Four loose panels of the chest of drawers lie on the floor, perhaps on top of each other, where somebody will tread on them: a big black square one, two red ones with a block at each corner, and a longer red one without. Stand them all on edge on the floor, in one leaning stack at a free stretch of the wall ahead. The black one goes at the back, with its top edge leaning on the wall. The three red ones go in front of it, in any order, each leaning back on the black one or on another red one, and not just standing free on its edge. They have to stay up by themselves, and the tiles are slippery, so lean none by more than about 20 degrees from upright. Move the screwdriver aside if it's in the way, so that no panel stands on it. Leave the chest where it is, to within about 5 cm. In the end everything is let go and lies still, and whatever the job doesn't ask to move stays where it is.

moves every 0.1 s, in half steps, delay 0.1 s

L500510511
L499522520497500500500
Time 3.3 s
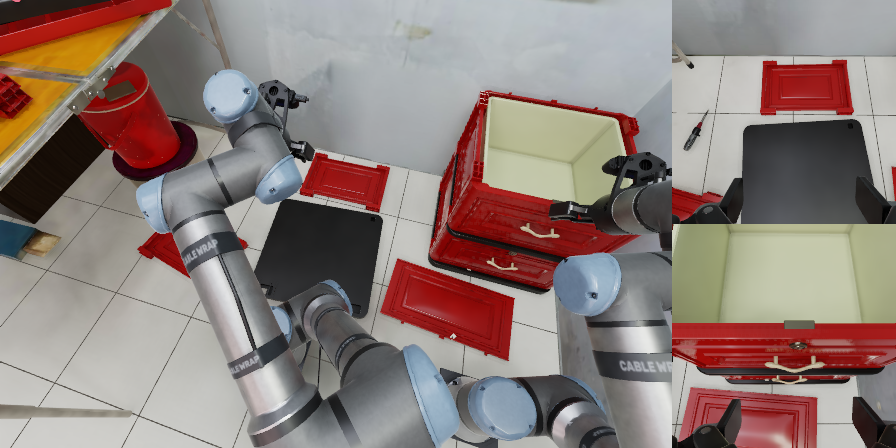C559 R629646339515589544596498472087 L470642383512588546597501474087

L498552548493500501494
L498580574489500502494
L497612605484500504489
L499638627480500505489
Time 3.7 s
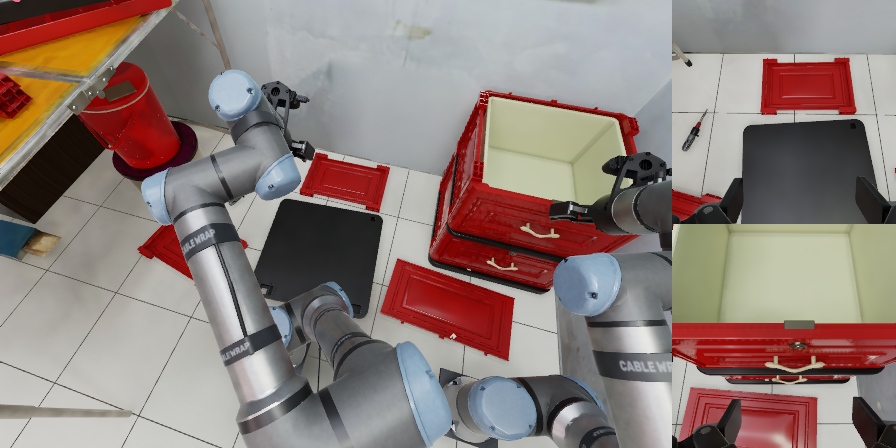C559 R629646339515589544596498472087 L470647388511589544597501474085

L500654643479500506489
L499666651476500506490
L501670656476500506488
L499672657476500506489
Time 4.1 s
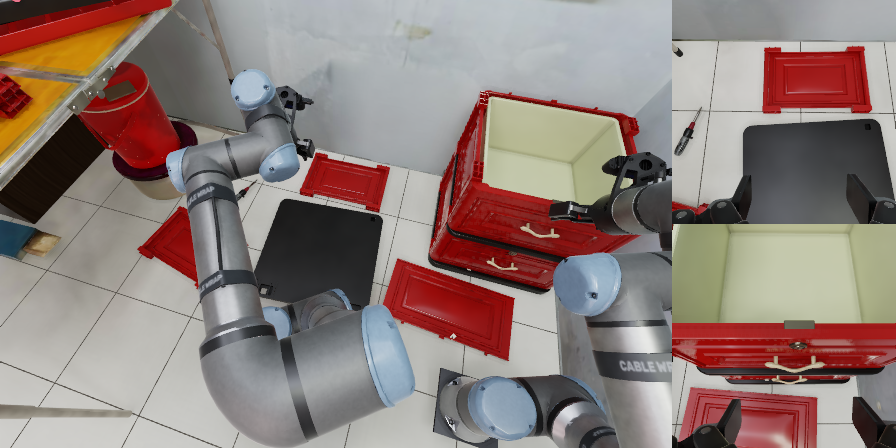C559 R629646339515589544596498472087 L469665404509593536596500474074

L499672660476500506488
L499672660476500506489
L498672658476500506489
L498672658477500508489
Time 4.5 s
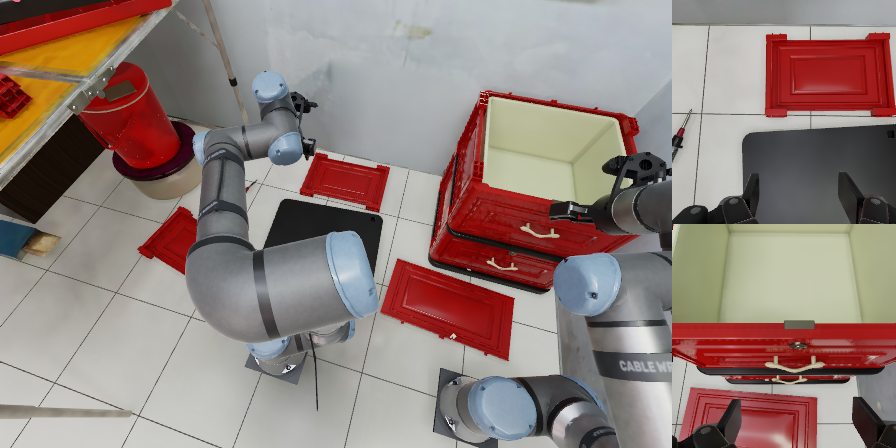C559 R629646339515589544596498472087 L469687426507597525596500474061

L498674658479498506488
L498674658479498506489
L499674660477498505488
L499674660476500506490
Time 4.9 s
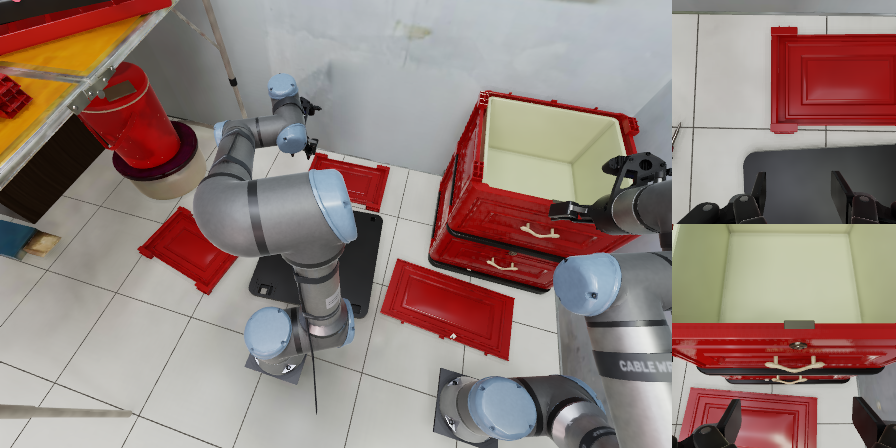C559 R629646339515589544596498472087 L468708444504599516597500474050

L498674658476500506489
L499674657476500506490
L500680640479500506491
L500684623481500504492
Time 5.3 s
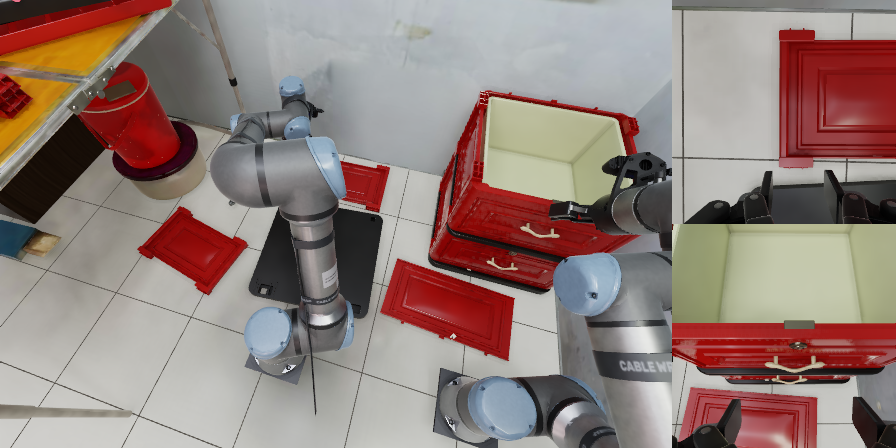C559 R629646339515589544596498472087 L468725461502600507597500474042

L501680592487500504500
L504674565491500503500
L503654541
L503632527
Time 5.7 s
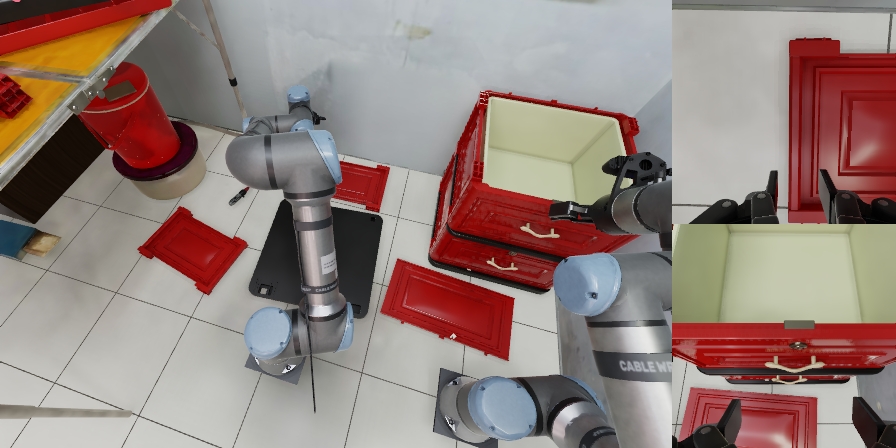C559 R629646339515589544596498472087 L468747473500600501597500474036

L504602516
L504574510
L503548506
L501528504
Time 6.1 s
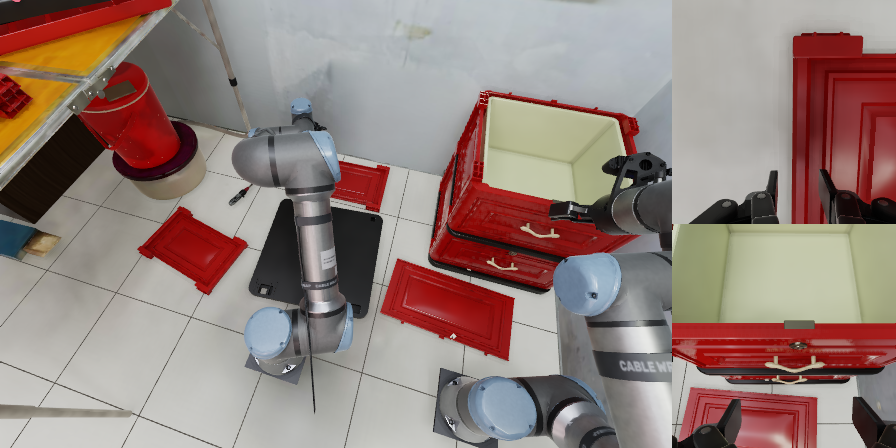C559 R629646339515589544596498472087 L468760476500600500597500474036

L501516501
L501508501
L501506501
L501504501
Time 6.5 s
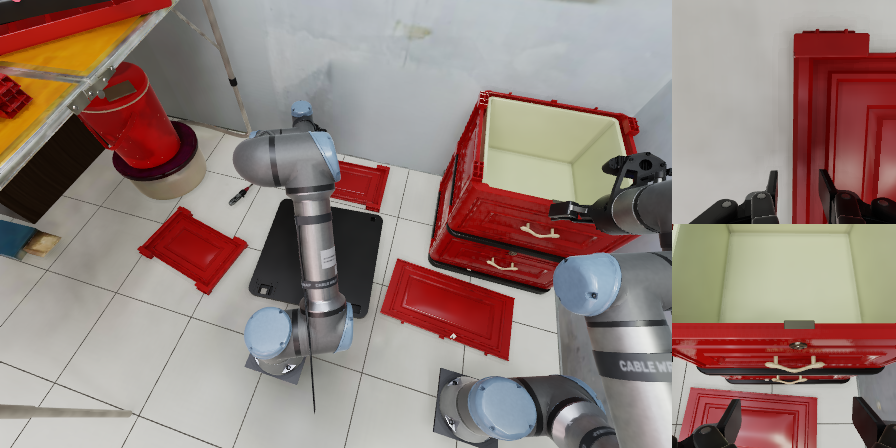C559 R629646339515589544596498472087 L468762476500600500597500474036

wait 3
L504502502
L504504502
L506504503
L507504502
L507504502
L504504502
L503506500
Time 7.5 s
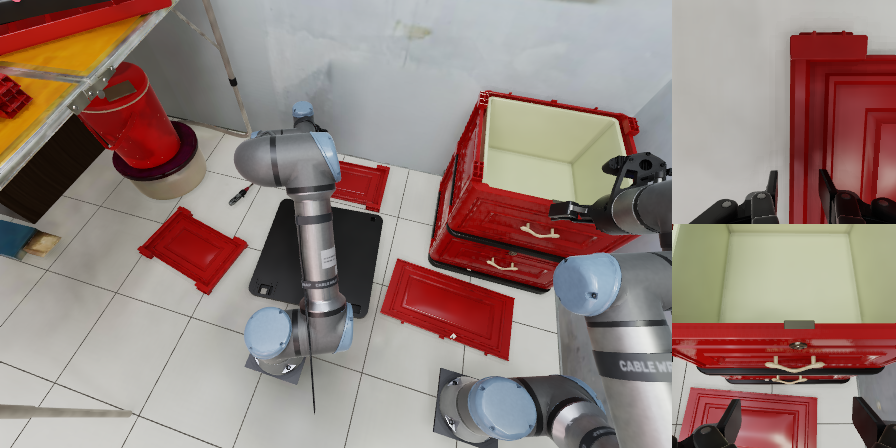C559 R629646339515589544596498472087 L469763476500600500597500474036

L501506501
L500508500
L500508500
L500508500
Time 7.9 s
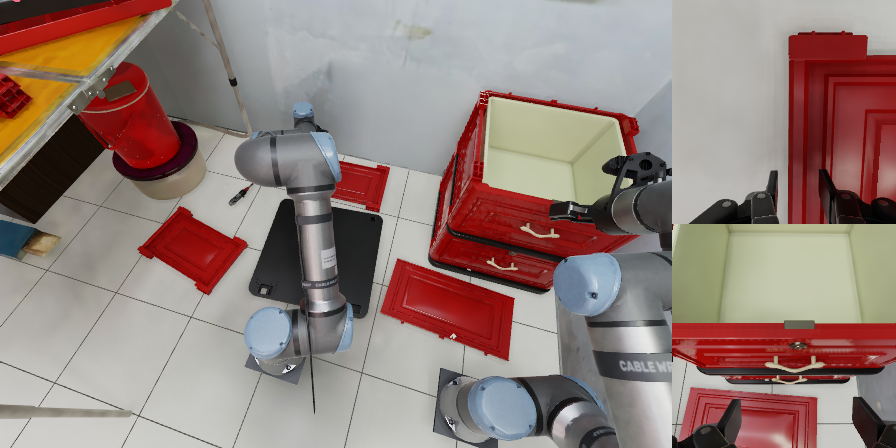C559 R629646339515589544596498472087 L469764477500600500597500474036

L500508500
L500508500
L500508500
L500508500
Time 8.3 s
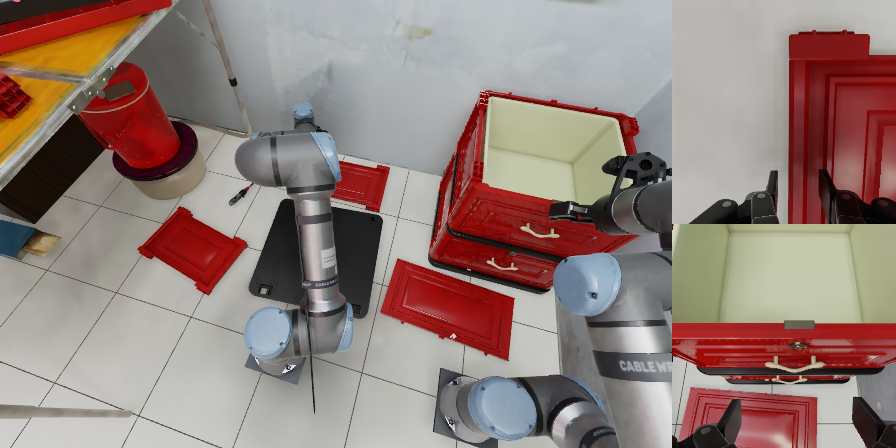C559 R629646339515589544596498472087 L469765477500600500597500474036

L500508500
L500506500
L500504500
hold
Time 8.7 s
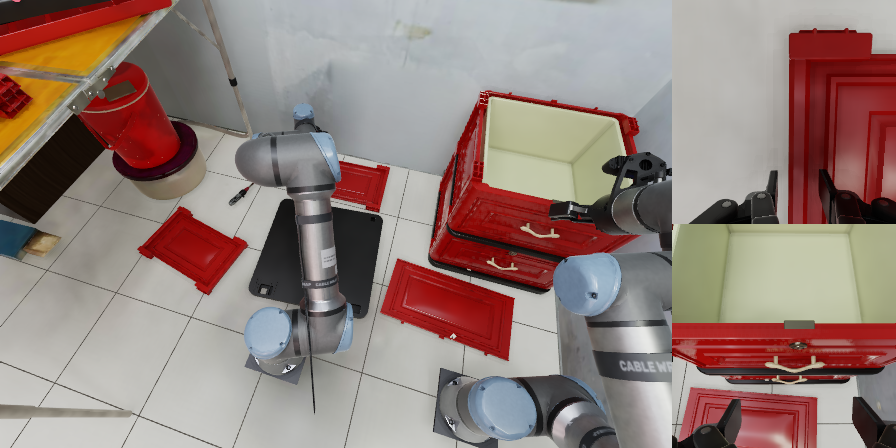C559 R629646339515589544596498472087 L469766477500600500597500474036

hold
hold
L500500497500502500464
L500500497500502500464
L500500497500502500464
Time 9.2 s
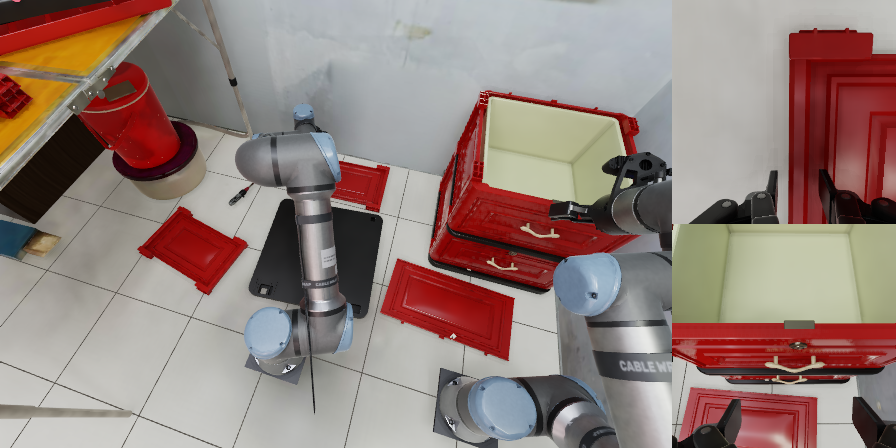C559 R629646339515589544596498472087 L469766477500600500597500474036

hold
L500498500500500500476
L500498500500500500483
L500498500499500499483
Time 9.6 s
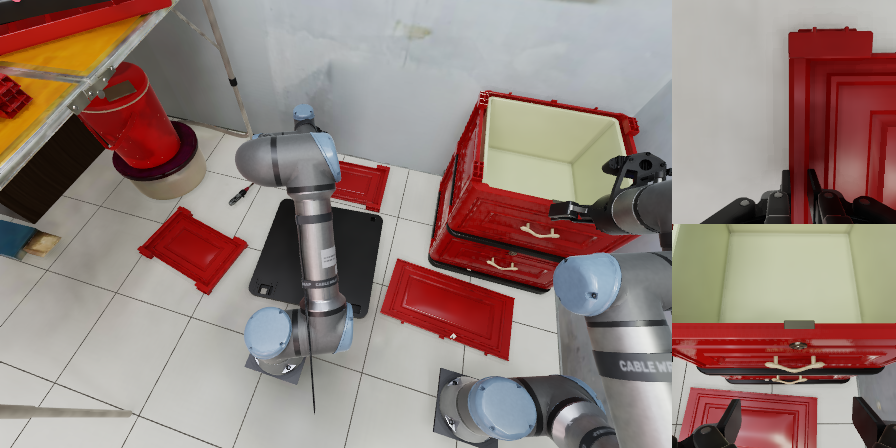C559 R629646339515589544596498472087 L469766477500600500596500474017

L500498500499500499483
hold
hold
hold
hold
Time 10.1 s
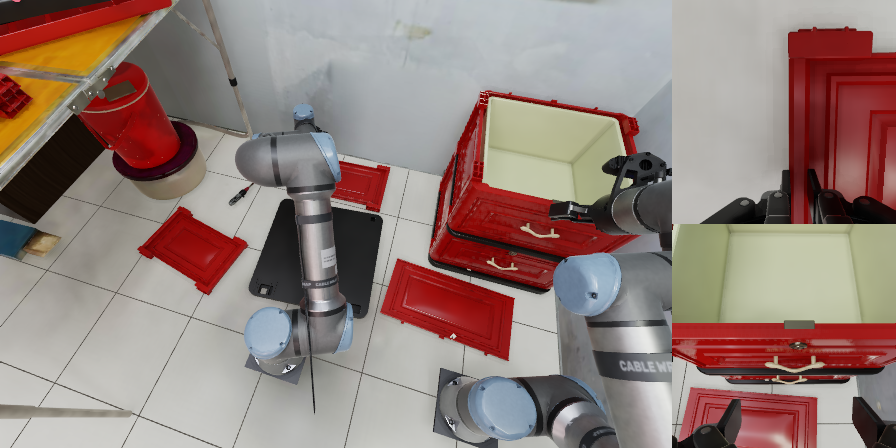C559 R629646339515589544596498472087 L469766476500600500596500474017

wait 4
L501486499501500504490
L503474497504500507490
L506436497505500517490
L511400498508500523490
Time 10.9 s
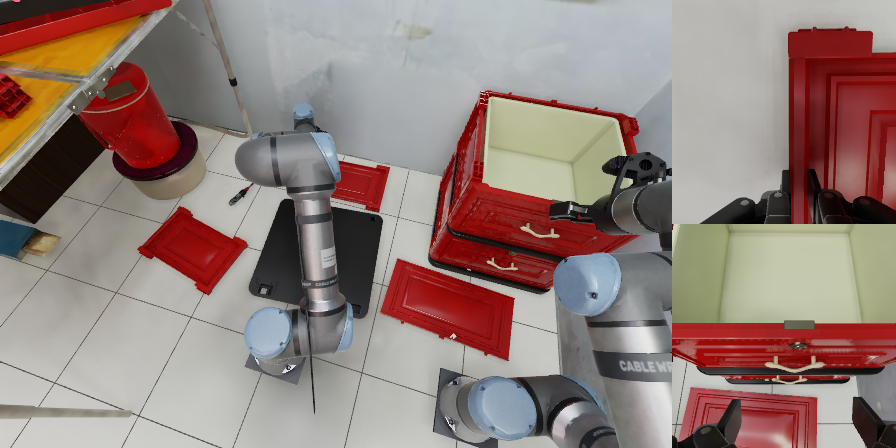C559 R629646339515589544596498472087 L469765476499600500596501474017

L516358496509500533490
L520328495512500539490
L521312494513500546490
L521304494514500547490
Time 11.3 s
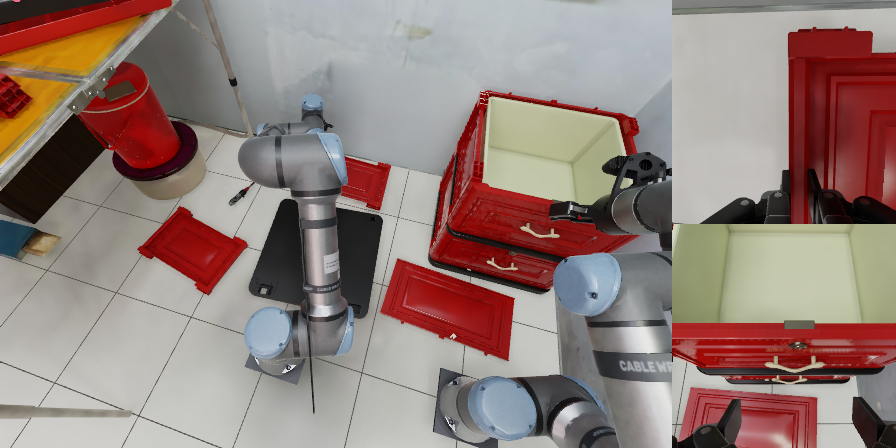C559 R629646339515589544596498472087 L470751476487599503596513474017

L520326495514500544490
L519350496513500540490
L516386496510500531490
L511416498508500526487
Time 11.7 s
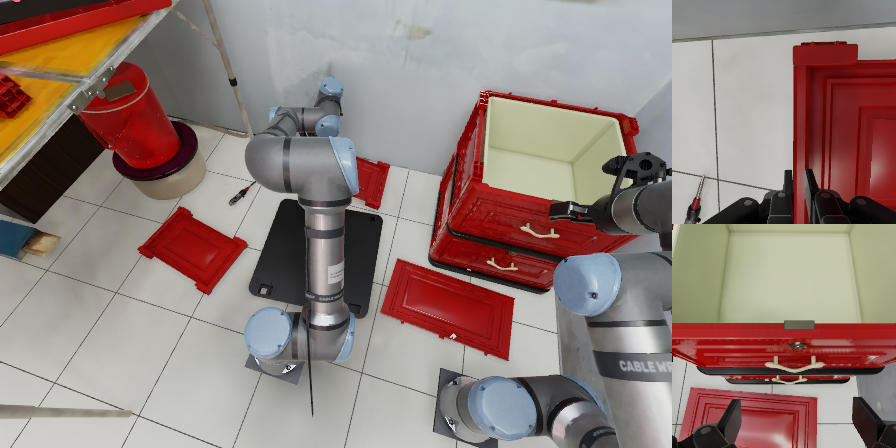C559 R629646339515589544596498472087 L472730475469595508591532475010

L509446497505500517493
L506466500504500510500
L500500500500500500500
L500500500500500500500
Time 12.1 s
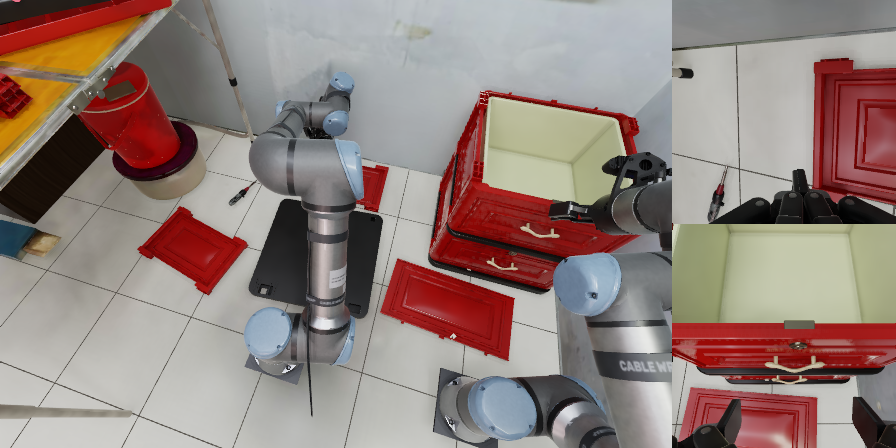C559 R629646339515589544596498472087 L473723475462592510589540476000

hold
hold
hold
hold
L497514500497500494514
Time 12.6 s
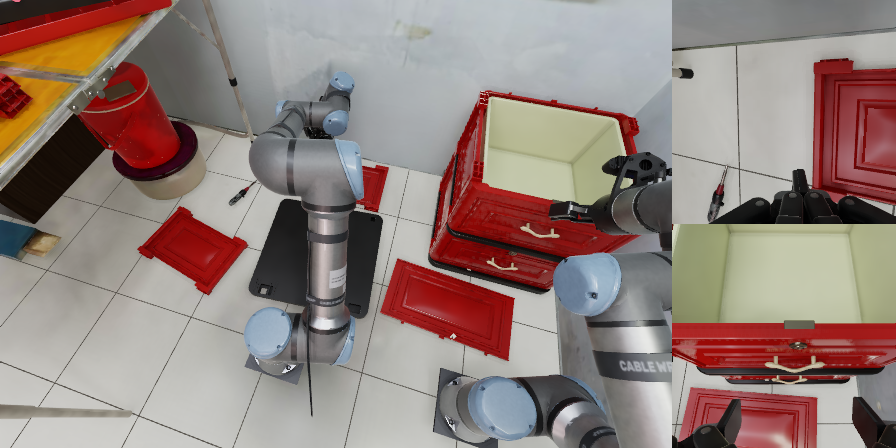C559 R629646339515589544596498472087 L473723475462592510589539476000

L493528501498500489500
L486568502492500471513
L477604505489500459513
L470644506485500443513
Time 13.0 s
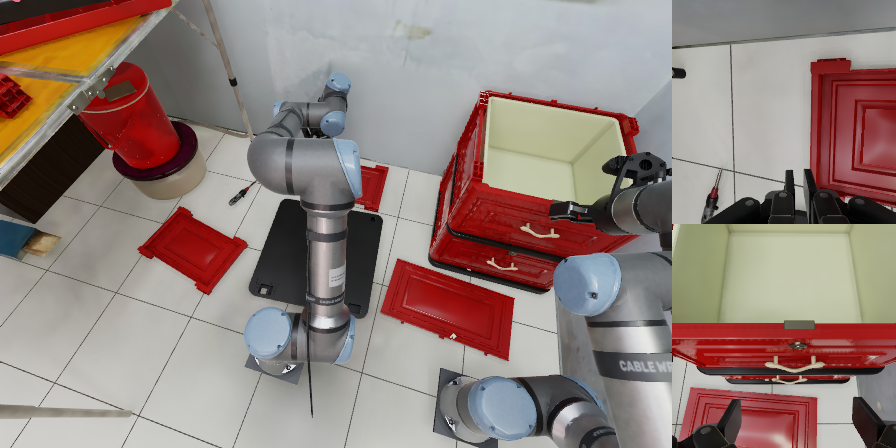C559 R629646339515589544596498472087 L473727475467594509591534475013

L466672507482500434510
L471672508485500443512
L477662505490500454513
L486634502494500470500
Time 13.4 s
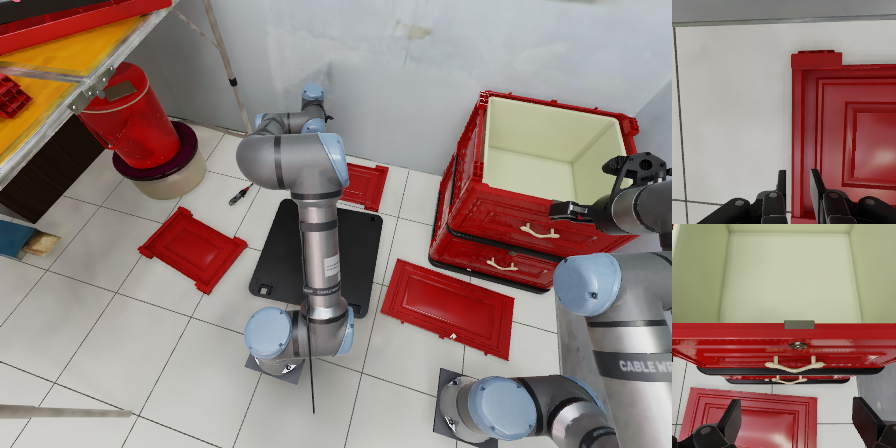C559 R629646339515589544596498472087 L469745476490599502596510474023

L493610501498500483500
L497582500497500491500
L499558499
L501536499
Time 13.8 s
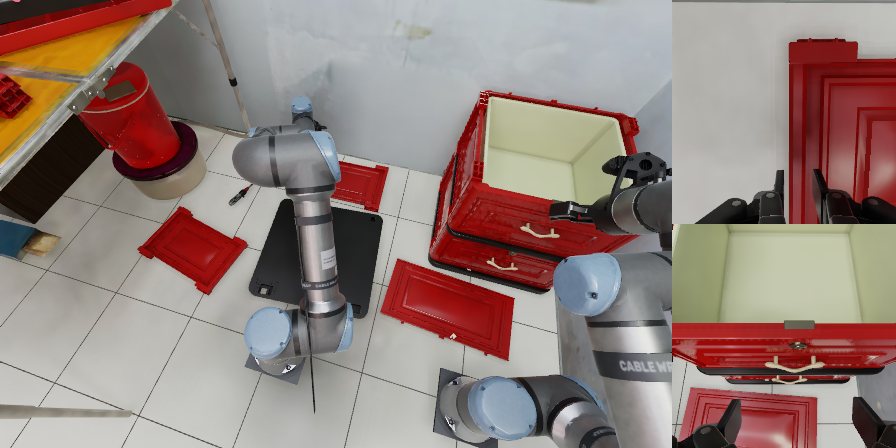C559 R629646339515589544596498472087 L468759477499600500596501474026

L501522499
L501512499
L500506500
hold
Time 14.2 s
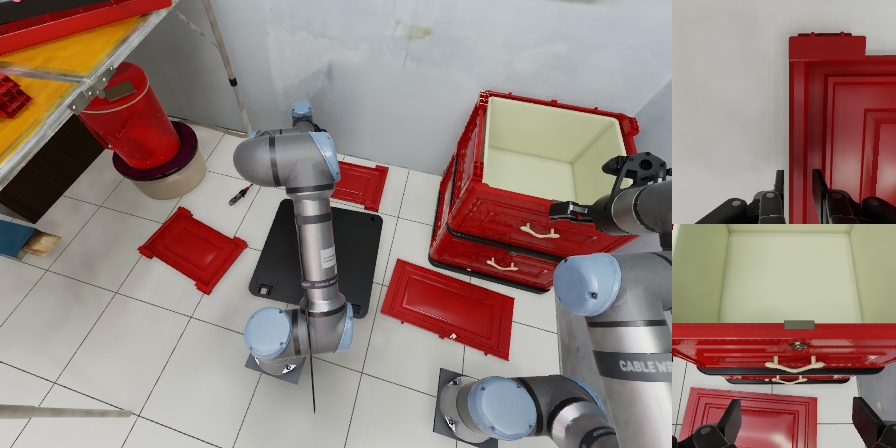C559 R629646339515589544596498472087 L468763477500600500596500474026

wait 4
L500500500
L500502500
L500504500
L500506500
L501508499
L501508499
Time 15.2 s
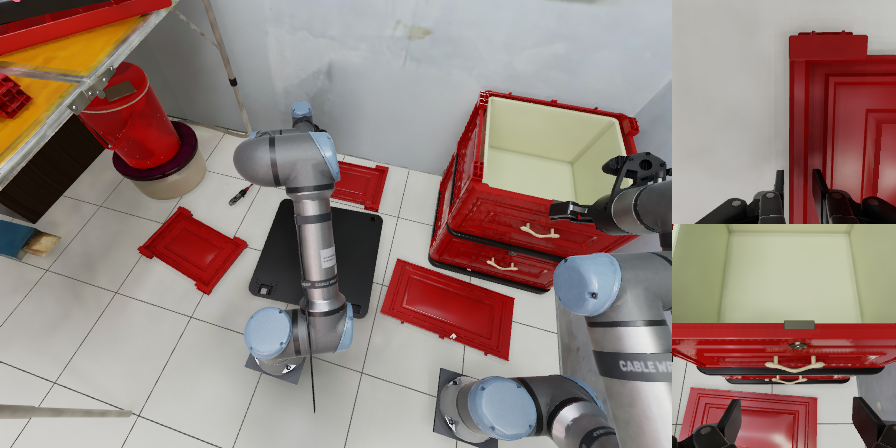C559 R629646339515589544596498472087 L468764477500600500596500474026

L501510499
L501510499
L501510499
L501508499
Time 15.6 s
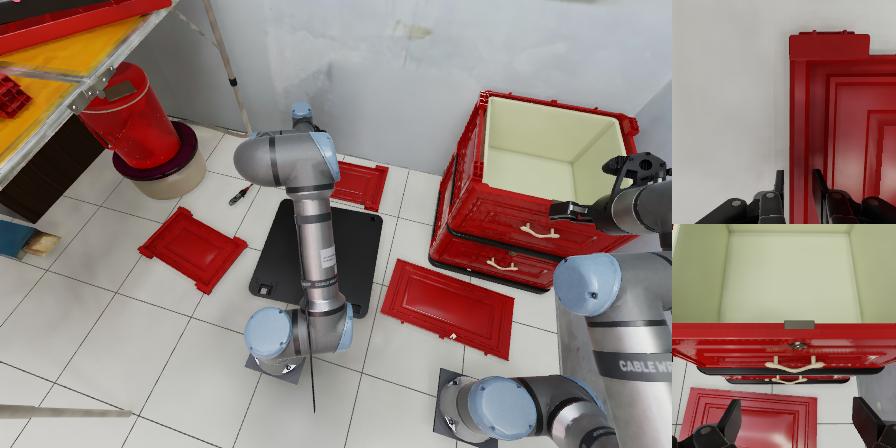C559 R629646339515589544596498472087 L468764477500600500596500474026

L501508499
L501508499
L501508499
L501508499
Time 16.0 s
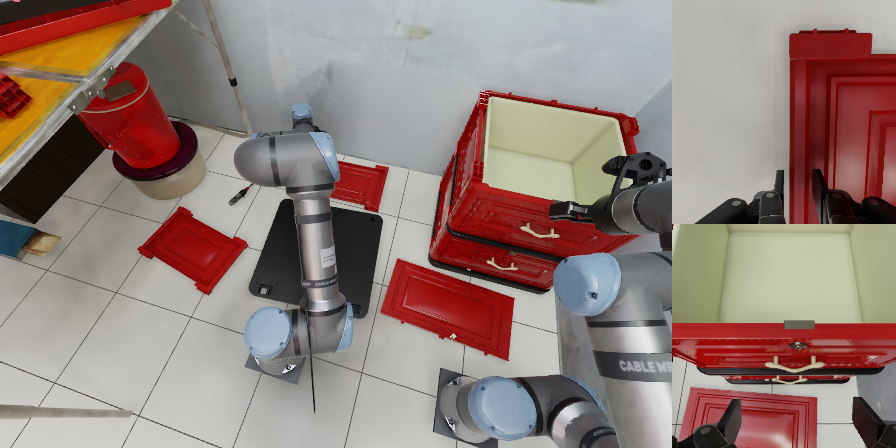C559 R629646339515589544596498472087 L468765477500600500596500474026

L501506499
L500506497
L500506497
L501506499
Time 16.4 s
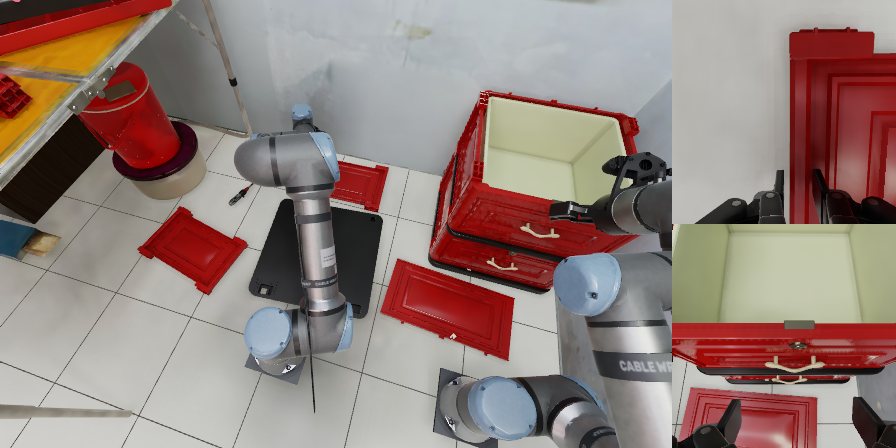C559 R629646339515589544596498472087 L468766477500600500596500474026

L501504499
L501504499
hold
L501504499
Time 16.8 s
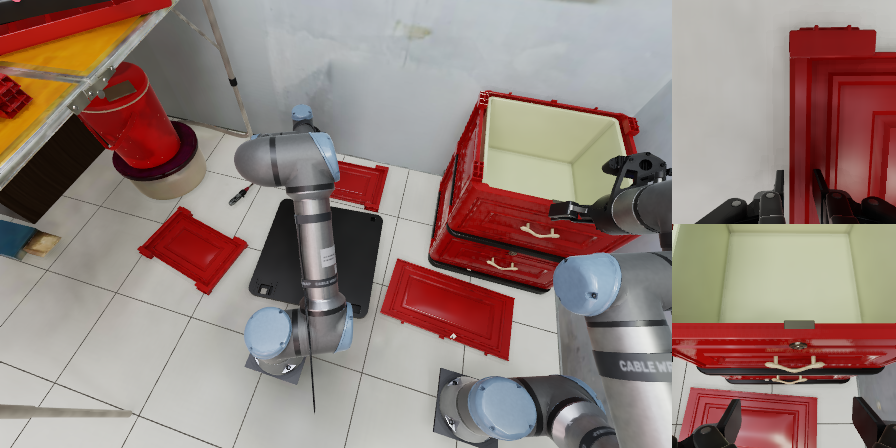C559 R629646339515589544596498472087 L468767477500600500596500474026

L500500500
hold
L500498500
L499496499
L500494497
L500494497
L500494497500500500474
L500494497500500500474
L500494497500500500474
L500494500
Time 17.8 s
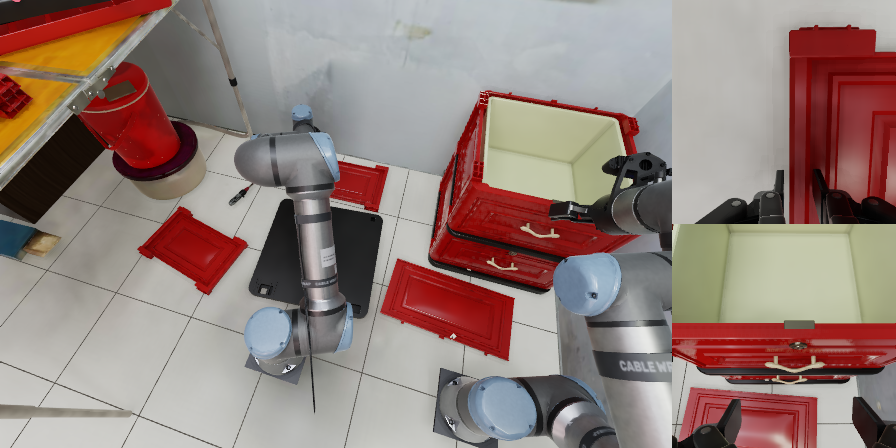C559 R629646339515589544596498472087 L468767477500600500596500474021

L500494500500500500483
L500494500500500500483
L500494500500500500483
L500494500
L500494500
L500496500
L499496501
L499496501
L499496501
L499496501
L499496501
L499496501
L499496501
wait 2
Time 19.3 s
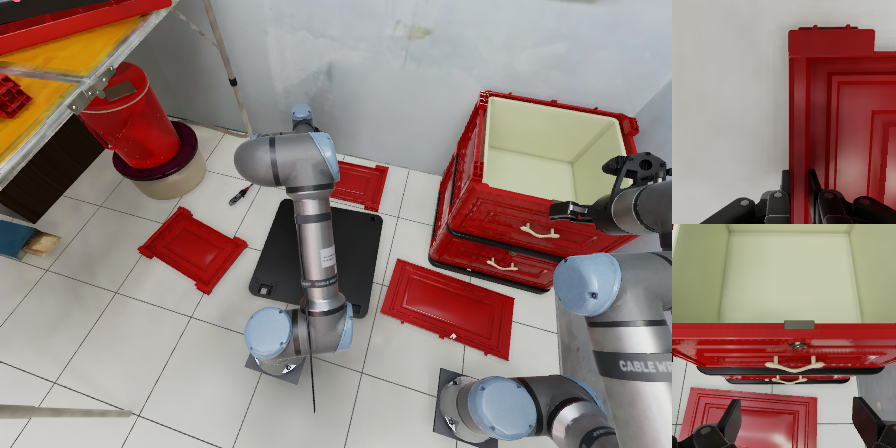C559 R629646339515589544596498472087 L467766477500600500596500474017

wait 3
L503488500501500504490
L503474500503500509490
L507448499506500519490
L511426498508500526490
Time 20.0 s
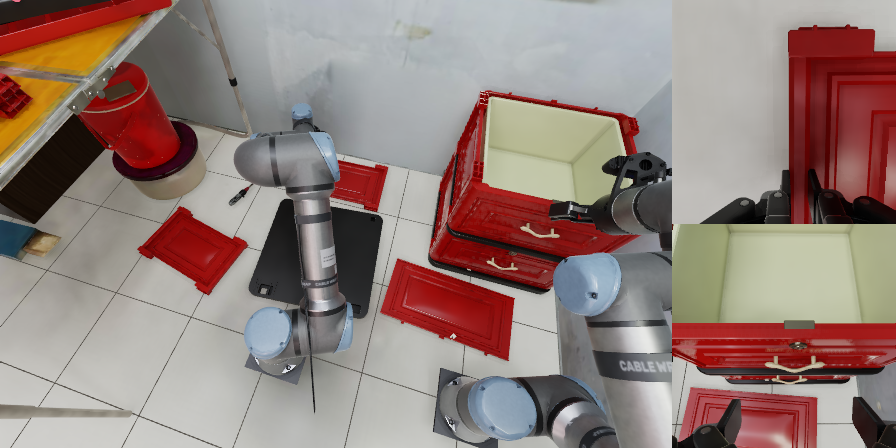C559 R629646339515589544596498472087 L467765477498600500596502474017

L517398495510500537490
L521376494511500544490
L530354491514500550490
L539338488515500557490
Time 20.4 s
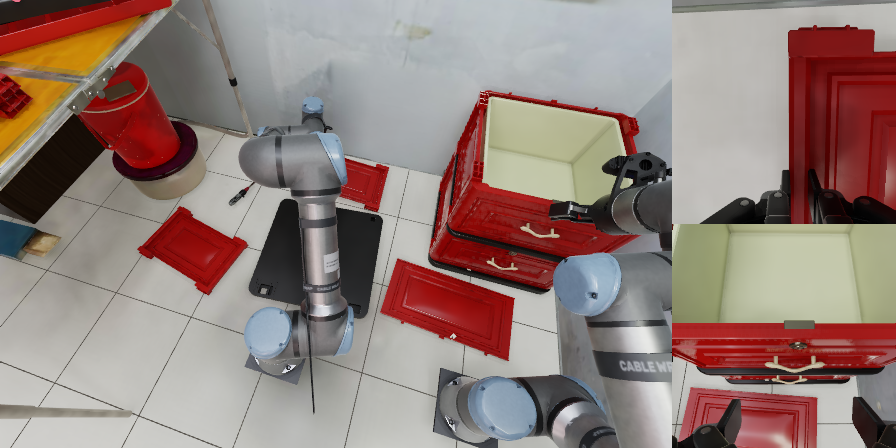C559 R629646339515589544596498472087 L469754476485599504595516474017

L547330486518500560490
L556324483518500563490
L564326481518500563490
L573328481519500564490
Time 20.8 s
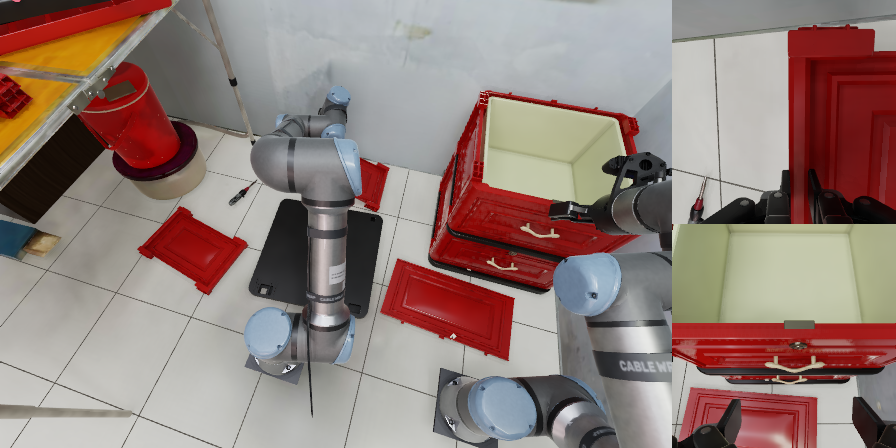C559 R629646339515589544596498472087 L474734475461592510588540476017

L577340480519500561490
L580350480518500560490
L577370480517500553490
L576386481515500549490
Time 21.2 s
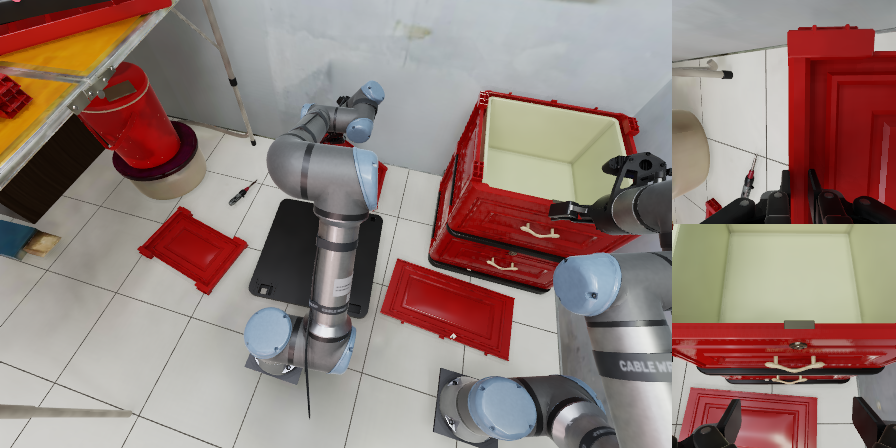C559 R629646339515589544596498472087 L482715472439578516575563479017

L564410484512500539490
L554428488510502531490
L538454491506502521490
L526476495504502513490
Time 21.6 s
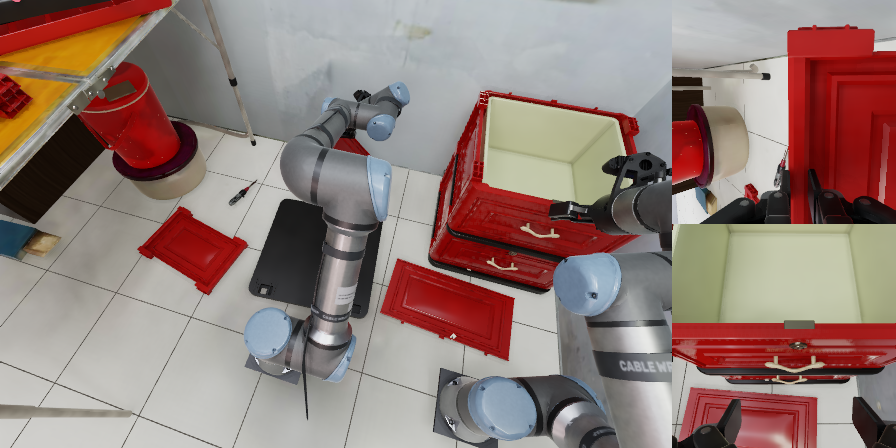C559 R629646339515589544596498472087 L490703470427565520563576483017

L514490498503500509490
L510498499
L506502500
L503502500
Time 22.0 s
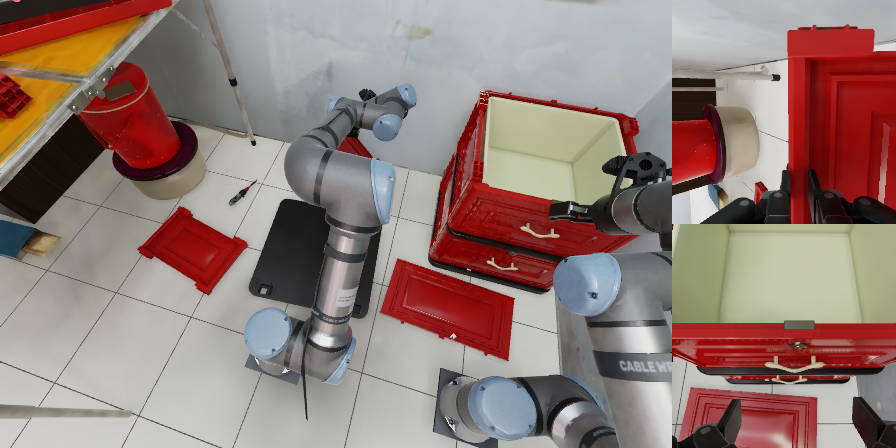C559 R629646339515589544596498472087 L492700470424561521559579484017

L503504500
L503504500
L503504500
L503504500
L503504500
L501504501
hold
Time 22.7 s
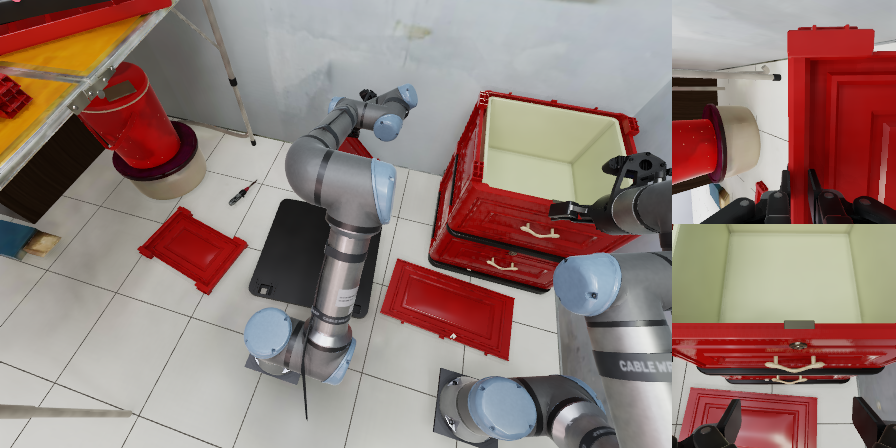C559 R629646339515589544596498472087 L492700470424561521559579484017

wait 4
L506488497500502503490
L511478498503502506490
L529448492504506516490
L544420489508508523490
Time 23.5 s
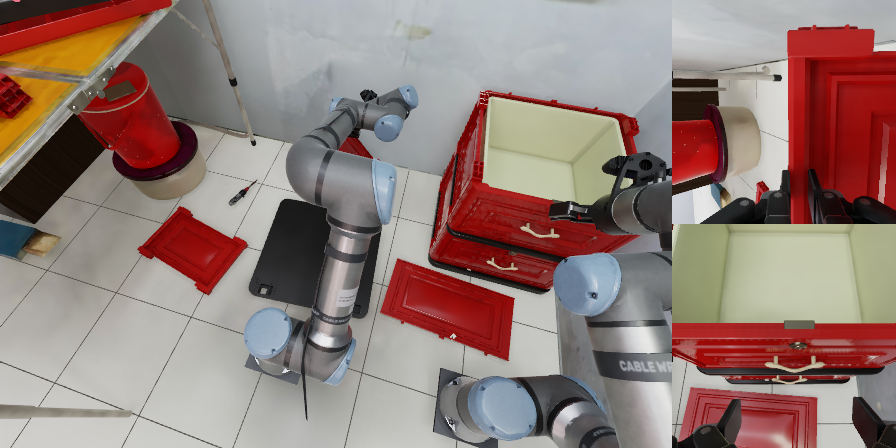C559 R629646339515589544596498472087 L493700470423560521558580484017

L568402485512522530490
L587390482516536534490
L597402480517550533490
L601420479517560530490
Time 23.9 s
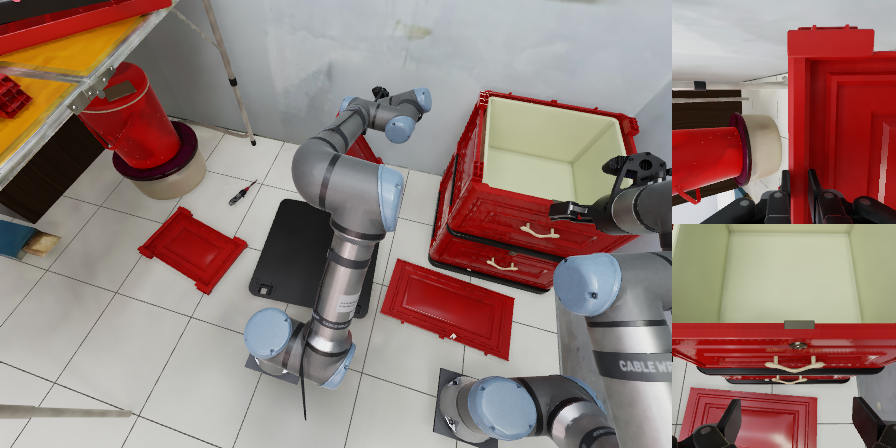C559 R629646339515589544596498472087 L500690469419550530547586483017

L603438478516566526490
L601450476515570522490
L603460478515574519490
L604464479515576516490
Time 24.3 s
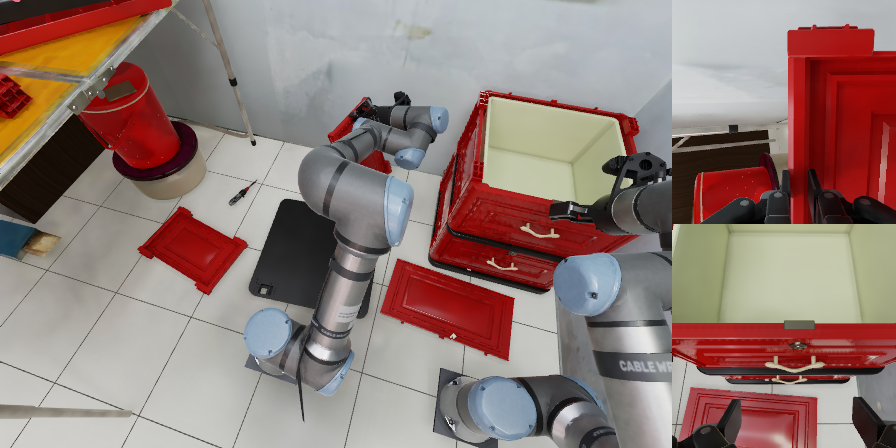C559 R629646339515589544596498472087 L513683467425539554533592478017

L608470484514578515490
L615476488514580515490
L622484493512580510490
L626488497511580509490
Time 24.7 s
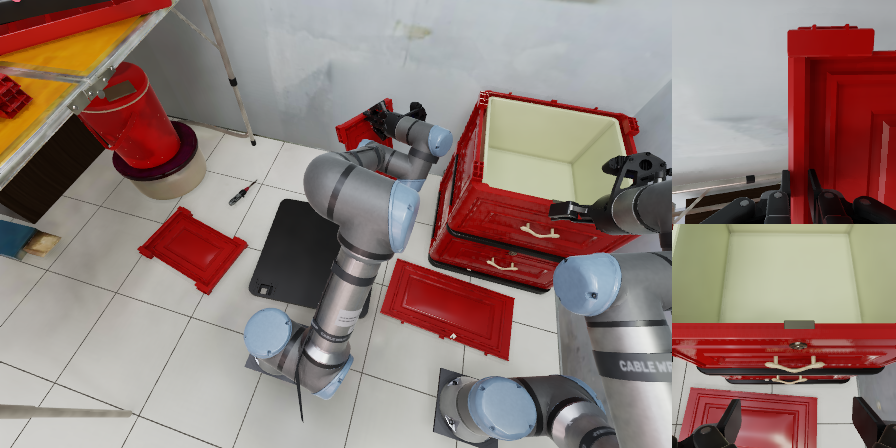C559 R629646339515589544596498472087 L525679466444532577520595475017

L632492500510580507490
L636496504508580506490
L637498506508580503490
L640498506508578503490
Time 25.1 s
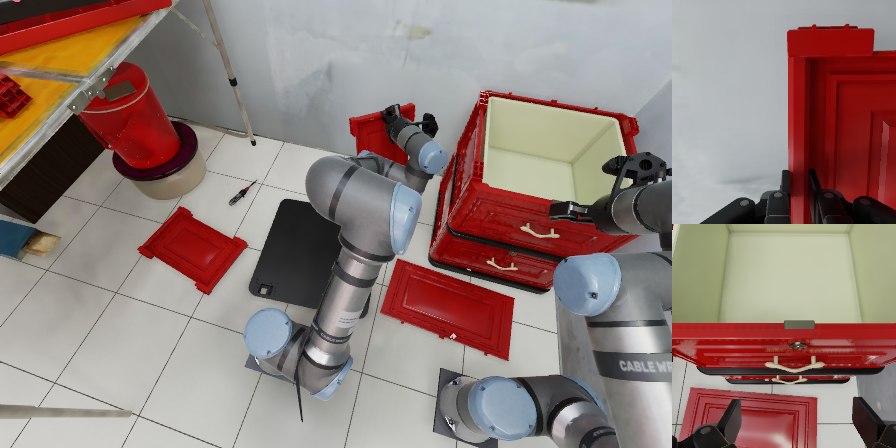C559 R629646339515589544596498472087 L541679466472528592509596474017

L640502514510578502490
L641506521510578502490
L628516537510566502490
L614524549511556500490
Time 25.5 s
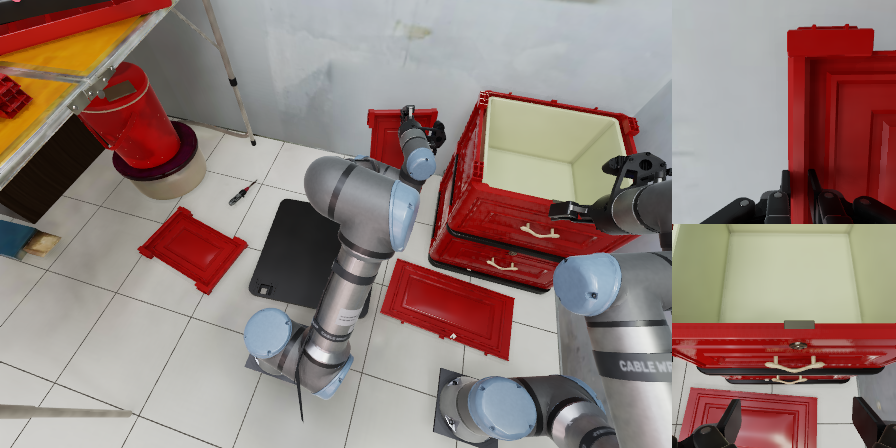C559 R629646339515589544596498472087 L558679468503524597500597476017

L593526558513542499490
L574528562511532498490
L556526557510522499490
L544524552509516497490
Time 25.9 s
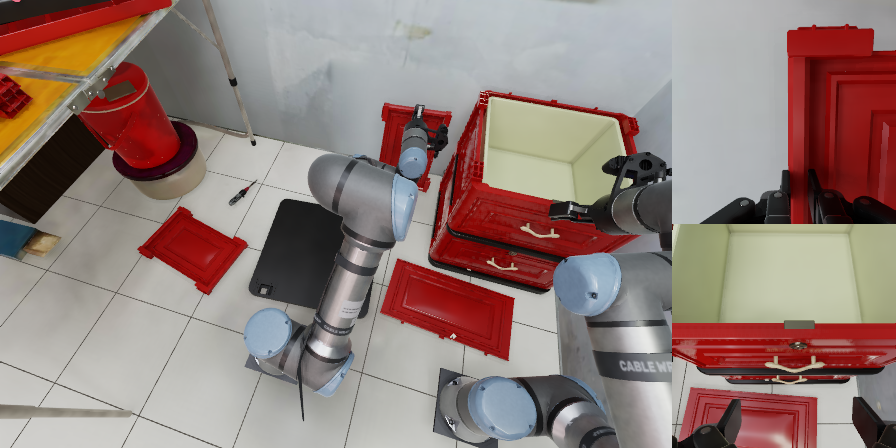C559 R629646339515589544596498472087 L571682475523519595496598481017

L531518539507510499490
L522514529504508499490
L512508519
L507504510
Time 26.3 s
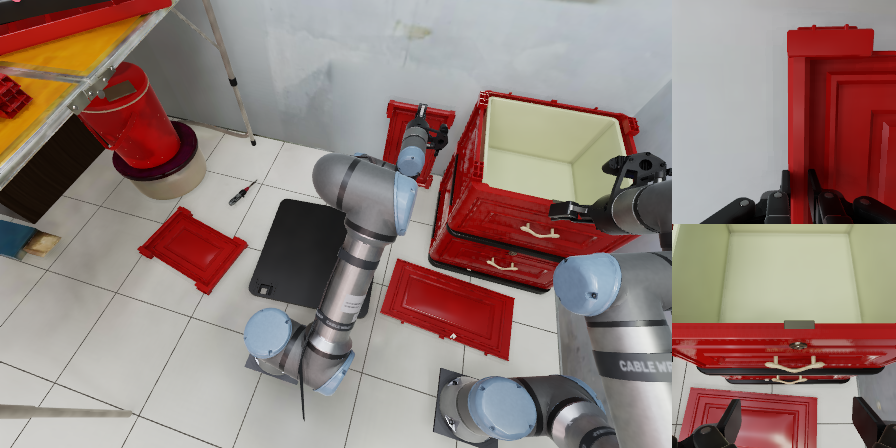C559 R629646339515589544596498472087 L574684479527517595496599484017

L503502506
hold
hold
hold
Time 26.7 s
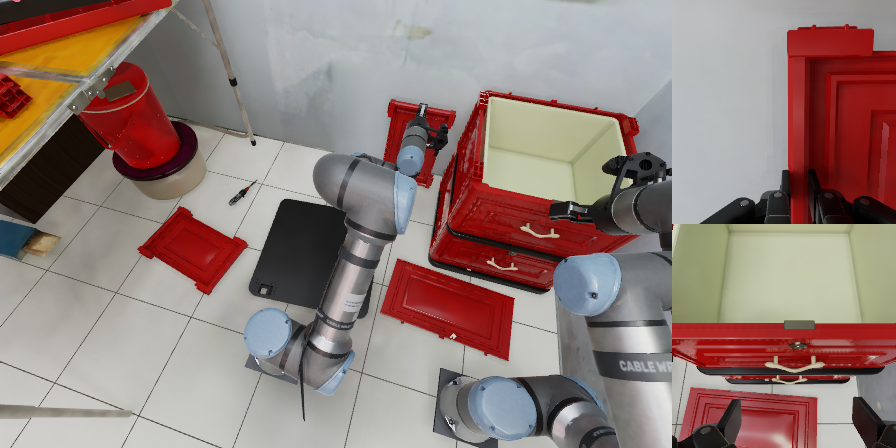C559 R629646339515589544596498472087 L575685480528517594496599484017

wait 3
L500502503
L500506503497498503490
L501508504
L500510506494500503490
R496502498498496504500 L501508504496500501540
R490502498497492506500 L503506503496500501540
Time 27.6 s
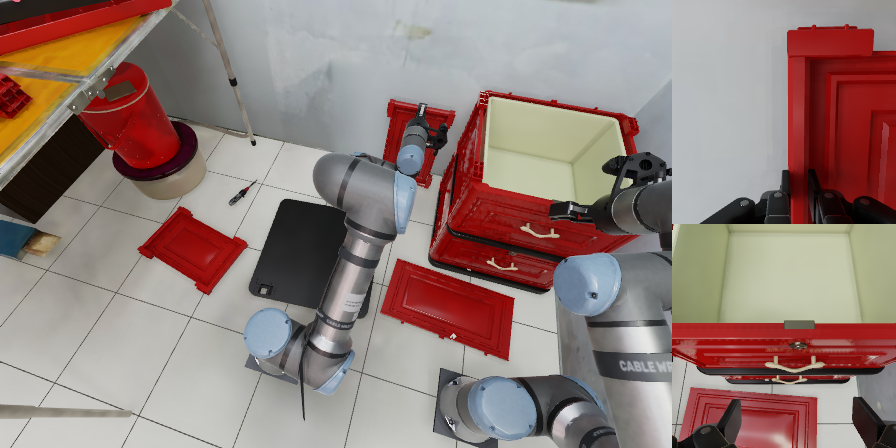C559 R629646339515589544596498472087 L575686481528518594495598483017

R475506494492480515494 L501502501497500500540
R464508490489468524494 L501498501499500499540
R448512486486456535488 L499496490500500500533
R438516481483446543488 L495494480500500500519
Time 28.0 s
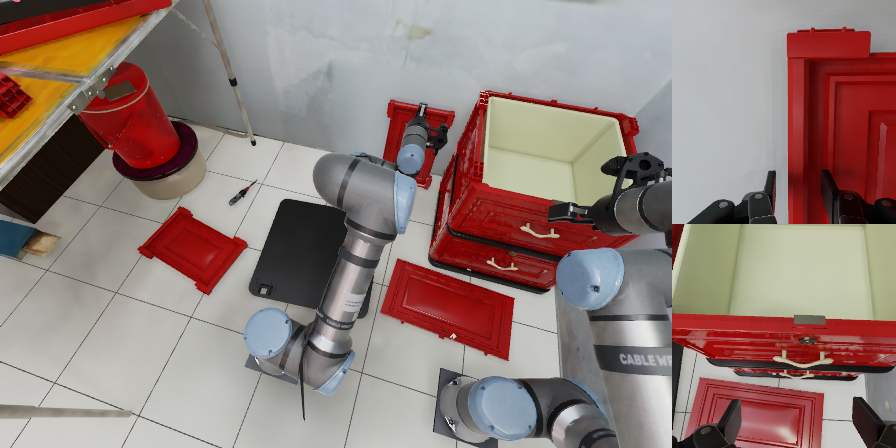C559 R626647338505591542598504481082 L575686481528519594495598482053

R428516479482438548487 L486490450500500500505
R424516478481434550488 L478488424
R417518479480432549487 L449492399496500501500
R413522480480430546488 L422498382489500502500
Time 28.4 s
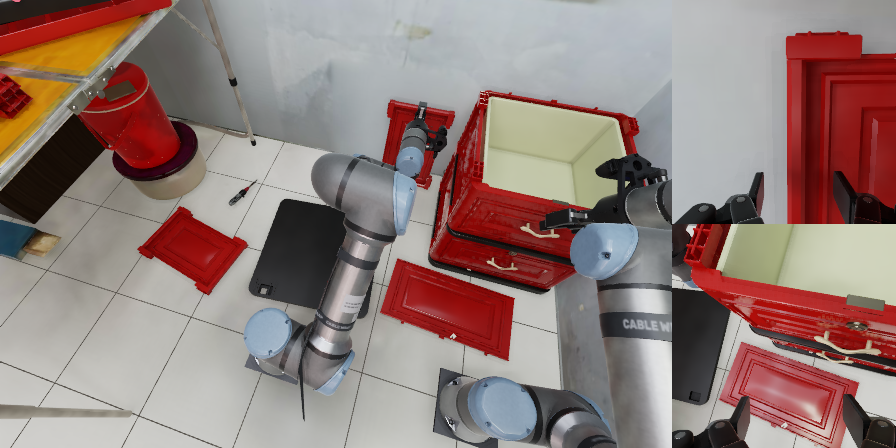C559 R618649335481592533598520502072 L573686477528519594495598482058

R402532483480426540486 L376514391479500506490
R393542485482424536487 L339528404470500509490
R377560492487420521485 L312540419463500510484
R364574499490418510487 L296550428457500513484
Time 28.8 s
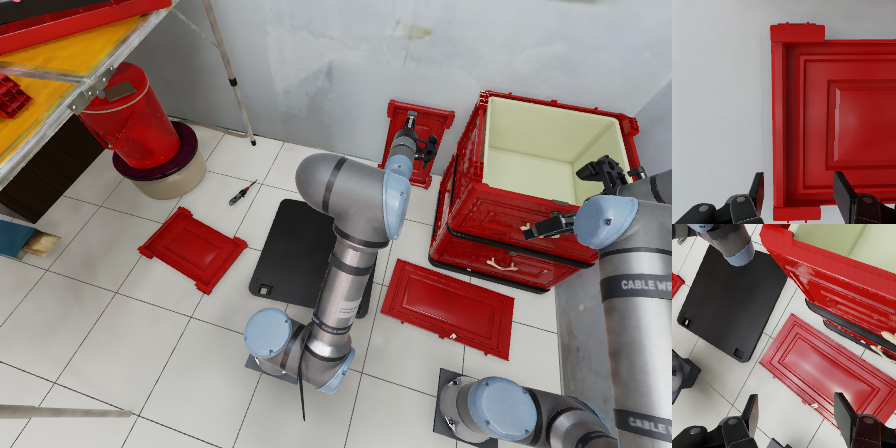C559 R605654333456589513587539531057 L557687463527528592492596473050

R355588507497422494487 L287554434454500513486
R352600512503424480488 L284556437454500513487
R351608517509428472489 L281558436454500513486
R351612519514430465489 L281558436454500513487
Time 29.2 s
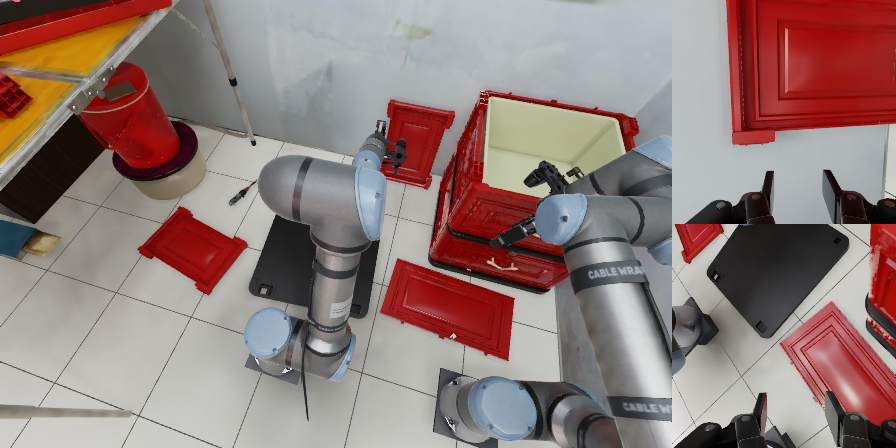C559 R590663334455589499575538554047 L535693457525544586487590458039

R351612522517432462489 L281558436454500513486
R351612525518434461490 L283558435453500511487
R352614526518434461489 L286560432451500513487
R353616528518436461490 L287562428451500513488
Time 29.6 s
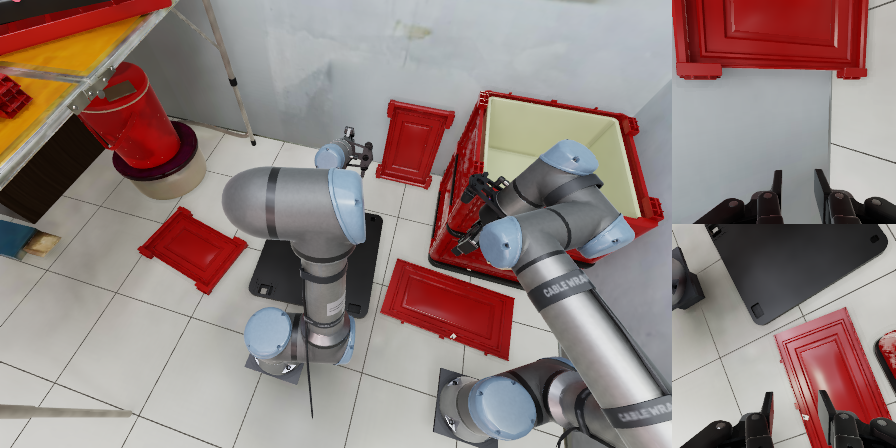C559 R573676337471595494561524576037 L508700450522561576482579441026

R360622535517438462489 L292568418451500513488
R367628540517442465489 L296572411449498513489
R382636550515448469488 L304578399449498513490
R396644556514454474489 L310582391446498512491
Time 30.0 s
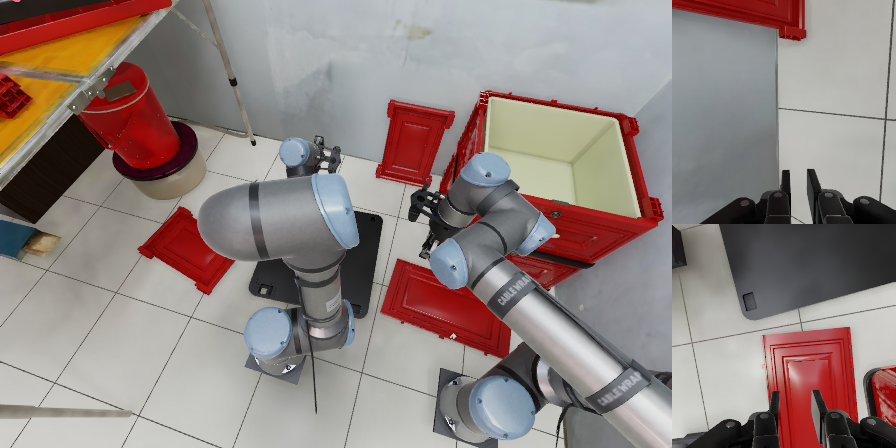C559 R554693342489599496539508592024 L480709440517578560478562425013

R417652567511462479488 L318588380446496512493
R433658574509470483489 L326592370446496512494
R454662582506480489489 L336596360444494514495
R468664588503486492490 L343598354444494514495
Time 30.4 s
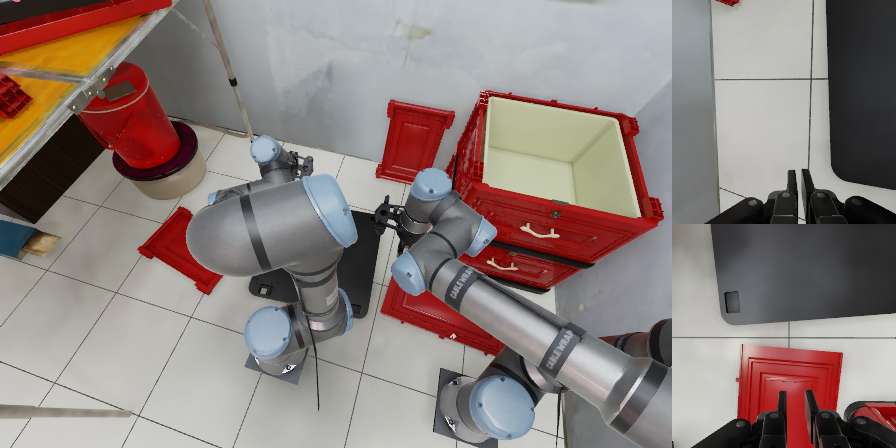C559 R545708349497600499526502596015 L460718428512589544477545414007

R480666590502492496489 L349602348443494512500
R489666593500494497490 L354602344443494512500
R493666583501496499492 L361608346446494512500
R496666575500498500492 L366616349446494512500
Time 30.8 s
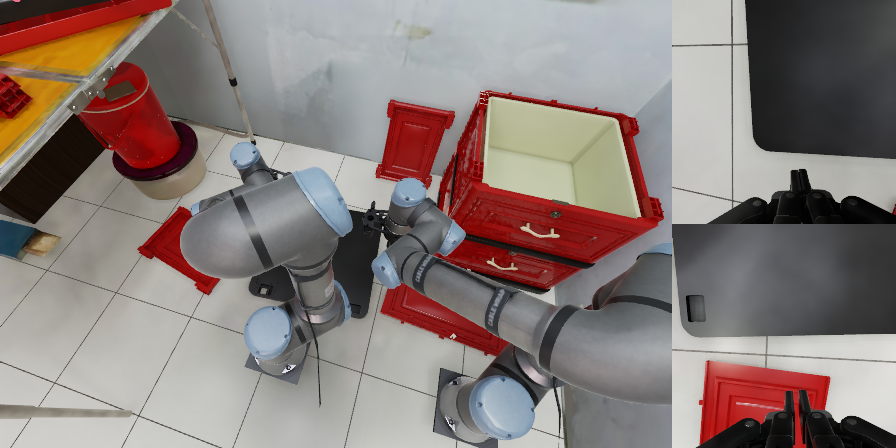C559 R542728359500600500522500598005 L441730411505597522477523405003

R497656555 L396628381457494510500
R499648537 L424638410467496506490
R501628521 L454630442479498504497
R501610510 L476620465489498502497
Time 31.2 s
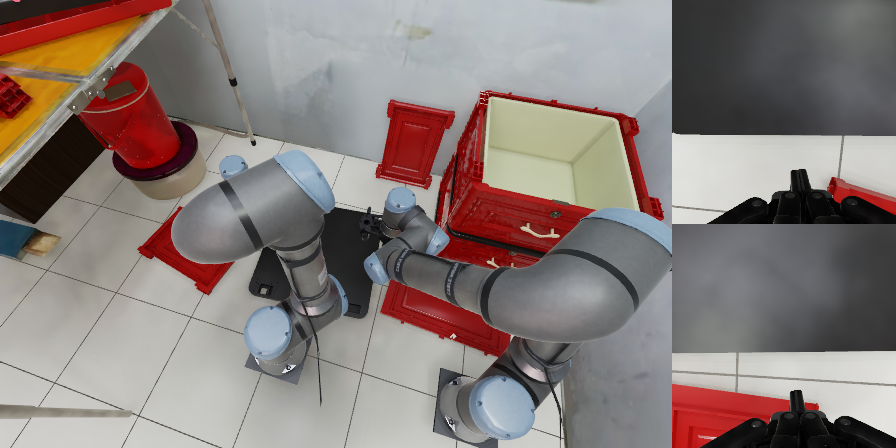C559 R541747367500600500521500598000 L428745396501600504479504402003

R501582504 L488594481493500501497
R501562501 L495572489
R501540499 L499546493
R501524499 L500528494
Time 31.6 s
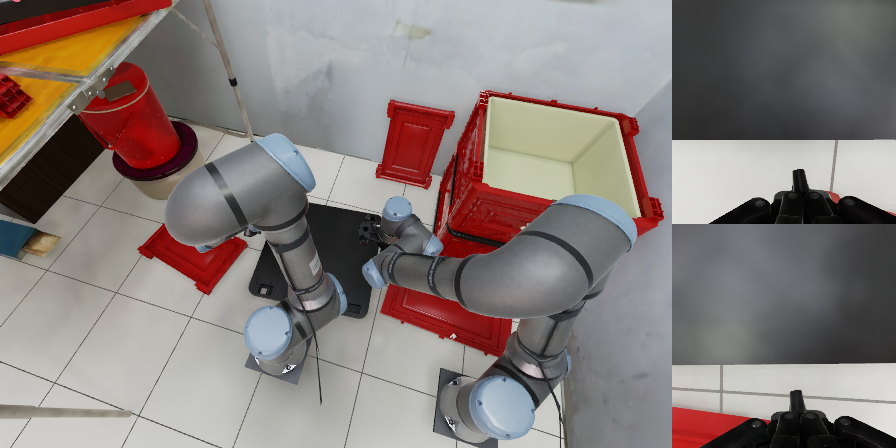C559 R541758368500600500521500598000 L425757393500600500479500402000

R501512499 L502514496
R501506499 L501508499
L501504499
hold
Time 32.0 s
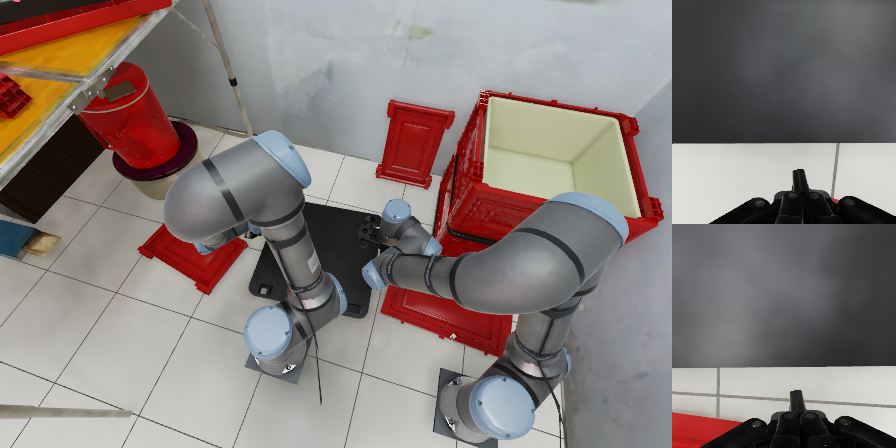C559 R541760368500600500521500598000 L425759393500600500479500402000

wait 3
R500502500 L501502499
R500504497 L503504497
R500504497 L503506497
R500506497 L503506497
R499506499 L501508499
R500508500 L501508499
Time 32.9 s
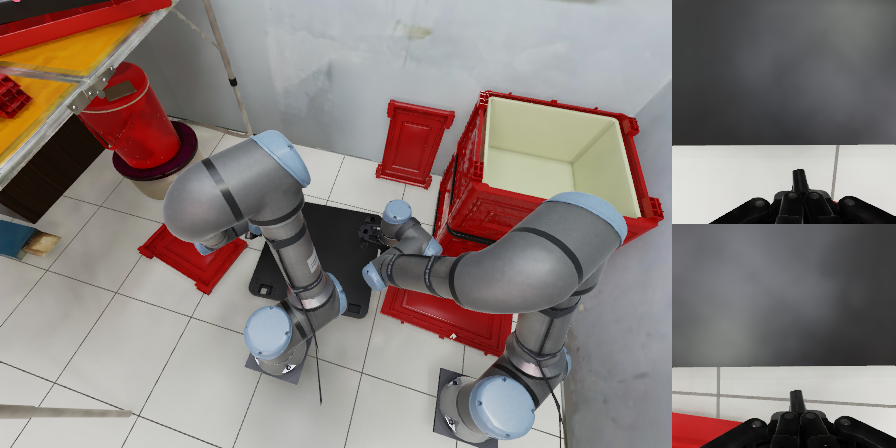C559 R541760367500600500521500598000 L425760393500600500479500402000

R499508501 L501508499
R499508501 L501508499
R499508501 L501508499
R500508500 L501508499
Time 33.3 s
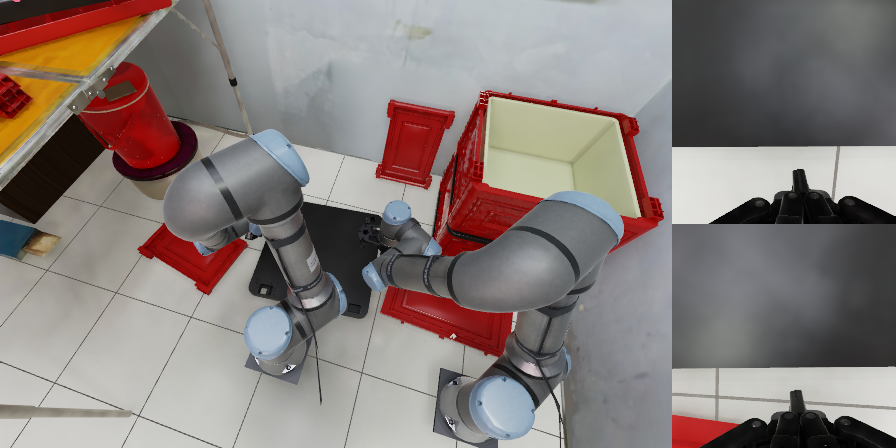C559 R541761367500600500521500598000 L426761393500600500479500402000

R500508500 L500508500
R500508500 L500508500
R499508499 L500510500
R500508500 L500510500
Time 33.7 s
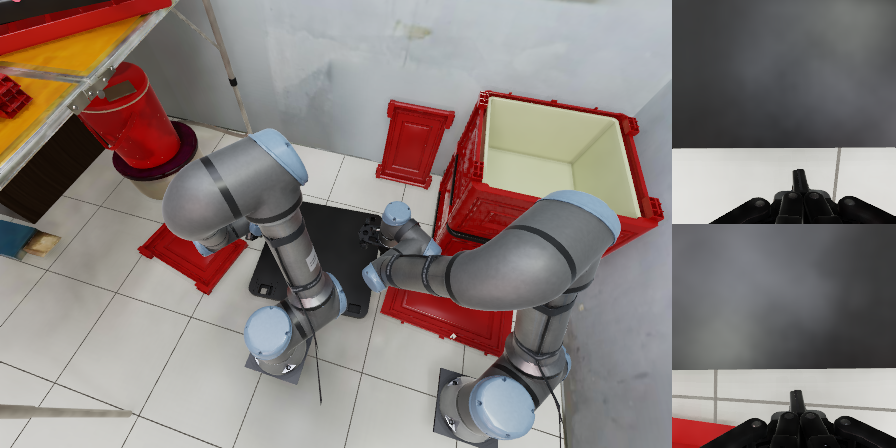C559 R541762367500600500521500598000 L426762393500600500479500402000

R500508500 L501510499
R499508501 L501508499
R497508500 L501508499
R497508500 L503508500
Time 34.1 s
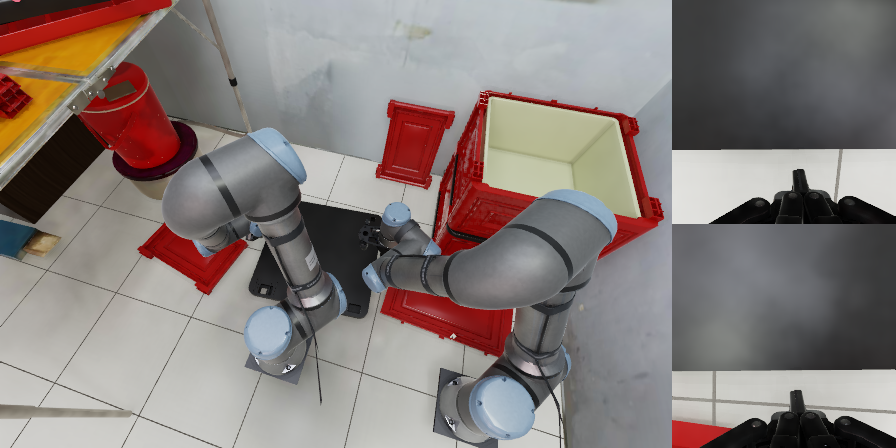C559 R542763367500600500521500598000 L426763393500600500479500402000

R497506500 L503508500
R497506500 L503508500
R497508500 L501508499
R497508500 L501508499
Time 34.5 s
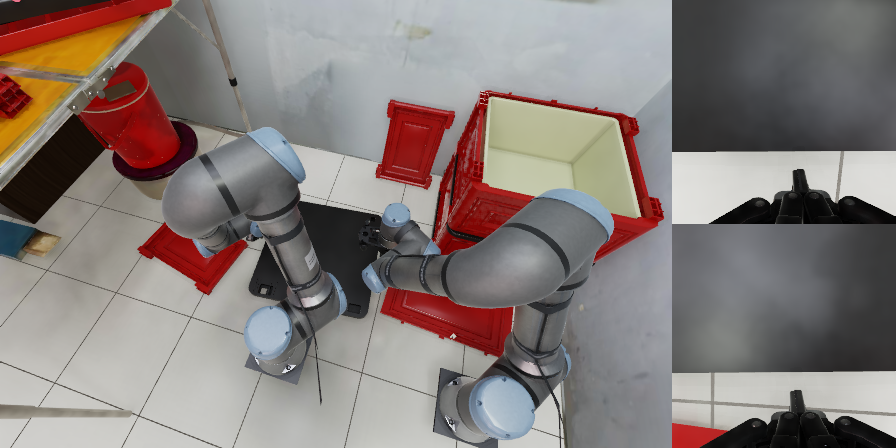C559 R541764368500600500521500598000 L426764393500600500479500402000

R499508501 L501510499
R499508501 L501510499
R499508501 L501510499
R497508500 L501508499
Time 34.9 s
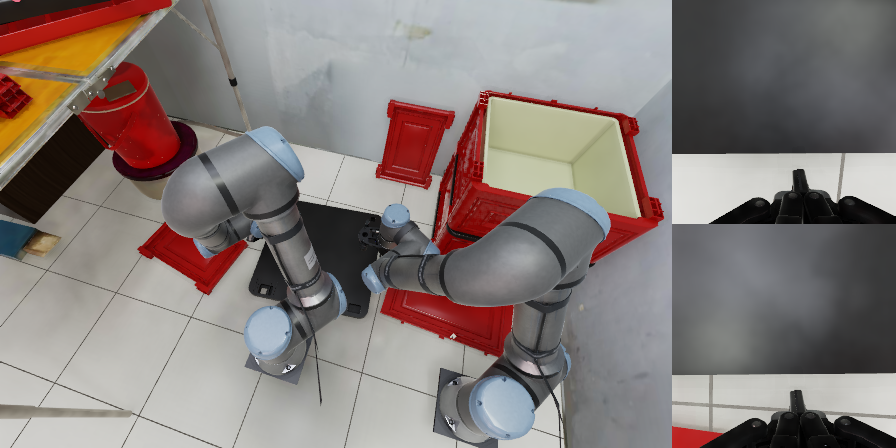C559 R541765368500600500521500598000 L426765393500600500479500402000

R497508500 L501508499
R497506500 L501506499
R497506500 L503506500
R497506500 L503506500
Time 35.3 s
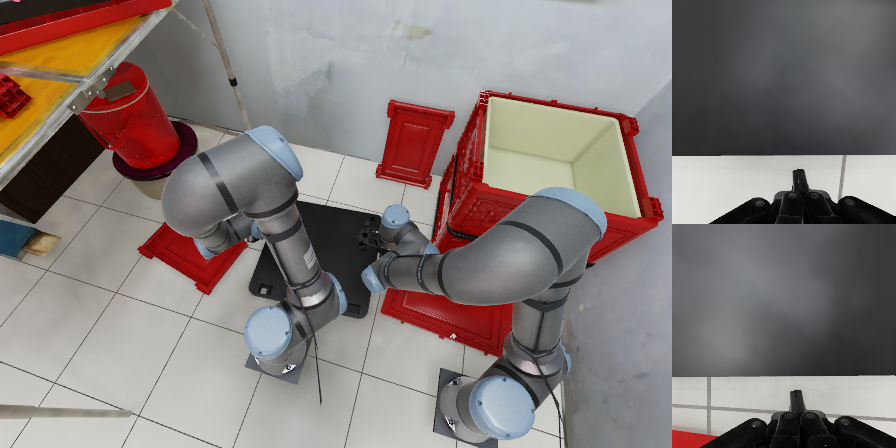C559 R541766368500600500521500598000 L426766392500600500479500402000

R497506500 L504508499
R496506501 L504508499
R496506501 L504508499
R494506500 L504508499
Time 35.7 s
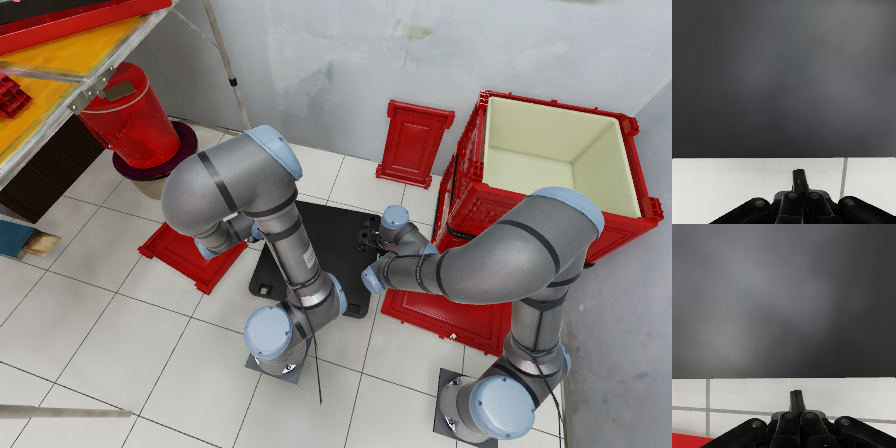C559 R541767368500600500521500598000 L426767392500600500479500402000

R493506501 L504508499
R493506501 L504506499
R493506501 L504506499
R494506503 L504506499
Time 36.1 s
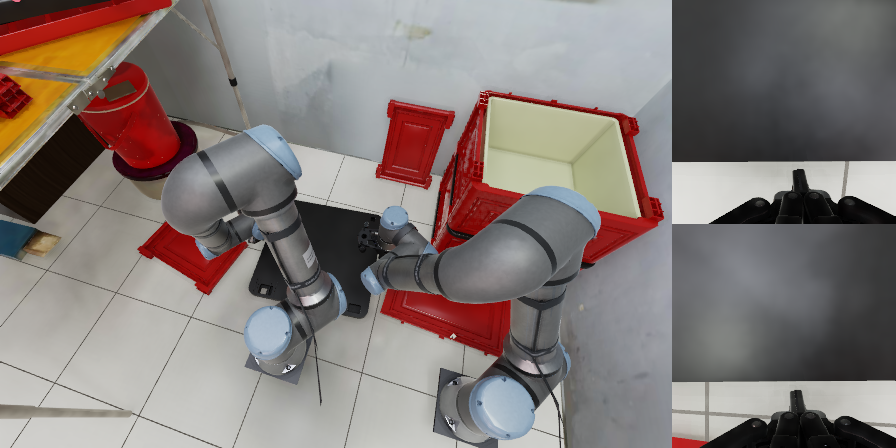C559 R541768367500600500521500598000 L426767392500600500479500402000

R494504503 L506508497
R493504504 L506508497
R494502503 L504506499
R494502503 L504504499
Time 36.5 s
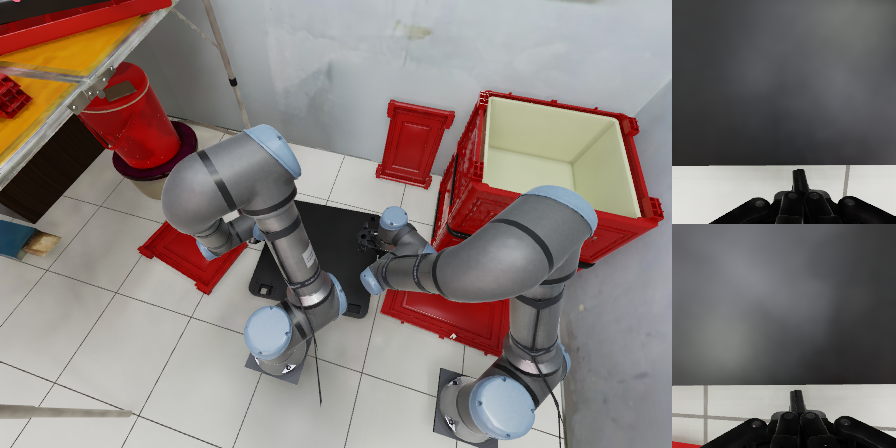C559 R540769368500600500521500598000 L427768392500600500479500402000

R496500501
R496500501
hold
hold
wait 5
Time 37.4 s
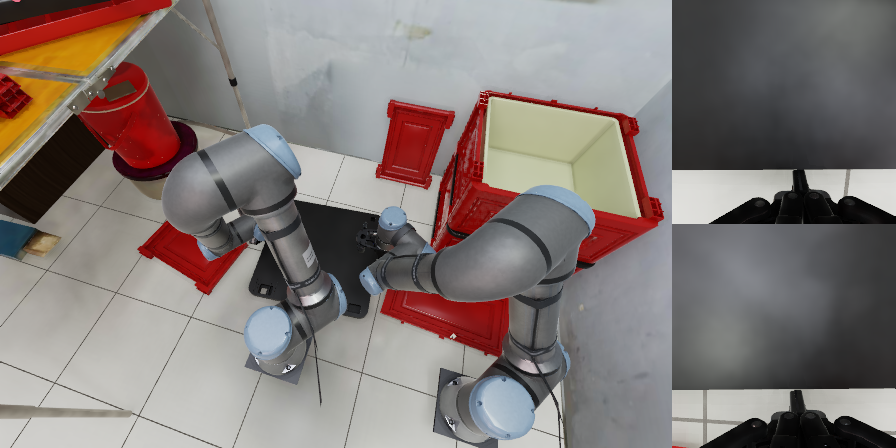C559 R540769368500600500521500598000 L427769392500600500479500402000

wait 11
R489500502 L511500498
R487500504 L511500498
R486500502 L514500498
R487500504 L511498498
R489500502 L511498498
R489500502 L511500498
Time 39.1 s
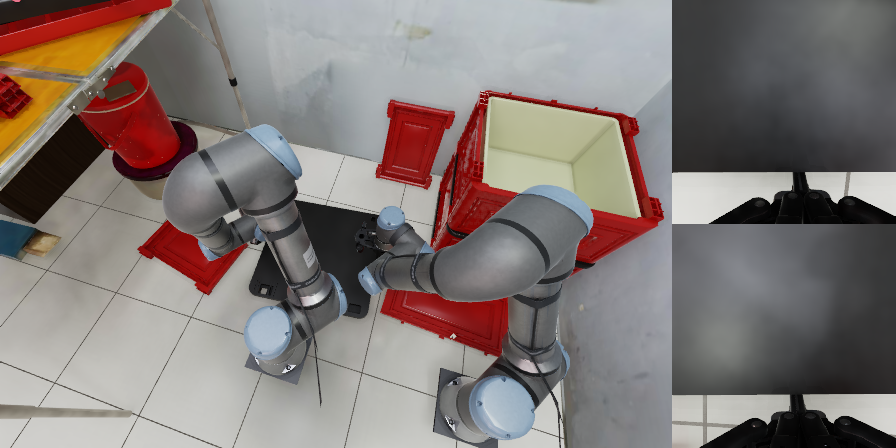C559 R539769368500600500521500598000 L428769392500600500479500402000

R487494504 L511496498
R489488505503500500500 L513492499503500497500
R488472508506500500500 L513476502504500496500
R490456512508500500500 L513462505507500496500
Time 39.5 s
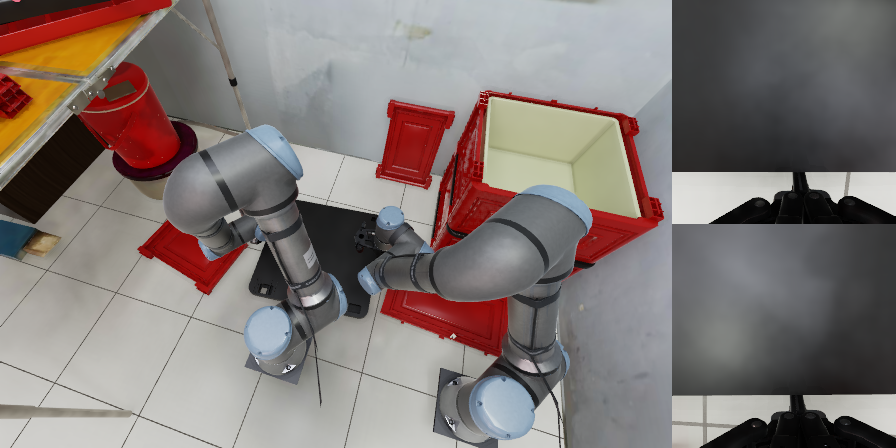C559 R539769368501600499522500598000 L428768392499600500479500402000

R490434518513498499500 L512442510511500495500
R491416522516498499500 L514426515514502495500
R488402536521500499500 L512412530519502494500
R486390549526500498500 L510402546520502492500
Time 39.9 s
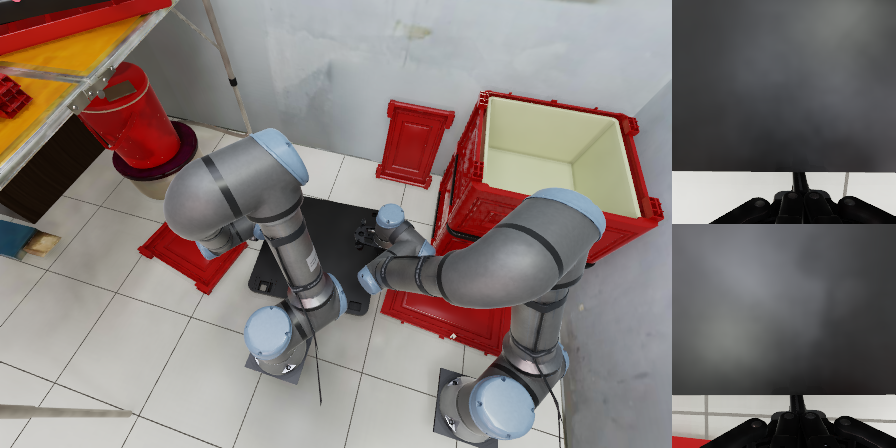C559 R539763370503600504521496598000 L428761394500600505479505402000

R483406552523500498500 L507418548520502492500
R480424552520500498500 L504436551516502493500
R479442550516500499500 L503454547513502493500
R477456549514500500500 L501466545511502495500
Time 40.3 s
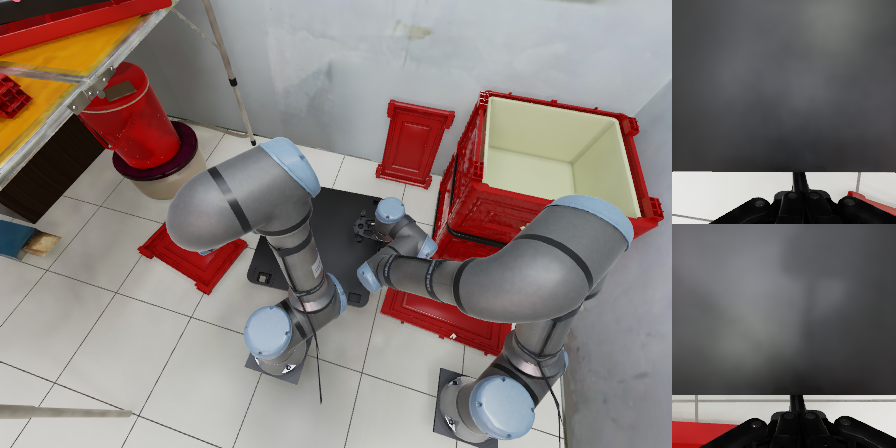C559 R539753375505599512521487597000 L428751400502599513479513403000

R477462546513500502500 L503474544509502495500
R477466546511500500500 L501478542509502495500
R476466545511500500500 L501478542509502495500
R479472536510500502500 L503484535507502496500
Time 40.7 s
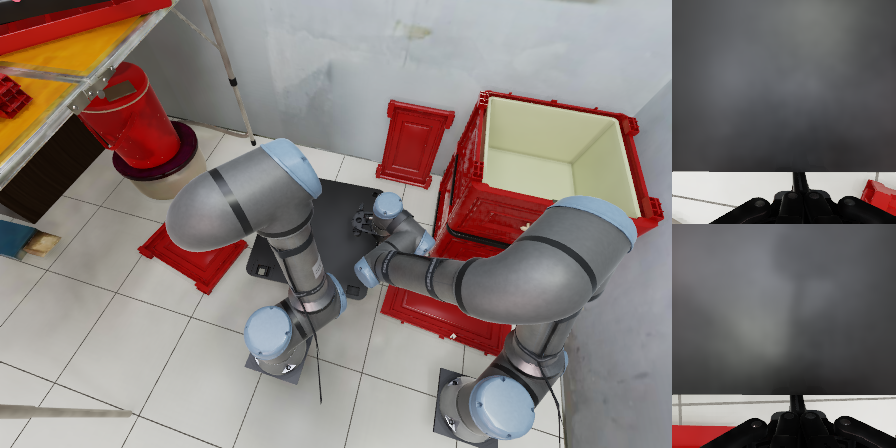C559 R538749380506598517522482596000 L427747405503598518479518404000

R479474536510500502500 L503486535507502496500
R479476536510502502500 L504488537507502496500
R479478539508502500500 L504488540507502496500
R477478543508502500500 L503488541509502495500
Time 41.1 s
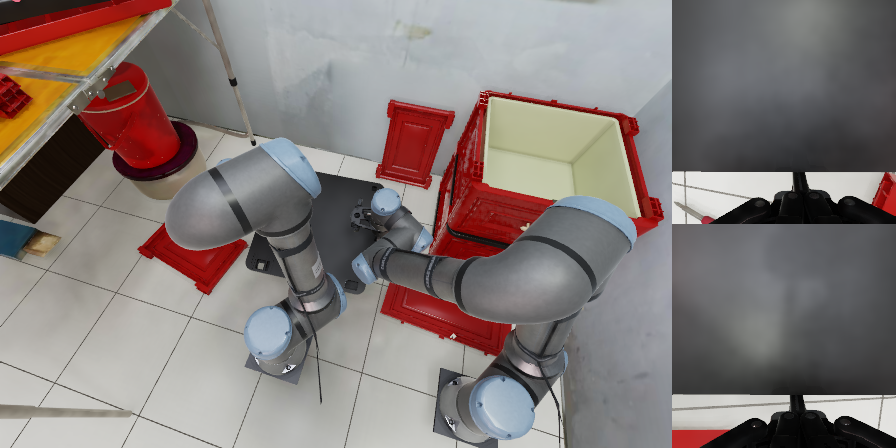C559 R537746384507598520522479595000 L426745410504598521478521405000

R477478543508500500500 L503486544509502495500
R477476543508500500500 L503486544509504495500
R479476545510500502500 L503486547509504495500
R479478542510500502500 L503488541507504496500
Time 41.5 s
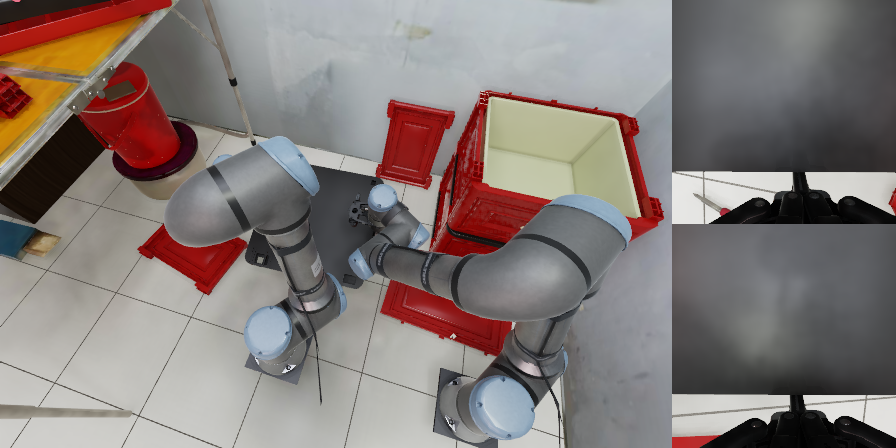C559 R536744389508597523523475594000 L425742416505597525478525406000

R479478542510500502500 L503488541507504496500
R480478543511500500500 L503488541507502496500
R480476543511500500500 L503488544507502496500
R479476545511500500500 L504486545509502495500
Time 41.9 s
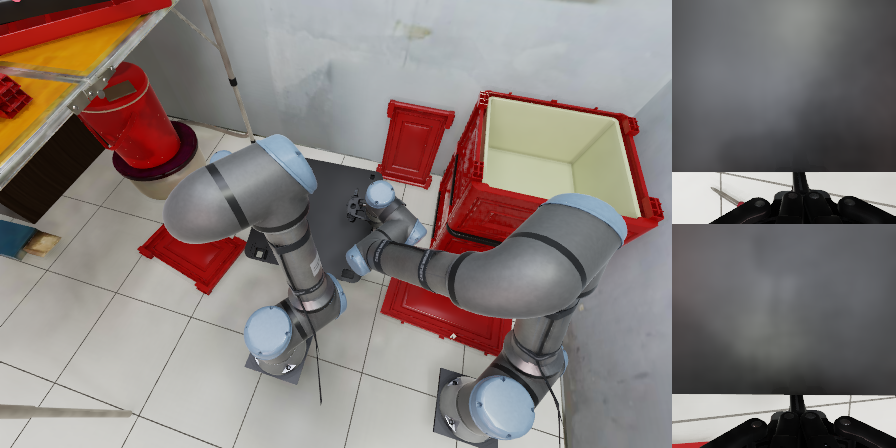C559 R535742393508596526523472593000 L424741420506596528477528407000

R479476545511502500500 L503486547509502495500
R479476545510502499500 L503486547509502495500
R479476545508502500500 L503486547509502495500
R478478540508500500500 L503486541507502496500
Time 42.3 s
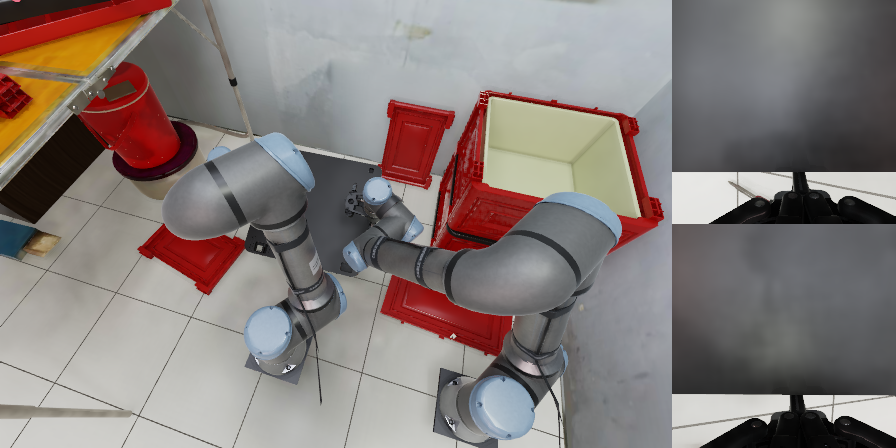C559 R533740399510595531523468592000 L423739426507595531477532408000

R479480539508500500500 L504486543507502496500
R480480540510500502500 L504486543507504496500
R479478542510500502500 L504486543509504495500
R479478545511500500500 L504486545509504495500
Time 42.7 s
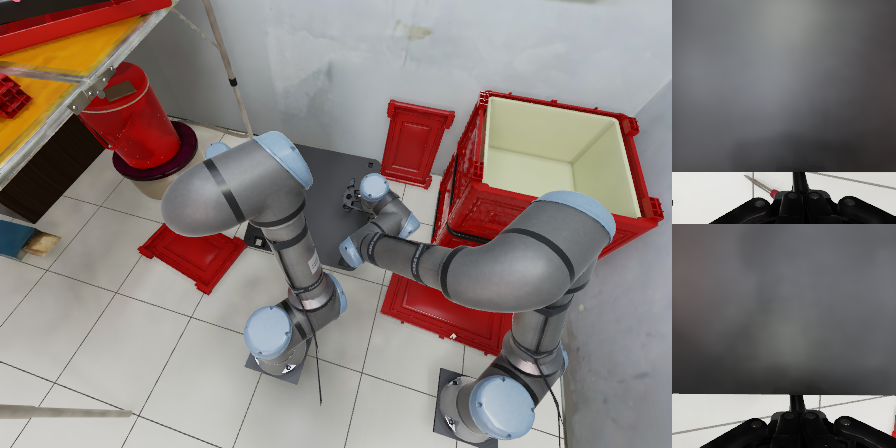C559 R532738402511594533523465591000 L422737431508594534477535409000

R479476545511500500500 L504486545509504495500
R479476545511500500500 L503486547509502495500
R479476545511500500500 L503486547509502495500
R479478542508500500500 L504486543507502496500
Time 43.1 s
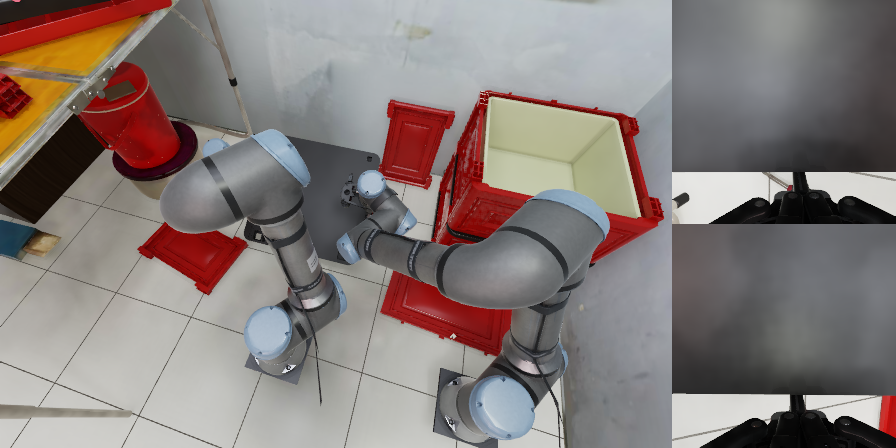C559 R531736407512592537523462589000 L421735436509592538477539411000

R479478542511500500500 L504486543509502495500
R479478542511500500500 L504486543510502496500
R482476542513500499500 L506484544510504496500
R480476543513500499500 L506484544511504495500
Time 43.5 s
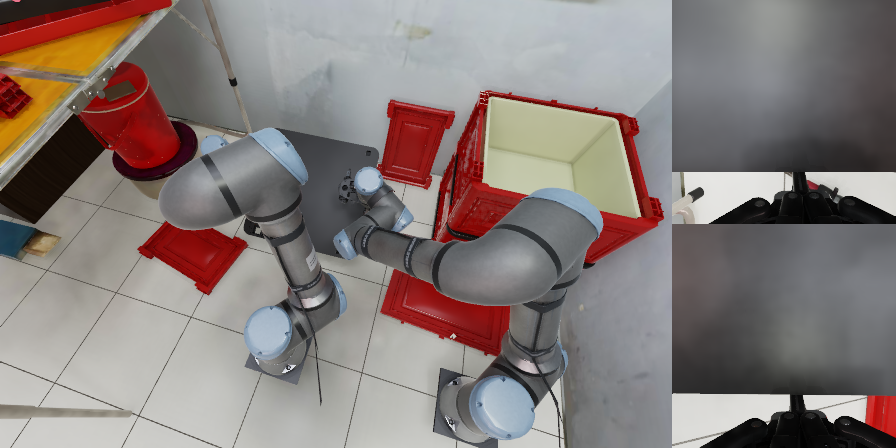C559 R530734412513591540523458588000 L420733441510591541477542412000

R480476543513500499500 L506484547511504495500
R479476545513500499500 L506484547511502495500
R479476545513500499500 L506482547511502495500
R479478539511500500500 L506484541509502495500
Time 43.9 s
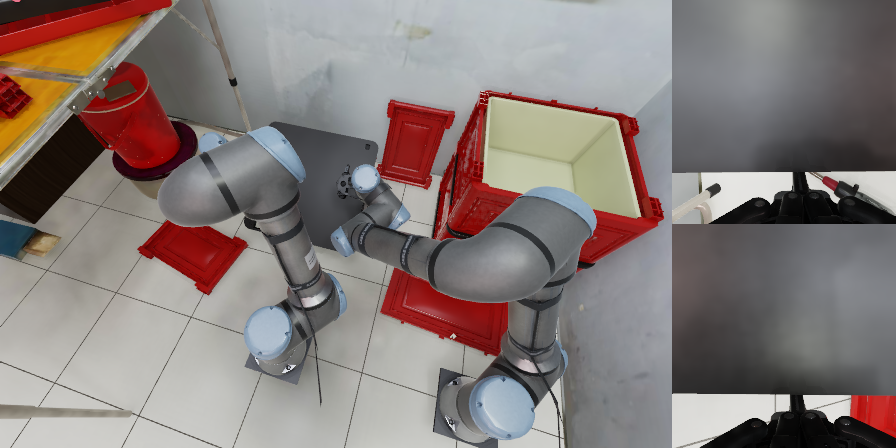C559 R529731418514588545523453585000 L420730448512588546476547415000

R479476539513500499500 L506484541511502495500
R480476540513500499500 L506484541511502495500
R480474540516500499500 L507484543513502493500
R480474543516500499500 L507482546514502495500
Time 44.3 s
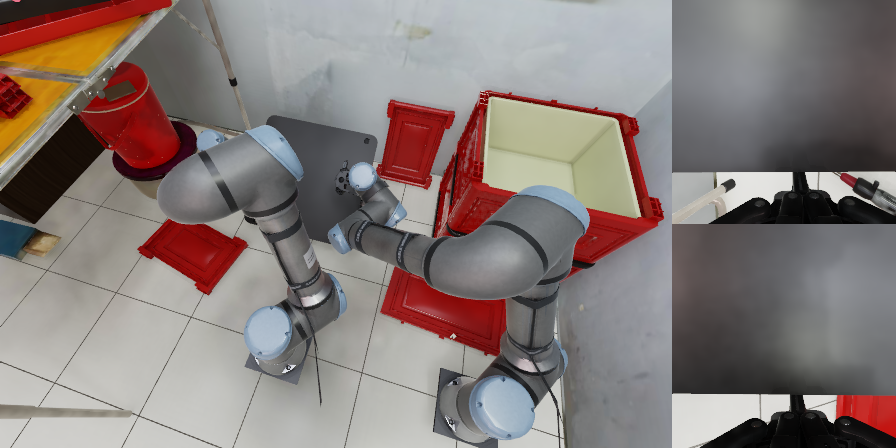C559 R529730422516586548523449583000 L419728452513586549477551417000

R480474543516498499500 L507482546516502493500
R479474545517498498500 L507482546516502493500
R479474545517498498500 L507480546516502493500
R480476538516498499500 L506484538513502493500
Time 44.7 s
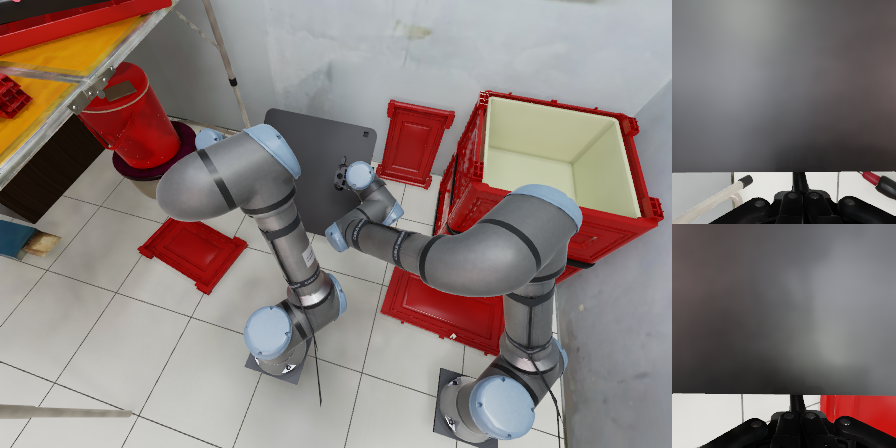C559 R528727427517583553522444580000 L419726457514583554477556420000

R480476538516498499500 L506484538513502493500
R480474538516498499500 L507484540513502493500
R482474539517500498500 L509482541516502493500
R482472542517500498500 L509480544517502492500
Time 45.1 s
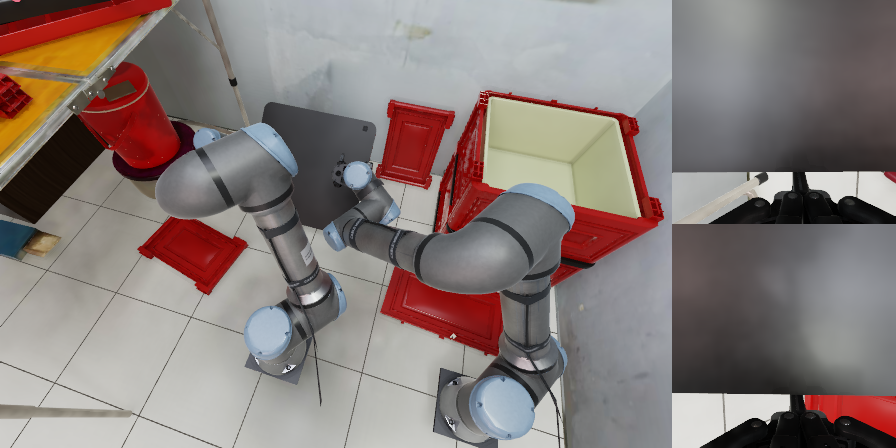C559 R528725431519579558521439576000 L418724462516579559478561424000

R483472543520500498500 L509480544517502492500
R483472543520498498500 L507478546517502492500
R482474539517498498500 L509480541516502493500
R483474541517498498500 L509480541517502492500
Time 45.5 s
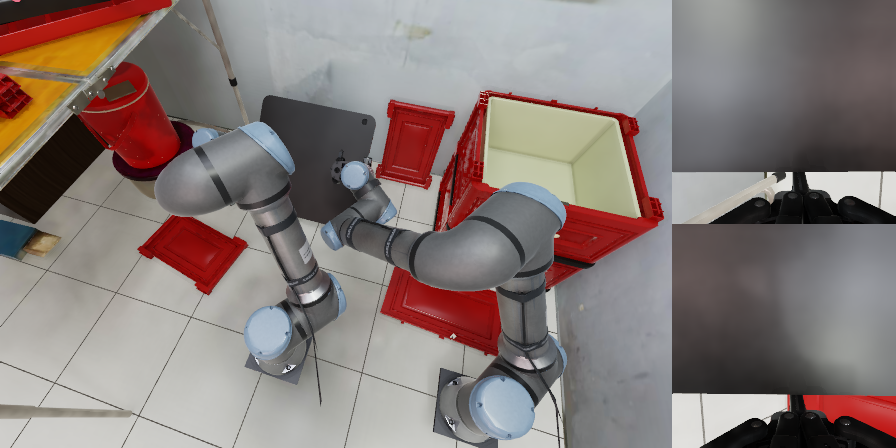C559 R528722436521574564521433572000 L418721467518575564479567428000

R485474539519498496500 L509480541519502494500
R485474542520498498500 L510478543520502492500
R485472542521498496500 L509478544520502492500
R485472542521498496500 L510476546520502492500
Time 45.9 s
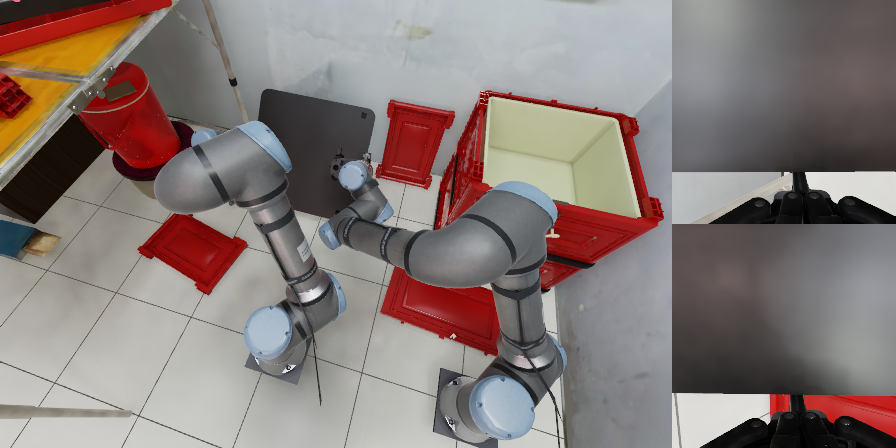C559 R527719442522568570519427566000 L418718473519568570481573434000

R485474539521498496500 L509478541520502492500
R486474541521498496500 L509478541520502492500
R486474541523498495500 L511478541522502491500
R487472542523498495500 L510476543523502492500
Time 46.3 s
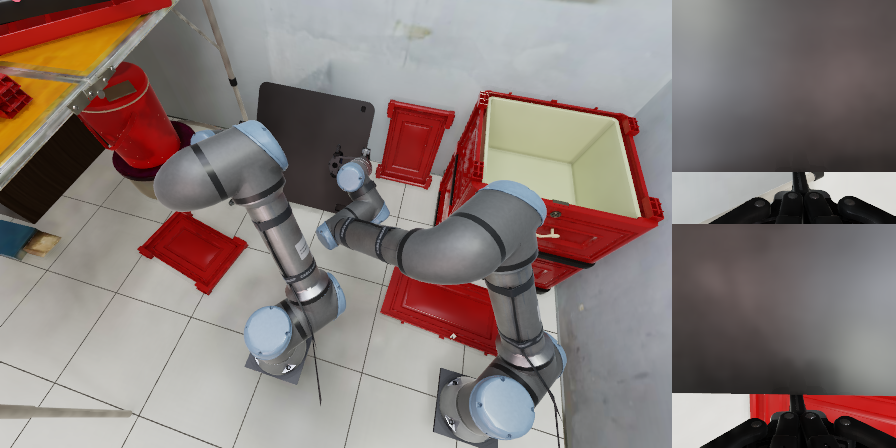C559 R527717446523562574517422560000 L418716477521563575482578440000

R486472543523498495500 L511476544523502492500
R486470543524498497500 L511476544523502492500
R488476534519498496500 L513480534519502494500
R488476534519498496500 L513480534519504494500
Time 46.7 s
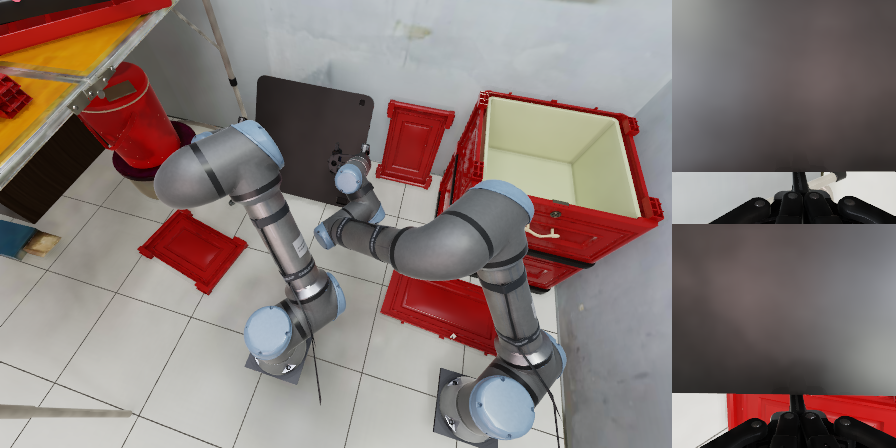C559 R527714451525555580515416553000 L417713483522555581484584447000

R489478535520498495500 L514480536520504492500
R489476538521498496500 L514478539522504491500
R489474541523498495500 L514476541524504491500
R490474542524498497500 L514476541524502491500
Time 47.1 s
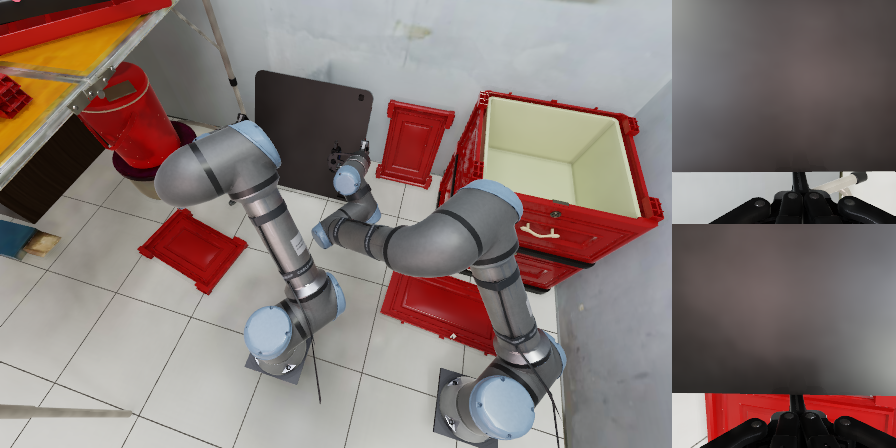C559 R527711455526547584513412546000 L417710487524548585486588454000

R490474542524498494500 L516476543524502491500
R490474542523498495500 L516476543523502492500
R492476541523498495500 L517476542523504492500
R492476538521498496500 L517478539520504492500
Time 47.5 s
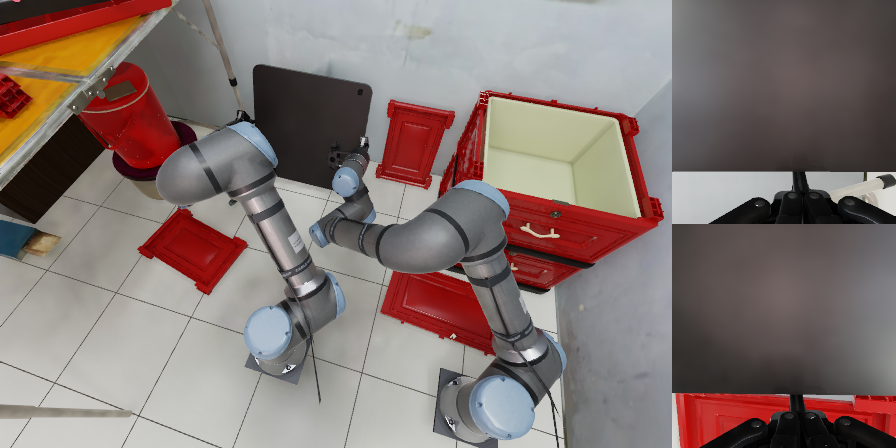C559 R527708460527538588510408537000 L417708492525538589489592463000

R490478534520498495500 L516480534519504494500
R491480531519498496500 L516482532517504495500
R489484527516498496500 L516484526514504495500
R489486524513498496500 L518486525514504495500
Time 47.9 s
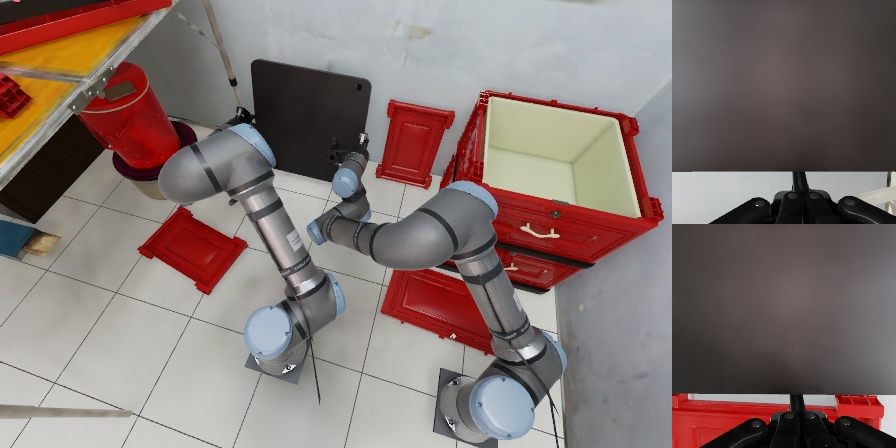C559 R527705465528530591508405529000 L417705496526531592491595471000

R491488522511498498500 L518486522513502496500
R489488521511498498500 L516488520511502495500
R490490518510498499500 L518488519510502496500
R490490518510498499500 L516490517510504496500
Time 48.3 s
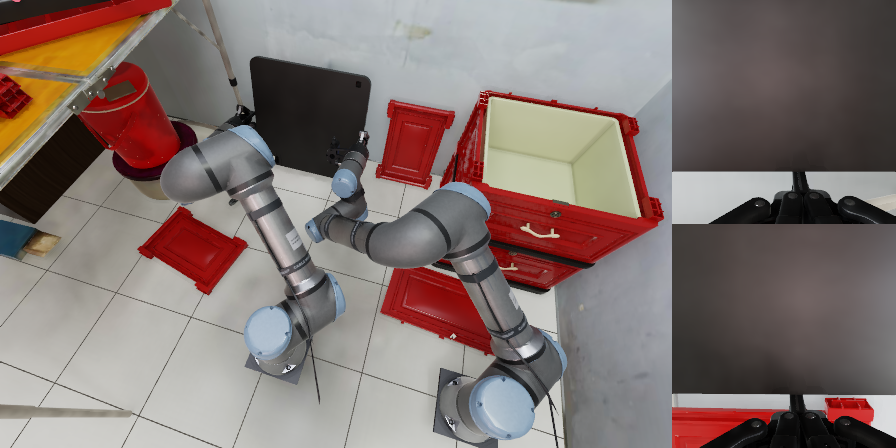C559 R527704467528525593507403524000 L417704499526525593493597476000

R490490515509498497500 L518492516510504496500
R490492515507498499500 L517492515509504497500
R490492512507498499500 L518492513509504497500
R488494511507498499500 L517492512506504497500
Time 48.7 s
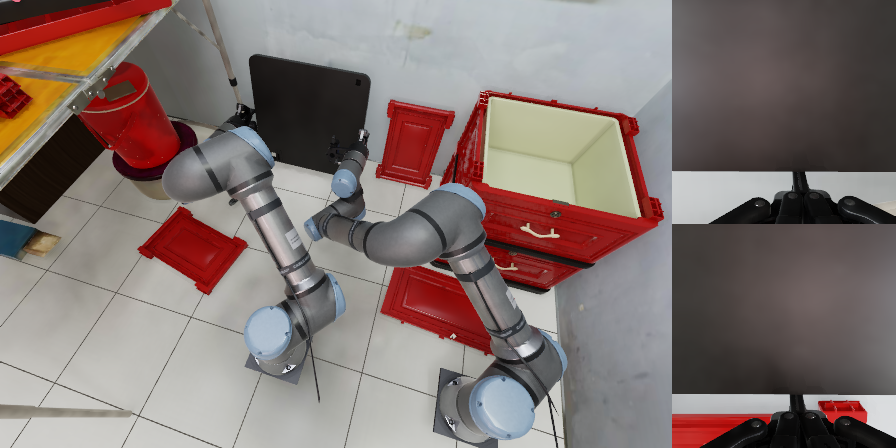C559 R527703469529521593506402520000 L418703501526522594494598479000

R490494510506498500500 L518494510506504497500
R490494510 L517494509506504497500
R488496508504498499500 L517494509506504497500
R488496508 L517494509506504497500
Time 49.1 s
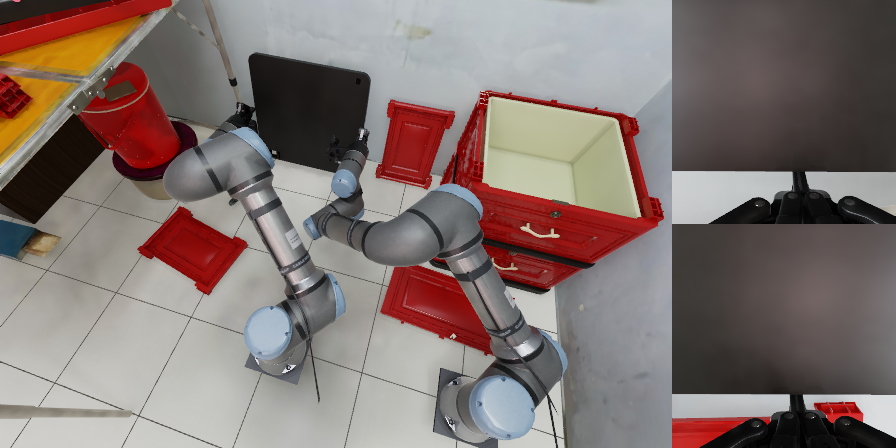C559 R527702471529519594505402518000 L418702502527519594495598481000

R489496505 L517496506
R489496505504498499500 L517496506
R489496505 L517496506
R490496507 L517496506504502499500
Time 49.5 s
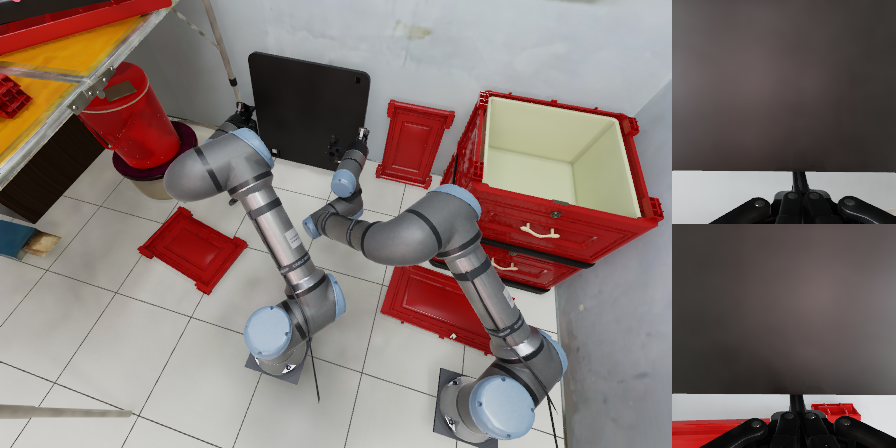C559 R527702472529517594504401517000 L418701503527517595495598483000

R488496508504496499500 L517496506
R488496508 L517496506504502499500
R488496508506496500500 L515496508504504499500
R487496507 L515496508504504499500
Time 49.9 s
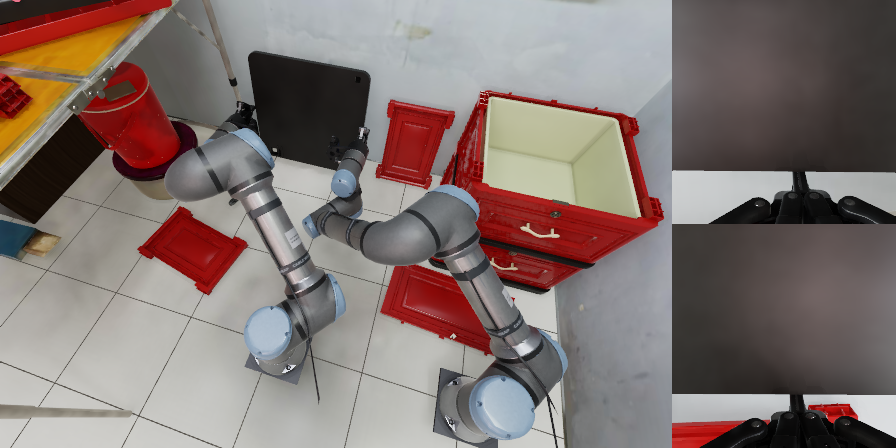C559 R528701472529516594504401515000 L418701504527516595496599484000

R487498507 L517496506
R487498504 L517498503
R487500504 L517498503
R487500501 L517500501
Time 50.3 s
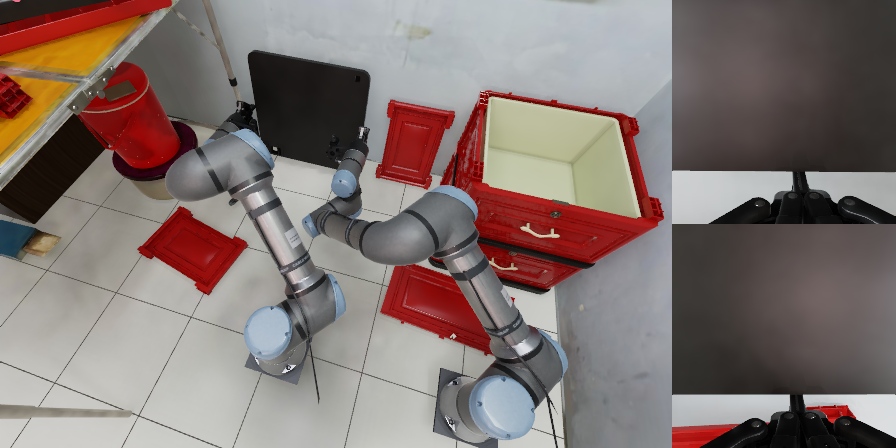C559 R528701473529514595504401514000 L418700505527515595496599486000

R487500501 L517500501
R487500501 L517500501
R487500501 L517500501
R487500501 L517498501
R487500501 L517498501
R487500501 L517498501
R487500501 L517500501
R487500501 L517500501
R486500500 L517500501
R489508505 L517506506
R490514512 L519512512
R495532532 L524530532
R500548550 L530548549
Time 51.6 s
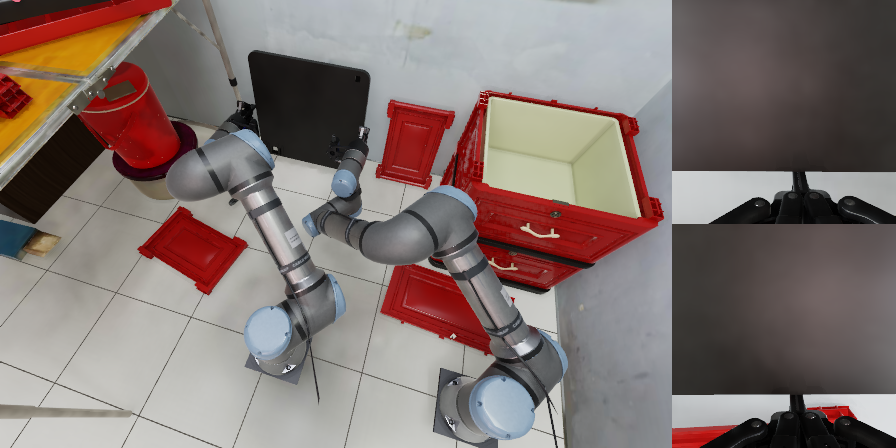C559 R528701474529514595504401513000 L418701505527515595496599486000

R506568571 L536568570
R510584587 L540582586
R509576580 L539576579
R506566568 L535566569
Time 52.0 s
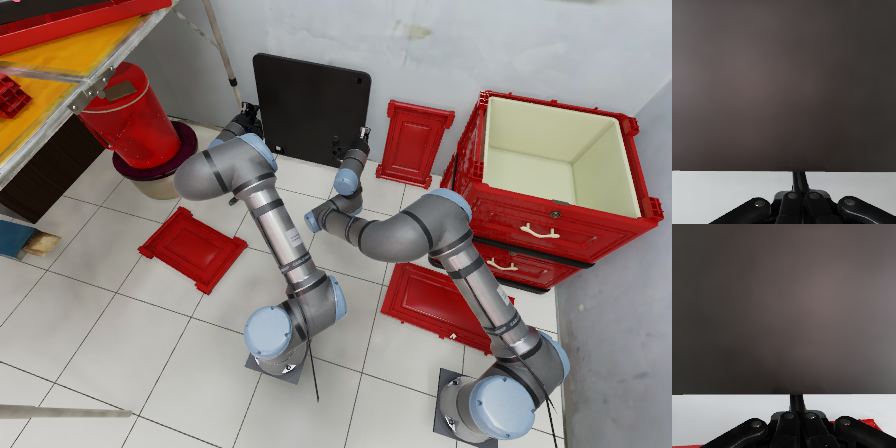C559 R530708481529514595504401513000 L420708513527515595496599486000

R501548548 L530548549
R496532534 L526534533
R492520521 L522520521
R490512512 L519512512
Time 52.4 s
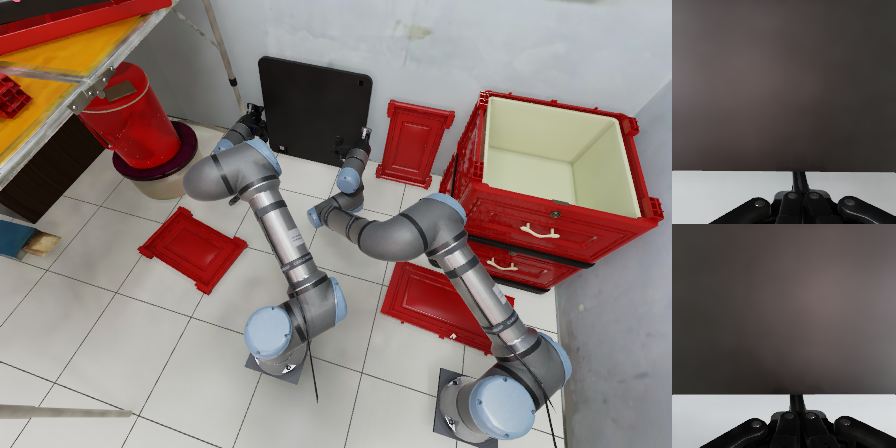C559 R532715488529514595504401513000 L422714519527515595496599486000

R490506507 L518506508
R489504502 L517504503
R487502501 L516502502
R487500501 L517502501
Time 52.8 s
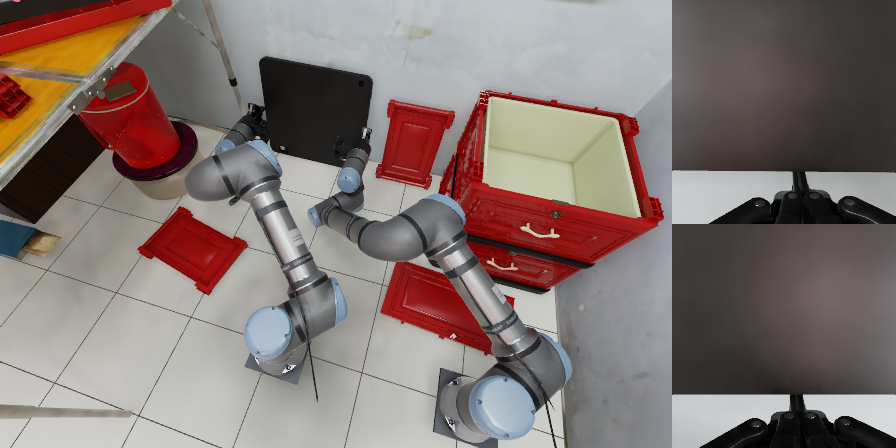C559 R532716489529514595504401513000 L422715521527515595496599486000

R487500501 L517502501
R487500501 L517502501
R489500500 L513502502
R493500498 L510502502
R497500497 L504502504
R503500494 L498500504
R506500489 L492500500
R509498483 L486500494
R503486451 L471492464
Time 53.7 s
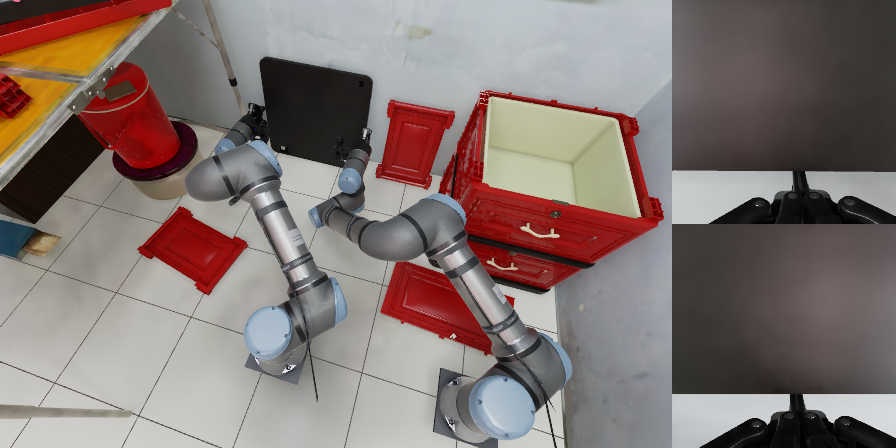C559 R532717488528514595504401514000 L422715521528514595496599486000

R495474419 L458484435
R490466372493500501500 L460470390496500501500
R484462337486500505500 L465458355491500503500
R503482311466500510500 L494470327476500509500
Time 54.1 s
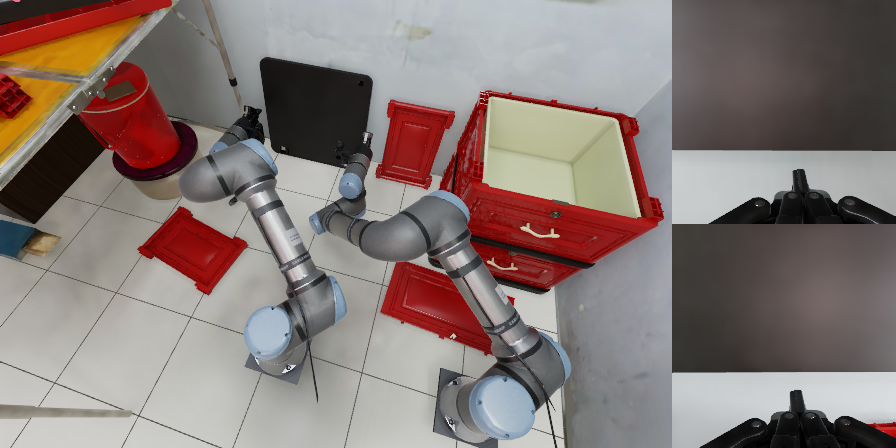C559 R532715480528515595504401515000 L418714514528515595496599485000

R525502296447500517500 L526484311461500512500
R546526289431500520500 L554502304447500517500
R561542284421502524500 L573514300439500519500
R569552279416502524500 L584524297434500521500
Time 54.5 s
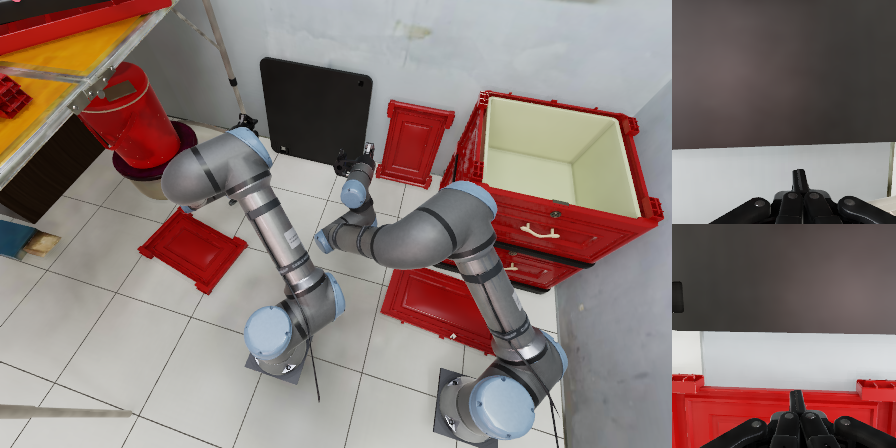C559 R533714458526534590509406533000 L419712494527529592492596472000

R574558275414502526500 L591530296431500520500
R572558273416502524500 L597534296431502520500
R571556272419504524500 L601534298431502520500
R565552271423504523500 L605534300434502521500
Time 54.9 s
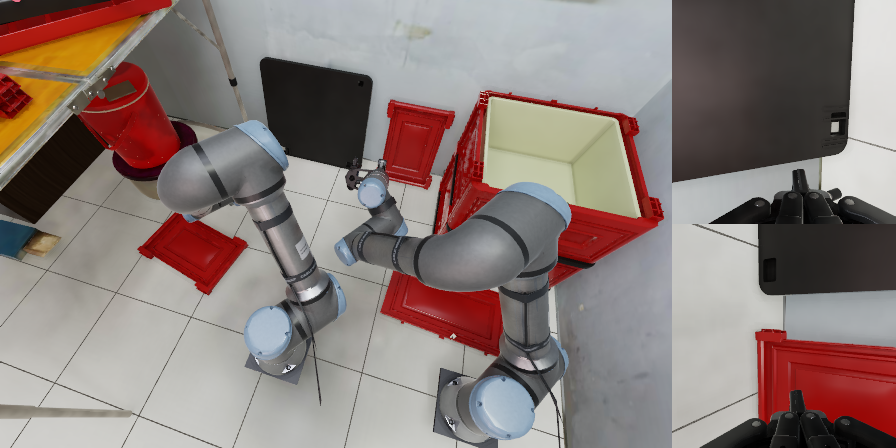C559 R541720432521565573518424563000 L429714470523555580485583447000

R560548271427504522500 L607534301436502519500
R555542273434504521500 L609534304440502518500
R551540271439504519500 L611534305443502518500
R547536272446504518500 L615534310447504517500
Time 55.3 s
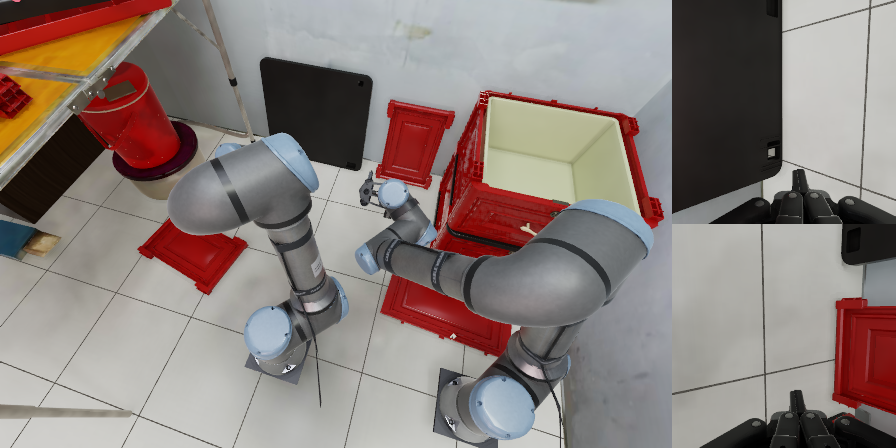C559 R548726405515586549524449582000 L442718447518576562478565427000

R544534272450504517500 L616534311450504517500
R543532274451504515500 L619534317451504515500
R543530274454504516500 L620534318454504516500
R554530277456504514500 L623534321456504514500
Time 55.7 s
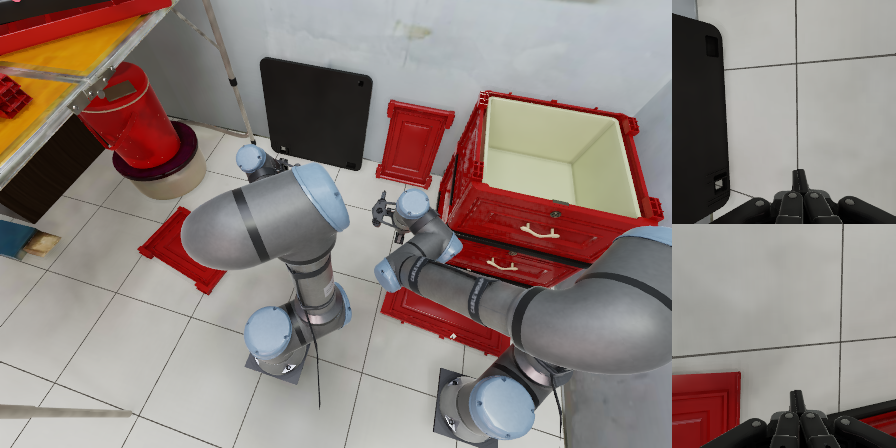C559 R554730378509595529528470591000 L456722425514589544474546415000

R566532281457504513500 L623534321459504514500
R590534295461504512500 L624534323460502513500
R609534307464504512500 L624534323461502514500
R634536327469504510500 L627534326463502513500
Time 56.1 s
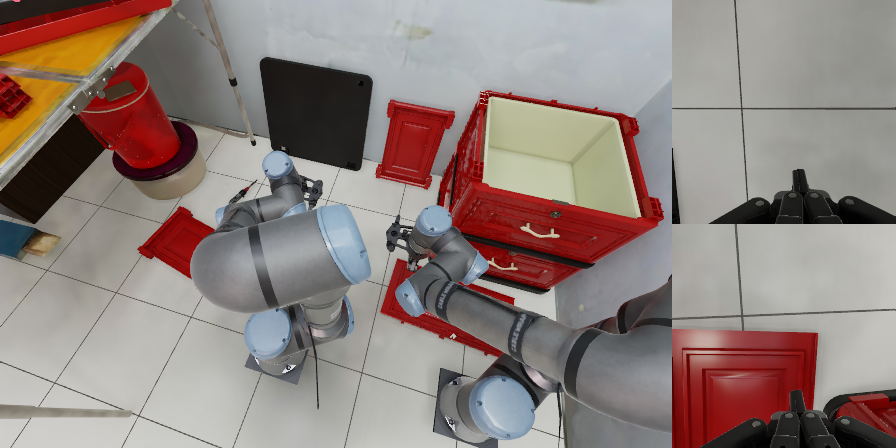C559 R562734352504599511531488594000 L471726404509596527470529409000

R653536345473504509500 L630536329463504513500
R673536368478504509500 L637538336466504513500
R686536386484502507500 L642542342467504512500
R697534403487502507500 L650546353470504512500
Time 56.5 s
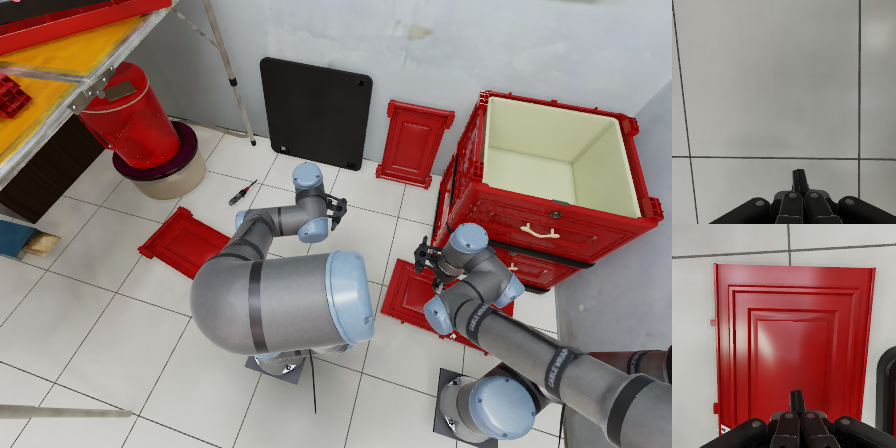C559 R580738333500600499533500594000 L487731384504599512468513406000

R702534414490502504500 L657550361471504510500
R705534420490502504500 L664554374476504509500
R708534423491504503500 L671558384478504509500
R709534425493504504500 L676560398483502508500
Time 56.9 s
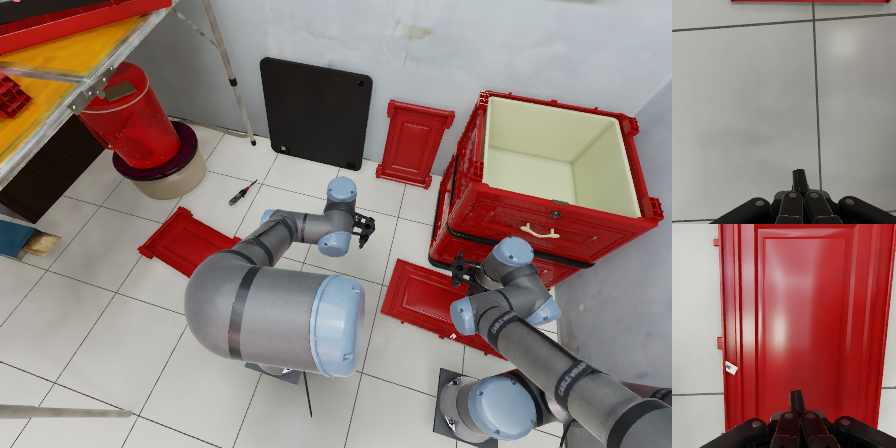C559 R604742323499600495533506594000 L506736367500600500466500406000

R710534426493504504500 L681562407484502507500
R712534427493504504500 L682568414486502505500
R712536430493502504500 L684572418486502505500
R677560446494502503500 L652590437490502504500
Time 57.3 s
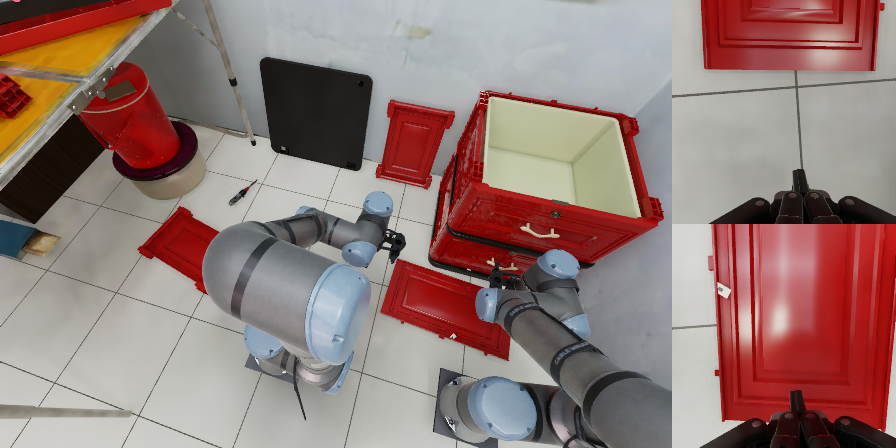C559 R629746314497600491535509593000 L527744356497600493465492407000

R643584459 L619606454493502504500
R597596478 L577608474
R560600491 L547604489
R533582500 L526582498
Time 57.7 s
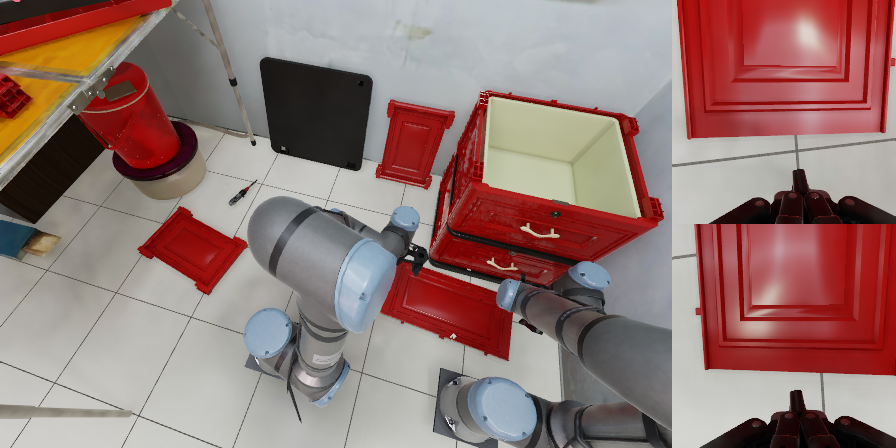C559 R647755309496599489535512593000 L542755350496599489465488407000

R517564503 L513564502
R508542503 L507540502
R504524502 L504524502
R501514501 L503514500
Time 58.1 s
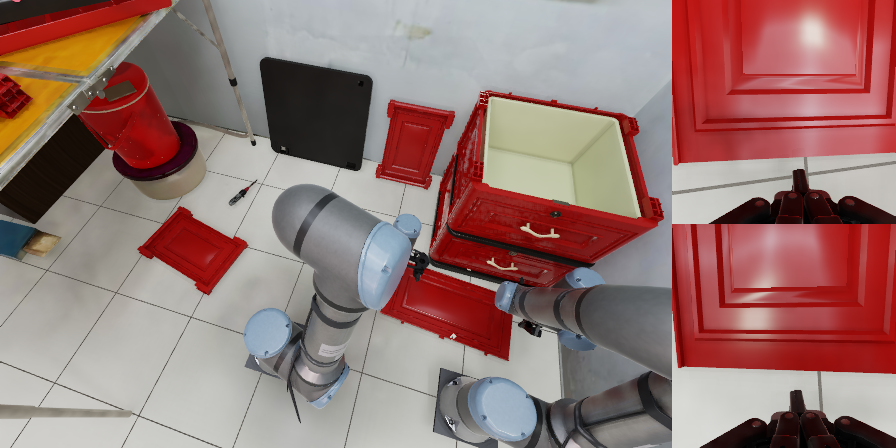C559 R650763309496599489535512593000 L544763350495599489464488407000

R500506500 L503506500
hold
hold
hold
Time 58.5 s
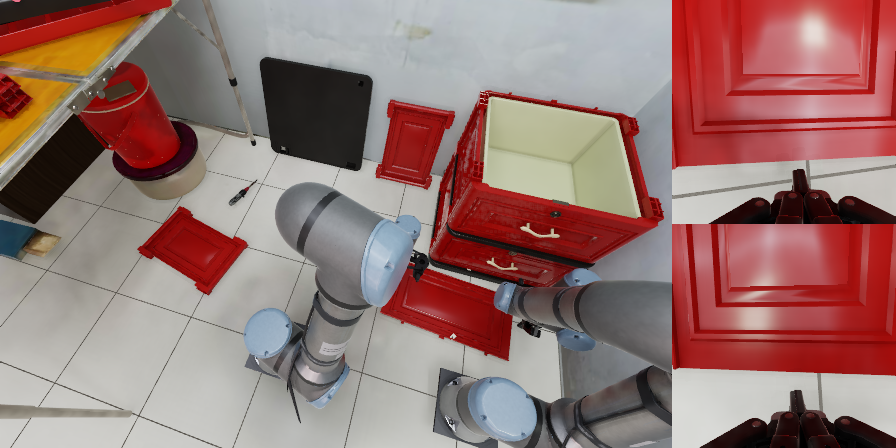C559 R650764309496599489535512593000 L545765350495599489464488407000

hold
R499500501 L499502501
R497502500
R494502500 L496502504
R493502501 L493502504
R494502500 L494502503
R496502501 L494504503
R497504500 L496506501
R499504501 L497508500
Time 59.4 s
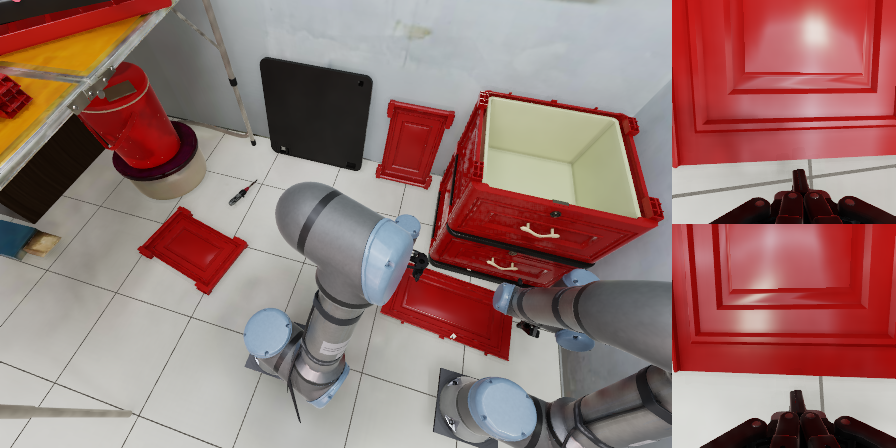C559 R650765309496599489535512593000 L544765350495599489464488407000

R499506501 L497508500
R499506501 L497508500
R499506501 L497508500
R499506501 L497508500
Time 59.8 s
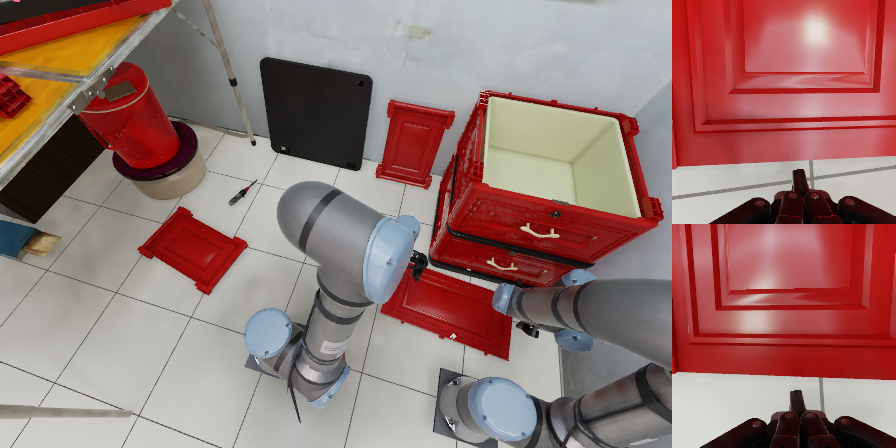C559 R650765309496599489535512593000 L544766351495599489464488407000

R500506500 L497510500
R500506500 L497510500
R500506500 L497510500
R500506500 L497510500
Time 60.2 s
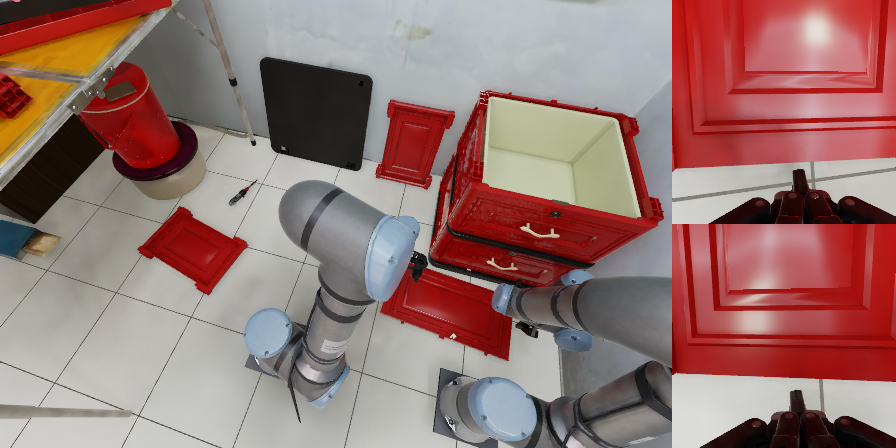C559 R650766309496599489535512593000 L544767351495599489464488407000

R500506500 L497508500
R499506501 L499508499
R497506500 L499508499
R497508500 L499508499
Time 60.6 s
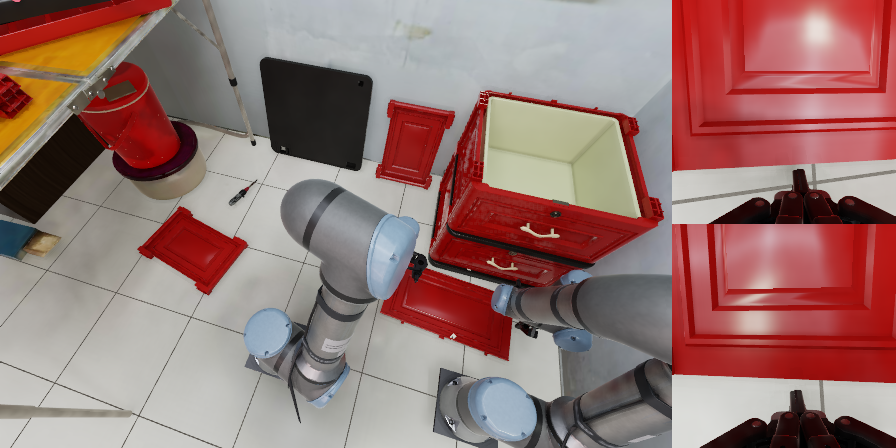C559 R650767309496599489535512593000 L544768351495599489464488407000

R496508501 L500508497
R496508501 L500508497
R497506503 L500508497
R497506503 L500508497
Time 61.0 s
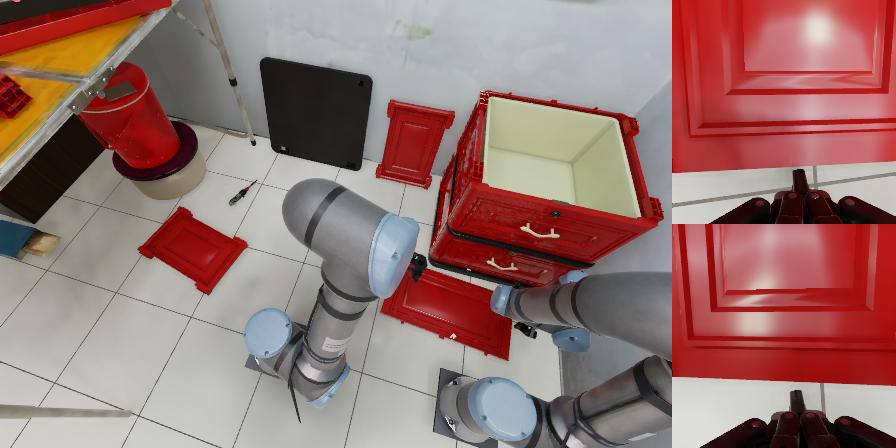C559 R649768309496599489535512593000 L545769351495599489464488407000

R497506503 L500508497
R497506503 L500508497
R497506500 L500506497
R497504500 L500504497
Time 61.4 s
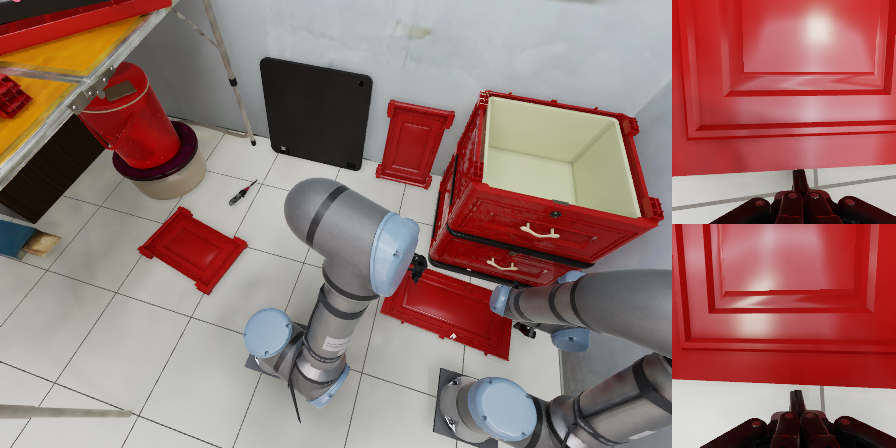C559 R649768309496599489535512593000 L545769350495599489464488407000

L499504499
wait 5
R501502501
R501504501 L500500500
R501506501
R501506501 L501502501
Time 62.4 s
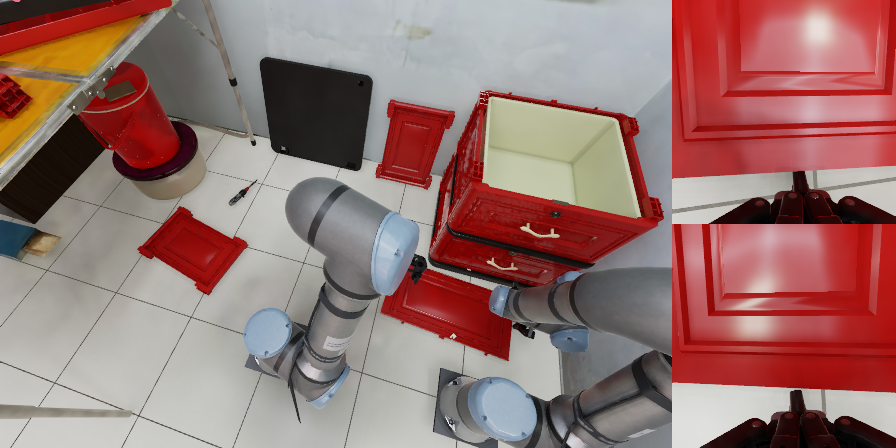C559 R649769309496599489535512593000 L545770350495599489464488407000

R501506501
R501506501 L501504501
R500500500 L500500500
R500500500
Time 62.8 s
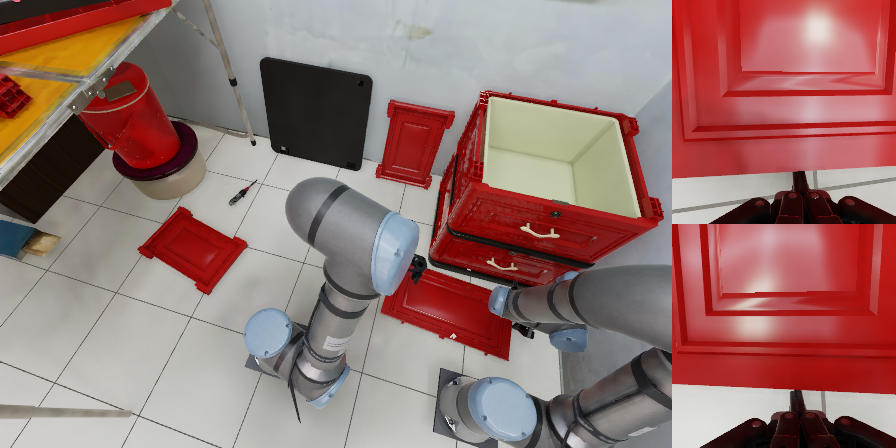C559 R649770309496599489535512593000 L545770350495599489464488407000

L500498500
L499496499
hold
R500496500 L500496500
R499494501 L501494499
R499496501 L503496500
R496496501 L504496499
R496498501 L504496499
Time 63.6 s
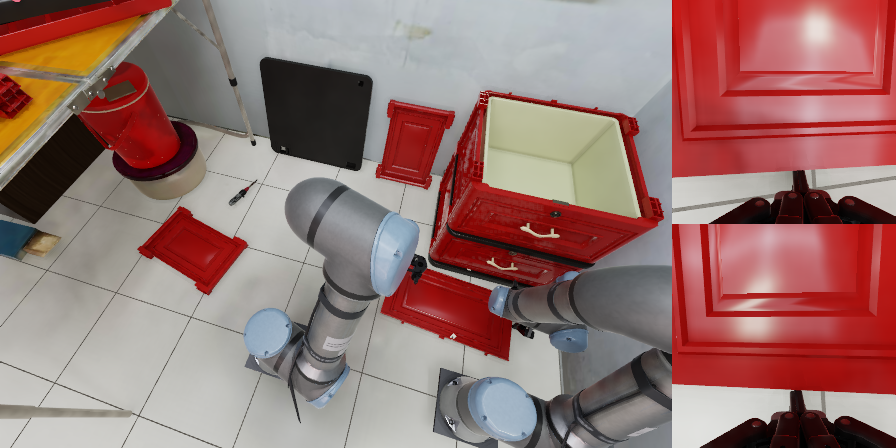C559 R649769309496599489535512593000 L545770350495599489464488407000

R496498501 L507496499
R494500503 L507496499
R494500503 L510496499
R487494504 L503492500
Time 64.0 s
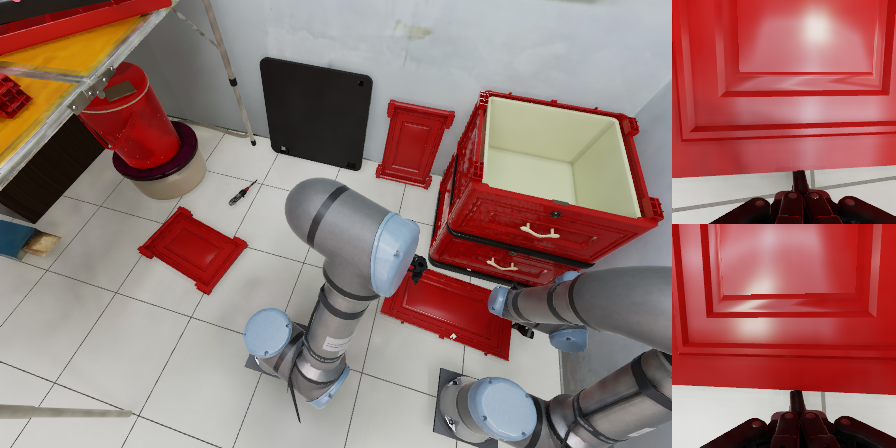C559 R648769309496599489536512593000 L545770350495599489465487407000

R483488505 L497486503
R464472509503500500500 L480470505503500497500
R449458513506500500500 L464454509504500496500
R426434517507500499500 L439430514507500496500
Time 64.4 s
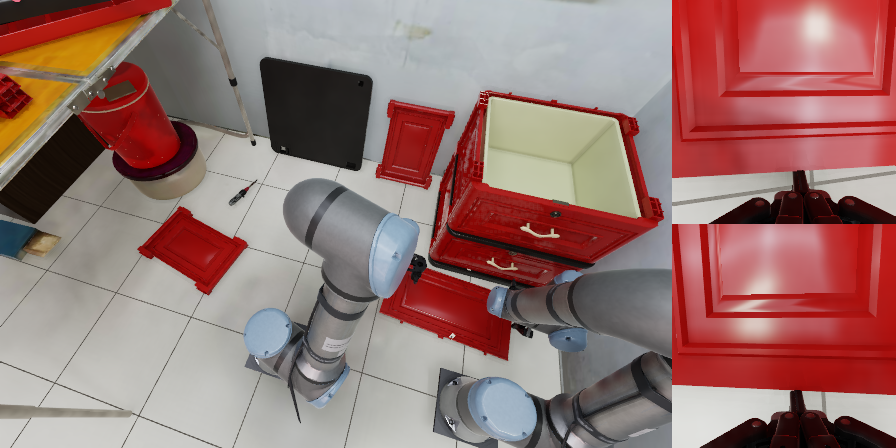C559 R647768309497599489536511593000 L543768350494599489465488407000

R405416521510500499500 L416412519509500495500
R385398526511500498500 L395394522510500493500
R370384528513500499500 L379380526512500492500
R395408522510500499500 L405406518510500493500
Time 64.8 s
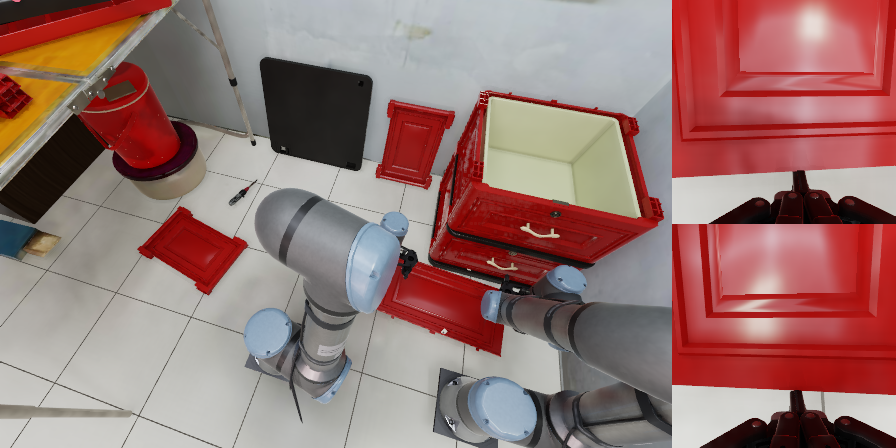C559 R637759312499600492536508593000 L533759353496600492465491407000

R415430517508498500500 L423428515509500495500
R436452514506498500500 L443450510506500497500
R446464512 L454464510
R450470514 L457470510503500497500
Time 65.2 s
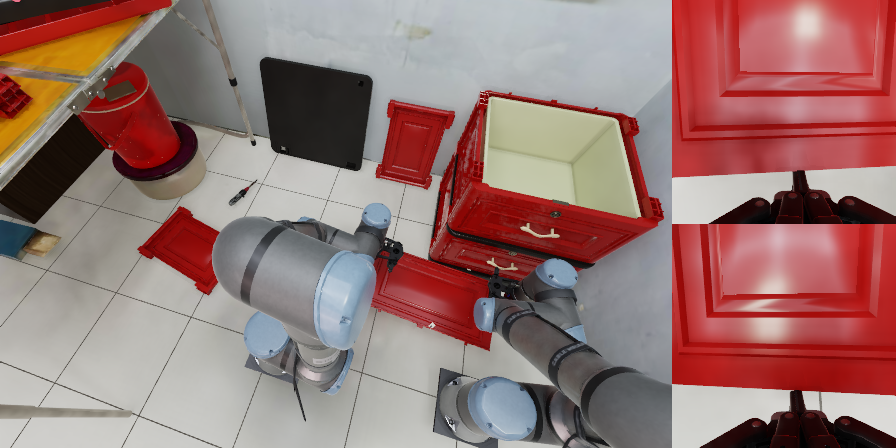C559 R627749314500600496536504593000 L523749355498600496465496407000

R453472514504500502500 L460472510
R453474514 L460472510
R453474514 L463474510503502497500
R453474514504500499500 L463474510
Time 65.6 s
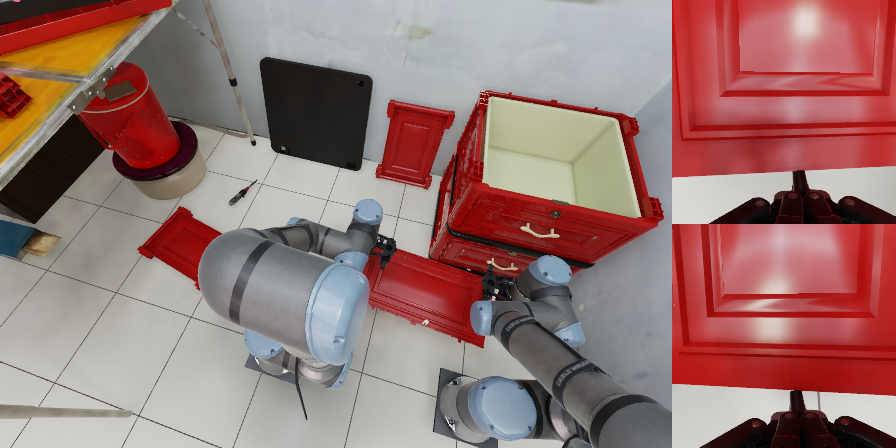C559 R621745316500600497536503593000 L517745356498600497465497407000

R464480512 L473480506
R463484513 L471484508
R461488514 L470490509
R458492517 L464492512501500499500
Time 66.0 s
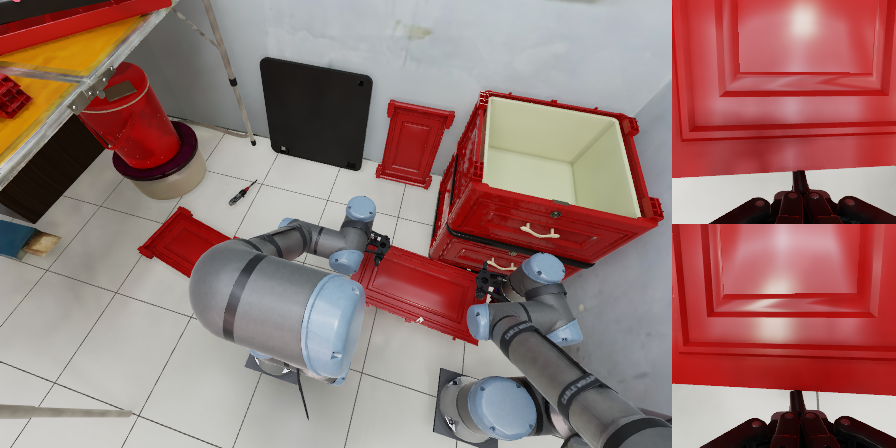C559 R617743317500600498536502593000 L513743358498600498464498407000

R454492518 L461494514
R453494520 L459494514
R451492521503500503500 L457494516
R450492522 L457494516503500497500
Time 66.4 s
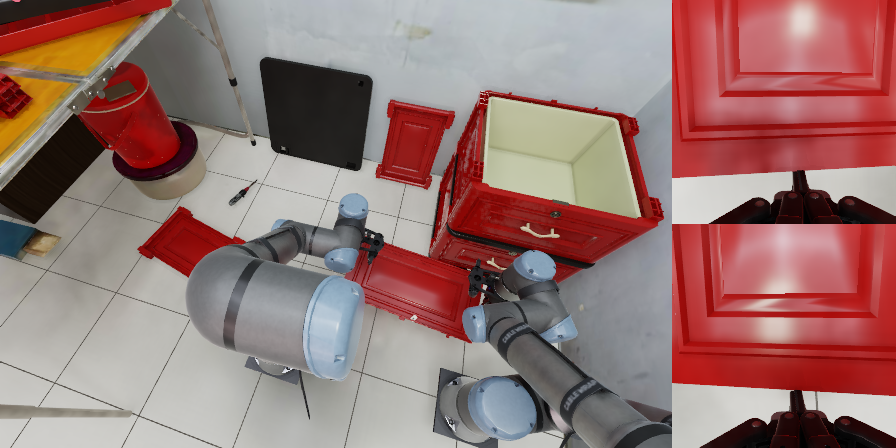C559 R612743318501600498536501593000 L508742359498600499464498407000

R450492522 L457494516
R460494519 L469494510
R460494519503498500500 L470496512
R458496520 L468496513
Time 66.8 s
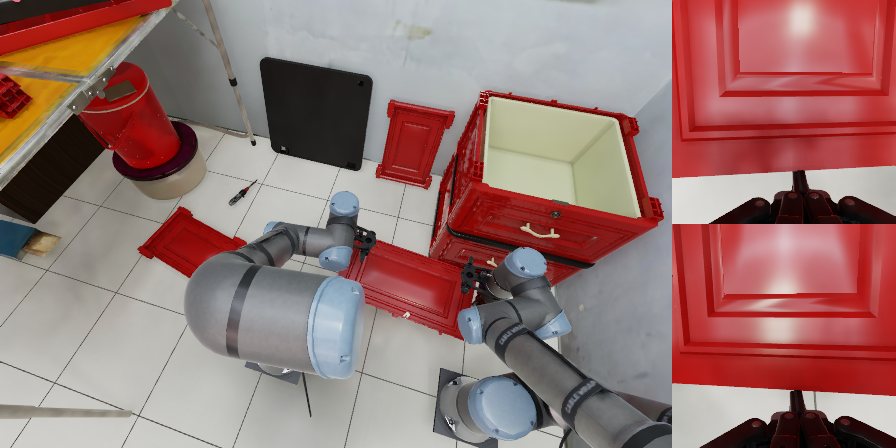C559 R607742320500600499536501593000 L503742361499600500464499407000

R455496523 L466498513
R451496524 L461498514
R450496525 L461500514
R450496525 L459500514
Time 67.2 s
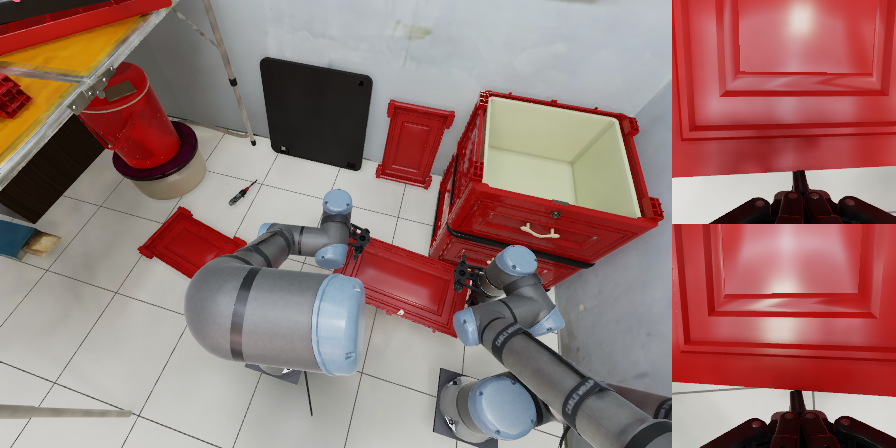C559 R602742322501600499535501594000 L498741363499600500464500407000

R450496525 L459500514
R448496527 L459500514
R460496521 L469500510
R460496521504500502500 L470500512501500499500
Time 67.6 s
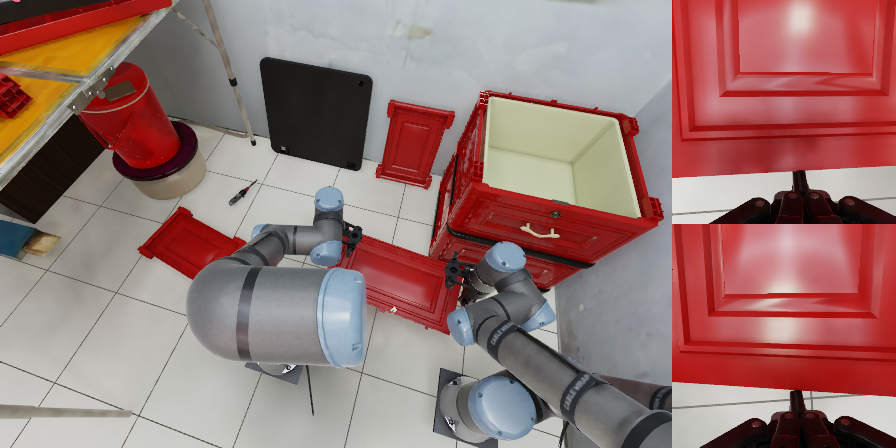C559 R597742324501600499535500594000 L493741365499600500464500407000

R457496521 L467500512
R455496523 L466500513
R451496524 L461500514
R450496525 L460500516
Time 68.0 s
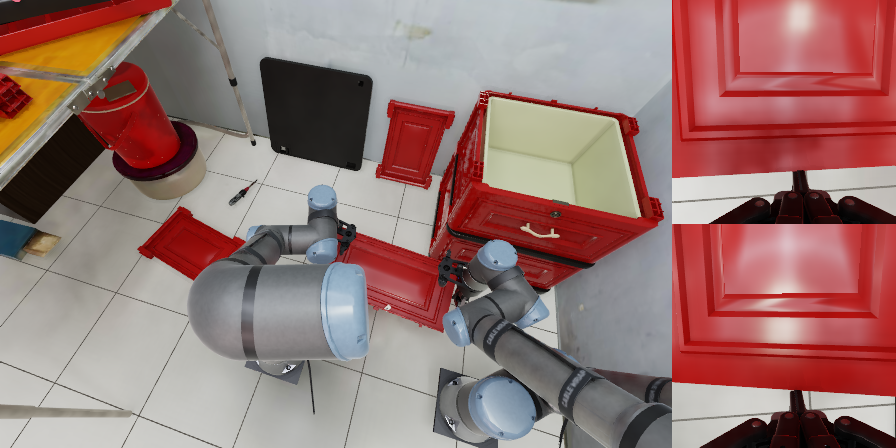C559 R592742326501600500535500594000 L489741367499600501464500407000

R450496525 L460500516
R448496527 L460500516500500497500
R448496527 L458500517
R460496521 L470500512
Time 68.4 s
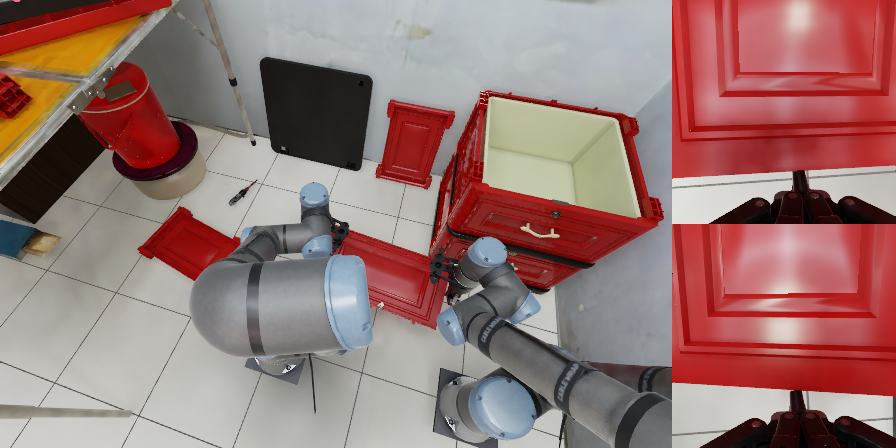C559 R587742328501600500535499594000 L483741369499600501464501407000

R457496521503500500500 L468500513
R457496521 L468500513501500499500
R454496524 L466500516
R453496525 L463500516
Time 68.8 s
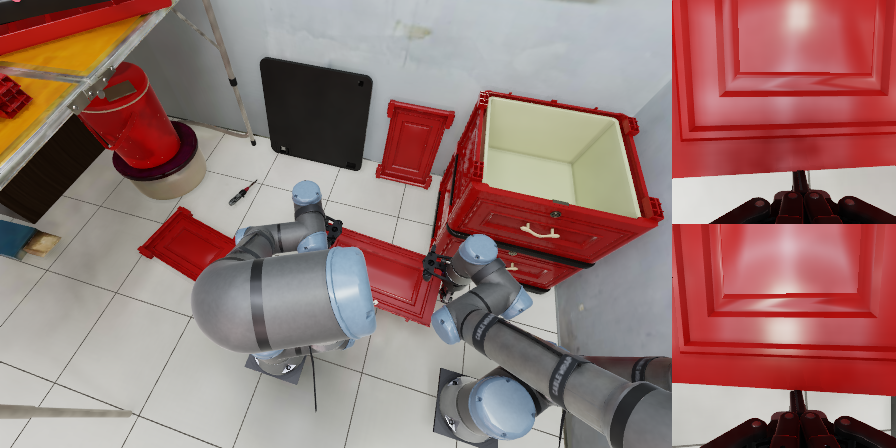C559 R582742330501600501536499593000 L478741371499600501464501407000

R450496525 L461500517503500497500
R448496527504498502500 L460500519
R448496527 L460500519
R448496527 L460500519
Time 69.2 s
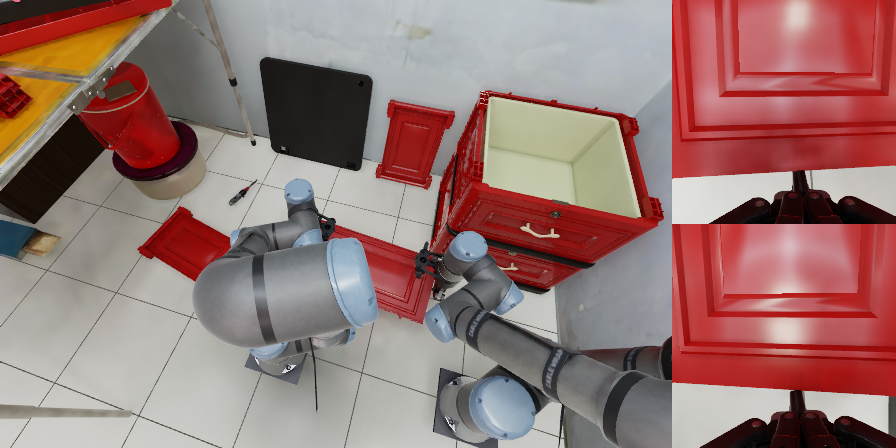C559 R578742332502600501535499594000 L474741373499600502465502406000

R458496523 L470500515
R460496524 L471500516
R460496527504500502500 L473500518
R458496531 L470500520503498497500
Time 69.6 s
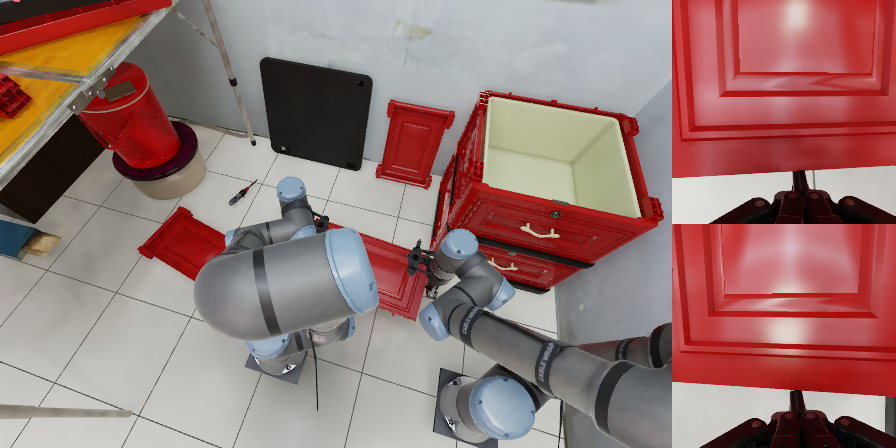C559 R573742335502600502535498594000 L469741375500600503465502406000

R455494534506500500500 L468500524
R455494537 L467500526
R452494537 L465500527
R454494538506498500500 L465500527503500497500
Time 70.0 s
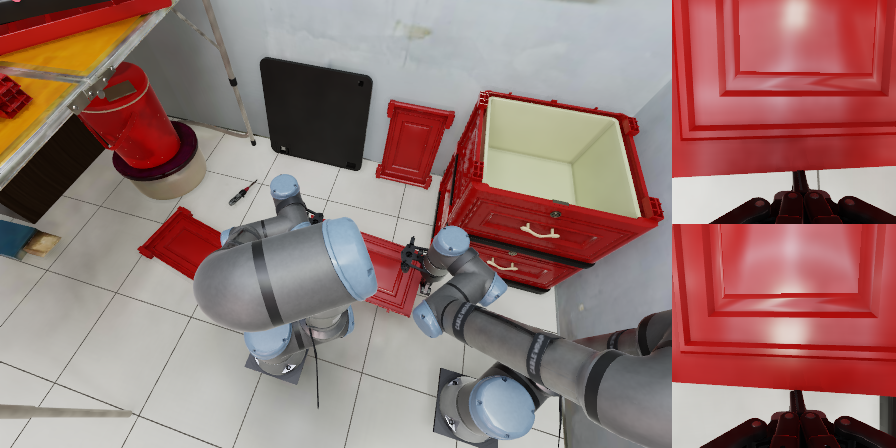C559 R569742338502600503535497594000 L464741378500600504465504406000

R452494537 L465500527
R462494530 L475500520
R465494533 L478498523503500497500
R468494536506498500500 L479498525
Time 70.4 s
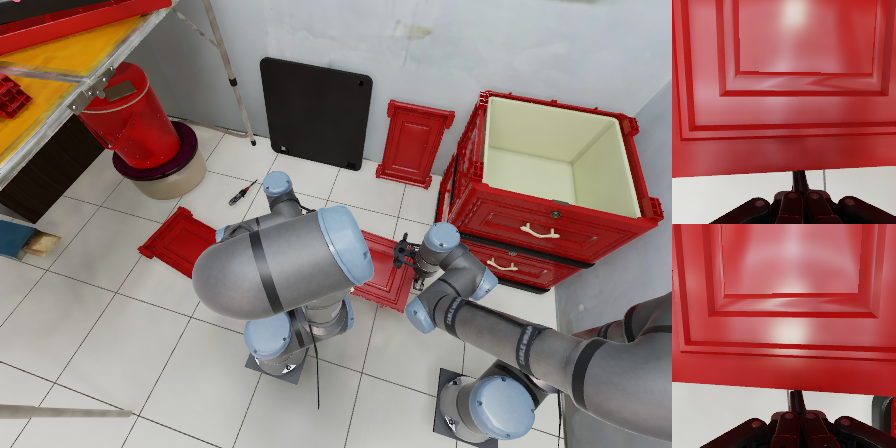C559 R564742341503600504535495594000 L460741381500600505466505406000

R468494541506498500500 L479498530504500496500
R466494546507498499500 L479498533504500496500
R466494548508498500500 L478498535504500496500
R466494548508500500500 L478498537504500496500
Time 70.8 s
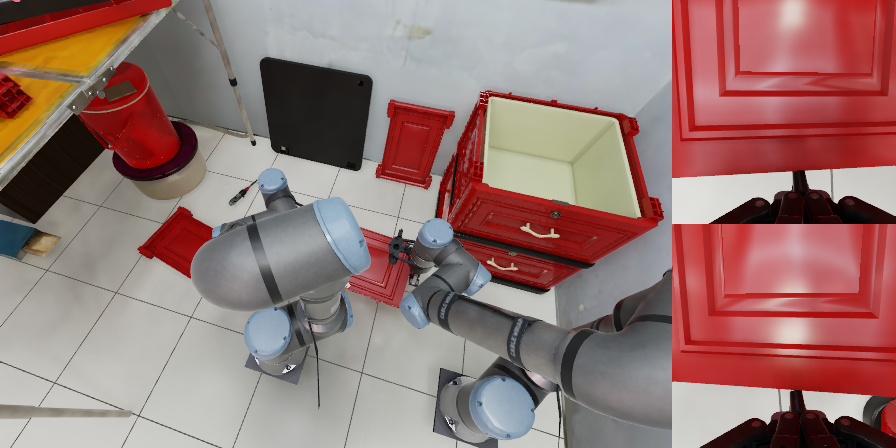C559 R561742346504600506534493594000 L456741385501600507466507406000

R466494548508500500500 L478498537504500496500
R466492548508500500500 L478498537506500497500
R470494539506498500500 L484498529
R473492542506498500500 L488498531506498497500
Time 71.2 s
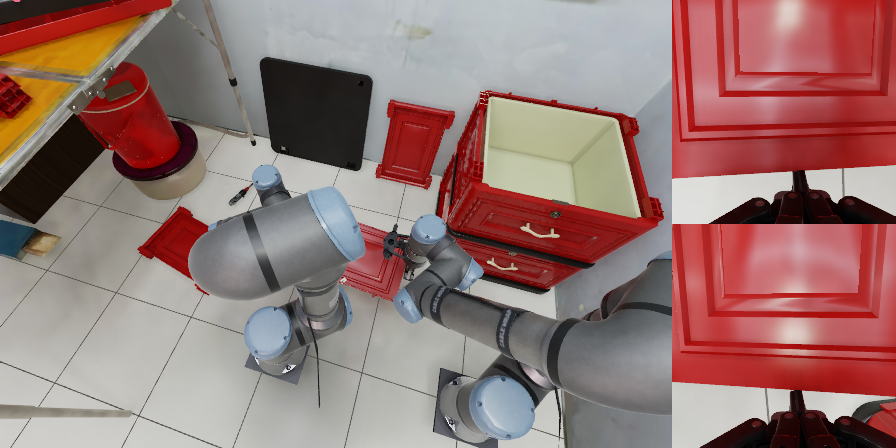C559 R558741350504600509534491594000 L454740389502600509466509406000

R477492543506498500500 L491498531504498496500
R479492547507498499500 L492498535506498495500
R479492550508498500500 L493498539506500495500
R480492555508498500500 L492498541507500496500
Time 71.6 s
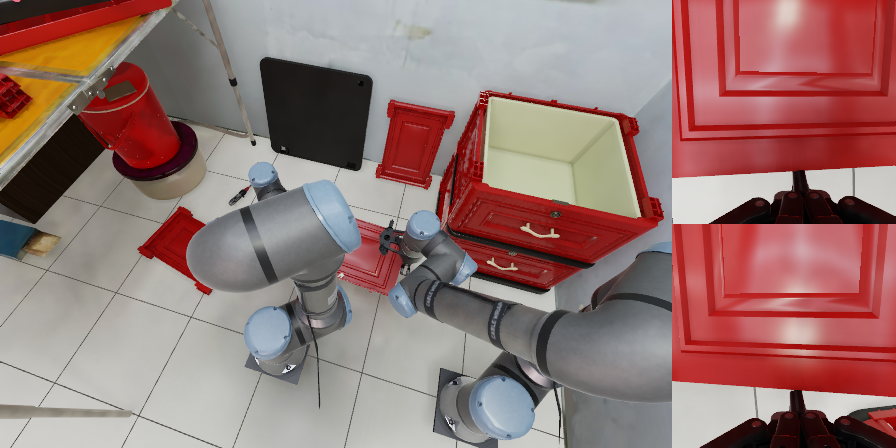C559 R556741355505599510533489594000 L451740393502599511467511406000

R480492555508498500500 L493496542507500496500
R480492555508498500500 L493496542507500496500
R480492555510498499500 L493496542507500496500
R483492546508498500500 L495498535504500496500
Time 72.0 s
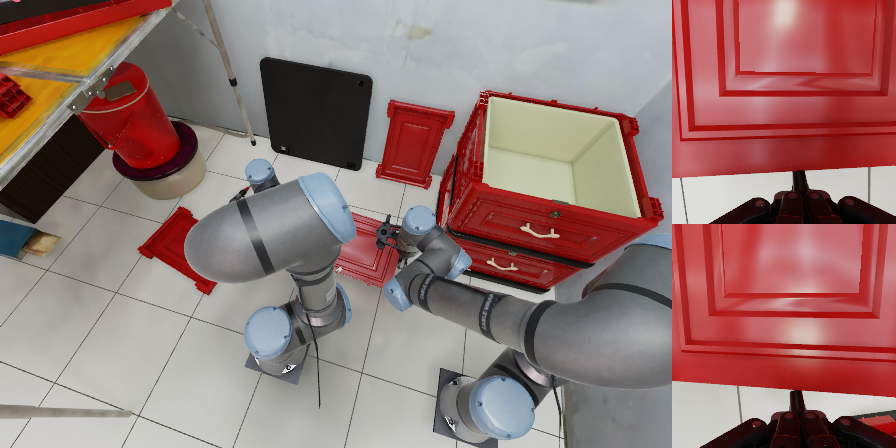C559 R555741360506599513533486593000 L450739398503599514467515407000

R484492548508498500500 L496498534506500495500
R486492549508498500500 L497498535506500495500
R487492551508498500500 L497498538507498496500
R487492553510498499500 L497498541507498496500
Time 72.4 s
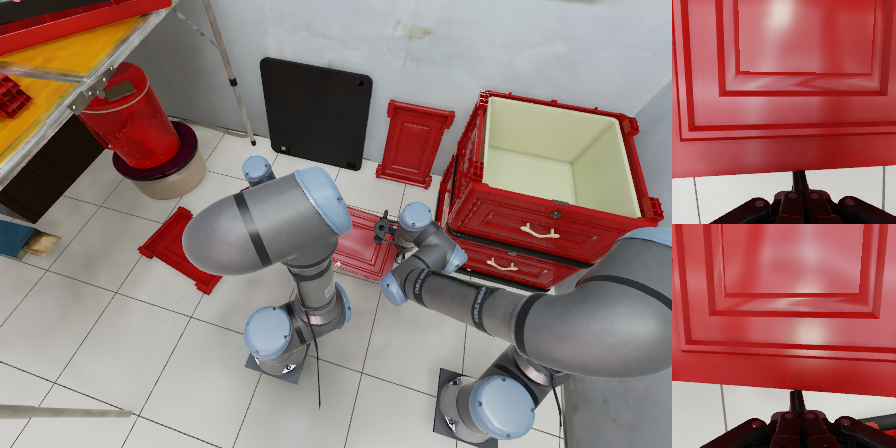C559 R553740365507598516532483593000 L448739403504598517468517407000

R486490555510498499500 L499496542507498496500
R487490556510498499500 L499496542507498496500
R487490556510498499500 L500496544507500496500
R487492556510498499500 L500496544507500496500
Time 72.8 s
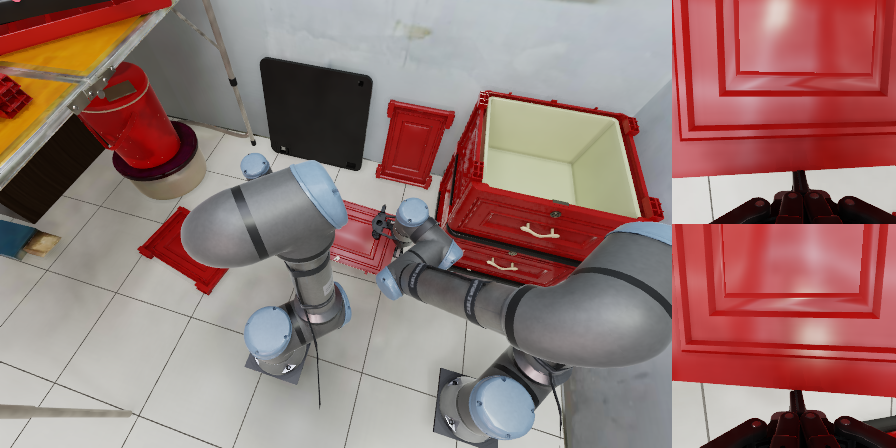C559 R553740371508598519531479593000 L447738408505598520469521407000

R489492546508498500500 L500498535506500495500
R489492546508498500500 L500498535506500495500
R487492548507498499500 L502498537506500495500
R487492551508498500500 L499498540507500496500
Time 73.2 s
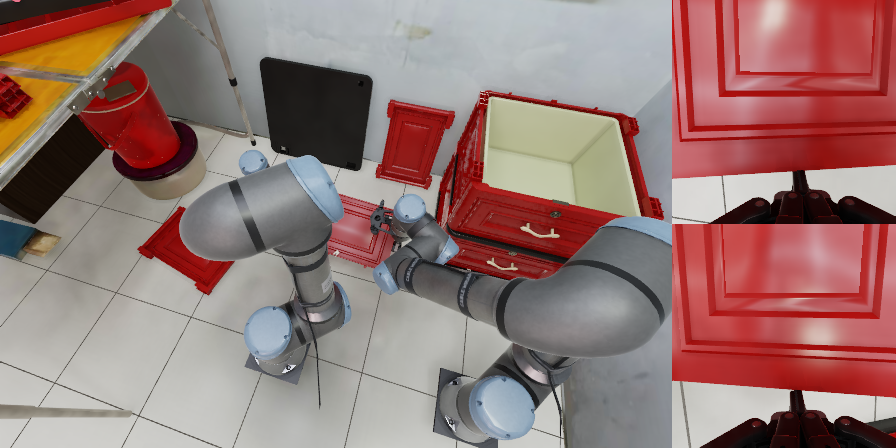C559 R552739376508597522531476592000 L446738413506597523469524408000

R487492553508498500500 L499496542507498496500
R486492555508498500500 L499496542507498496500
R487492556508498500500 L500496544507498496500
R487492556510498499500 L500496544507500496500
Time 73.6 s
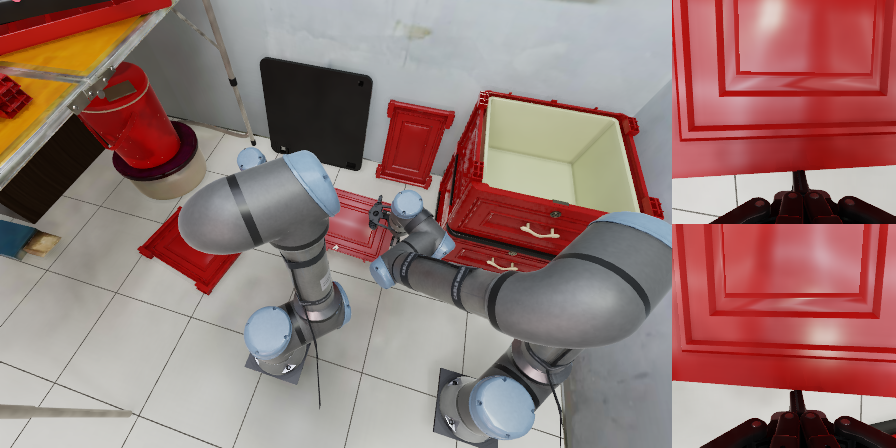C559 R551739382509596525530473592000 L445737418507596526470527409000

R487490556510498499500 L500496544507500496500
R489492546507498499500 L502498537504500496500
R489492546507498499500 L502498537506500495500
R489492546507498499500 L500498538507500496500
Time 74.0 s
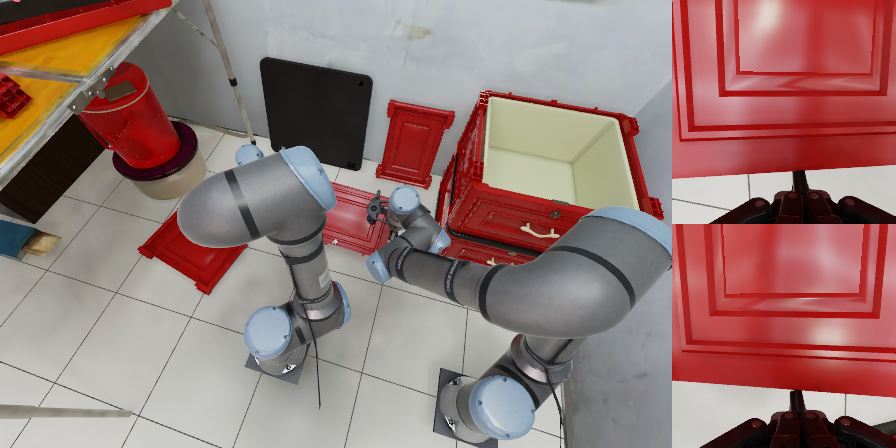C559 R550738388510595528529470591000 L444737423508595529471530409000

R487492548510500499500 L500498541507500496500
R486492552510498499500 L499498542507500496500
R484492553510498499500 L497496544507500496500
R486492555510498499500 L497496544509500495500
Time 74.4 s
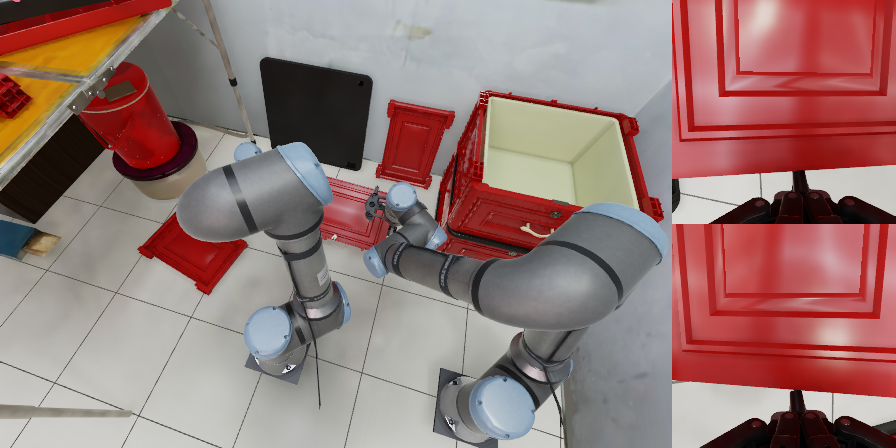C559 R550738393511594531528467590000 L444736428509594532471533410000

R486492555510498499500 L499496545509498495500
R486492555510498499500 L499496545509498495500
R487492545508498500500 L500498535507498496500
R486492546508498500500 L500498535507500496500
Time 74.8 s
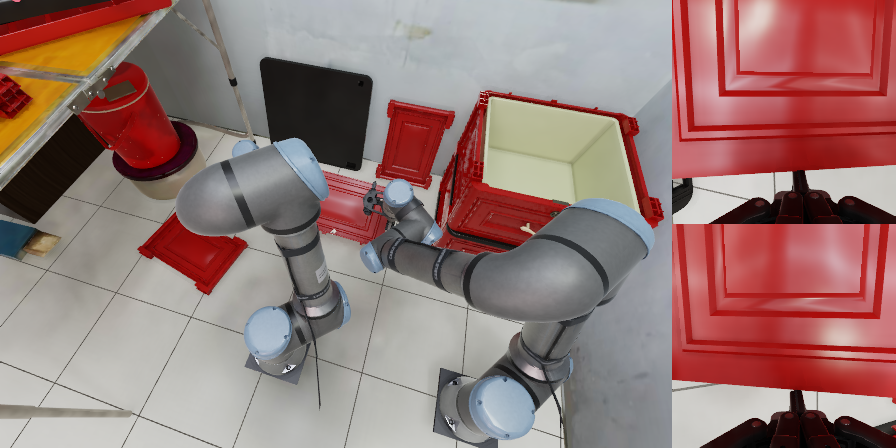C559 R549737400512593535527463589000 L442736434510593535472537411000

R486492546510498499500 L499498537507500496500
R483492549510498499500 L497498538509500495500
R483492552510498499500 L496498542509500495500
R483492552511498498500 L494496544509500495500
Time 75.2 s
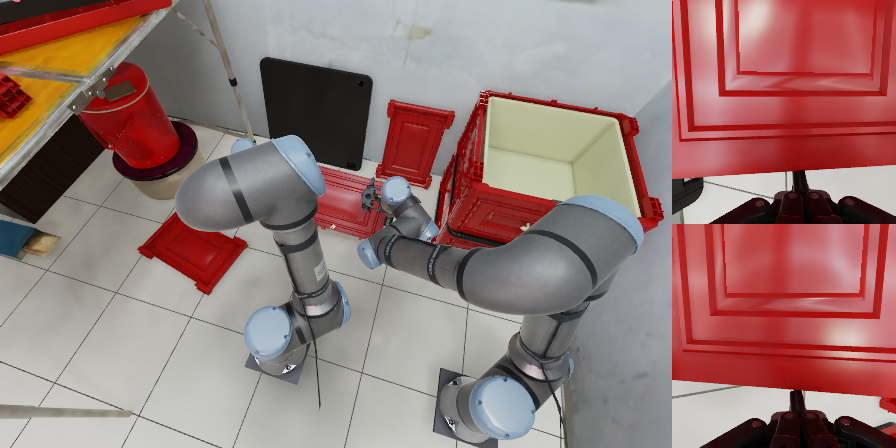C559 R548737404512592537527461588000 L441735438510592538473539412000

R481492553511498498500 L496496545509500495500
R481492553511500498500 L496496545509500495500
R481492553511500498500 L496496545510500496500
R485492542510498499500 L497498535507500496500
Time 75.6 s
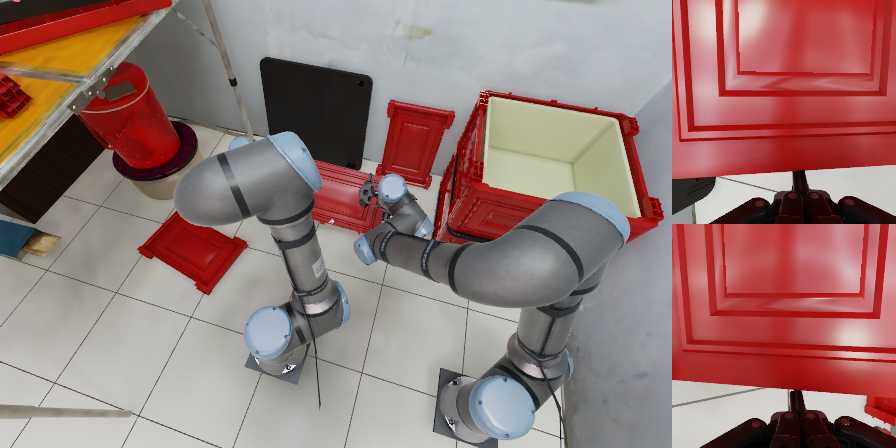C559 R547736410514590541526457586000 L440735443511590542474543414000

R482492542510498499500 L497498535509500495500
R482492542510498499500 L496498537509500495500
R480492546510498499500 L494498541510500496500
R477494549511498498500 L493496542511500495500
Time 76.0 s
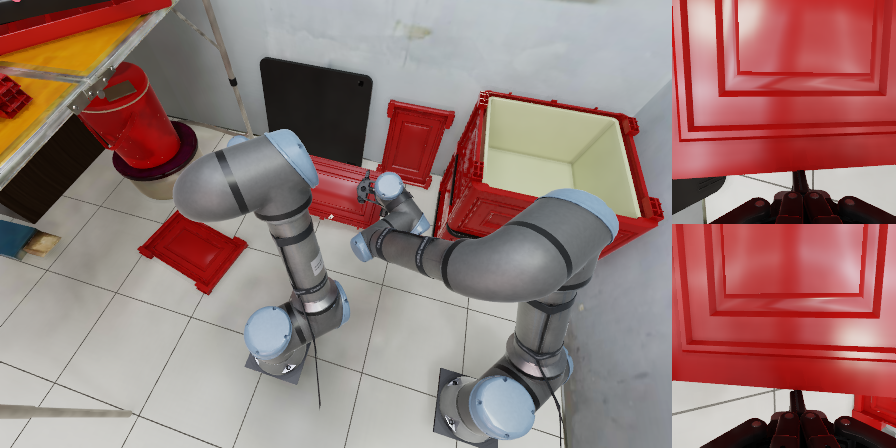C559 R546736415515588545525453585000 L439735447512589545474546415000

R476494550511498498500 L493496545511500495500
R477494552511498498500 L493496545511500495500
R477494552513498499500 L491496546511500495500
R476492550513498499500 L493496545511500495500
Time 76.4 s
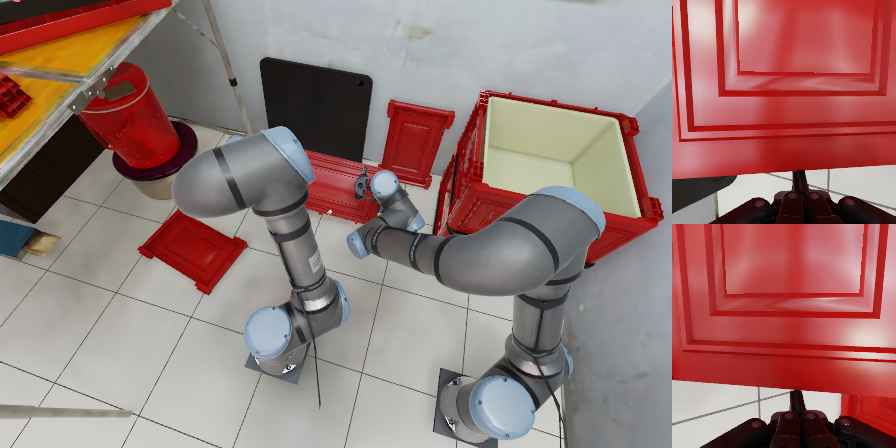C559 R544736420516586548524449583000 L437734453513586549475551417000

R476492550514498498500 L491496546511500495500
R473492550514498498500 L490496545511500495500
R473492550514498498500 L490498545513500493500
R473494550514498498500 L489498546513502493500
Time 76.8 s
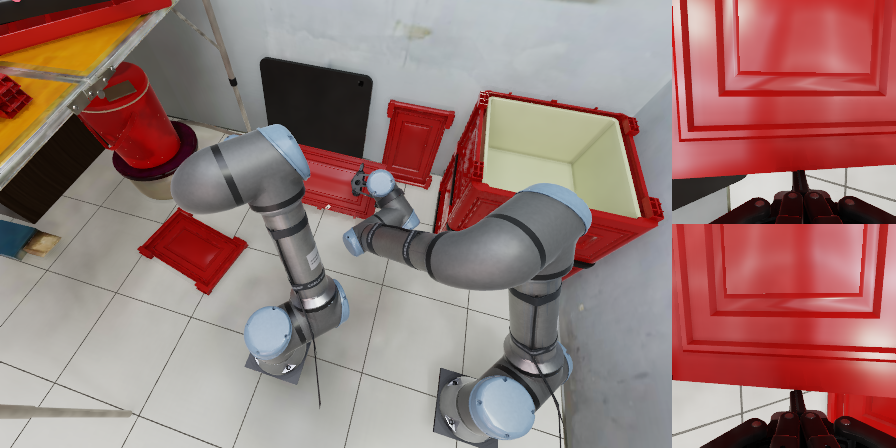C559 R542735426517583553524445580000 L435734458514583553476555420000

R473494550514498498500 L489498546513502493500
R473494550514498498500 L489496546513502493500
R473494550514498498500 L489496546514502495500
R473494547513498496500 L490496545514500495500
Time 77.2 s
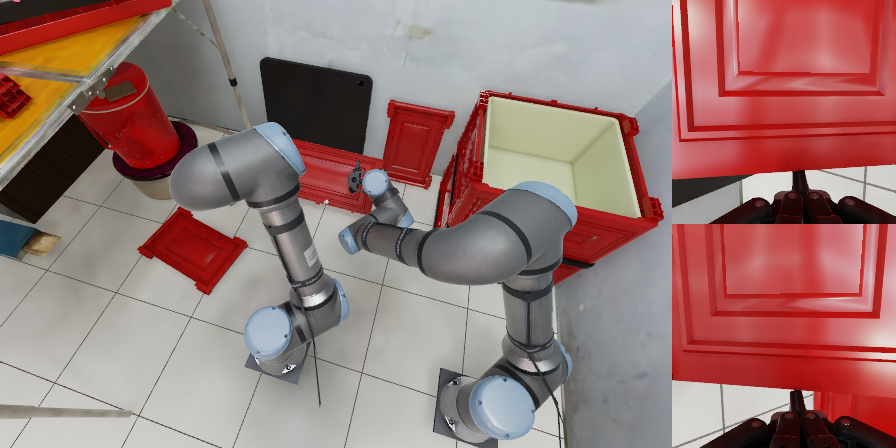C559 R540735432518580557523440577000 L433733464516580558477560423000

R473494547513498496500 L490496545514500495500
R470494547514500495500 L490496545514500495500
R470494547516500496500 L490496545513500493500
R470494547516500496500 L489496546513502493500
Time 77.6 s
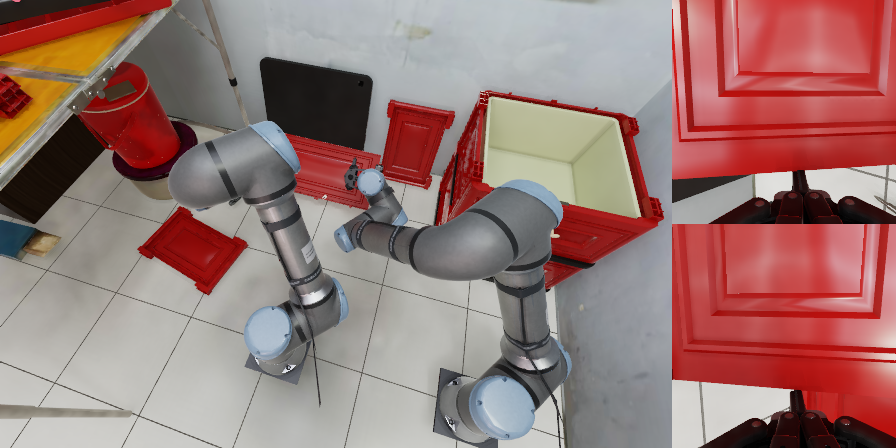C559 R538734437519576562521435573000 L431733469517576562478565427000

R469494549516498496500 L489496546513502493500
R469494549516498496500 L487498545514502495500
R469494549514498498500 L487498545514502495500
R469494546514498498500 L489498544514502495500
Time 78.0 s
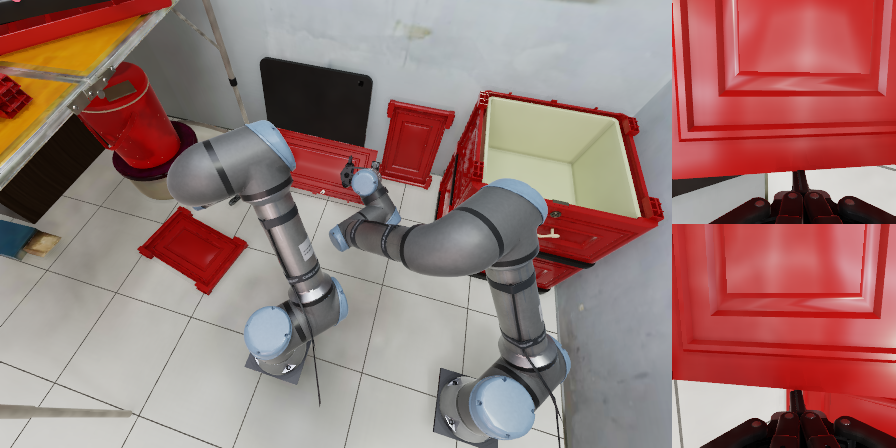C559 R536734443521572566520431569000 L428732474518572566480569431000

R470494544514498498500 L489496544514502495500
R470494544514498498500 L489496544514502495500
R469496546516498496500 L489496546516500493500
R469496546516498496500 L489496546516500493500
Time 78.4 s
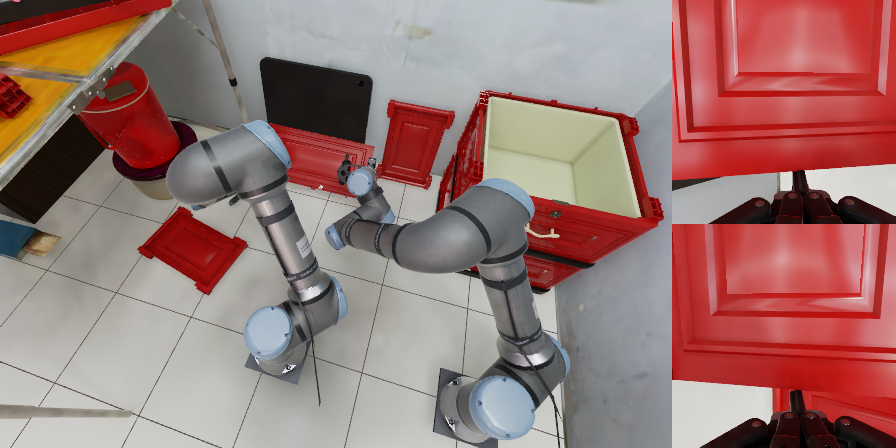C559 R533733449522567571519426565000 L425732480520567571481574435000

R469496546516498496500 L489496546514500492500
R469496543514498498500 L489496544513502493500
R472496540514498498500 L490498539513502493500
R472496537511498498500 L493498537511502495500
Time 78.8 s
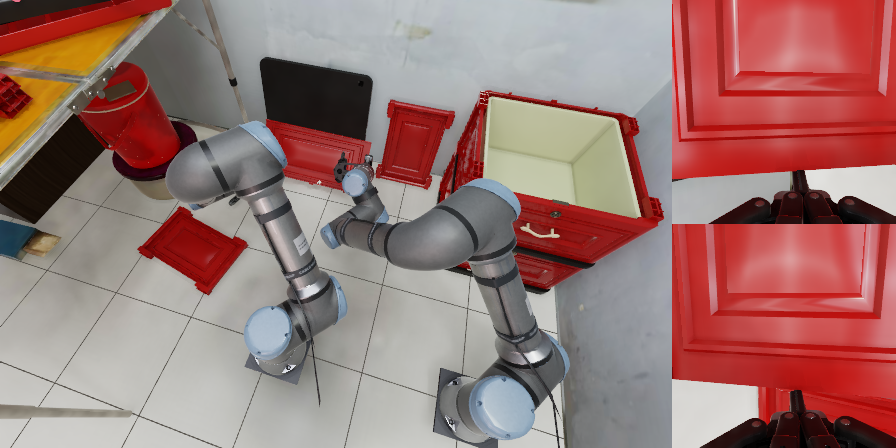C559 R530733454523562575517422560000 L423732486521563575483578440000

R475496535511498498500 L493498534511502495500
R478496526509498497500 L498498527507502496500
R479496522507498499500 L499498523507502496500
R481498521507498499500 L501498521507502496500
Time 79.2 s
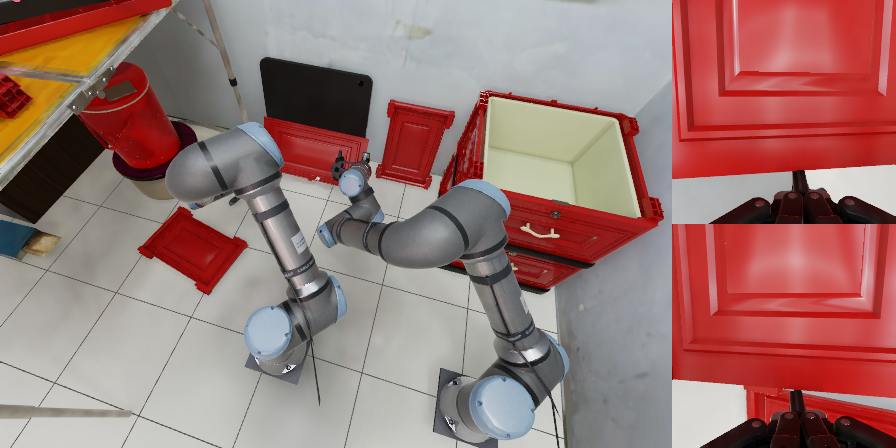C559 R529733458524559577516419557000 L421732489522560577483580443000

R481498521507498499500 L499498520507502496500
R480498519507498499500 L499498520507502496500
R481498518507498499500 L501498518506502497500
R481498518506500500500 L501498518506502497500
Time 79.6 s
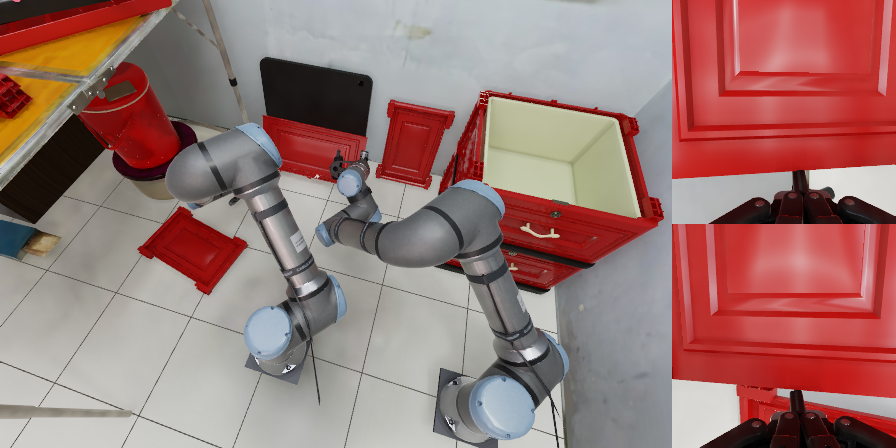C559 R528732460524557579515418555000 L420731491522557579484582445000

R483498516506500500500 L502498517
R483498514 L504498516506502497500
R484498512506498500500 L504498513
R484498512 L504498513
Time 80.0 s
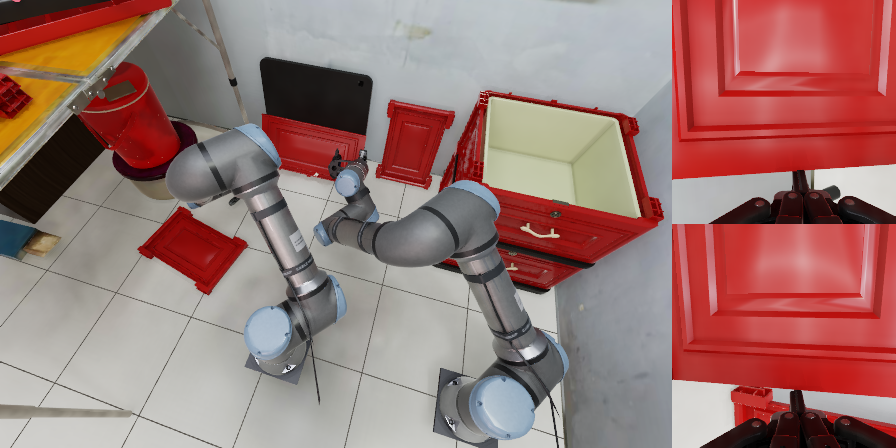C559 R527732462525555580515417553000 L419731493523555580484583447000

R486498511 L505498511
R484498509 L504498510503502497500
R486498508 L505498509
R486498508503498500500 L505500509
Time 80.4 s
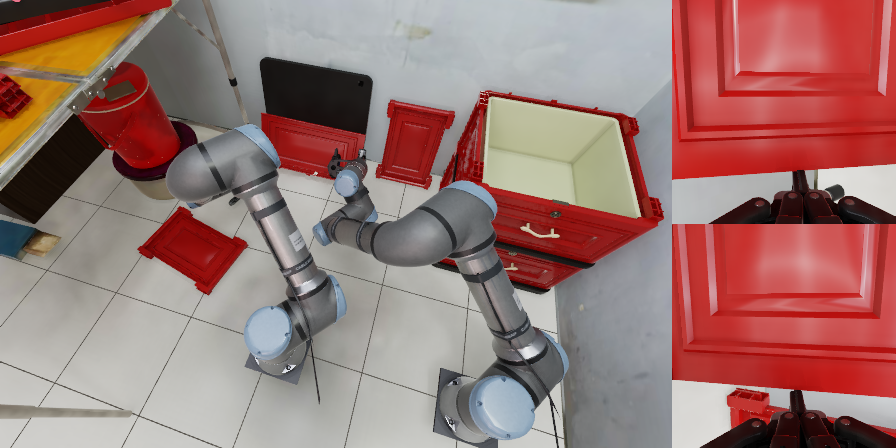C559 R526732463525554581515416552000 L419731494523554581485584448000

R486498508 L505498509503502497500
R487500509 L508500509
R486498508504498499500 L508498509
R487500507 L507498507503500497500
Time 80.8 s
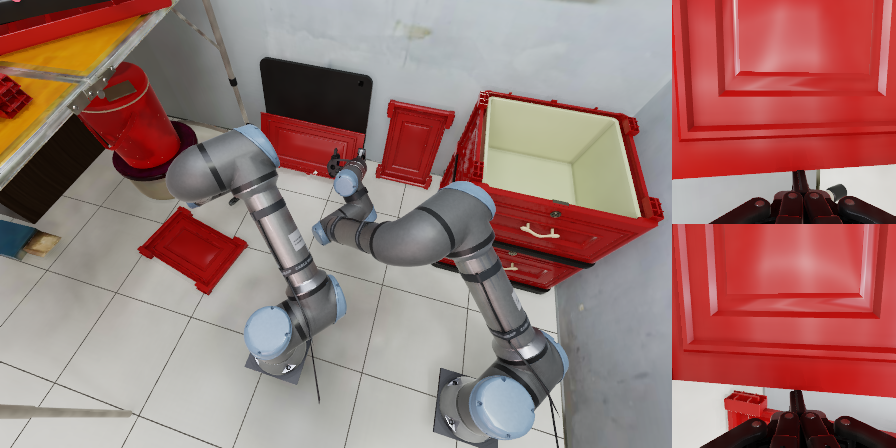C559 R526732464525553581515415551000 L418731495523554581485584449000

R487498507 L508498509
R487498507 L507500510503502497500
R487498507 L507500510
R487500507 L507500507
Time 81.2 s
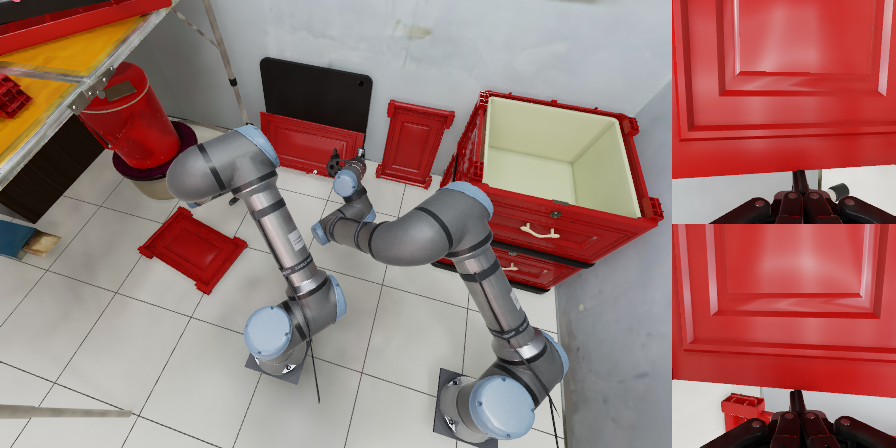C559 R525732465525552582514415550000 L418731496523553582486585449000

R489500505 L508498506
R489500502 L510498502
R490500501 L510498502
R492500500 L511500500
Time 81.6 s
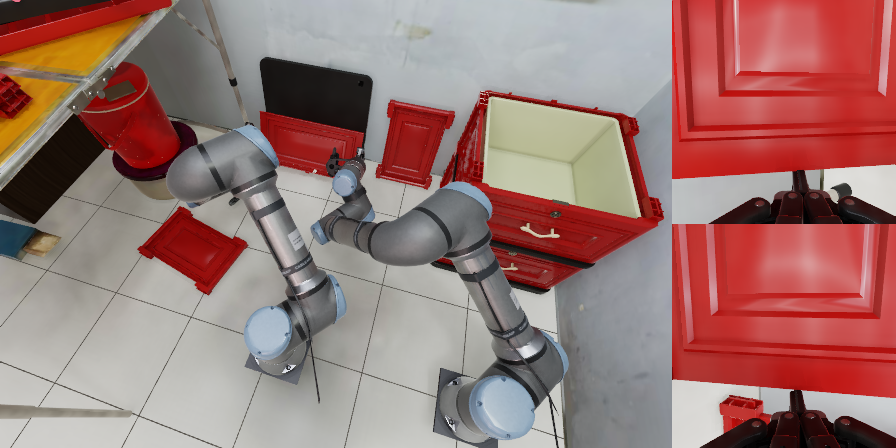C559 R525732466525552582514414550000 L417731497523552582486585450000

R492500500 L511500500
R492500500 L511500500
R492500500 L511500500
R492500500 L511500500
R492500500 L511500500
R492500500 L511500500
R492500500 L511500500
R493504507504500499500 L512504507506502497500
R494506511507500499500 L514506512509502497500
R496516528517500495500 L516514529517502495500
R500524544524498494500 L518522543524502491500
R505536564533498491500 L523536563533502488500
R510548578540498490500 L530546579540502487500
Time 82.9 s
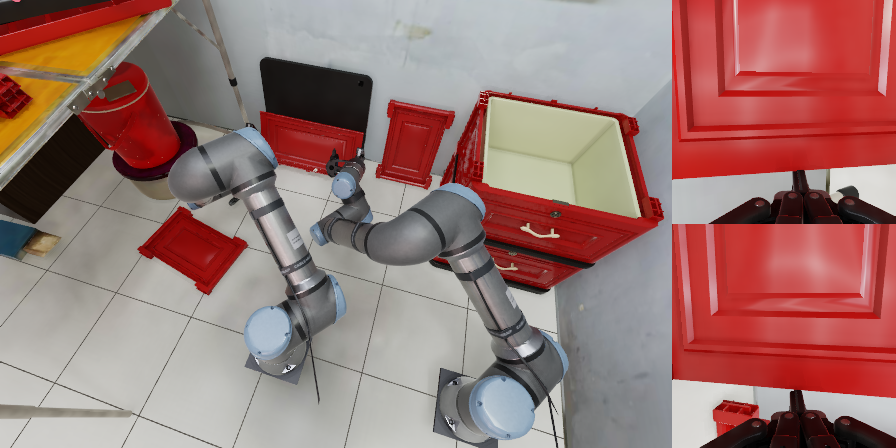C559 R525734469526546585513411545000 L418732500524547585487588455000

R512548574533498491500 L532546575531502490500
R512546563524500494500 L531544565523502492500
R509536544513500496500 L528534545514502495500
R505528531507500499500 L524526532507502496500
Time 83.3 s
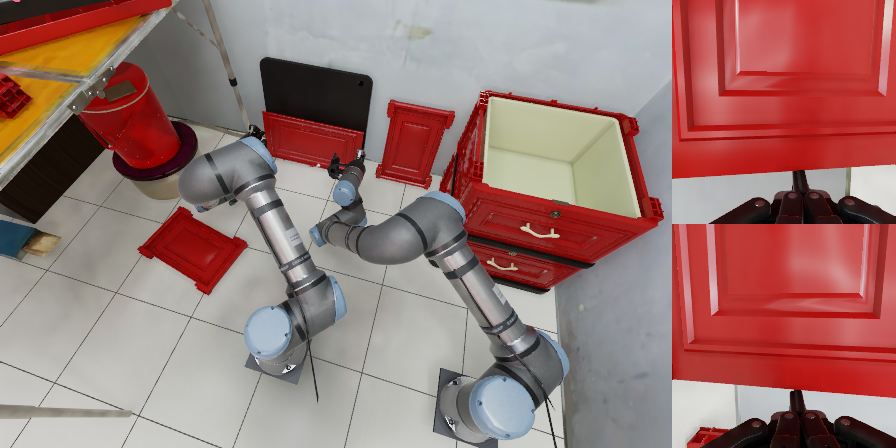C559 R527739477527533590509406532000 L419738508525534591491594467000

R501518518 L521516519
R497510511 L517510512
R494506505 L514504506
R494502503 L514502503
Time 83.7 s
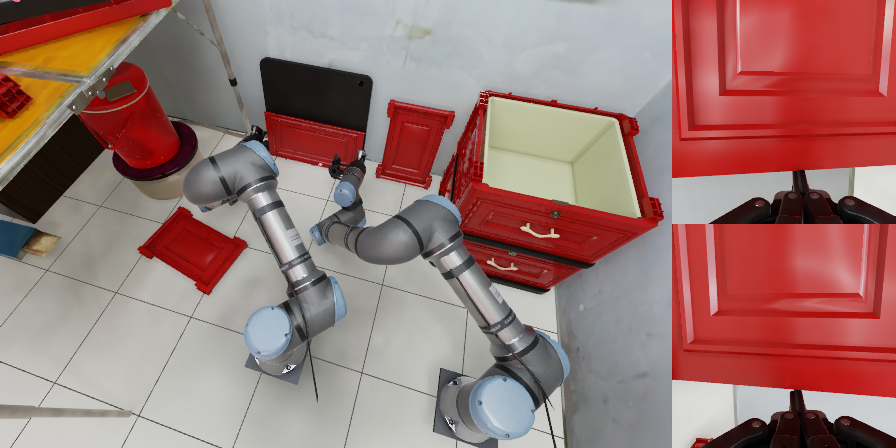C559 R528741480528531591509405530000 L420740511525532591492595469000

R493502501 L513500502
R493502501 L513500502
R493502501 L513500502
R493502501 L513500502
R496502498 L510500502
R499502499 L508500503
R504502496 L501500504
R510502496 L496500507
R512500489 L490500501
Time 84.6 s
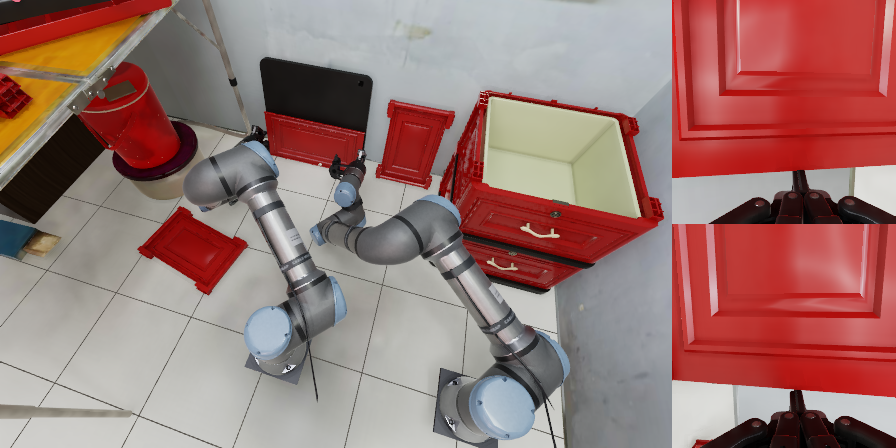C559 R528742480528531591509405530000 L420740512526532591492595469000

R515498483 L482500495
R509486451 L467488459
R501474419 L456478426
R496460373493500501500 L468446387
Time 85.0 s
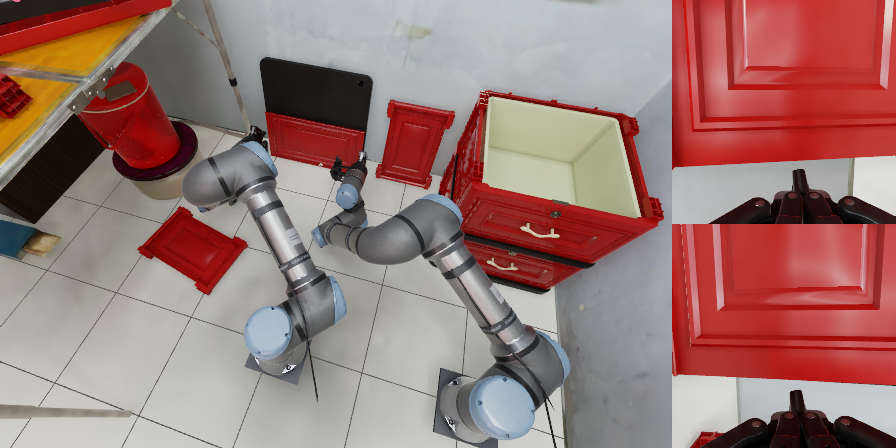C559 R529742476527532591509405530000 L418741509526532591492595469000

R492450337484500504500 L485414361503502500500
R520454314466500510500 L534384364506502500500
R549460301449500515500 L576364376510502499500
R576470294436500519500 L615350395511500498500
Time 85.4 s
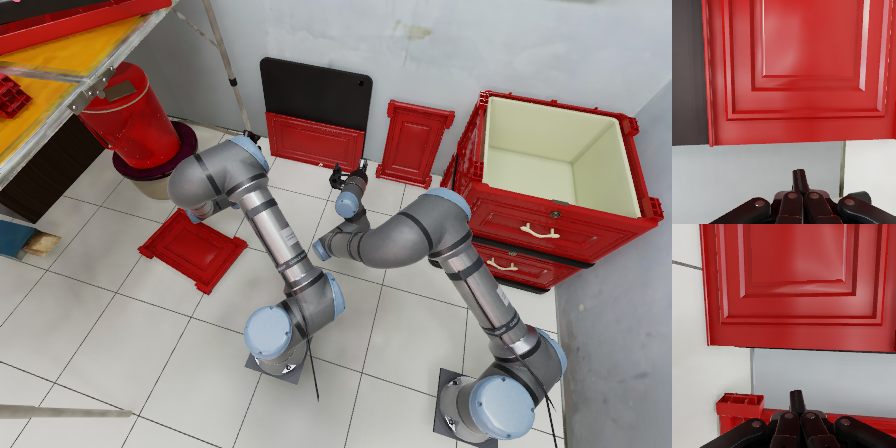C559 R529737460526538589510407536000 L417732496527531591492595470000

R594478291426500523500 L637344407513500496500
R602486284423502523500 L660348419511500498500
R605490281420502523500 L672356423511500498500
R598494277423502523500 L685370431510500499514
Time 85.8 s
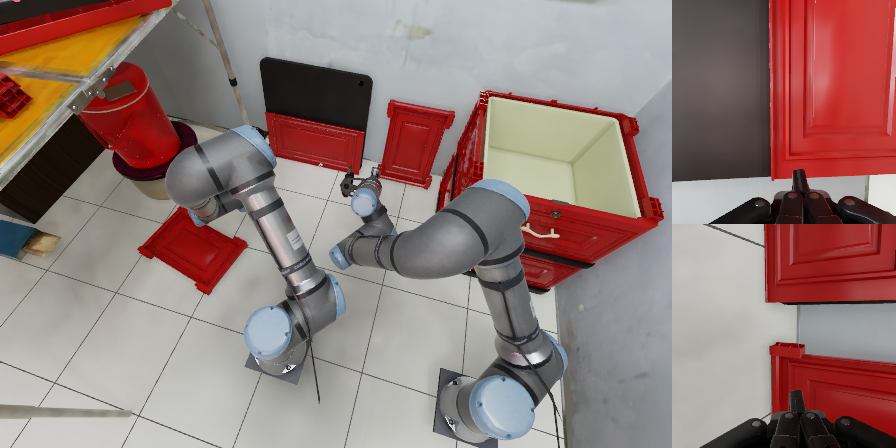C559 R538733437521563574517423561000 L432715484527526593493596474000

R589498274427502522500 L696384437509500497500
R579502272431502520500 L708402444507500499505
R570506270437502518500 L717418450506500497505
R558510270441502517500 L722434456
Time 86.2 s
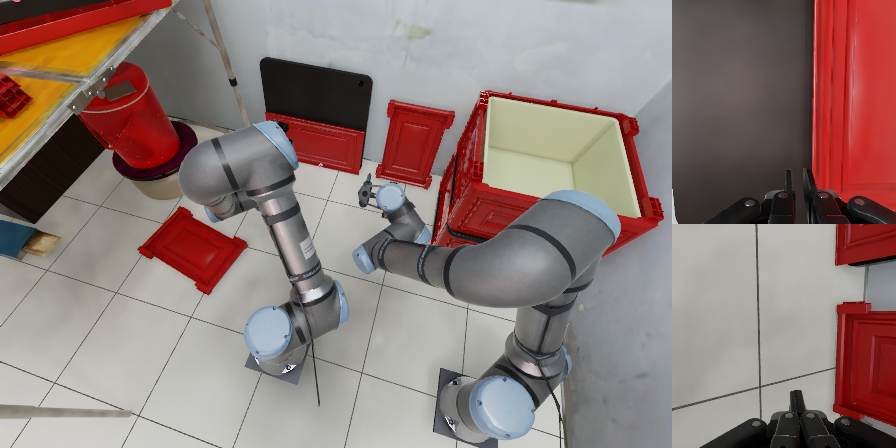C559 R548733410515585551523447581000 L455701477527523593494597478013

R548512268447502514500 L726446460503500500495
R543516268450502514500 L729456463501500499505
R537518268454500513500 L732460466501500499507
R537518268456500514500 L733462468500500500510
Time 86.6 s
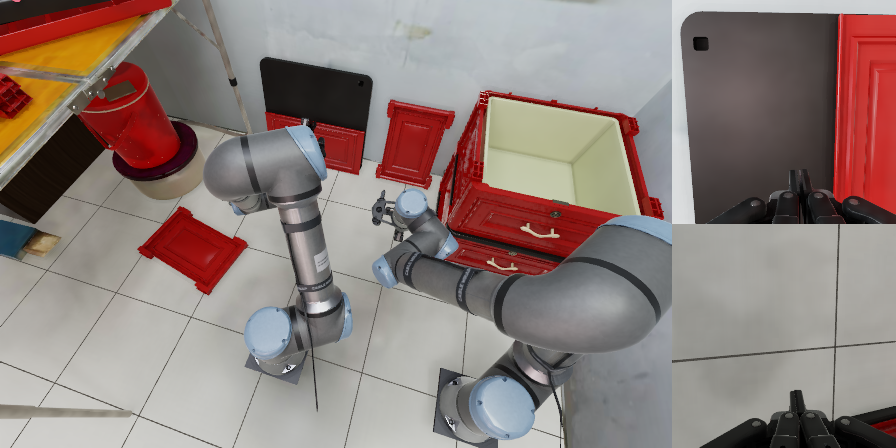C559 R555734379509596528527471592000 L485694472528522594494598479008

R538520269457500513500 L733464468500500500507
R558522278460500513514 L733464468500500500507
R576524286461500512513 L733462468501500499507
R606524312470500509534 L733462468501500499507
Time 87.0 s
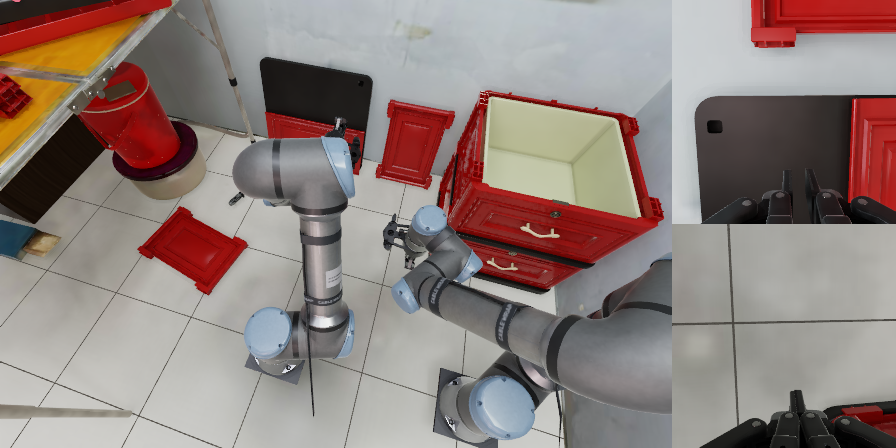C559 R559736355504599513528486595000 L510691469527522594494597479015

R632526337476500506534 L735462466501500499506
R651524372484500504540 L736464468500500500507
R660524399489500502540 L736468468500500500506
R658522423493500501540 L730472479500500500506
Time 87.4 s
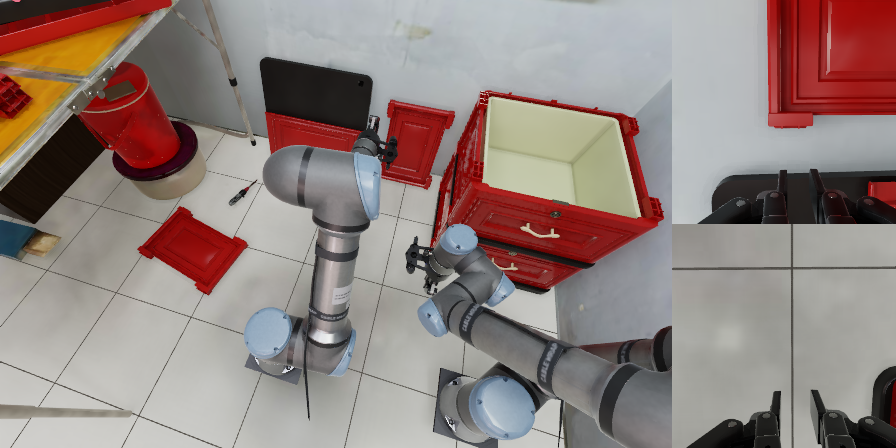C559 R574739335501600502528498596030 L537686466528522594494598479021

R652520437496500501539 L727474490500500500506
R632518450499500501537 L686488526
R614514461500500500531 L648500558
R586510472500500500522 L604508575
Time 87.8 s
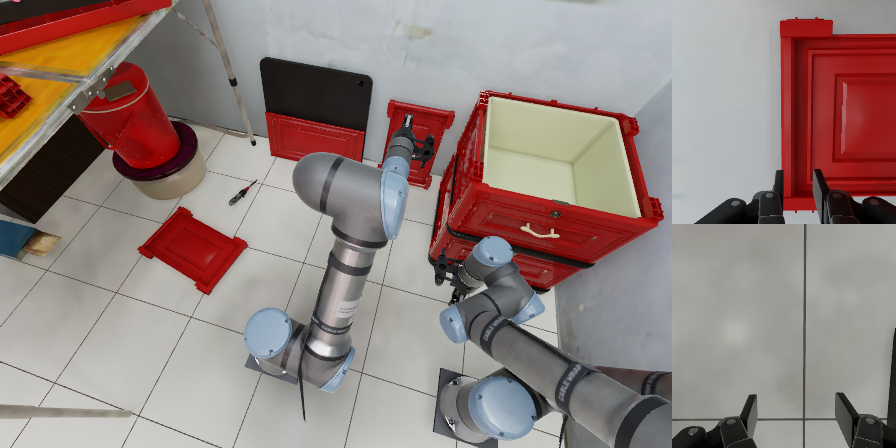C559 R592742327500600500528500596068 L563684465528522594494598479027

R564508478500500500515 L570514583
R541506486500500500505 L545514568
R526504492 L529512555
R513502496 L517508536
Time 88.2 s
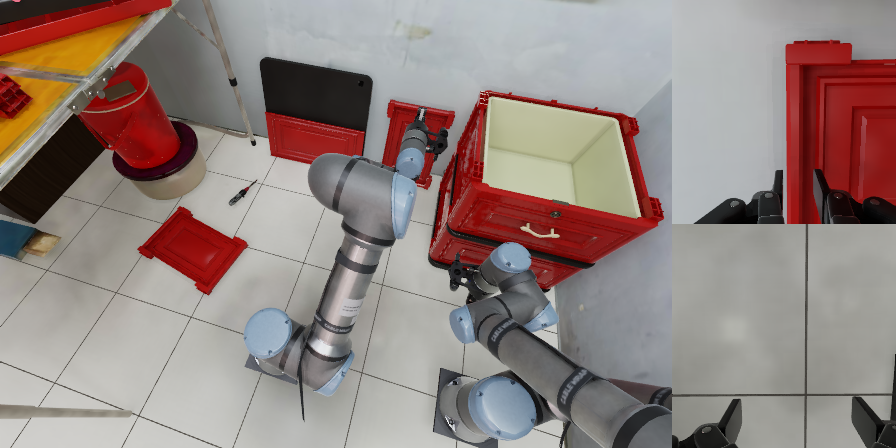C559 R601743324500600500528500596086 L573685474527522594494598479028

R507500499 L511504520
L505502511
L503500506
hold
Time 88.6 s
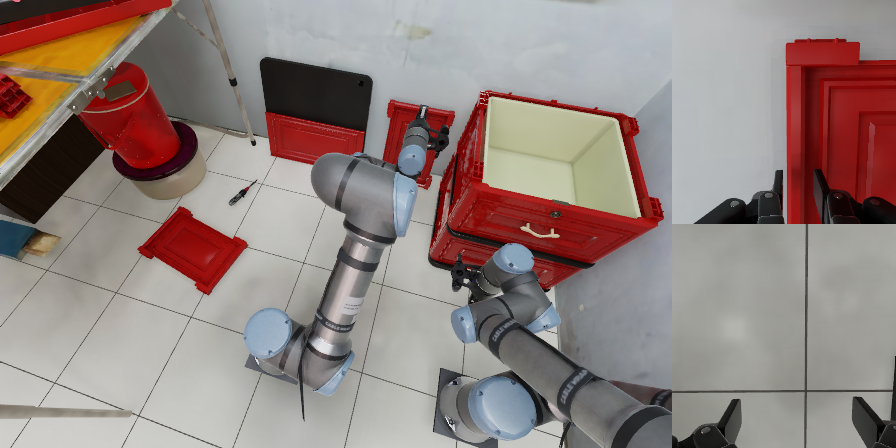C559 R602743324500600500528500596087 L575686477527522594494598479028

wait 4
L498500504
L497498508
L501500516
L504502521
L505504523
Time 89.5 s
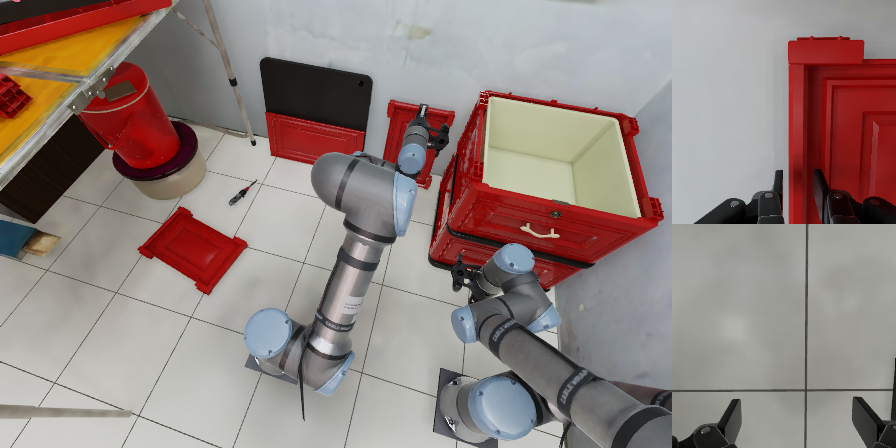C559 R602743324500600500528500596087 L575686479528522594494598479028

L505504523
L504504519
L502502514
L501502510
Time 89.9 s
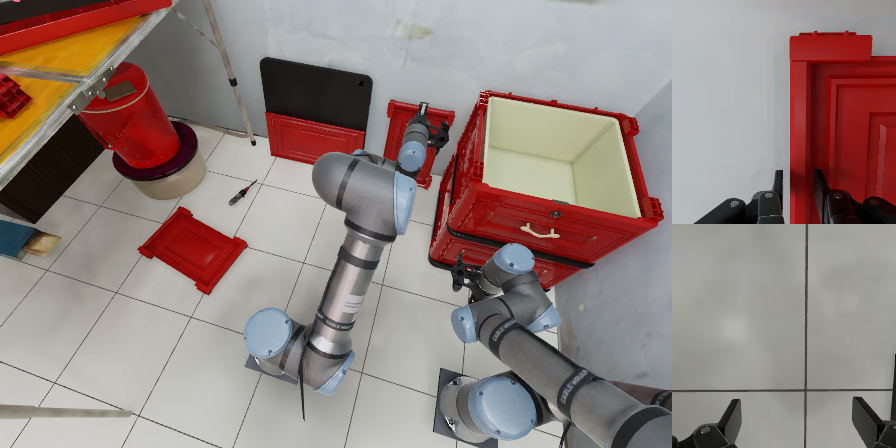C559 R602743324500600500528500596087 L575686481528522594494598479028

L503502506
L500502503
hold
hold
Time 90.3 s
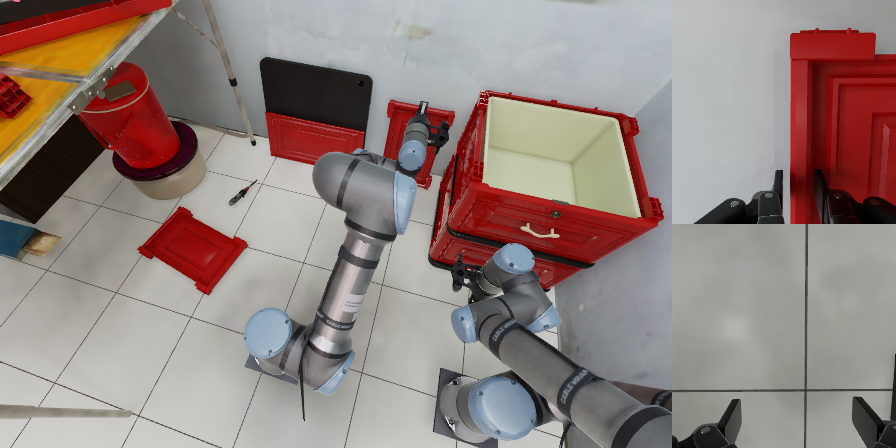C559 R602743324500600500528500596087 L576686482528522594494598479028

L500500500501500501472
L500500500501500501472
L500500500501500501472
hold
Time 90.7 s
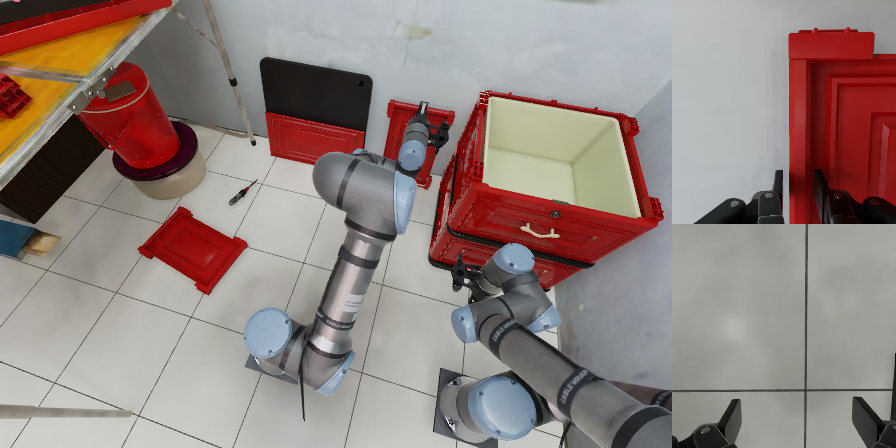C559 R602743324500600500528500596087 L576686482528522594494598479022

L500498500500500500483
L500498500500500500483
L500498500500500500483
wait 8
L499494496
L497490491
L495478480
L491468467
L490460460
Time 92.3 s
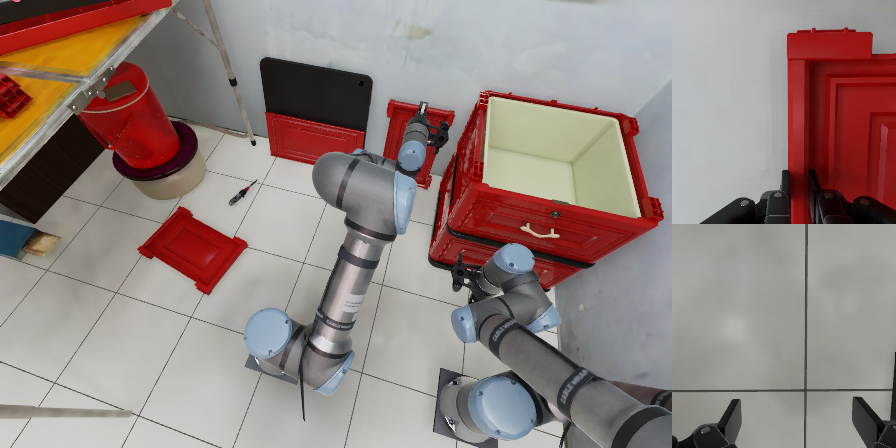C559 R602743324500600500528500596087 L575686481527522594494598479017

L489456456
L491462462
L494468470
L496478479
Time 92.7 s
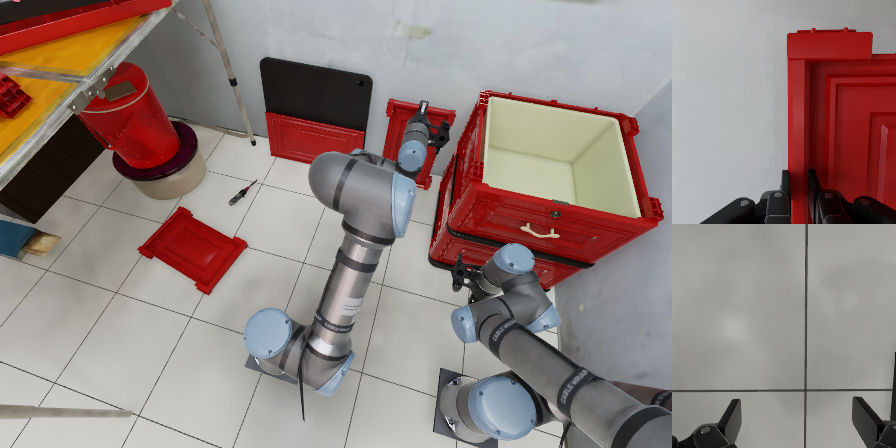C559 R602743324500600500528500596087 L574682477527522594493598479017

L499486487
L500492492
L500494494
L502496496
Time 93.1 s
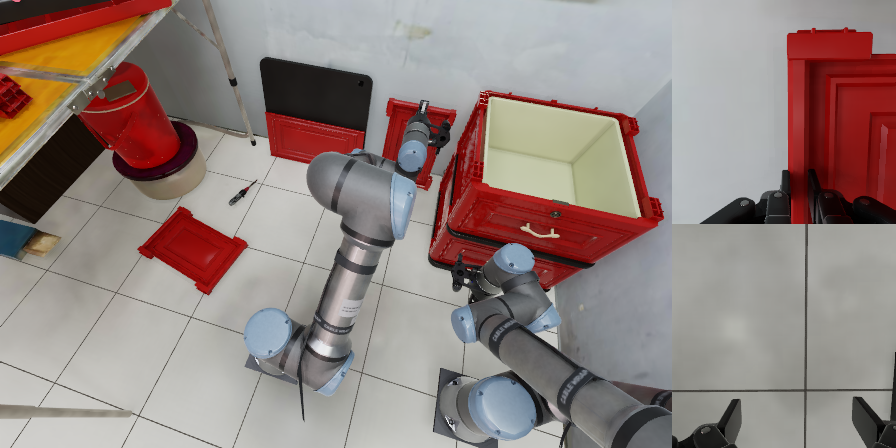C559 R602743324500600500528500596087 L573680475527522594493598479017

L500496497
L500496497
L500496497
L500496497
L500496497
L500496497
L501496499
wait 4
L492500491
L482498481
L455496455
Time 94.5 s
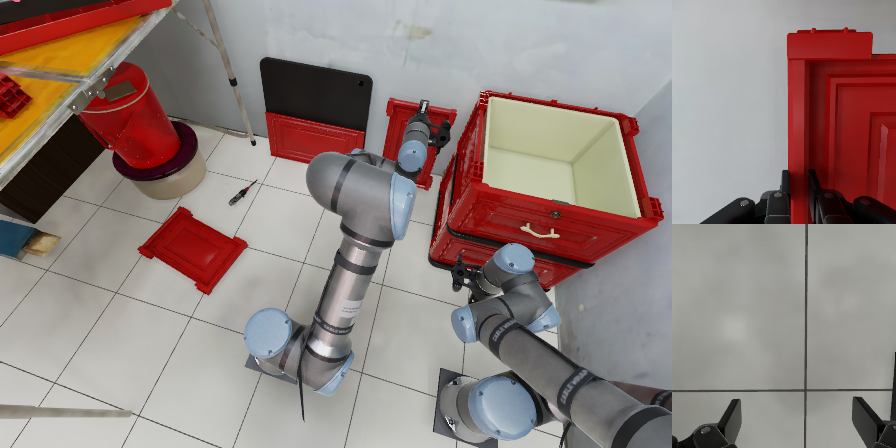C559 R602743324500600500528500596087 L573679475527522594494598479017

L429494433497500500490
L386492434
L353492440
L327494473
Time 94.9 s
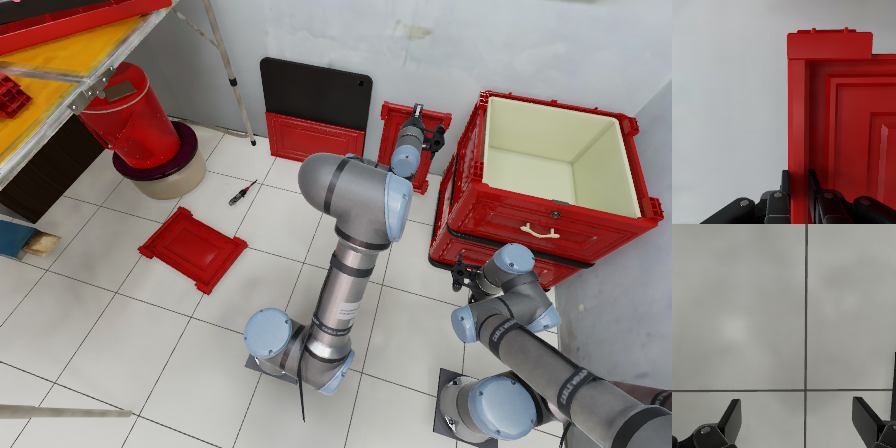C559 R602743324500600500528500596087 L566678468528522593494597478017

L310496502
L302498526
L299500543
L296500552
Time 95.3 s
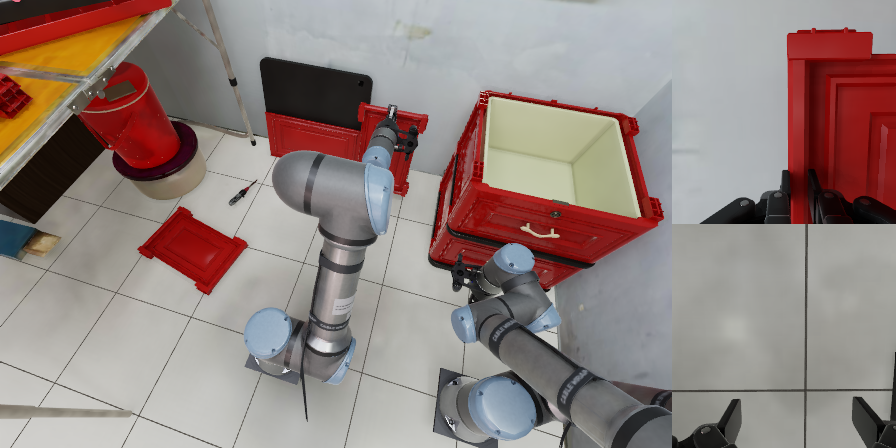C559 R602743324500600500528500596087 L544678467528523593494597478017

L296500554
L296500557
L296500557
L294500559
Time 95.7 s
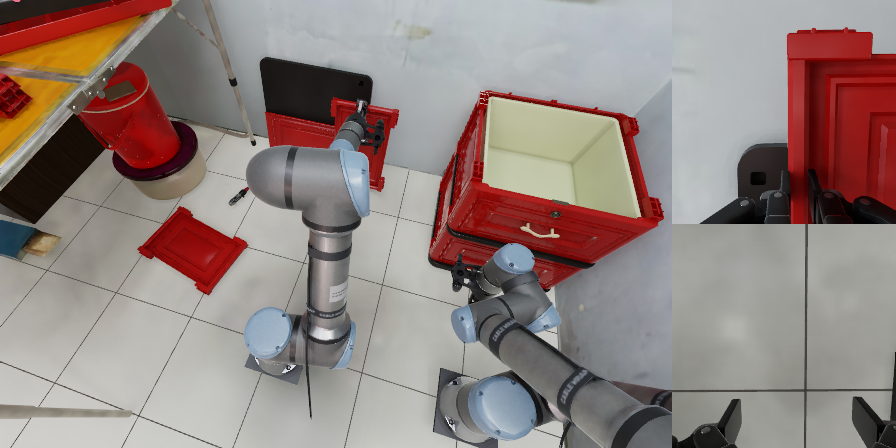C559 R602743324500600500528500596087 L520678474528523593494597478017

L294502559
L294502559
L296502560
L321514572
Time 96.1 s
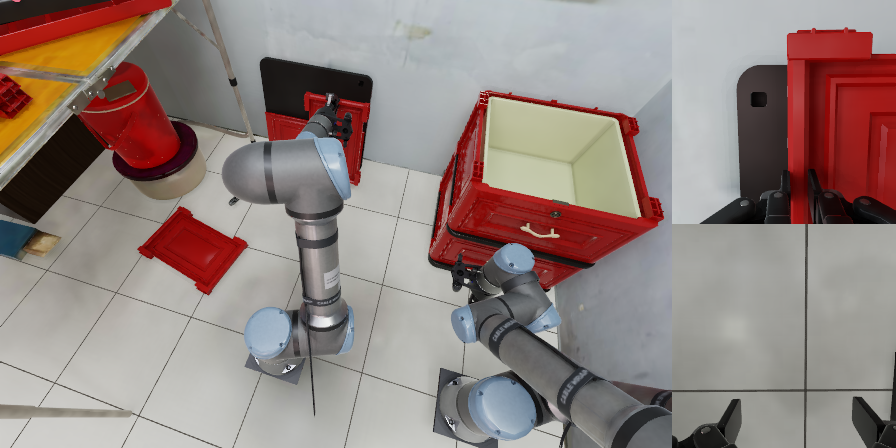C559 R602743324500600500528500596087 L496677481528523593494597478017

L346524581
L397534586
L441542586501500499490
L474542574
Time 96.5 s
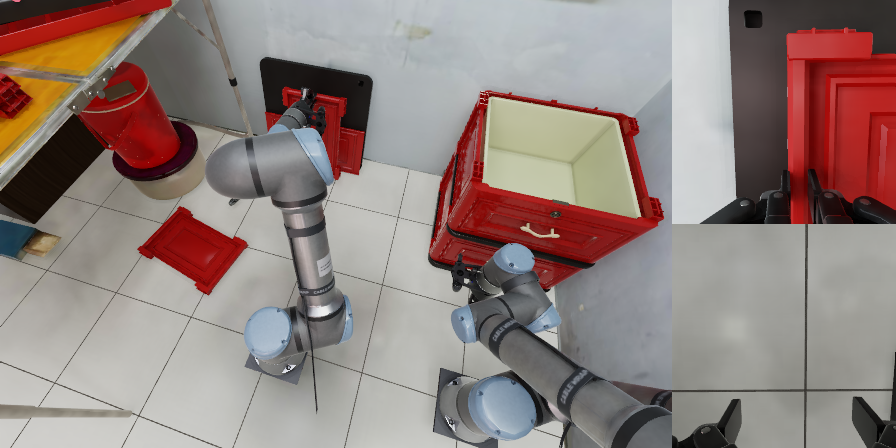C559 R602743324500600500528500596087 L478679490528523593494597478017

L494540566
L501532548
L504526537
L503518524
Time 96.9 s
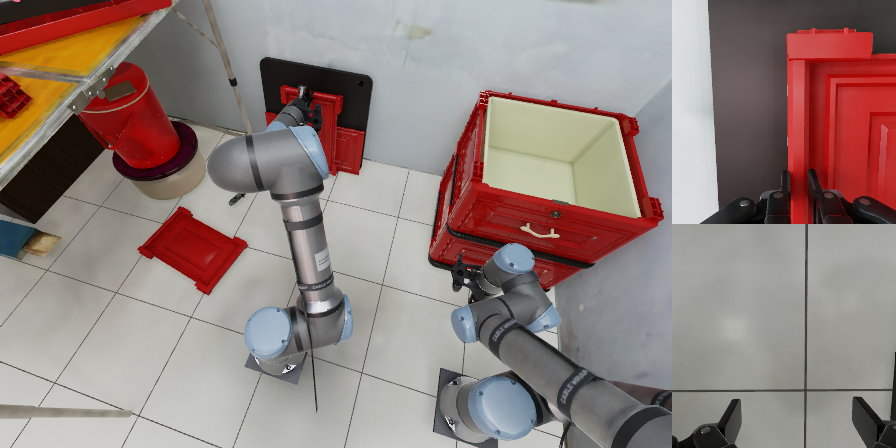C559 R602743324500600500528500596087 L476683498528522593494598479017

L502514514
L501510507
L501508504
L500506503
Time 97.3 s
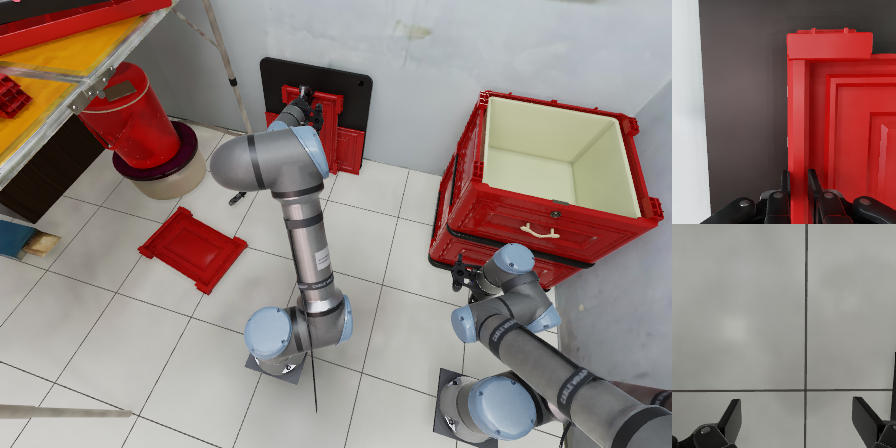C559 R602743324500600500528500596087 L477684500528522594494598479017

L499506501
L499506501
L499506501
L499506501
L499506501
L499504501
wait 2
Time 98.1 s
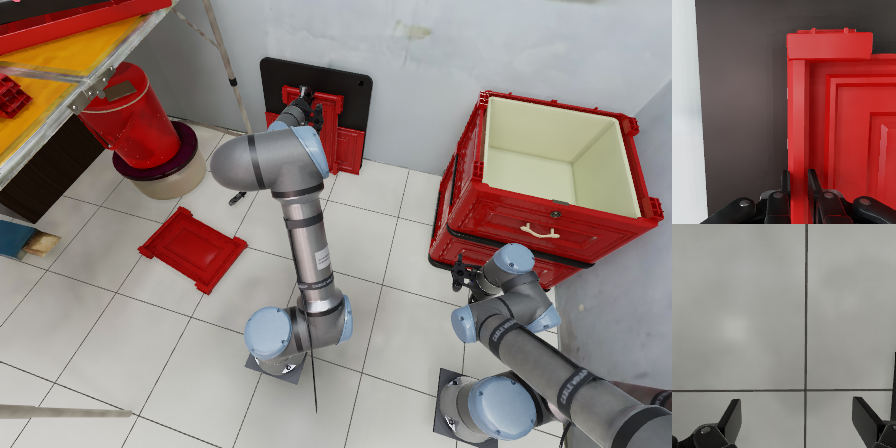C559 R602743324500600500528500596087 L477685500528522593494598479017

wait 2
L499504501
L500506503
L500508503
L501508504
L500506503499500501540
L500504503499500501540
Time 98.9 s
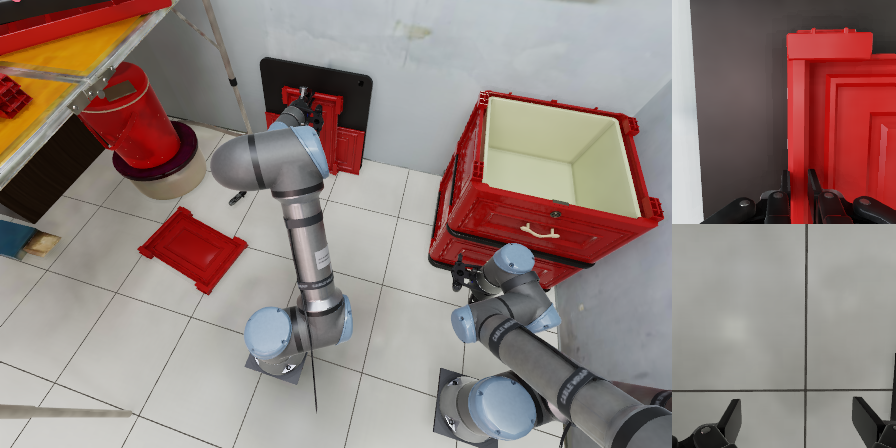C559 R602743324500600500528500596087 L476686501528522594494598479017

L501504501499500501540
L501502501500500500540
L501502501500500500533
L503502500500500500519
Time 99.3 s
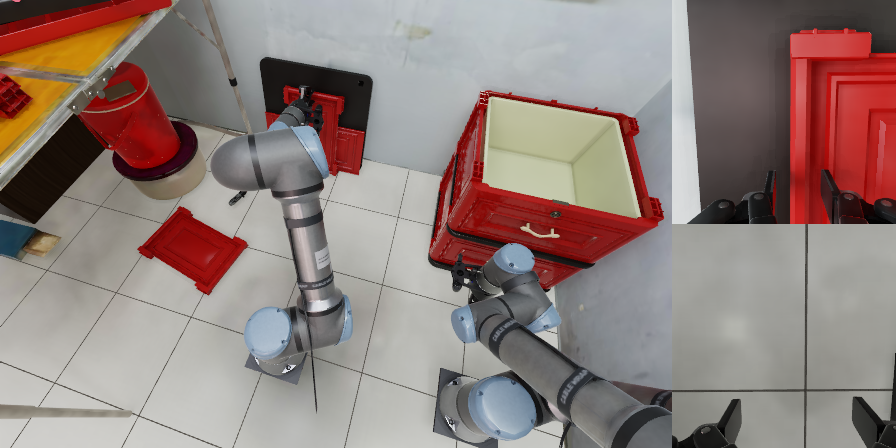C559 R602743324500600500528500596087 L476686501528522593494597478046

L501502499500500500505
hold
hold
hold
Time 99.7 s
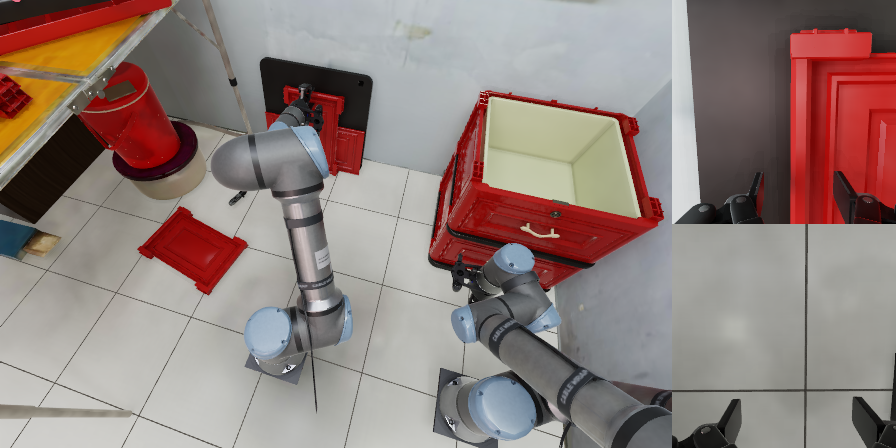C559 R602743324500600500528500596087 L476686501528522593494597478058

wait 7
L497496491
L494494481
L484490454
L477484429
L459490395494498503500
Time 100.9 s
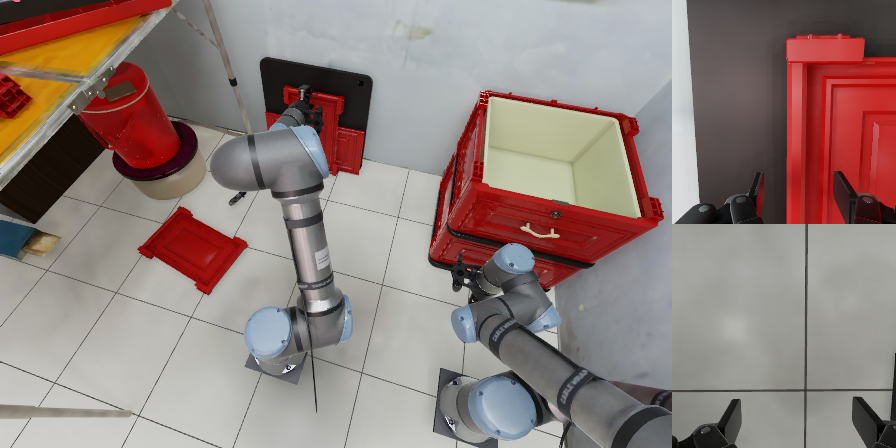C559 R602743324500600500528500596087 L476686499528523593494597478058

L445494368487496504500
L423516348470490506500
L406536333454484507500
L394554325443480510500
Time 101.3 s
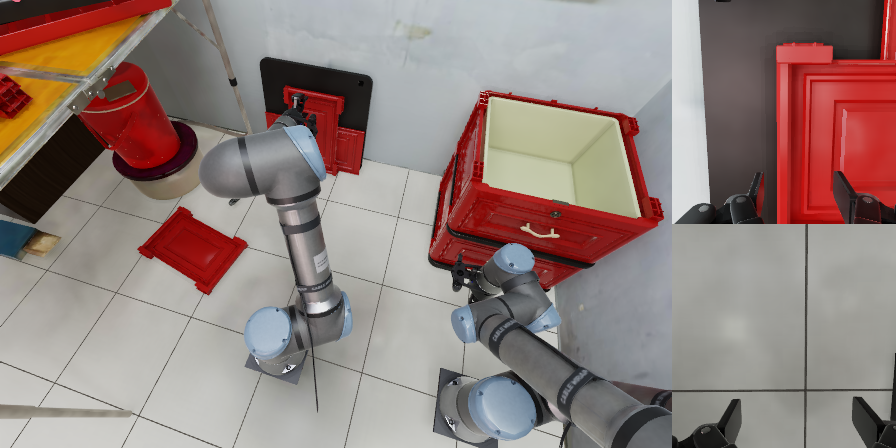C559 R602743324500600500528500596087 L470686484526528592493596473058

L384566321433478511500
L381574318430474511500
L380580317426472509500
L380582314429468506500
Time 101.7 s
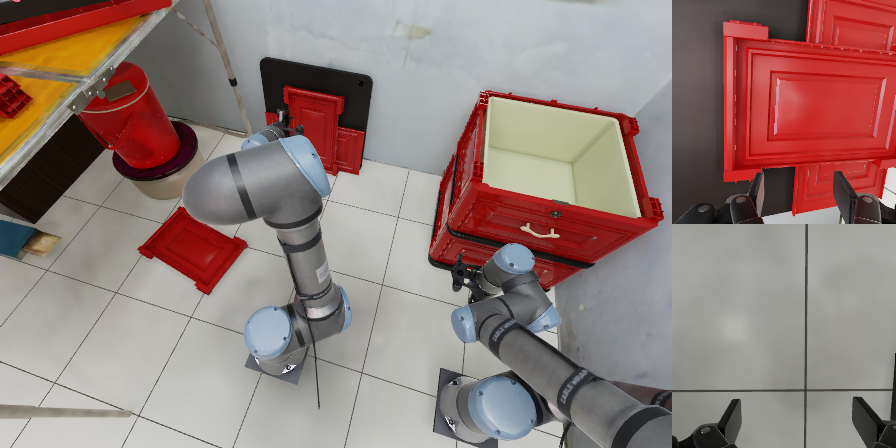C559 R602743324500600500528500596087 L456693464516552584493585448058

L381584312431466502500
L384586312435460498495
L384586312437456494495
L388588314441450490491
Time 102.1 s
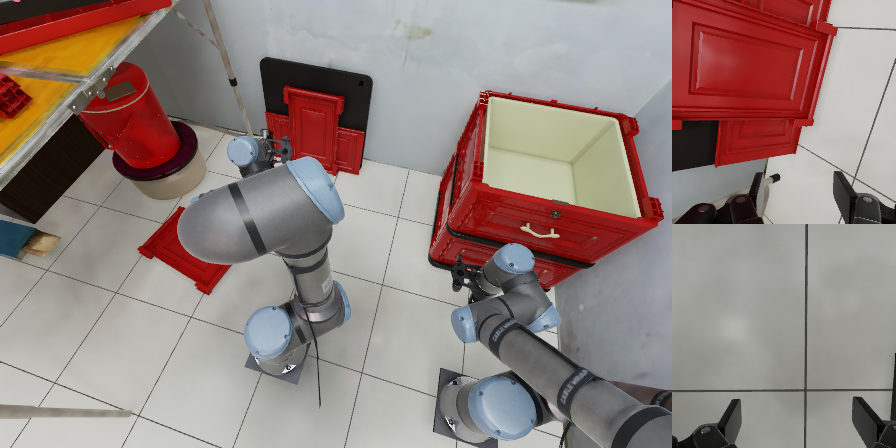C559 R602743324500600500528500596087 L442703442504574567501567426058

L388590314445444486491
L391590314448438483490
L394592314454432480491
L395592316455428479490
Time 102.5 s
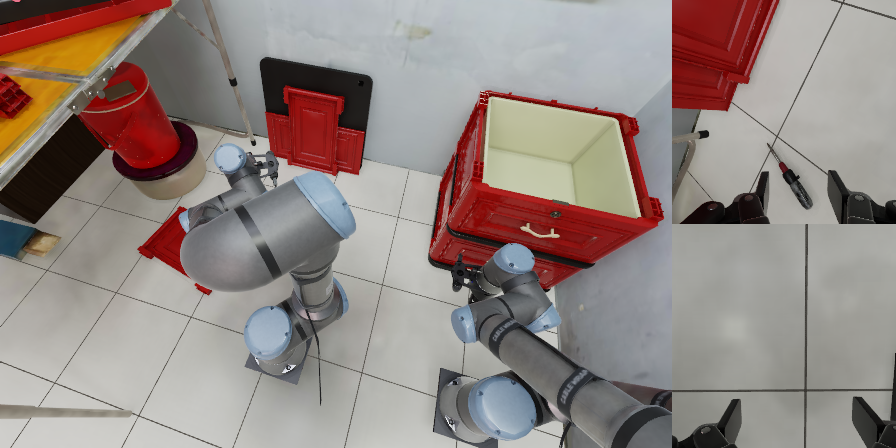C559 R602743324500600500528500596087 L429714420496588548522547415049

L397594314458426479490
L398594316460424478490
L398594316460424478491
L400594314460424478489
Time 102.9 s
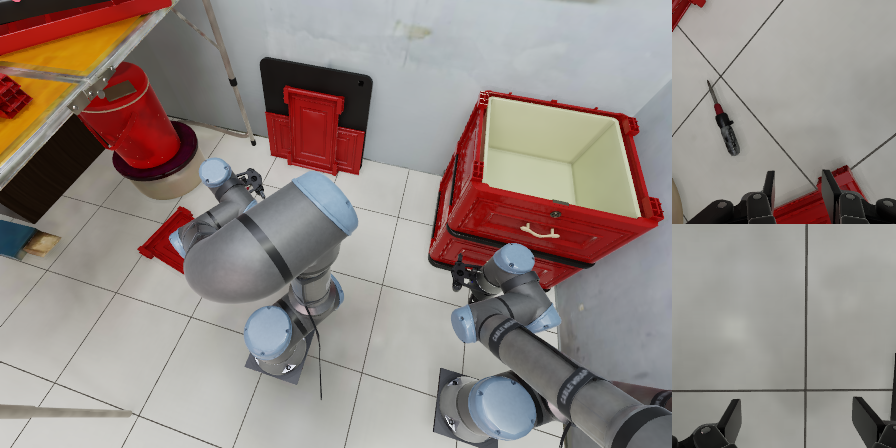C559 R602743324500600500528500596087 L416725398492595529551529419040

L400594314458424476490
L406606327463428478491
L415618339464434479491
L436630379474450484495
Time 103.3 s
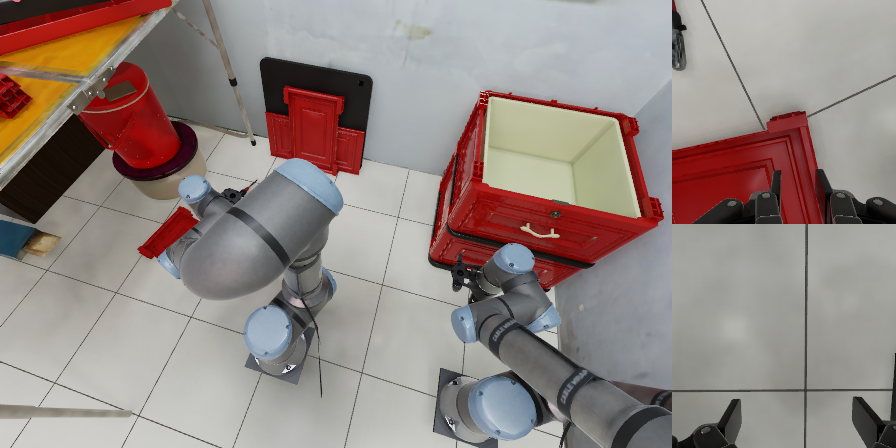C559 R602743324500600500528500596087 L402739374496600509578509439030

L456640412481464488500
L473630448489478494500
L487618471494488497500
L493592484497494500500
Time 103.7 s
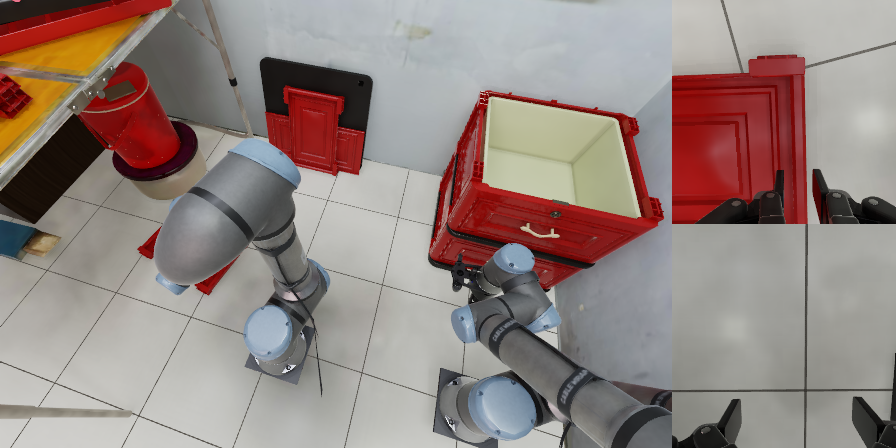C559 R602743324500600500528500596087 L397754365500600501587501450026

L497568491
L499544496
L499526499
L499514499
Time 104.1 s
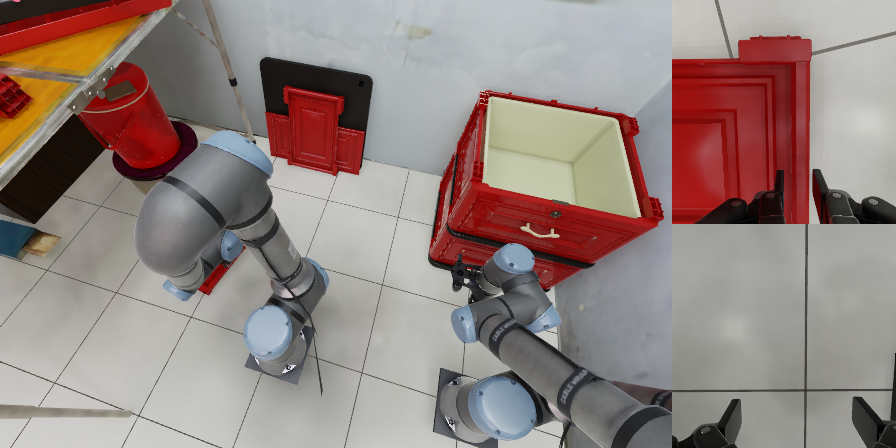C559 R602743324500600500528500596087 L397762364500600500587501451026

L499506499
hold
hold
hold
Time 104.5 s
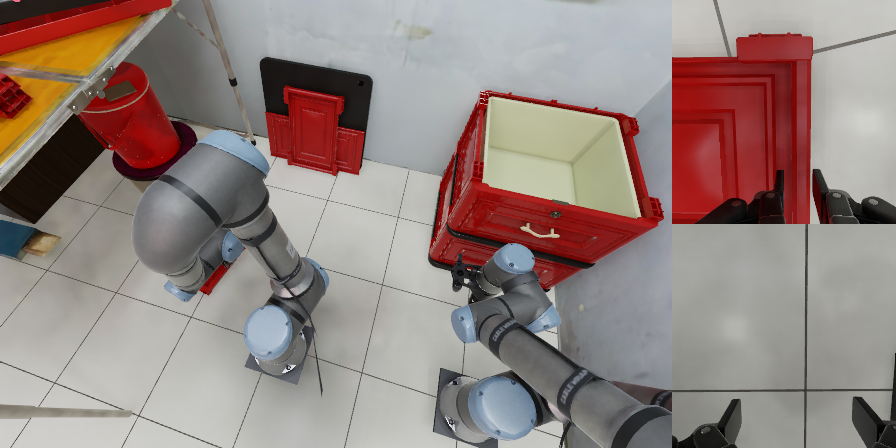C559 R602743324500600500528500596087 L397763364500600500587501451026

L501502499
L501504499
L503506497
L503506497
L503506497
L501506499
L501508499
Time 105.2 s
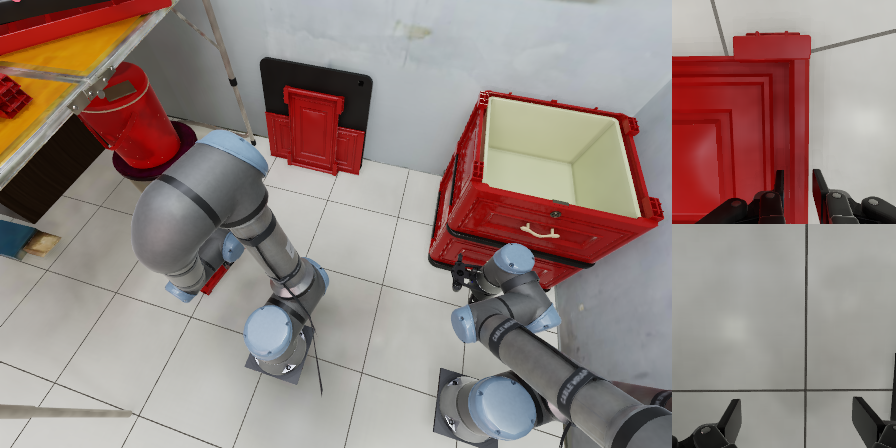C559 R602743324500600500528500596087 L397764363500600500587501451026

L500508500
L500508500
L500508500
L500508500
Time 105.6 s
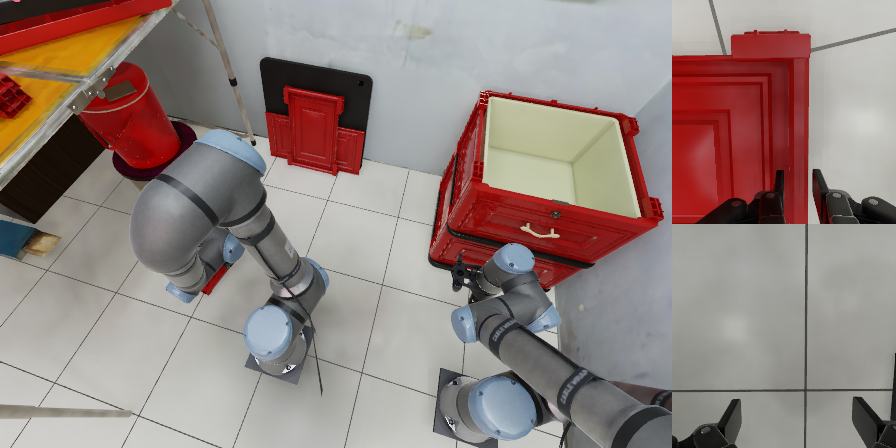C559 R602743324500600500528500596087 L398764363500600500587501451026

L500508500
L500508500
L500508500
L500506500
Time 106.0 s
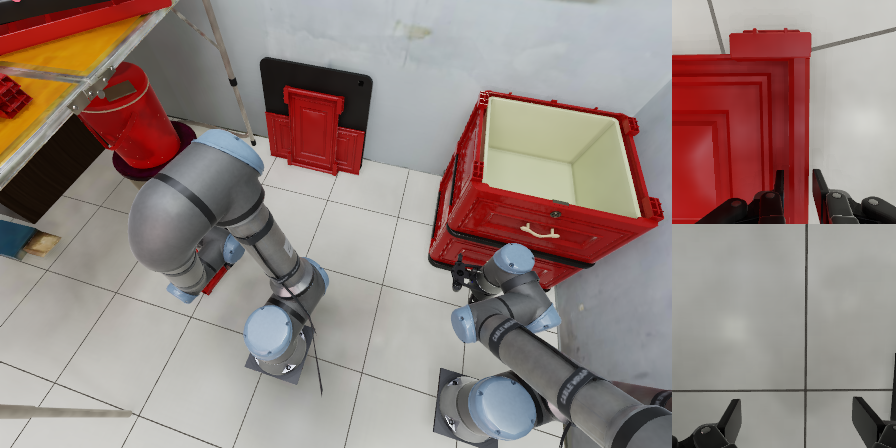C559 R602743324500600500528500596087 L398765363500600500587501451026

L500506500
L500506500
L500504500
L500504500
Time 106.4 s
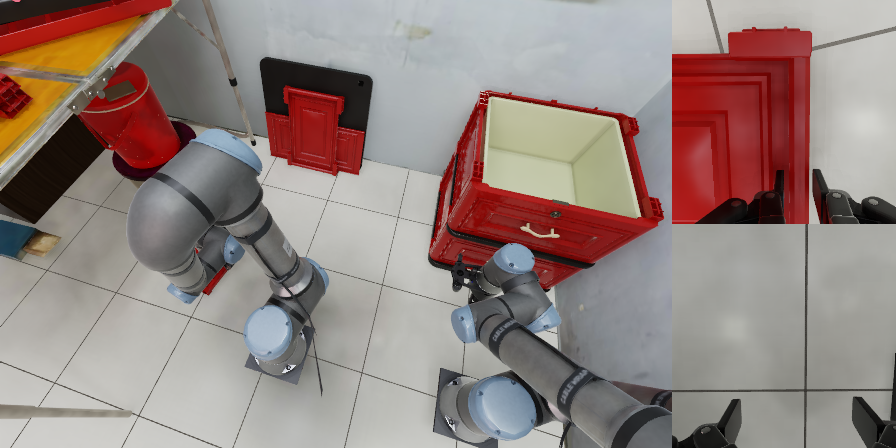C559 R602743324500600500528500596087 L398766363500600500587501451026

hold
hold
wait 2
L500502500499500499474
L500500500499500499474
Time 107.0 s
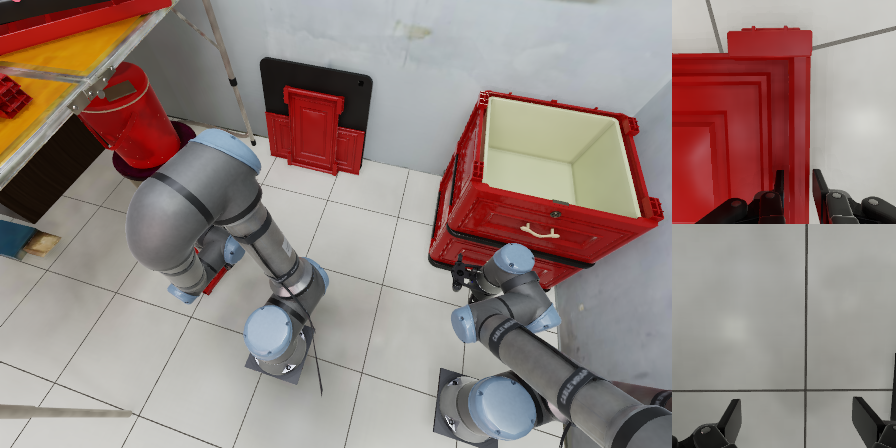C559 R602743324500600500528500596087 L398766363500600500587501451026

L500500500499500499474
hold
L500500500500500500483
L503494500500500500483
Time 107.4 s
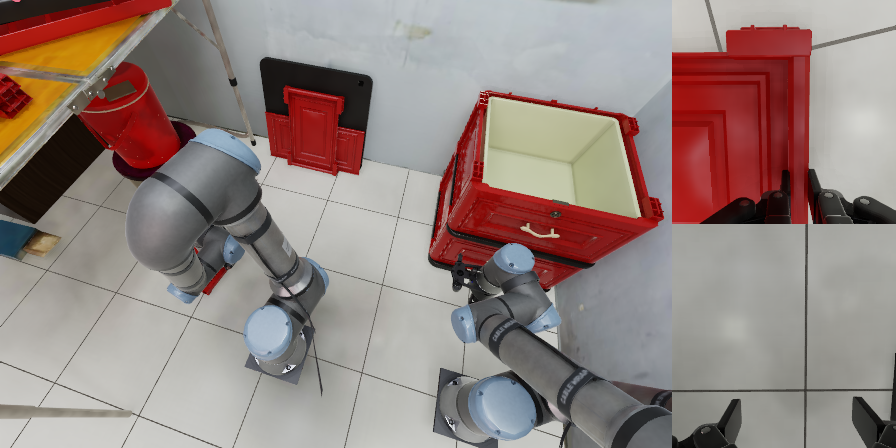C559 R602743324500600500528500596087 L398766363500600500587500451017

L501496501500500500483
L501496501
L501496501
hold
hold
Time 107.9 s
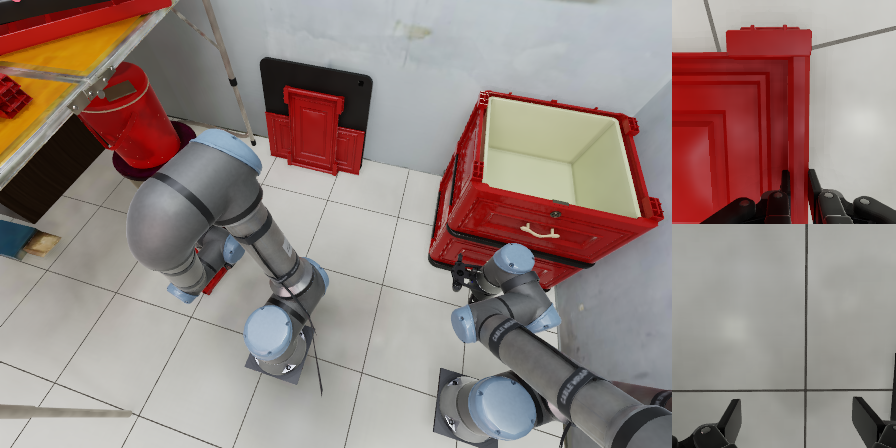C559 R602743324500600500528500596087 L398766363500600500587500451017

hold
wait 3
L500490500500500497490
L500482500497500494490
L504466499495500489490
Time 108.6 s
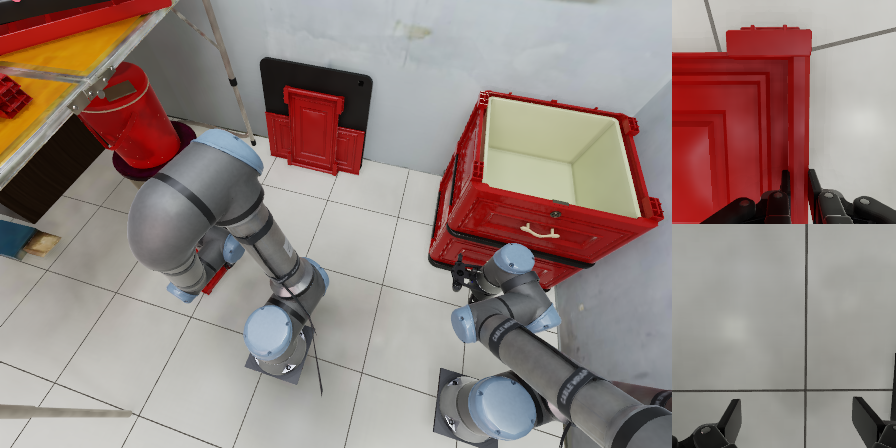C559 R602743324500600500528500596087 L398765363500600500587499451017

L508452500492500486490
L517434501489498480490
L527420502487498474490
L539406504484494471490
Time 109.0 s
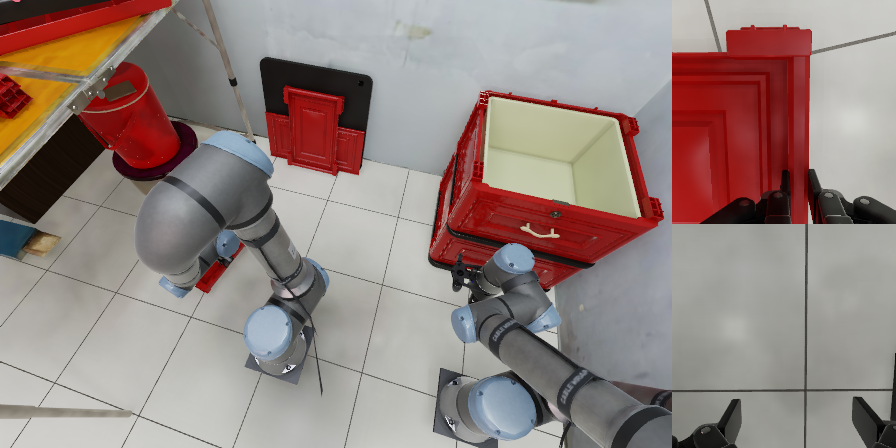C559 R602743324500600500528500596087 L399760363506600497587493451017

L549394506483494467490
L562384510481490463490
L572378512480488461490
L583372515480486458490
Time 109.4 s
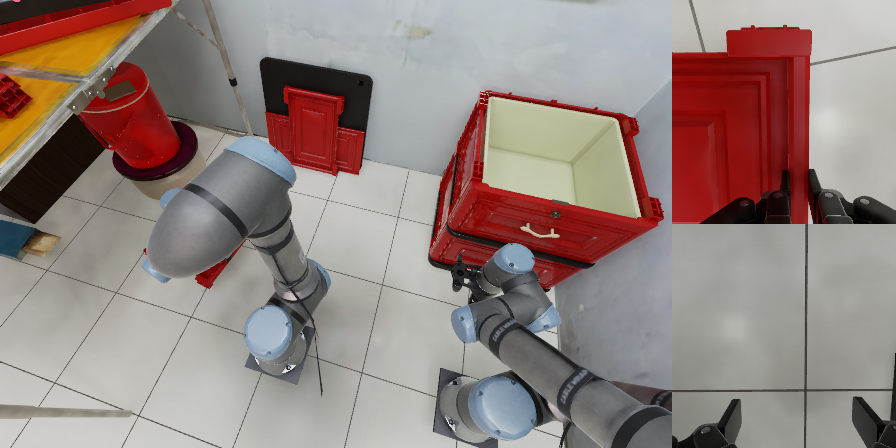C559 R602743324500600500528500596087 L404748364519598490586478455017

L590370517480482458490
L596370520482480457490
L598372520482478457490
L598378520483476458490
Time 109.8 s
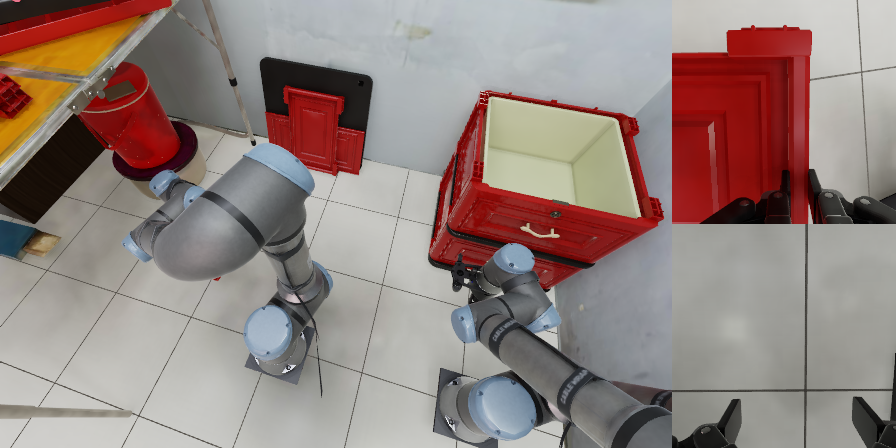C559 R602743324500600500528500596087 L414733366537592484584460463017

L598384520483474458490
L594394519486474461490
L590402517488472461490
L580414512490474466490
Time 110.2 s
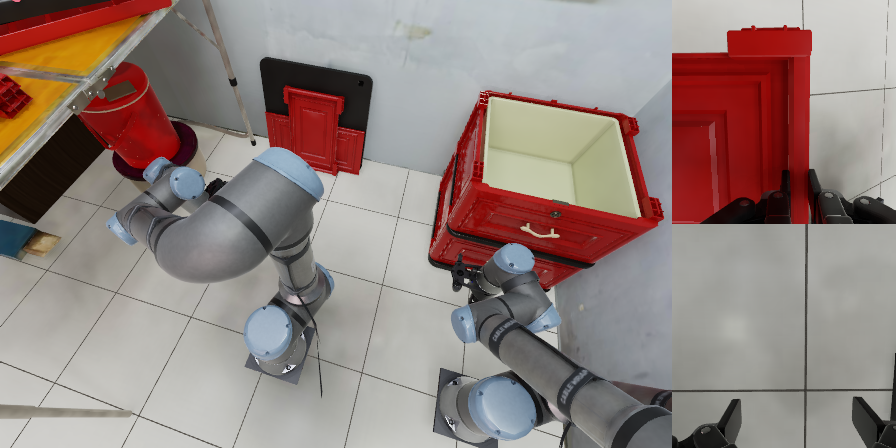C559 R602743324500600500528500596087 L427718369555582483578442476017

L572424509493476469490
L558438506494478473490
L545450504495482477490
L531466504496486484490
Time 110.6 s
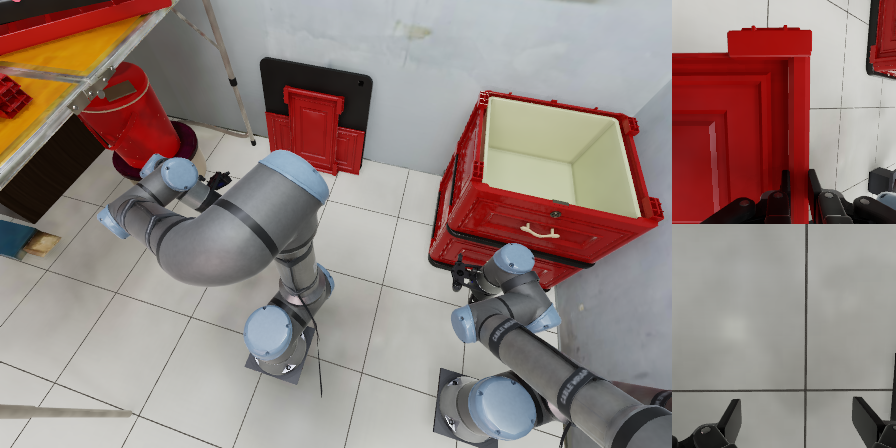C559 R602743324500600500528500596087 L435710370565574486573433484017

L518480502499492490490
L510490502499496496490
L504496502
hold
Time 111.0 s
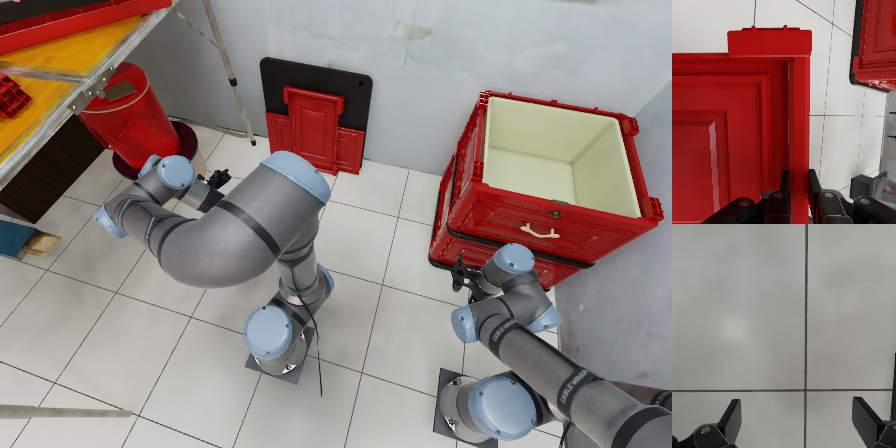C559 R602743324500600500528500596087 L438707370569571488570430488017

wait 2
L503496509500496497490
L505494517500492497490
L510484543502480496490
L516476564500470494490
L521464590502460493490
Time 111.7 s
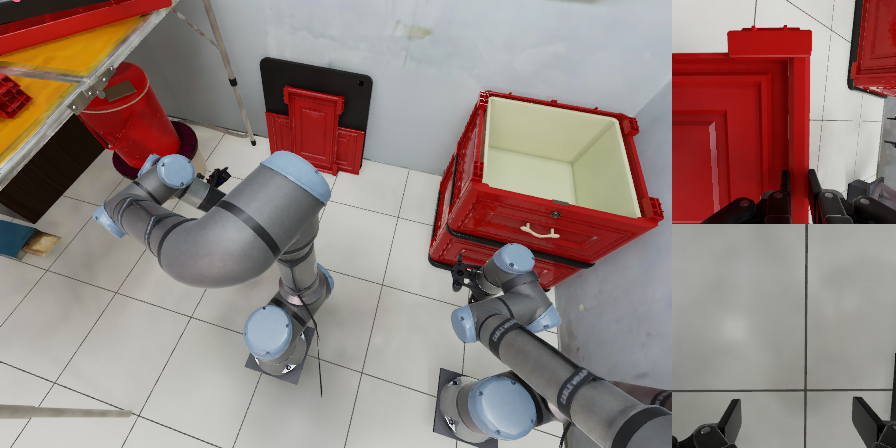C559 R602743324500600500528500596087 L438706372571570491570429491017

L526456610502452490490
L529450624502446490490
L528446632502442490490
L530446637503440489490
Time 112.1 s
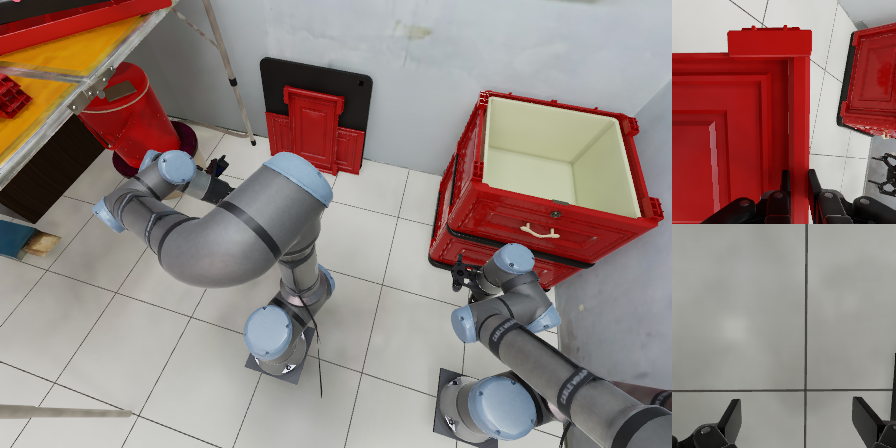C559 R602743324500600500528500596087 L442700387573568507567426505017

L531446638503440489490
L534446641505440487490
L535448643505440487490
L538450643507440488490
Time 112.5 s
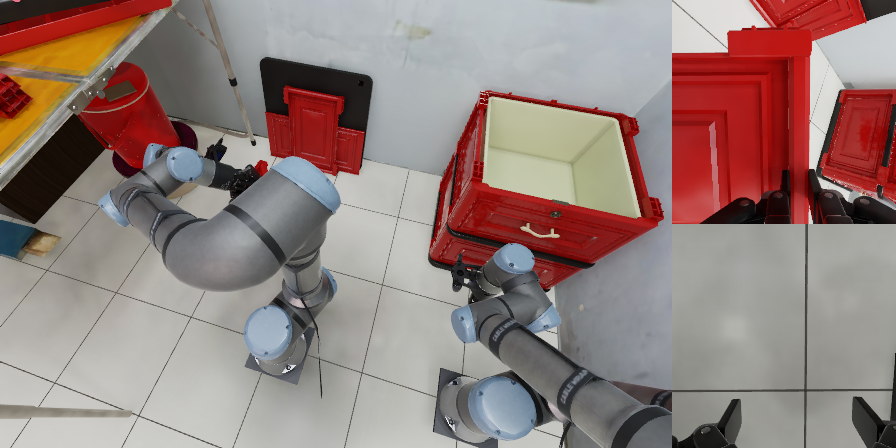C559 R602743324500600500528500596087 L445695401572565524562424519017

L541450646509440486490
L542452647510442485490
L546454649512442483490
L549456652515444483490
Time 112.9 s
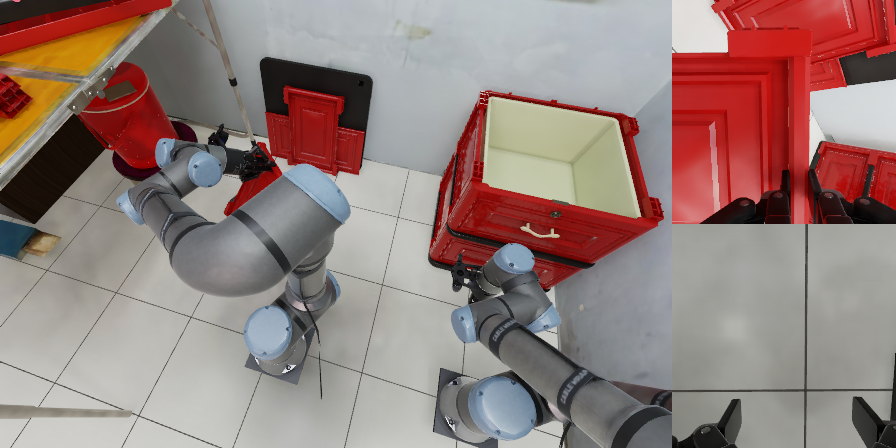C559 R602743324500600500528500596087 L449689419567560544552420531017

L552460652516444482490
L556462653519444482490
L559464653520446481490
L562466656522444482490
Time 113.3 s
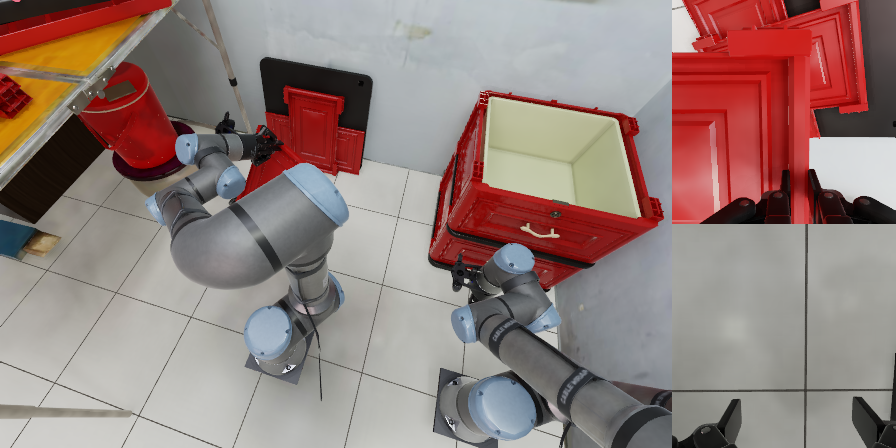C559 R602743324500600500528500596087 L454684438558554562539416537017

L564468662523444481490
L567470668525442480490
L567468673528440480490
L567474673529444478490
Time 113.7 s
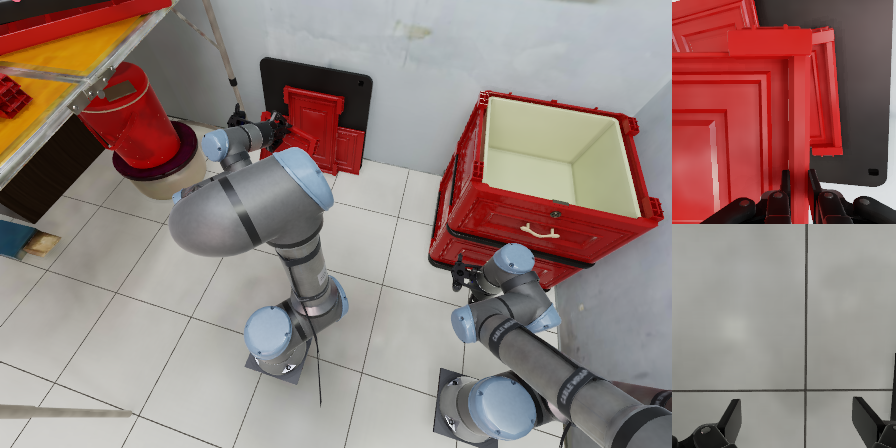C559 R602743324500600500528500596087 L460681455546546576527411537017

L564482670528450480490
L555498652525462482490
L548512636522474485490
L540524616519484491490
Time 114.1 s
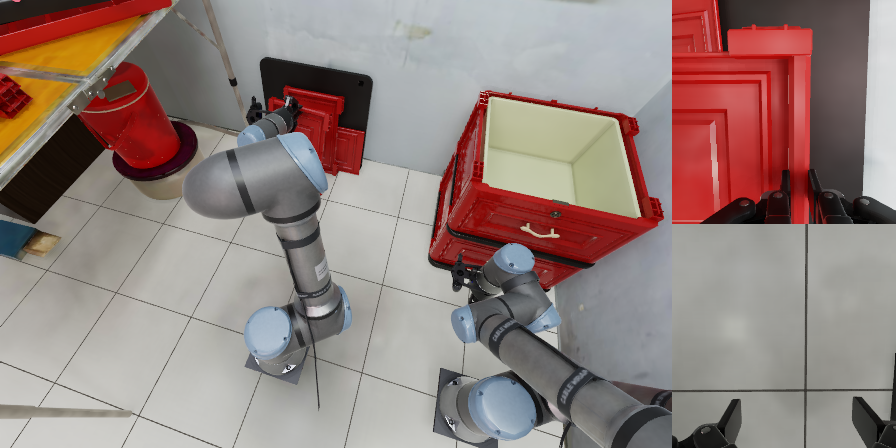C559 R602743324500600500528500596087 L468679476531534589512406531017

L534532600516490493490
L527532582513496496490
L519530567510498496490
L514524550506498497490
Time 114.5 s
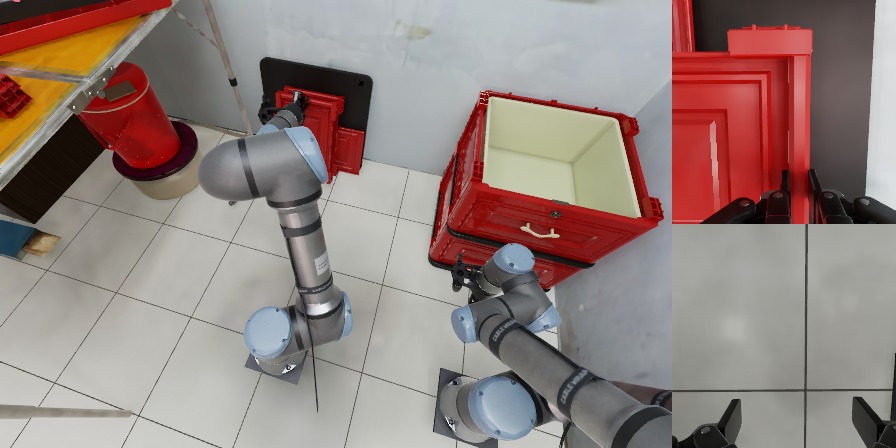C559 R602743324500600500528500596087 L472682488528526592508404525017

L509520536
L505514523
L502510514
L501506507
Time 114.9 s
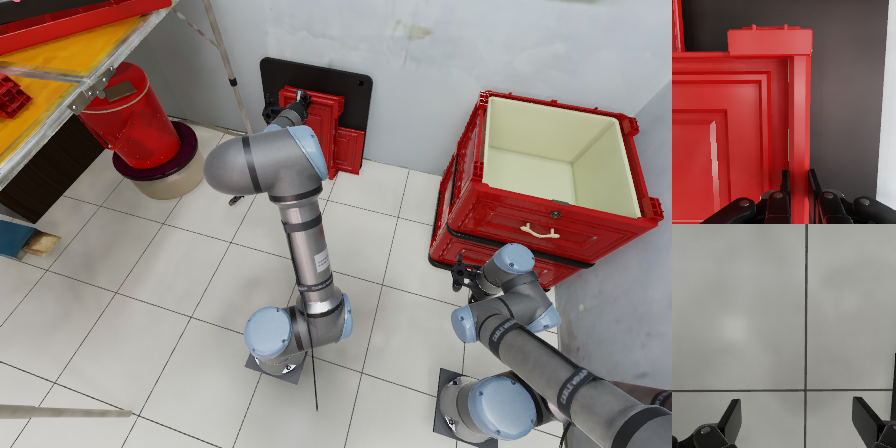C559 R602743324500600500528500596087 L474684493528524593506403524017

L498504504
L499504501
L499504501
L499504501
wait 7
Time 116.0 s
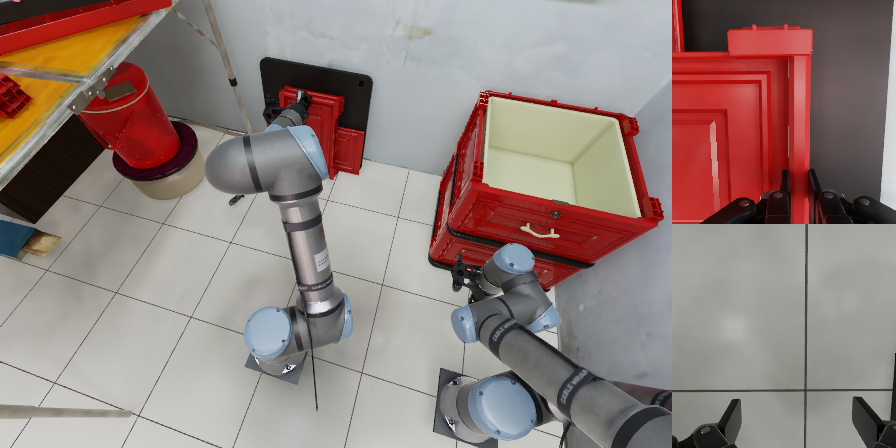C559 R602743324500600500528500596087 L474685494527524593506403524017

hold
L499504501
L500506503
L500510503
L500510503
L500508503500500500540
L500504503500500500540
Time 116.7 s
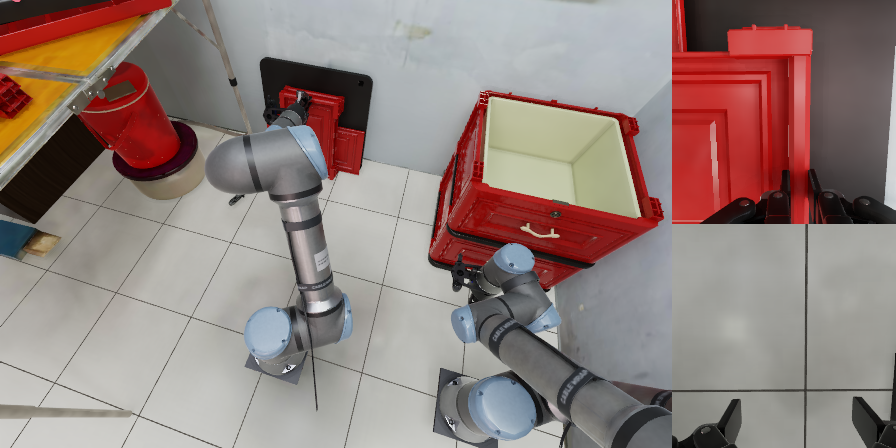C559 R602743324500600500528500596087 L474686494527524593506403524017

L501502501500500500540
L501500501500500500540
L501500501500500500533
L500502500500502500519
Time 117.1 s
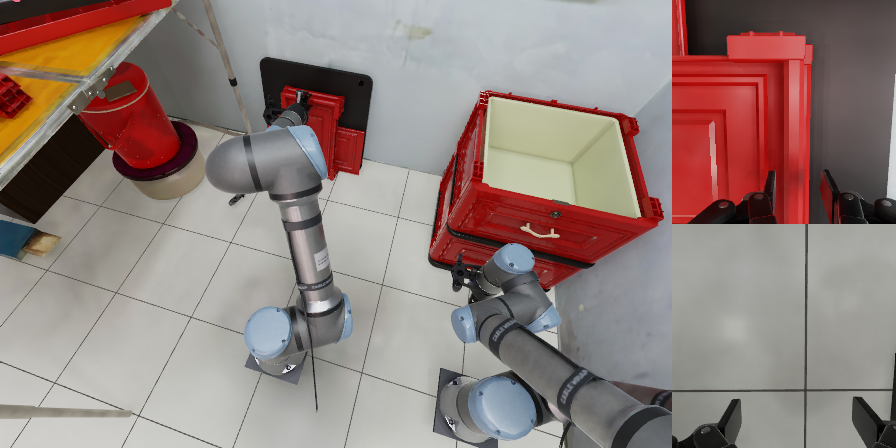C559 R602743324500600500528500596087 L474686495527524593506403523046

L500502500500502500505
L501502499
hold
hold
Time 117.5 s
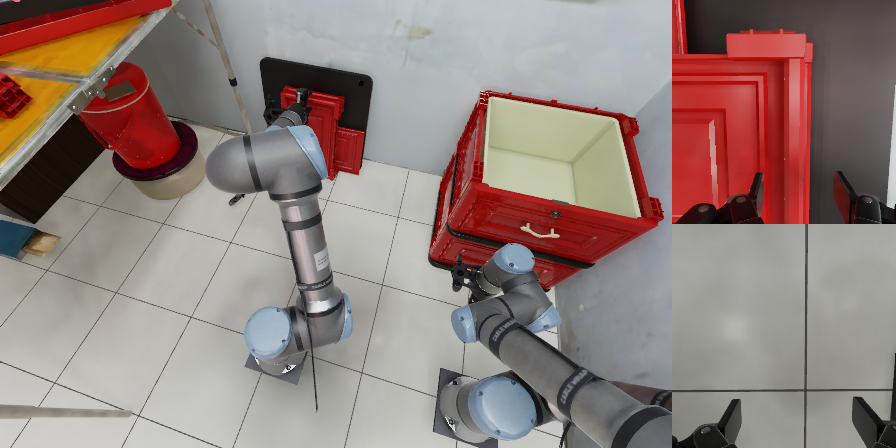C559 R602743324500600500528500596087 L474686495528524593507403523058

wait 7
L496498490
L494496481
L485488451
L478480424
L467468386501500501506
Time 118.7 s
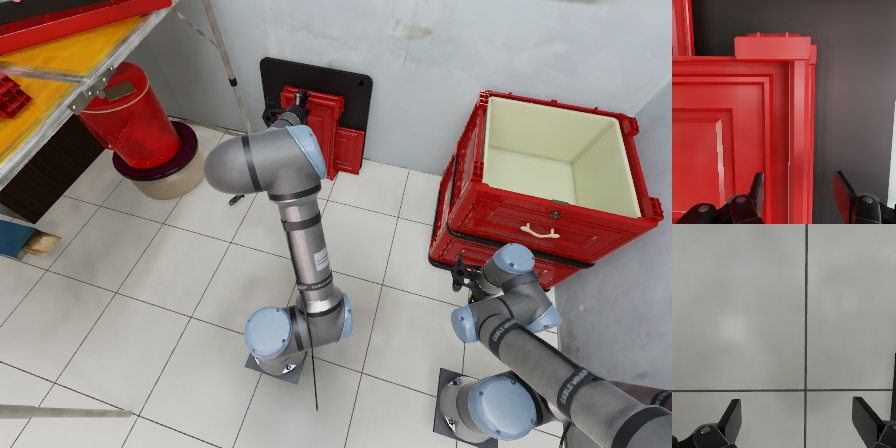C559 R602743324500600500528500596087 L473687492528525593506403524058

L458460353501500501506
L453450333500500500519
L449444323500500500519
L454446337500500500522
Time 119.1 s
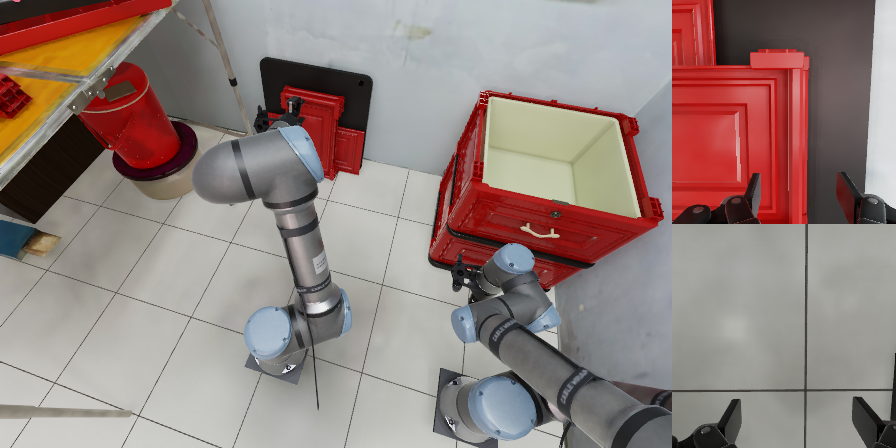C559 R602743324500600500528500596087 L468683476528525593507403524063

L459450352500500500521
L470460386501500501513
L477470414500500500510
L488480446
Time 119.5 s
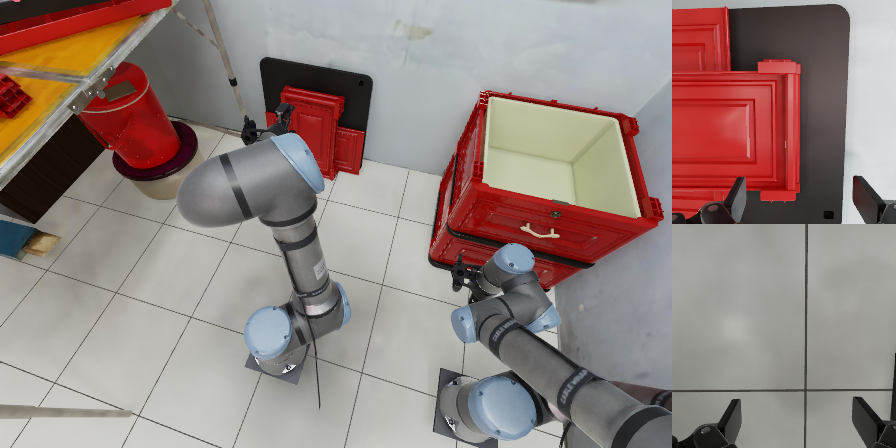C559 R602743324500600500528500596087 L463677458528525593507403524084

L493488469
L496492484
L499496493
L500496497
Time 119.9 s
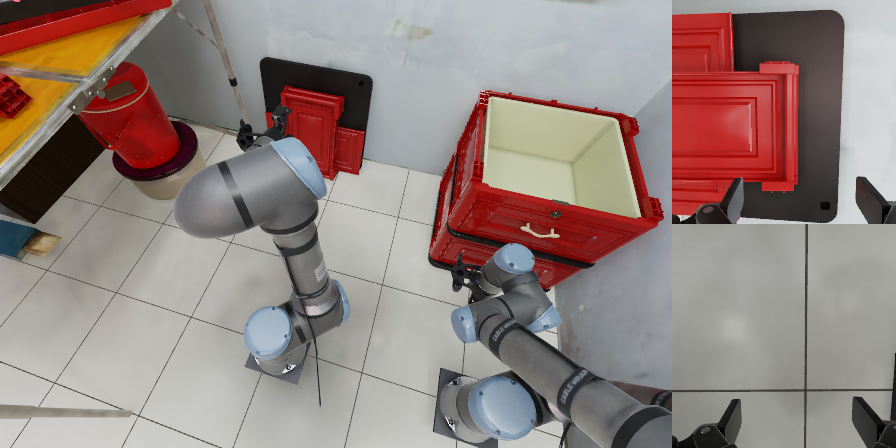C559 R602743324500600500528500596087 L462675453528525593507403524087

hold
hold
hold
hold
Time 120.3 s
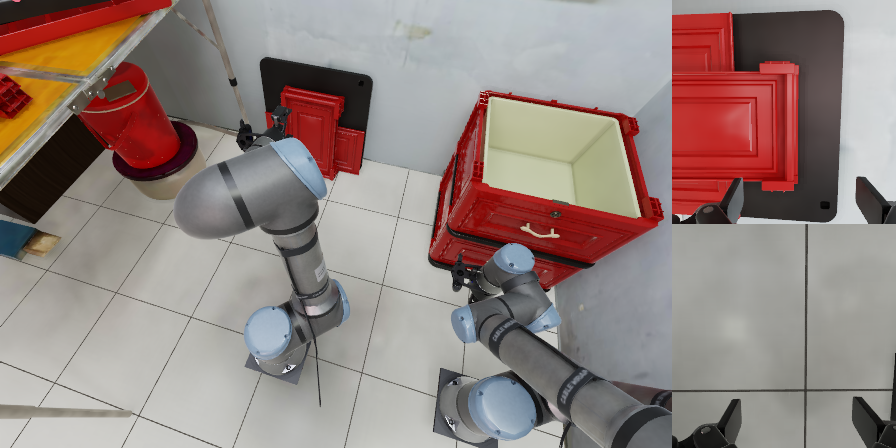C559 R602743324500600500528500596087 L462675453528525593507403524087

hold
hold
hold
hold
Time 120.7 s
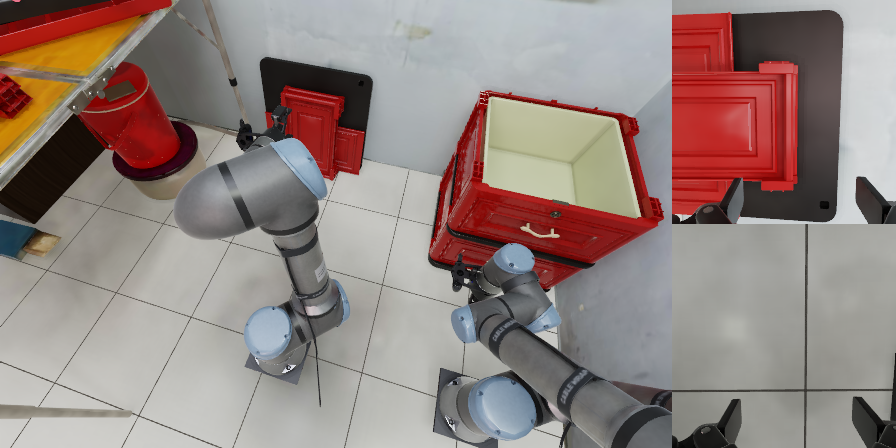C559 R602743324500600500528500596087 L462675453528525593507403524087

hold
hold
hold
hold
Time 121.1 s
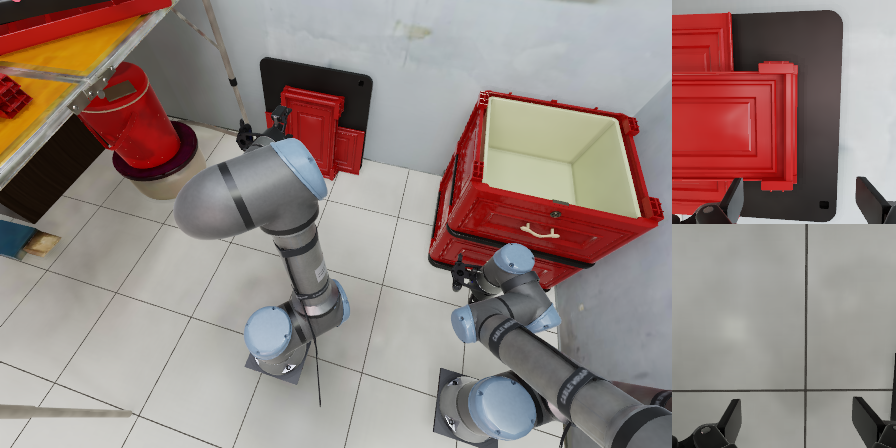C559 R602743324500600500528500596087 L462675453528525593507403524087

done
